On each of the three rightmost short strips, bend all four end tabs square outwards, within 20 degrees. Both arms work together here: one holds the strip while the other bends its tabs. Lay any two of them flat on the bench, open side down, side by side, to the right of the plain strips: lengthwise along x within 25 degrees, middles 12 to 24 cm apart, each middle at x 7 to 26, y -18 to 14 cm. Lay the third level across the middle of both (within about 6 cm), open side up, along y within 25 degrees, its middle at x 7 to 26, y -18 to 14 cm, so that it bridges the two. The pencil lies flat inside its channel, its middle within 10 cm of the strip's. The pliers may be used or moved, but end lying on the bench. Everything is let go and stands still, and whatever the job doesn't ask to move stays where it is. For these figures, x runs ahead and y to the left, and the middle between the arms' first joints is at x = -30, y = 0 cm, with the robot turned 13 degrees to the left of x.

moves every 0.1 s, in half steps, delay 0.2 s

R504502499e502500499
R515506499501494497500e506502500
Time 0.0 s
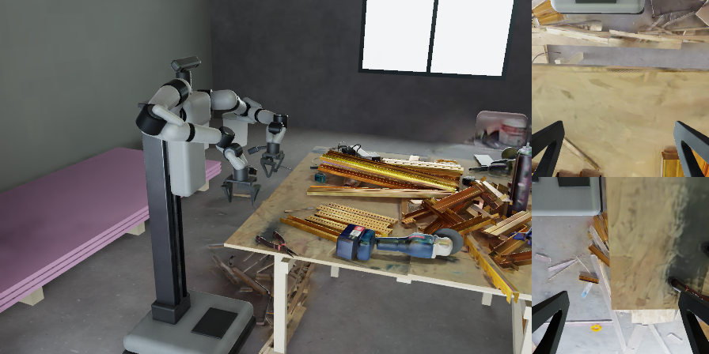C521 R477683668501600499593499464090e408596636 L507684750496600495535506594089e473628830

R529510493500488494500e511502500
R543512488499482492500e518504502
R556516483496476491500e522504502
R561518479496470489500e527504503
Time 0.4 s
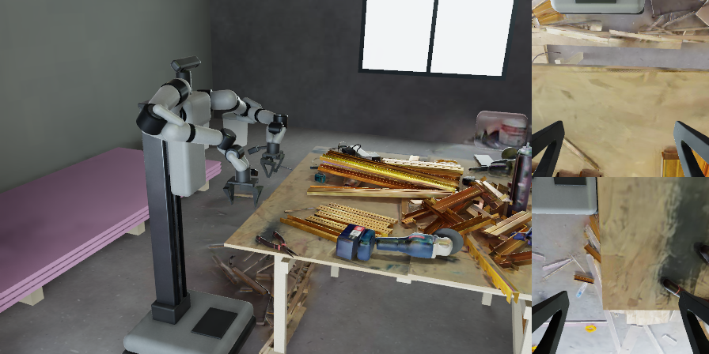C521 R481685665503600499596496471090e409596636 L507684750496600495535506594089e473628830

R562518478495466491500e529504504
R563518474493464492500e532502505
R560516473493462494500e534500506
R552516474492460497500e535500508
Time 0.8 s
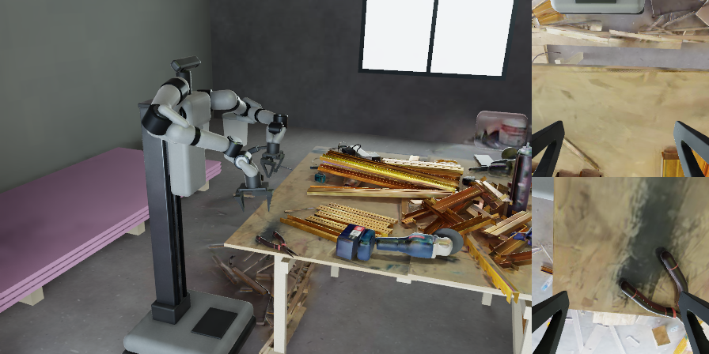C521 R494688658511599496599489493090e414596637 L507684750496600495535506594089e473628830

R546514470490460497500e535498508
R538514471490460502500e536498510
R531512469491462504500e534498511
R525508469491464505500e532496511
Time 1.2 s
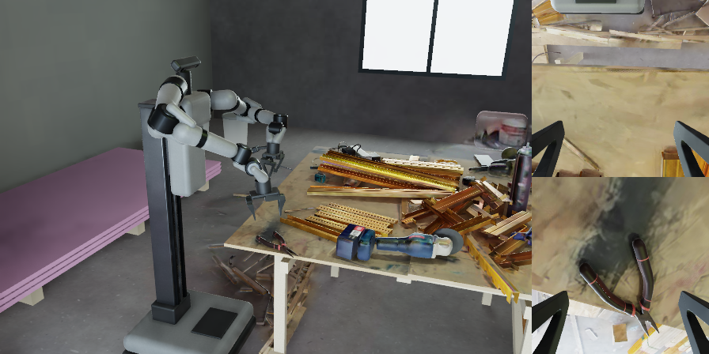C521 R502691650512599493597489521090e420595638 L507684750496600495535506594089e473628830

R515508473492468507500e530496510
R510506477492472507500e528496511
R506504483494476507500e523496509
R507502489496482506500e517498506
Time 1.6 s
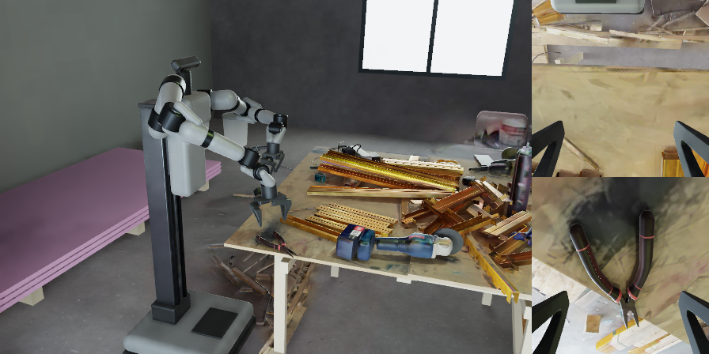C521 R505693643509599489591497542090e425594640 L507684750496600495535506594089e473628830

R505502496497488503500e512500504
R504504505498494501500e508500503
R503502507
R500504506
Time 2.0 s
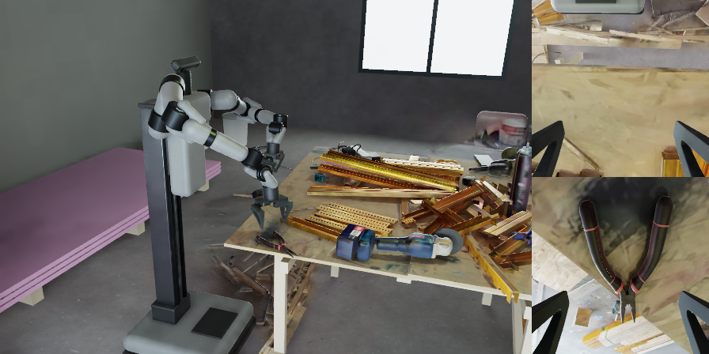C521 R505692640507599487587500549090e427594641 L507684750496600495535506594089e473628830

R502502506
R502504506
R502502506
R501502504
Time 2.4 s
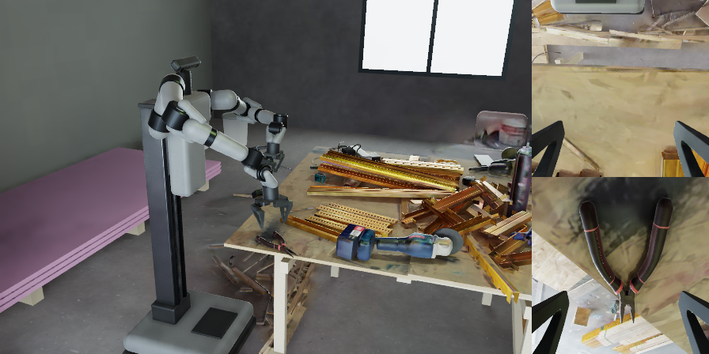C521 R506693641507599487587500550090e427594641 L507684750496600495535506594089e473628830

hold
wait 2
R505530496500498500500
R510558492500496500500
R503556497
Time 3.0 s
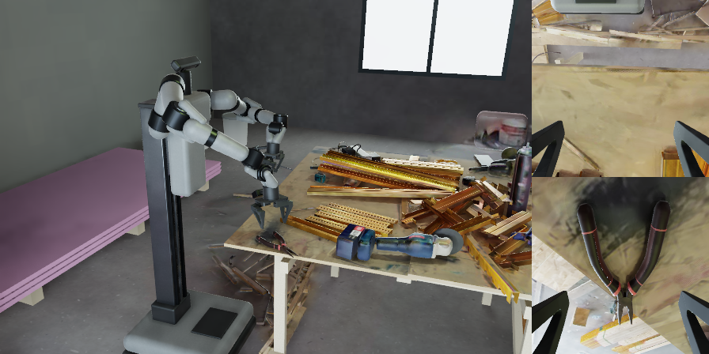C521 R507693640508599486586500550090e428595641 L507684750496600495535506594089e473628830

R495536510
R501518508
R505516502
R504520499
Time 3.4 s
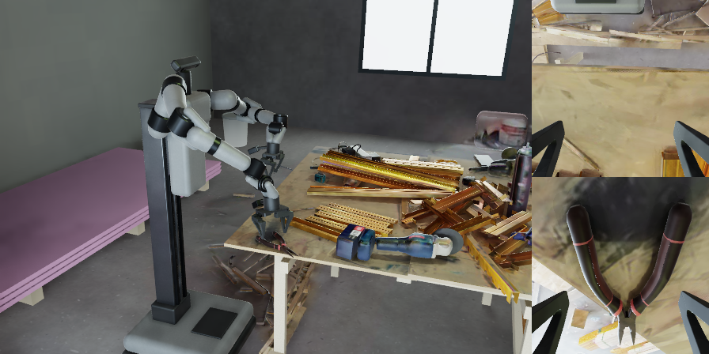C521 R507702639507599487586501552090e431600642 L507684750496600495535506594089e473628830

R499524503
R498524505
R501524504
R502524499
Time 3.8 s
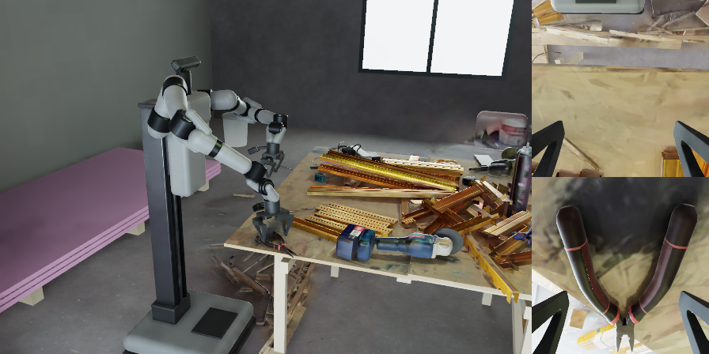C521 R507706639507599487585501552090e432602642 L507684750496600495535506594089e473628830

R501516502502500499460
R501506504502500499460
R501500502500500500472
R501500502500500500491
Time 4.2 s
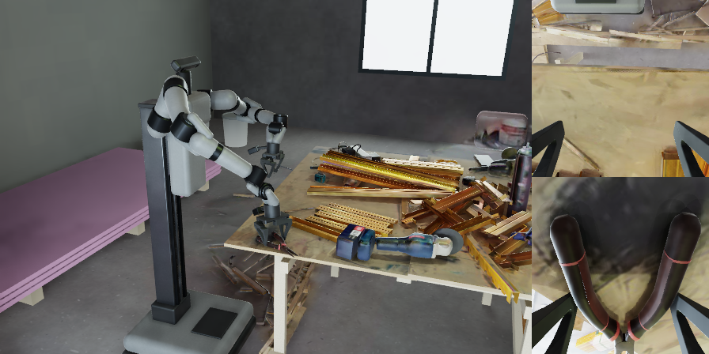C521 R507709639507599487585500552057e433604642 L507684750496600495535506594089e473628830

R500500500500500500491
R500500500500502500491
R500478500
R500456500
R502462499
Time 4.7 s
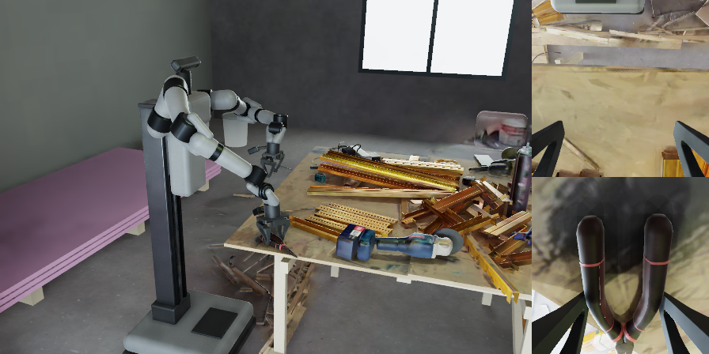C521 R507709640507599487585500552057e433603642 L507684750496600495535506594089e473628830

R504476488
R498494494
R497498497
R497498497
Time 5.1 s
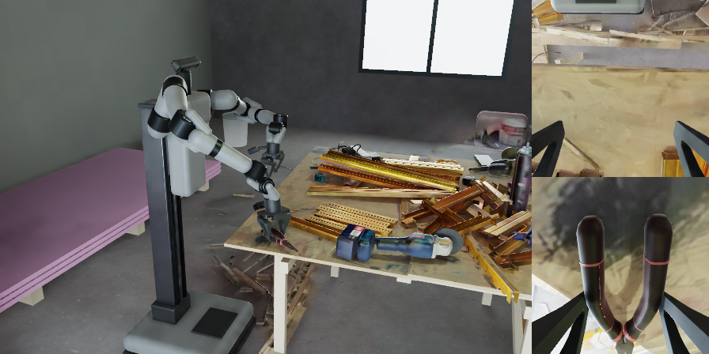C521 R508704640508599487585500552057e432601642 L507684750496600495535506594089e473628830

R497498497
R499498498
hold
hold
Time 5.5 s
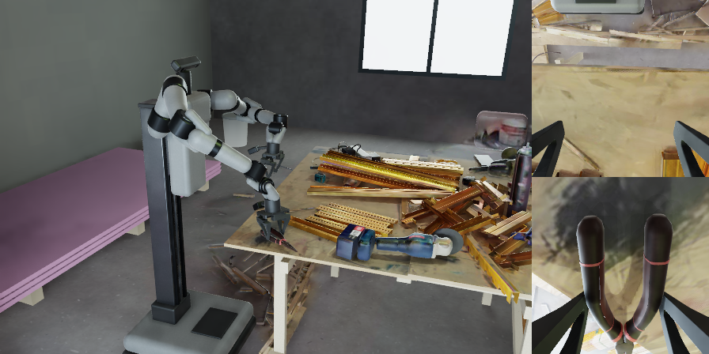C521 R507704640507599488586500552057e432601642 L507684750496600495535506594089e473628830

hold
R510498492500484500490
R519498482500468500490
R529498474499462498490
R529502487501460497490
R528506494502460499490
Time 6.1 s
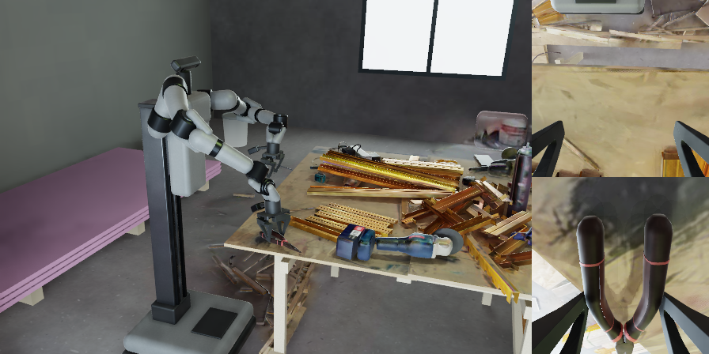C521 R509703635508599488576502565057e435602643 L507684750496600495535506594089e473628830

R524508491502462499490
R525508488502462499490
R524506491503460501490
R523522493502466499490
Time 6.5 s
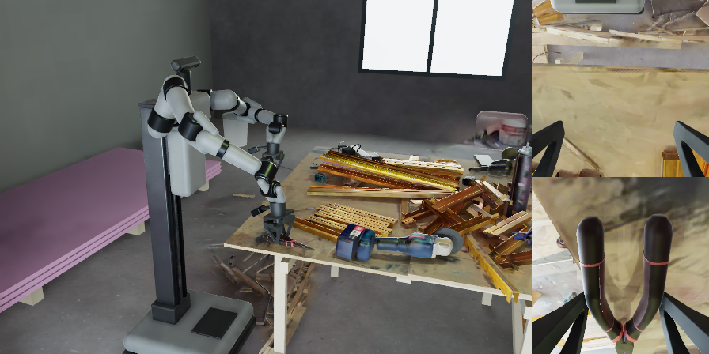C521 R513703631511599491555502584057e441605646 L507684750496600495535506594089e473628830

R522540500504472499490
R508540510504484500490
R496532517503494503490
R499514515503498501517
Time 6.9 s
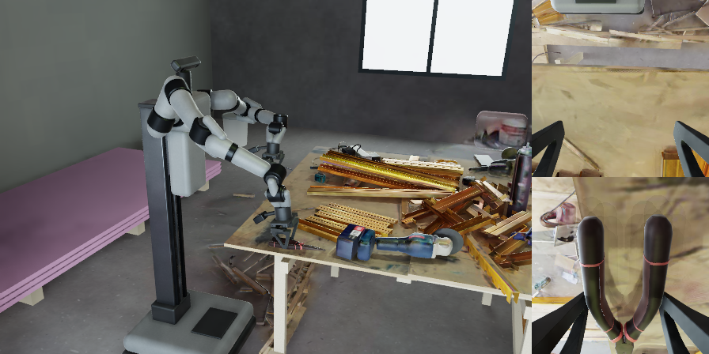C521 R517708628513599493538502592057e447610650 L507684750496600495535506594089e473628830

R504504509502498499517
R504504509502498499513
R503504507
R503504507
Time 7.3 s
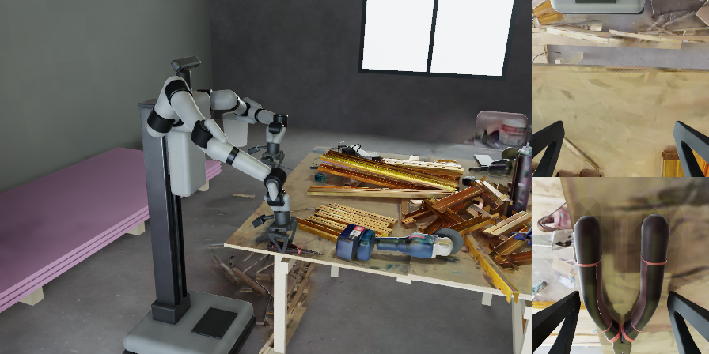C521 R517709628513599494538501592072e448611651 L507684750496600495535506594089e473628830

R502504506
R500504504
R498474501
R498442501
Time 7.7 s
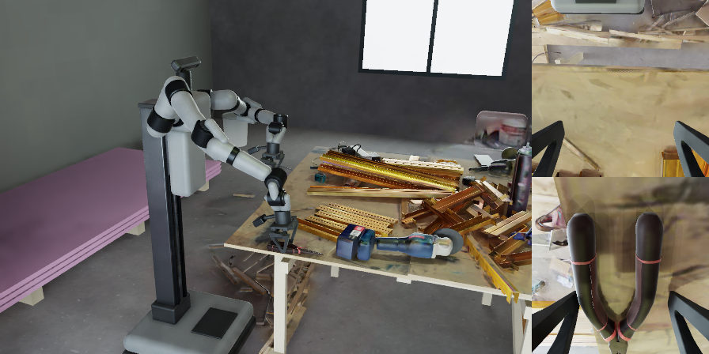C521 R517709629513599494537501593072e448610650 L507684750496600495535506594089e473628830

R501420497
R501416487
R494454489
R493486492
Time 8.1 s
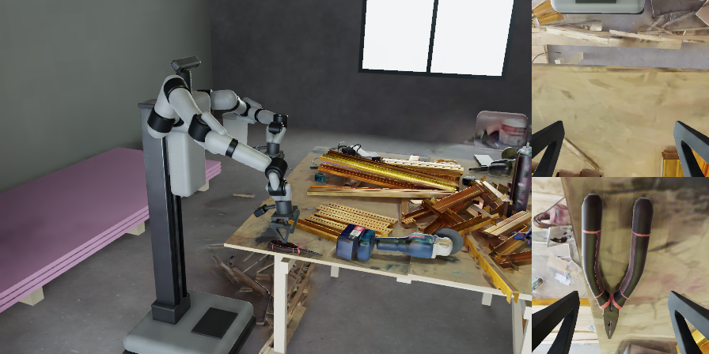C521 R518696631514599495537499593072e446605649 L507684750496600495535506594089e473628830

R491504499
R489508500
R491508499
R491506499
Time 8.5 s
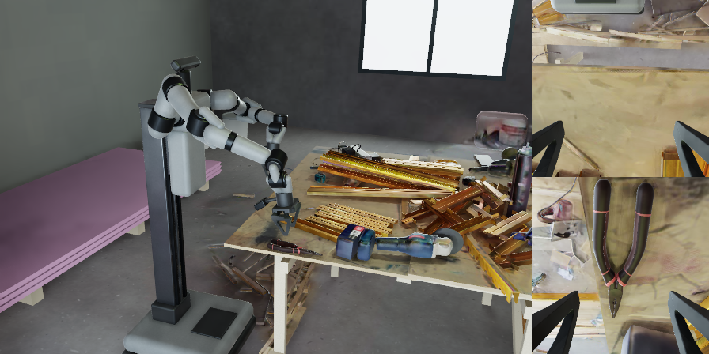C521 R519693630515599494537500593072e445601648 L507684750496600495535506594089e473628830

R493506498
R496504500
hold
hold
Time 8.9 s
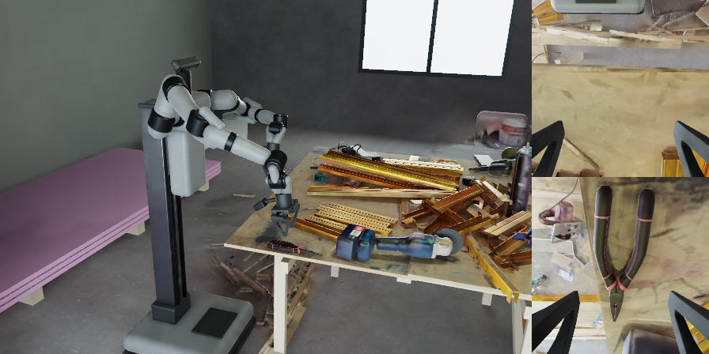C521 R518693630514599494537500593072e445602648 L507684750496600495535506594089e474628829

hold
L507502495497498499500e503502497
L524504478493494498500e508510488
L547510454484488497500e518520474
L569512429477484496500e531528458
L579514404474486495500e542528441
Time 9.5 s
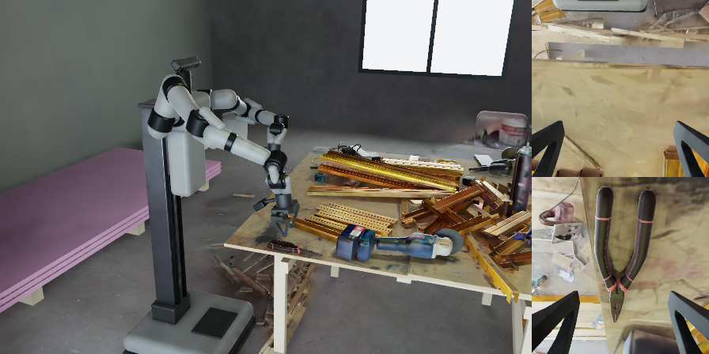C521 R518694630514599494537500593072e445602648 L510686747496599490531511594089e476630826

L576516379474492493500e554524422
L569514356476500488500e563514406
L555512340481510484500e566500392
L537510334488520479500e565484379
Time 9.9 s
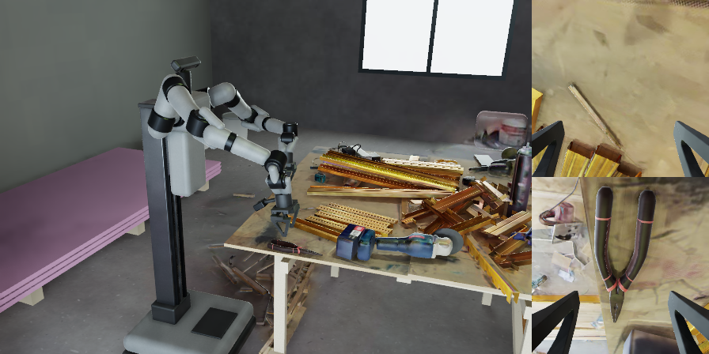C521 R518694630514599494537500593072e445602648 L525693726501597475526524594089e484634812

L526506336494528472500e559466373
L518502350498534467500e549452375
L513496371503538463500e536444381
L514492396507538463500e523442393
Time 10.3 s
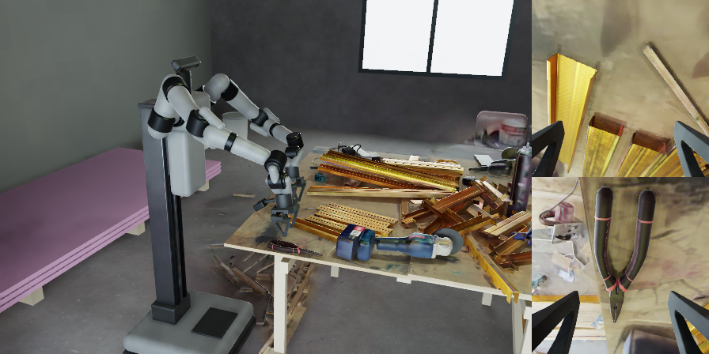C521 R518694630514599494537500593072e445602648 L529698696512595470546521586089e495629790

L516488419508532465500e513446410
L518486442506526472500e504456432
L512488463504516481500e501474459
L507492485502506493500e500488483
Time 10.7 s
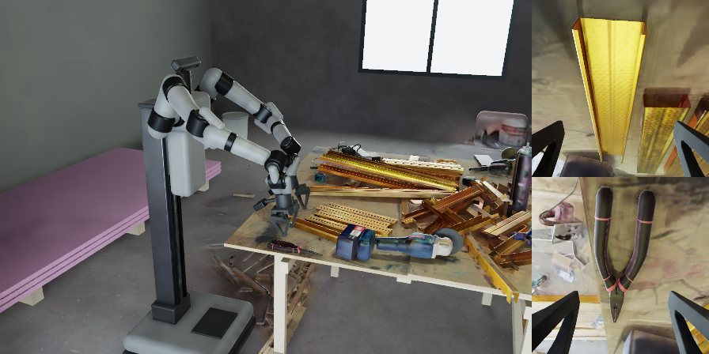C521 R518694630514599494537500593072e445602648 L531698680526592471568503573089e499621773

L500498496
hold
hold
hold
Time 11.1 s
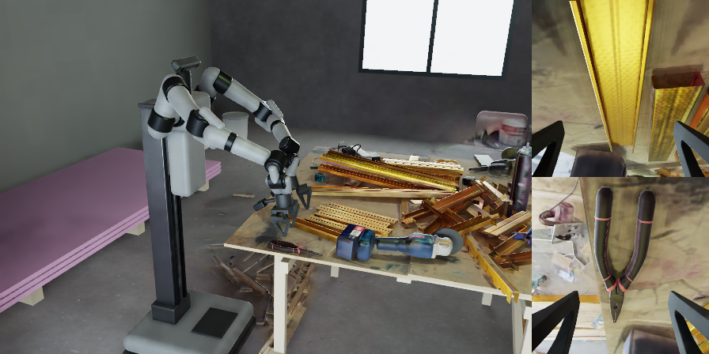C521 R518694630514599494537500593072e445602648 L532697678529591471570501572089e499618769

L491512510499496498484
L479526519499492498484
L480536516500496500493
L492544514
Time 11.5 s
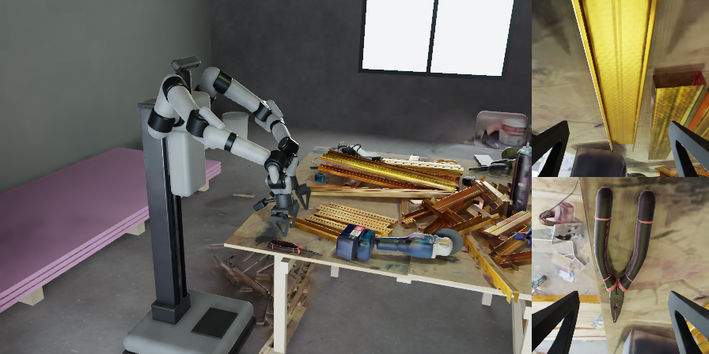C521 R518694630514599494537500593072e445602648 L530699678531591471569500573072e499619770

L500534506
L501526502
L494520496
L494522496
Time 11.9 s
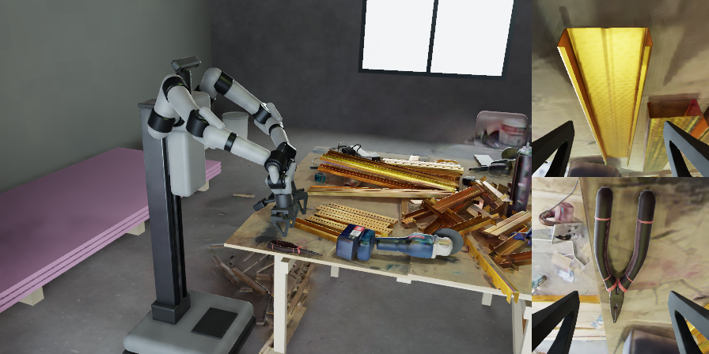C521 R518694630514599494537500593072e445602648 L531704681531591472568500573072e498622771

L496524500
L496524500
L495516498501500502460
L495508498501498502460
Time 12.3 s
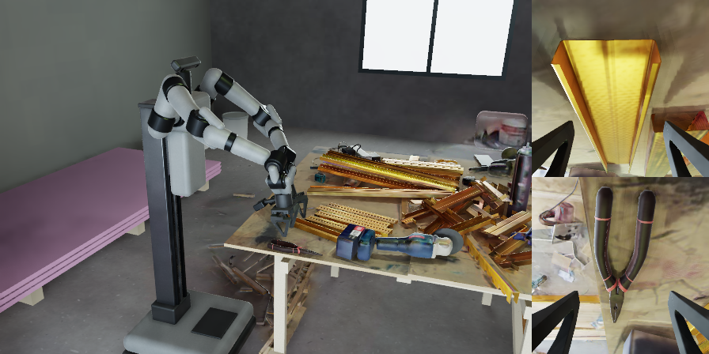C521 R518694630514599494537500593072e445602648 L531708680531591472568500573072e498623770

L495502498500500500460
L496502500500500500460
L498504501500500500460
L498504501500500500460
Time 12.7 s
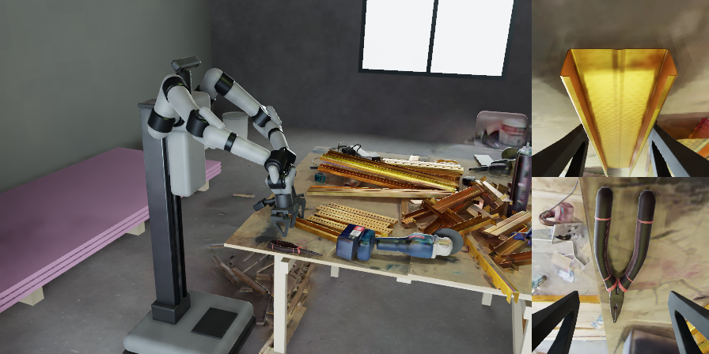C521 R518694630514599494537500593072e445602648 L531709680531591472568500573047e498624770

L493474503
L489444506
L489424506
L512444508
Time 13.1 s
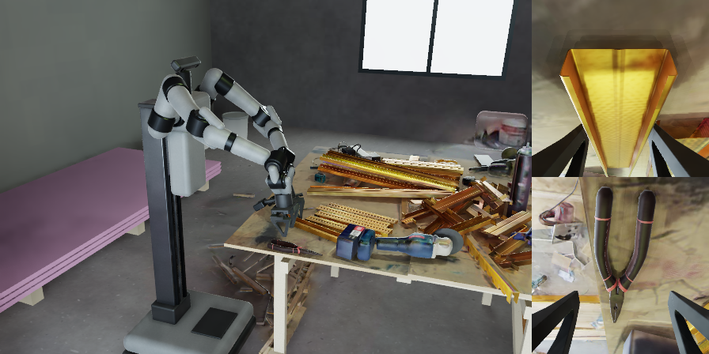C521 R518694630514599494537500593072e445602648 L526706680528592472568501573047e498623771

R506494511515504494500 L512462508488494507490
R511490524530506489500 L504468511476490520490
R513486529539510485500 L505466518469486525490
R511488524537510486500 L507468519469486525490
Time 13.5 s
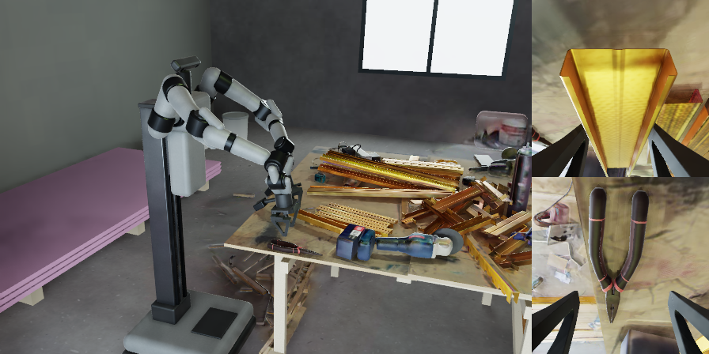C521 R520692633519598507539486591072e444603647 L527695681523590463565514575047e499619779

R511490524537510486500 L502470516469488525490
R512490525537510484500 L503468514469488525490
R510488526537510484500 L503466514469488525490
R512486525539510485500 L503464514468488523490
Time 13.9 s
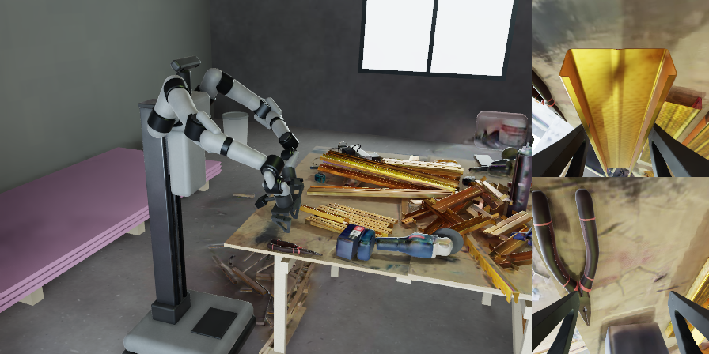C521 R522690638528592527541463583072e443606646 L526690684512584448556538574047e498619788

R515486528539510485500 L506466515470488522490
R513488527537510486500e487540488 L508470514469488525490
R512490532537508486500e482548487 L511476511469488525490
R510492532539508485500 L509484507469488525490
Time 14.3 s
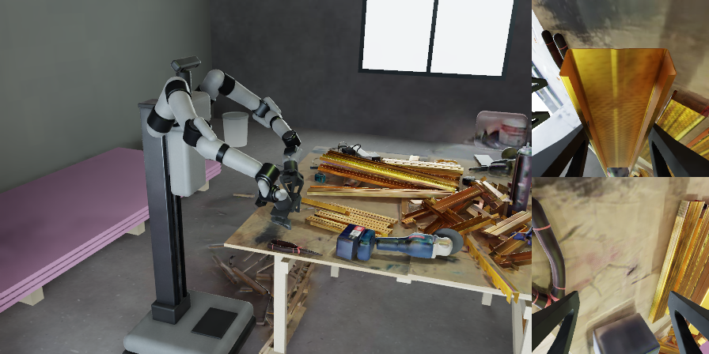C521 R525686644542576550541435564072e441612644 L526683686501570429539565565047e496621796

R505496526537508486500 L508490505469488525490
R510494526537508486500 L511492507469486525490
R515490528537510484500e490558502 L514492510471486524490
R517492534539508485500e489566504 L514490508469486525490
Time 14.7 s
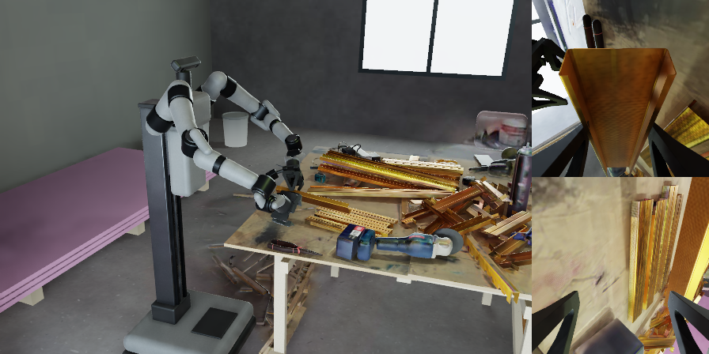C521 R527685648552559562537419545072e439620644 L526681687496555417524581553047e494626799

R517498551540506487500 L514490508469488525490
R526502563538508488500 L510492509471488524490
R523496549524506491500 L506494504482494515490
R527490550522504490500e498548518 L505492502482496513490
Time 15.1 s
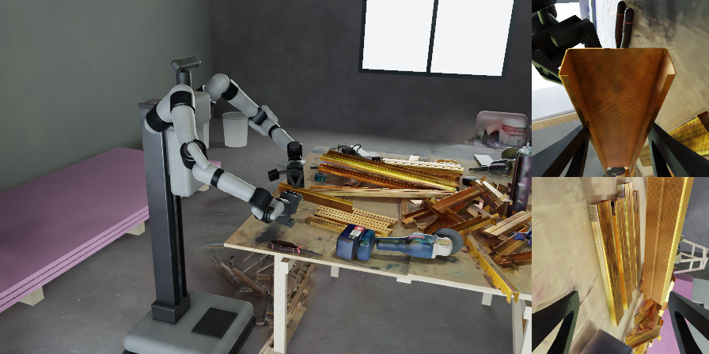C521 R531684656561536571531407521072e438630645 L529680688497536407504593536047e492631800

R533490547524506489500e501556525 L508486503478494515490
R529498553524506491500 L509484501480492514490e484538502
R511510547516500496500 L499492498488496509490e484536504
R515500528511502494500 L495498498490498508490
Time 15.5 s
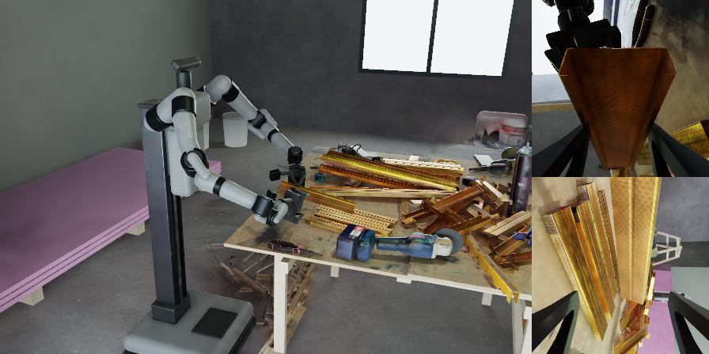C521 R536683666565520573525403504072e439639649 L531679690499524403493597524047e490636801

R519494523512502493500e506538528 L495494498488500509490
R521492522512504493500e506544532 L504486499486498508490
R510506532512500498500 L509486501489496506490e487528499
R507510529510500498500 L504488499491498505490e485530499
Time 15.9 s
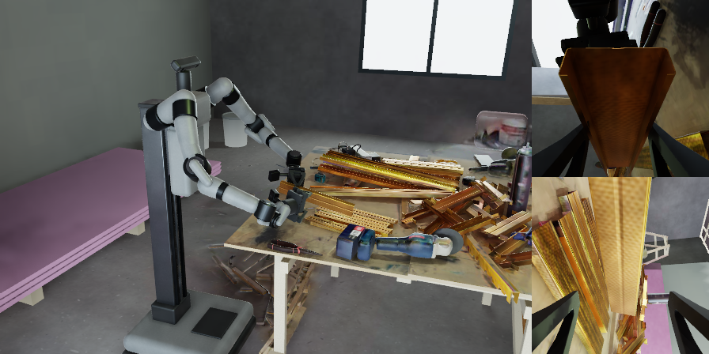C521 R540681668567513573520402498072e440644653 L530679690499519402488598519047e487641801

R509498514507502495500 L495496498493500505490
R509492507505502496500e502528523 L494494496493502505490
R510492509505502496500e502530527 L499490496493500503490
R505502519506500498500 L501488497493498503490e487524499
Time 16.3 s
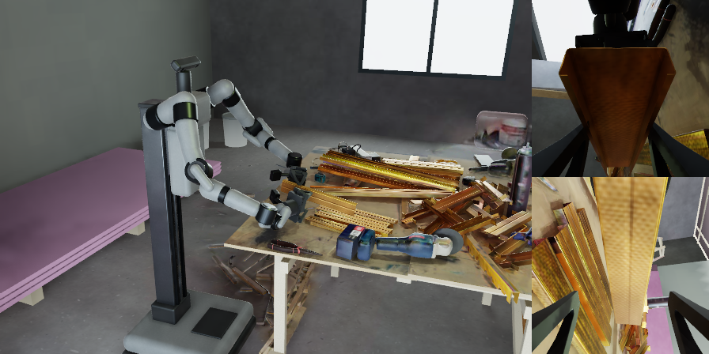C521 R541682672568508573519402493072e441648657 L530680690499516401485598516047e485645801

R504508522506498500500 L504490500494498502490e484526497
R504502511 L497496499
R506496504e503512514 L494496496
R504492500e501512513 L496492495
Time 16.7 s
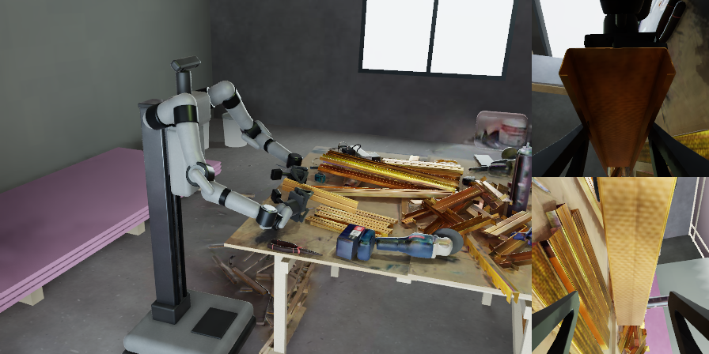C521 R541684675568506573520402490072e441651660 L531679690501513401483598512047e484647801

R503494503 L502494499
R498504507 L502494499
R500502504 L499496498
hold
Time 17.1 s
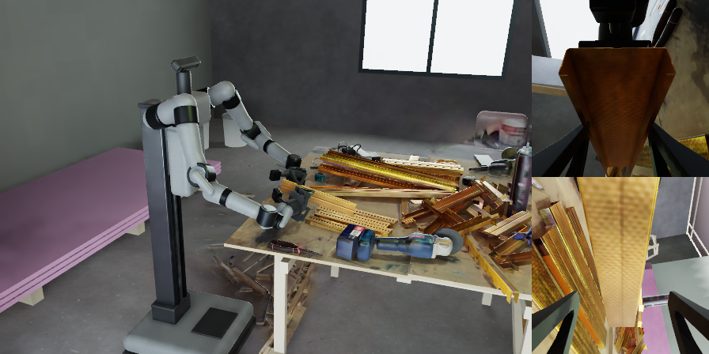C521 R542682675568505573518402490072e442652661 L530679690500512401482598512047e483648801

hold
hold
hold
hold
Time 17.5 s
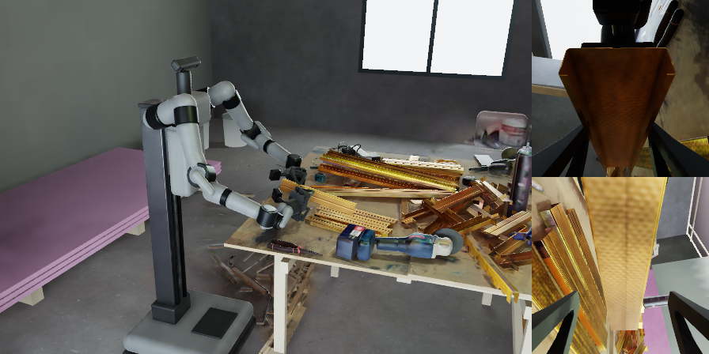C521 R542682676568505573518402490072e441654662 L531678690500512401483598512047e483648801

hold
R504496516499504498500
R506494532
R506500534
R507506525 Le490516497
R510500522 Le489518498
R513496527
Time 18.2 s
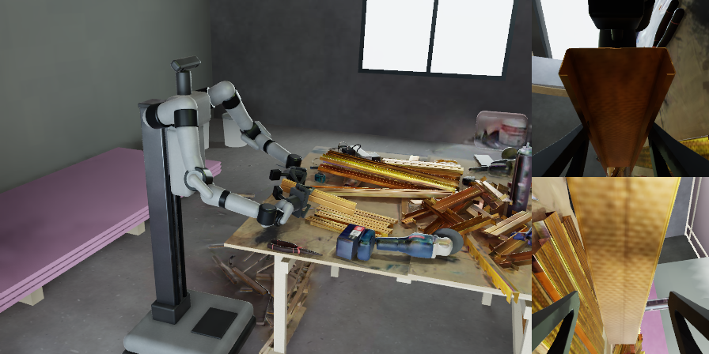C521 R543682681569505572518402490072e439657663 L531677690500512401483598512047e483648801

R509496518500500500460 L494508500
R505498507500502500460 L498504501
R502498499500502500460
R500504500501502502460
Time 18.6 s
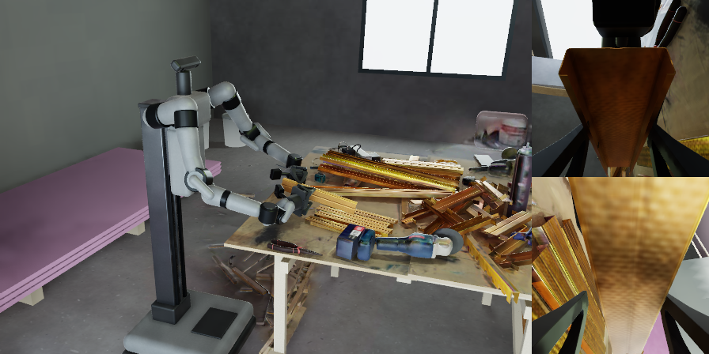C521 R545681684569505572517402490047e438658664 L531678690500512401483598512047e483649801

R500502500500500500460
R502500499500500500460 L499496498
L499496498498500501518
L500498500498500501518
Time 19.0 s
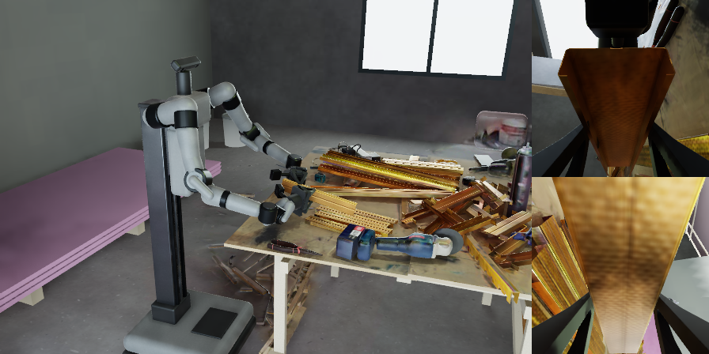C521 R545681684569505572517402490047e438658665 L531678690500513401483598512047e482650800

L500498500498500501516
L505502502
L504504505
L503504503
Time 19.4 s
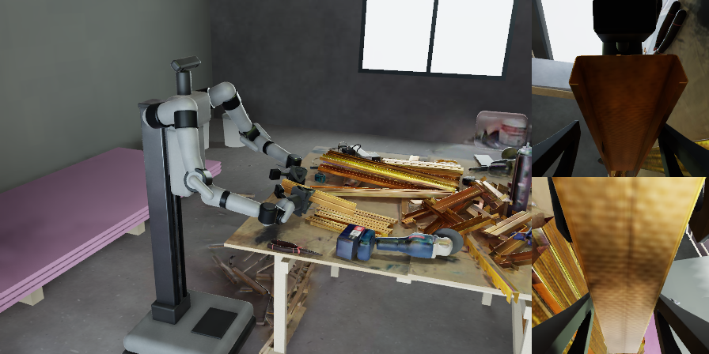C521 R545682685569505572518402490047e438658665 L530677689499512401483598511062e482650801

L503504503
L503500531
L502496557
L503500552
L486498535500506500460
L468492523498512501460e486506518
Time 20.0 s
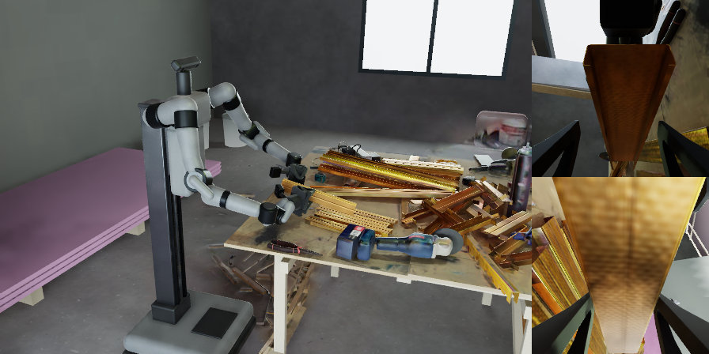C521 R545682685569505572518402490047e438658665 L532677697501512401483598511063e481649805

L467492521498512501473e483508517
L476502522501508502494
L476502516501508502500
Re499506509 L479500512501506502500
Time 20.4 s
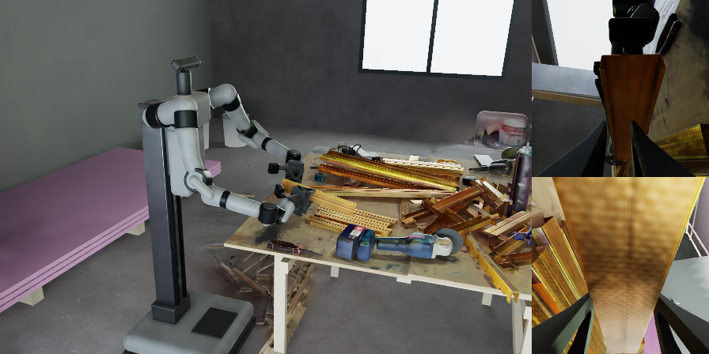C521 R545682685569505572517402490047e438658665 L526675701494509401483598510020e479648809

Re499508509 L483498511500506500500
L485500510e489510506
R498502505 L488500507e487514505
R497502503 L488504507501504502500
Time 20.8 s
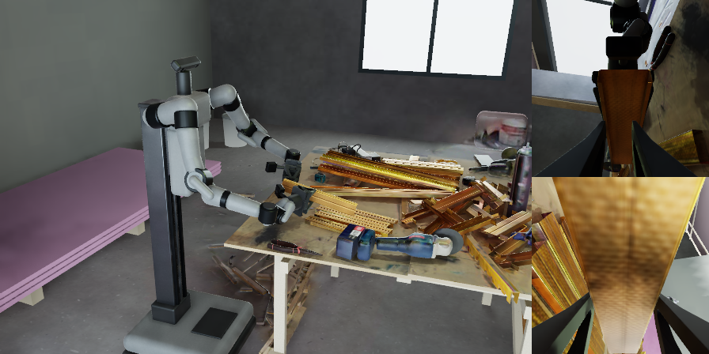C521 R545681684570505572517402490047e438658665 L524674703491508401483598510021e478648810

R497502503 L485502506501506502500
L491500505
L495500504
L496500501
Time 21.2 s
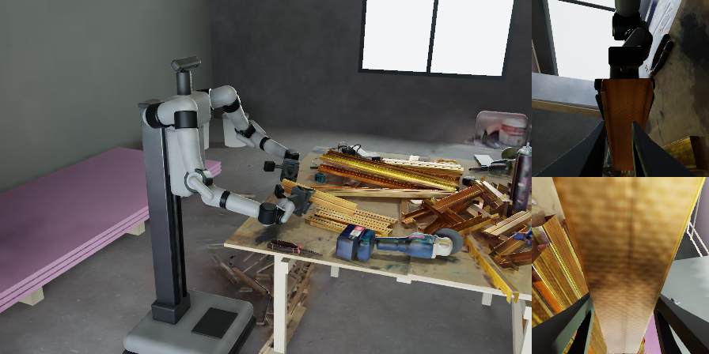C521 R545682684569505572518402490047e438659665 L522674704489508401483598510021e477649811

L496502501
L499504503
L499504503
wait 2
L485506482498504501496
L469510465497506503500
L470506454
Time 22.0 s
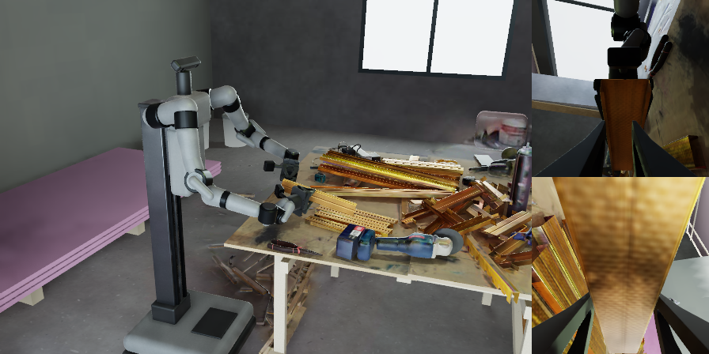C521 R545681684569505572518402490047e438659665 L521674704488508401483598510020e477649810

L474506454
L491500471
L495496487499498498509
L499500496499498498509
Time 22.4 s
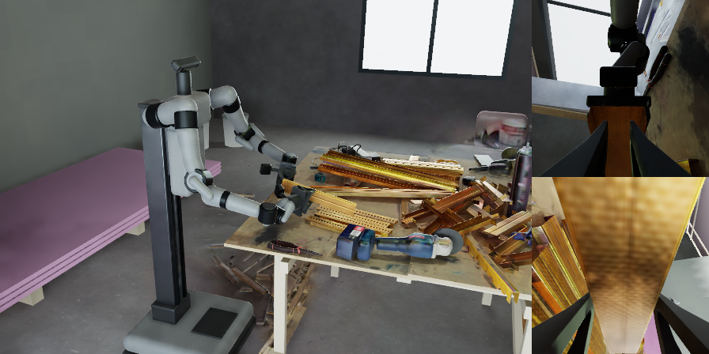C521 R545681684569505572518402490047e438659665 L517675697486507401482598510017e476652808

L499502496500500500506
hold
hold
hold
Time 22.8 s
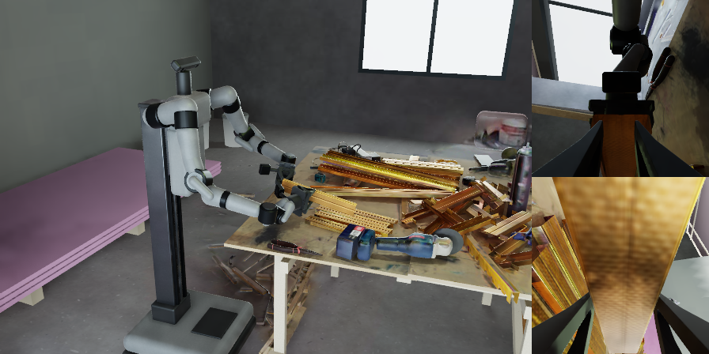C521 R545681684569505572518402490047e438659665 L516675697486507401482598509025e476652808

L499500498500500500540
L499500498500500500540
L500498500500500500526
L500498500500500500509
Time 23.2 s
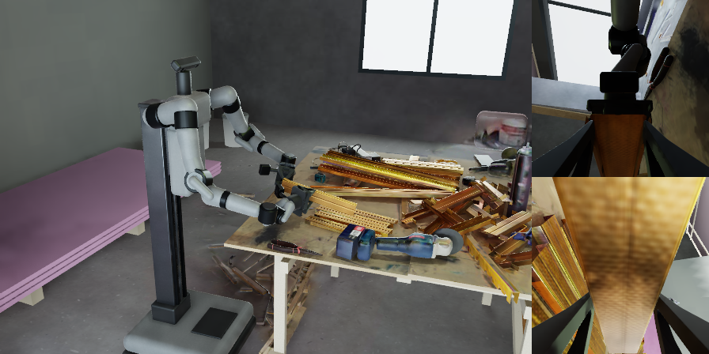C521 R545681684569505572517402490047e438659665 L516675697486507401482598510057e476652808

hold
hold
hold
L505502496500500500506
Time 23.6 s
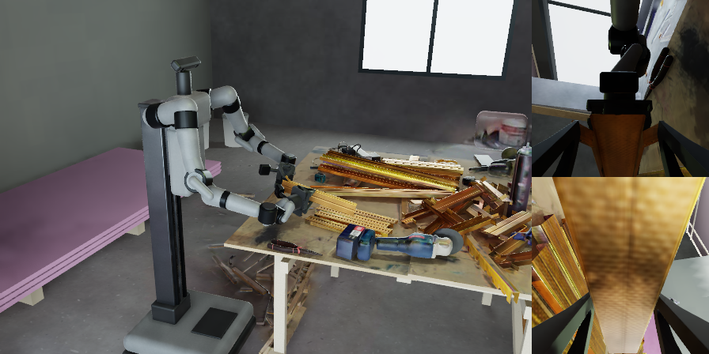C521 R545681684569505572517402490047e438659665 L516675697486507401482598510063e476653807

L508502493500500500506
L509500490500500500507
L512500491499500498506
R500500504 L514500491499500498507e501510485
R498500507 L515498490501498497505
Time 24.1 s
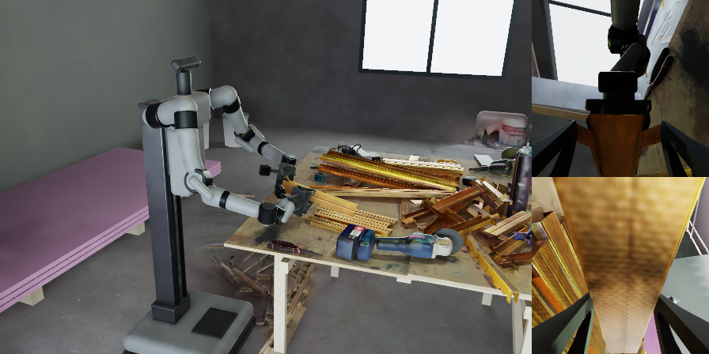C521 R545682683570506571517402491047e438659665 L517676696486507401481598509069e476653806

R499498509 L515498488502498499505
R500498511 L519498488
R498496511 L521498488499498498505
R497494514 L522496490
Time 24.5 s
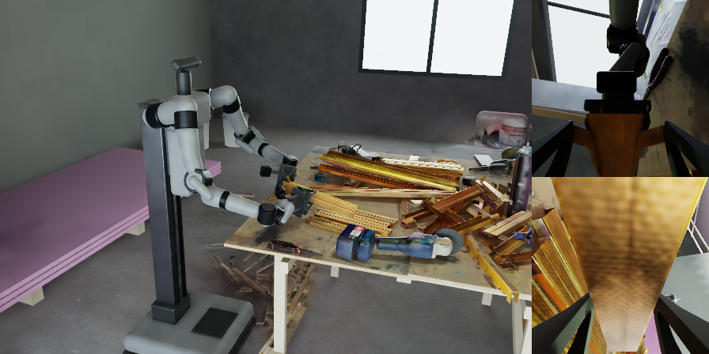C521 R545682682571506570518402490047e438659665 L517677694485507401481598510073e477654804

R497494516 L519494493
R497494516 L521494494
R496494517 L523494493
R496494517 L523492493
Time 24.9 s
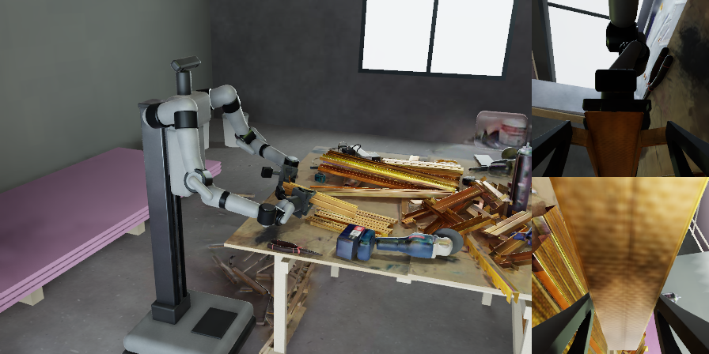C521 R545682682571507570518402491047e438659665 L518677693484507402481598510076e478655802

R496494519501494497490 L526492495501496497505
R496494519501494497490 L528494494501496497505
R496492519501494497490 L526494495501494497500
R494494519502494499490 L521494499
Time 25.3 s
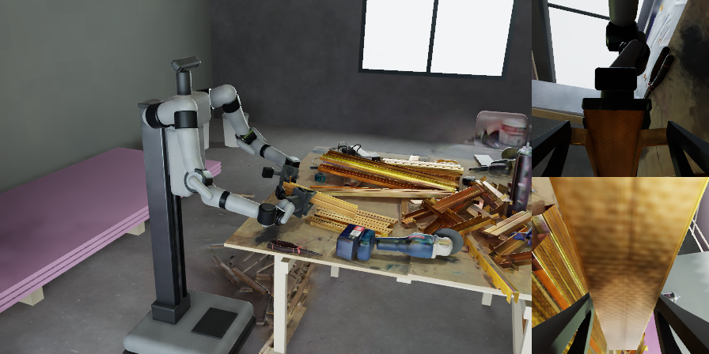C521 R546682681571506570518402491047e438658665 L519677692484507402481598510079e478655801

R494494519502494499490 L521494499
R494496519 L521494499
R494498519502494499490 L519496499
R494498519502494499490 L519496499
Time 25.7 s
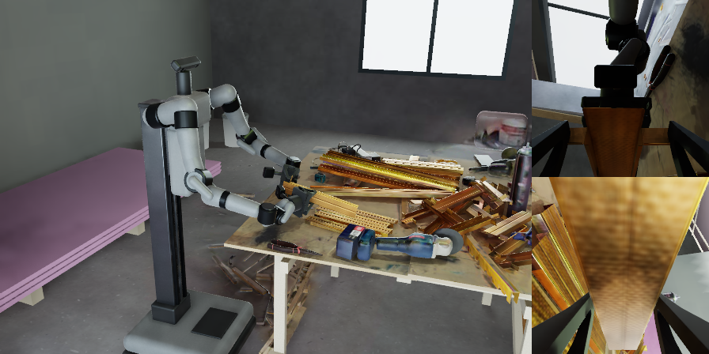C521 R546682681571507570518402491047e438658665 L519677692484507402481598510079e479654800

R494498519502494499490 L519496499
R494498519502494499490 L519496499
R494498519502494499490 L519496499
R494498519 L519496499
R494498519 L521496499
R494498519 L521496499
R494498519 L519496499
R494498519 L519496499
R494498519 L517494506499498498500e506496498
R494498519 L513494527499508498500e511490500
R494498517 L505490554498518501500e517482504
R498496507 L505482569497520503500e518476508
L498480569495520504500e517476511
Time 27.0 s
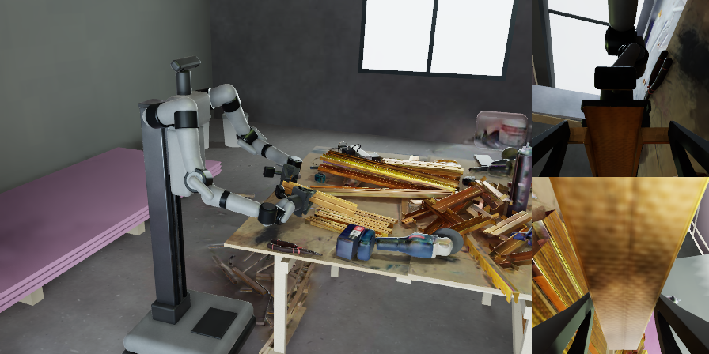C521 R545682684569506572518402491047e438659665 L519677696477506403481598511080e480653800

R502498495 L498486550497514503500e511482507
R501500497 L502492523498506501500e505492502
R501502497 L503494507
L504494505
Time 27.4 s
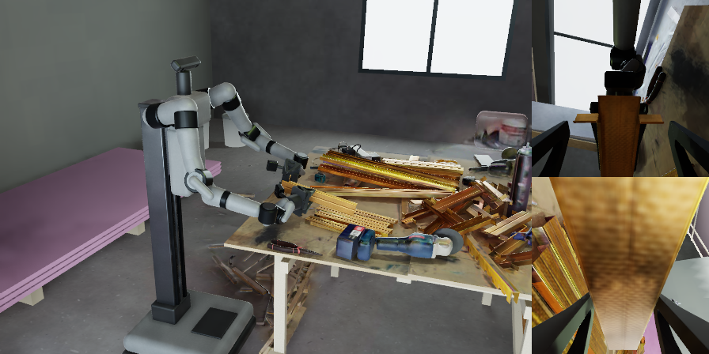C521 R545682684569506572518402491047e438659665 L518675705467503406479597511080e482650801

L504496505
L503496503
L503496503
L501496504
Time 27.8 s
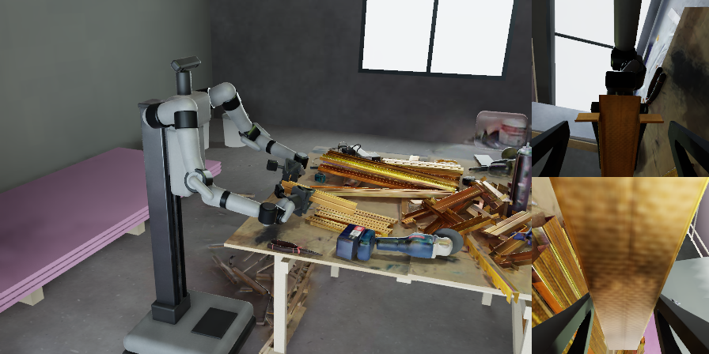C521 R545682684569506572518402491047e438659665 L519674706467503406479597510080e482650801

hold
hold
hold
hold
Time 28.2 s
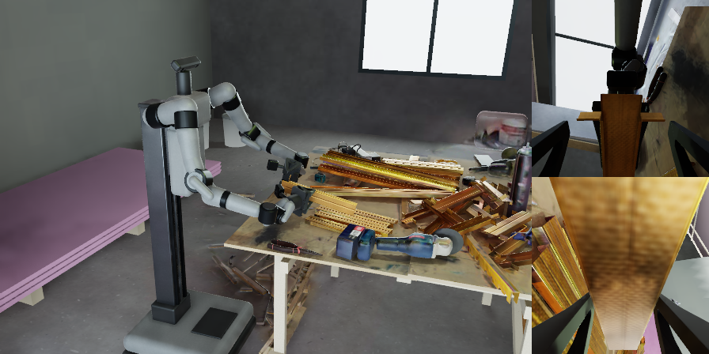C521 R545682684569506572518402491047e436659665 L519674706467503406479597510080e482650801

R493500494e493504498
R477500479501502497490e474510493
R452502463500504496490e449518483
R423504448e422522474
R400504450499502498490e401522471
R382502466497496499490e390516469
R367496488497488499490e382506470
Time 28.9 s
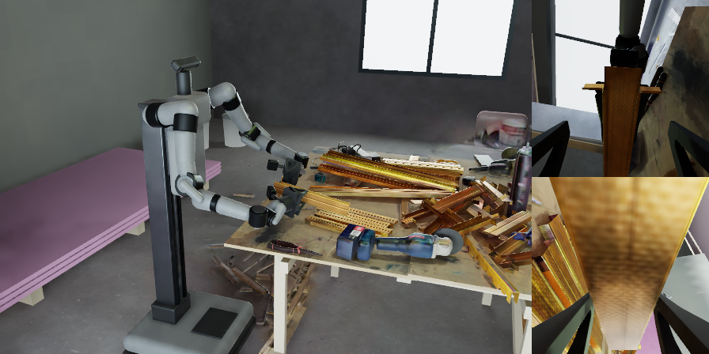C521 R532680676571502571513401489047e424662661 L519674706467503406479597510080e482650801

R359488513496482501490e382494472
R359480539497476503490e385482473
R361476563501470504490e396472475
R370474575505466507490e412466478
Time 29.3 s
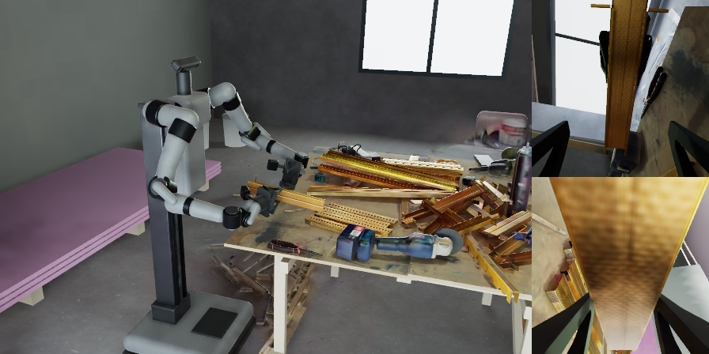C521 R503674680561501579513401491047e401661655 L519674706467503406479597510080e482650801

R382470579507466508490e428464480
R399472573505470507490e442466483
R421478558505476507490e458472486
R450488536504484505490e476482492
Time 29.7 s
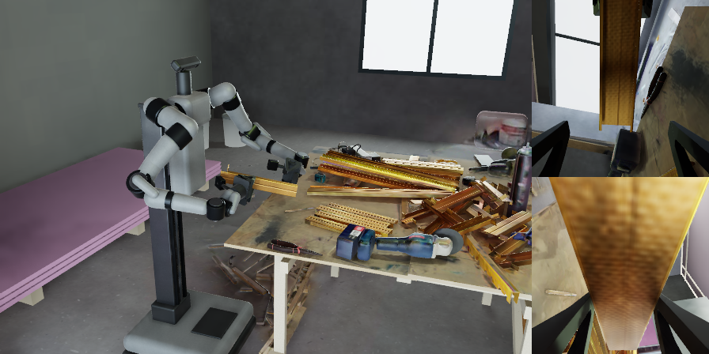C521 R481667694543498590518402490047e387656652 L519674706467503406479597510080e482650801

R478496515501494502490e490492495
R493498503
hold
hold
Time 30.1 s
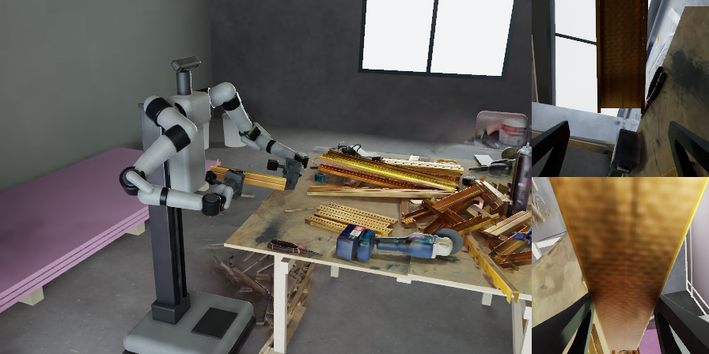C521 R477667698539498592520403490047e384654651 L519674706467503406479597510080e482650801

hold
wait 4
L488502479502498499460
L476504460501494497460
L479506467502496499460
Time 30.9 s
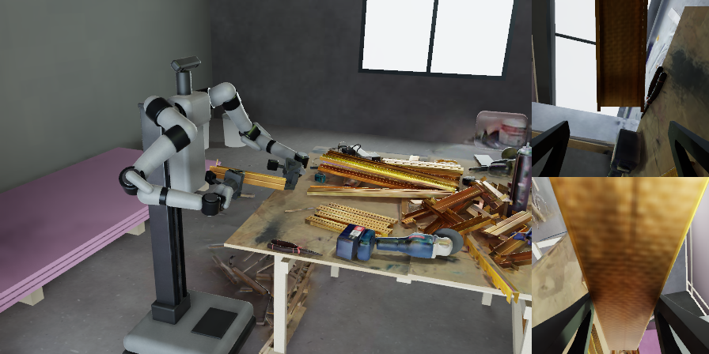C521 R477667698538498592520403490047e383654651 L519674705468503405480598510066e482650802

L485512489501500504470
L497512499503498503486
L499506498
L497508499
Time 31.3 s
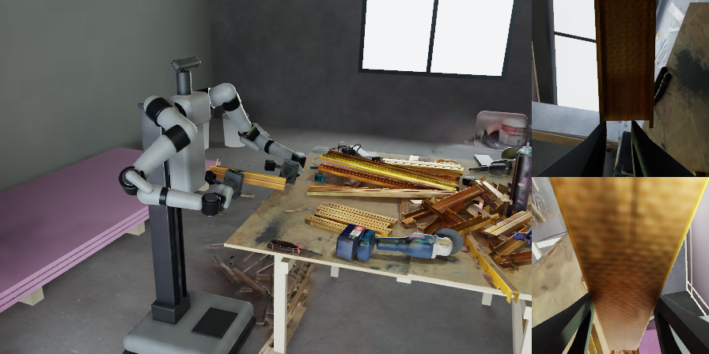C521 R477667698538498592520403490047e383653651 L517673701469504405481598510015e481651802

L495506498
L497504497
L497504482
L498506467
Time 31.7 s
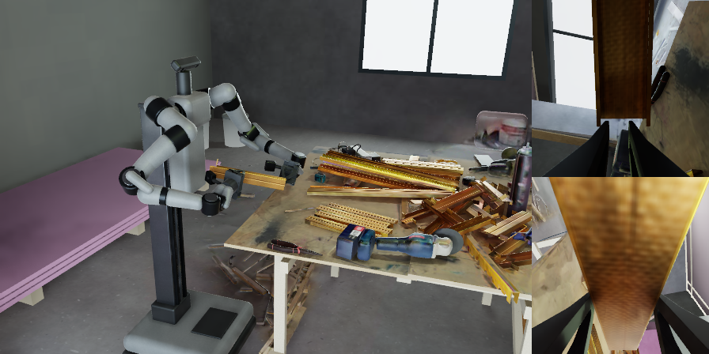C521 R477667698538498592520403490047e383653651 L517674701470505405481598511015e481651801

L499502470
L501500485499500498511
L503500497499500498511
L504500499500500500506
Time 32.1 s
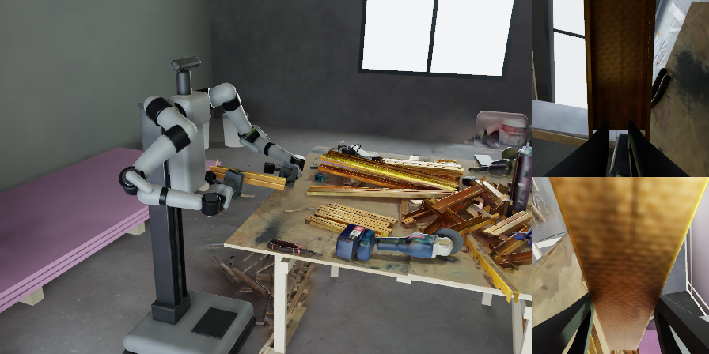C521 R477667698538498592520403490047e383653651 L516675697470504405480597511022e481652800

hold
L504498499
L502496499
L500498500500500500540
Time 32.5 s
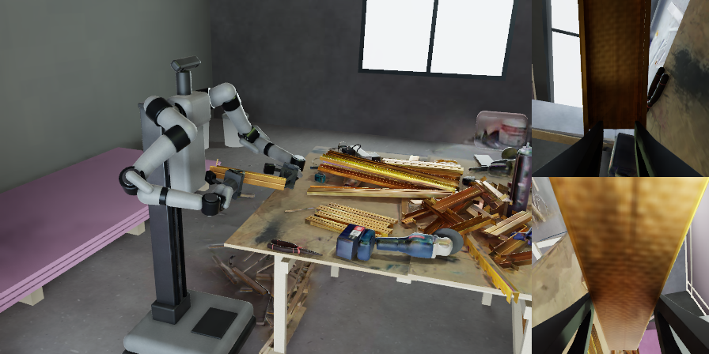C521 R477667698538498592520403490047e383653651 L516675697470504405480597511025e481652799

L500498500500500500540
L500500500500500500527
L500502500500500500509
hold
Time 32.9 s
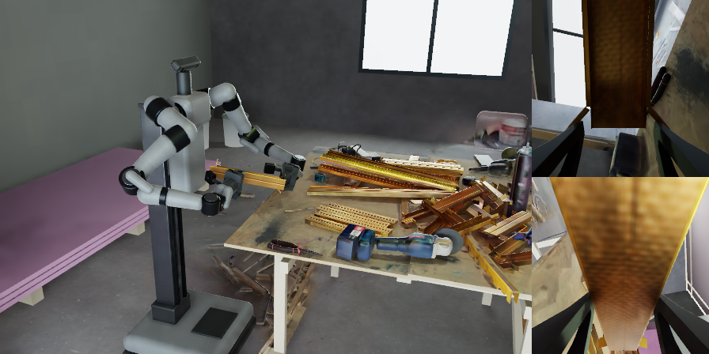C521 R477666698539498592520403490047e383653651 L517675697470504405480597510061e481652799

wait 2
L496500500500500500507
L491500499500500500507
L489498500500500500508
L485496499500502500506
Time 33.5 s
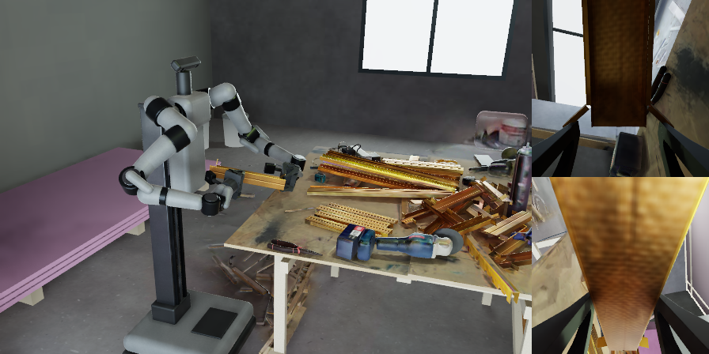C521 R477666698539498592520403489047e383653651 L517675697470504405480597511066e481652800

L482500498500502500506
L478500498498502501505
L475500497499502503506
L473500497499504503505
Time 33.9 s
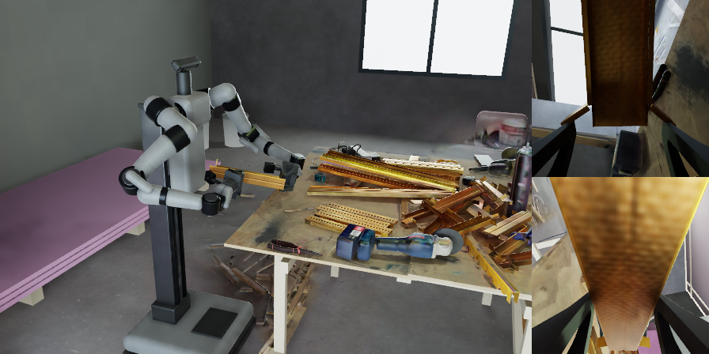C521 R476666698538498592520403489047e383653651 L516674698472506404482598511071e481652801

L471498496499504503506
L470498494
L466498496497506503505
R504502499 L464498495497506503500
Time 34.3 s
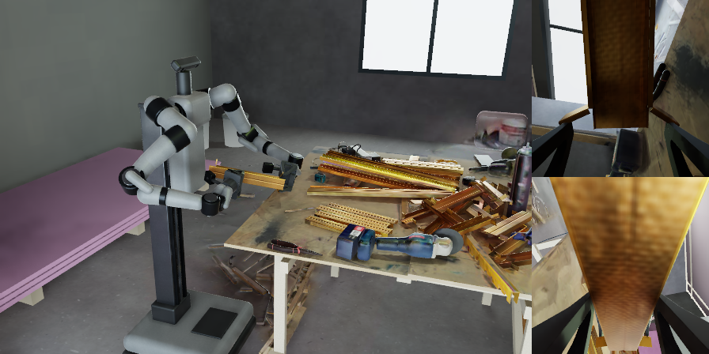C521 R476666698538498593520403489047e383653651 L515674698473506404482598511075e480652803

R504502499 L464498495497506503505
R504502499 L461498493497508503500
R506502498 L466498494497508503500
R506502498 L467498493497508503500
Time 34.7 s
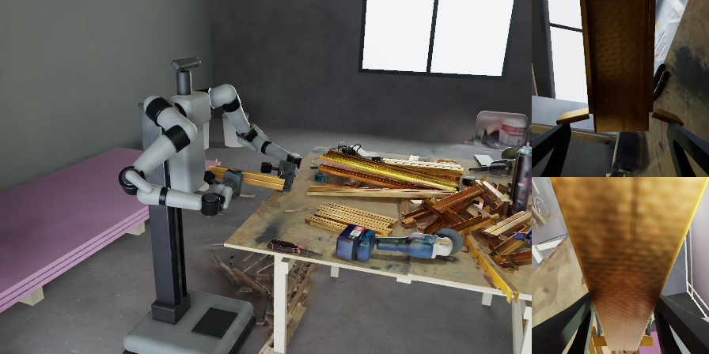C521 R475667698537498593520403489047e383653651 L514674698474506404482598511079e479652804

R505500496 L470498494497508503500
R506500498 L470498494497508503500
R506500498 L470498494497508503500
R506500498 L470498494497508503500
R506502498 L470498494497508503500
R506502498 L470498494499508503500
R506500498 L470498494497508503500
R506500498 L470498494497508503500
R506500498 L472498494497506503500
R506500498 L472498494498506505500
R506500498 L472498494498508505500
R506502498 L472498494497508503500
R506502498 L472498494497508503500
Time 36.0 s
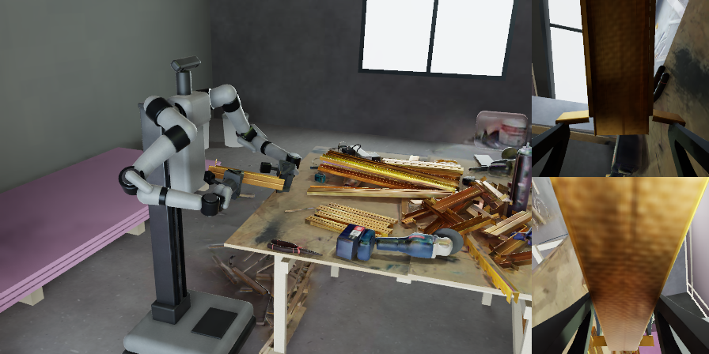C521 R475667698537498593521403489047e383653651 L513674698474506404482598511080e479652804

R507500495 L472496494497508503500
R506500498 L487498505497508503500e502500495
R506500498 L516500530497510503500e515494488
R507500497 L542496555497510503500e523486483
R509500495 L547496551e522486485
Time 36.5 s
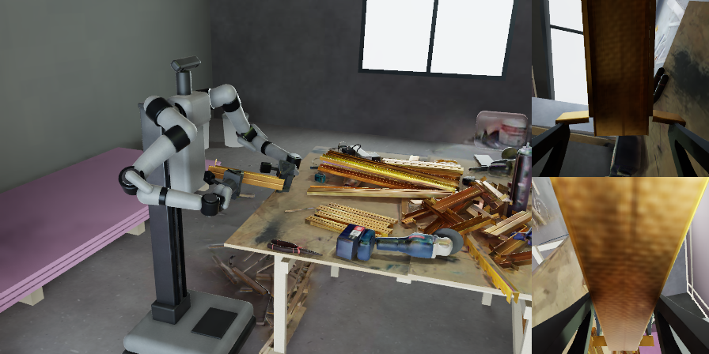C521 R475667699537498593521403489047e383653651 L513674700469504405480597511080e480651804

L532490522e514490492
L504492500
L497498497
hold
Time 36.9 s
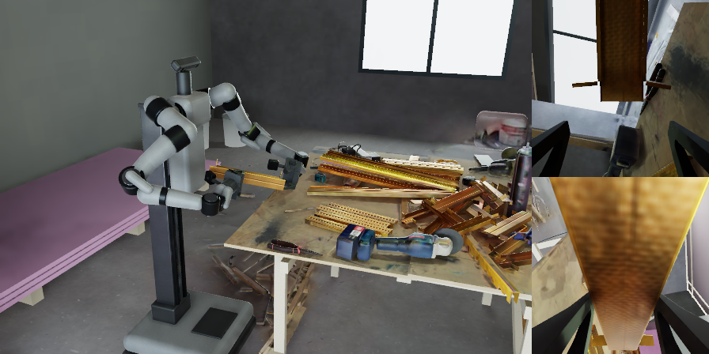C521 R476667698538498592521403489047e383653651 L520674707469504405480597511080e482650802

hold
R506506493496498500490e509496495
R526520477481500501490e526492484
R549536456463500503490e547482471
R571544433448502505490e563472463
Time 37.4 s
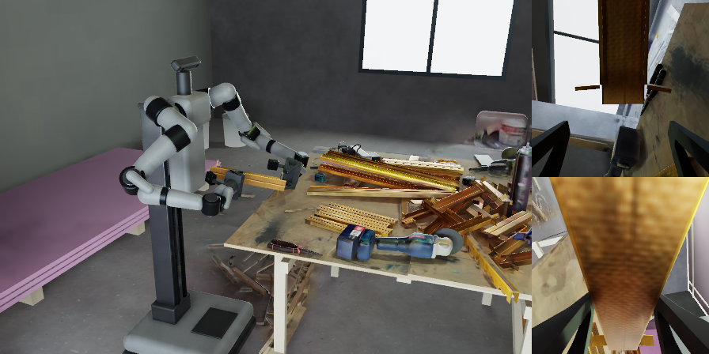C521 R480670694538507592521402498047e388651648 L520674707468504405480597511080e482650802

R583540413440502506490e574462459
R585528402440504506490e575454461
R576516403446506503490e566452466
R561506417456506504490e553458476
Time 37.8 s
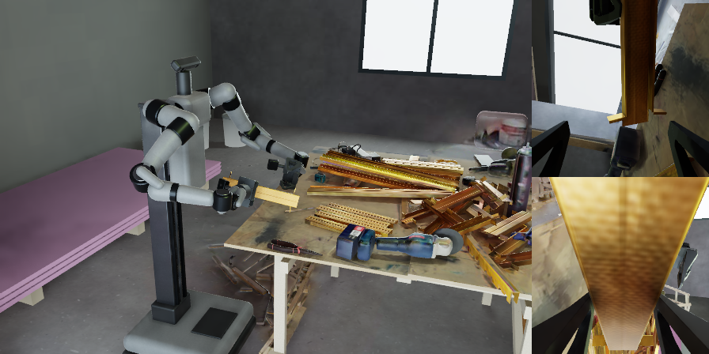C521 R495678676540544580527411536047e399645642 L519674707468504405480597511080e482650802

R538500449471504502490e533472485
R514500482487500501490e515488494
R500504500
R496508506
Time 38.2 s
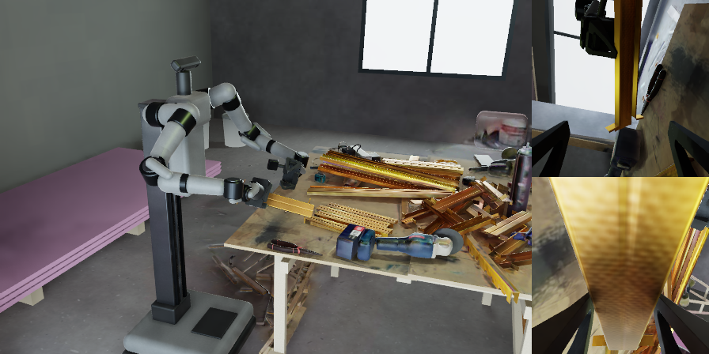C521 R502678666542558570528418551047e406640639 L519674707468504405480597511080e482650802

R498506505
R497506503
R497504503
hold
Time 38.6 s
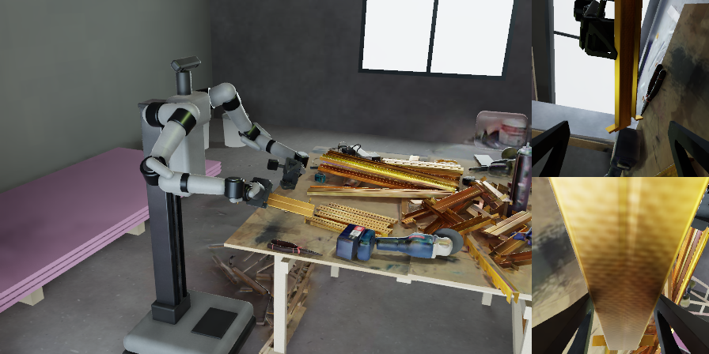C521 R502679667541558571528418550047e406640639 L519674707468504405480597511080e482650802

hold
hold
R500512494484502504490 L504498511502496499460
R501522487470502505490 L507496523501492497460
R500526483461502504490 L512494532503488497460
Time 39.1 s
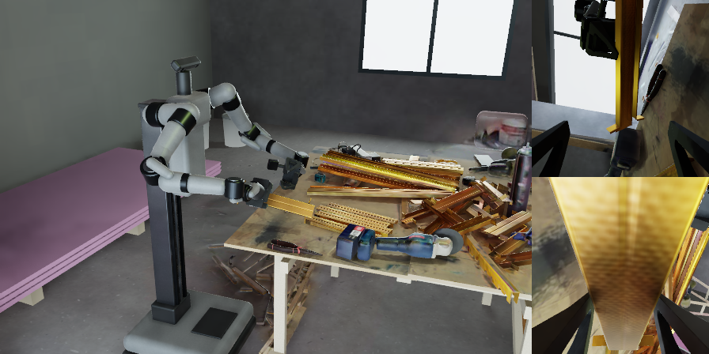C521 R502679667541560569529420553047e405639638 L519673706468504405480597510066e481650804

R500526483461504504490 L514502537504484499476
R499524485461504504490 L516498537504484499492
R497528482462504506490 L515496535503486497500
R499528481462502506490 L515496533503486497500e475498535
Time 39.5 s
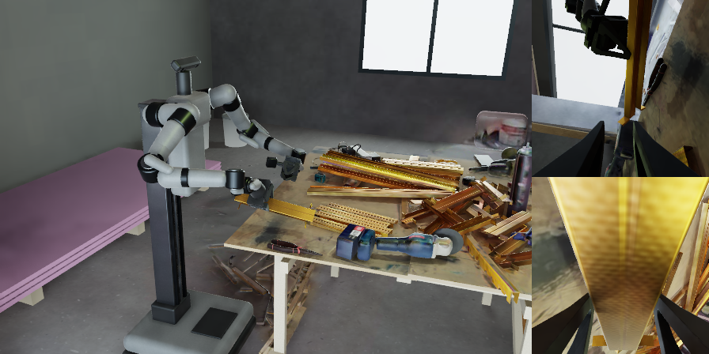C521 R503684664540578549532438572047e404637637 L520672712475506403481598510022e479648810

R500526483461502504490 L515496533504484499500e472500534
R501522485461502504490 L511502534506486498500
R502522482461504504490 L509504535506486498500
R502524482461504504490 L511500524504490499500
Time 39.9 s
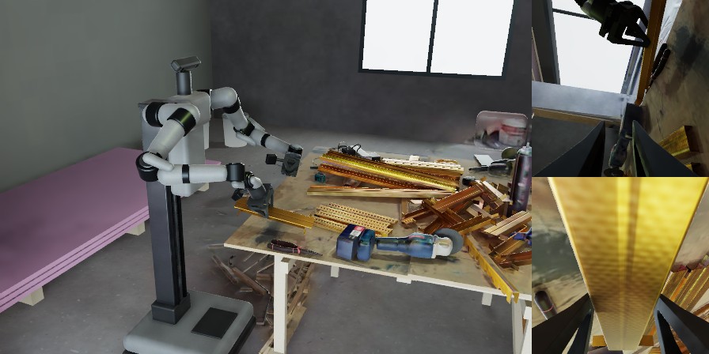C521 R502690661537589525536461585047e403636637 L522671718484507402483598510022e475647816

R504518483463502503490 L506500511
R505518485463502503490 L503500503
R508516486462504502490 L505500502
R507536491474502499490 L505500502e493510498
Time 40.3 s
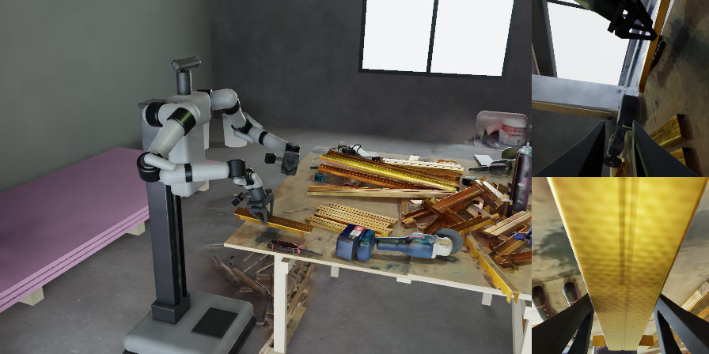C521 R501696656533594498539488591047e404637638 L523671720487509401483598511022e473646819

R507556495485500499490 L505500502e493512498
R502552499494502500490
R497540508
R501524504
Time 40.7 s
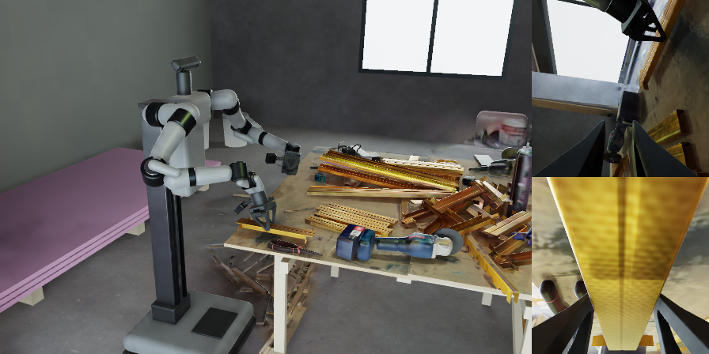C521 R502705654532593484541502591047e405642640 L524671721489509401483598511022e472647819

R504512500
R503504501
R501500504502498499514
R501500502502498499514
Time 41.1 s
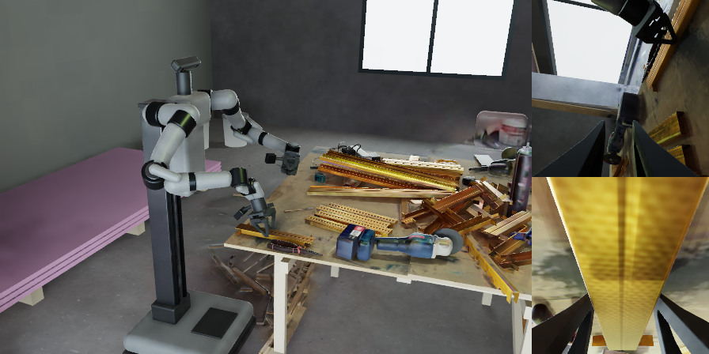C521 R503708654533593484541501591047e405645642 L523671721488509401483598511022e472647819

R502500499500500500513
hold
hold
hold
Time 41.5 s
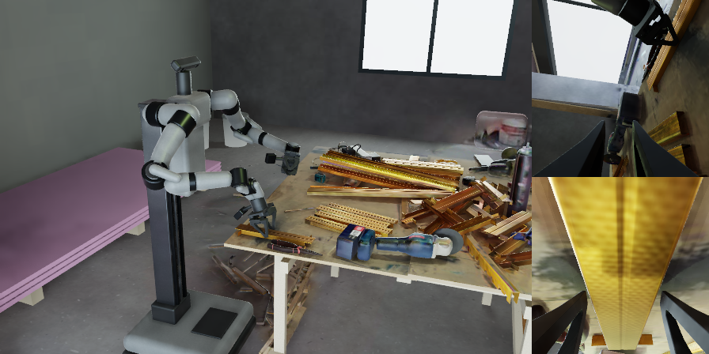C521 R503708655533593485540500592060e405645642 L524671721488509401483598511022e472647819

hold
R499476498
R500456500
R503448501
R505462492
R500474496
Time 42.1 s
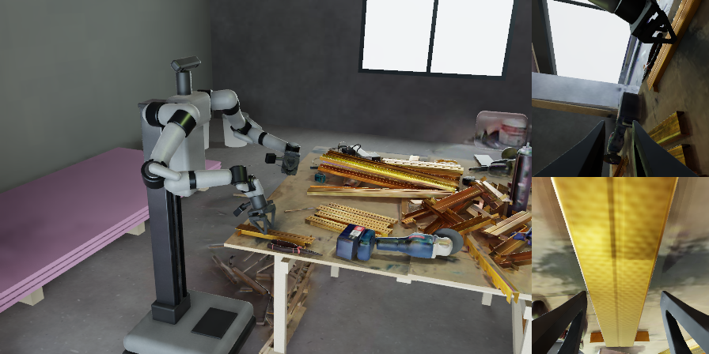C521 R502703656533593486540500592060e405643641 L524671721488509401483598511022e472647819

R501474497
R503470497
R504472494
R503478497
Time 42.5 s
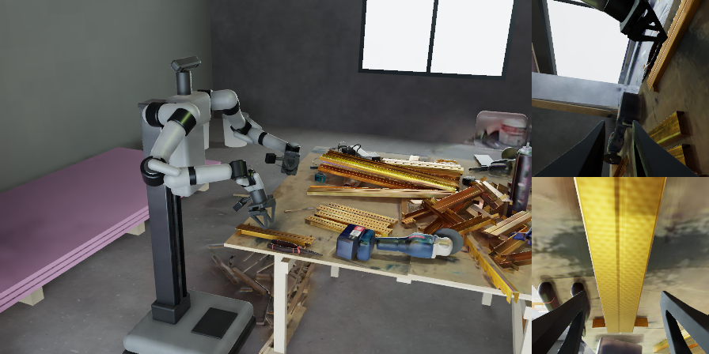C521 R502699656532594485540501592060e405640639 L524671721488509401483598511022e472647819

R501482497
R501482497e501480491
R503482497
R502482499
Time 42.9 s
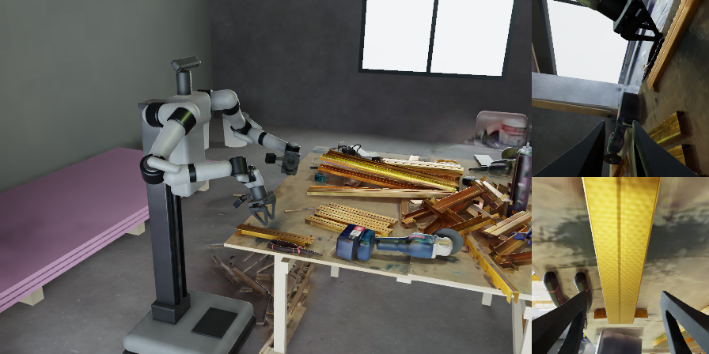C521 R502696655533593485540501592060e405638638 L524671721488509401483598511022e472647819

R500488506
R501492504
R501494502
R499496503
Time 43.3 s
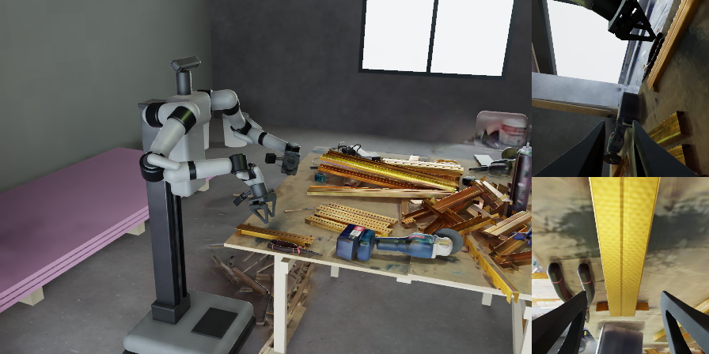C521 R503694655533593485540501592060e405636637 L524671721488509401483598511022e472647819

hold
hold
R506498498e503500501
R521500488500506496500e512508504
R545502472500512494500e525518510
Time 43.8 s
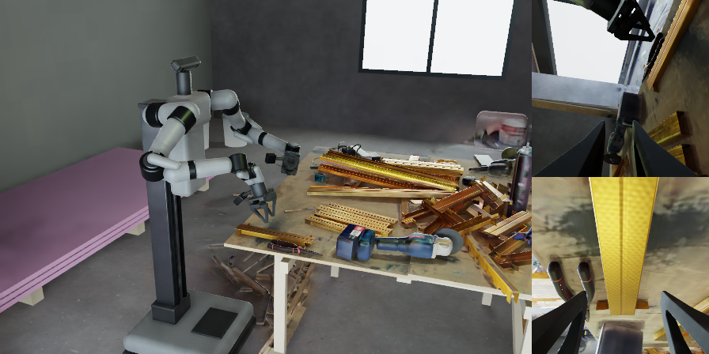C521 R503693654533593484541501591060e407637638 L524671721488509401483598511022e472647819

R566504466501518491500e541530517
R585502464502520489500e556534524
R596502470502520489500e569534529
R604506480503520490500e583530537
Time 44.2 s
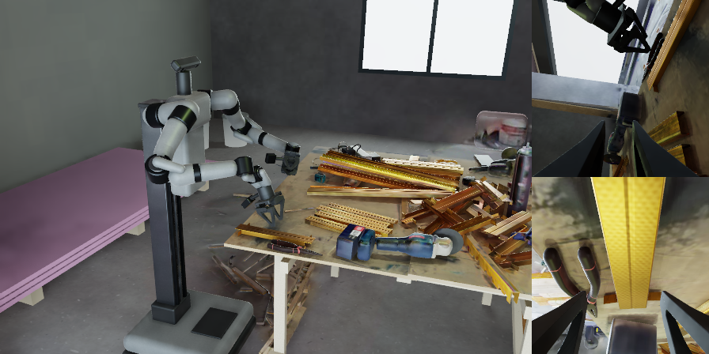C521 R514695647535592481550499586060e413640640 L524671721488509401483598511022e472647819

R611506499505518490500e592526546
R613506517503516492500e601518552
R612506541505510496500e606506558
R609502561504506499500e606494565
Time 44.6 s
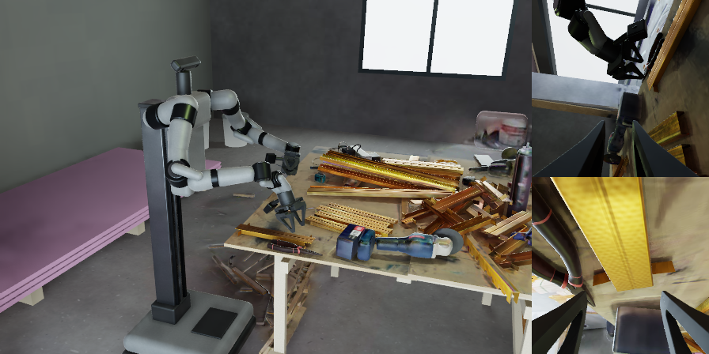C521 R533698643535590476562497578060e430645649 L524671721488509401483598511022e472647819

R604494576e600484567
R594490589502498499500e592476568
R578488592501494502500e583470567
R564486589499494503500e571468563
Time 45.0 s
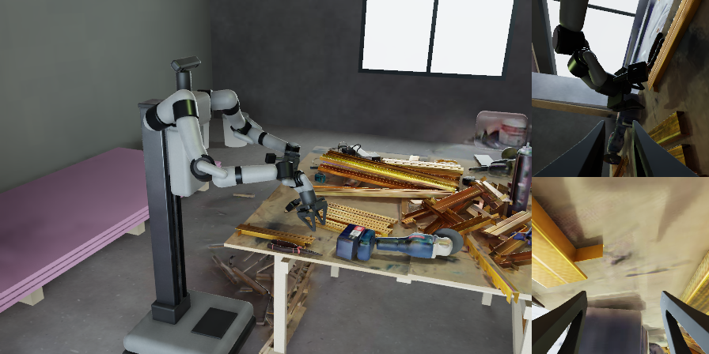C521 R551700655533591475565497576060e448643660 L524671721488509401483598511022e472647819

R551484579496494501500e555470554
R538486560496494501500e540476543
R523490538e523484526
R511494517e508492510
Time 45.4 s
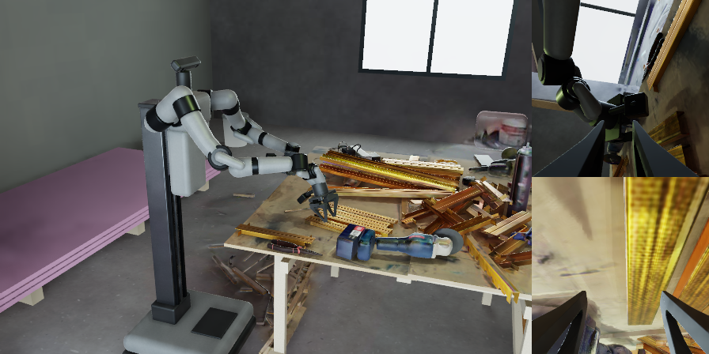C521 R562699671531591474562501578060e460638671 L524671721488509401483598511022e472647819

R504496505
hold
hold
hold
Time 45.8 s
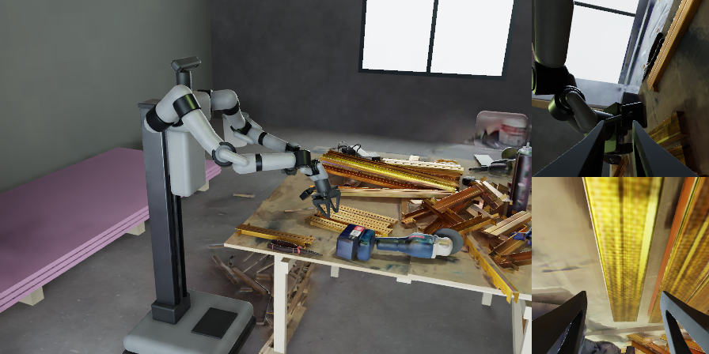C521 R563698673532591475562501579060e461637673 L524671721488509401483598511022e472647819

hold
R490514512500498500460
R481526524500496500460
R477532530501496502460
R476532522501500502476
R485520512501500502495
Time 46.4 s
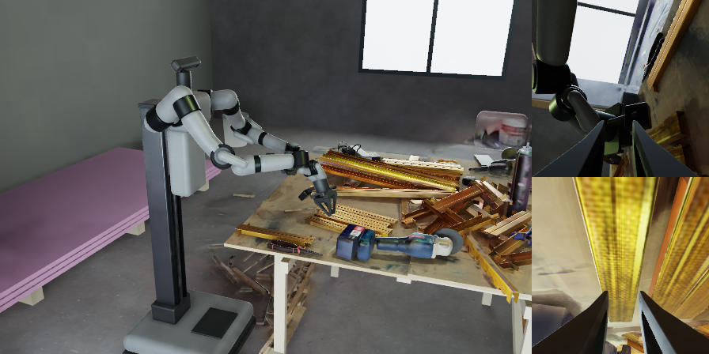C521 R560701677533591475560501580003e459640672 L524671721488509401483598511022e472647819

R492516507
R497516503
R499518503
R499512503
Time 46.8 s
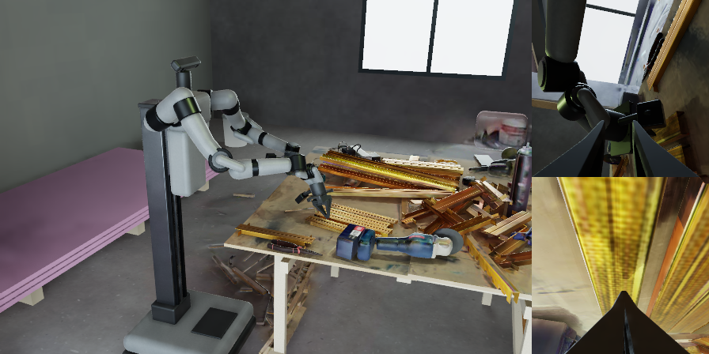C521 R559704677532591475560501580000e458642672 L524671721488509401483598511022e472647819

R500508506
R503510507
R502514506
R500514506
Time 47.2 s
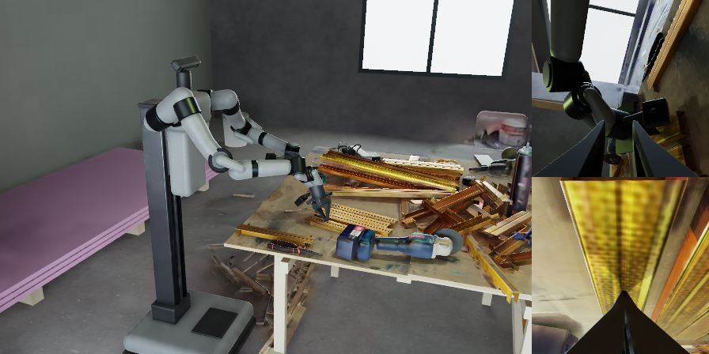C521 R559706677532591474560501580000e458642673 L524671721488509401483598511022e472647819

R500512504
R498510505
R495510504
R495510504
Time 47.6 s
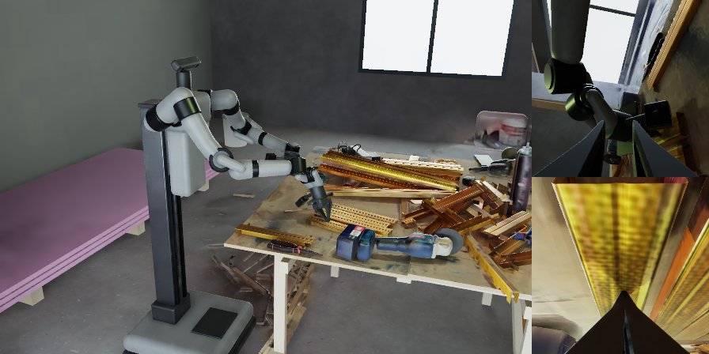C521 R559706677533591474560501580000e458643673 L524671721488509401483598511022e472647819

R495510504
R495510504
R495510504
R495510504
R495510504
R495510504
R495510504
R495510504
R495510504
R490510497
R483508489
R482506487
R479506478
R480504476
R480504476
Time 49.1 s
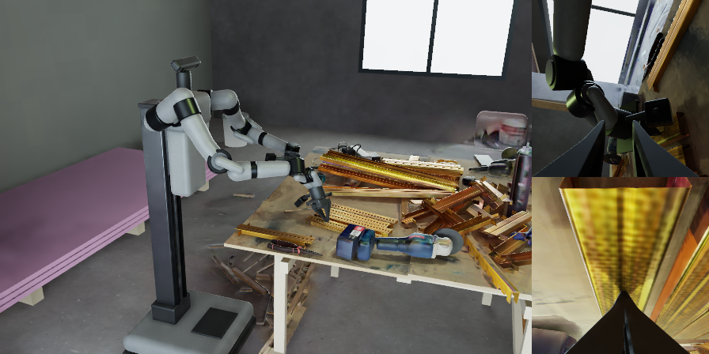C521 R558706676534591476559499580000e457644671 L524671721488509401483598511022e472647819

R485502482
R489502487
R492502490
R493500492
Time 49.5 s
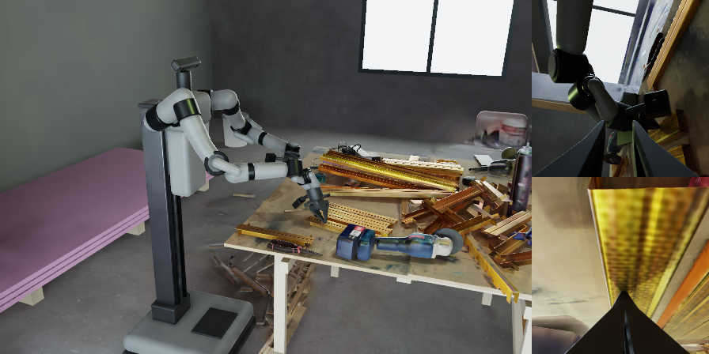C521 R556706673534591476559500580000e455645669 L524671721488509401483598511022e472647819

R493500492
R492498490
R493496492
R493496494
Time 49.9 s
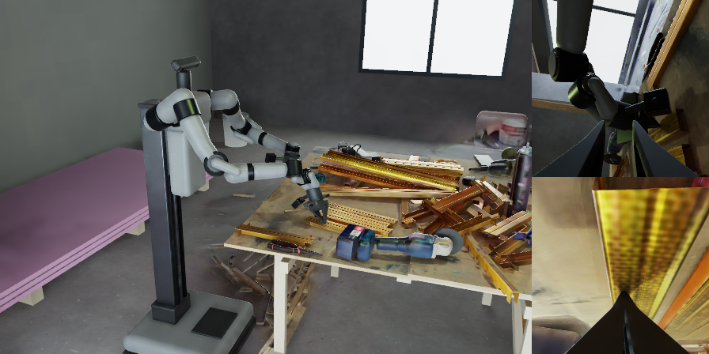C521 R555706673533591476559500580000e454645669 L524671721488509401483598511022e472647819

R497470497500500500540
R499444496500500500540
R515450494499500498540
R524472491497500499539
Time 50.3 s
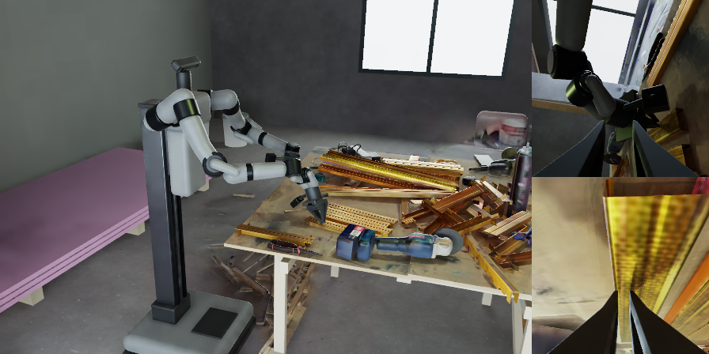C521 R554703674532592476559500581030e454644668 L524671721488509401483598511022e472647819

R525486493499498498525
R525484503501496497511
R523482500
R521480499
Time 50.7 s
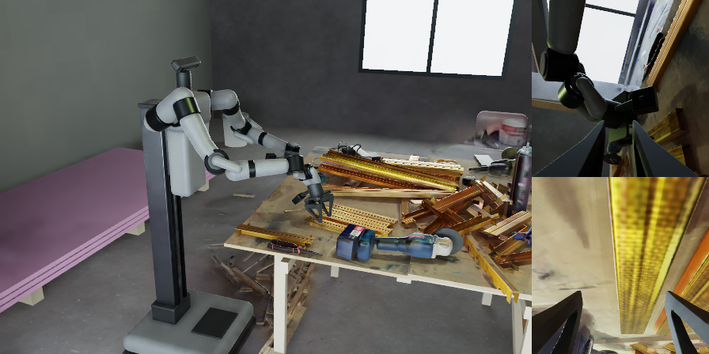C521 R556701672531592476559501581068e456642668 L524671721488509401483598511022e472647819

R519482499
R519484499
R519484499
R515484501
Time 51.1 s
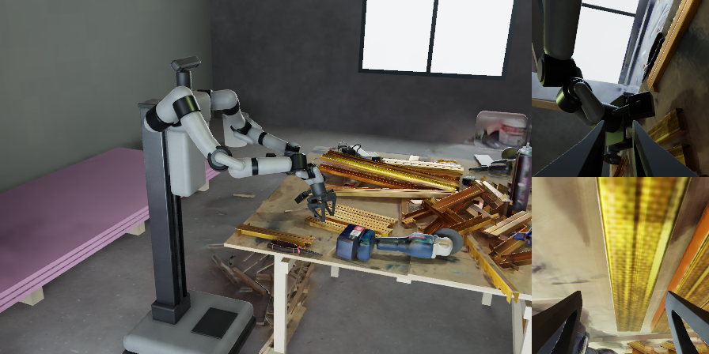C521 R559701672531592476559501581068e458639670 L524671721488509401483598511022e472647819

R511484500
R508486499
R507488497
R507488497
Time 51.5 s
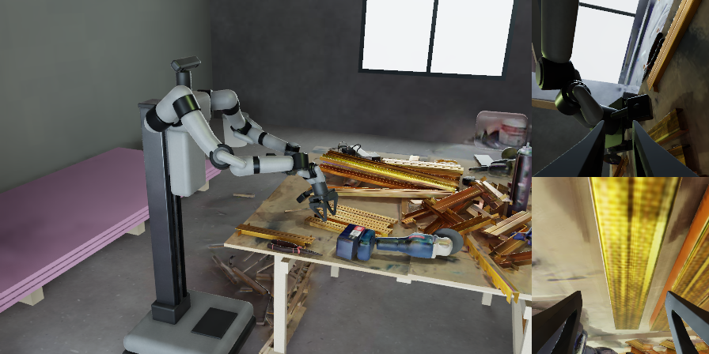C521 R560700672532592476559501581068e460638671 L524671721488509401483598511022e472647819

R506488500
R506490500
R503494501
R503494501
hold
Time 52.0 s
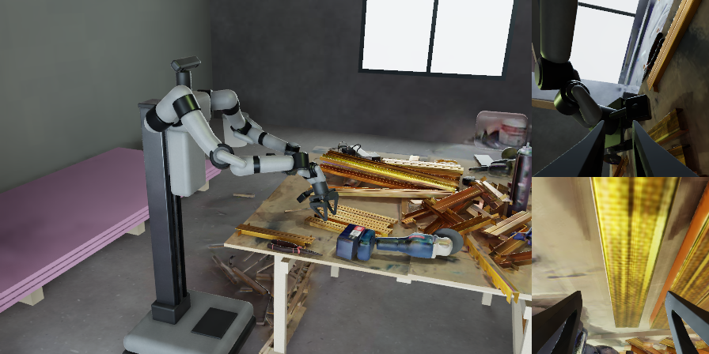C521 R561699671532592476559501581068e460638671 L524671721488509401483598511022e472647819

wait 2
R501518504500498500500
R503538507
R500536506
R500522504
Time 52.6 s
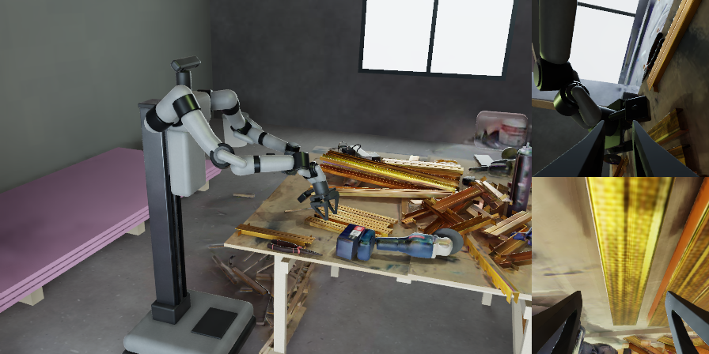C521 R561702672533591476558501581068e461638672 L524671721488509401483598511022e472647819

R500518504
R499522503
R497524499
R498524501
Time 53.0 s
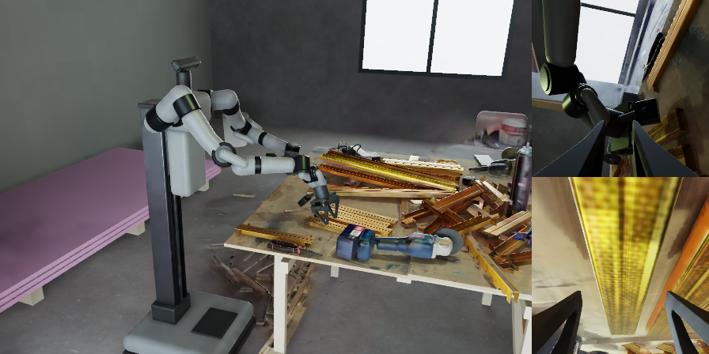C521 R562705672533591476558500582068e462637673 L524671721488509401483598511022e472647819

R499524503
R499524503
R499516503500500500460
R499508503500500500460
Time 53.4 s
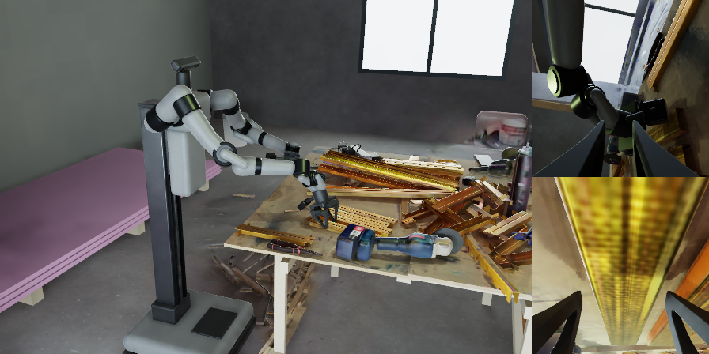C521 R561709672532592476558501582061e462637675 L524671721488509401483598511022e472647819

R498504501500500500460
R500504500500500500460
R500504500500500500460
R501502502500500500460
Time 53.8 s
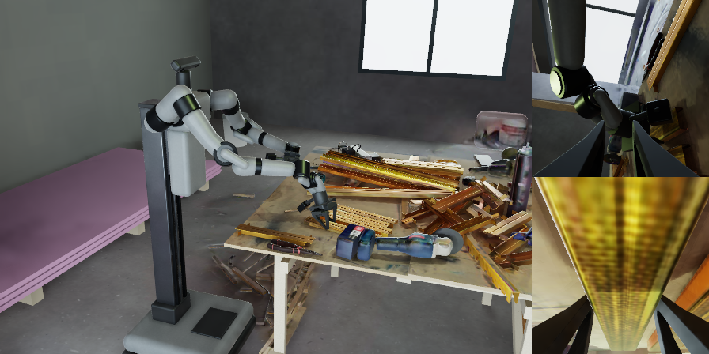C521 R561710672532592476558501582047e462637675 L524671721488509401483598511022e472647819

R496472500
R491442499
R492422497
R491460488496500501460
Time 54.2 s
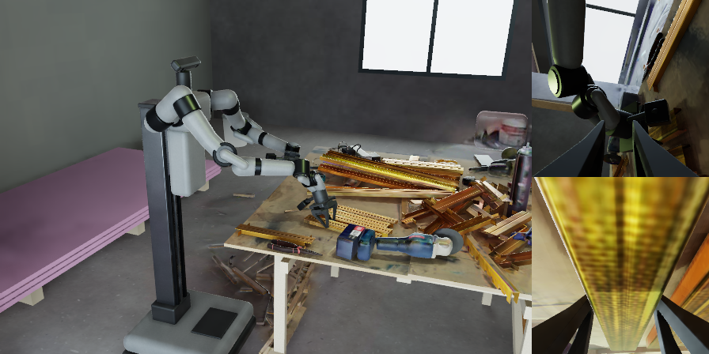C521 R561704674533592478558499582043e461638673 L524671721488509401483598511022e472647819

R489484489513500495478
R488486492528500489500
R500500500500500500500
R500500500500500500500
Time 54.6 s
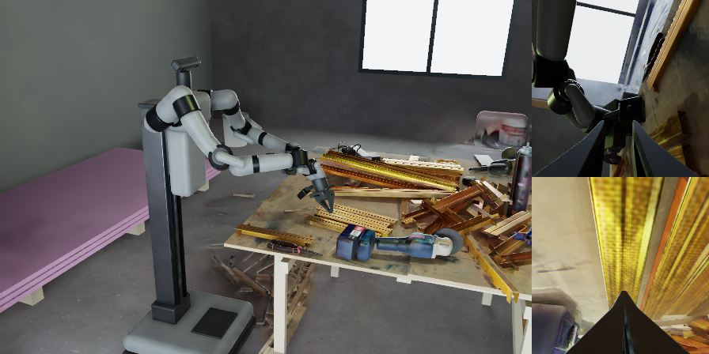C521 R561695674539591486557489582000e458639669 L524671721488509401483598511022e472647819

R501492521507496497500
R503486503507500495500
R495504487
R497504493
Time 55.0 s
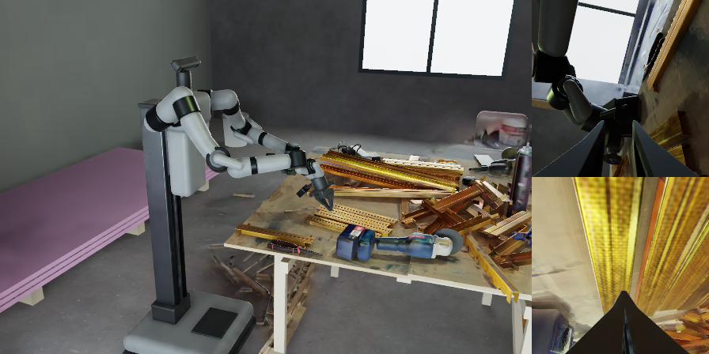C521 R562694676539591487556488582000e457640668 L524671721488509401483598511022e472647819

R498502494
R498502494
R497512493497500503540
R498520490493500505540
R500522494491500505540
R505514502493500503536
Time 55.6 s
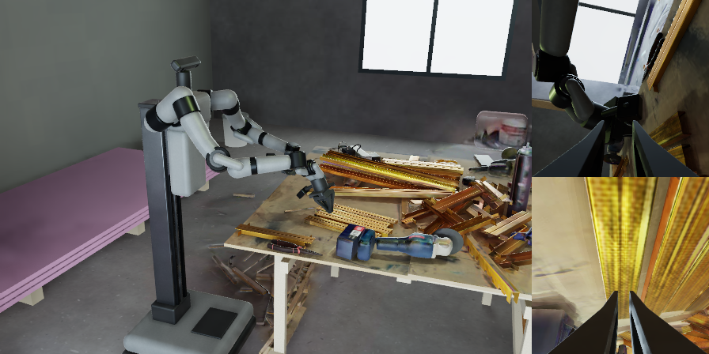C521 R560698672536592483558492581030e457640668 L524671721488509401483598511022e472647819

R507510508494498502523
R506512504494500502510
R505510502
R505504507
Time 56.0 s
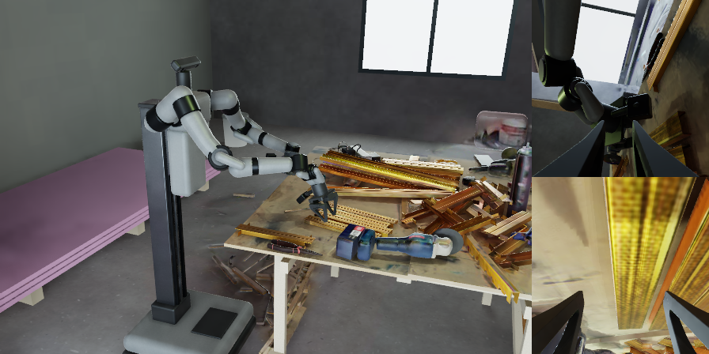C521 R560702671533592479559497581066e459639670 L524671721488509401483598511022e472647819

R505502507497498499500
R505506502496498501500
R503508503494498502500
R506504504
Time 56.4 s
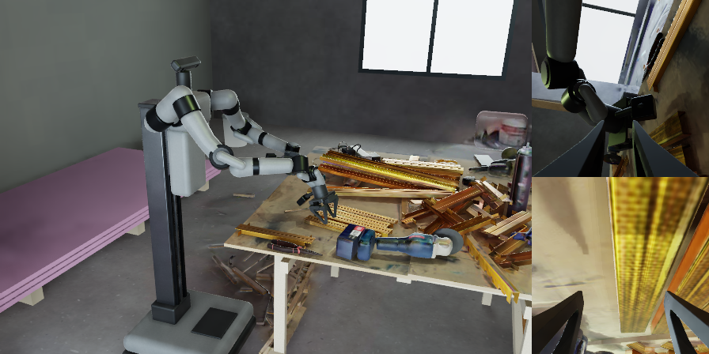C521 R560703671532592477559499581066e460638671 L524671721488509401483598511022e472647819

R507500506
R505498507
R504498505
R504498505
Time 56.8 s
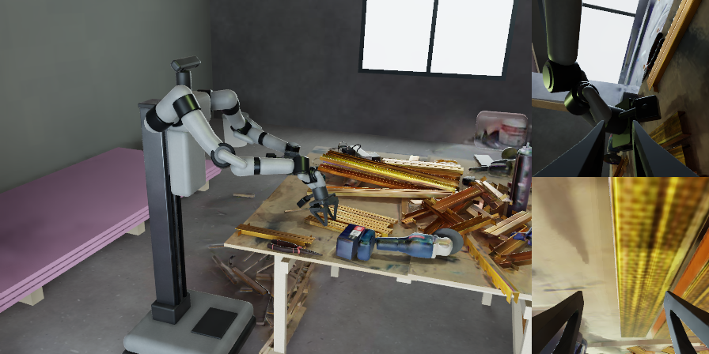C521 R560704671532592476559501581066e461638672 L524671721488509401483598511022e472647819

R504496505
R504496505
R503498503
R503498503
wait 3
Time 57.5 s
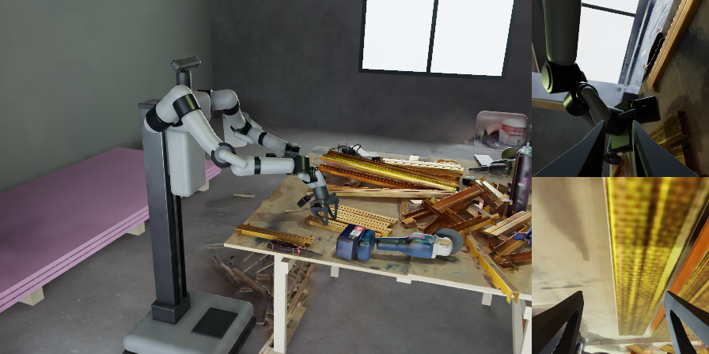C521 R561704671532592476558501581066e461637672 L524671721488509401483598511022e472647819

hold
R501502504
R503502507
R502502510
R504502509
R504504509
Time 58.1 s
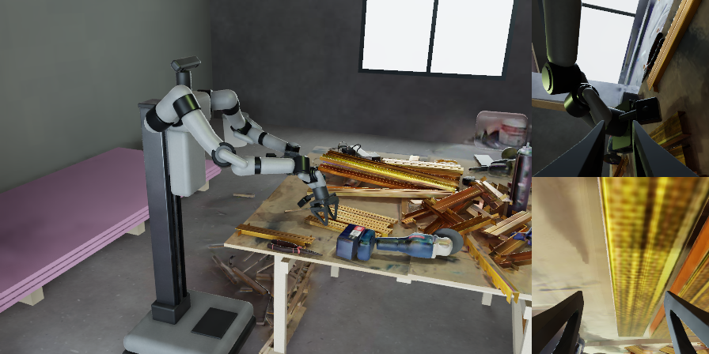C521 R561704672532592476558501581066e461637673 L524671721488509401483598511022e472647819

R504502509498498501500
R502500506
hold
hold
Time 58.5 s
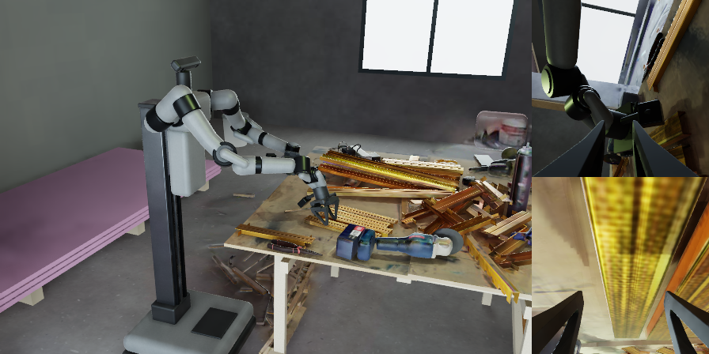C521 R562705673532591475558502581066e462637674 L524671721488509401483598511022e472647819

hold
R500508500
R500514500
R498518501
R501514502
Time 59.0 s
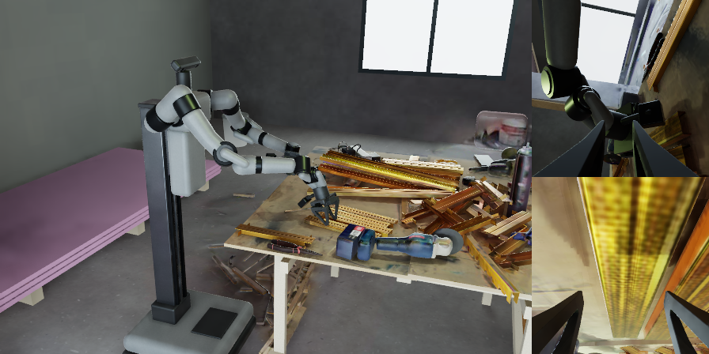C521 R562706673532591475558502582066e462637675 L524671721488509401483598511022e472647819

R501512502
R501512502
R502510499
R501510502
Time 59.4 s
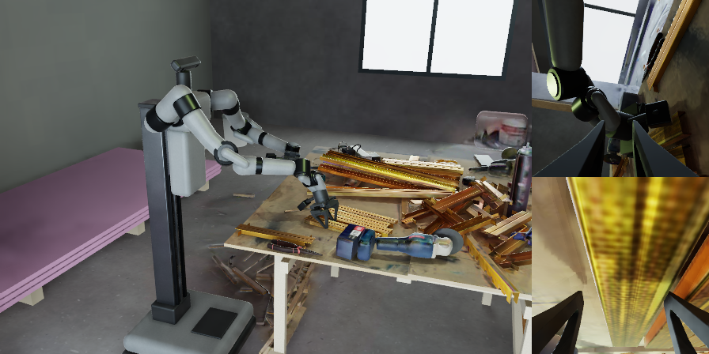C521 R562709673532591475557502582066e463637676 L524671721488509401483598511022e472647819

R502504499
R502500499502502499460
R502500499502502499460
R501500497502502499460
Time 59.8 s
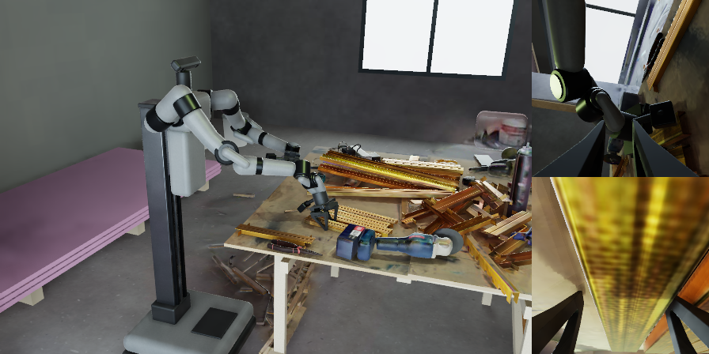C521 R562711674532591475557502582049e464637677 L524671721488509401483598511022e472647819

R501500497502502499460
R499500498502502499460
R500500500500500500460
hold
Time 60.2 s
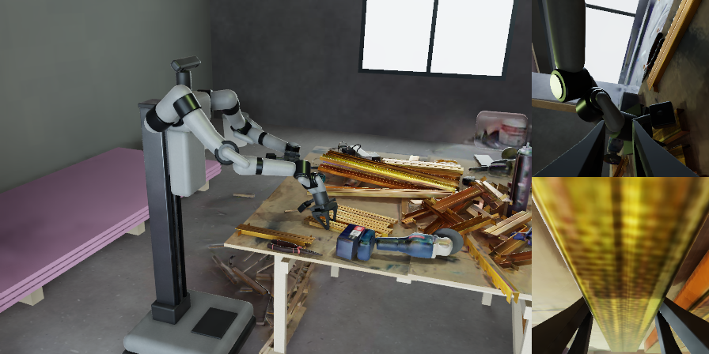C521 R562711674532591475558502582047e463637676 L524671721488509401483598511022e472647819

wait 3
R496470500
R493440498
R494422496
R492460490
R491482493513500495490
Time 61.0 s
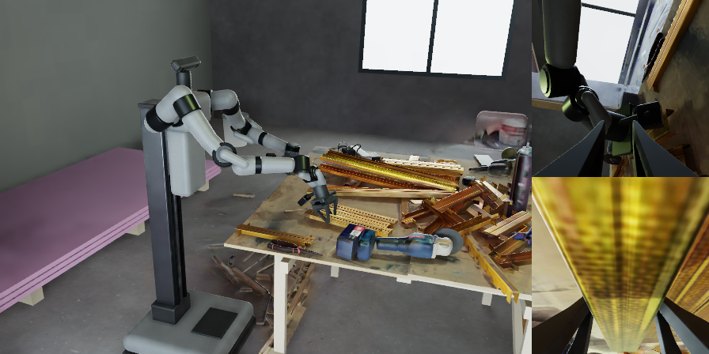C521 R562700675533591476558500582047e461638673 L524671721488509401483598511022e472647819

R490484495530500489490
R490476491537500486490
R489478489536500487490
R491478499537500486490
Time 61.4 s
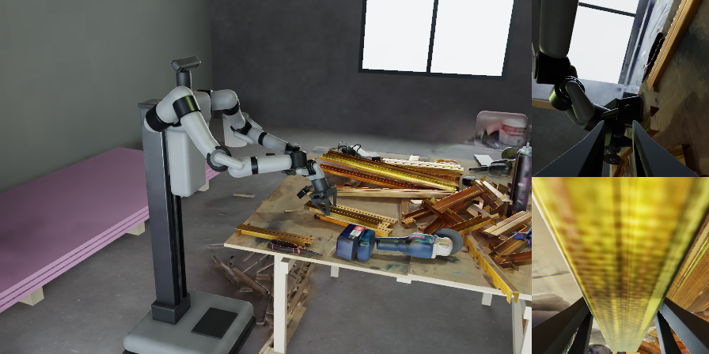C521 R561694674540591491557483580047e456641667 L524671721488509401483598511022e472647819

R490478502537500484490
R489480500537500484490
R488482502537498486490
R485484506537498486490
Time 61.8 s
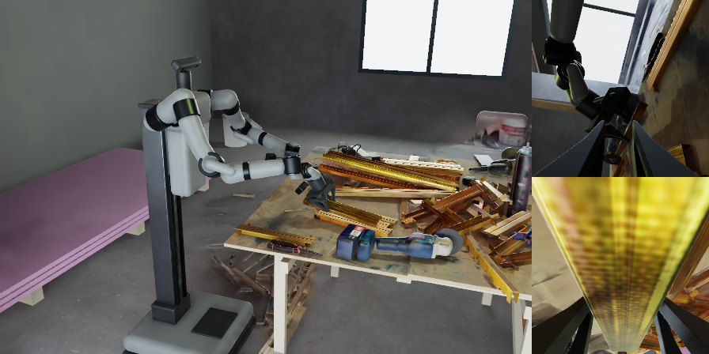C521 R560689674552584518553453570047e449645662 L524671721488509401483598511022e472647819

R484482508537498484490
R481484512537498484490 L498502490
R477488513537500484490 L499504479
R476490520537500484490 L498504473
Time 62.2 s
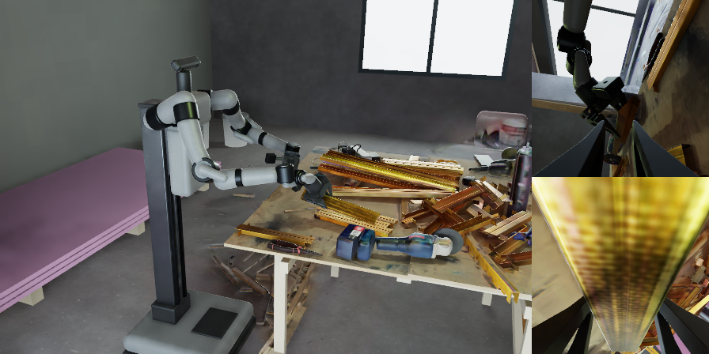C521 R558685675559572536547433557047e444649661 L524671721488509401483598511022e472648818

R472494523537498486490 L498510471
R469496525539498485490 L500508472
R468494523539500483490 L501506470
R469496525539500483490 L502506471
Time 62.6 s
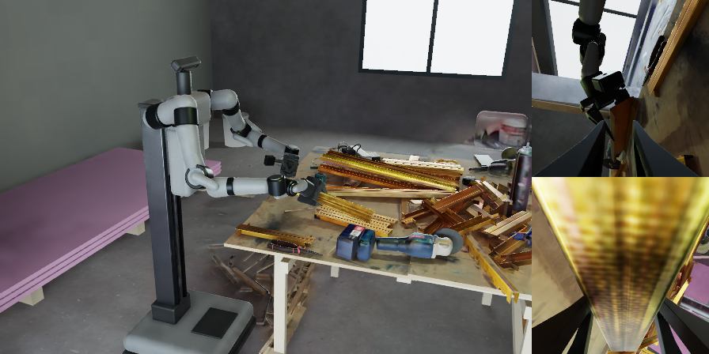C521 R553683679567553553539415536047e438656662 L522672715488508401482598510022e472650816

R468496527539498483490 L500508472
R480496516522498490490 L503506484
R484494515521498492490 L501506487
R486486518524498489490 L503506486
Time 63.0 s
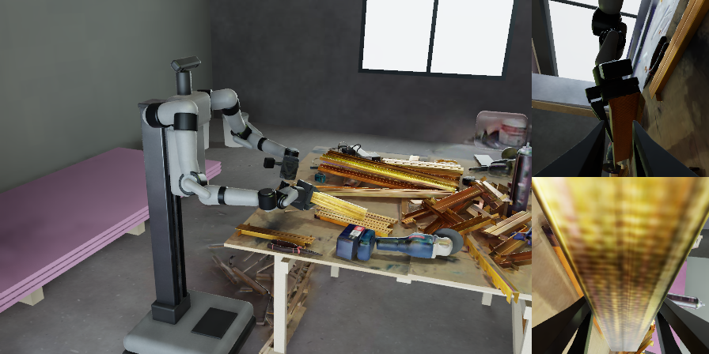C521 R547684683571534562531406516047e433662665 L522673710488507401482598510022e472653813

R483488517525500488490 L501506480
R486500514515500494490 L502506489
R489498511513500495490 L503504490
R491490510514498492490 L503506492
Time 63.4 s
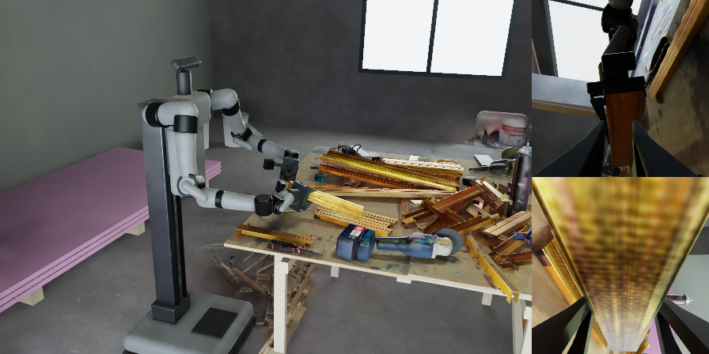C521 R544684685572522566526403503047e431664667 L521673708488508401482598510022e472654811

R493486509515498490490 L503504490
R491492510514500492490 L503506490
R493494509513500495490 L503506490
R489498511513498495490 L503506490
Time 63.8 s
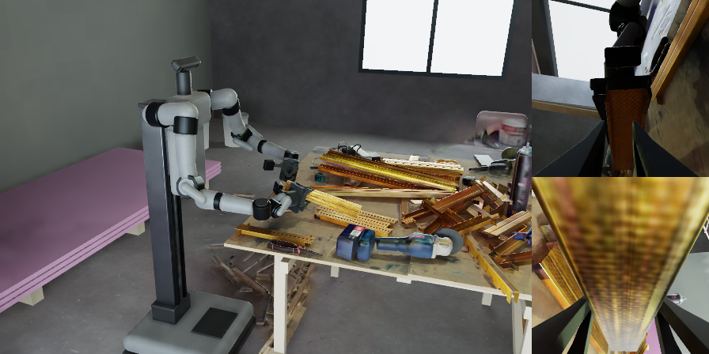C521 R543681686573513567521402496047e430666669 L521673706488508401482598510022e473654810

R492492507511498494490 L502504493
R497494503505500496490 L503504497
R499496503
R499494503
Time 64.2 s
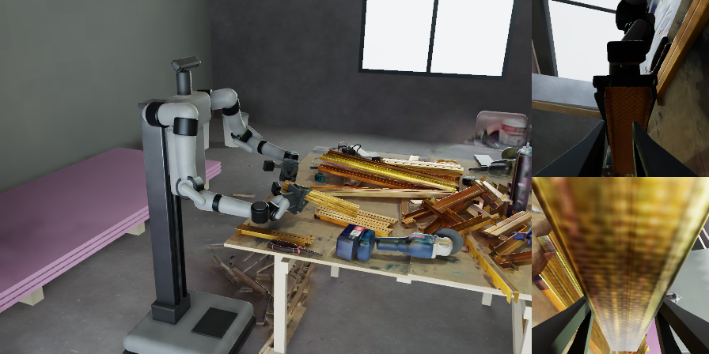C521 R542682687573508568519402491047e429667670 L521674705488508401482598510022e473655810

R499494503
R501494502
R501496502
hold
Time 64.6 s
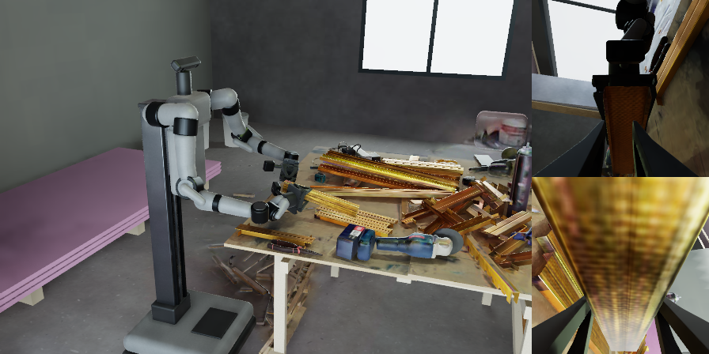C521 R542681688573507568519402490047e429667670 L521674705488508401483598510022e473655809

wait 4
L494506479500502500495
L486512456500502500495
L481506450
L482500458
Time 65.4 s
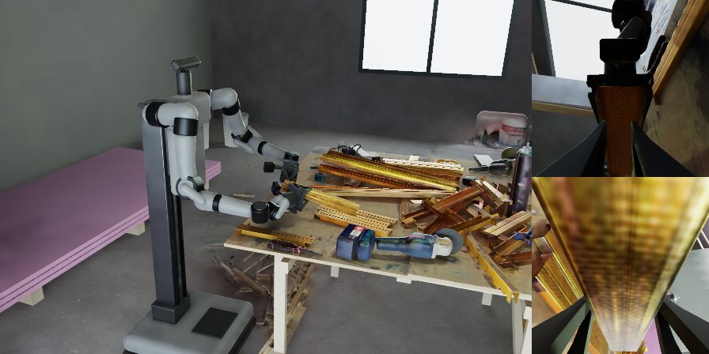C521 R542681688573507568518402490047e429667670 L520676701488509401483598511017e473656808

L491498478
L495496491498502501509
L497496499498502501509
L498498501498500501506
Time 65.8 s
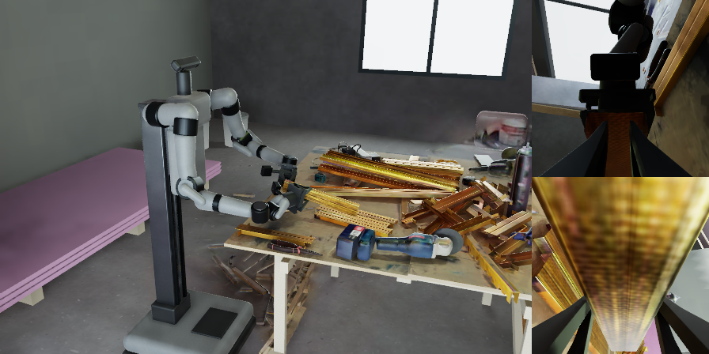C521 R542681688573507568518402490047e429667670 L519676696488509401483598511020e473658804

L496498501
L496498501
hold
L500498500500500500540
L498498501500502500540
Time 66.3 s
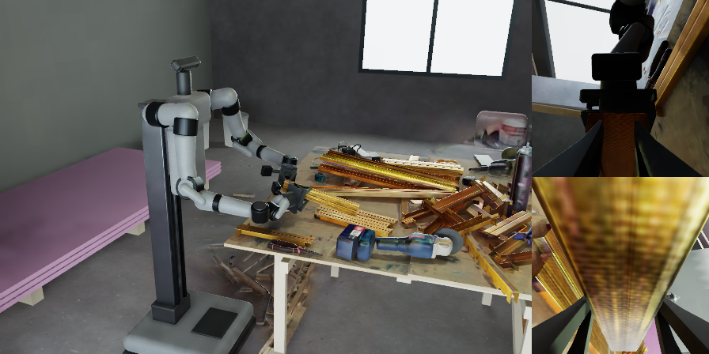C521 R542681688573507568518402490047e429667670 L519676695488509401482598511025e473658804

L500498500499500498527
L500500500500500500509
hold
hold
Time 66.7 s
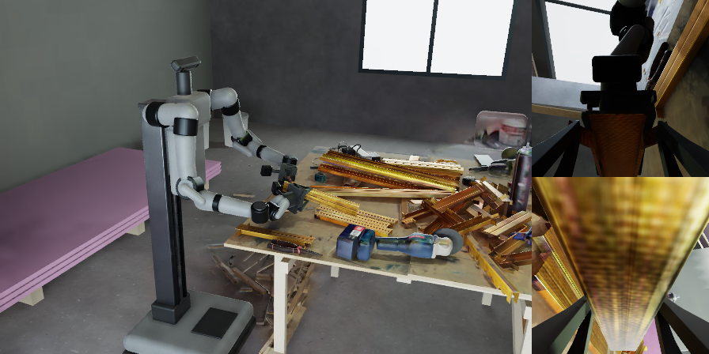C521 R542681687573507568518402490047e429667670 L518676695487509401483598511062e473658804

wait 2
L503500497500500500507
L507502495500500500507
L510502492500500500508
L513500489500500500505
L515500488499498498506
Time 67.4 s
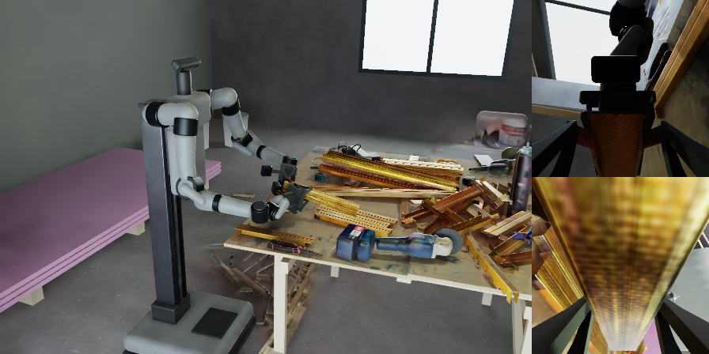C521 R542681687574507567518402490047e429667670 L519676695486508401482598511068e473658803

R498500505 L517500487499498498505
R497500510 L517502487500498500506
R496500512 L517500489
R494500513 L519498488501498497505
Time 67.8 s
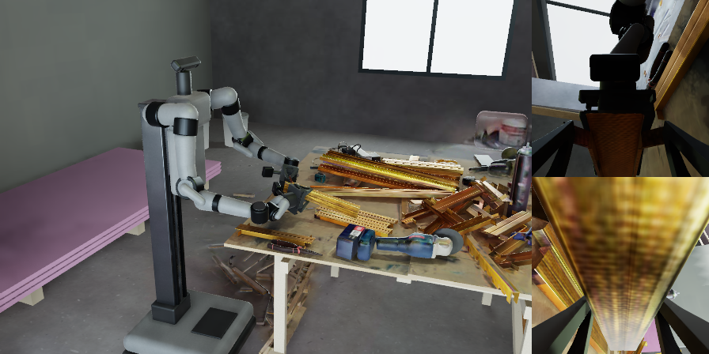C521 R543681685575507566518402490047e429667670 L520677693485508401482598510073e475659800

R495498515 L518498487
R495498515 L517498489
R495498515 L515498490
R493498515 L518498491
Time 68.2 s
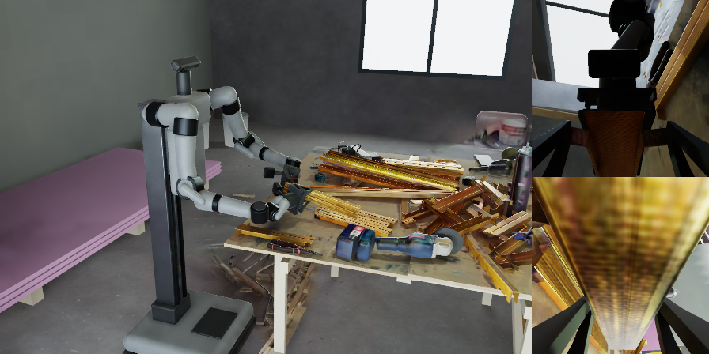C521 R543681685575507566518402490047e429667670 L521677692485508401482598510076e476658799

R494498517 L518498491
R494498517500494500490 L521498492
R494498519500494500490 L522498491
R493496520501494497490 L521498492
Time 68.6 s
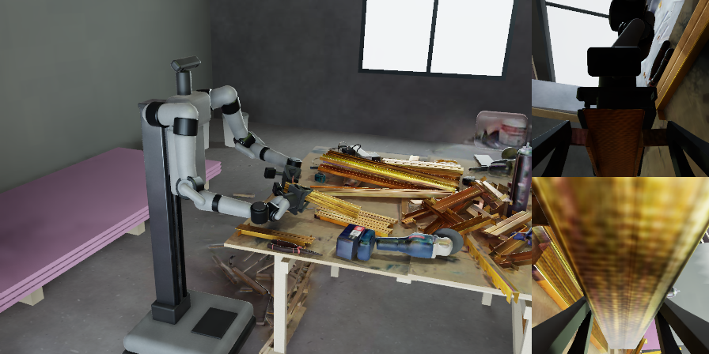C521 R543681685575508565519402490047e429667670 L521677691484508402482598511077e476658797

R493496520501492497490 L519498495
R491496521501492497490 L518498495
R491494521501492497490 L518498495
R491496523501494497490 L516498496
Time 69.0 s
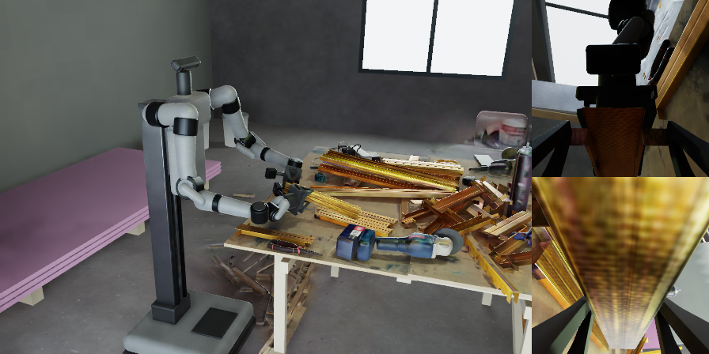C521 R543682684575508565519402490047e429667670 L522678691484508402482598511077e477658797

R491496523501494497490 L516498496501494497500
R491496523501492497490 L518498495501494497500
R491498523502492499490 L518498497502494499500
R491498521502492499490 L516498498
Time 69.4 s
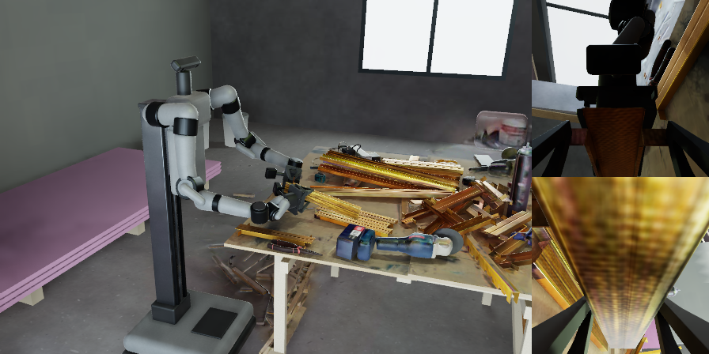C521 R543681684575508565519402490047e429667670 L522677691484508402482598510077e477658796

R491498523501492497490 L516500498502494499500
R491498521501492497490 L516500498501494497500
R491498521501494497490 L516500498501494497500
R491496521502494499490 L518498497
R491498523502494499490 L518500497502494499500
R491500523502492499490 L518500497502494499500
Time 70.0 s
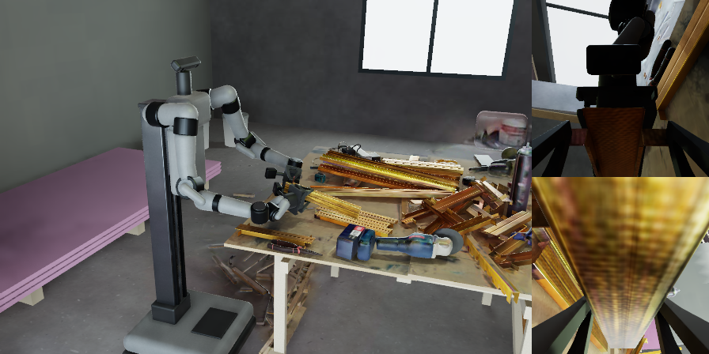C521 R543681684575508565519402490047e430667670 L522677691484507402482598510077e477658796

R493498522501492497490 L518500497502494499500
R491500523501494497490 L518500497502494499500
R493498522501494497490 L519500499502494499500
R493498522502494499490 L518500497502494499500
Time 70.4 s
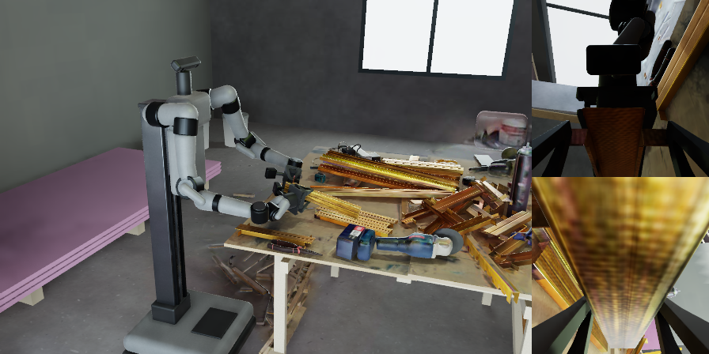C521 R543681684575508565519402490047e430667670 L522677691484507402482598510077e477658796

R493498522502494499490 L518500497502494499500
R493500522500494500490 L518500497502494499500
R493498522502494499490 L514500508502498499500e504496500
R491500523502492499490 L504498528500508500500e512486508
R491500521501492497490 L493492556499518503500e519472516
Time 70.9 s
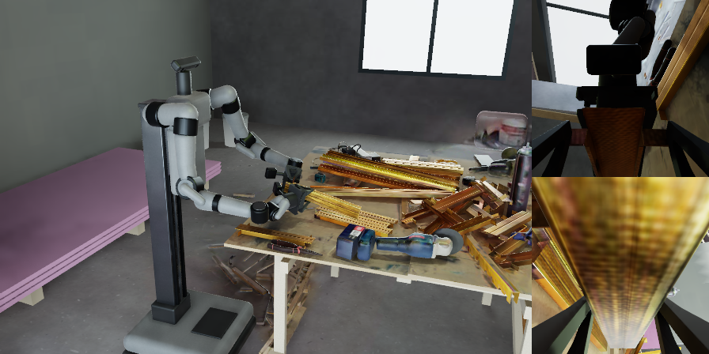C521 R543681684575508565519402490047e430667670 L522677691484507402482598510077e478657797

R495500510 L490484574496522506500e522466524
R502500493 L490482576496522506500e520466524
R502504493 L495486553497514503500e515476516
R500502496 L500490523e505488509
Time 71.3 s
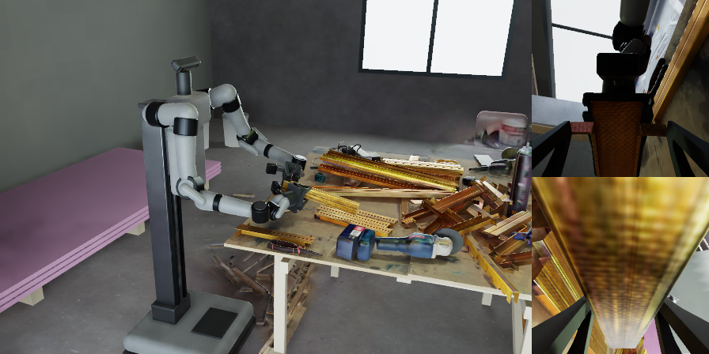C521 R542680688572506569518402490047e430667670 L519675703469504405480597511077e480654799

R500502496 L500494506
R500502496
R500500496
hold
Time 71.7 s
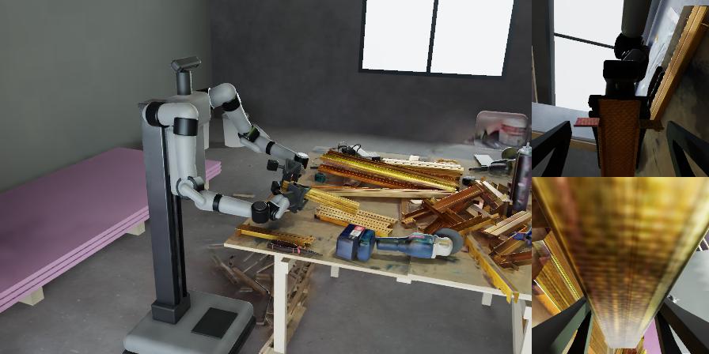C521 R542681688572506569518402490047e429667670 L519674706467503406480597511077e481652801

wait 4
R491502493e489504498
R465504475502504499490e465510492
R428506457e429518486
R388512448503502501490e399518481
R358510460501496502490e376512477
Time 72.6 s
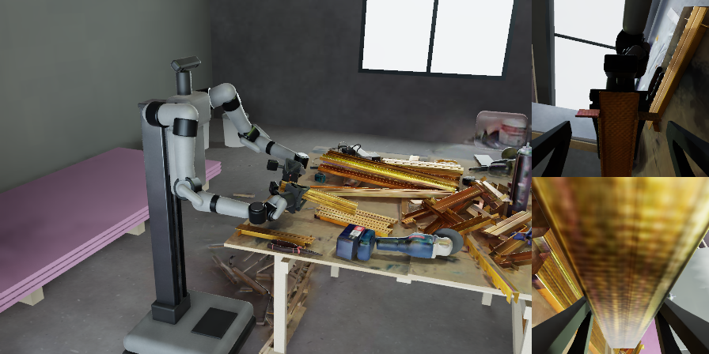C521 R536679683574503567515402488047e422668669 L519674706467503406480597511077e481652801

R339498486498488501490e363500477
R333486516498480501490e361484478
R334474548499470503490e369470477
R342466575501464504490e385458478
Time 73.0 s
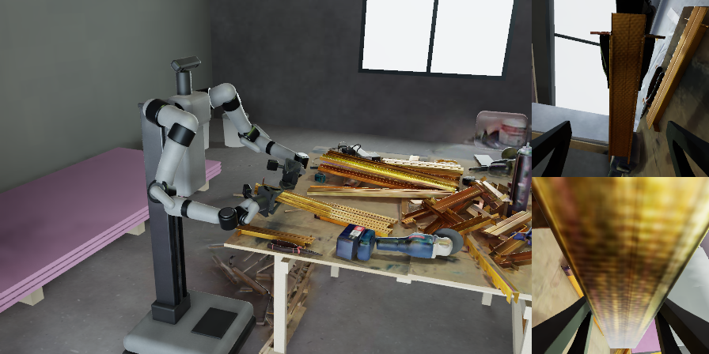C521 R506676677571502570514402488047e399668665 L519674706467503406480597511077e481651801

R355462587504462505490e402454479
R375462588506462504490e425456482
R404470575506468504490e449464485
R439484549504478505490e472476489
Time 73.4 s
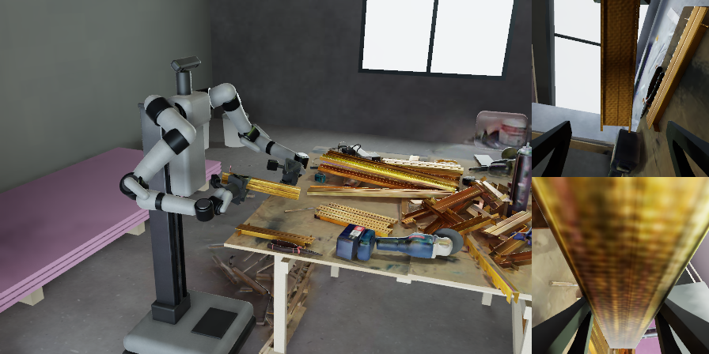C521 R478667693552500586517402489047e379662661 L519674706467503406480597511077e481651801

R472496521501490504490e490490495
R491500505
R497498503
R498498505
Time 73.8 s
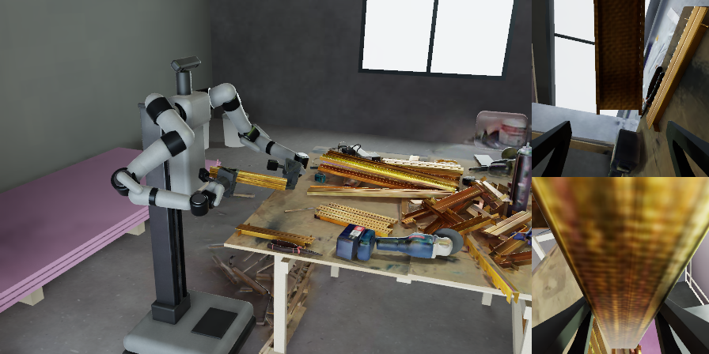C521 R471665698545499590520403489047e374658659 L519674706467503406480597511077e481651801

R498500505
R497500503
hold
hold
hold
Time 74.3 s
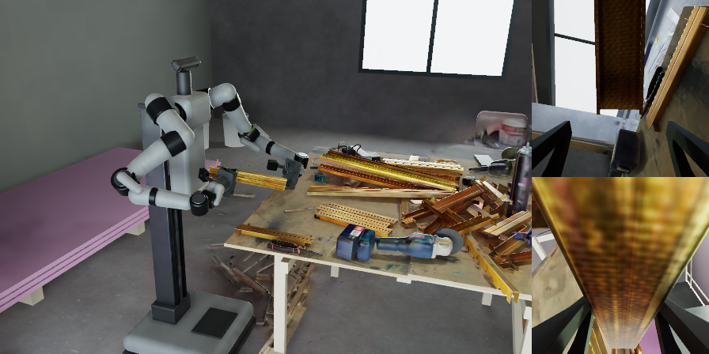C521 R471665698544500590520403490047e374658659 L519674706467503406480597511077e481652801

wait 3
L491502478500496500460
L483504455502494499460
L485504465502496499460
L487514488501500502474
L497510497501500502490
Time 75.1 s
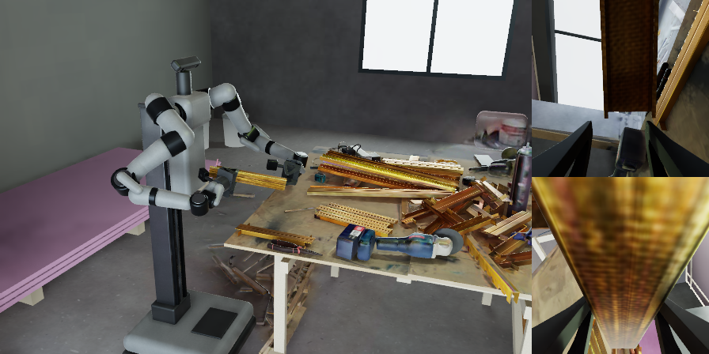C521 R471665698544500590520403490047e374658659 L518672701469504405482598510027e481652801

L497508497
L495506498
L495506498
L497504497
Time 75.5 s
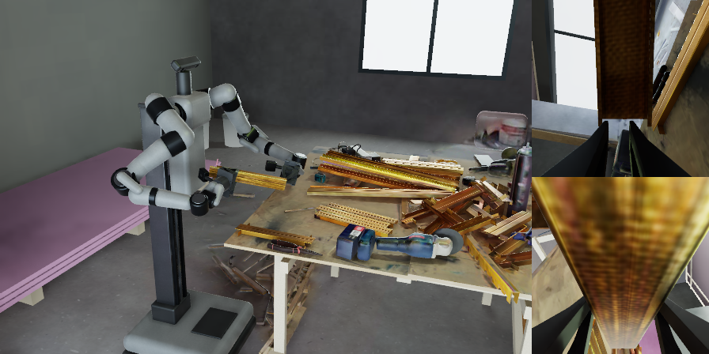C521 R471665698544500590520403490047e374658659 L517673701470503405481598510016e480653800

L497504480
L500506466
L499506470
L499502487502500499509
L504500499502498499510
L502500499502498499506
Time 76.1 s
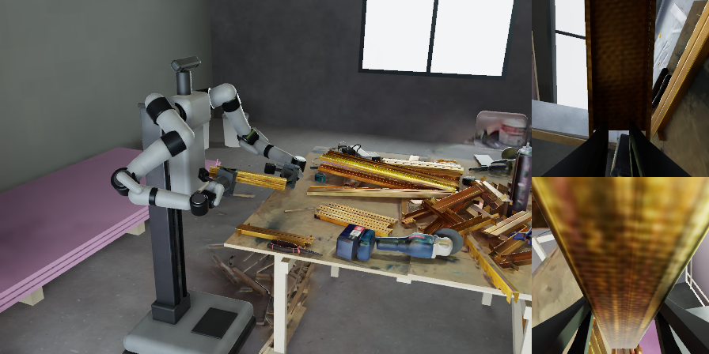C521 R471665698544500590520403490047e374658659 L517675697469503405480597509019e480654797

hold
hold
hold
L502500499500500500540
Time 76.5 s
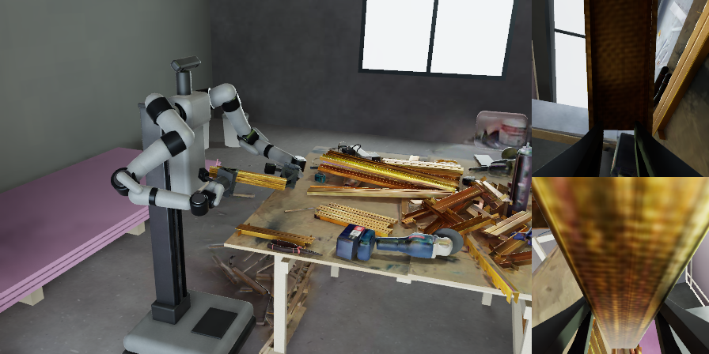C521 R471665698544500590520403490047e374658659 L517675696470503405480597510025e480654797

L500500500500500500540
L500498500500500500527
L500498500500500500509
hold
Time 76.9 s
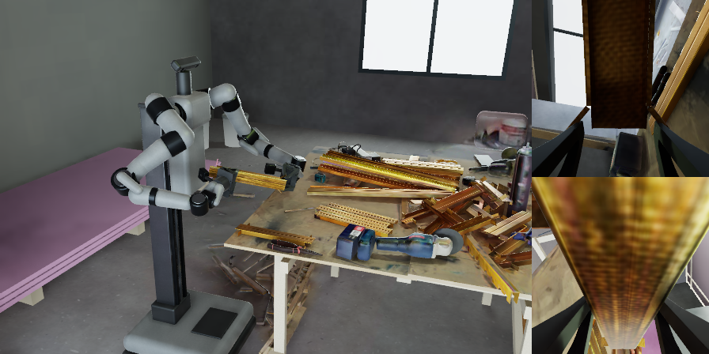C521 R471665698544500590520403490047e374658659 L517675697470504405480597510062e480654798

hold
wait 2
L495498498500502500506
L490498497500502500506
L487498499500500500508
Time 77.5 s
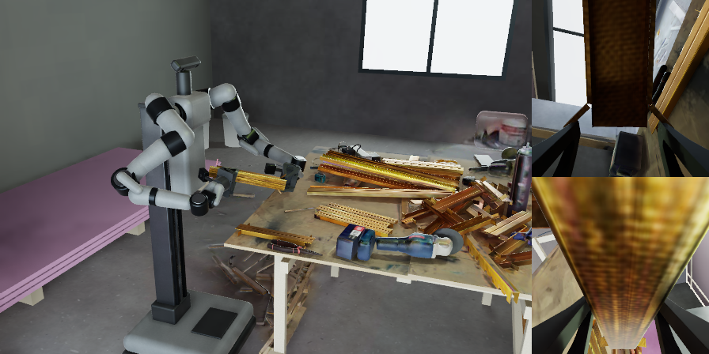C521 R471665698544500590520403490047e374658659 L517675697470504405480597510064e480654798

L483500500498500501506
L485500499498502501506
L480502499499502503505
L478500498499502503506
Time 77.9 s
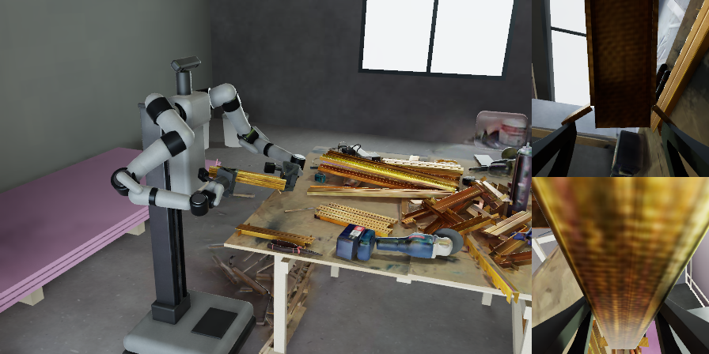C521 R470665699543499590520403489047e374658659 L517674697471505404481598511069e480653800

L473500497499504503505
L471502496499504503505
L469502497497504503500
L466502496497506503505
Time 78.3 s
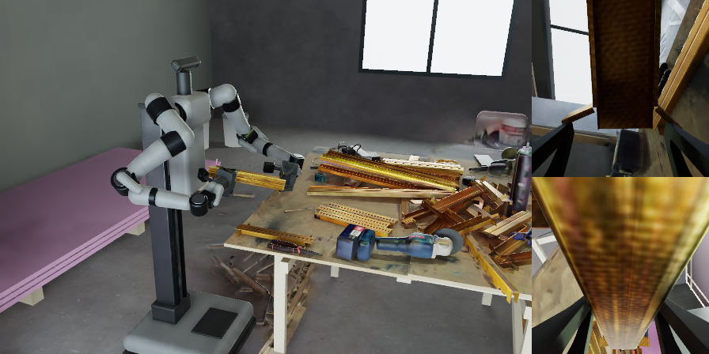C521 R470665699543499590520403489047e374658660 L516674697473506404482598511074e479654801

L464502496497506503500
L468500495497506503500
L466500496497508503500
L464500496497508503500
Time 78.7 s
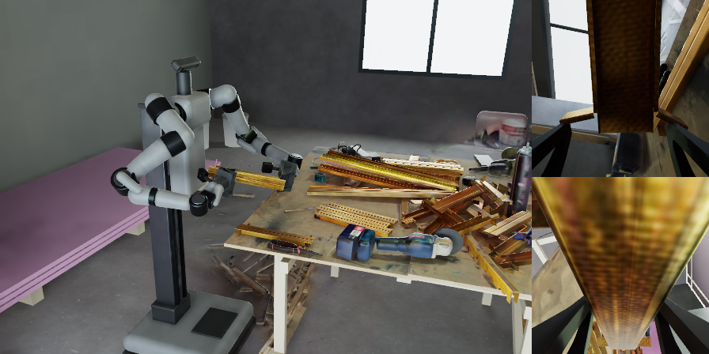C521 R470666699543499590521403489047e374658660 L515674697474506404482598511078e478654802

R504498499 L464500495497508503500
R504500499 L466502494498508505500
R506500498 L468502495498508505500
R506498498 L470500494497508503500
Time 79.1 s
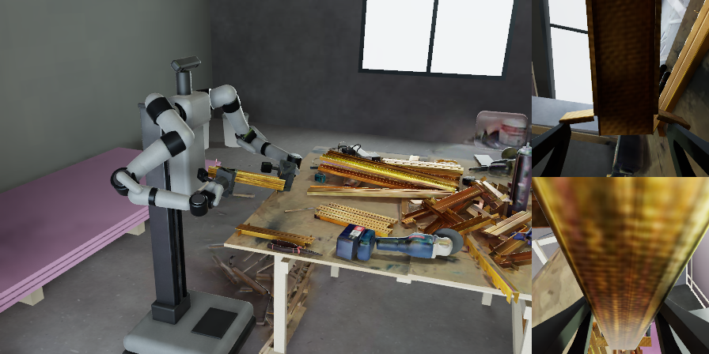C521 R470666699543499590521403489047e374658660 L514674697473506404482598511078e478654803

R506498498 L470500494497506503500
R506498498 L470500494497506503500
R507500497 L470502494497508503500
R507500497 L470502494497508503500
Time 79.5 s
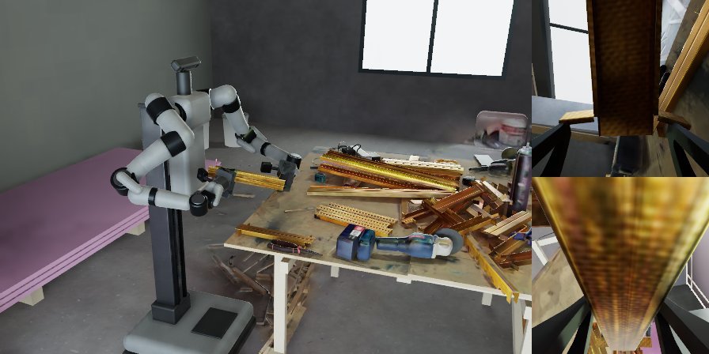C521 R469666699543499590521403489047e374658660 L514674697474506404482598511078e478654803

R506498498 L471500496497508503500
R505498496 L473500495497508503500
R507500495 L472500494497508503500
R507500497 L470500494497508503500
R506498498 L473500495497508503500
R506498498 L472500494497508503500
R507500495 L470502494497508503500
R507498495 L468504495497508503500
R507498495 L466504496497508503500
R507500497 L464504495495508504500
R507500497 L466504494497508503500
R507498495 L468504495497508503500
R507498495 L468502495497508503500
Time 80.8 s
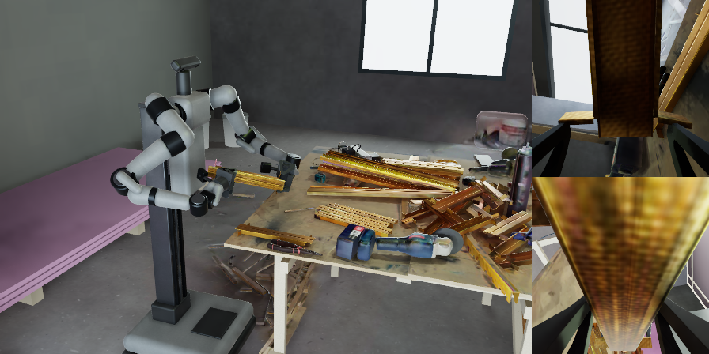C521 R469666699542499591521403490047e374657659 L513674697474506404481598511078e478654803

R507498495 L470502494497508503500
R507498495 L470502494497508503500
R507498495 L468502495497508503500
R507500497 L468502495497508503500
R507500497 L470502494497508503500
R507498495 L470502494497508503500
R507498495 L468502495497508503500
R507498495 L470502494497508503500
R507498495 L470502494497508503500
R507498495 L468502495497508503500
R507498495 L483504506497508503500e500502496
R507500497 L513502534497512503500e517490489
R507500495 L542498559497512503500e530480484
R510498492 L552496553e527478487
R501496497 L538492526e515488494
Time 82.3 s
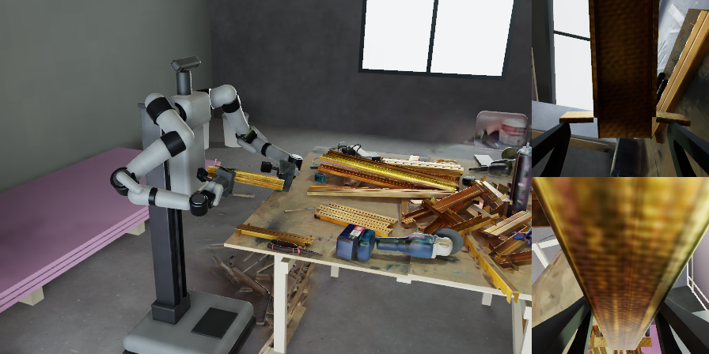C521 R470666699543500590521403489047e374657659 L516675704467504406479597511078e480653802

L510494505
hold
hold
hold
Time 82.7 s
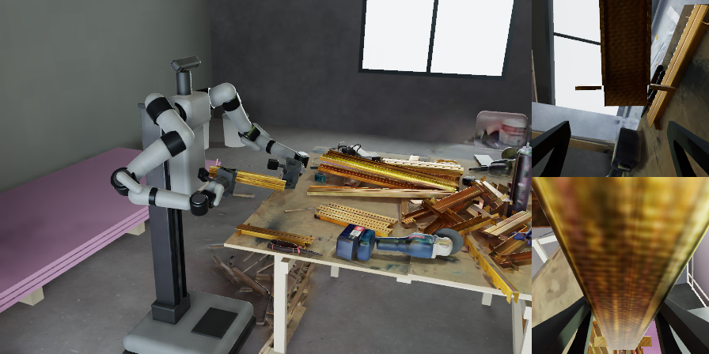C521 R470666699543500590521403490047e374657659 L519673706467504406480597511078e482651801

hold
hold
hold
hold
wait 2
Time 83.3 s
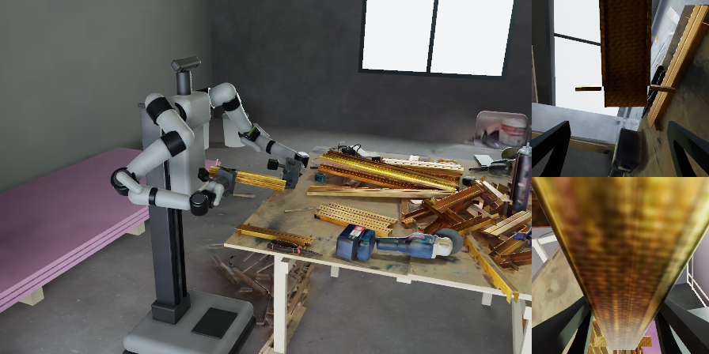C521 R470666699543500590521403490047e374657659 L519673706467504406480597511078e482651801

hold
R515512499488500502490e510500492
R551538489460502507490e535494474
R594564466428506512490e564484450
R616562439413510514490e582472439
R608544423416512510490e577466443
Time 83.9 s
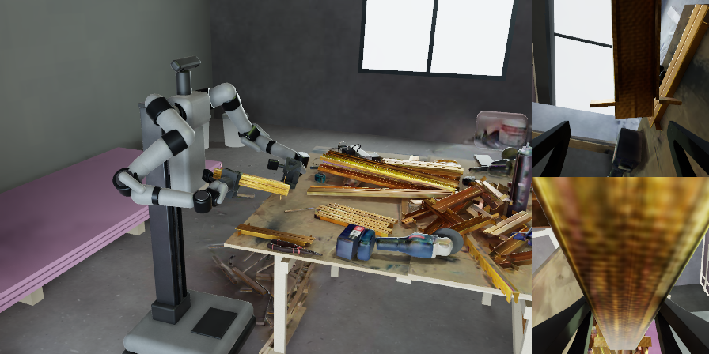C521 R483674695546531583527406521047e381655654 L519674706467504406480597511078e482651801

R573520438443510507490e552472461
R530506472475504503490e523486483
R504506494494500502490
R496510501
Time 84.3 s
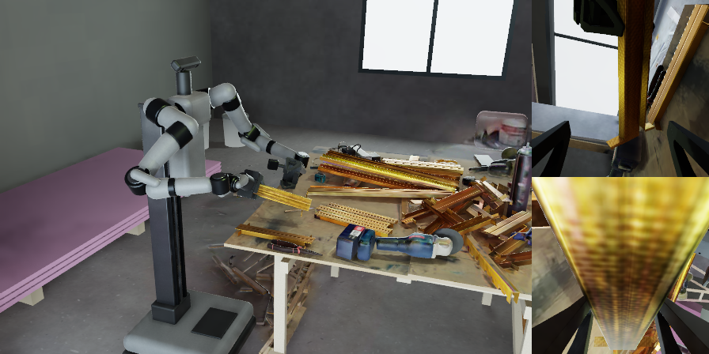C521 R496677685549557566531418548047e390652647 L519674706467504406480597511078e482651801

R496508500
R496508501
R496508501
R498506501
R497504499
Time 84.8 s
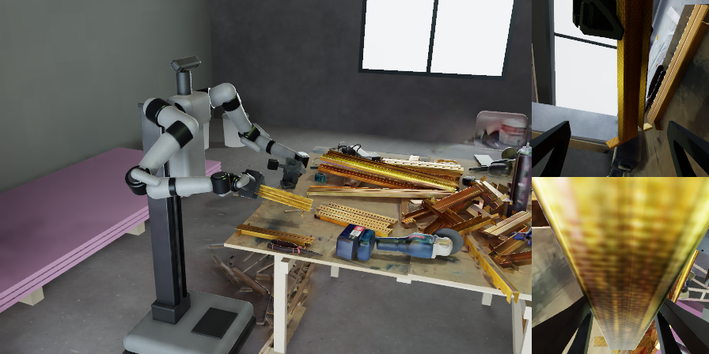C521 R496678685549557566532418548047e391652647 L519674706467504406480597511078e482651801

R497504499
hold
hold
hold
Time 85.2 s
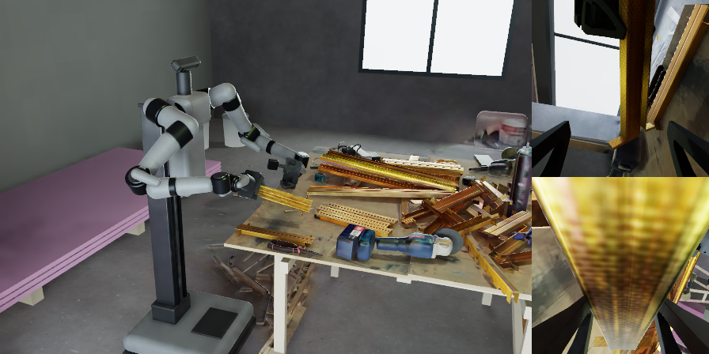C521 R496678685548558566532418548047e391652647 L519674706467504406480597511078e481651802

R508512503484502504490 L502498512502496499460
R515524507468504506490 L507494523501492497460
R518522514464504505490 L510494532503488497460
R523516510463504503490 L513496534503486497478
R523518509463506503490 L509496531504486499494
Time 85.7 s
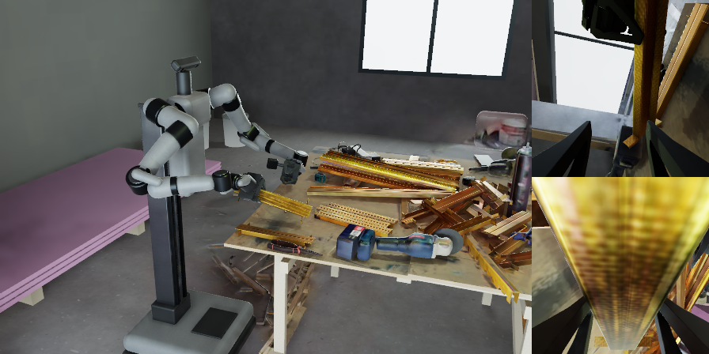C521 R497684686546571553537430561047e392652647 L520673709471505404481598510028e480650805

R523514510465506503490 L509496531504486499500
R525514510465506503490 L508496531504488499500
R527514509465506503490e533526520 L510496532503488497500
R528512511464506501490e537530524 L509496531503486497500
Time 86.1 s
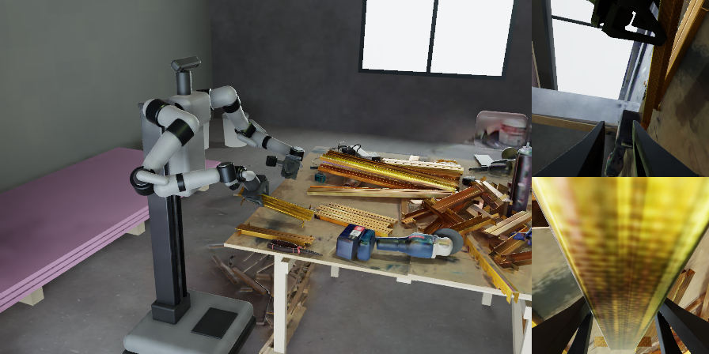C521 R499691687543585529543452576047e396654648 L522672715480507402482598510022e476648813

R528510513464506501490 L509494531504486499500
R528510511465504503490 L503498520502492499500
R529510508465506503490 L501502508e489506506
R528514506464508501490 Le493512498
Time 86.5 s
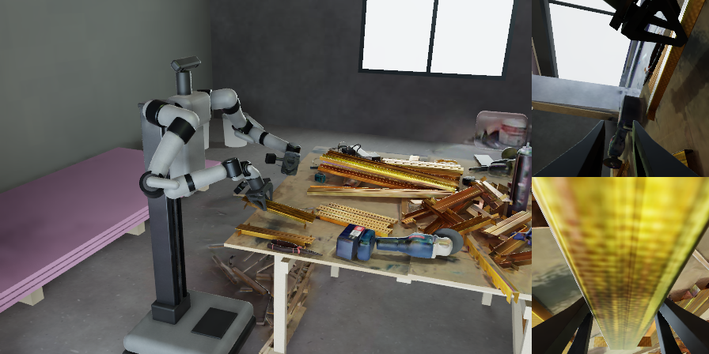C521 R503696689540592504546476585047e402658652 L523671721488508401483598511022e473646818

R525514510465506503490e547502512
R522532507477504500490e536496505 L497496497
R523548498484504497490 L499494498
R515544499493504498490
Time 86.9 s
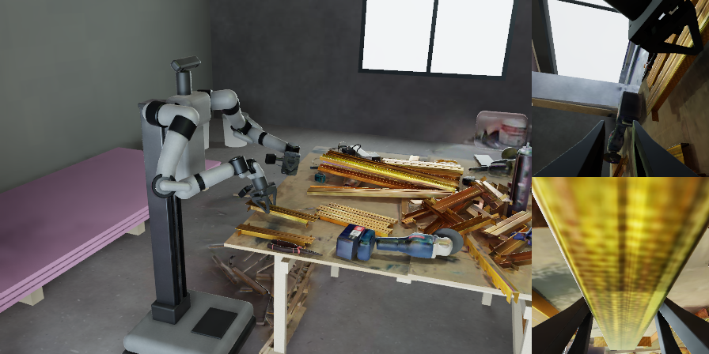C521 R506704690537591479550500587047e409661657 L524671721489508401483598510022e472647819

R506530515
R508518510e506492493
R508510505e507490491
R504500500
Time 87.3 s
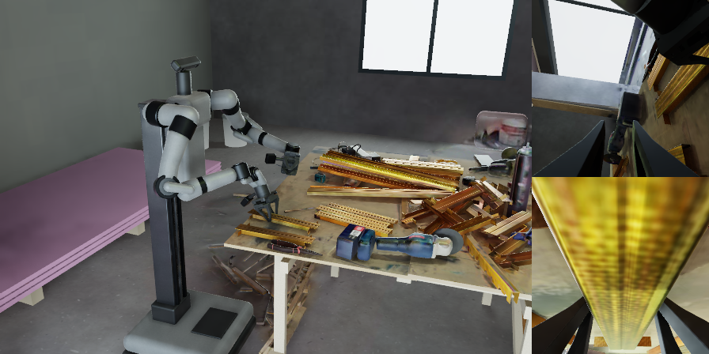C521 R508710691537590477551501586048e411662658 L524671721489509401483598510022e472647819

R503498497499500498514
R502500499500500500514
R502500499500500500513
hold
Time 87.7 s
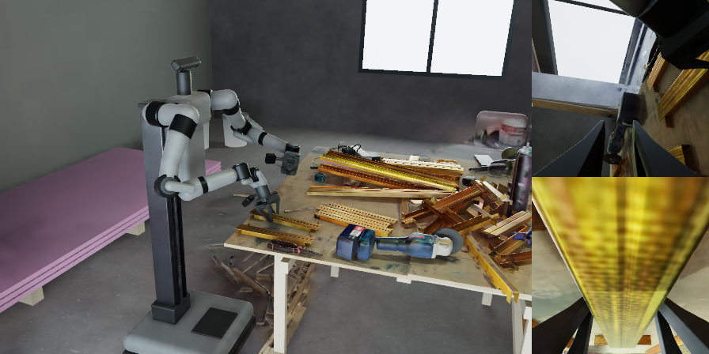C521 R508710691537590477551501586057e412661657 L524671721488509401483598510022e472647819

hold
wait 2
R502476499
R502456499
R503446497
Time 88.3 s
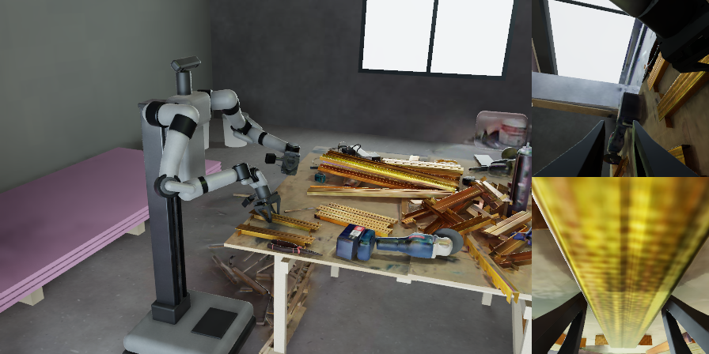C521 R508710691536591478551501586060e412660656 L524671721488509401483598510022e472647819

R503464497e511472472
R499476496e510466470
R497476497
R501474497
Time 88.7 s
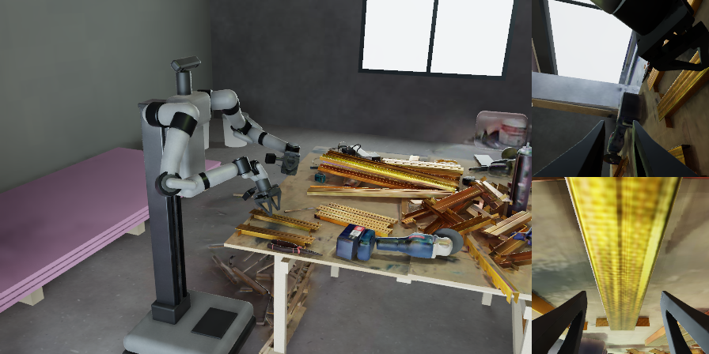C521 R508702691537590478551501586060e414657654 L524671721488509401483598510022e472647819

R501476502
R500480500e512464474
R498482501e512456470
R500482496
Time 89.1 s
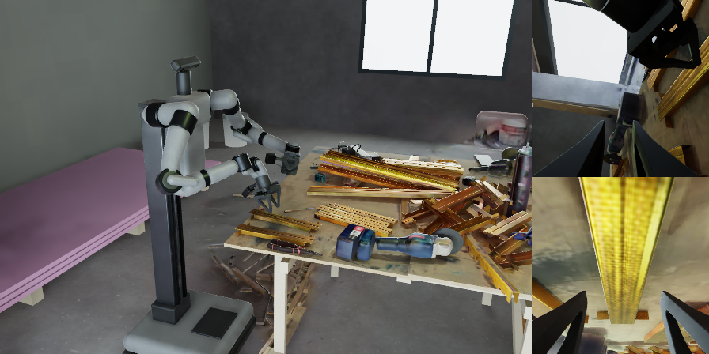C521 R508698691537590478551501586060e415652650 L524671721488509401483598510022e472647819

R502486495
R499488503
R499488503e512464481
R500490500e510464481 Le495508498
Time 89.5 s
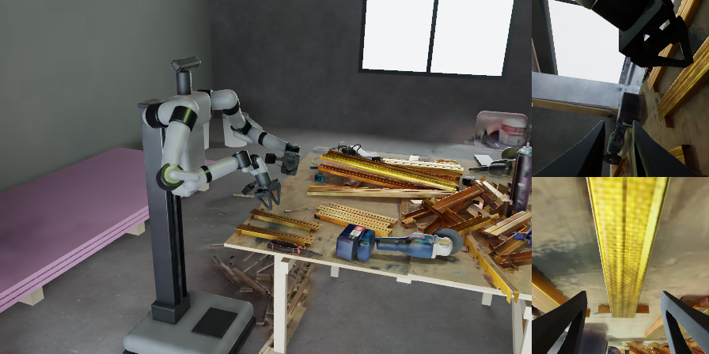C521 R508696691537590477551501586060e417647647 L524671721488509401483598510022e472647819

R502492495 Le495508498
R502498495
L496504500
hold
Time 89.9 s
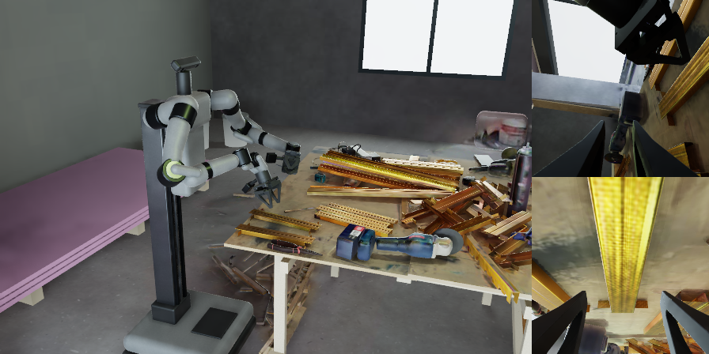C521 R508695690537590477551501586060e418644645 L524670721489509401484598511022e472648819

hold
hold
hold
hold
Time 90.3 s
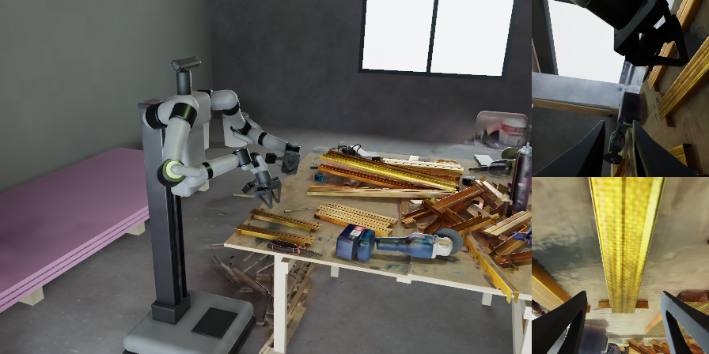C521 R508695690537590477551501586060e419644645 L524671721489509401483598510022e472648819

R504500499e500500500
R519502493499502498500e510504505
R542506486499504496500e523508510
R564508482496504495500e539512519
R583500481495504493500e552510525
R595498481495506491500e561510530
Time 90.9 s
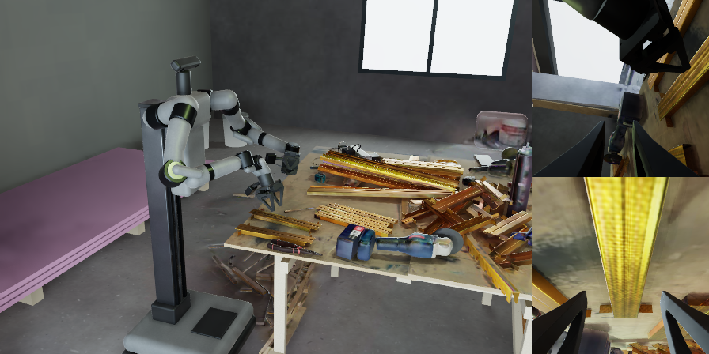C521 R514698688536590476553502585060e422646647 L524671721489509401483598511022e472648819

R603496484497506493500e569506536
R603494491498504494500e574502543
R604490497498504494500e578496547
R600488509501504497500e579490551
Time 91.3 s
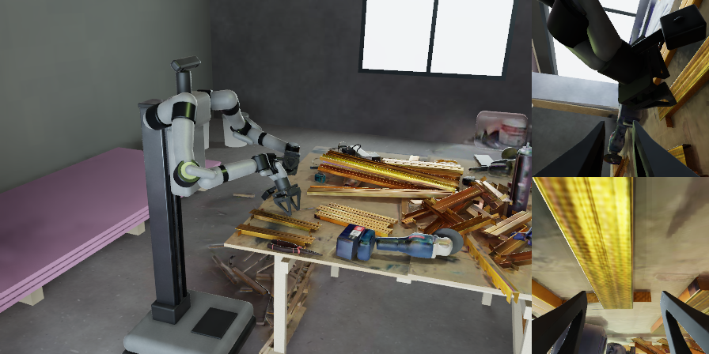C521 R532700683537589472557502582060e434647654 L524671721488509401483598511022e471648819

R593488518e578486554
R585484526502500499500e573480556
R571484535503500501500e566476554
R558486540503498503500e559474553
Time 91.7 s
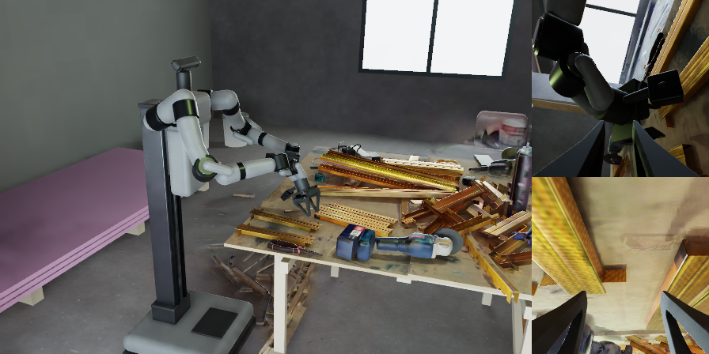C521 R549700684536589472560502580060e448645664 L524671721488509401483598511022e471648819

R547486540503496503500e550474547
R538488537503496503500e539476541
R527490531e529482532
R516490520503498501500e518488519
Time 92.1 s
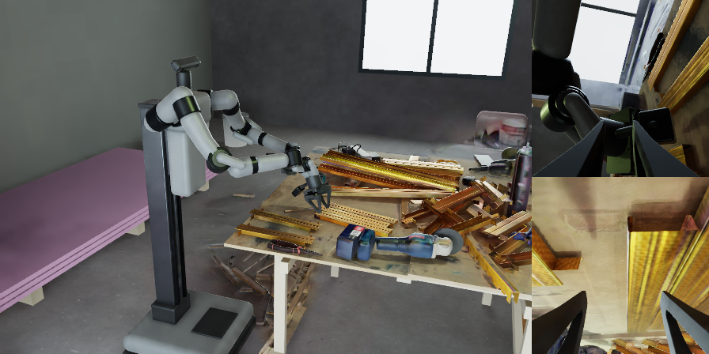C521 R558700691533591475559501580060e458641672 L524671721488509401483598511022e471648819

R507492508e508494510
R504494500
R503496501
R503496501
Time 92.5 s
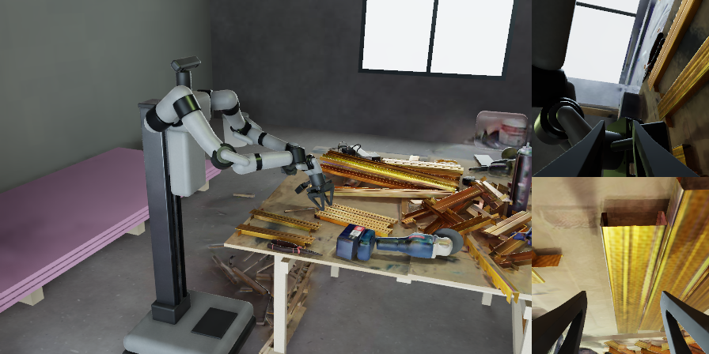C521 R560699693532592476559500581060e461639675 L524671721488509401483598511022e471648819

R503496501
R503496501
hold
hold
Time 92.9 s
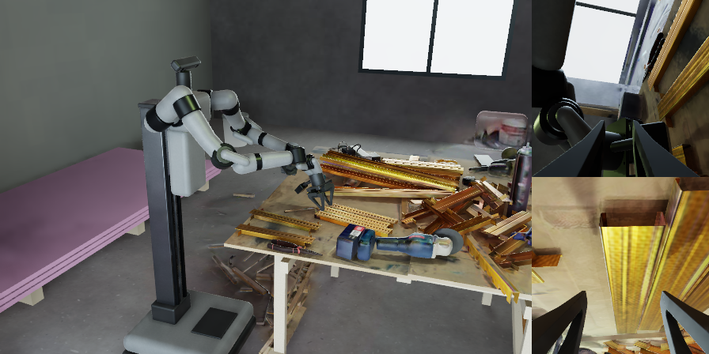C521 R560699693532592476559500581060e461639675 L524671721488509401483598511022e471648819

hold
hold
R504516509498498501460
R504528516498498501460
R502530523500498500460
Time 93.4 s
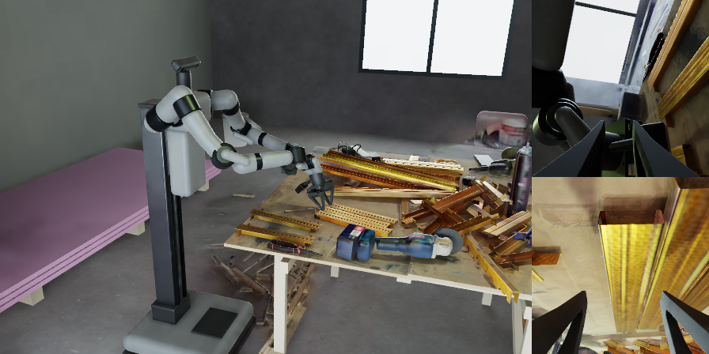C521 R561699693532591475559501581046e461639676 L524671721488509401483598511022e471648819

R503524520502498499476
R499524515502498499495
R497524508
R498522505
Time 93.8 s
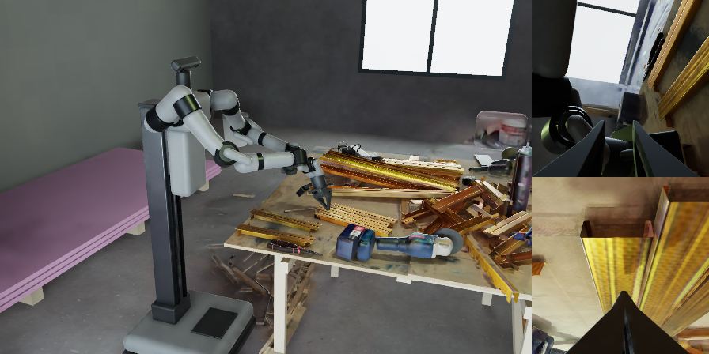C521 R562703696533591476557501582000e463639679 L524671721488509401483598511022e471648819

R497516503
R498512505
R498514505
R498518505
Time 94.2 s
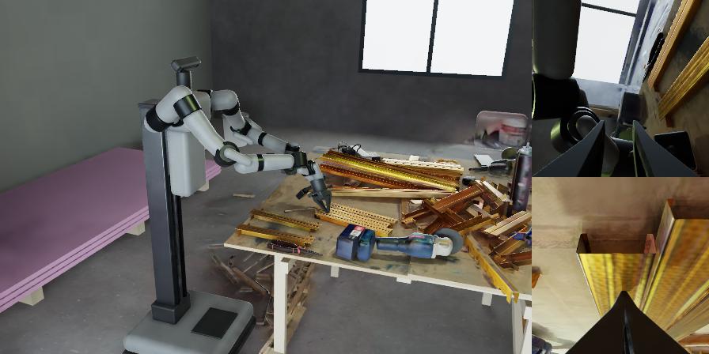C521 R562705696533591476557501582000e463639680 L524671721488509401483598511022e471648819

R496518506
R495516504
R493516503
R493514503
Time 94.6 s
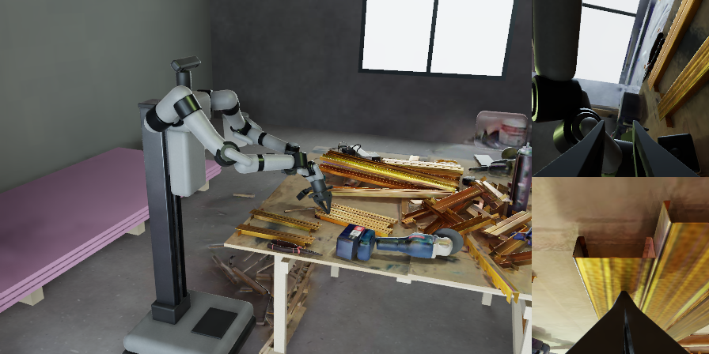C521 R562706696534591475557501582000e464639680 L524671721488509401483598511022e471648819

R492514501
R492514501
R492514501
R493514503
R493514503
R493514503
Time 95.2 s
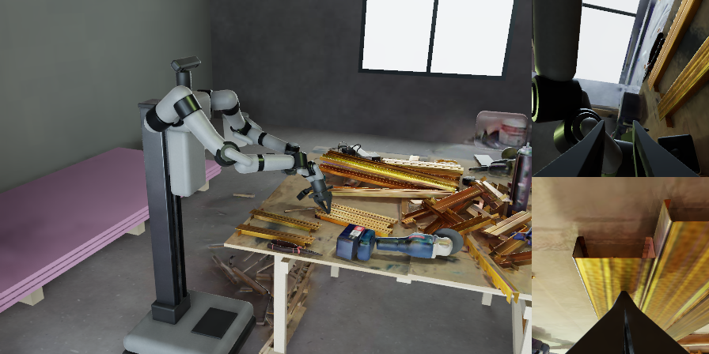C521 R563706696534591476557500582000e463639680 L524671721488509401483598511022e471648819

R492514501
R492514501
R492514501
R492514501
R485512499
R476512498
R471512498
R473510491
R472510487
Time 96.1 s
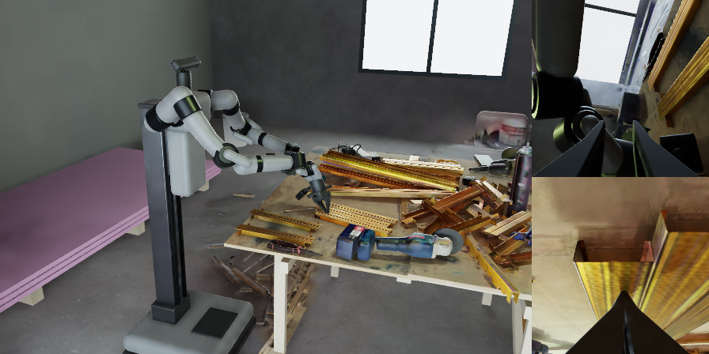C521 R561706697535591477557499583000e461641679 L524671721488509401483598511022e471648819

R472510487
R472510487
R472510489
R472508489
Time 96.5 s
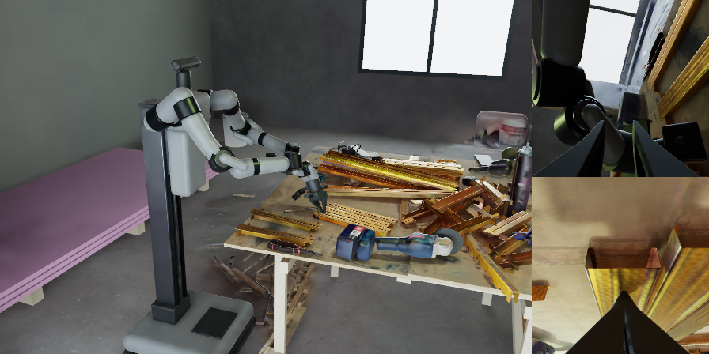C521 R557706696535591477557499582000e458643675 L524671721488509401483598511022e471648819

R470508490
R470508490
R472508489
R473508491
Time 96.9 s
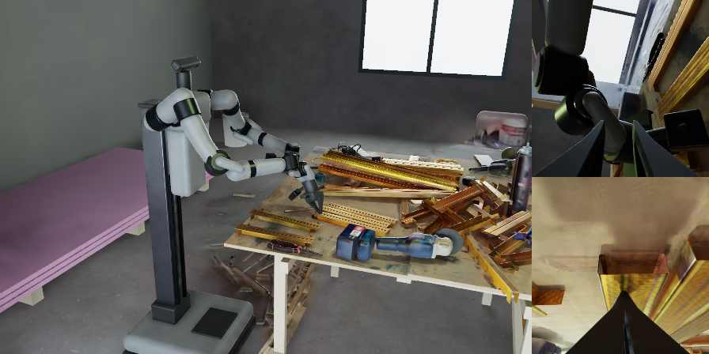C521 R553706695535591477557499582000e455645672 L524671721488509401483598511022e471648819

R473508491
R477506491
R482504492
R485502493
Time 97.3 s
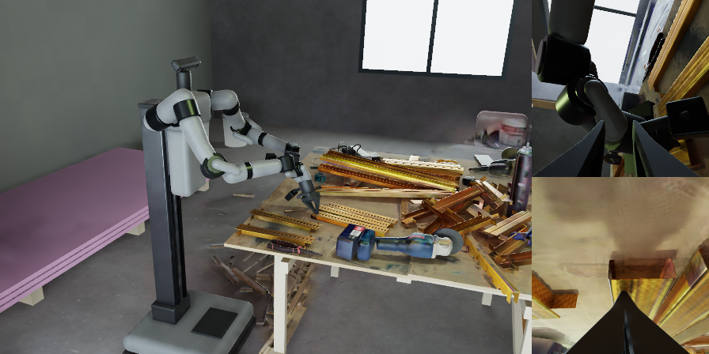C521 R550706694535591477557499582000e452647669 L524671721488509401483598511022e471648819

R485502495
R485502495
R486500497
R489498498
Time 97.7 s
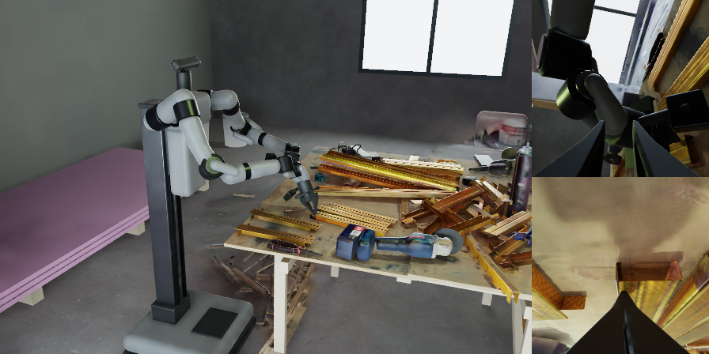C521 R548706694535591476557500582000e450647668 L524671721488509401483598511022e471648819

R493496498
R496470500498500501540
R497444499500500500540
R526452490500496500540
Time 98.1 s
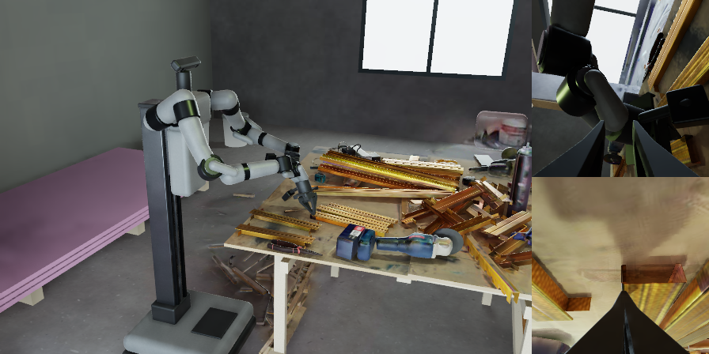C521 R546705693533591476557501582009e450647667 L524671721488509401483598511022e471648819

R551474476497496499539
R554486473499496498525
R535484497499494498511e527472509
R532480499
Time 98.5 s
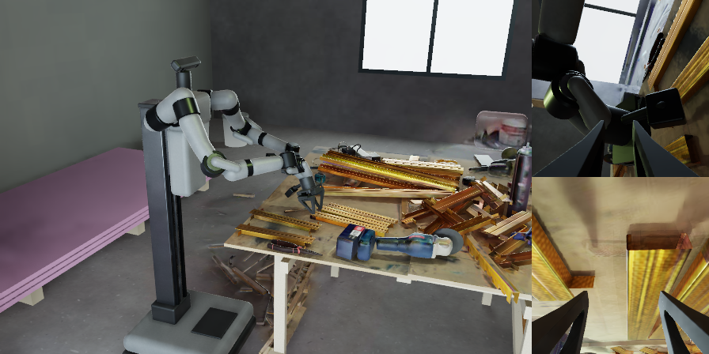C521 R552702690532592477556501583068e454642668 L524671721488509401483598511022e471648819

R532484494499496496500
R530488495
R527486492
R524484495
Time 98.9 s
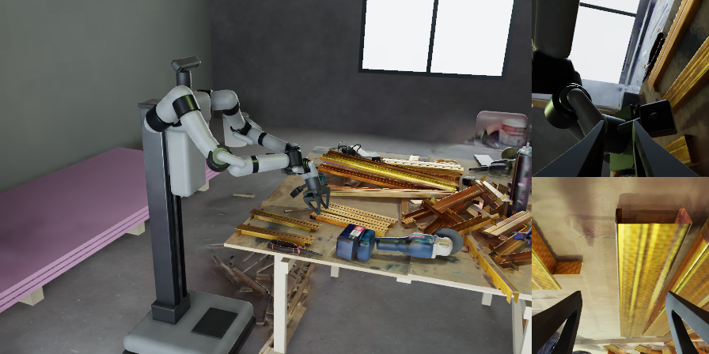C521 R557701689533592477554501584068e458639670 L524671721488509401483598511022e471648819

R519484499501496497500
R518486497
R519486495
R518486497
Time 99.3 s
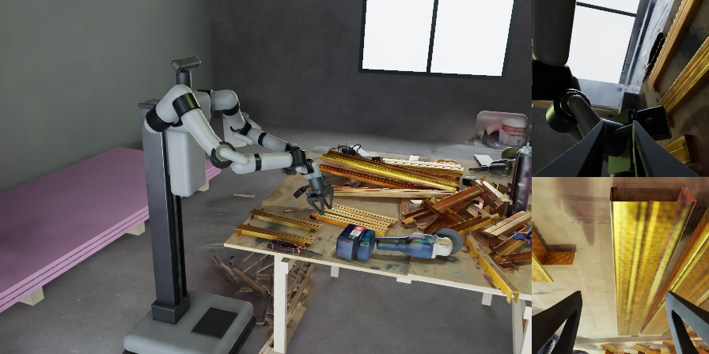C521 R560701688533592478553501585068e461636672 L524671721488509401483598511022e471648819

R517486500
R513486499
R508488499
R507488502
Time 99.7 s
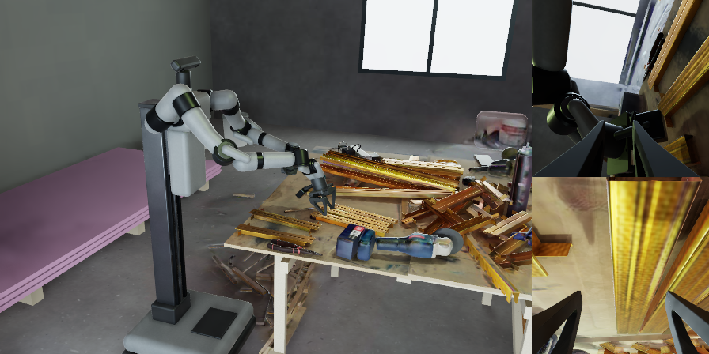C521 R561701687533592478553501585068e462635674 L524671721488509401483598511022e471648819

R506488500
R506488500
R506488500
R504490500
R502494499
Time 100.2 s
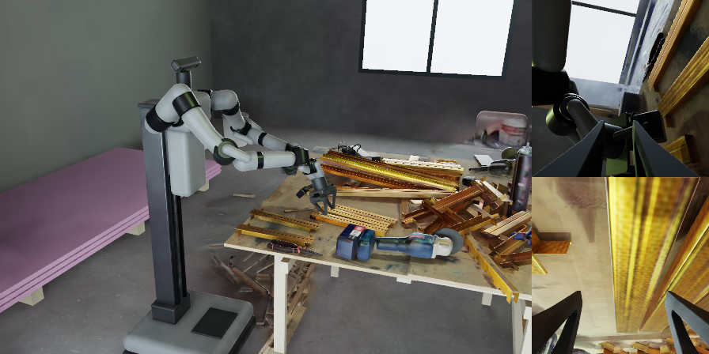C521 R562700687534592478553501585068e463634674 L524671721488509401483598511022e471648819

hold
hold
hold
hold
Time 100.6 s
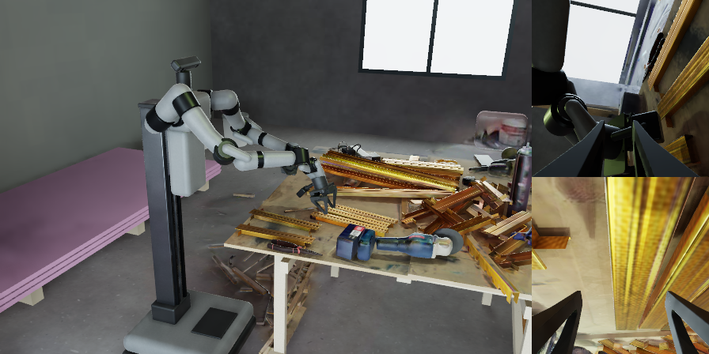C521 R562699687534591478553500585068e463634674 L524671721488509401483598511022e471648819

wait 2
R501510504
R502516506
R500518506
R500512506
R500512506
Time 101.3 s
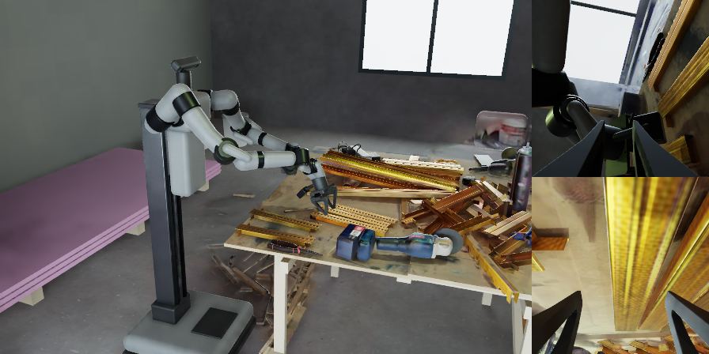C521 R563701687534591478552501585068e463634675 L524671721488509401483598511022e471648819

R500514504500502500500
R500516506
R498520507
R498520507500502500500
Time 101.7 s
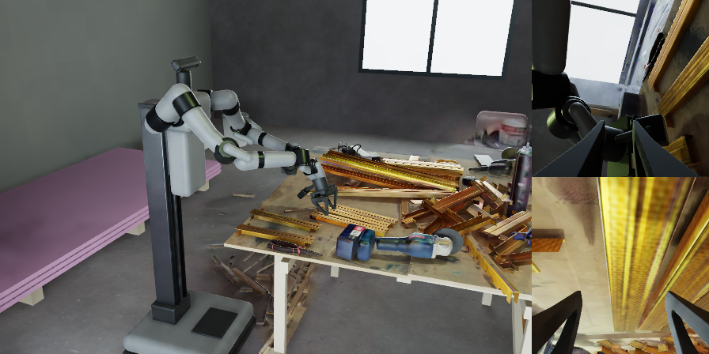C521 R563701687535591477553501585068e464634676 L524671721488509401483598511022e471648819

R498514505
R498510505
R498508505
R498506505
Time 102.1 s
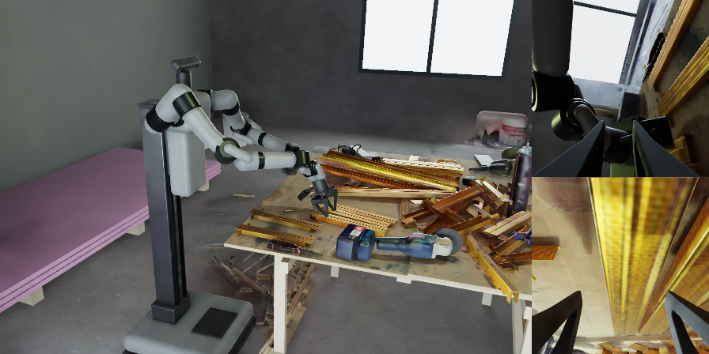C521 R563703688534591477554501584068e464635676 L524671721488509401483598511022e471648819

R497506503
R497508503
R497506503
R501502502
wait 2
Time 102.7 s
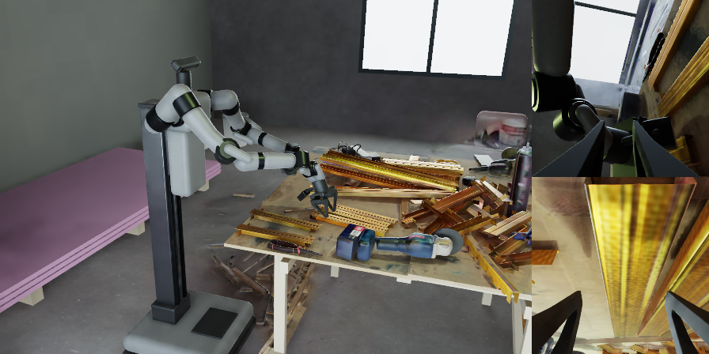C521 R563704688534591477554501584068e464635677 L524671721488509401483598511022e471648819

hold
hold
R500508500
R499516498
R500520500
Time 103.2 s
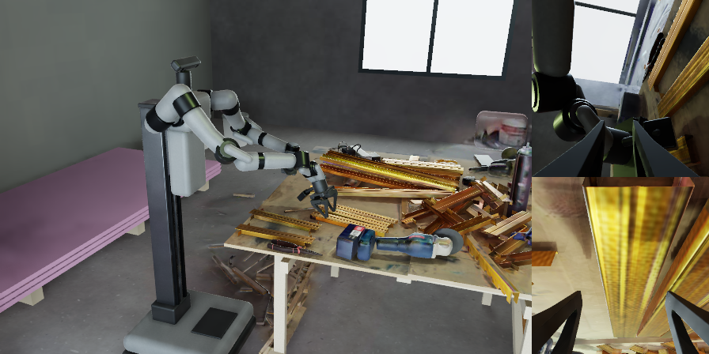C521 R563705688535591477554501584068e464635677 L524671721488509401483598511022e471648819

R499520503
R499514503
R501510502
R500512500
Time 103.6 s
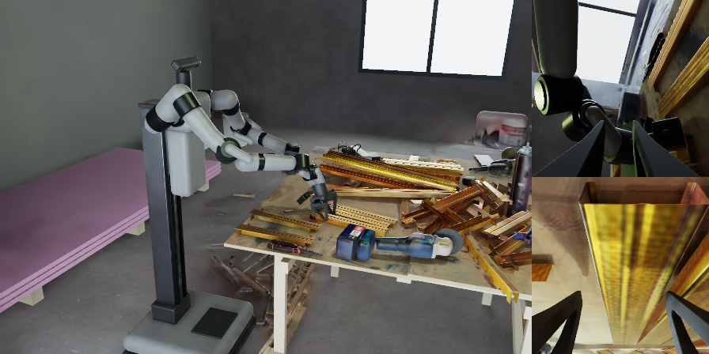C521 R563708688534591477553501585068e465635679 L524671721488509401483598511022e471648819

R500512500
R500510500
R500506500503502501460
R500502500503502501460
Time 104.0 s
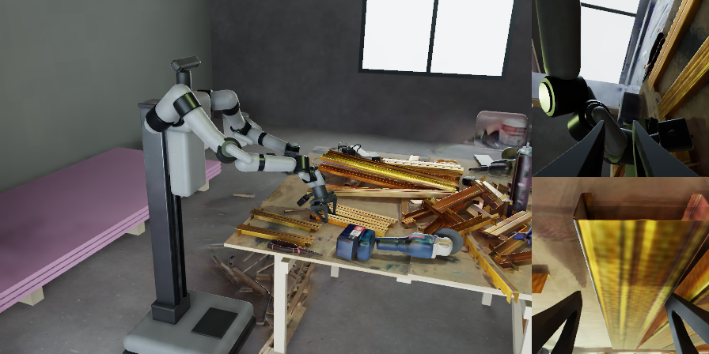C521 R563710688534591477553502585068e465635679 L524671721488509401483598511022e471648819

R500498500500500500460
R500498500500500500460
R499500498500500500460
R499500498500500500460
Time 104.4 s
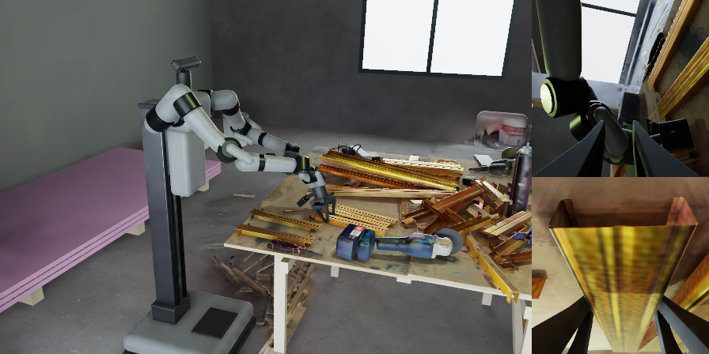C521 R563710689534591477554501584048e465635680 L524671721488509401483598511022e471648819

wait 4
R498468501
R494440500
R493426494
R496454489
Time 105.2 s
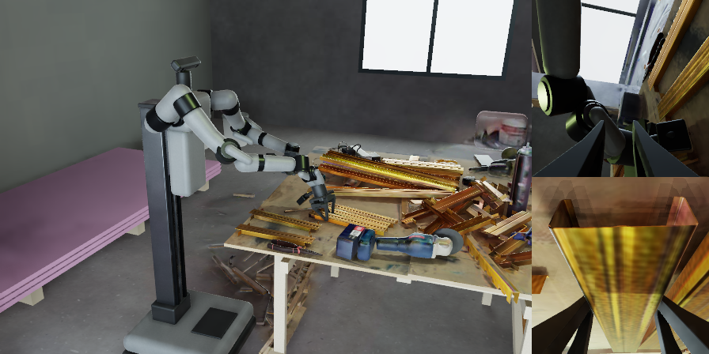C521 R562705690534592479554500584048e464636677 L524671721488509401483598511022e471648819

R496474489513502495490
R491482493530502489490
R493478488537502486490
R490482485536502487490
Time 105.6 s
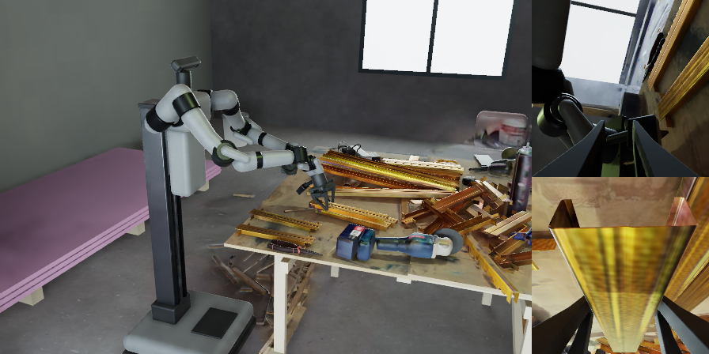C521 R562695691539591488553489584048e460637671 L524671721488509401483598511022e471648819

R492480490536502487490
R492476497537500486490
R492478495537502486490
R489480493537502486490
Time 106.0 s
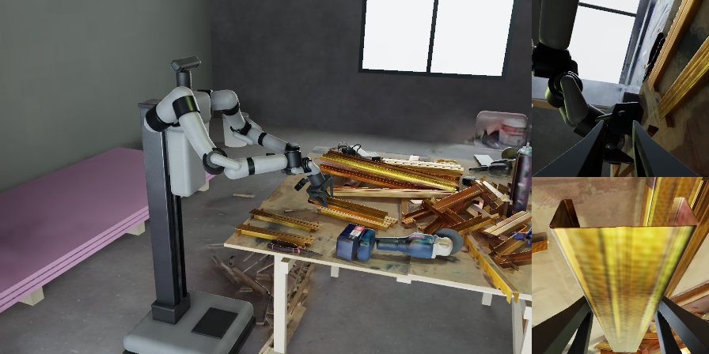C521 R561691690548587511551462577048e452642664 L524671721488509401483598511022e471648819

R483484496539502485490
R481486496539500485490
R477486496537500486490 L499502487
R471484498537502486490 L498506477
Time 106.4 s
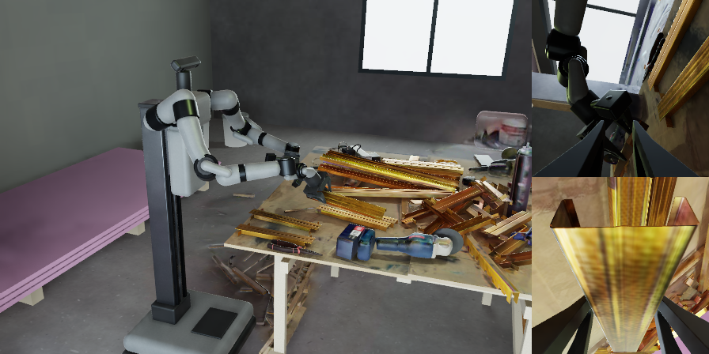C521 R559686689558575533546437563048e445647660 L524671721488509401483598511022e471648818

R466486500537502486490 L498508473
R461492500537500486490 L496510472
R457498499538500488490 L500508472
R457496499540502487490 L500508472
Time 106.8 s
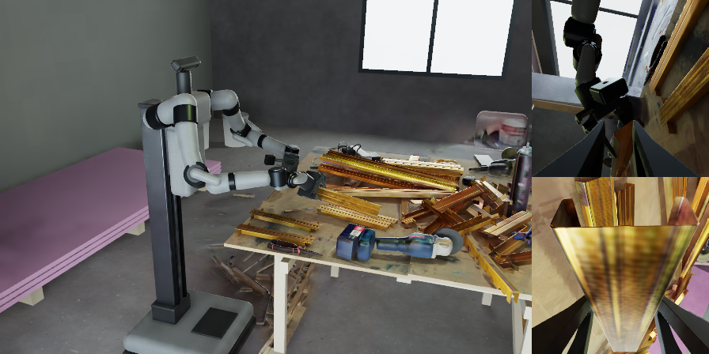C521 R552682690565555552537417541048e435653658 L522671716488507401482598509022e471651816

R457494499539502485490 L500510472
R458494501539500485490 L500510472
R474498499522500491490 L502508482
R478496498519502493490 L503506484
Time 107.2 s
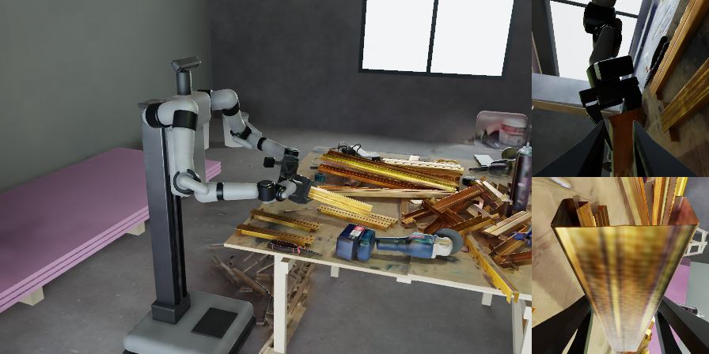C521 R544681690570535563529406519048e428658658 L522673711488507401482598509022e472653814

R478488498524502489490 L503508484
R476488498525500488490 L500508483
R483502500514500497490 L500506489
R489500498512502498490 L503506492
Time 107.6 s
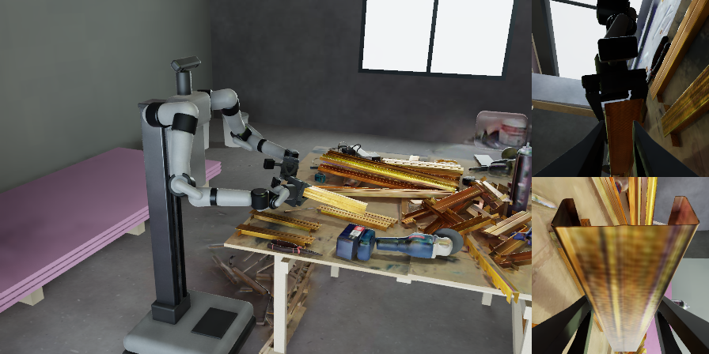C521 R540680691572521567523403505048e423662660 L521673708488507401483598509022e472654812

R489494493513502495490 L503506490
R490490495514502492490 L503506490
R489492498512500493490 L501508491
R489498498511500496490 L501508491
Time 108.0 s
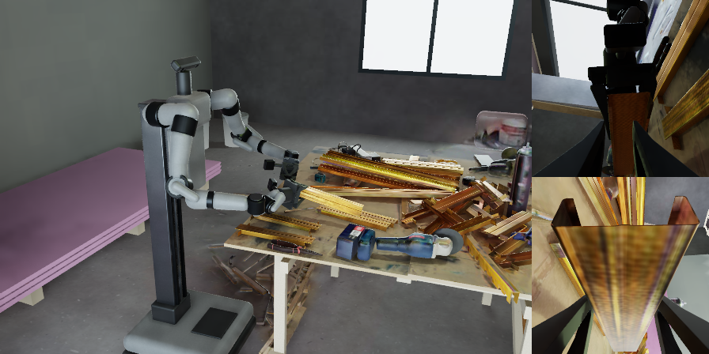C521 R538680691572514567521402498048e421663661 L521673707488507401483598509022e472655810

R490496495511500496490 L501506491
R490496495511502496490 L502506493
R494496496507502497490 L502506495
L503506497
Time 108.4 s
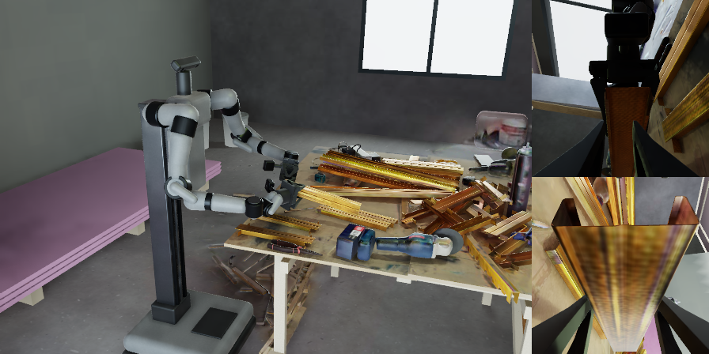C521 R535680690573508568519402492048e420665662 L521673705488507401483598509022e472655810

R501492497 L502506499
R501492497 L502506499
R501492497 L502506499
R501494497 L502504499
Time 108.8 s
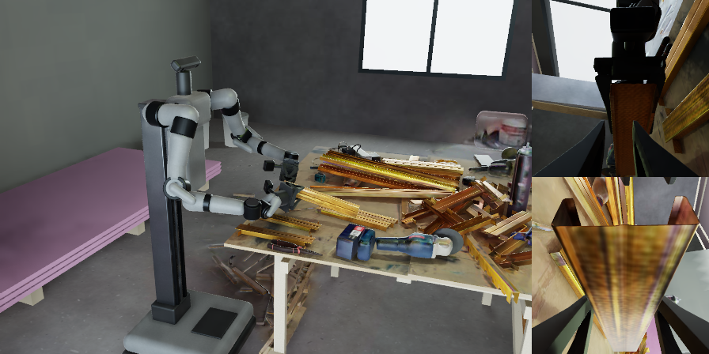C521 R535681690573508568519402490048e419665662 L521674705488507401483598509022e472655809

R502496499
hold
hold
hold
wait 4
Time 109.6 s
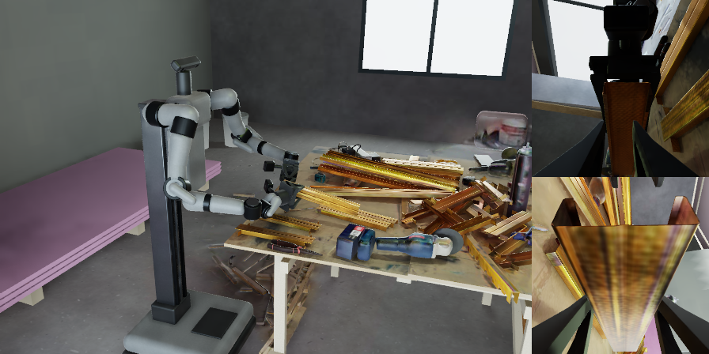C521 R535680690573507568518402490048e419665662 L522675705489508401483598510021e472656808

hold
L488508481500500500495
L478514459500500500495
L473508450
L477498457
L487498477
L493498492498502501509
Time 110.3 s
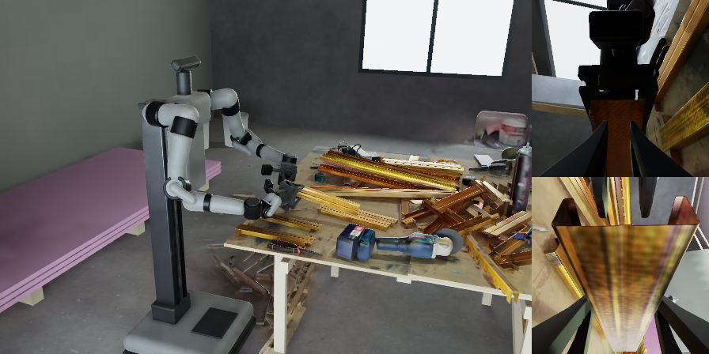C521 R535680690573507568518402490048e419665662 L519676697489509401483598511017e472658806

L496500500500500500509
L496498500498500501505
hold
hold
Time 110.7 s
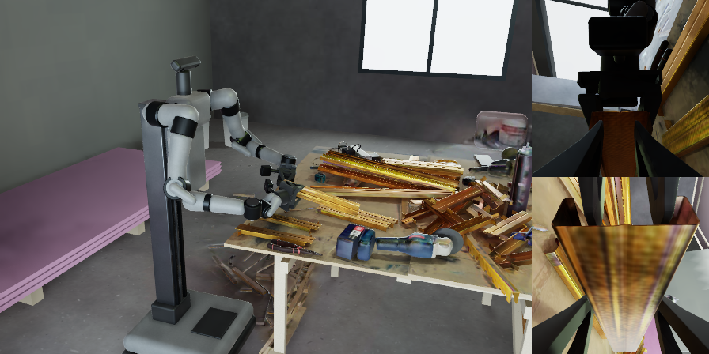C521 R535680690573507568518402490048e419665662 L518676696489509401483598511025e472659805

hold
L498500501500500500540
L500498500500500500540
L500498500499500498527
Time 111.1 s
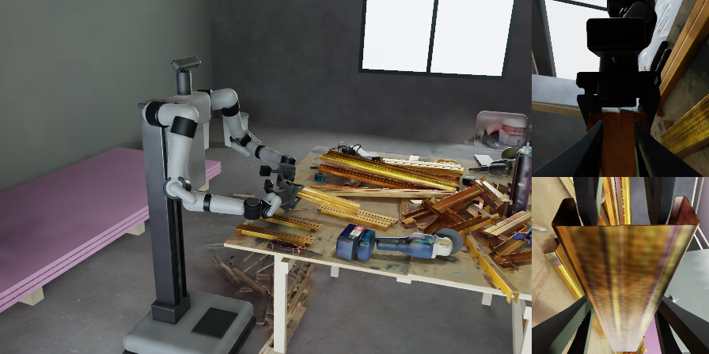C521 R535680690573506568518402490048e419665662 L518676696489509401483598511038e471659805

L500498500499500498509
R497502503
R497502503
hold
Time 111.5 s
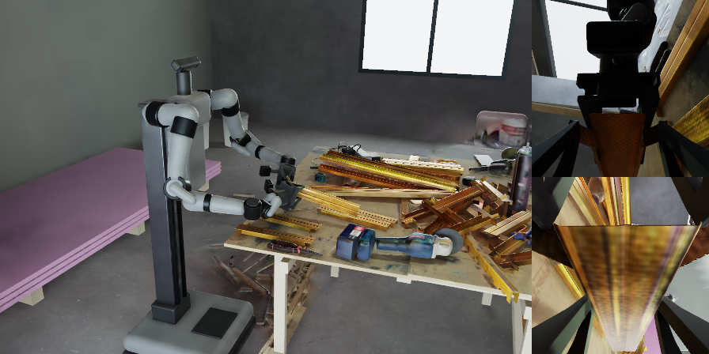C521 R535680690573506568518402490047e419665662 L517676696489509401483598510063e471659805

hold
L503500497500500500506
L508502493500500500506
L512498491500500500508
L512500491500500500506
R500500504 L515498490500500500506
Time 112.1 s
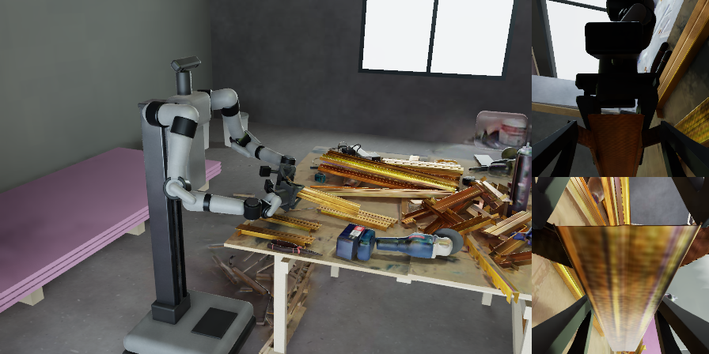C521 R535680689574507567518402490047e419665662 L517677695488508401483598510067e472659804

R498498505 L517498489500498500505
R497500508 L519498488502498499506
R497500510 L519500488
R496500512 L521500488501498497505
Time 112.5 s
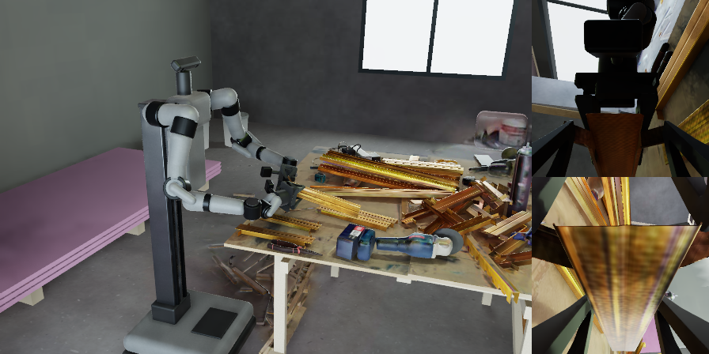C521 R536680688575507566518402490047e419665662 L518677694487507401482598510072e473659802

R494500513 L521498488
R495498515 L518496491
R495498515 L519496493
R493498515 L523498493
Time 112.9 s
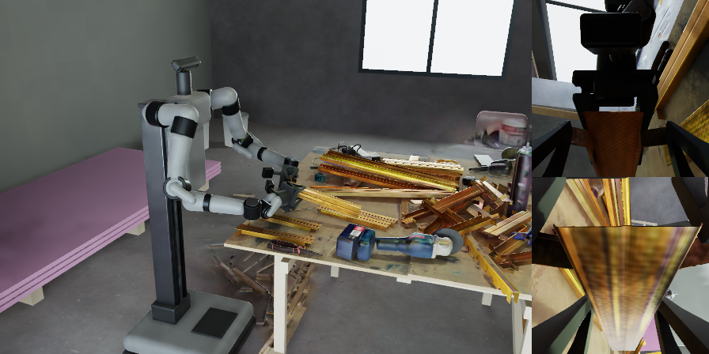C521 R536679688575507566518402490047e419665662 L520677693486508401483598510076e474659800

R494498517502494499490 L521498492
R494498517502494499490 L521498492
R492498518502494499490 L523498493
R492498518502494499490 L523498493
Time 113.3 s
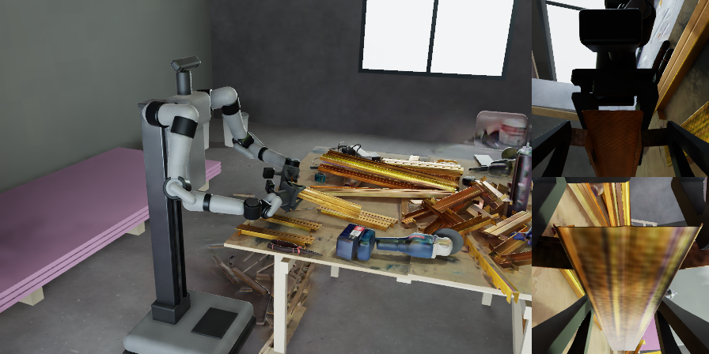C521 R536680687575507566518402490047e419665662 L520677692485508401483598510077e475659799

R493498520502494499490 L521496494
R493498520502494499490 L520496497
R493498520502494499490 L518496497
R493498520502494499490 L518496497
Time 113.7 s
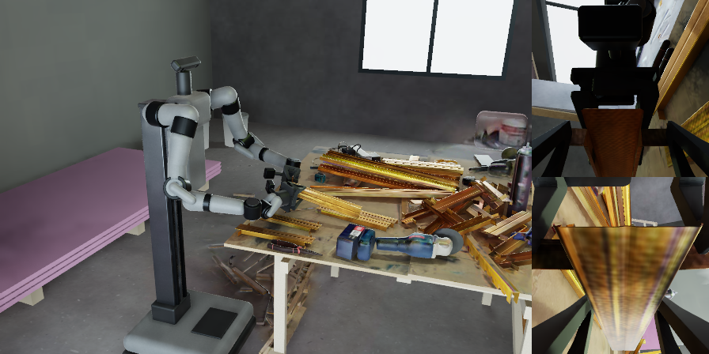C521 R536680687575507566518402490047e419665662 L521678692485508401483598510077e475659798

R493498520502492499490 L518496497
R493498520502494499490 L518496497
R491498521502494499490 L518496497
R493498520502494499490 L518496497
R493498520502494499490 L518498497
R491498521502494499490 L518498497
R491500521502494499490 L518498497
R493498520502494499490 L518498497
R493498520502494499490 L518498497
R491500521502494499490 L515498505500498500500e508494499
R493500520502494499490 L507496525499508503500e517482504
R492500518502494499490 L498492552498520505500e526470512
R495500510 L495484570496524506500e530462516
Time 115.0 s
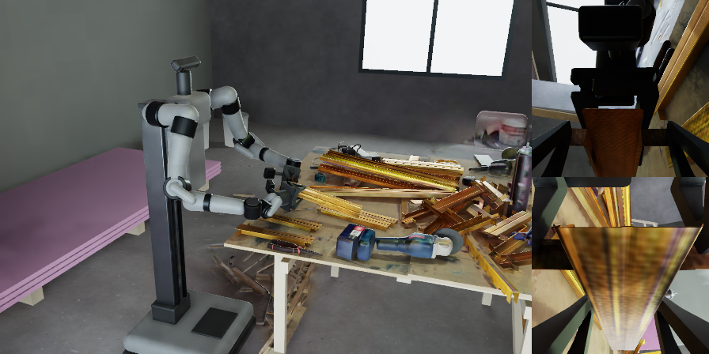C521 R536679688574507567518402490047e419665662 L520677693482507402483598510077e477658798

R502502495 L498478574496520506500e527462520
R503502492 L501480553498514505500e518472514
R502502493 L505488524499506503500e508486505
R502502493 L505494507
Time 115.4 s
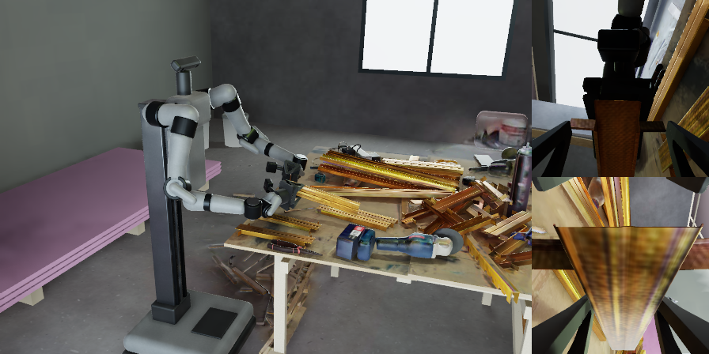C521 R535679691572506569518402490047e419665662 L518675706467504406480597511077e481653800

R502502495 L503496501
R502502495 L503496503
R500500496 L505496502
L505496502
L505496502
L503494501
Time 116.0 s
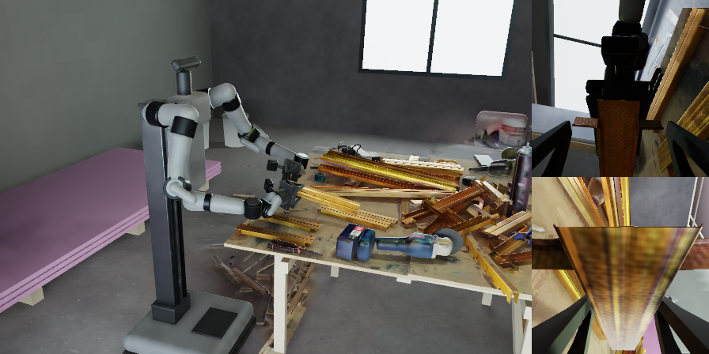C521 R535679691573506568518402490047e419665662 L518675706467504406480597511077e481652801

L502496499
hold
hold
hold
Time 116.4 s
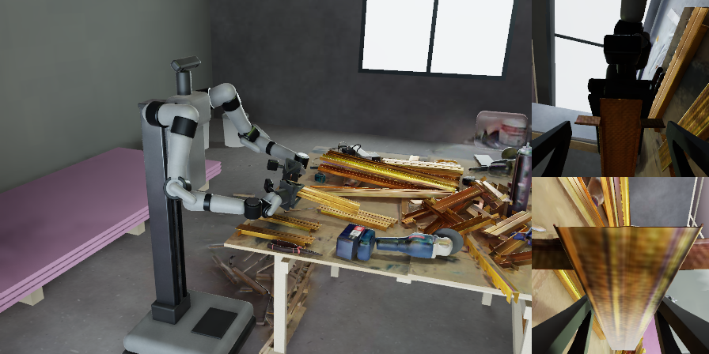C521 R535679690573506568518402490047e418665662 L519674706467503406479597510077e481652801

hold
R492500495502500499490e494502500
R465502481506500500490e470508501
R430502467509500501490e438514500
R391504462510496503490e408514499
R360504470508492503490e387510502
R339496488505486502490e374500505
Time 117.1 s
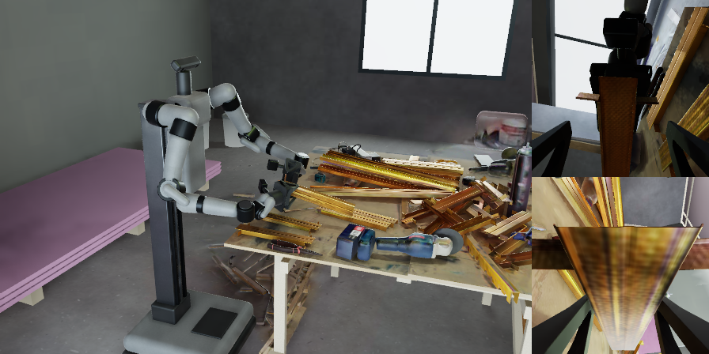C521 R520676682573501568516403483047e405666662 L519674706467503406479597510077e481652801

R328486514503478501490e372488506
R327476540500472500490e376474506
R335470562498466501490e389466506
R349468576498462501490e405460504
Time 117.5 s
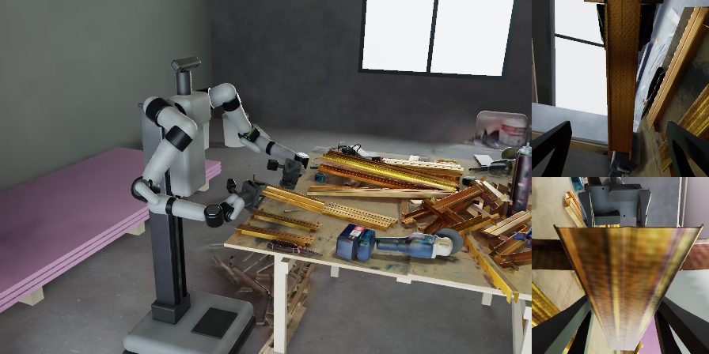C521 R487670684563498578517403484047e383664663 L519674706467503406479597510077e481652801

R370468575498464501490e426462502
R400474564501470502490e445468502
R437486543501480502490e468478501
R474498521501492502490e485490501
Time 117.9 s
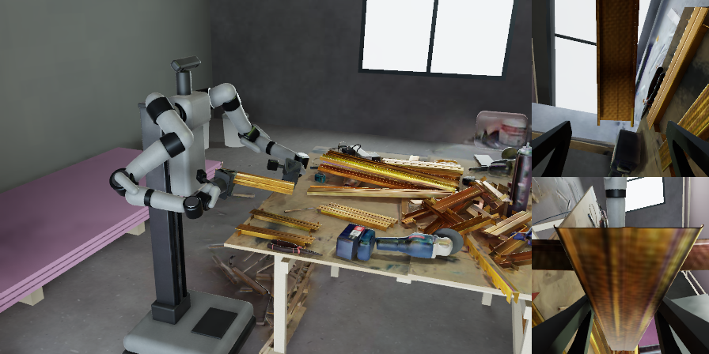C521 R465664696545499589520403489047e370659664 L519674706467503406480597510077e481652801

R490500508
R495500504
R497500503
R497500503
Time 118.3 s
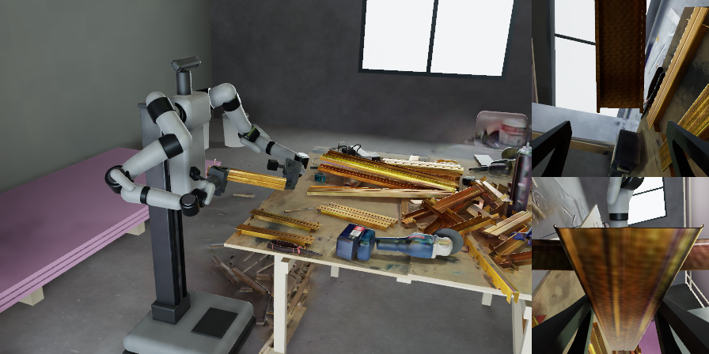C521 R462664698543499590521403489047e368657664 L519674706467503406479597510077e481652801

R497500503
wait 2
L490502478502496499460
L479506457502494499460
L478504465500498500460
L485512489501500502474
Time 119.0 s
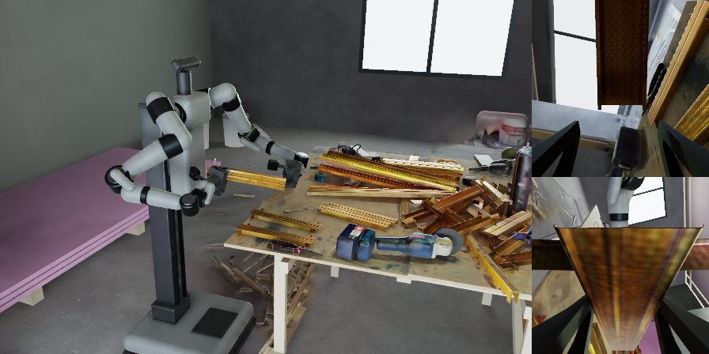C521 R462663698543499590520403489047e368657664 L518673702469504405481598510034e481652801

L495508498503500501490
L497506499
L497504499
L497504497
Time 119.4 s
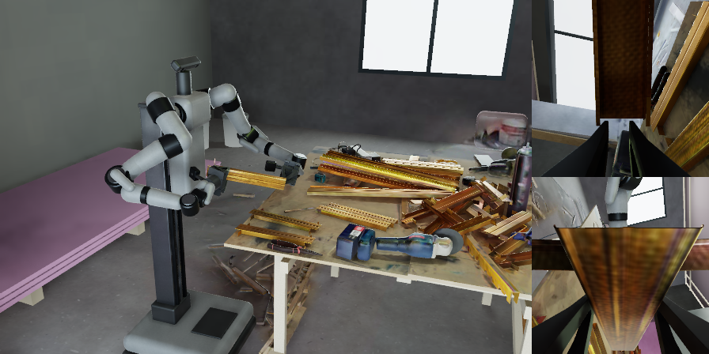C521 R462663698543499590520403489047e368657664 L517674701469504405481598510016e480653801

L497502499
L499504481
L500504466
L498502471
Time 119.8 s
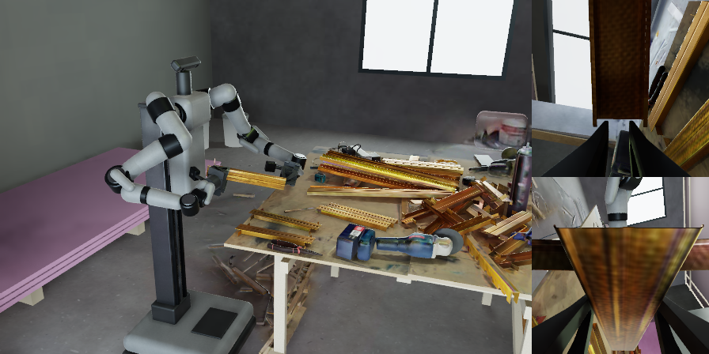C521 R462663698543499590520403489047e368657664 L517675699470504405480597511016e480653799

L499498487499500498510
L504498499499498498510
L503500501499500498506
hold
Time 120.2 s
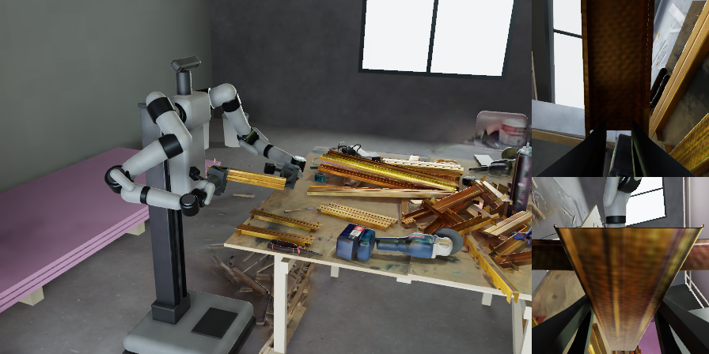C521 R462663698543499590520403489047e368657664 L516675696470504405479597511024e480654798

hold
hold
L500498500500500500540
L500500500500500500540
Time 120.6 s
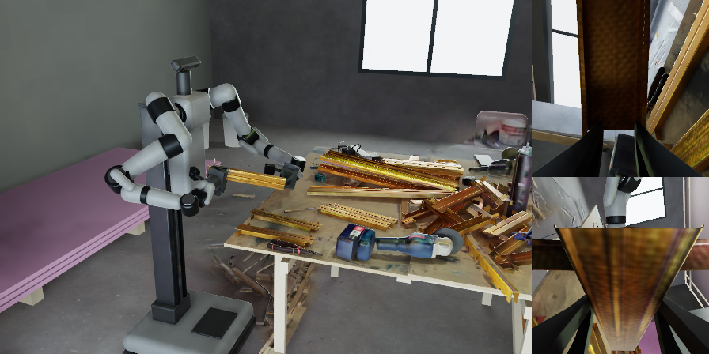C521 R462663698543499590520403489047e368657664 L516675697469504405480597511025e480654798

L500500500500500500527
L500500500500500500509
hold
hold
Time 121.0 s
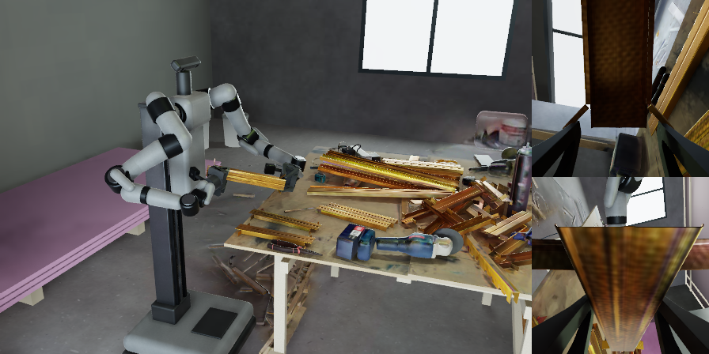C521 R462664698543499590520403489047e367657664 L517675697470504405480597511062e480654798

hold
L496500500500500500507
L491500499500500500507
L489498498500500500508
L487498499500500500505
L483500500501500502506
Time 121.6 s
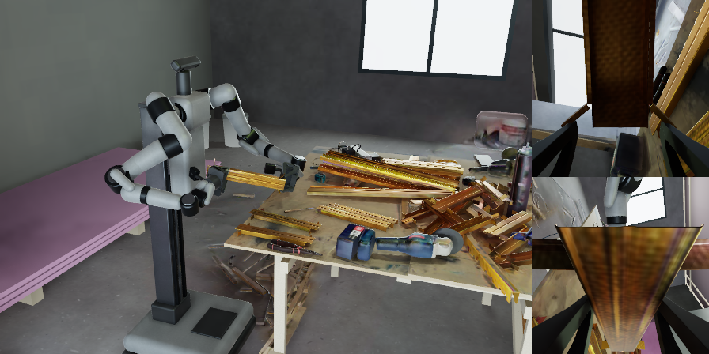C521 R462663698543499590520403489047e367657664 L517674697470505405481598511068e480654798

L478502498501502502505
L475502497501504502506
L473502497499504503505
L469502497499504503506
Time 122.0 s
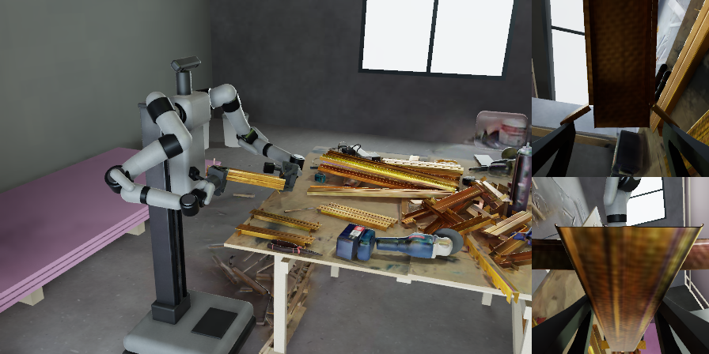C521 R462664698542499591520403489047e367657664 L516674697472506404481598511072e479654800

L468500495
L471500496499506503500
L468502495499506503500
L466500494499506503500
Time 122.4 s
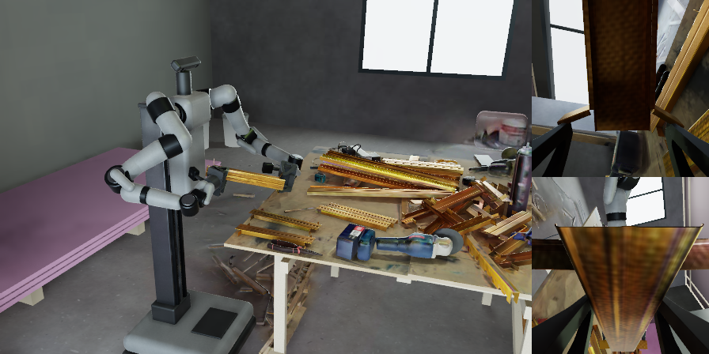C521 R461664698542499591520403489047e367657664 L515674697473506404482598511076e478654802

L466502496497506503500
L464502495497508503500
R504500499 L459500494497508503500
R506498498 L464498495497508503500
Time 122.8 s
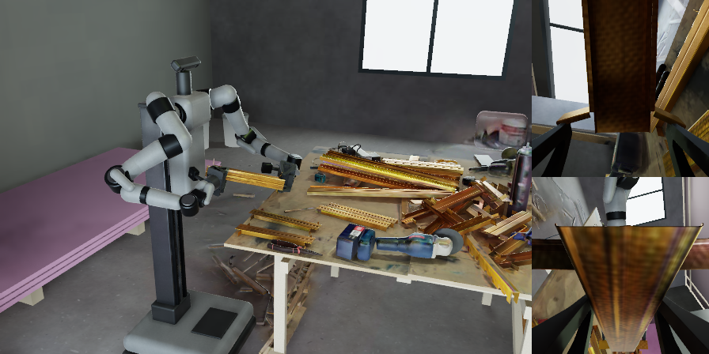C521 R461664699542499591521403489047e367657664 L514674697474506404481598511077e478654803

R506500498 L466500496499508503500
R506500498 L468502495499508503500
R505498496 L468500495499508503500
R505498496 L470500494497508503500
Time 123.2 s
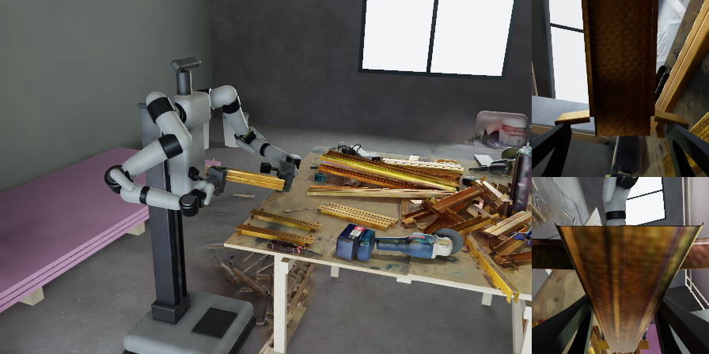C521 R461664699542498591521403489047e367657664 L514674697474506404482598511077e477655803

R505498496 L470500494497508503500
R505500496 L470500494497508503500
R506500498 L470500494497508503500
R505500496 L470500494497508503500
R505500496 L470500494497508503500
R505500496 L470500494498508505500
R505500496 L470500494498508505500
R505500496 L470500494497508503500
R505500496 L470500494499508503500
R505500496 L470500494497508503500
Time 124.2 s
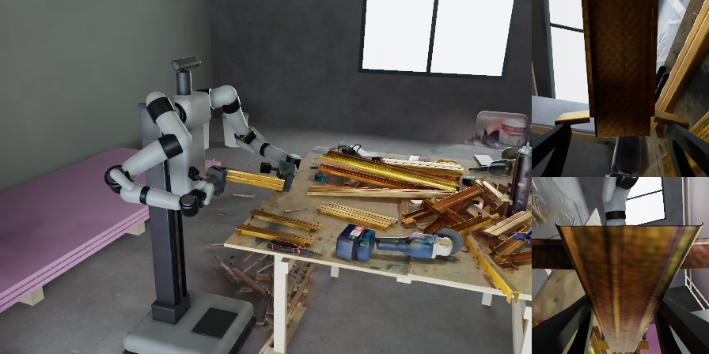C521 R461664699542498591521403489047e367657664 L513674697474506404481598511077e477655803

R505500496 L467502493497508503500
R505500496 L466502494499508503500
R505500496 L466502494497508503500
R505500496 L464502495497508503500
R505500496 L466502494497508503500
R507498495 L466502494499508503500
R507498495 L468502495499508503500
R507498495 L468500495497508503500
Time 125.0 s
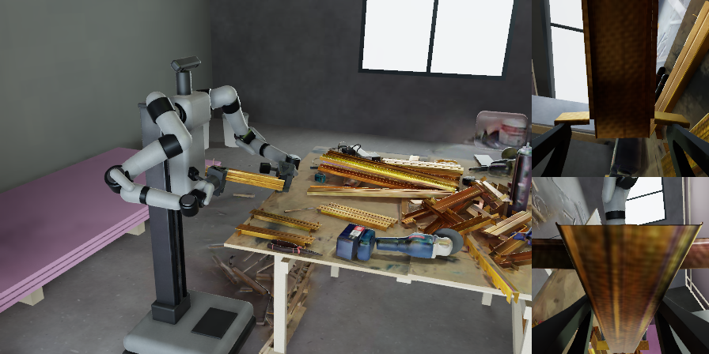C521 R461664699542498591521403489047e367657664 L513674697474506404481598511077e477655803

R507498495 L468500495497508503500
R507498495 L468500495499508503500
R507498495 L468502495499508503500
R507500495 L468502495499508503500
R507500495 L470502494497508503500
R507500495 L468502495497508503500
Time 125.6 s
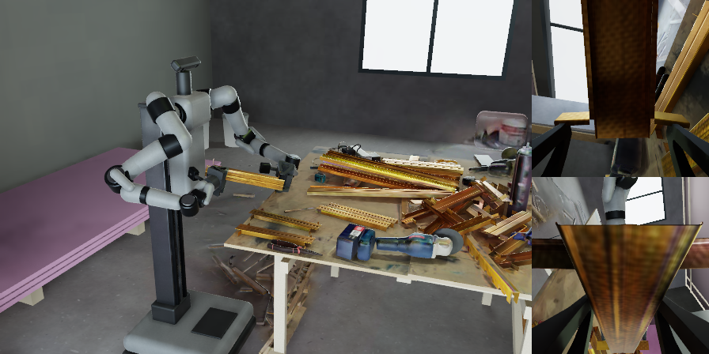C521 R461664699542498591521403489047e367657664 L513674697474506404481598511077e477654803

R507500495 L468502495497508503500
R507500495 L468502495499508503500
R507498495 L467502493499508503500
R507500495 L485502506497510503500e504500494
R507500495 L515500533497512503500e521488488
R509500495 L545494556497512503500e533476485
R508498493 L554492552e530476489
R501498497 L537486524e518484495
L507488502
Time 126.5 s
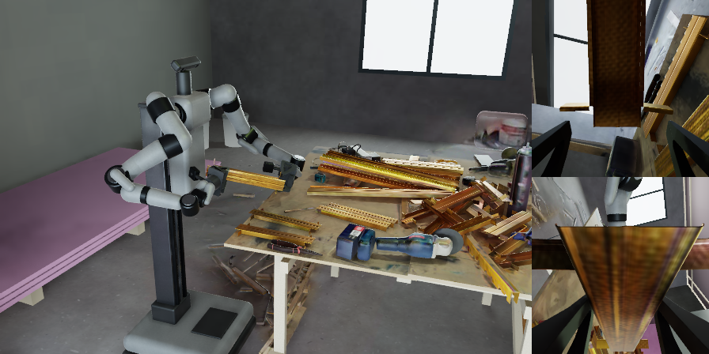C521 R462664699542499591521403489047e367657664 L518676706468504405478597511077e480653801

hold
hold
hold
hold
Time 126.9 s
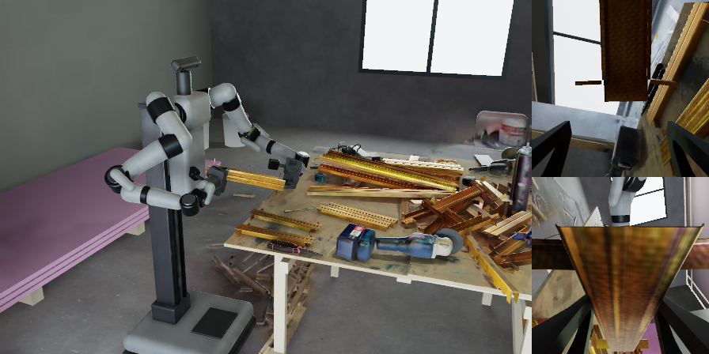C521 R462664699542499591521403489047e368658664 L520674707468504405480597511077e482651801

R528502500497504499490 L493498494
R555506498497510499490 L489494487499498498500
R570508499496514500490 L488494485
R571508496496514500490 L489498489502496499500
R566508499496512501490 L493504492504494500500
R555508498496510501490 L493502492
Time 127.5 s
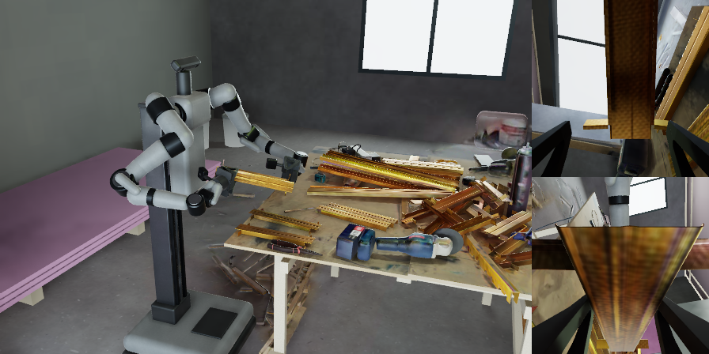C521 R474665698550500587520403489047e373661664 L517671703468503405481598509077e481652802

R543506501496506500490 L493502494502496499500
R524506502 L497504499
R521506499498504501490 L498506501
R522508500 L502506499
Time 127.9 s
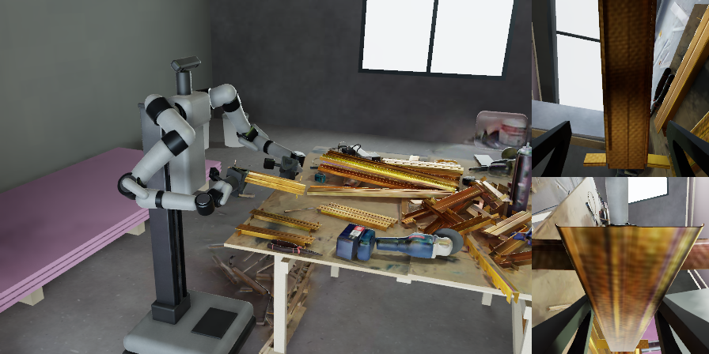C521 R483666698554501584519402489047e379665665 L515671702470503405481598509077e479652803

R522508502499504503490 L501502497
R520504501 L499502498504496499500
R515504501496504501490 L499504498
R511506502e507510512 L500506500
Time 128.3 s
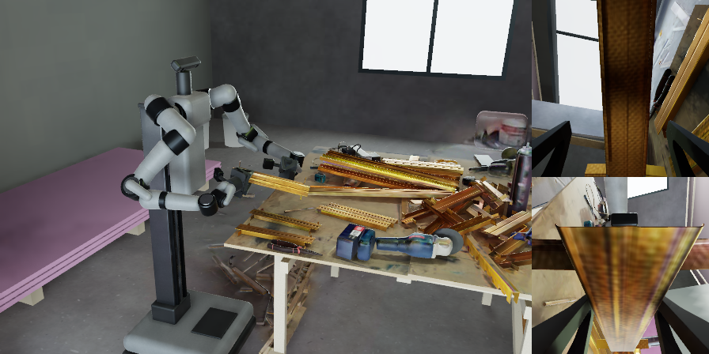C521 R487667698556501583519402489047e381666666 L515670701471503404482598509077e479652804

R510506503 L500508500
R511504500 L500504500
R511504502498502501490
R507506502 L500504500
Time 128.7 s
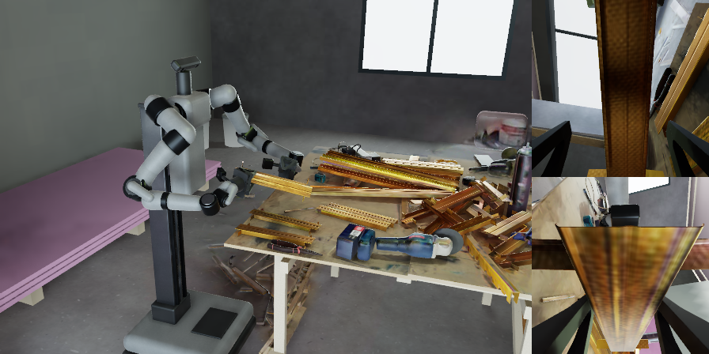C521 R489667698558502582519402489047e382667667 L515670700471504404482598509077e479652804

R503504503 L503506501
R500504504 L501506502
R500504504 L503506501
R500504504 L503506501
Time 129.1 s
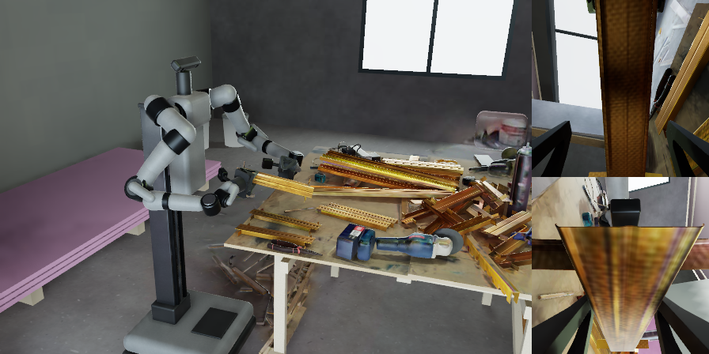C521 R490667697559502581519402489047e383668667 L515670700471504404482598509077e479652804

R500504504 L503504501
hold
hold
hold
hold
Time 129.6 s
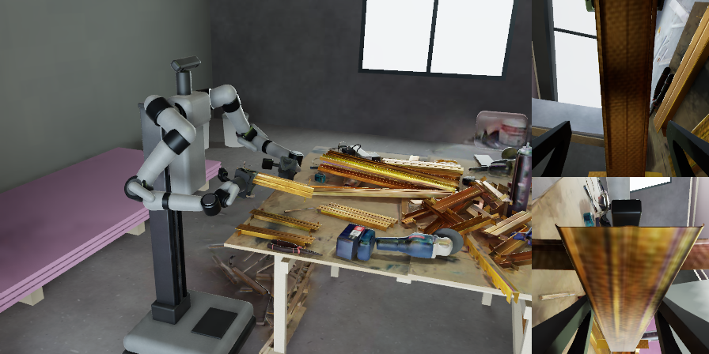C521 R490668698558503581519402490047e383668667 L515671700472504404482598510077e479652804

hold
L495508482
L491516465501500504500
L487512460
L492502467
L498496473
L499500475
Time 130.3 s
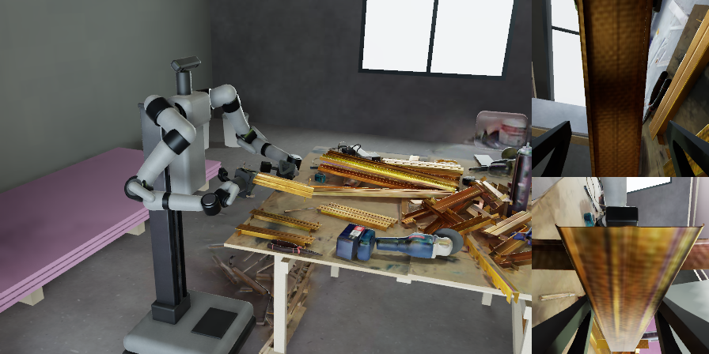C521 R490668698558503581519402490047e383668667 L513673694472504404479597511077e478654801

L497500482499500498460
L499498492499500498460
L501498497499500498460
L501498497499500498460
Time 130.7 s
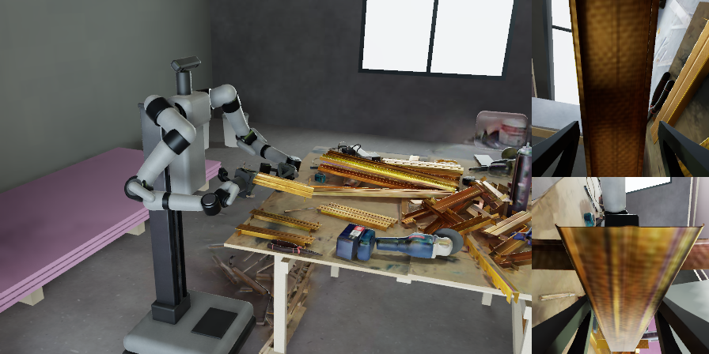C521 R490668698558504581520402491047e383668667 L512673692472504404479597511047e478655799

L501496497499500498460
L501496497499500498460
R499498498502500499520
R500498500502500499520
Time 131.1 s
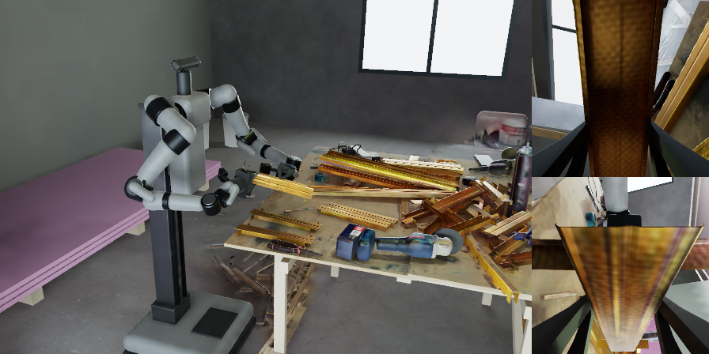C521 R490668698558504581520402491047e383668667 L512673692472504404479597511047e478655799

R500500500500500500518
L502496499
hold
hold
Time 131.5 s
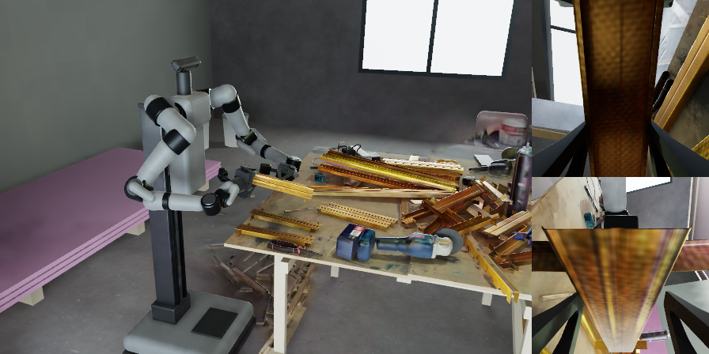C521 R490668698558503581519402490066e383667667 L512674692472505404480597511047e478655799

hold
R493502481
R486502469
R486502463
R487502473
R490500478
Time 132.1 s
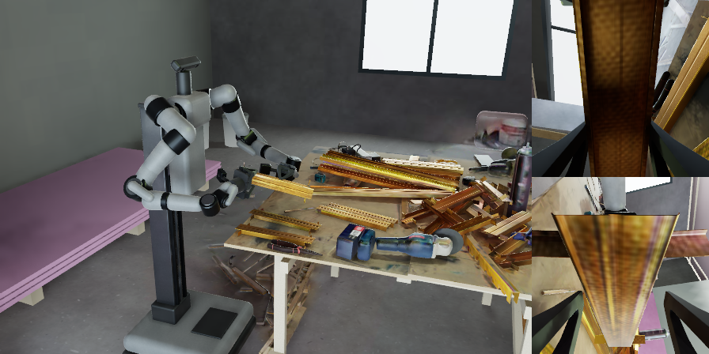C521 R489667694558504581519402491066e383666666 L512674691472505404480597511047e478655799

R492500479
R494502483
R494502485
R493500488
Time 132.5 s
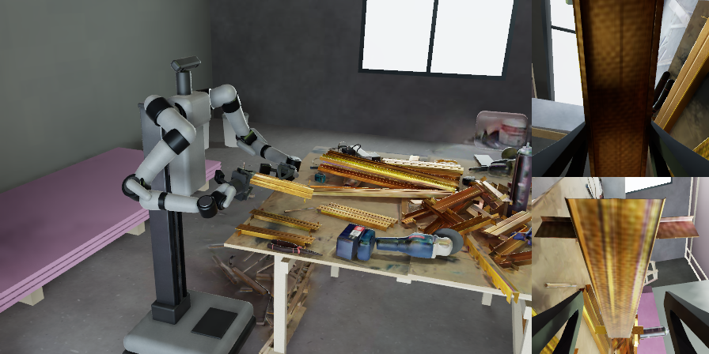C521 R487668690558504581519402491066e382665664 L512674691472505404480597511047e478655799

R494500485
R493500488
R496500489
R497500493
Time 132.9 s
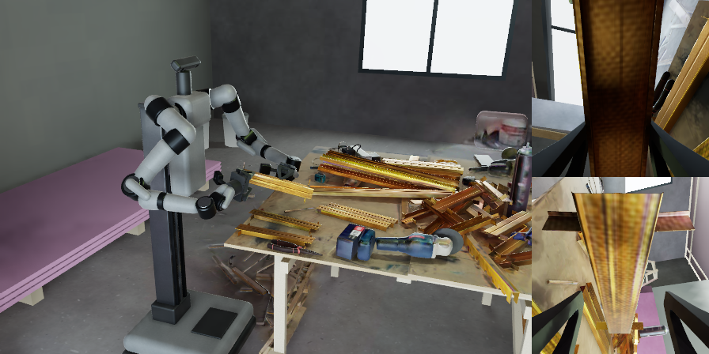C521 R486667688558504581519402491066e382664663 L512674691472505404480597511047e478655799

R498502494
R498500494
R499500496
R499498496
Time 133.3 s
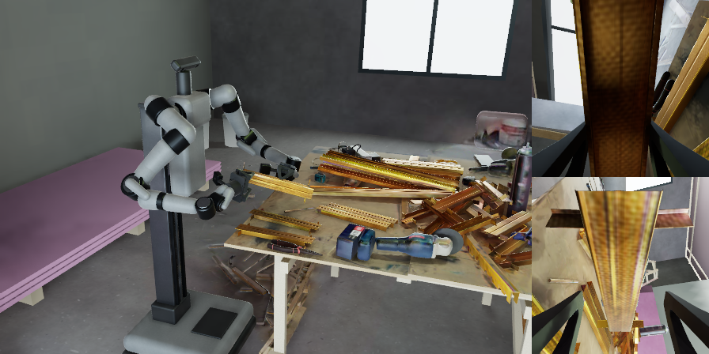C521 R486667688558504581519402491066e382664663 L512674691472505404480597511047e478655799

R499498496
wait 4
R495506487502502499500e496498500
R476520454503510501500e481492501
R452536413500518504500e460484502
R426542389500522506500e448474503
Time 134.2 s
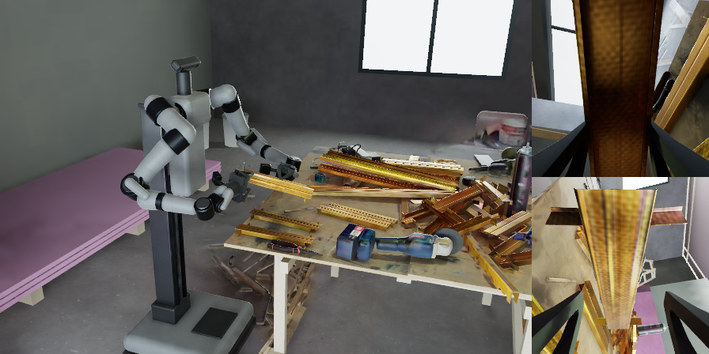C521 R484668683561502579518402488066e379662662 L512674691472505404480597511047e478655799

R408530381501524504500e442468500
R397514387501522502500e445462502
R402502407499518503500e453464501
R421494432499512503500e464470501
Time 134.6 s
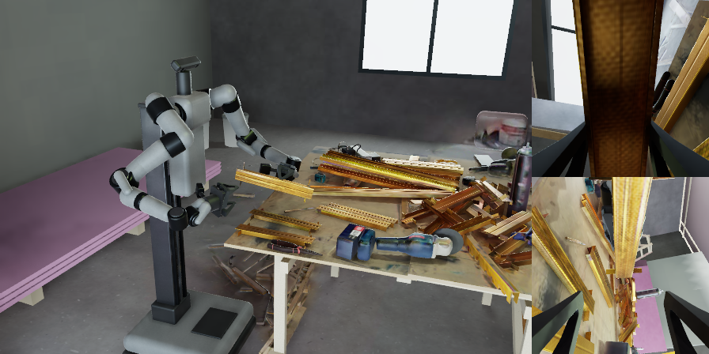C521 R467672658574502568516402485066e370657663 L512674691472505404480597511047e478655799

R449494462e480480499
R480498486e493492498
hold
hold
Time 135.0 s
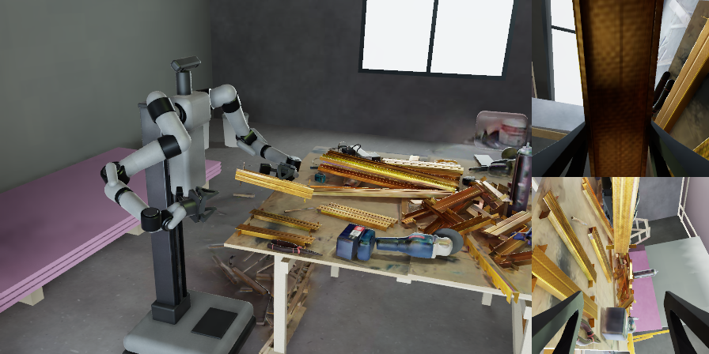C521 R456671648577503563516402485066e365653663 L512674691472505404480597511047e478655799

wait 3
L501498497e502500499
L507496489500498500490e503498497
L514494482503494501490e506496493
L525490469504490500490e511494489
L530484461505488502490e515492484
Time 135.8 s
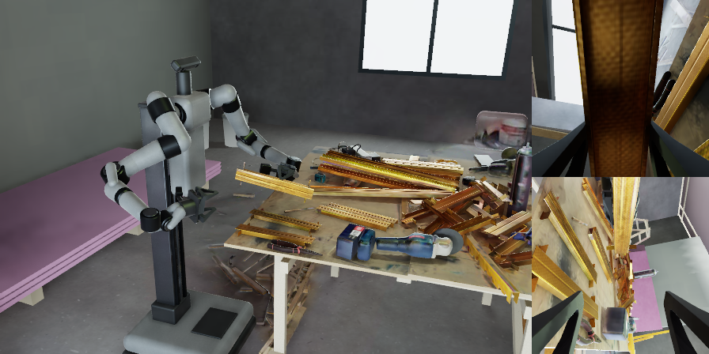C521 R456671648577503564516402485066e365653663 L513674690474505404479597511047e479655798

L535480450505486502490e518488480
L540482446508484503490e521486477
L542482441511482507490e522484474
L540480438512482508490e524482472
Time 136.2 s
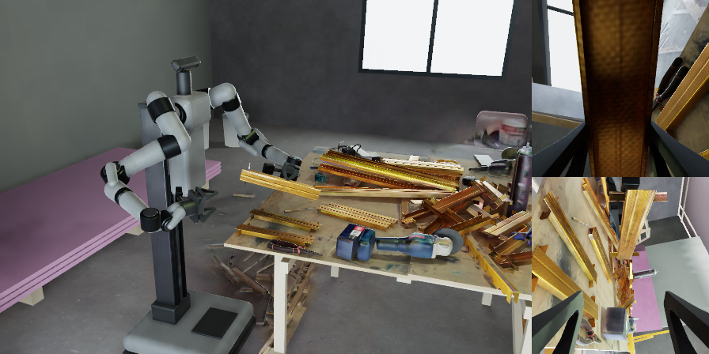C521 R456671648577503564516402485066e365653663 L521671679485510402474596514047e482653794

L538482436514482510490e524480467
L537488435517482511490e525476465
L533490436519482512490e527472464
L528494438522482513490e526470462
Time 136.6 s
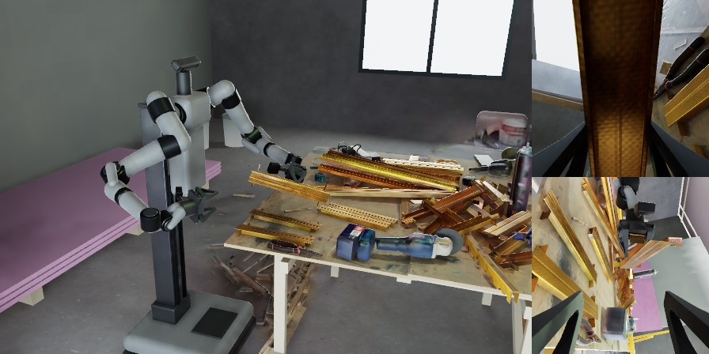C521 R456671648577503564516402485066e365653663 L528669668495518402465592519047e486650789

L520498441525482516490e526468460
L514506446528484517490e523466459
L503510452531486518490e523464459
L496516461535486519490e521462460
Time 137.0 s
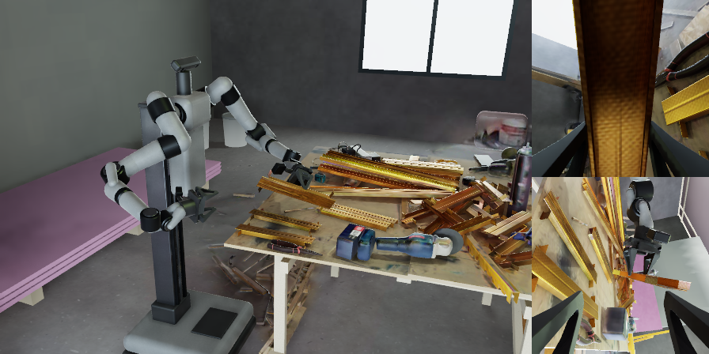C521 R456671648577503564516402485066e365653663 L531672656505539408448580531047e491643780

L486520469537486518490e519460459
L481524477537486518490e519458459
L474528488539488517490e514456458
L470528499541488517490e512456459
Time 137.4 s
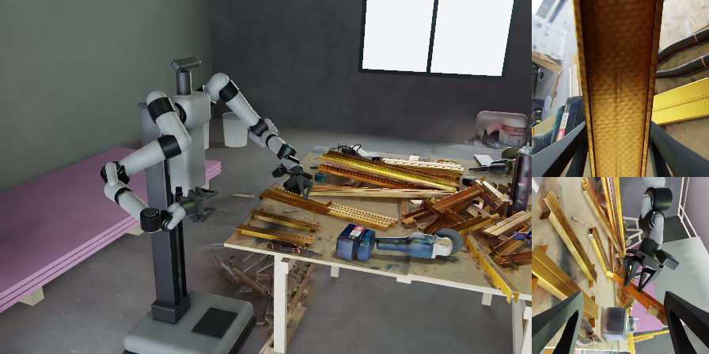C521 R456671648577503564516402485066e365653663 L528678650505563422433560544047e495636772

L467526508542488516490e510456460
L464526518542488514490e507458463
L463522527541488512490e506458466
L464522535540488510490e502460467
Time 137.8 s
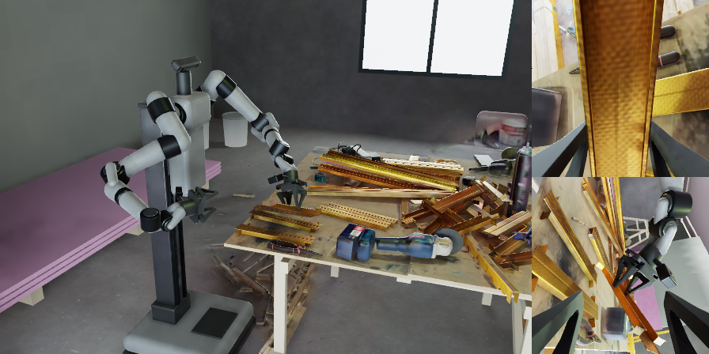C521 R456671648577503564516402485066e365653663 L521685652502582442424539552047e496629765

L468516540538486509490e501462470
L469512542535486508490e500464472
L471510543533488507490e499468475
L476506543530488506490e498470477
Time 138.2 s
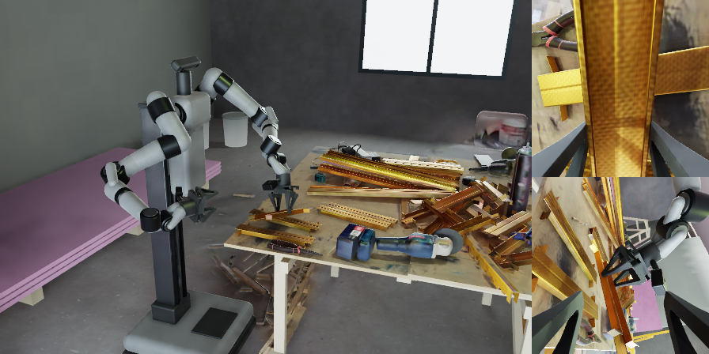C521 R456671648577503564516402485066e365653663 L513690661499594467416517552047e497622759

L481502541527488503490e497474480
L486500535524490502490e497478482
L487498528518492502490e497482486
L493498520513494499490e498486490
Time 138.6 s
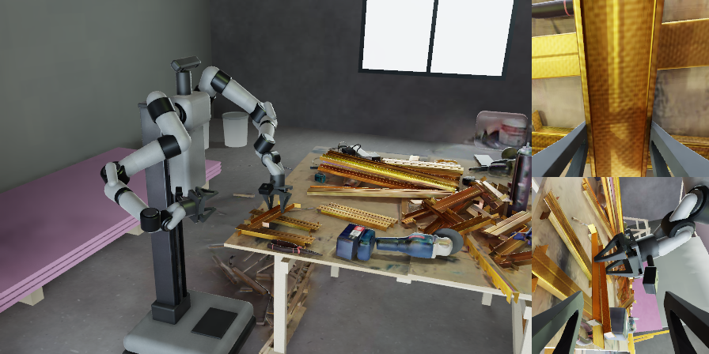C521 R456671648577503564516402485066e365653663 L507692670496599487412503547047e496617755

L499498513508496499490e498490494
L500498506e499496498
L504498505
L506498504
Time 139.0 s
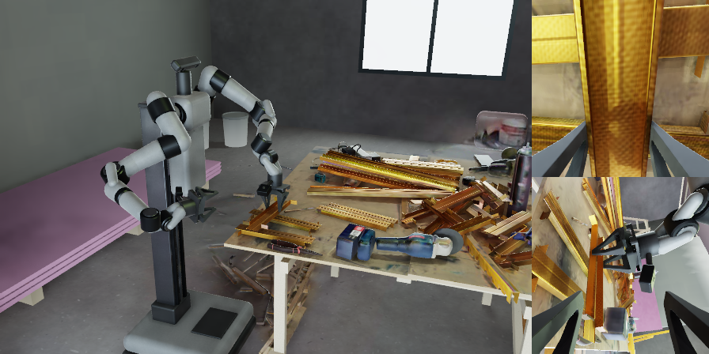C521 R456671648577503564516402485066e365653663 L506692671496600491411500545047e496615753

L504498505
L504498505
L506500504
L504500500
L503500501
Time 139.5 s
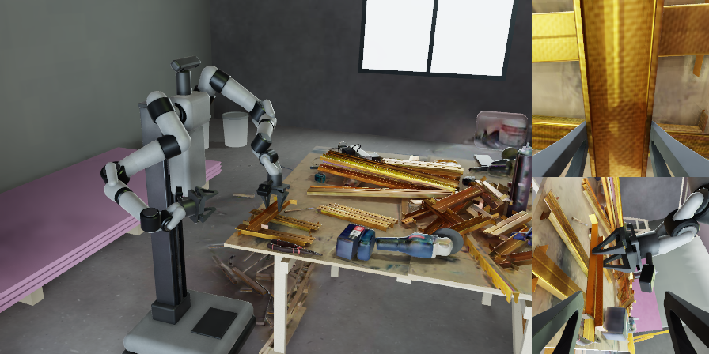C521 R456671648577503564516402485066e365653663 L506692672496600491411500545047e496616753

L503530501
L501560502
L497566499
L486550497
L492532490
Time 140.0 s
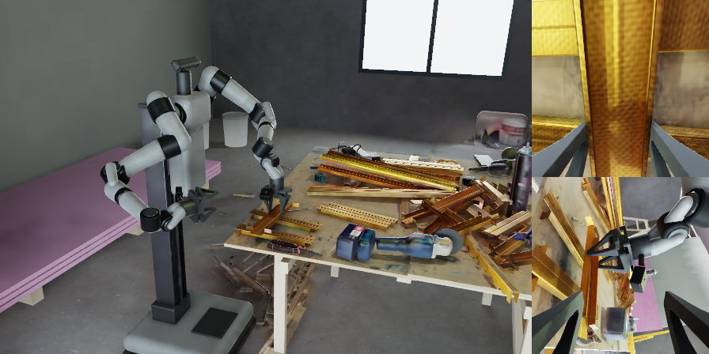C521 R456671648577503564516402485066e365653663 L508700673497600493410500544047e495618753

L496516491
L498506494
L495502493
L495502493
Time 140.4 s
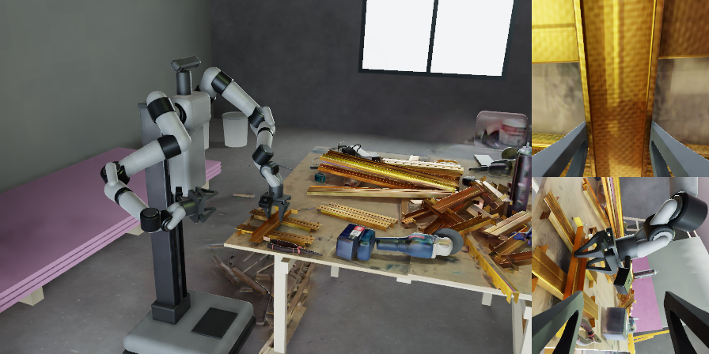C521 R456671648577503564516402485066e365653663 L508704673497600493410501544047e494621752

L495502493498502501516
L495502493498502501516
L497502497498502501515
hold
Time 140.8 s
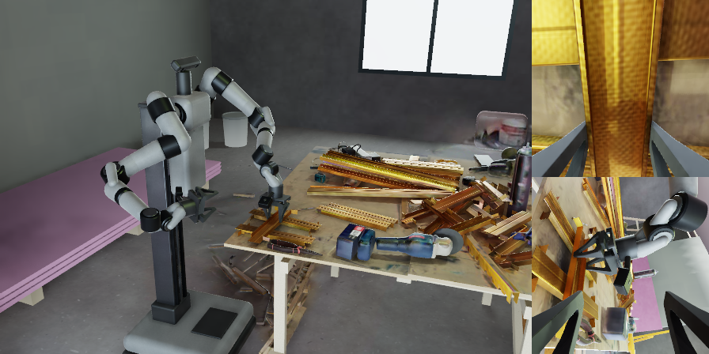C521 R456671648577503564516402485066e365653663 L507703672497600492411501545058e494622752

hold
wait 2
L500470500
L500438500
L503420501
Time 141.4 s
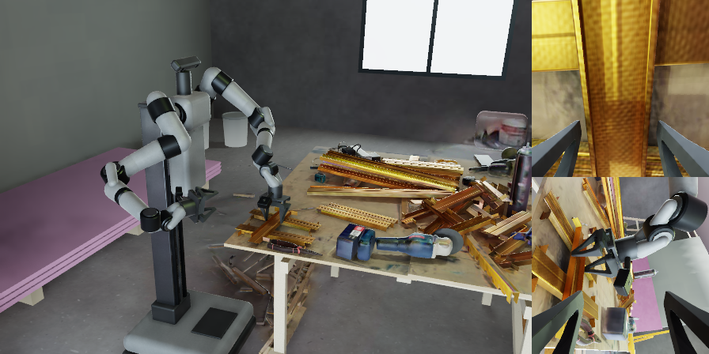C521 R456671648577503564516402485066e365653663 L506703672496600491411501546061e495620752

L509416501
L507452506
L505482507
L501498508
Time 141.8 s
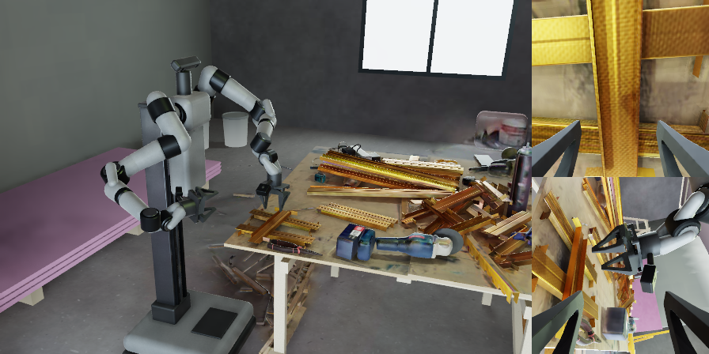C521 R456671648577503564516402485066e365653663 L507689671498600491412502547061e496614753

L498500507
L498500505
L498500505
hold
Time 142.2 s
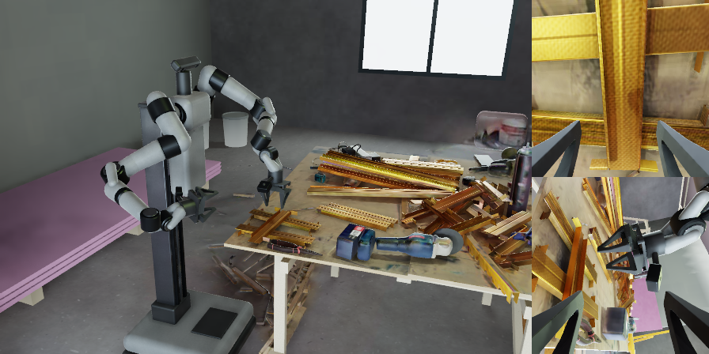C521 R456671648577503564516402485066e365653663 L507689671498600491411502546061e496613754

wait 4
L503500501e500500500
L511502502499504498500e501498504
L523506504498508494500e504496509
L536508505495514493500e505494518
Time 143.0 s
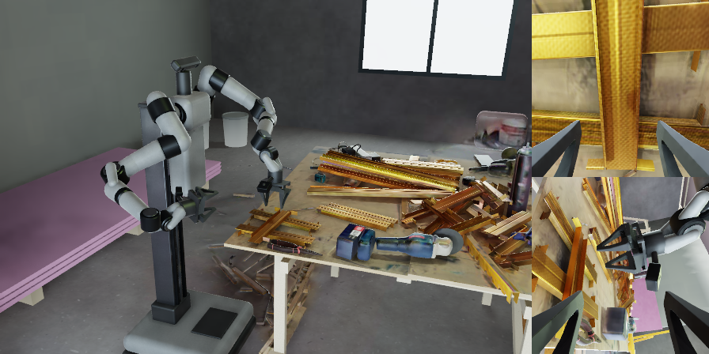C521 R456671648577503564516402485066e365653663 L507689672496600492411501546061e496613754

L545512513495518491500e507492523
L557514521496520491500e507488529
L562514528498524490500e508486531
L562512534498526490500e507484536
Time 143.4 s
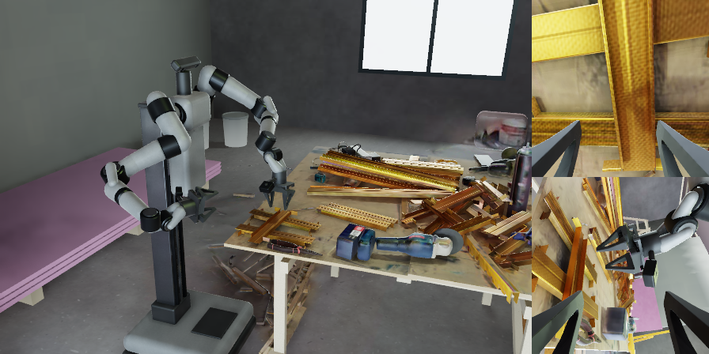C521 R456671648577503564516402485066e365653663 L515691674499599488419507559061e498611759

L559512542498530490500e506482538
L559512553501532491500e505482541
L557512560505532490500e505482541
L553510567505532492500e502480540
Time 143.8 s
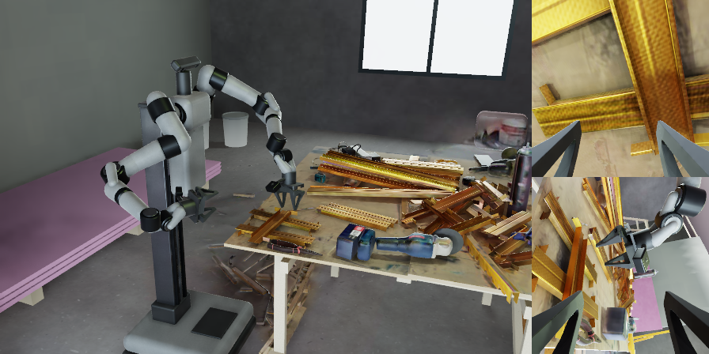C521 R456671648577503564516402485066e365653663 L523694680501599486433511573061e499609765

L542510572507532495500e502480540
L541508579509530496500e500480539
L536508578509528496500e499480537
L528508579510528498500e498482533
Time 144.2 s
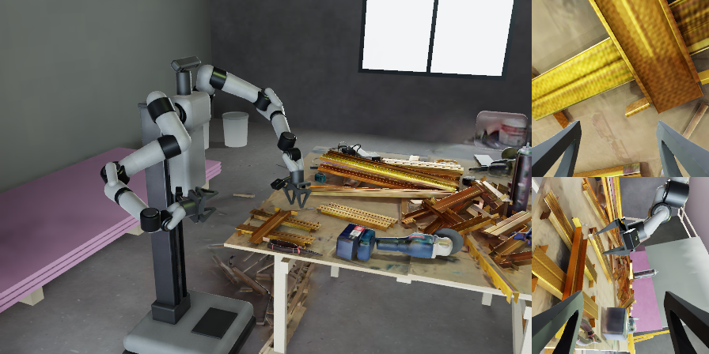C521 R456671648577503564516402485066e365653663 L531696693502599490452510587061e499605773

L522506575510526498500e497484531
L519502568510520498500e497486527
L514502559509516501500e497488520
L511500545506514500500e497490514
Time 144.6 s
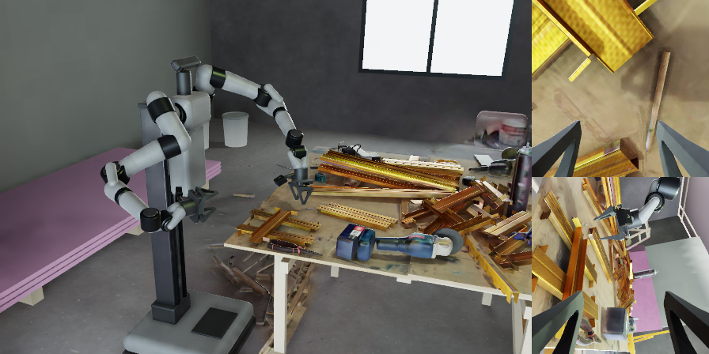C521 R456671648577503564516402485066e365653663 L535697709500600496469504595061e499602780

L509500531506508500500e498494507
L507500512e499496503
L503498503
L502498499
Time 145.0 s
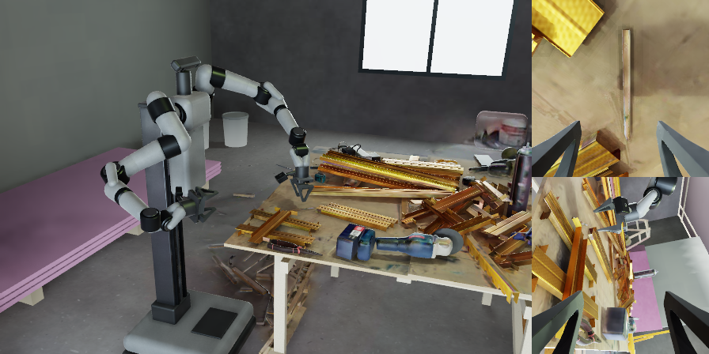C521 R456671648577503564516402485066e365653663 L536698714499600499473501596061e498601782

hold
hold
L497528503499498498467
L493556509499494498467
L492556512500494500480
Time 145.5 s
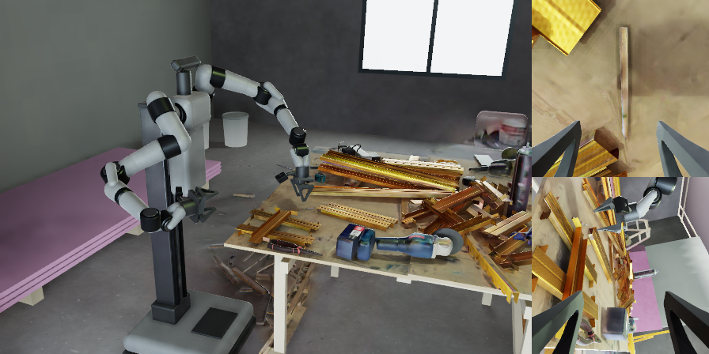C521 R456671648577503564516402485066e365653663 L537698714501600499473501596048e498602782

L488544507
L497524497
L500520496
L500522496
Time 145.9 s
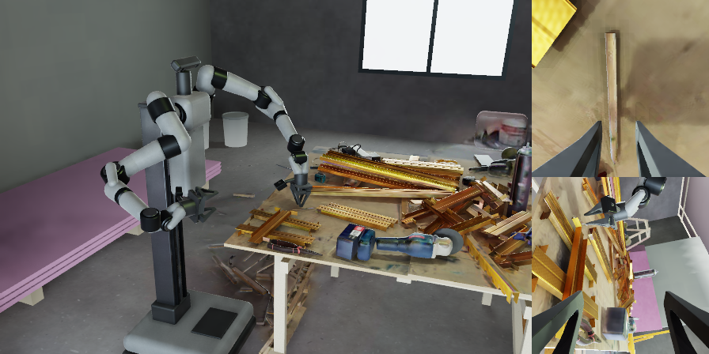C521 R456671648577503564516402485066e365653663 L536707716500600500470500595027e499606781

L498526494
L496526495
L494516496498500501473
L497508497498500501473
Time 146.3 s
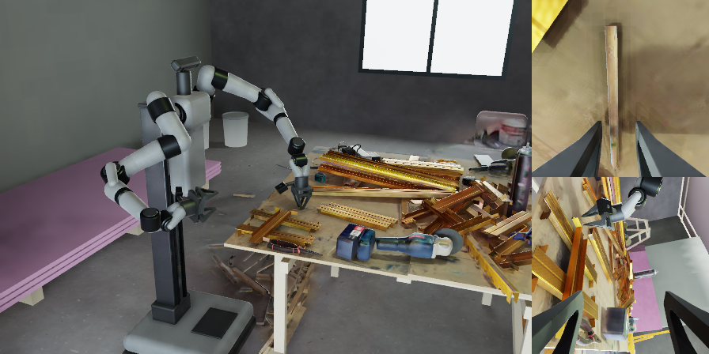C521 R456671648577503564516402485066e365653663 L536710716501600500470500595027e499608780

L499504496500500500487
L499504496500500500495
L499504496500500500495
L499504496498500501495
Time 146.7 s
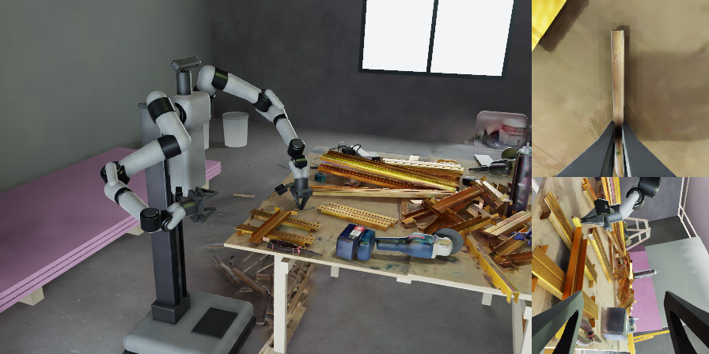C521 R456671648577503564516402485066e365653663 L536711716501600500470500595006e499608780

L497470499
L497436499
L497414493500494500495
L508412493500486496495
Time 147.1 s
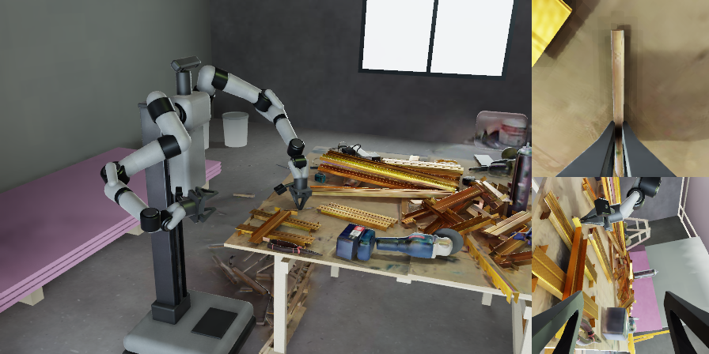C521 R456671648577503564516402485066e365653663 L533707715498600499471500596006e498606781

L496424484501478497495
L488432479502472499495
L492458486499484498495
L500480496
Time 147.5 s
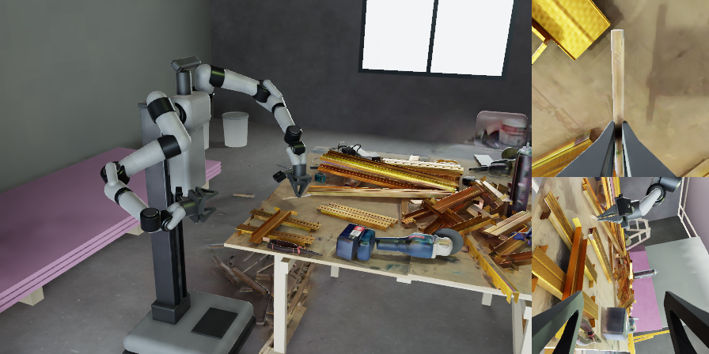C521 R456671648577503564516402485066e365653663 L532693712500600500457500590004e498598783

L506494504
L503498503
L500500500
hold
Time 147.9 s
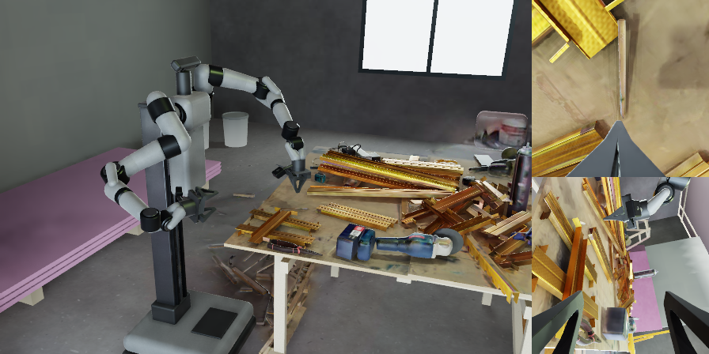C521 R456671648577503564516402485066e365653663 L532690711501600500456501590000e497596783

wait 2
L500520500496500506528
L496540500494498513528
L493536503495498510521
L487532499495500510500
L486530490493502511500
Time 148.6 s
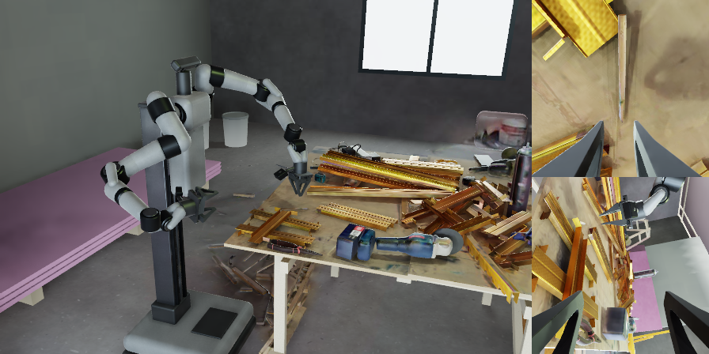C521 R456671648577503564516402485066e365653663 L533695713496600498454500589026e498599784

L495528491493500511500
L490522497497500508500
L489518493496502506500
L492516490496502506500
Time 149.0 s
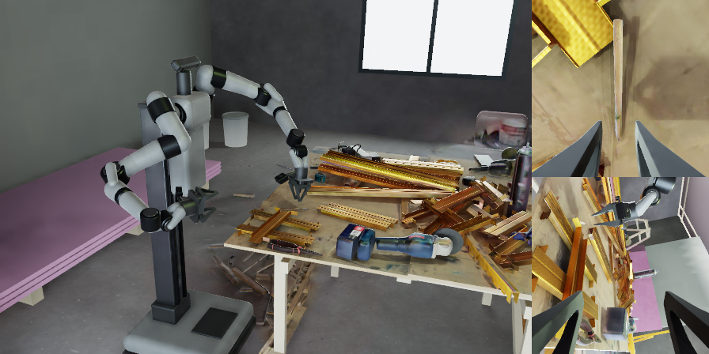C521 R456671648577503564516402485066e365653663 L532700713491599495454500589026e498603783

L493516494498500505500
L492514495498500505500
L493510494498502505500
L495510493496502506500
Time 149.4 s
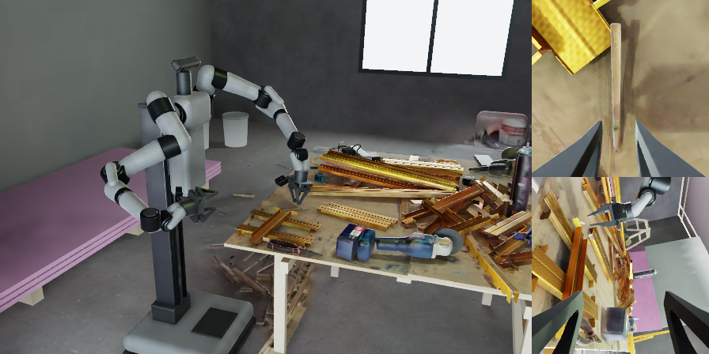C521 R456671648577503564516402485066e365653663 L531703713488599494454500589026e499606783

L493512494
L492512495
L493508492
L495502493
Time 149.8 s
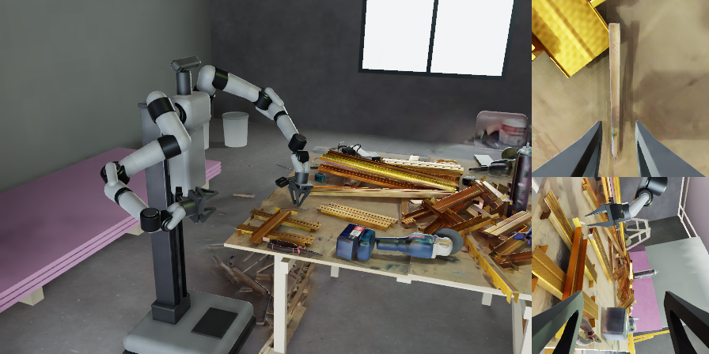C521 R456671648577503564516402485066e365653663 L531705712486599492454500589026e499607783

L495500493
L498500494
L496500495
L496500495
L496500495
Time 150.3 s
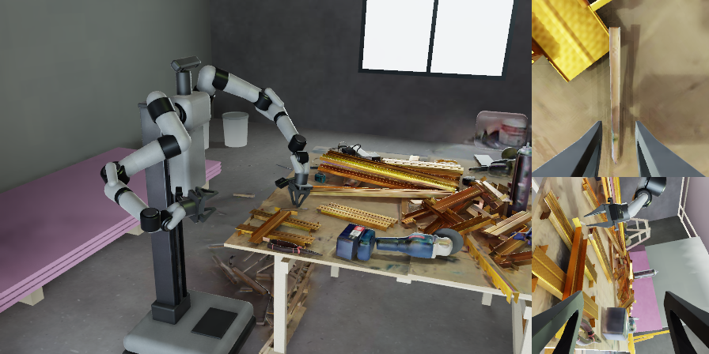C521 R456671648577503564516402485066e365653663 L531705712486599492454500589026e499608783

L496500495
hold
hold
hold
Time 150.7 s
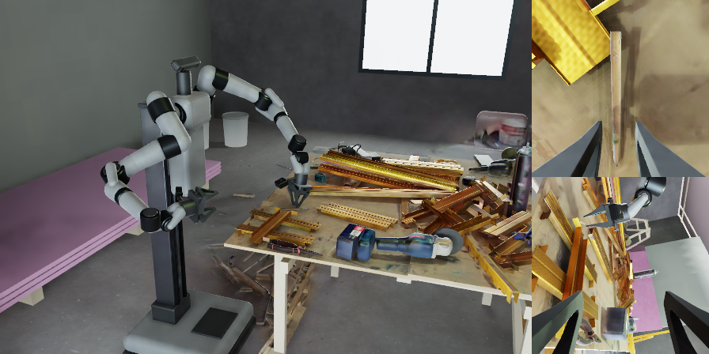C521 R456671648577503564516402485066e365653663 L530705712485599492454501589026e499608782

hold
L499506498
L499512496
L497516497
L499514498
L500512500
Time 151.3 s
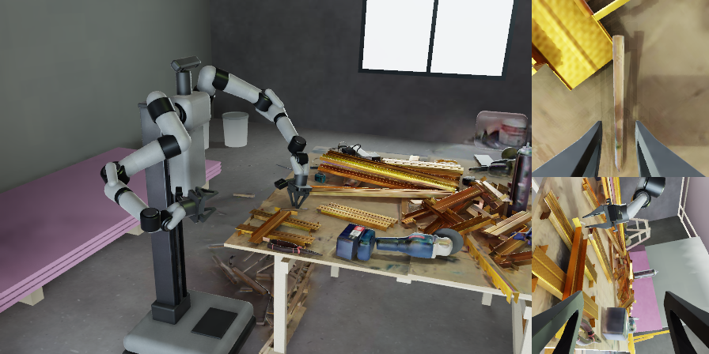C521 R456671648577503564516402485066e365653663 L530707711485598491455501589026e499609782

L500512500
L500512500501500502500
L500512500
L501508502
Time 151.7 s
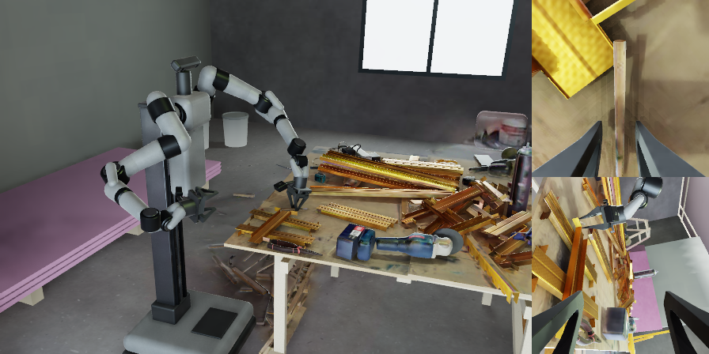C521 R456671648577503564516402485066e365653663 L529709710485598491455501589026e499611781

L501504502500502500473
L501502504500500500473
L503500503502500499487
L503500503502498499495
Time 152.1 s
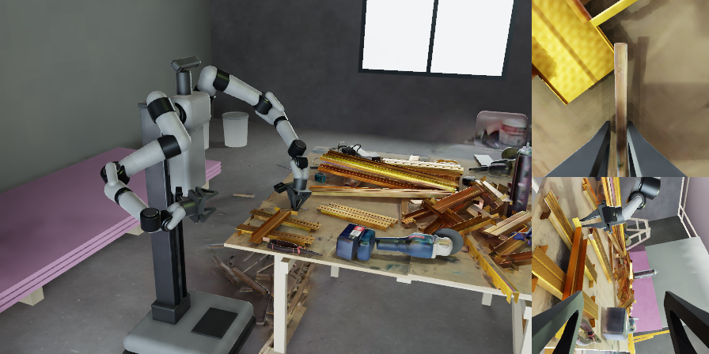C521 R456671648577503564516402485066e365653663 L529710710484598491455501589006e499612780

L503500503502498499495
L503500503502500499495
hold
hold
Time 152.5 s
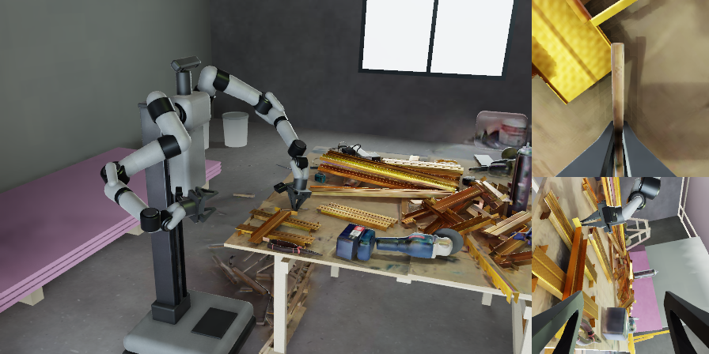C521 R456671648577503564516402485066e365653663 L529710710484598491455501589006e499612780

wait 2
L501486502
L501472502
L499444498499492498495
L503420501501484497495
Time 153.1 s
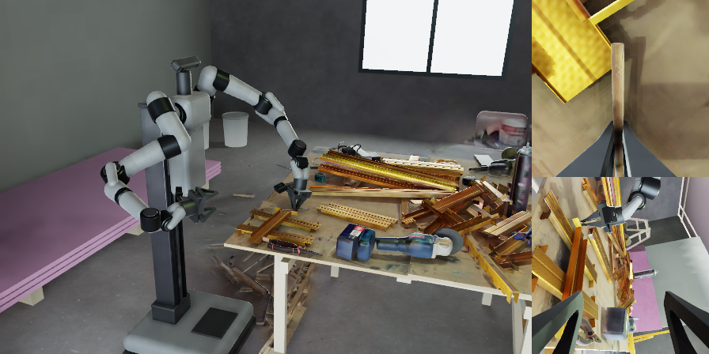C521 R456671648577503564516402485066e365653663 L529708710484598492456500590006e499609781

L495424491504480494495
L487438477504478494495
L468466454505478496495
L460486440505476496495
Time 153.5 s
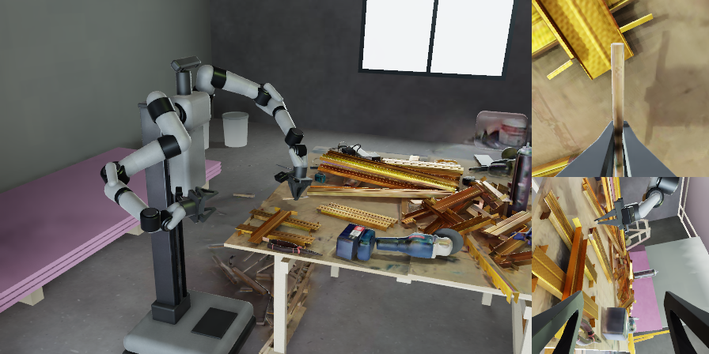C521 R456671648577503564516402485066e365653663 L529694708489599492443500582006e499603782

L450494429503478497495
L447494428503478497495
L468496454501488497495
L466496451501488497495
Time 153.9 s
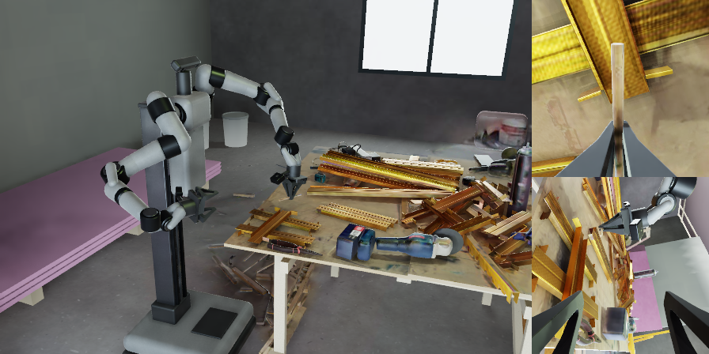C521 R456671648577503564516402485066e365653663 L522692697494600495428499569006e499602775

L464496445503478497495
L468498454501486497495
L465496453498490501495
L474498461502484499495
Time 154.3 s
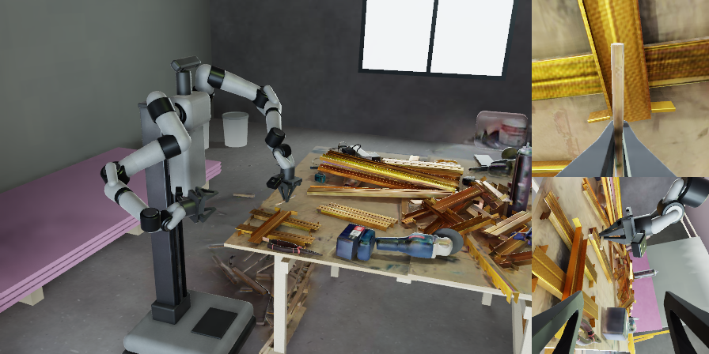C521 R456671648577503564516402485066e365653663 L516691688497600497421500562006e498603766

L475500458501484497495
L474498465
L479500474500494500495
L488500481502490499495
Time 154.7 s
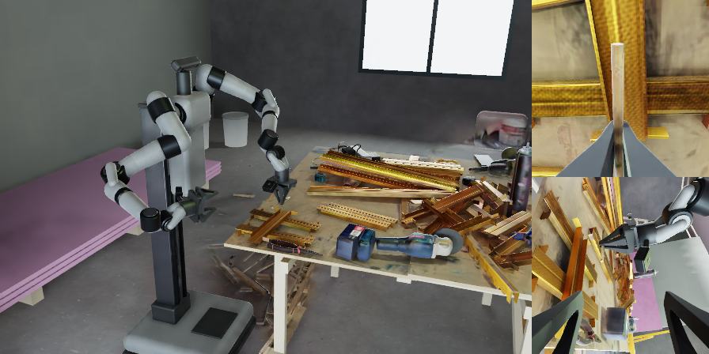C521 R456671648577503564516402485066e365653663 L512691681499600498416501555006e497606758

L485500478500492500495
L480498476498496501495
L487498482500494500495
L491500488
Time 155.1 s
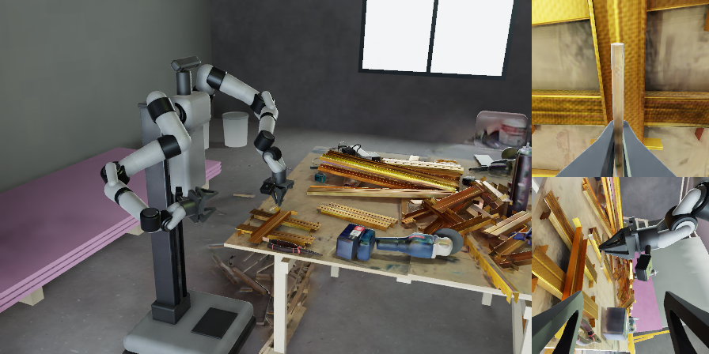C521 R456671648577503564516402485066e365653663 L511690678501600499413501550006e496607754

L491500486500496500495
L491500488
L491500486498496501495
L491500488
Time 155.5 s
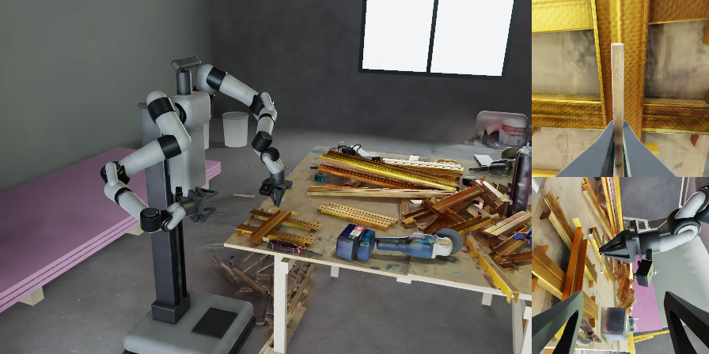C521 R456671648577503564516402485066e365653663 L510690676501600500412501547006e495608751

L493500492
L495500498
hold
hold
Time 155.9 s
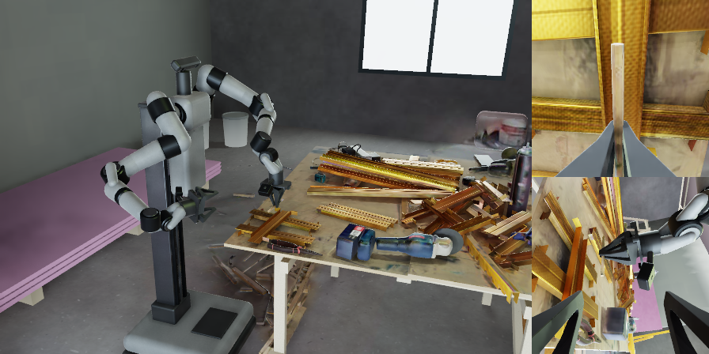C521 R456671648577503564516402485066e365653663 L509690675502600500411501546006e495608750

hold
L497530499500498500495
L497562499
L494556500
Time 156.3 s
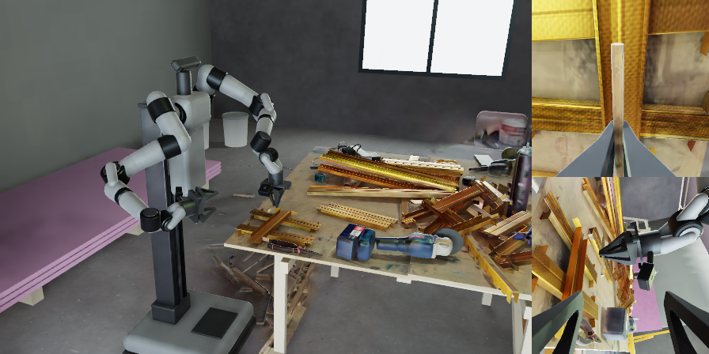C521 R456671648577503564516402485066e365653663 L509693675502600499410502544006e495610750

L492528501
L496508495
L500510494
L500516496
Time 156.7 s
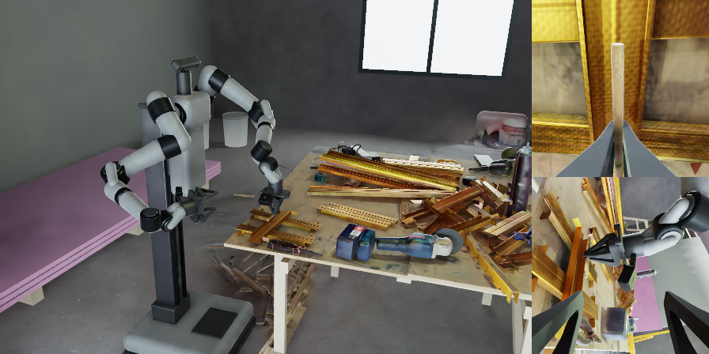C521 R456671648577503564516402485066e365653663 L508699676500600500410500543006e494615749

L499520498
L497522499
L497520497
L499520496
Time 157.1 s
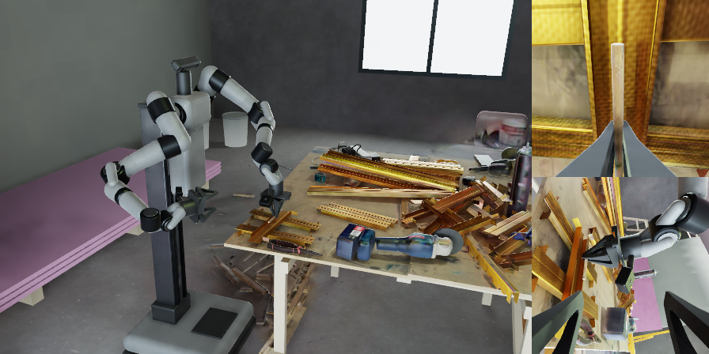C521 R456671648577503564516402485066e365653663 L509702675501600500410501543006e494616749

L497514497
L497508499
L499502498500502500514
L499500496500502500511
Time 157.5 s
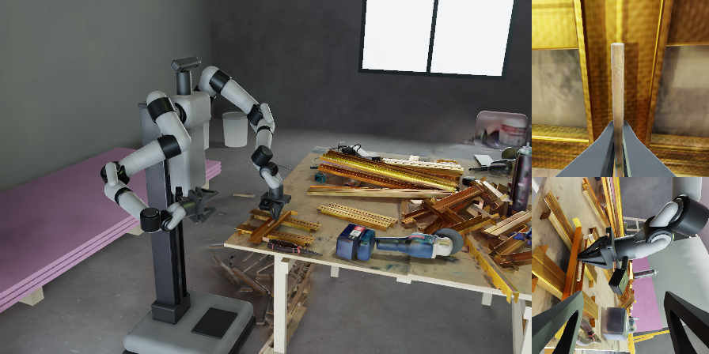C521 R456671648577503564516402485066e365653663 L509704675501600500410501543006e493617748

L499500496500502500508
hold
hold
hold
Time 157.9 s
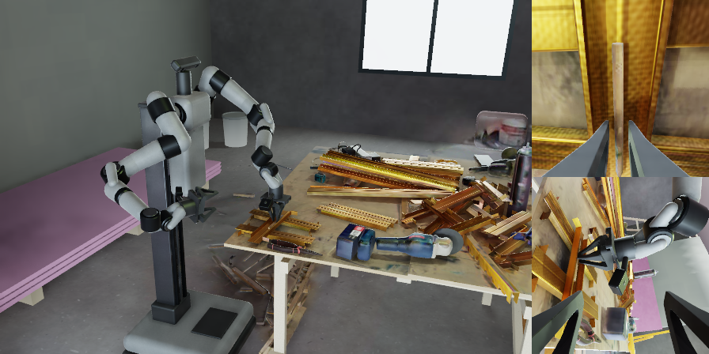C521 R456671648577503564516402485066e365653663 L509704674501600499410501544015e493617748

L500460500
L498420501
L503390501499500498540
L511382502499496498540
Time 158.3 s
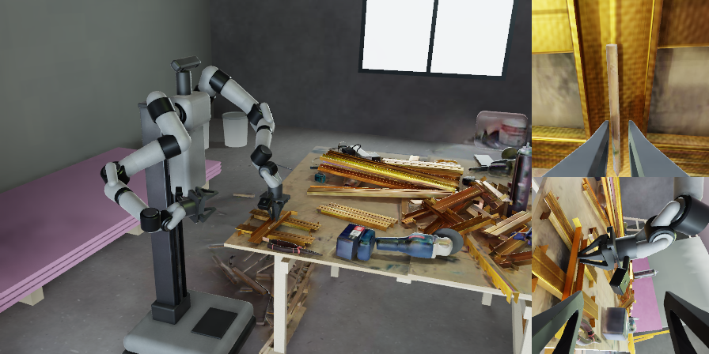C521 R456671648577503564516402485066e365653663 L506699674500600500411500546015e494614749

L511430507501496497540
L508476503499498498521
L500500506501498502509
L499504509
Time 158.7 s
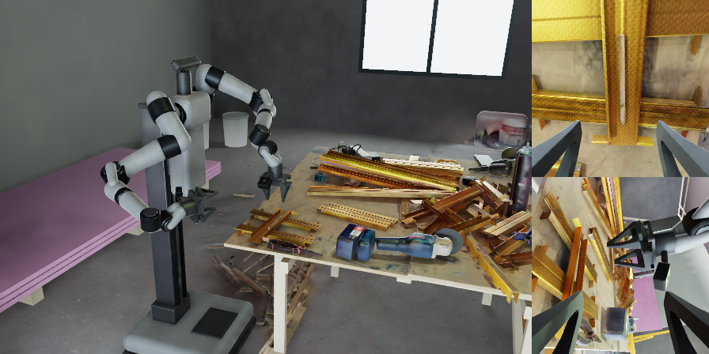C521 R456671648577503564516402485066e365653663 L508683673502600499411502545068e495604750

L500502506
L500502504
L500502504
hold
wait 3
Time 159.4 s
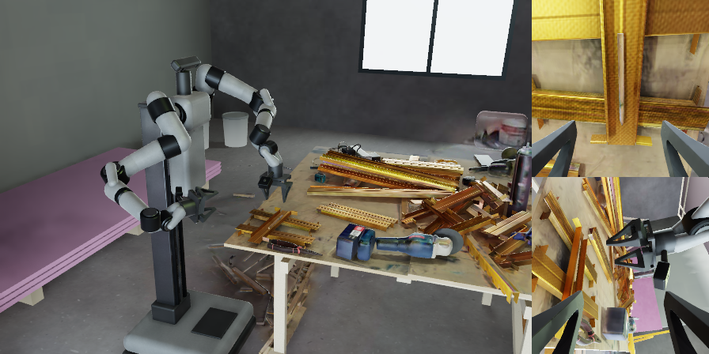C521 R456671648577503564516402485066e365653663 L508683674501600499410502544068e495604751

hold
hold
hold
hold
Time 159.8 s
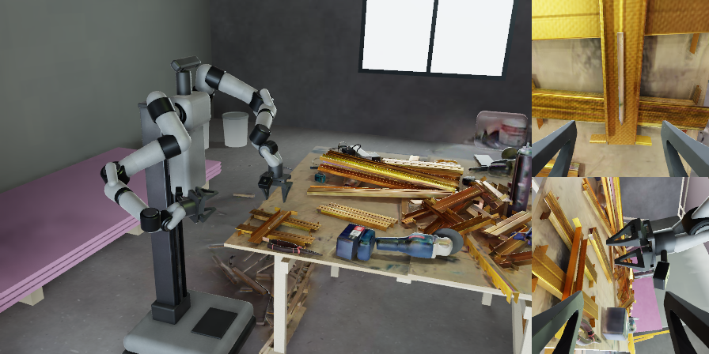C521 R456671648577503564516402485066e365653663 L508683674501600499410502544068e495604751

hold
hold
hold
hold
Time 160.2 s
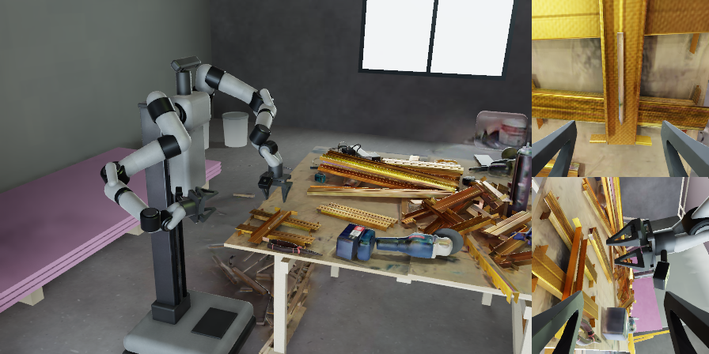C521 R456671648577503564516402485066e365653663 L508683674501600499410502544068e495604751

hold
hold
hold
hold
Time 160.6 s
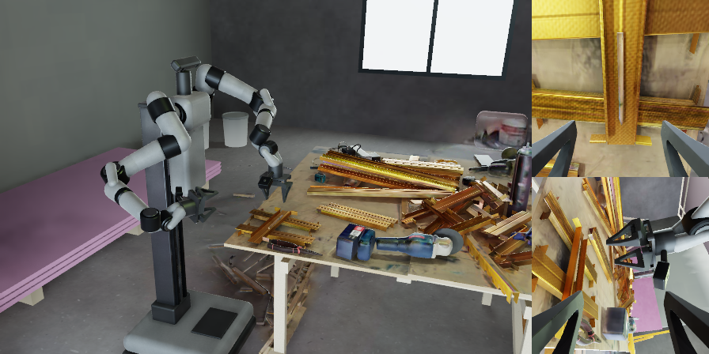C521 R456671648577503564516402485066e365653663 L508683674501600499410502544068e495604751

done
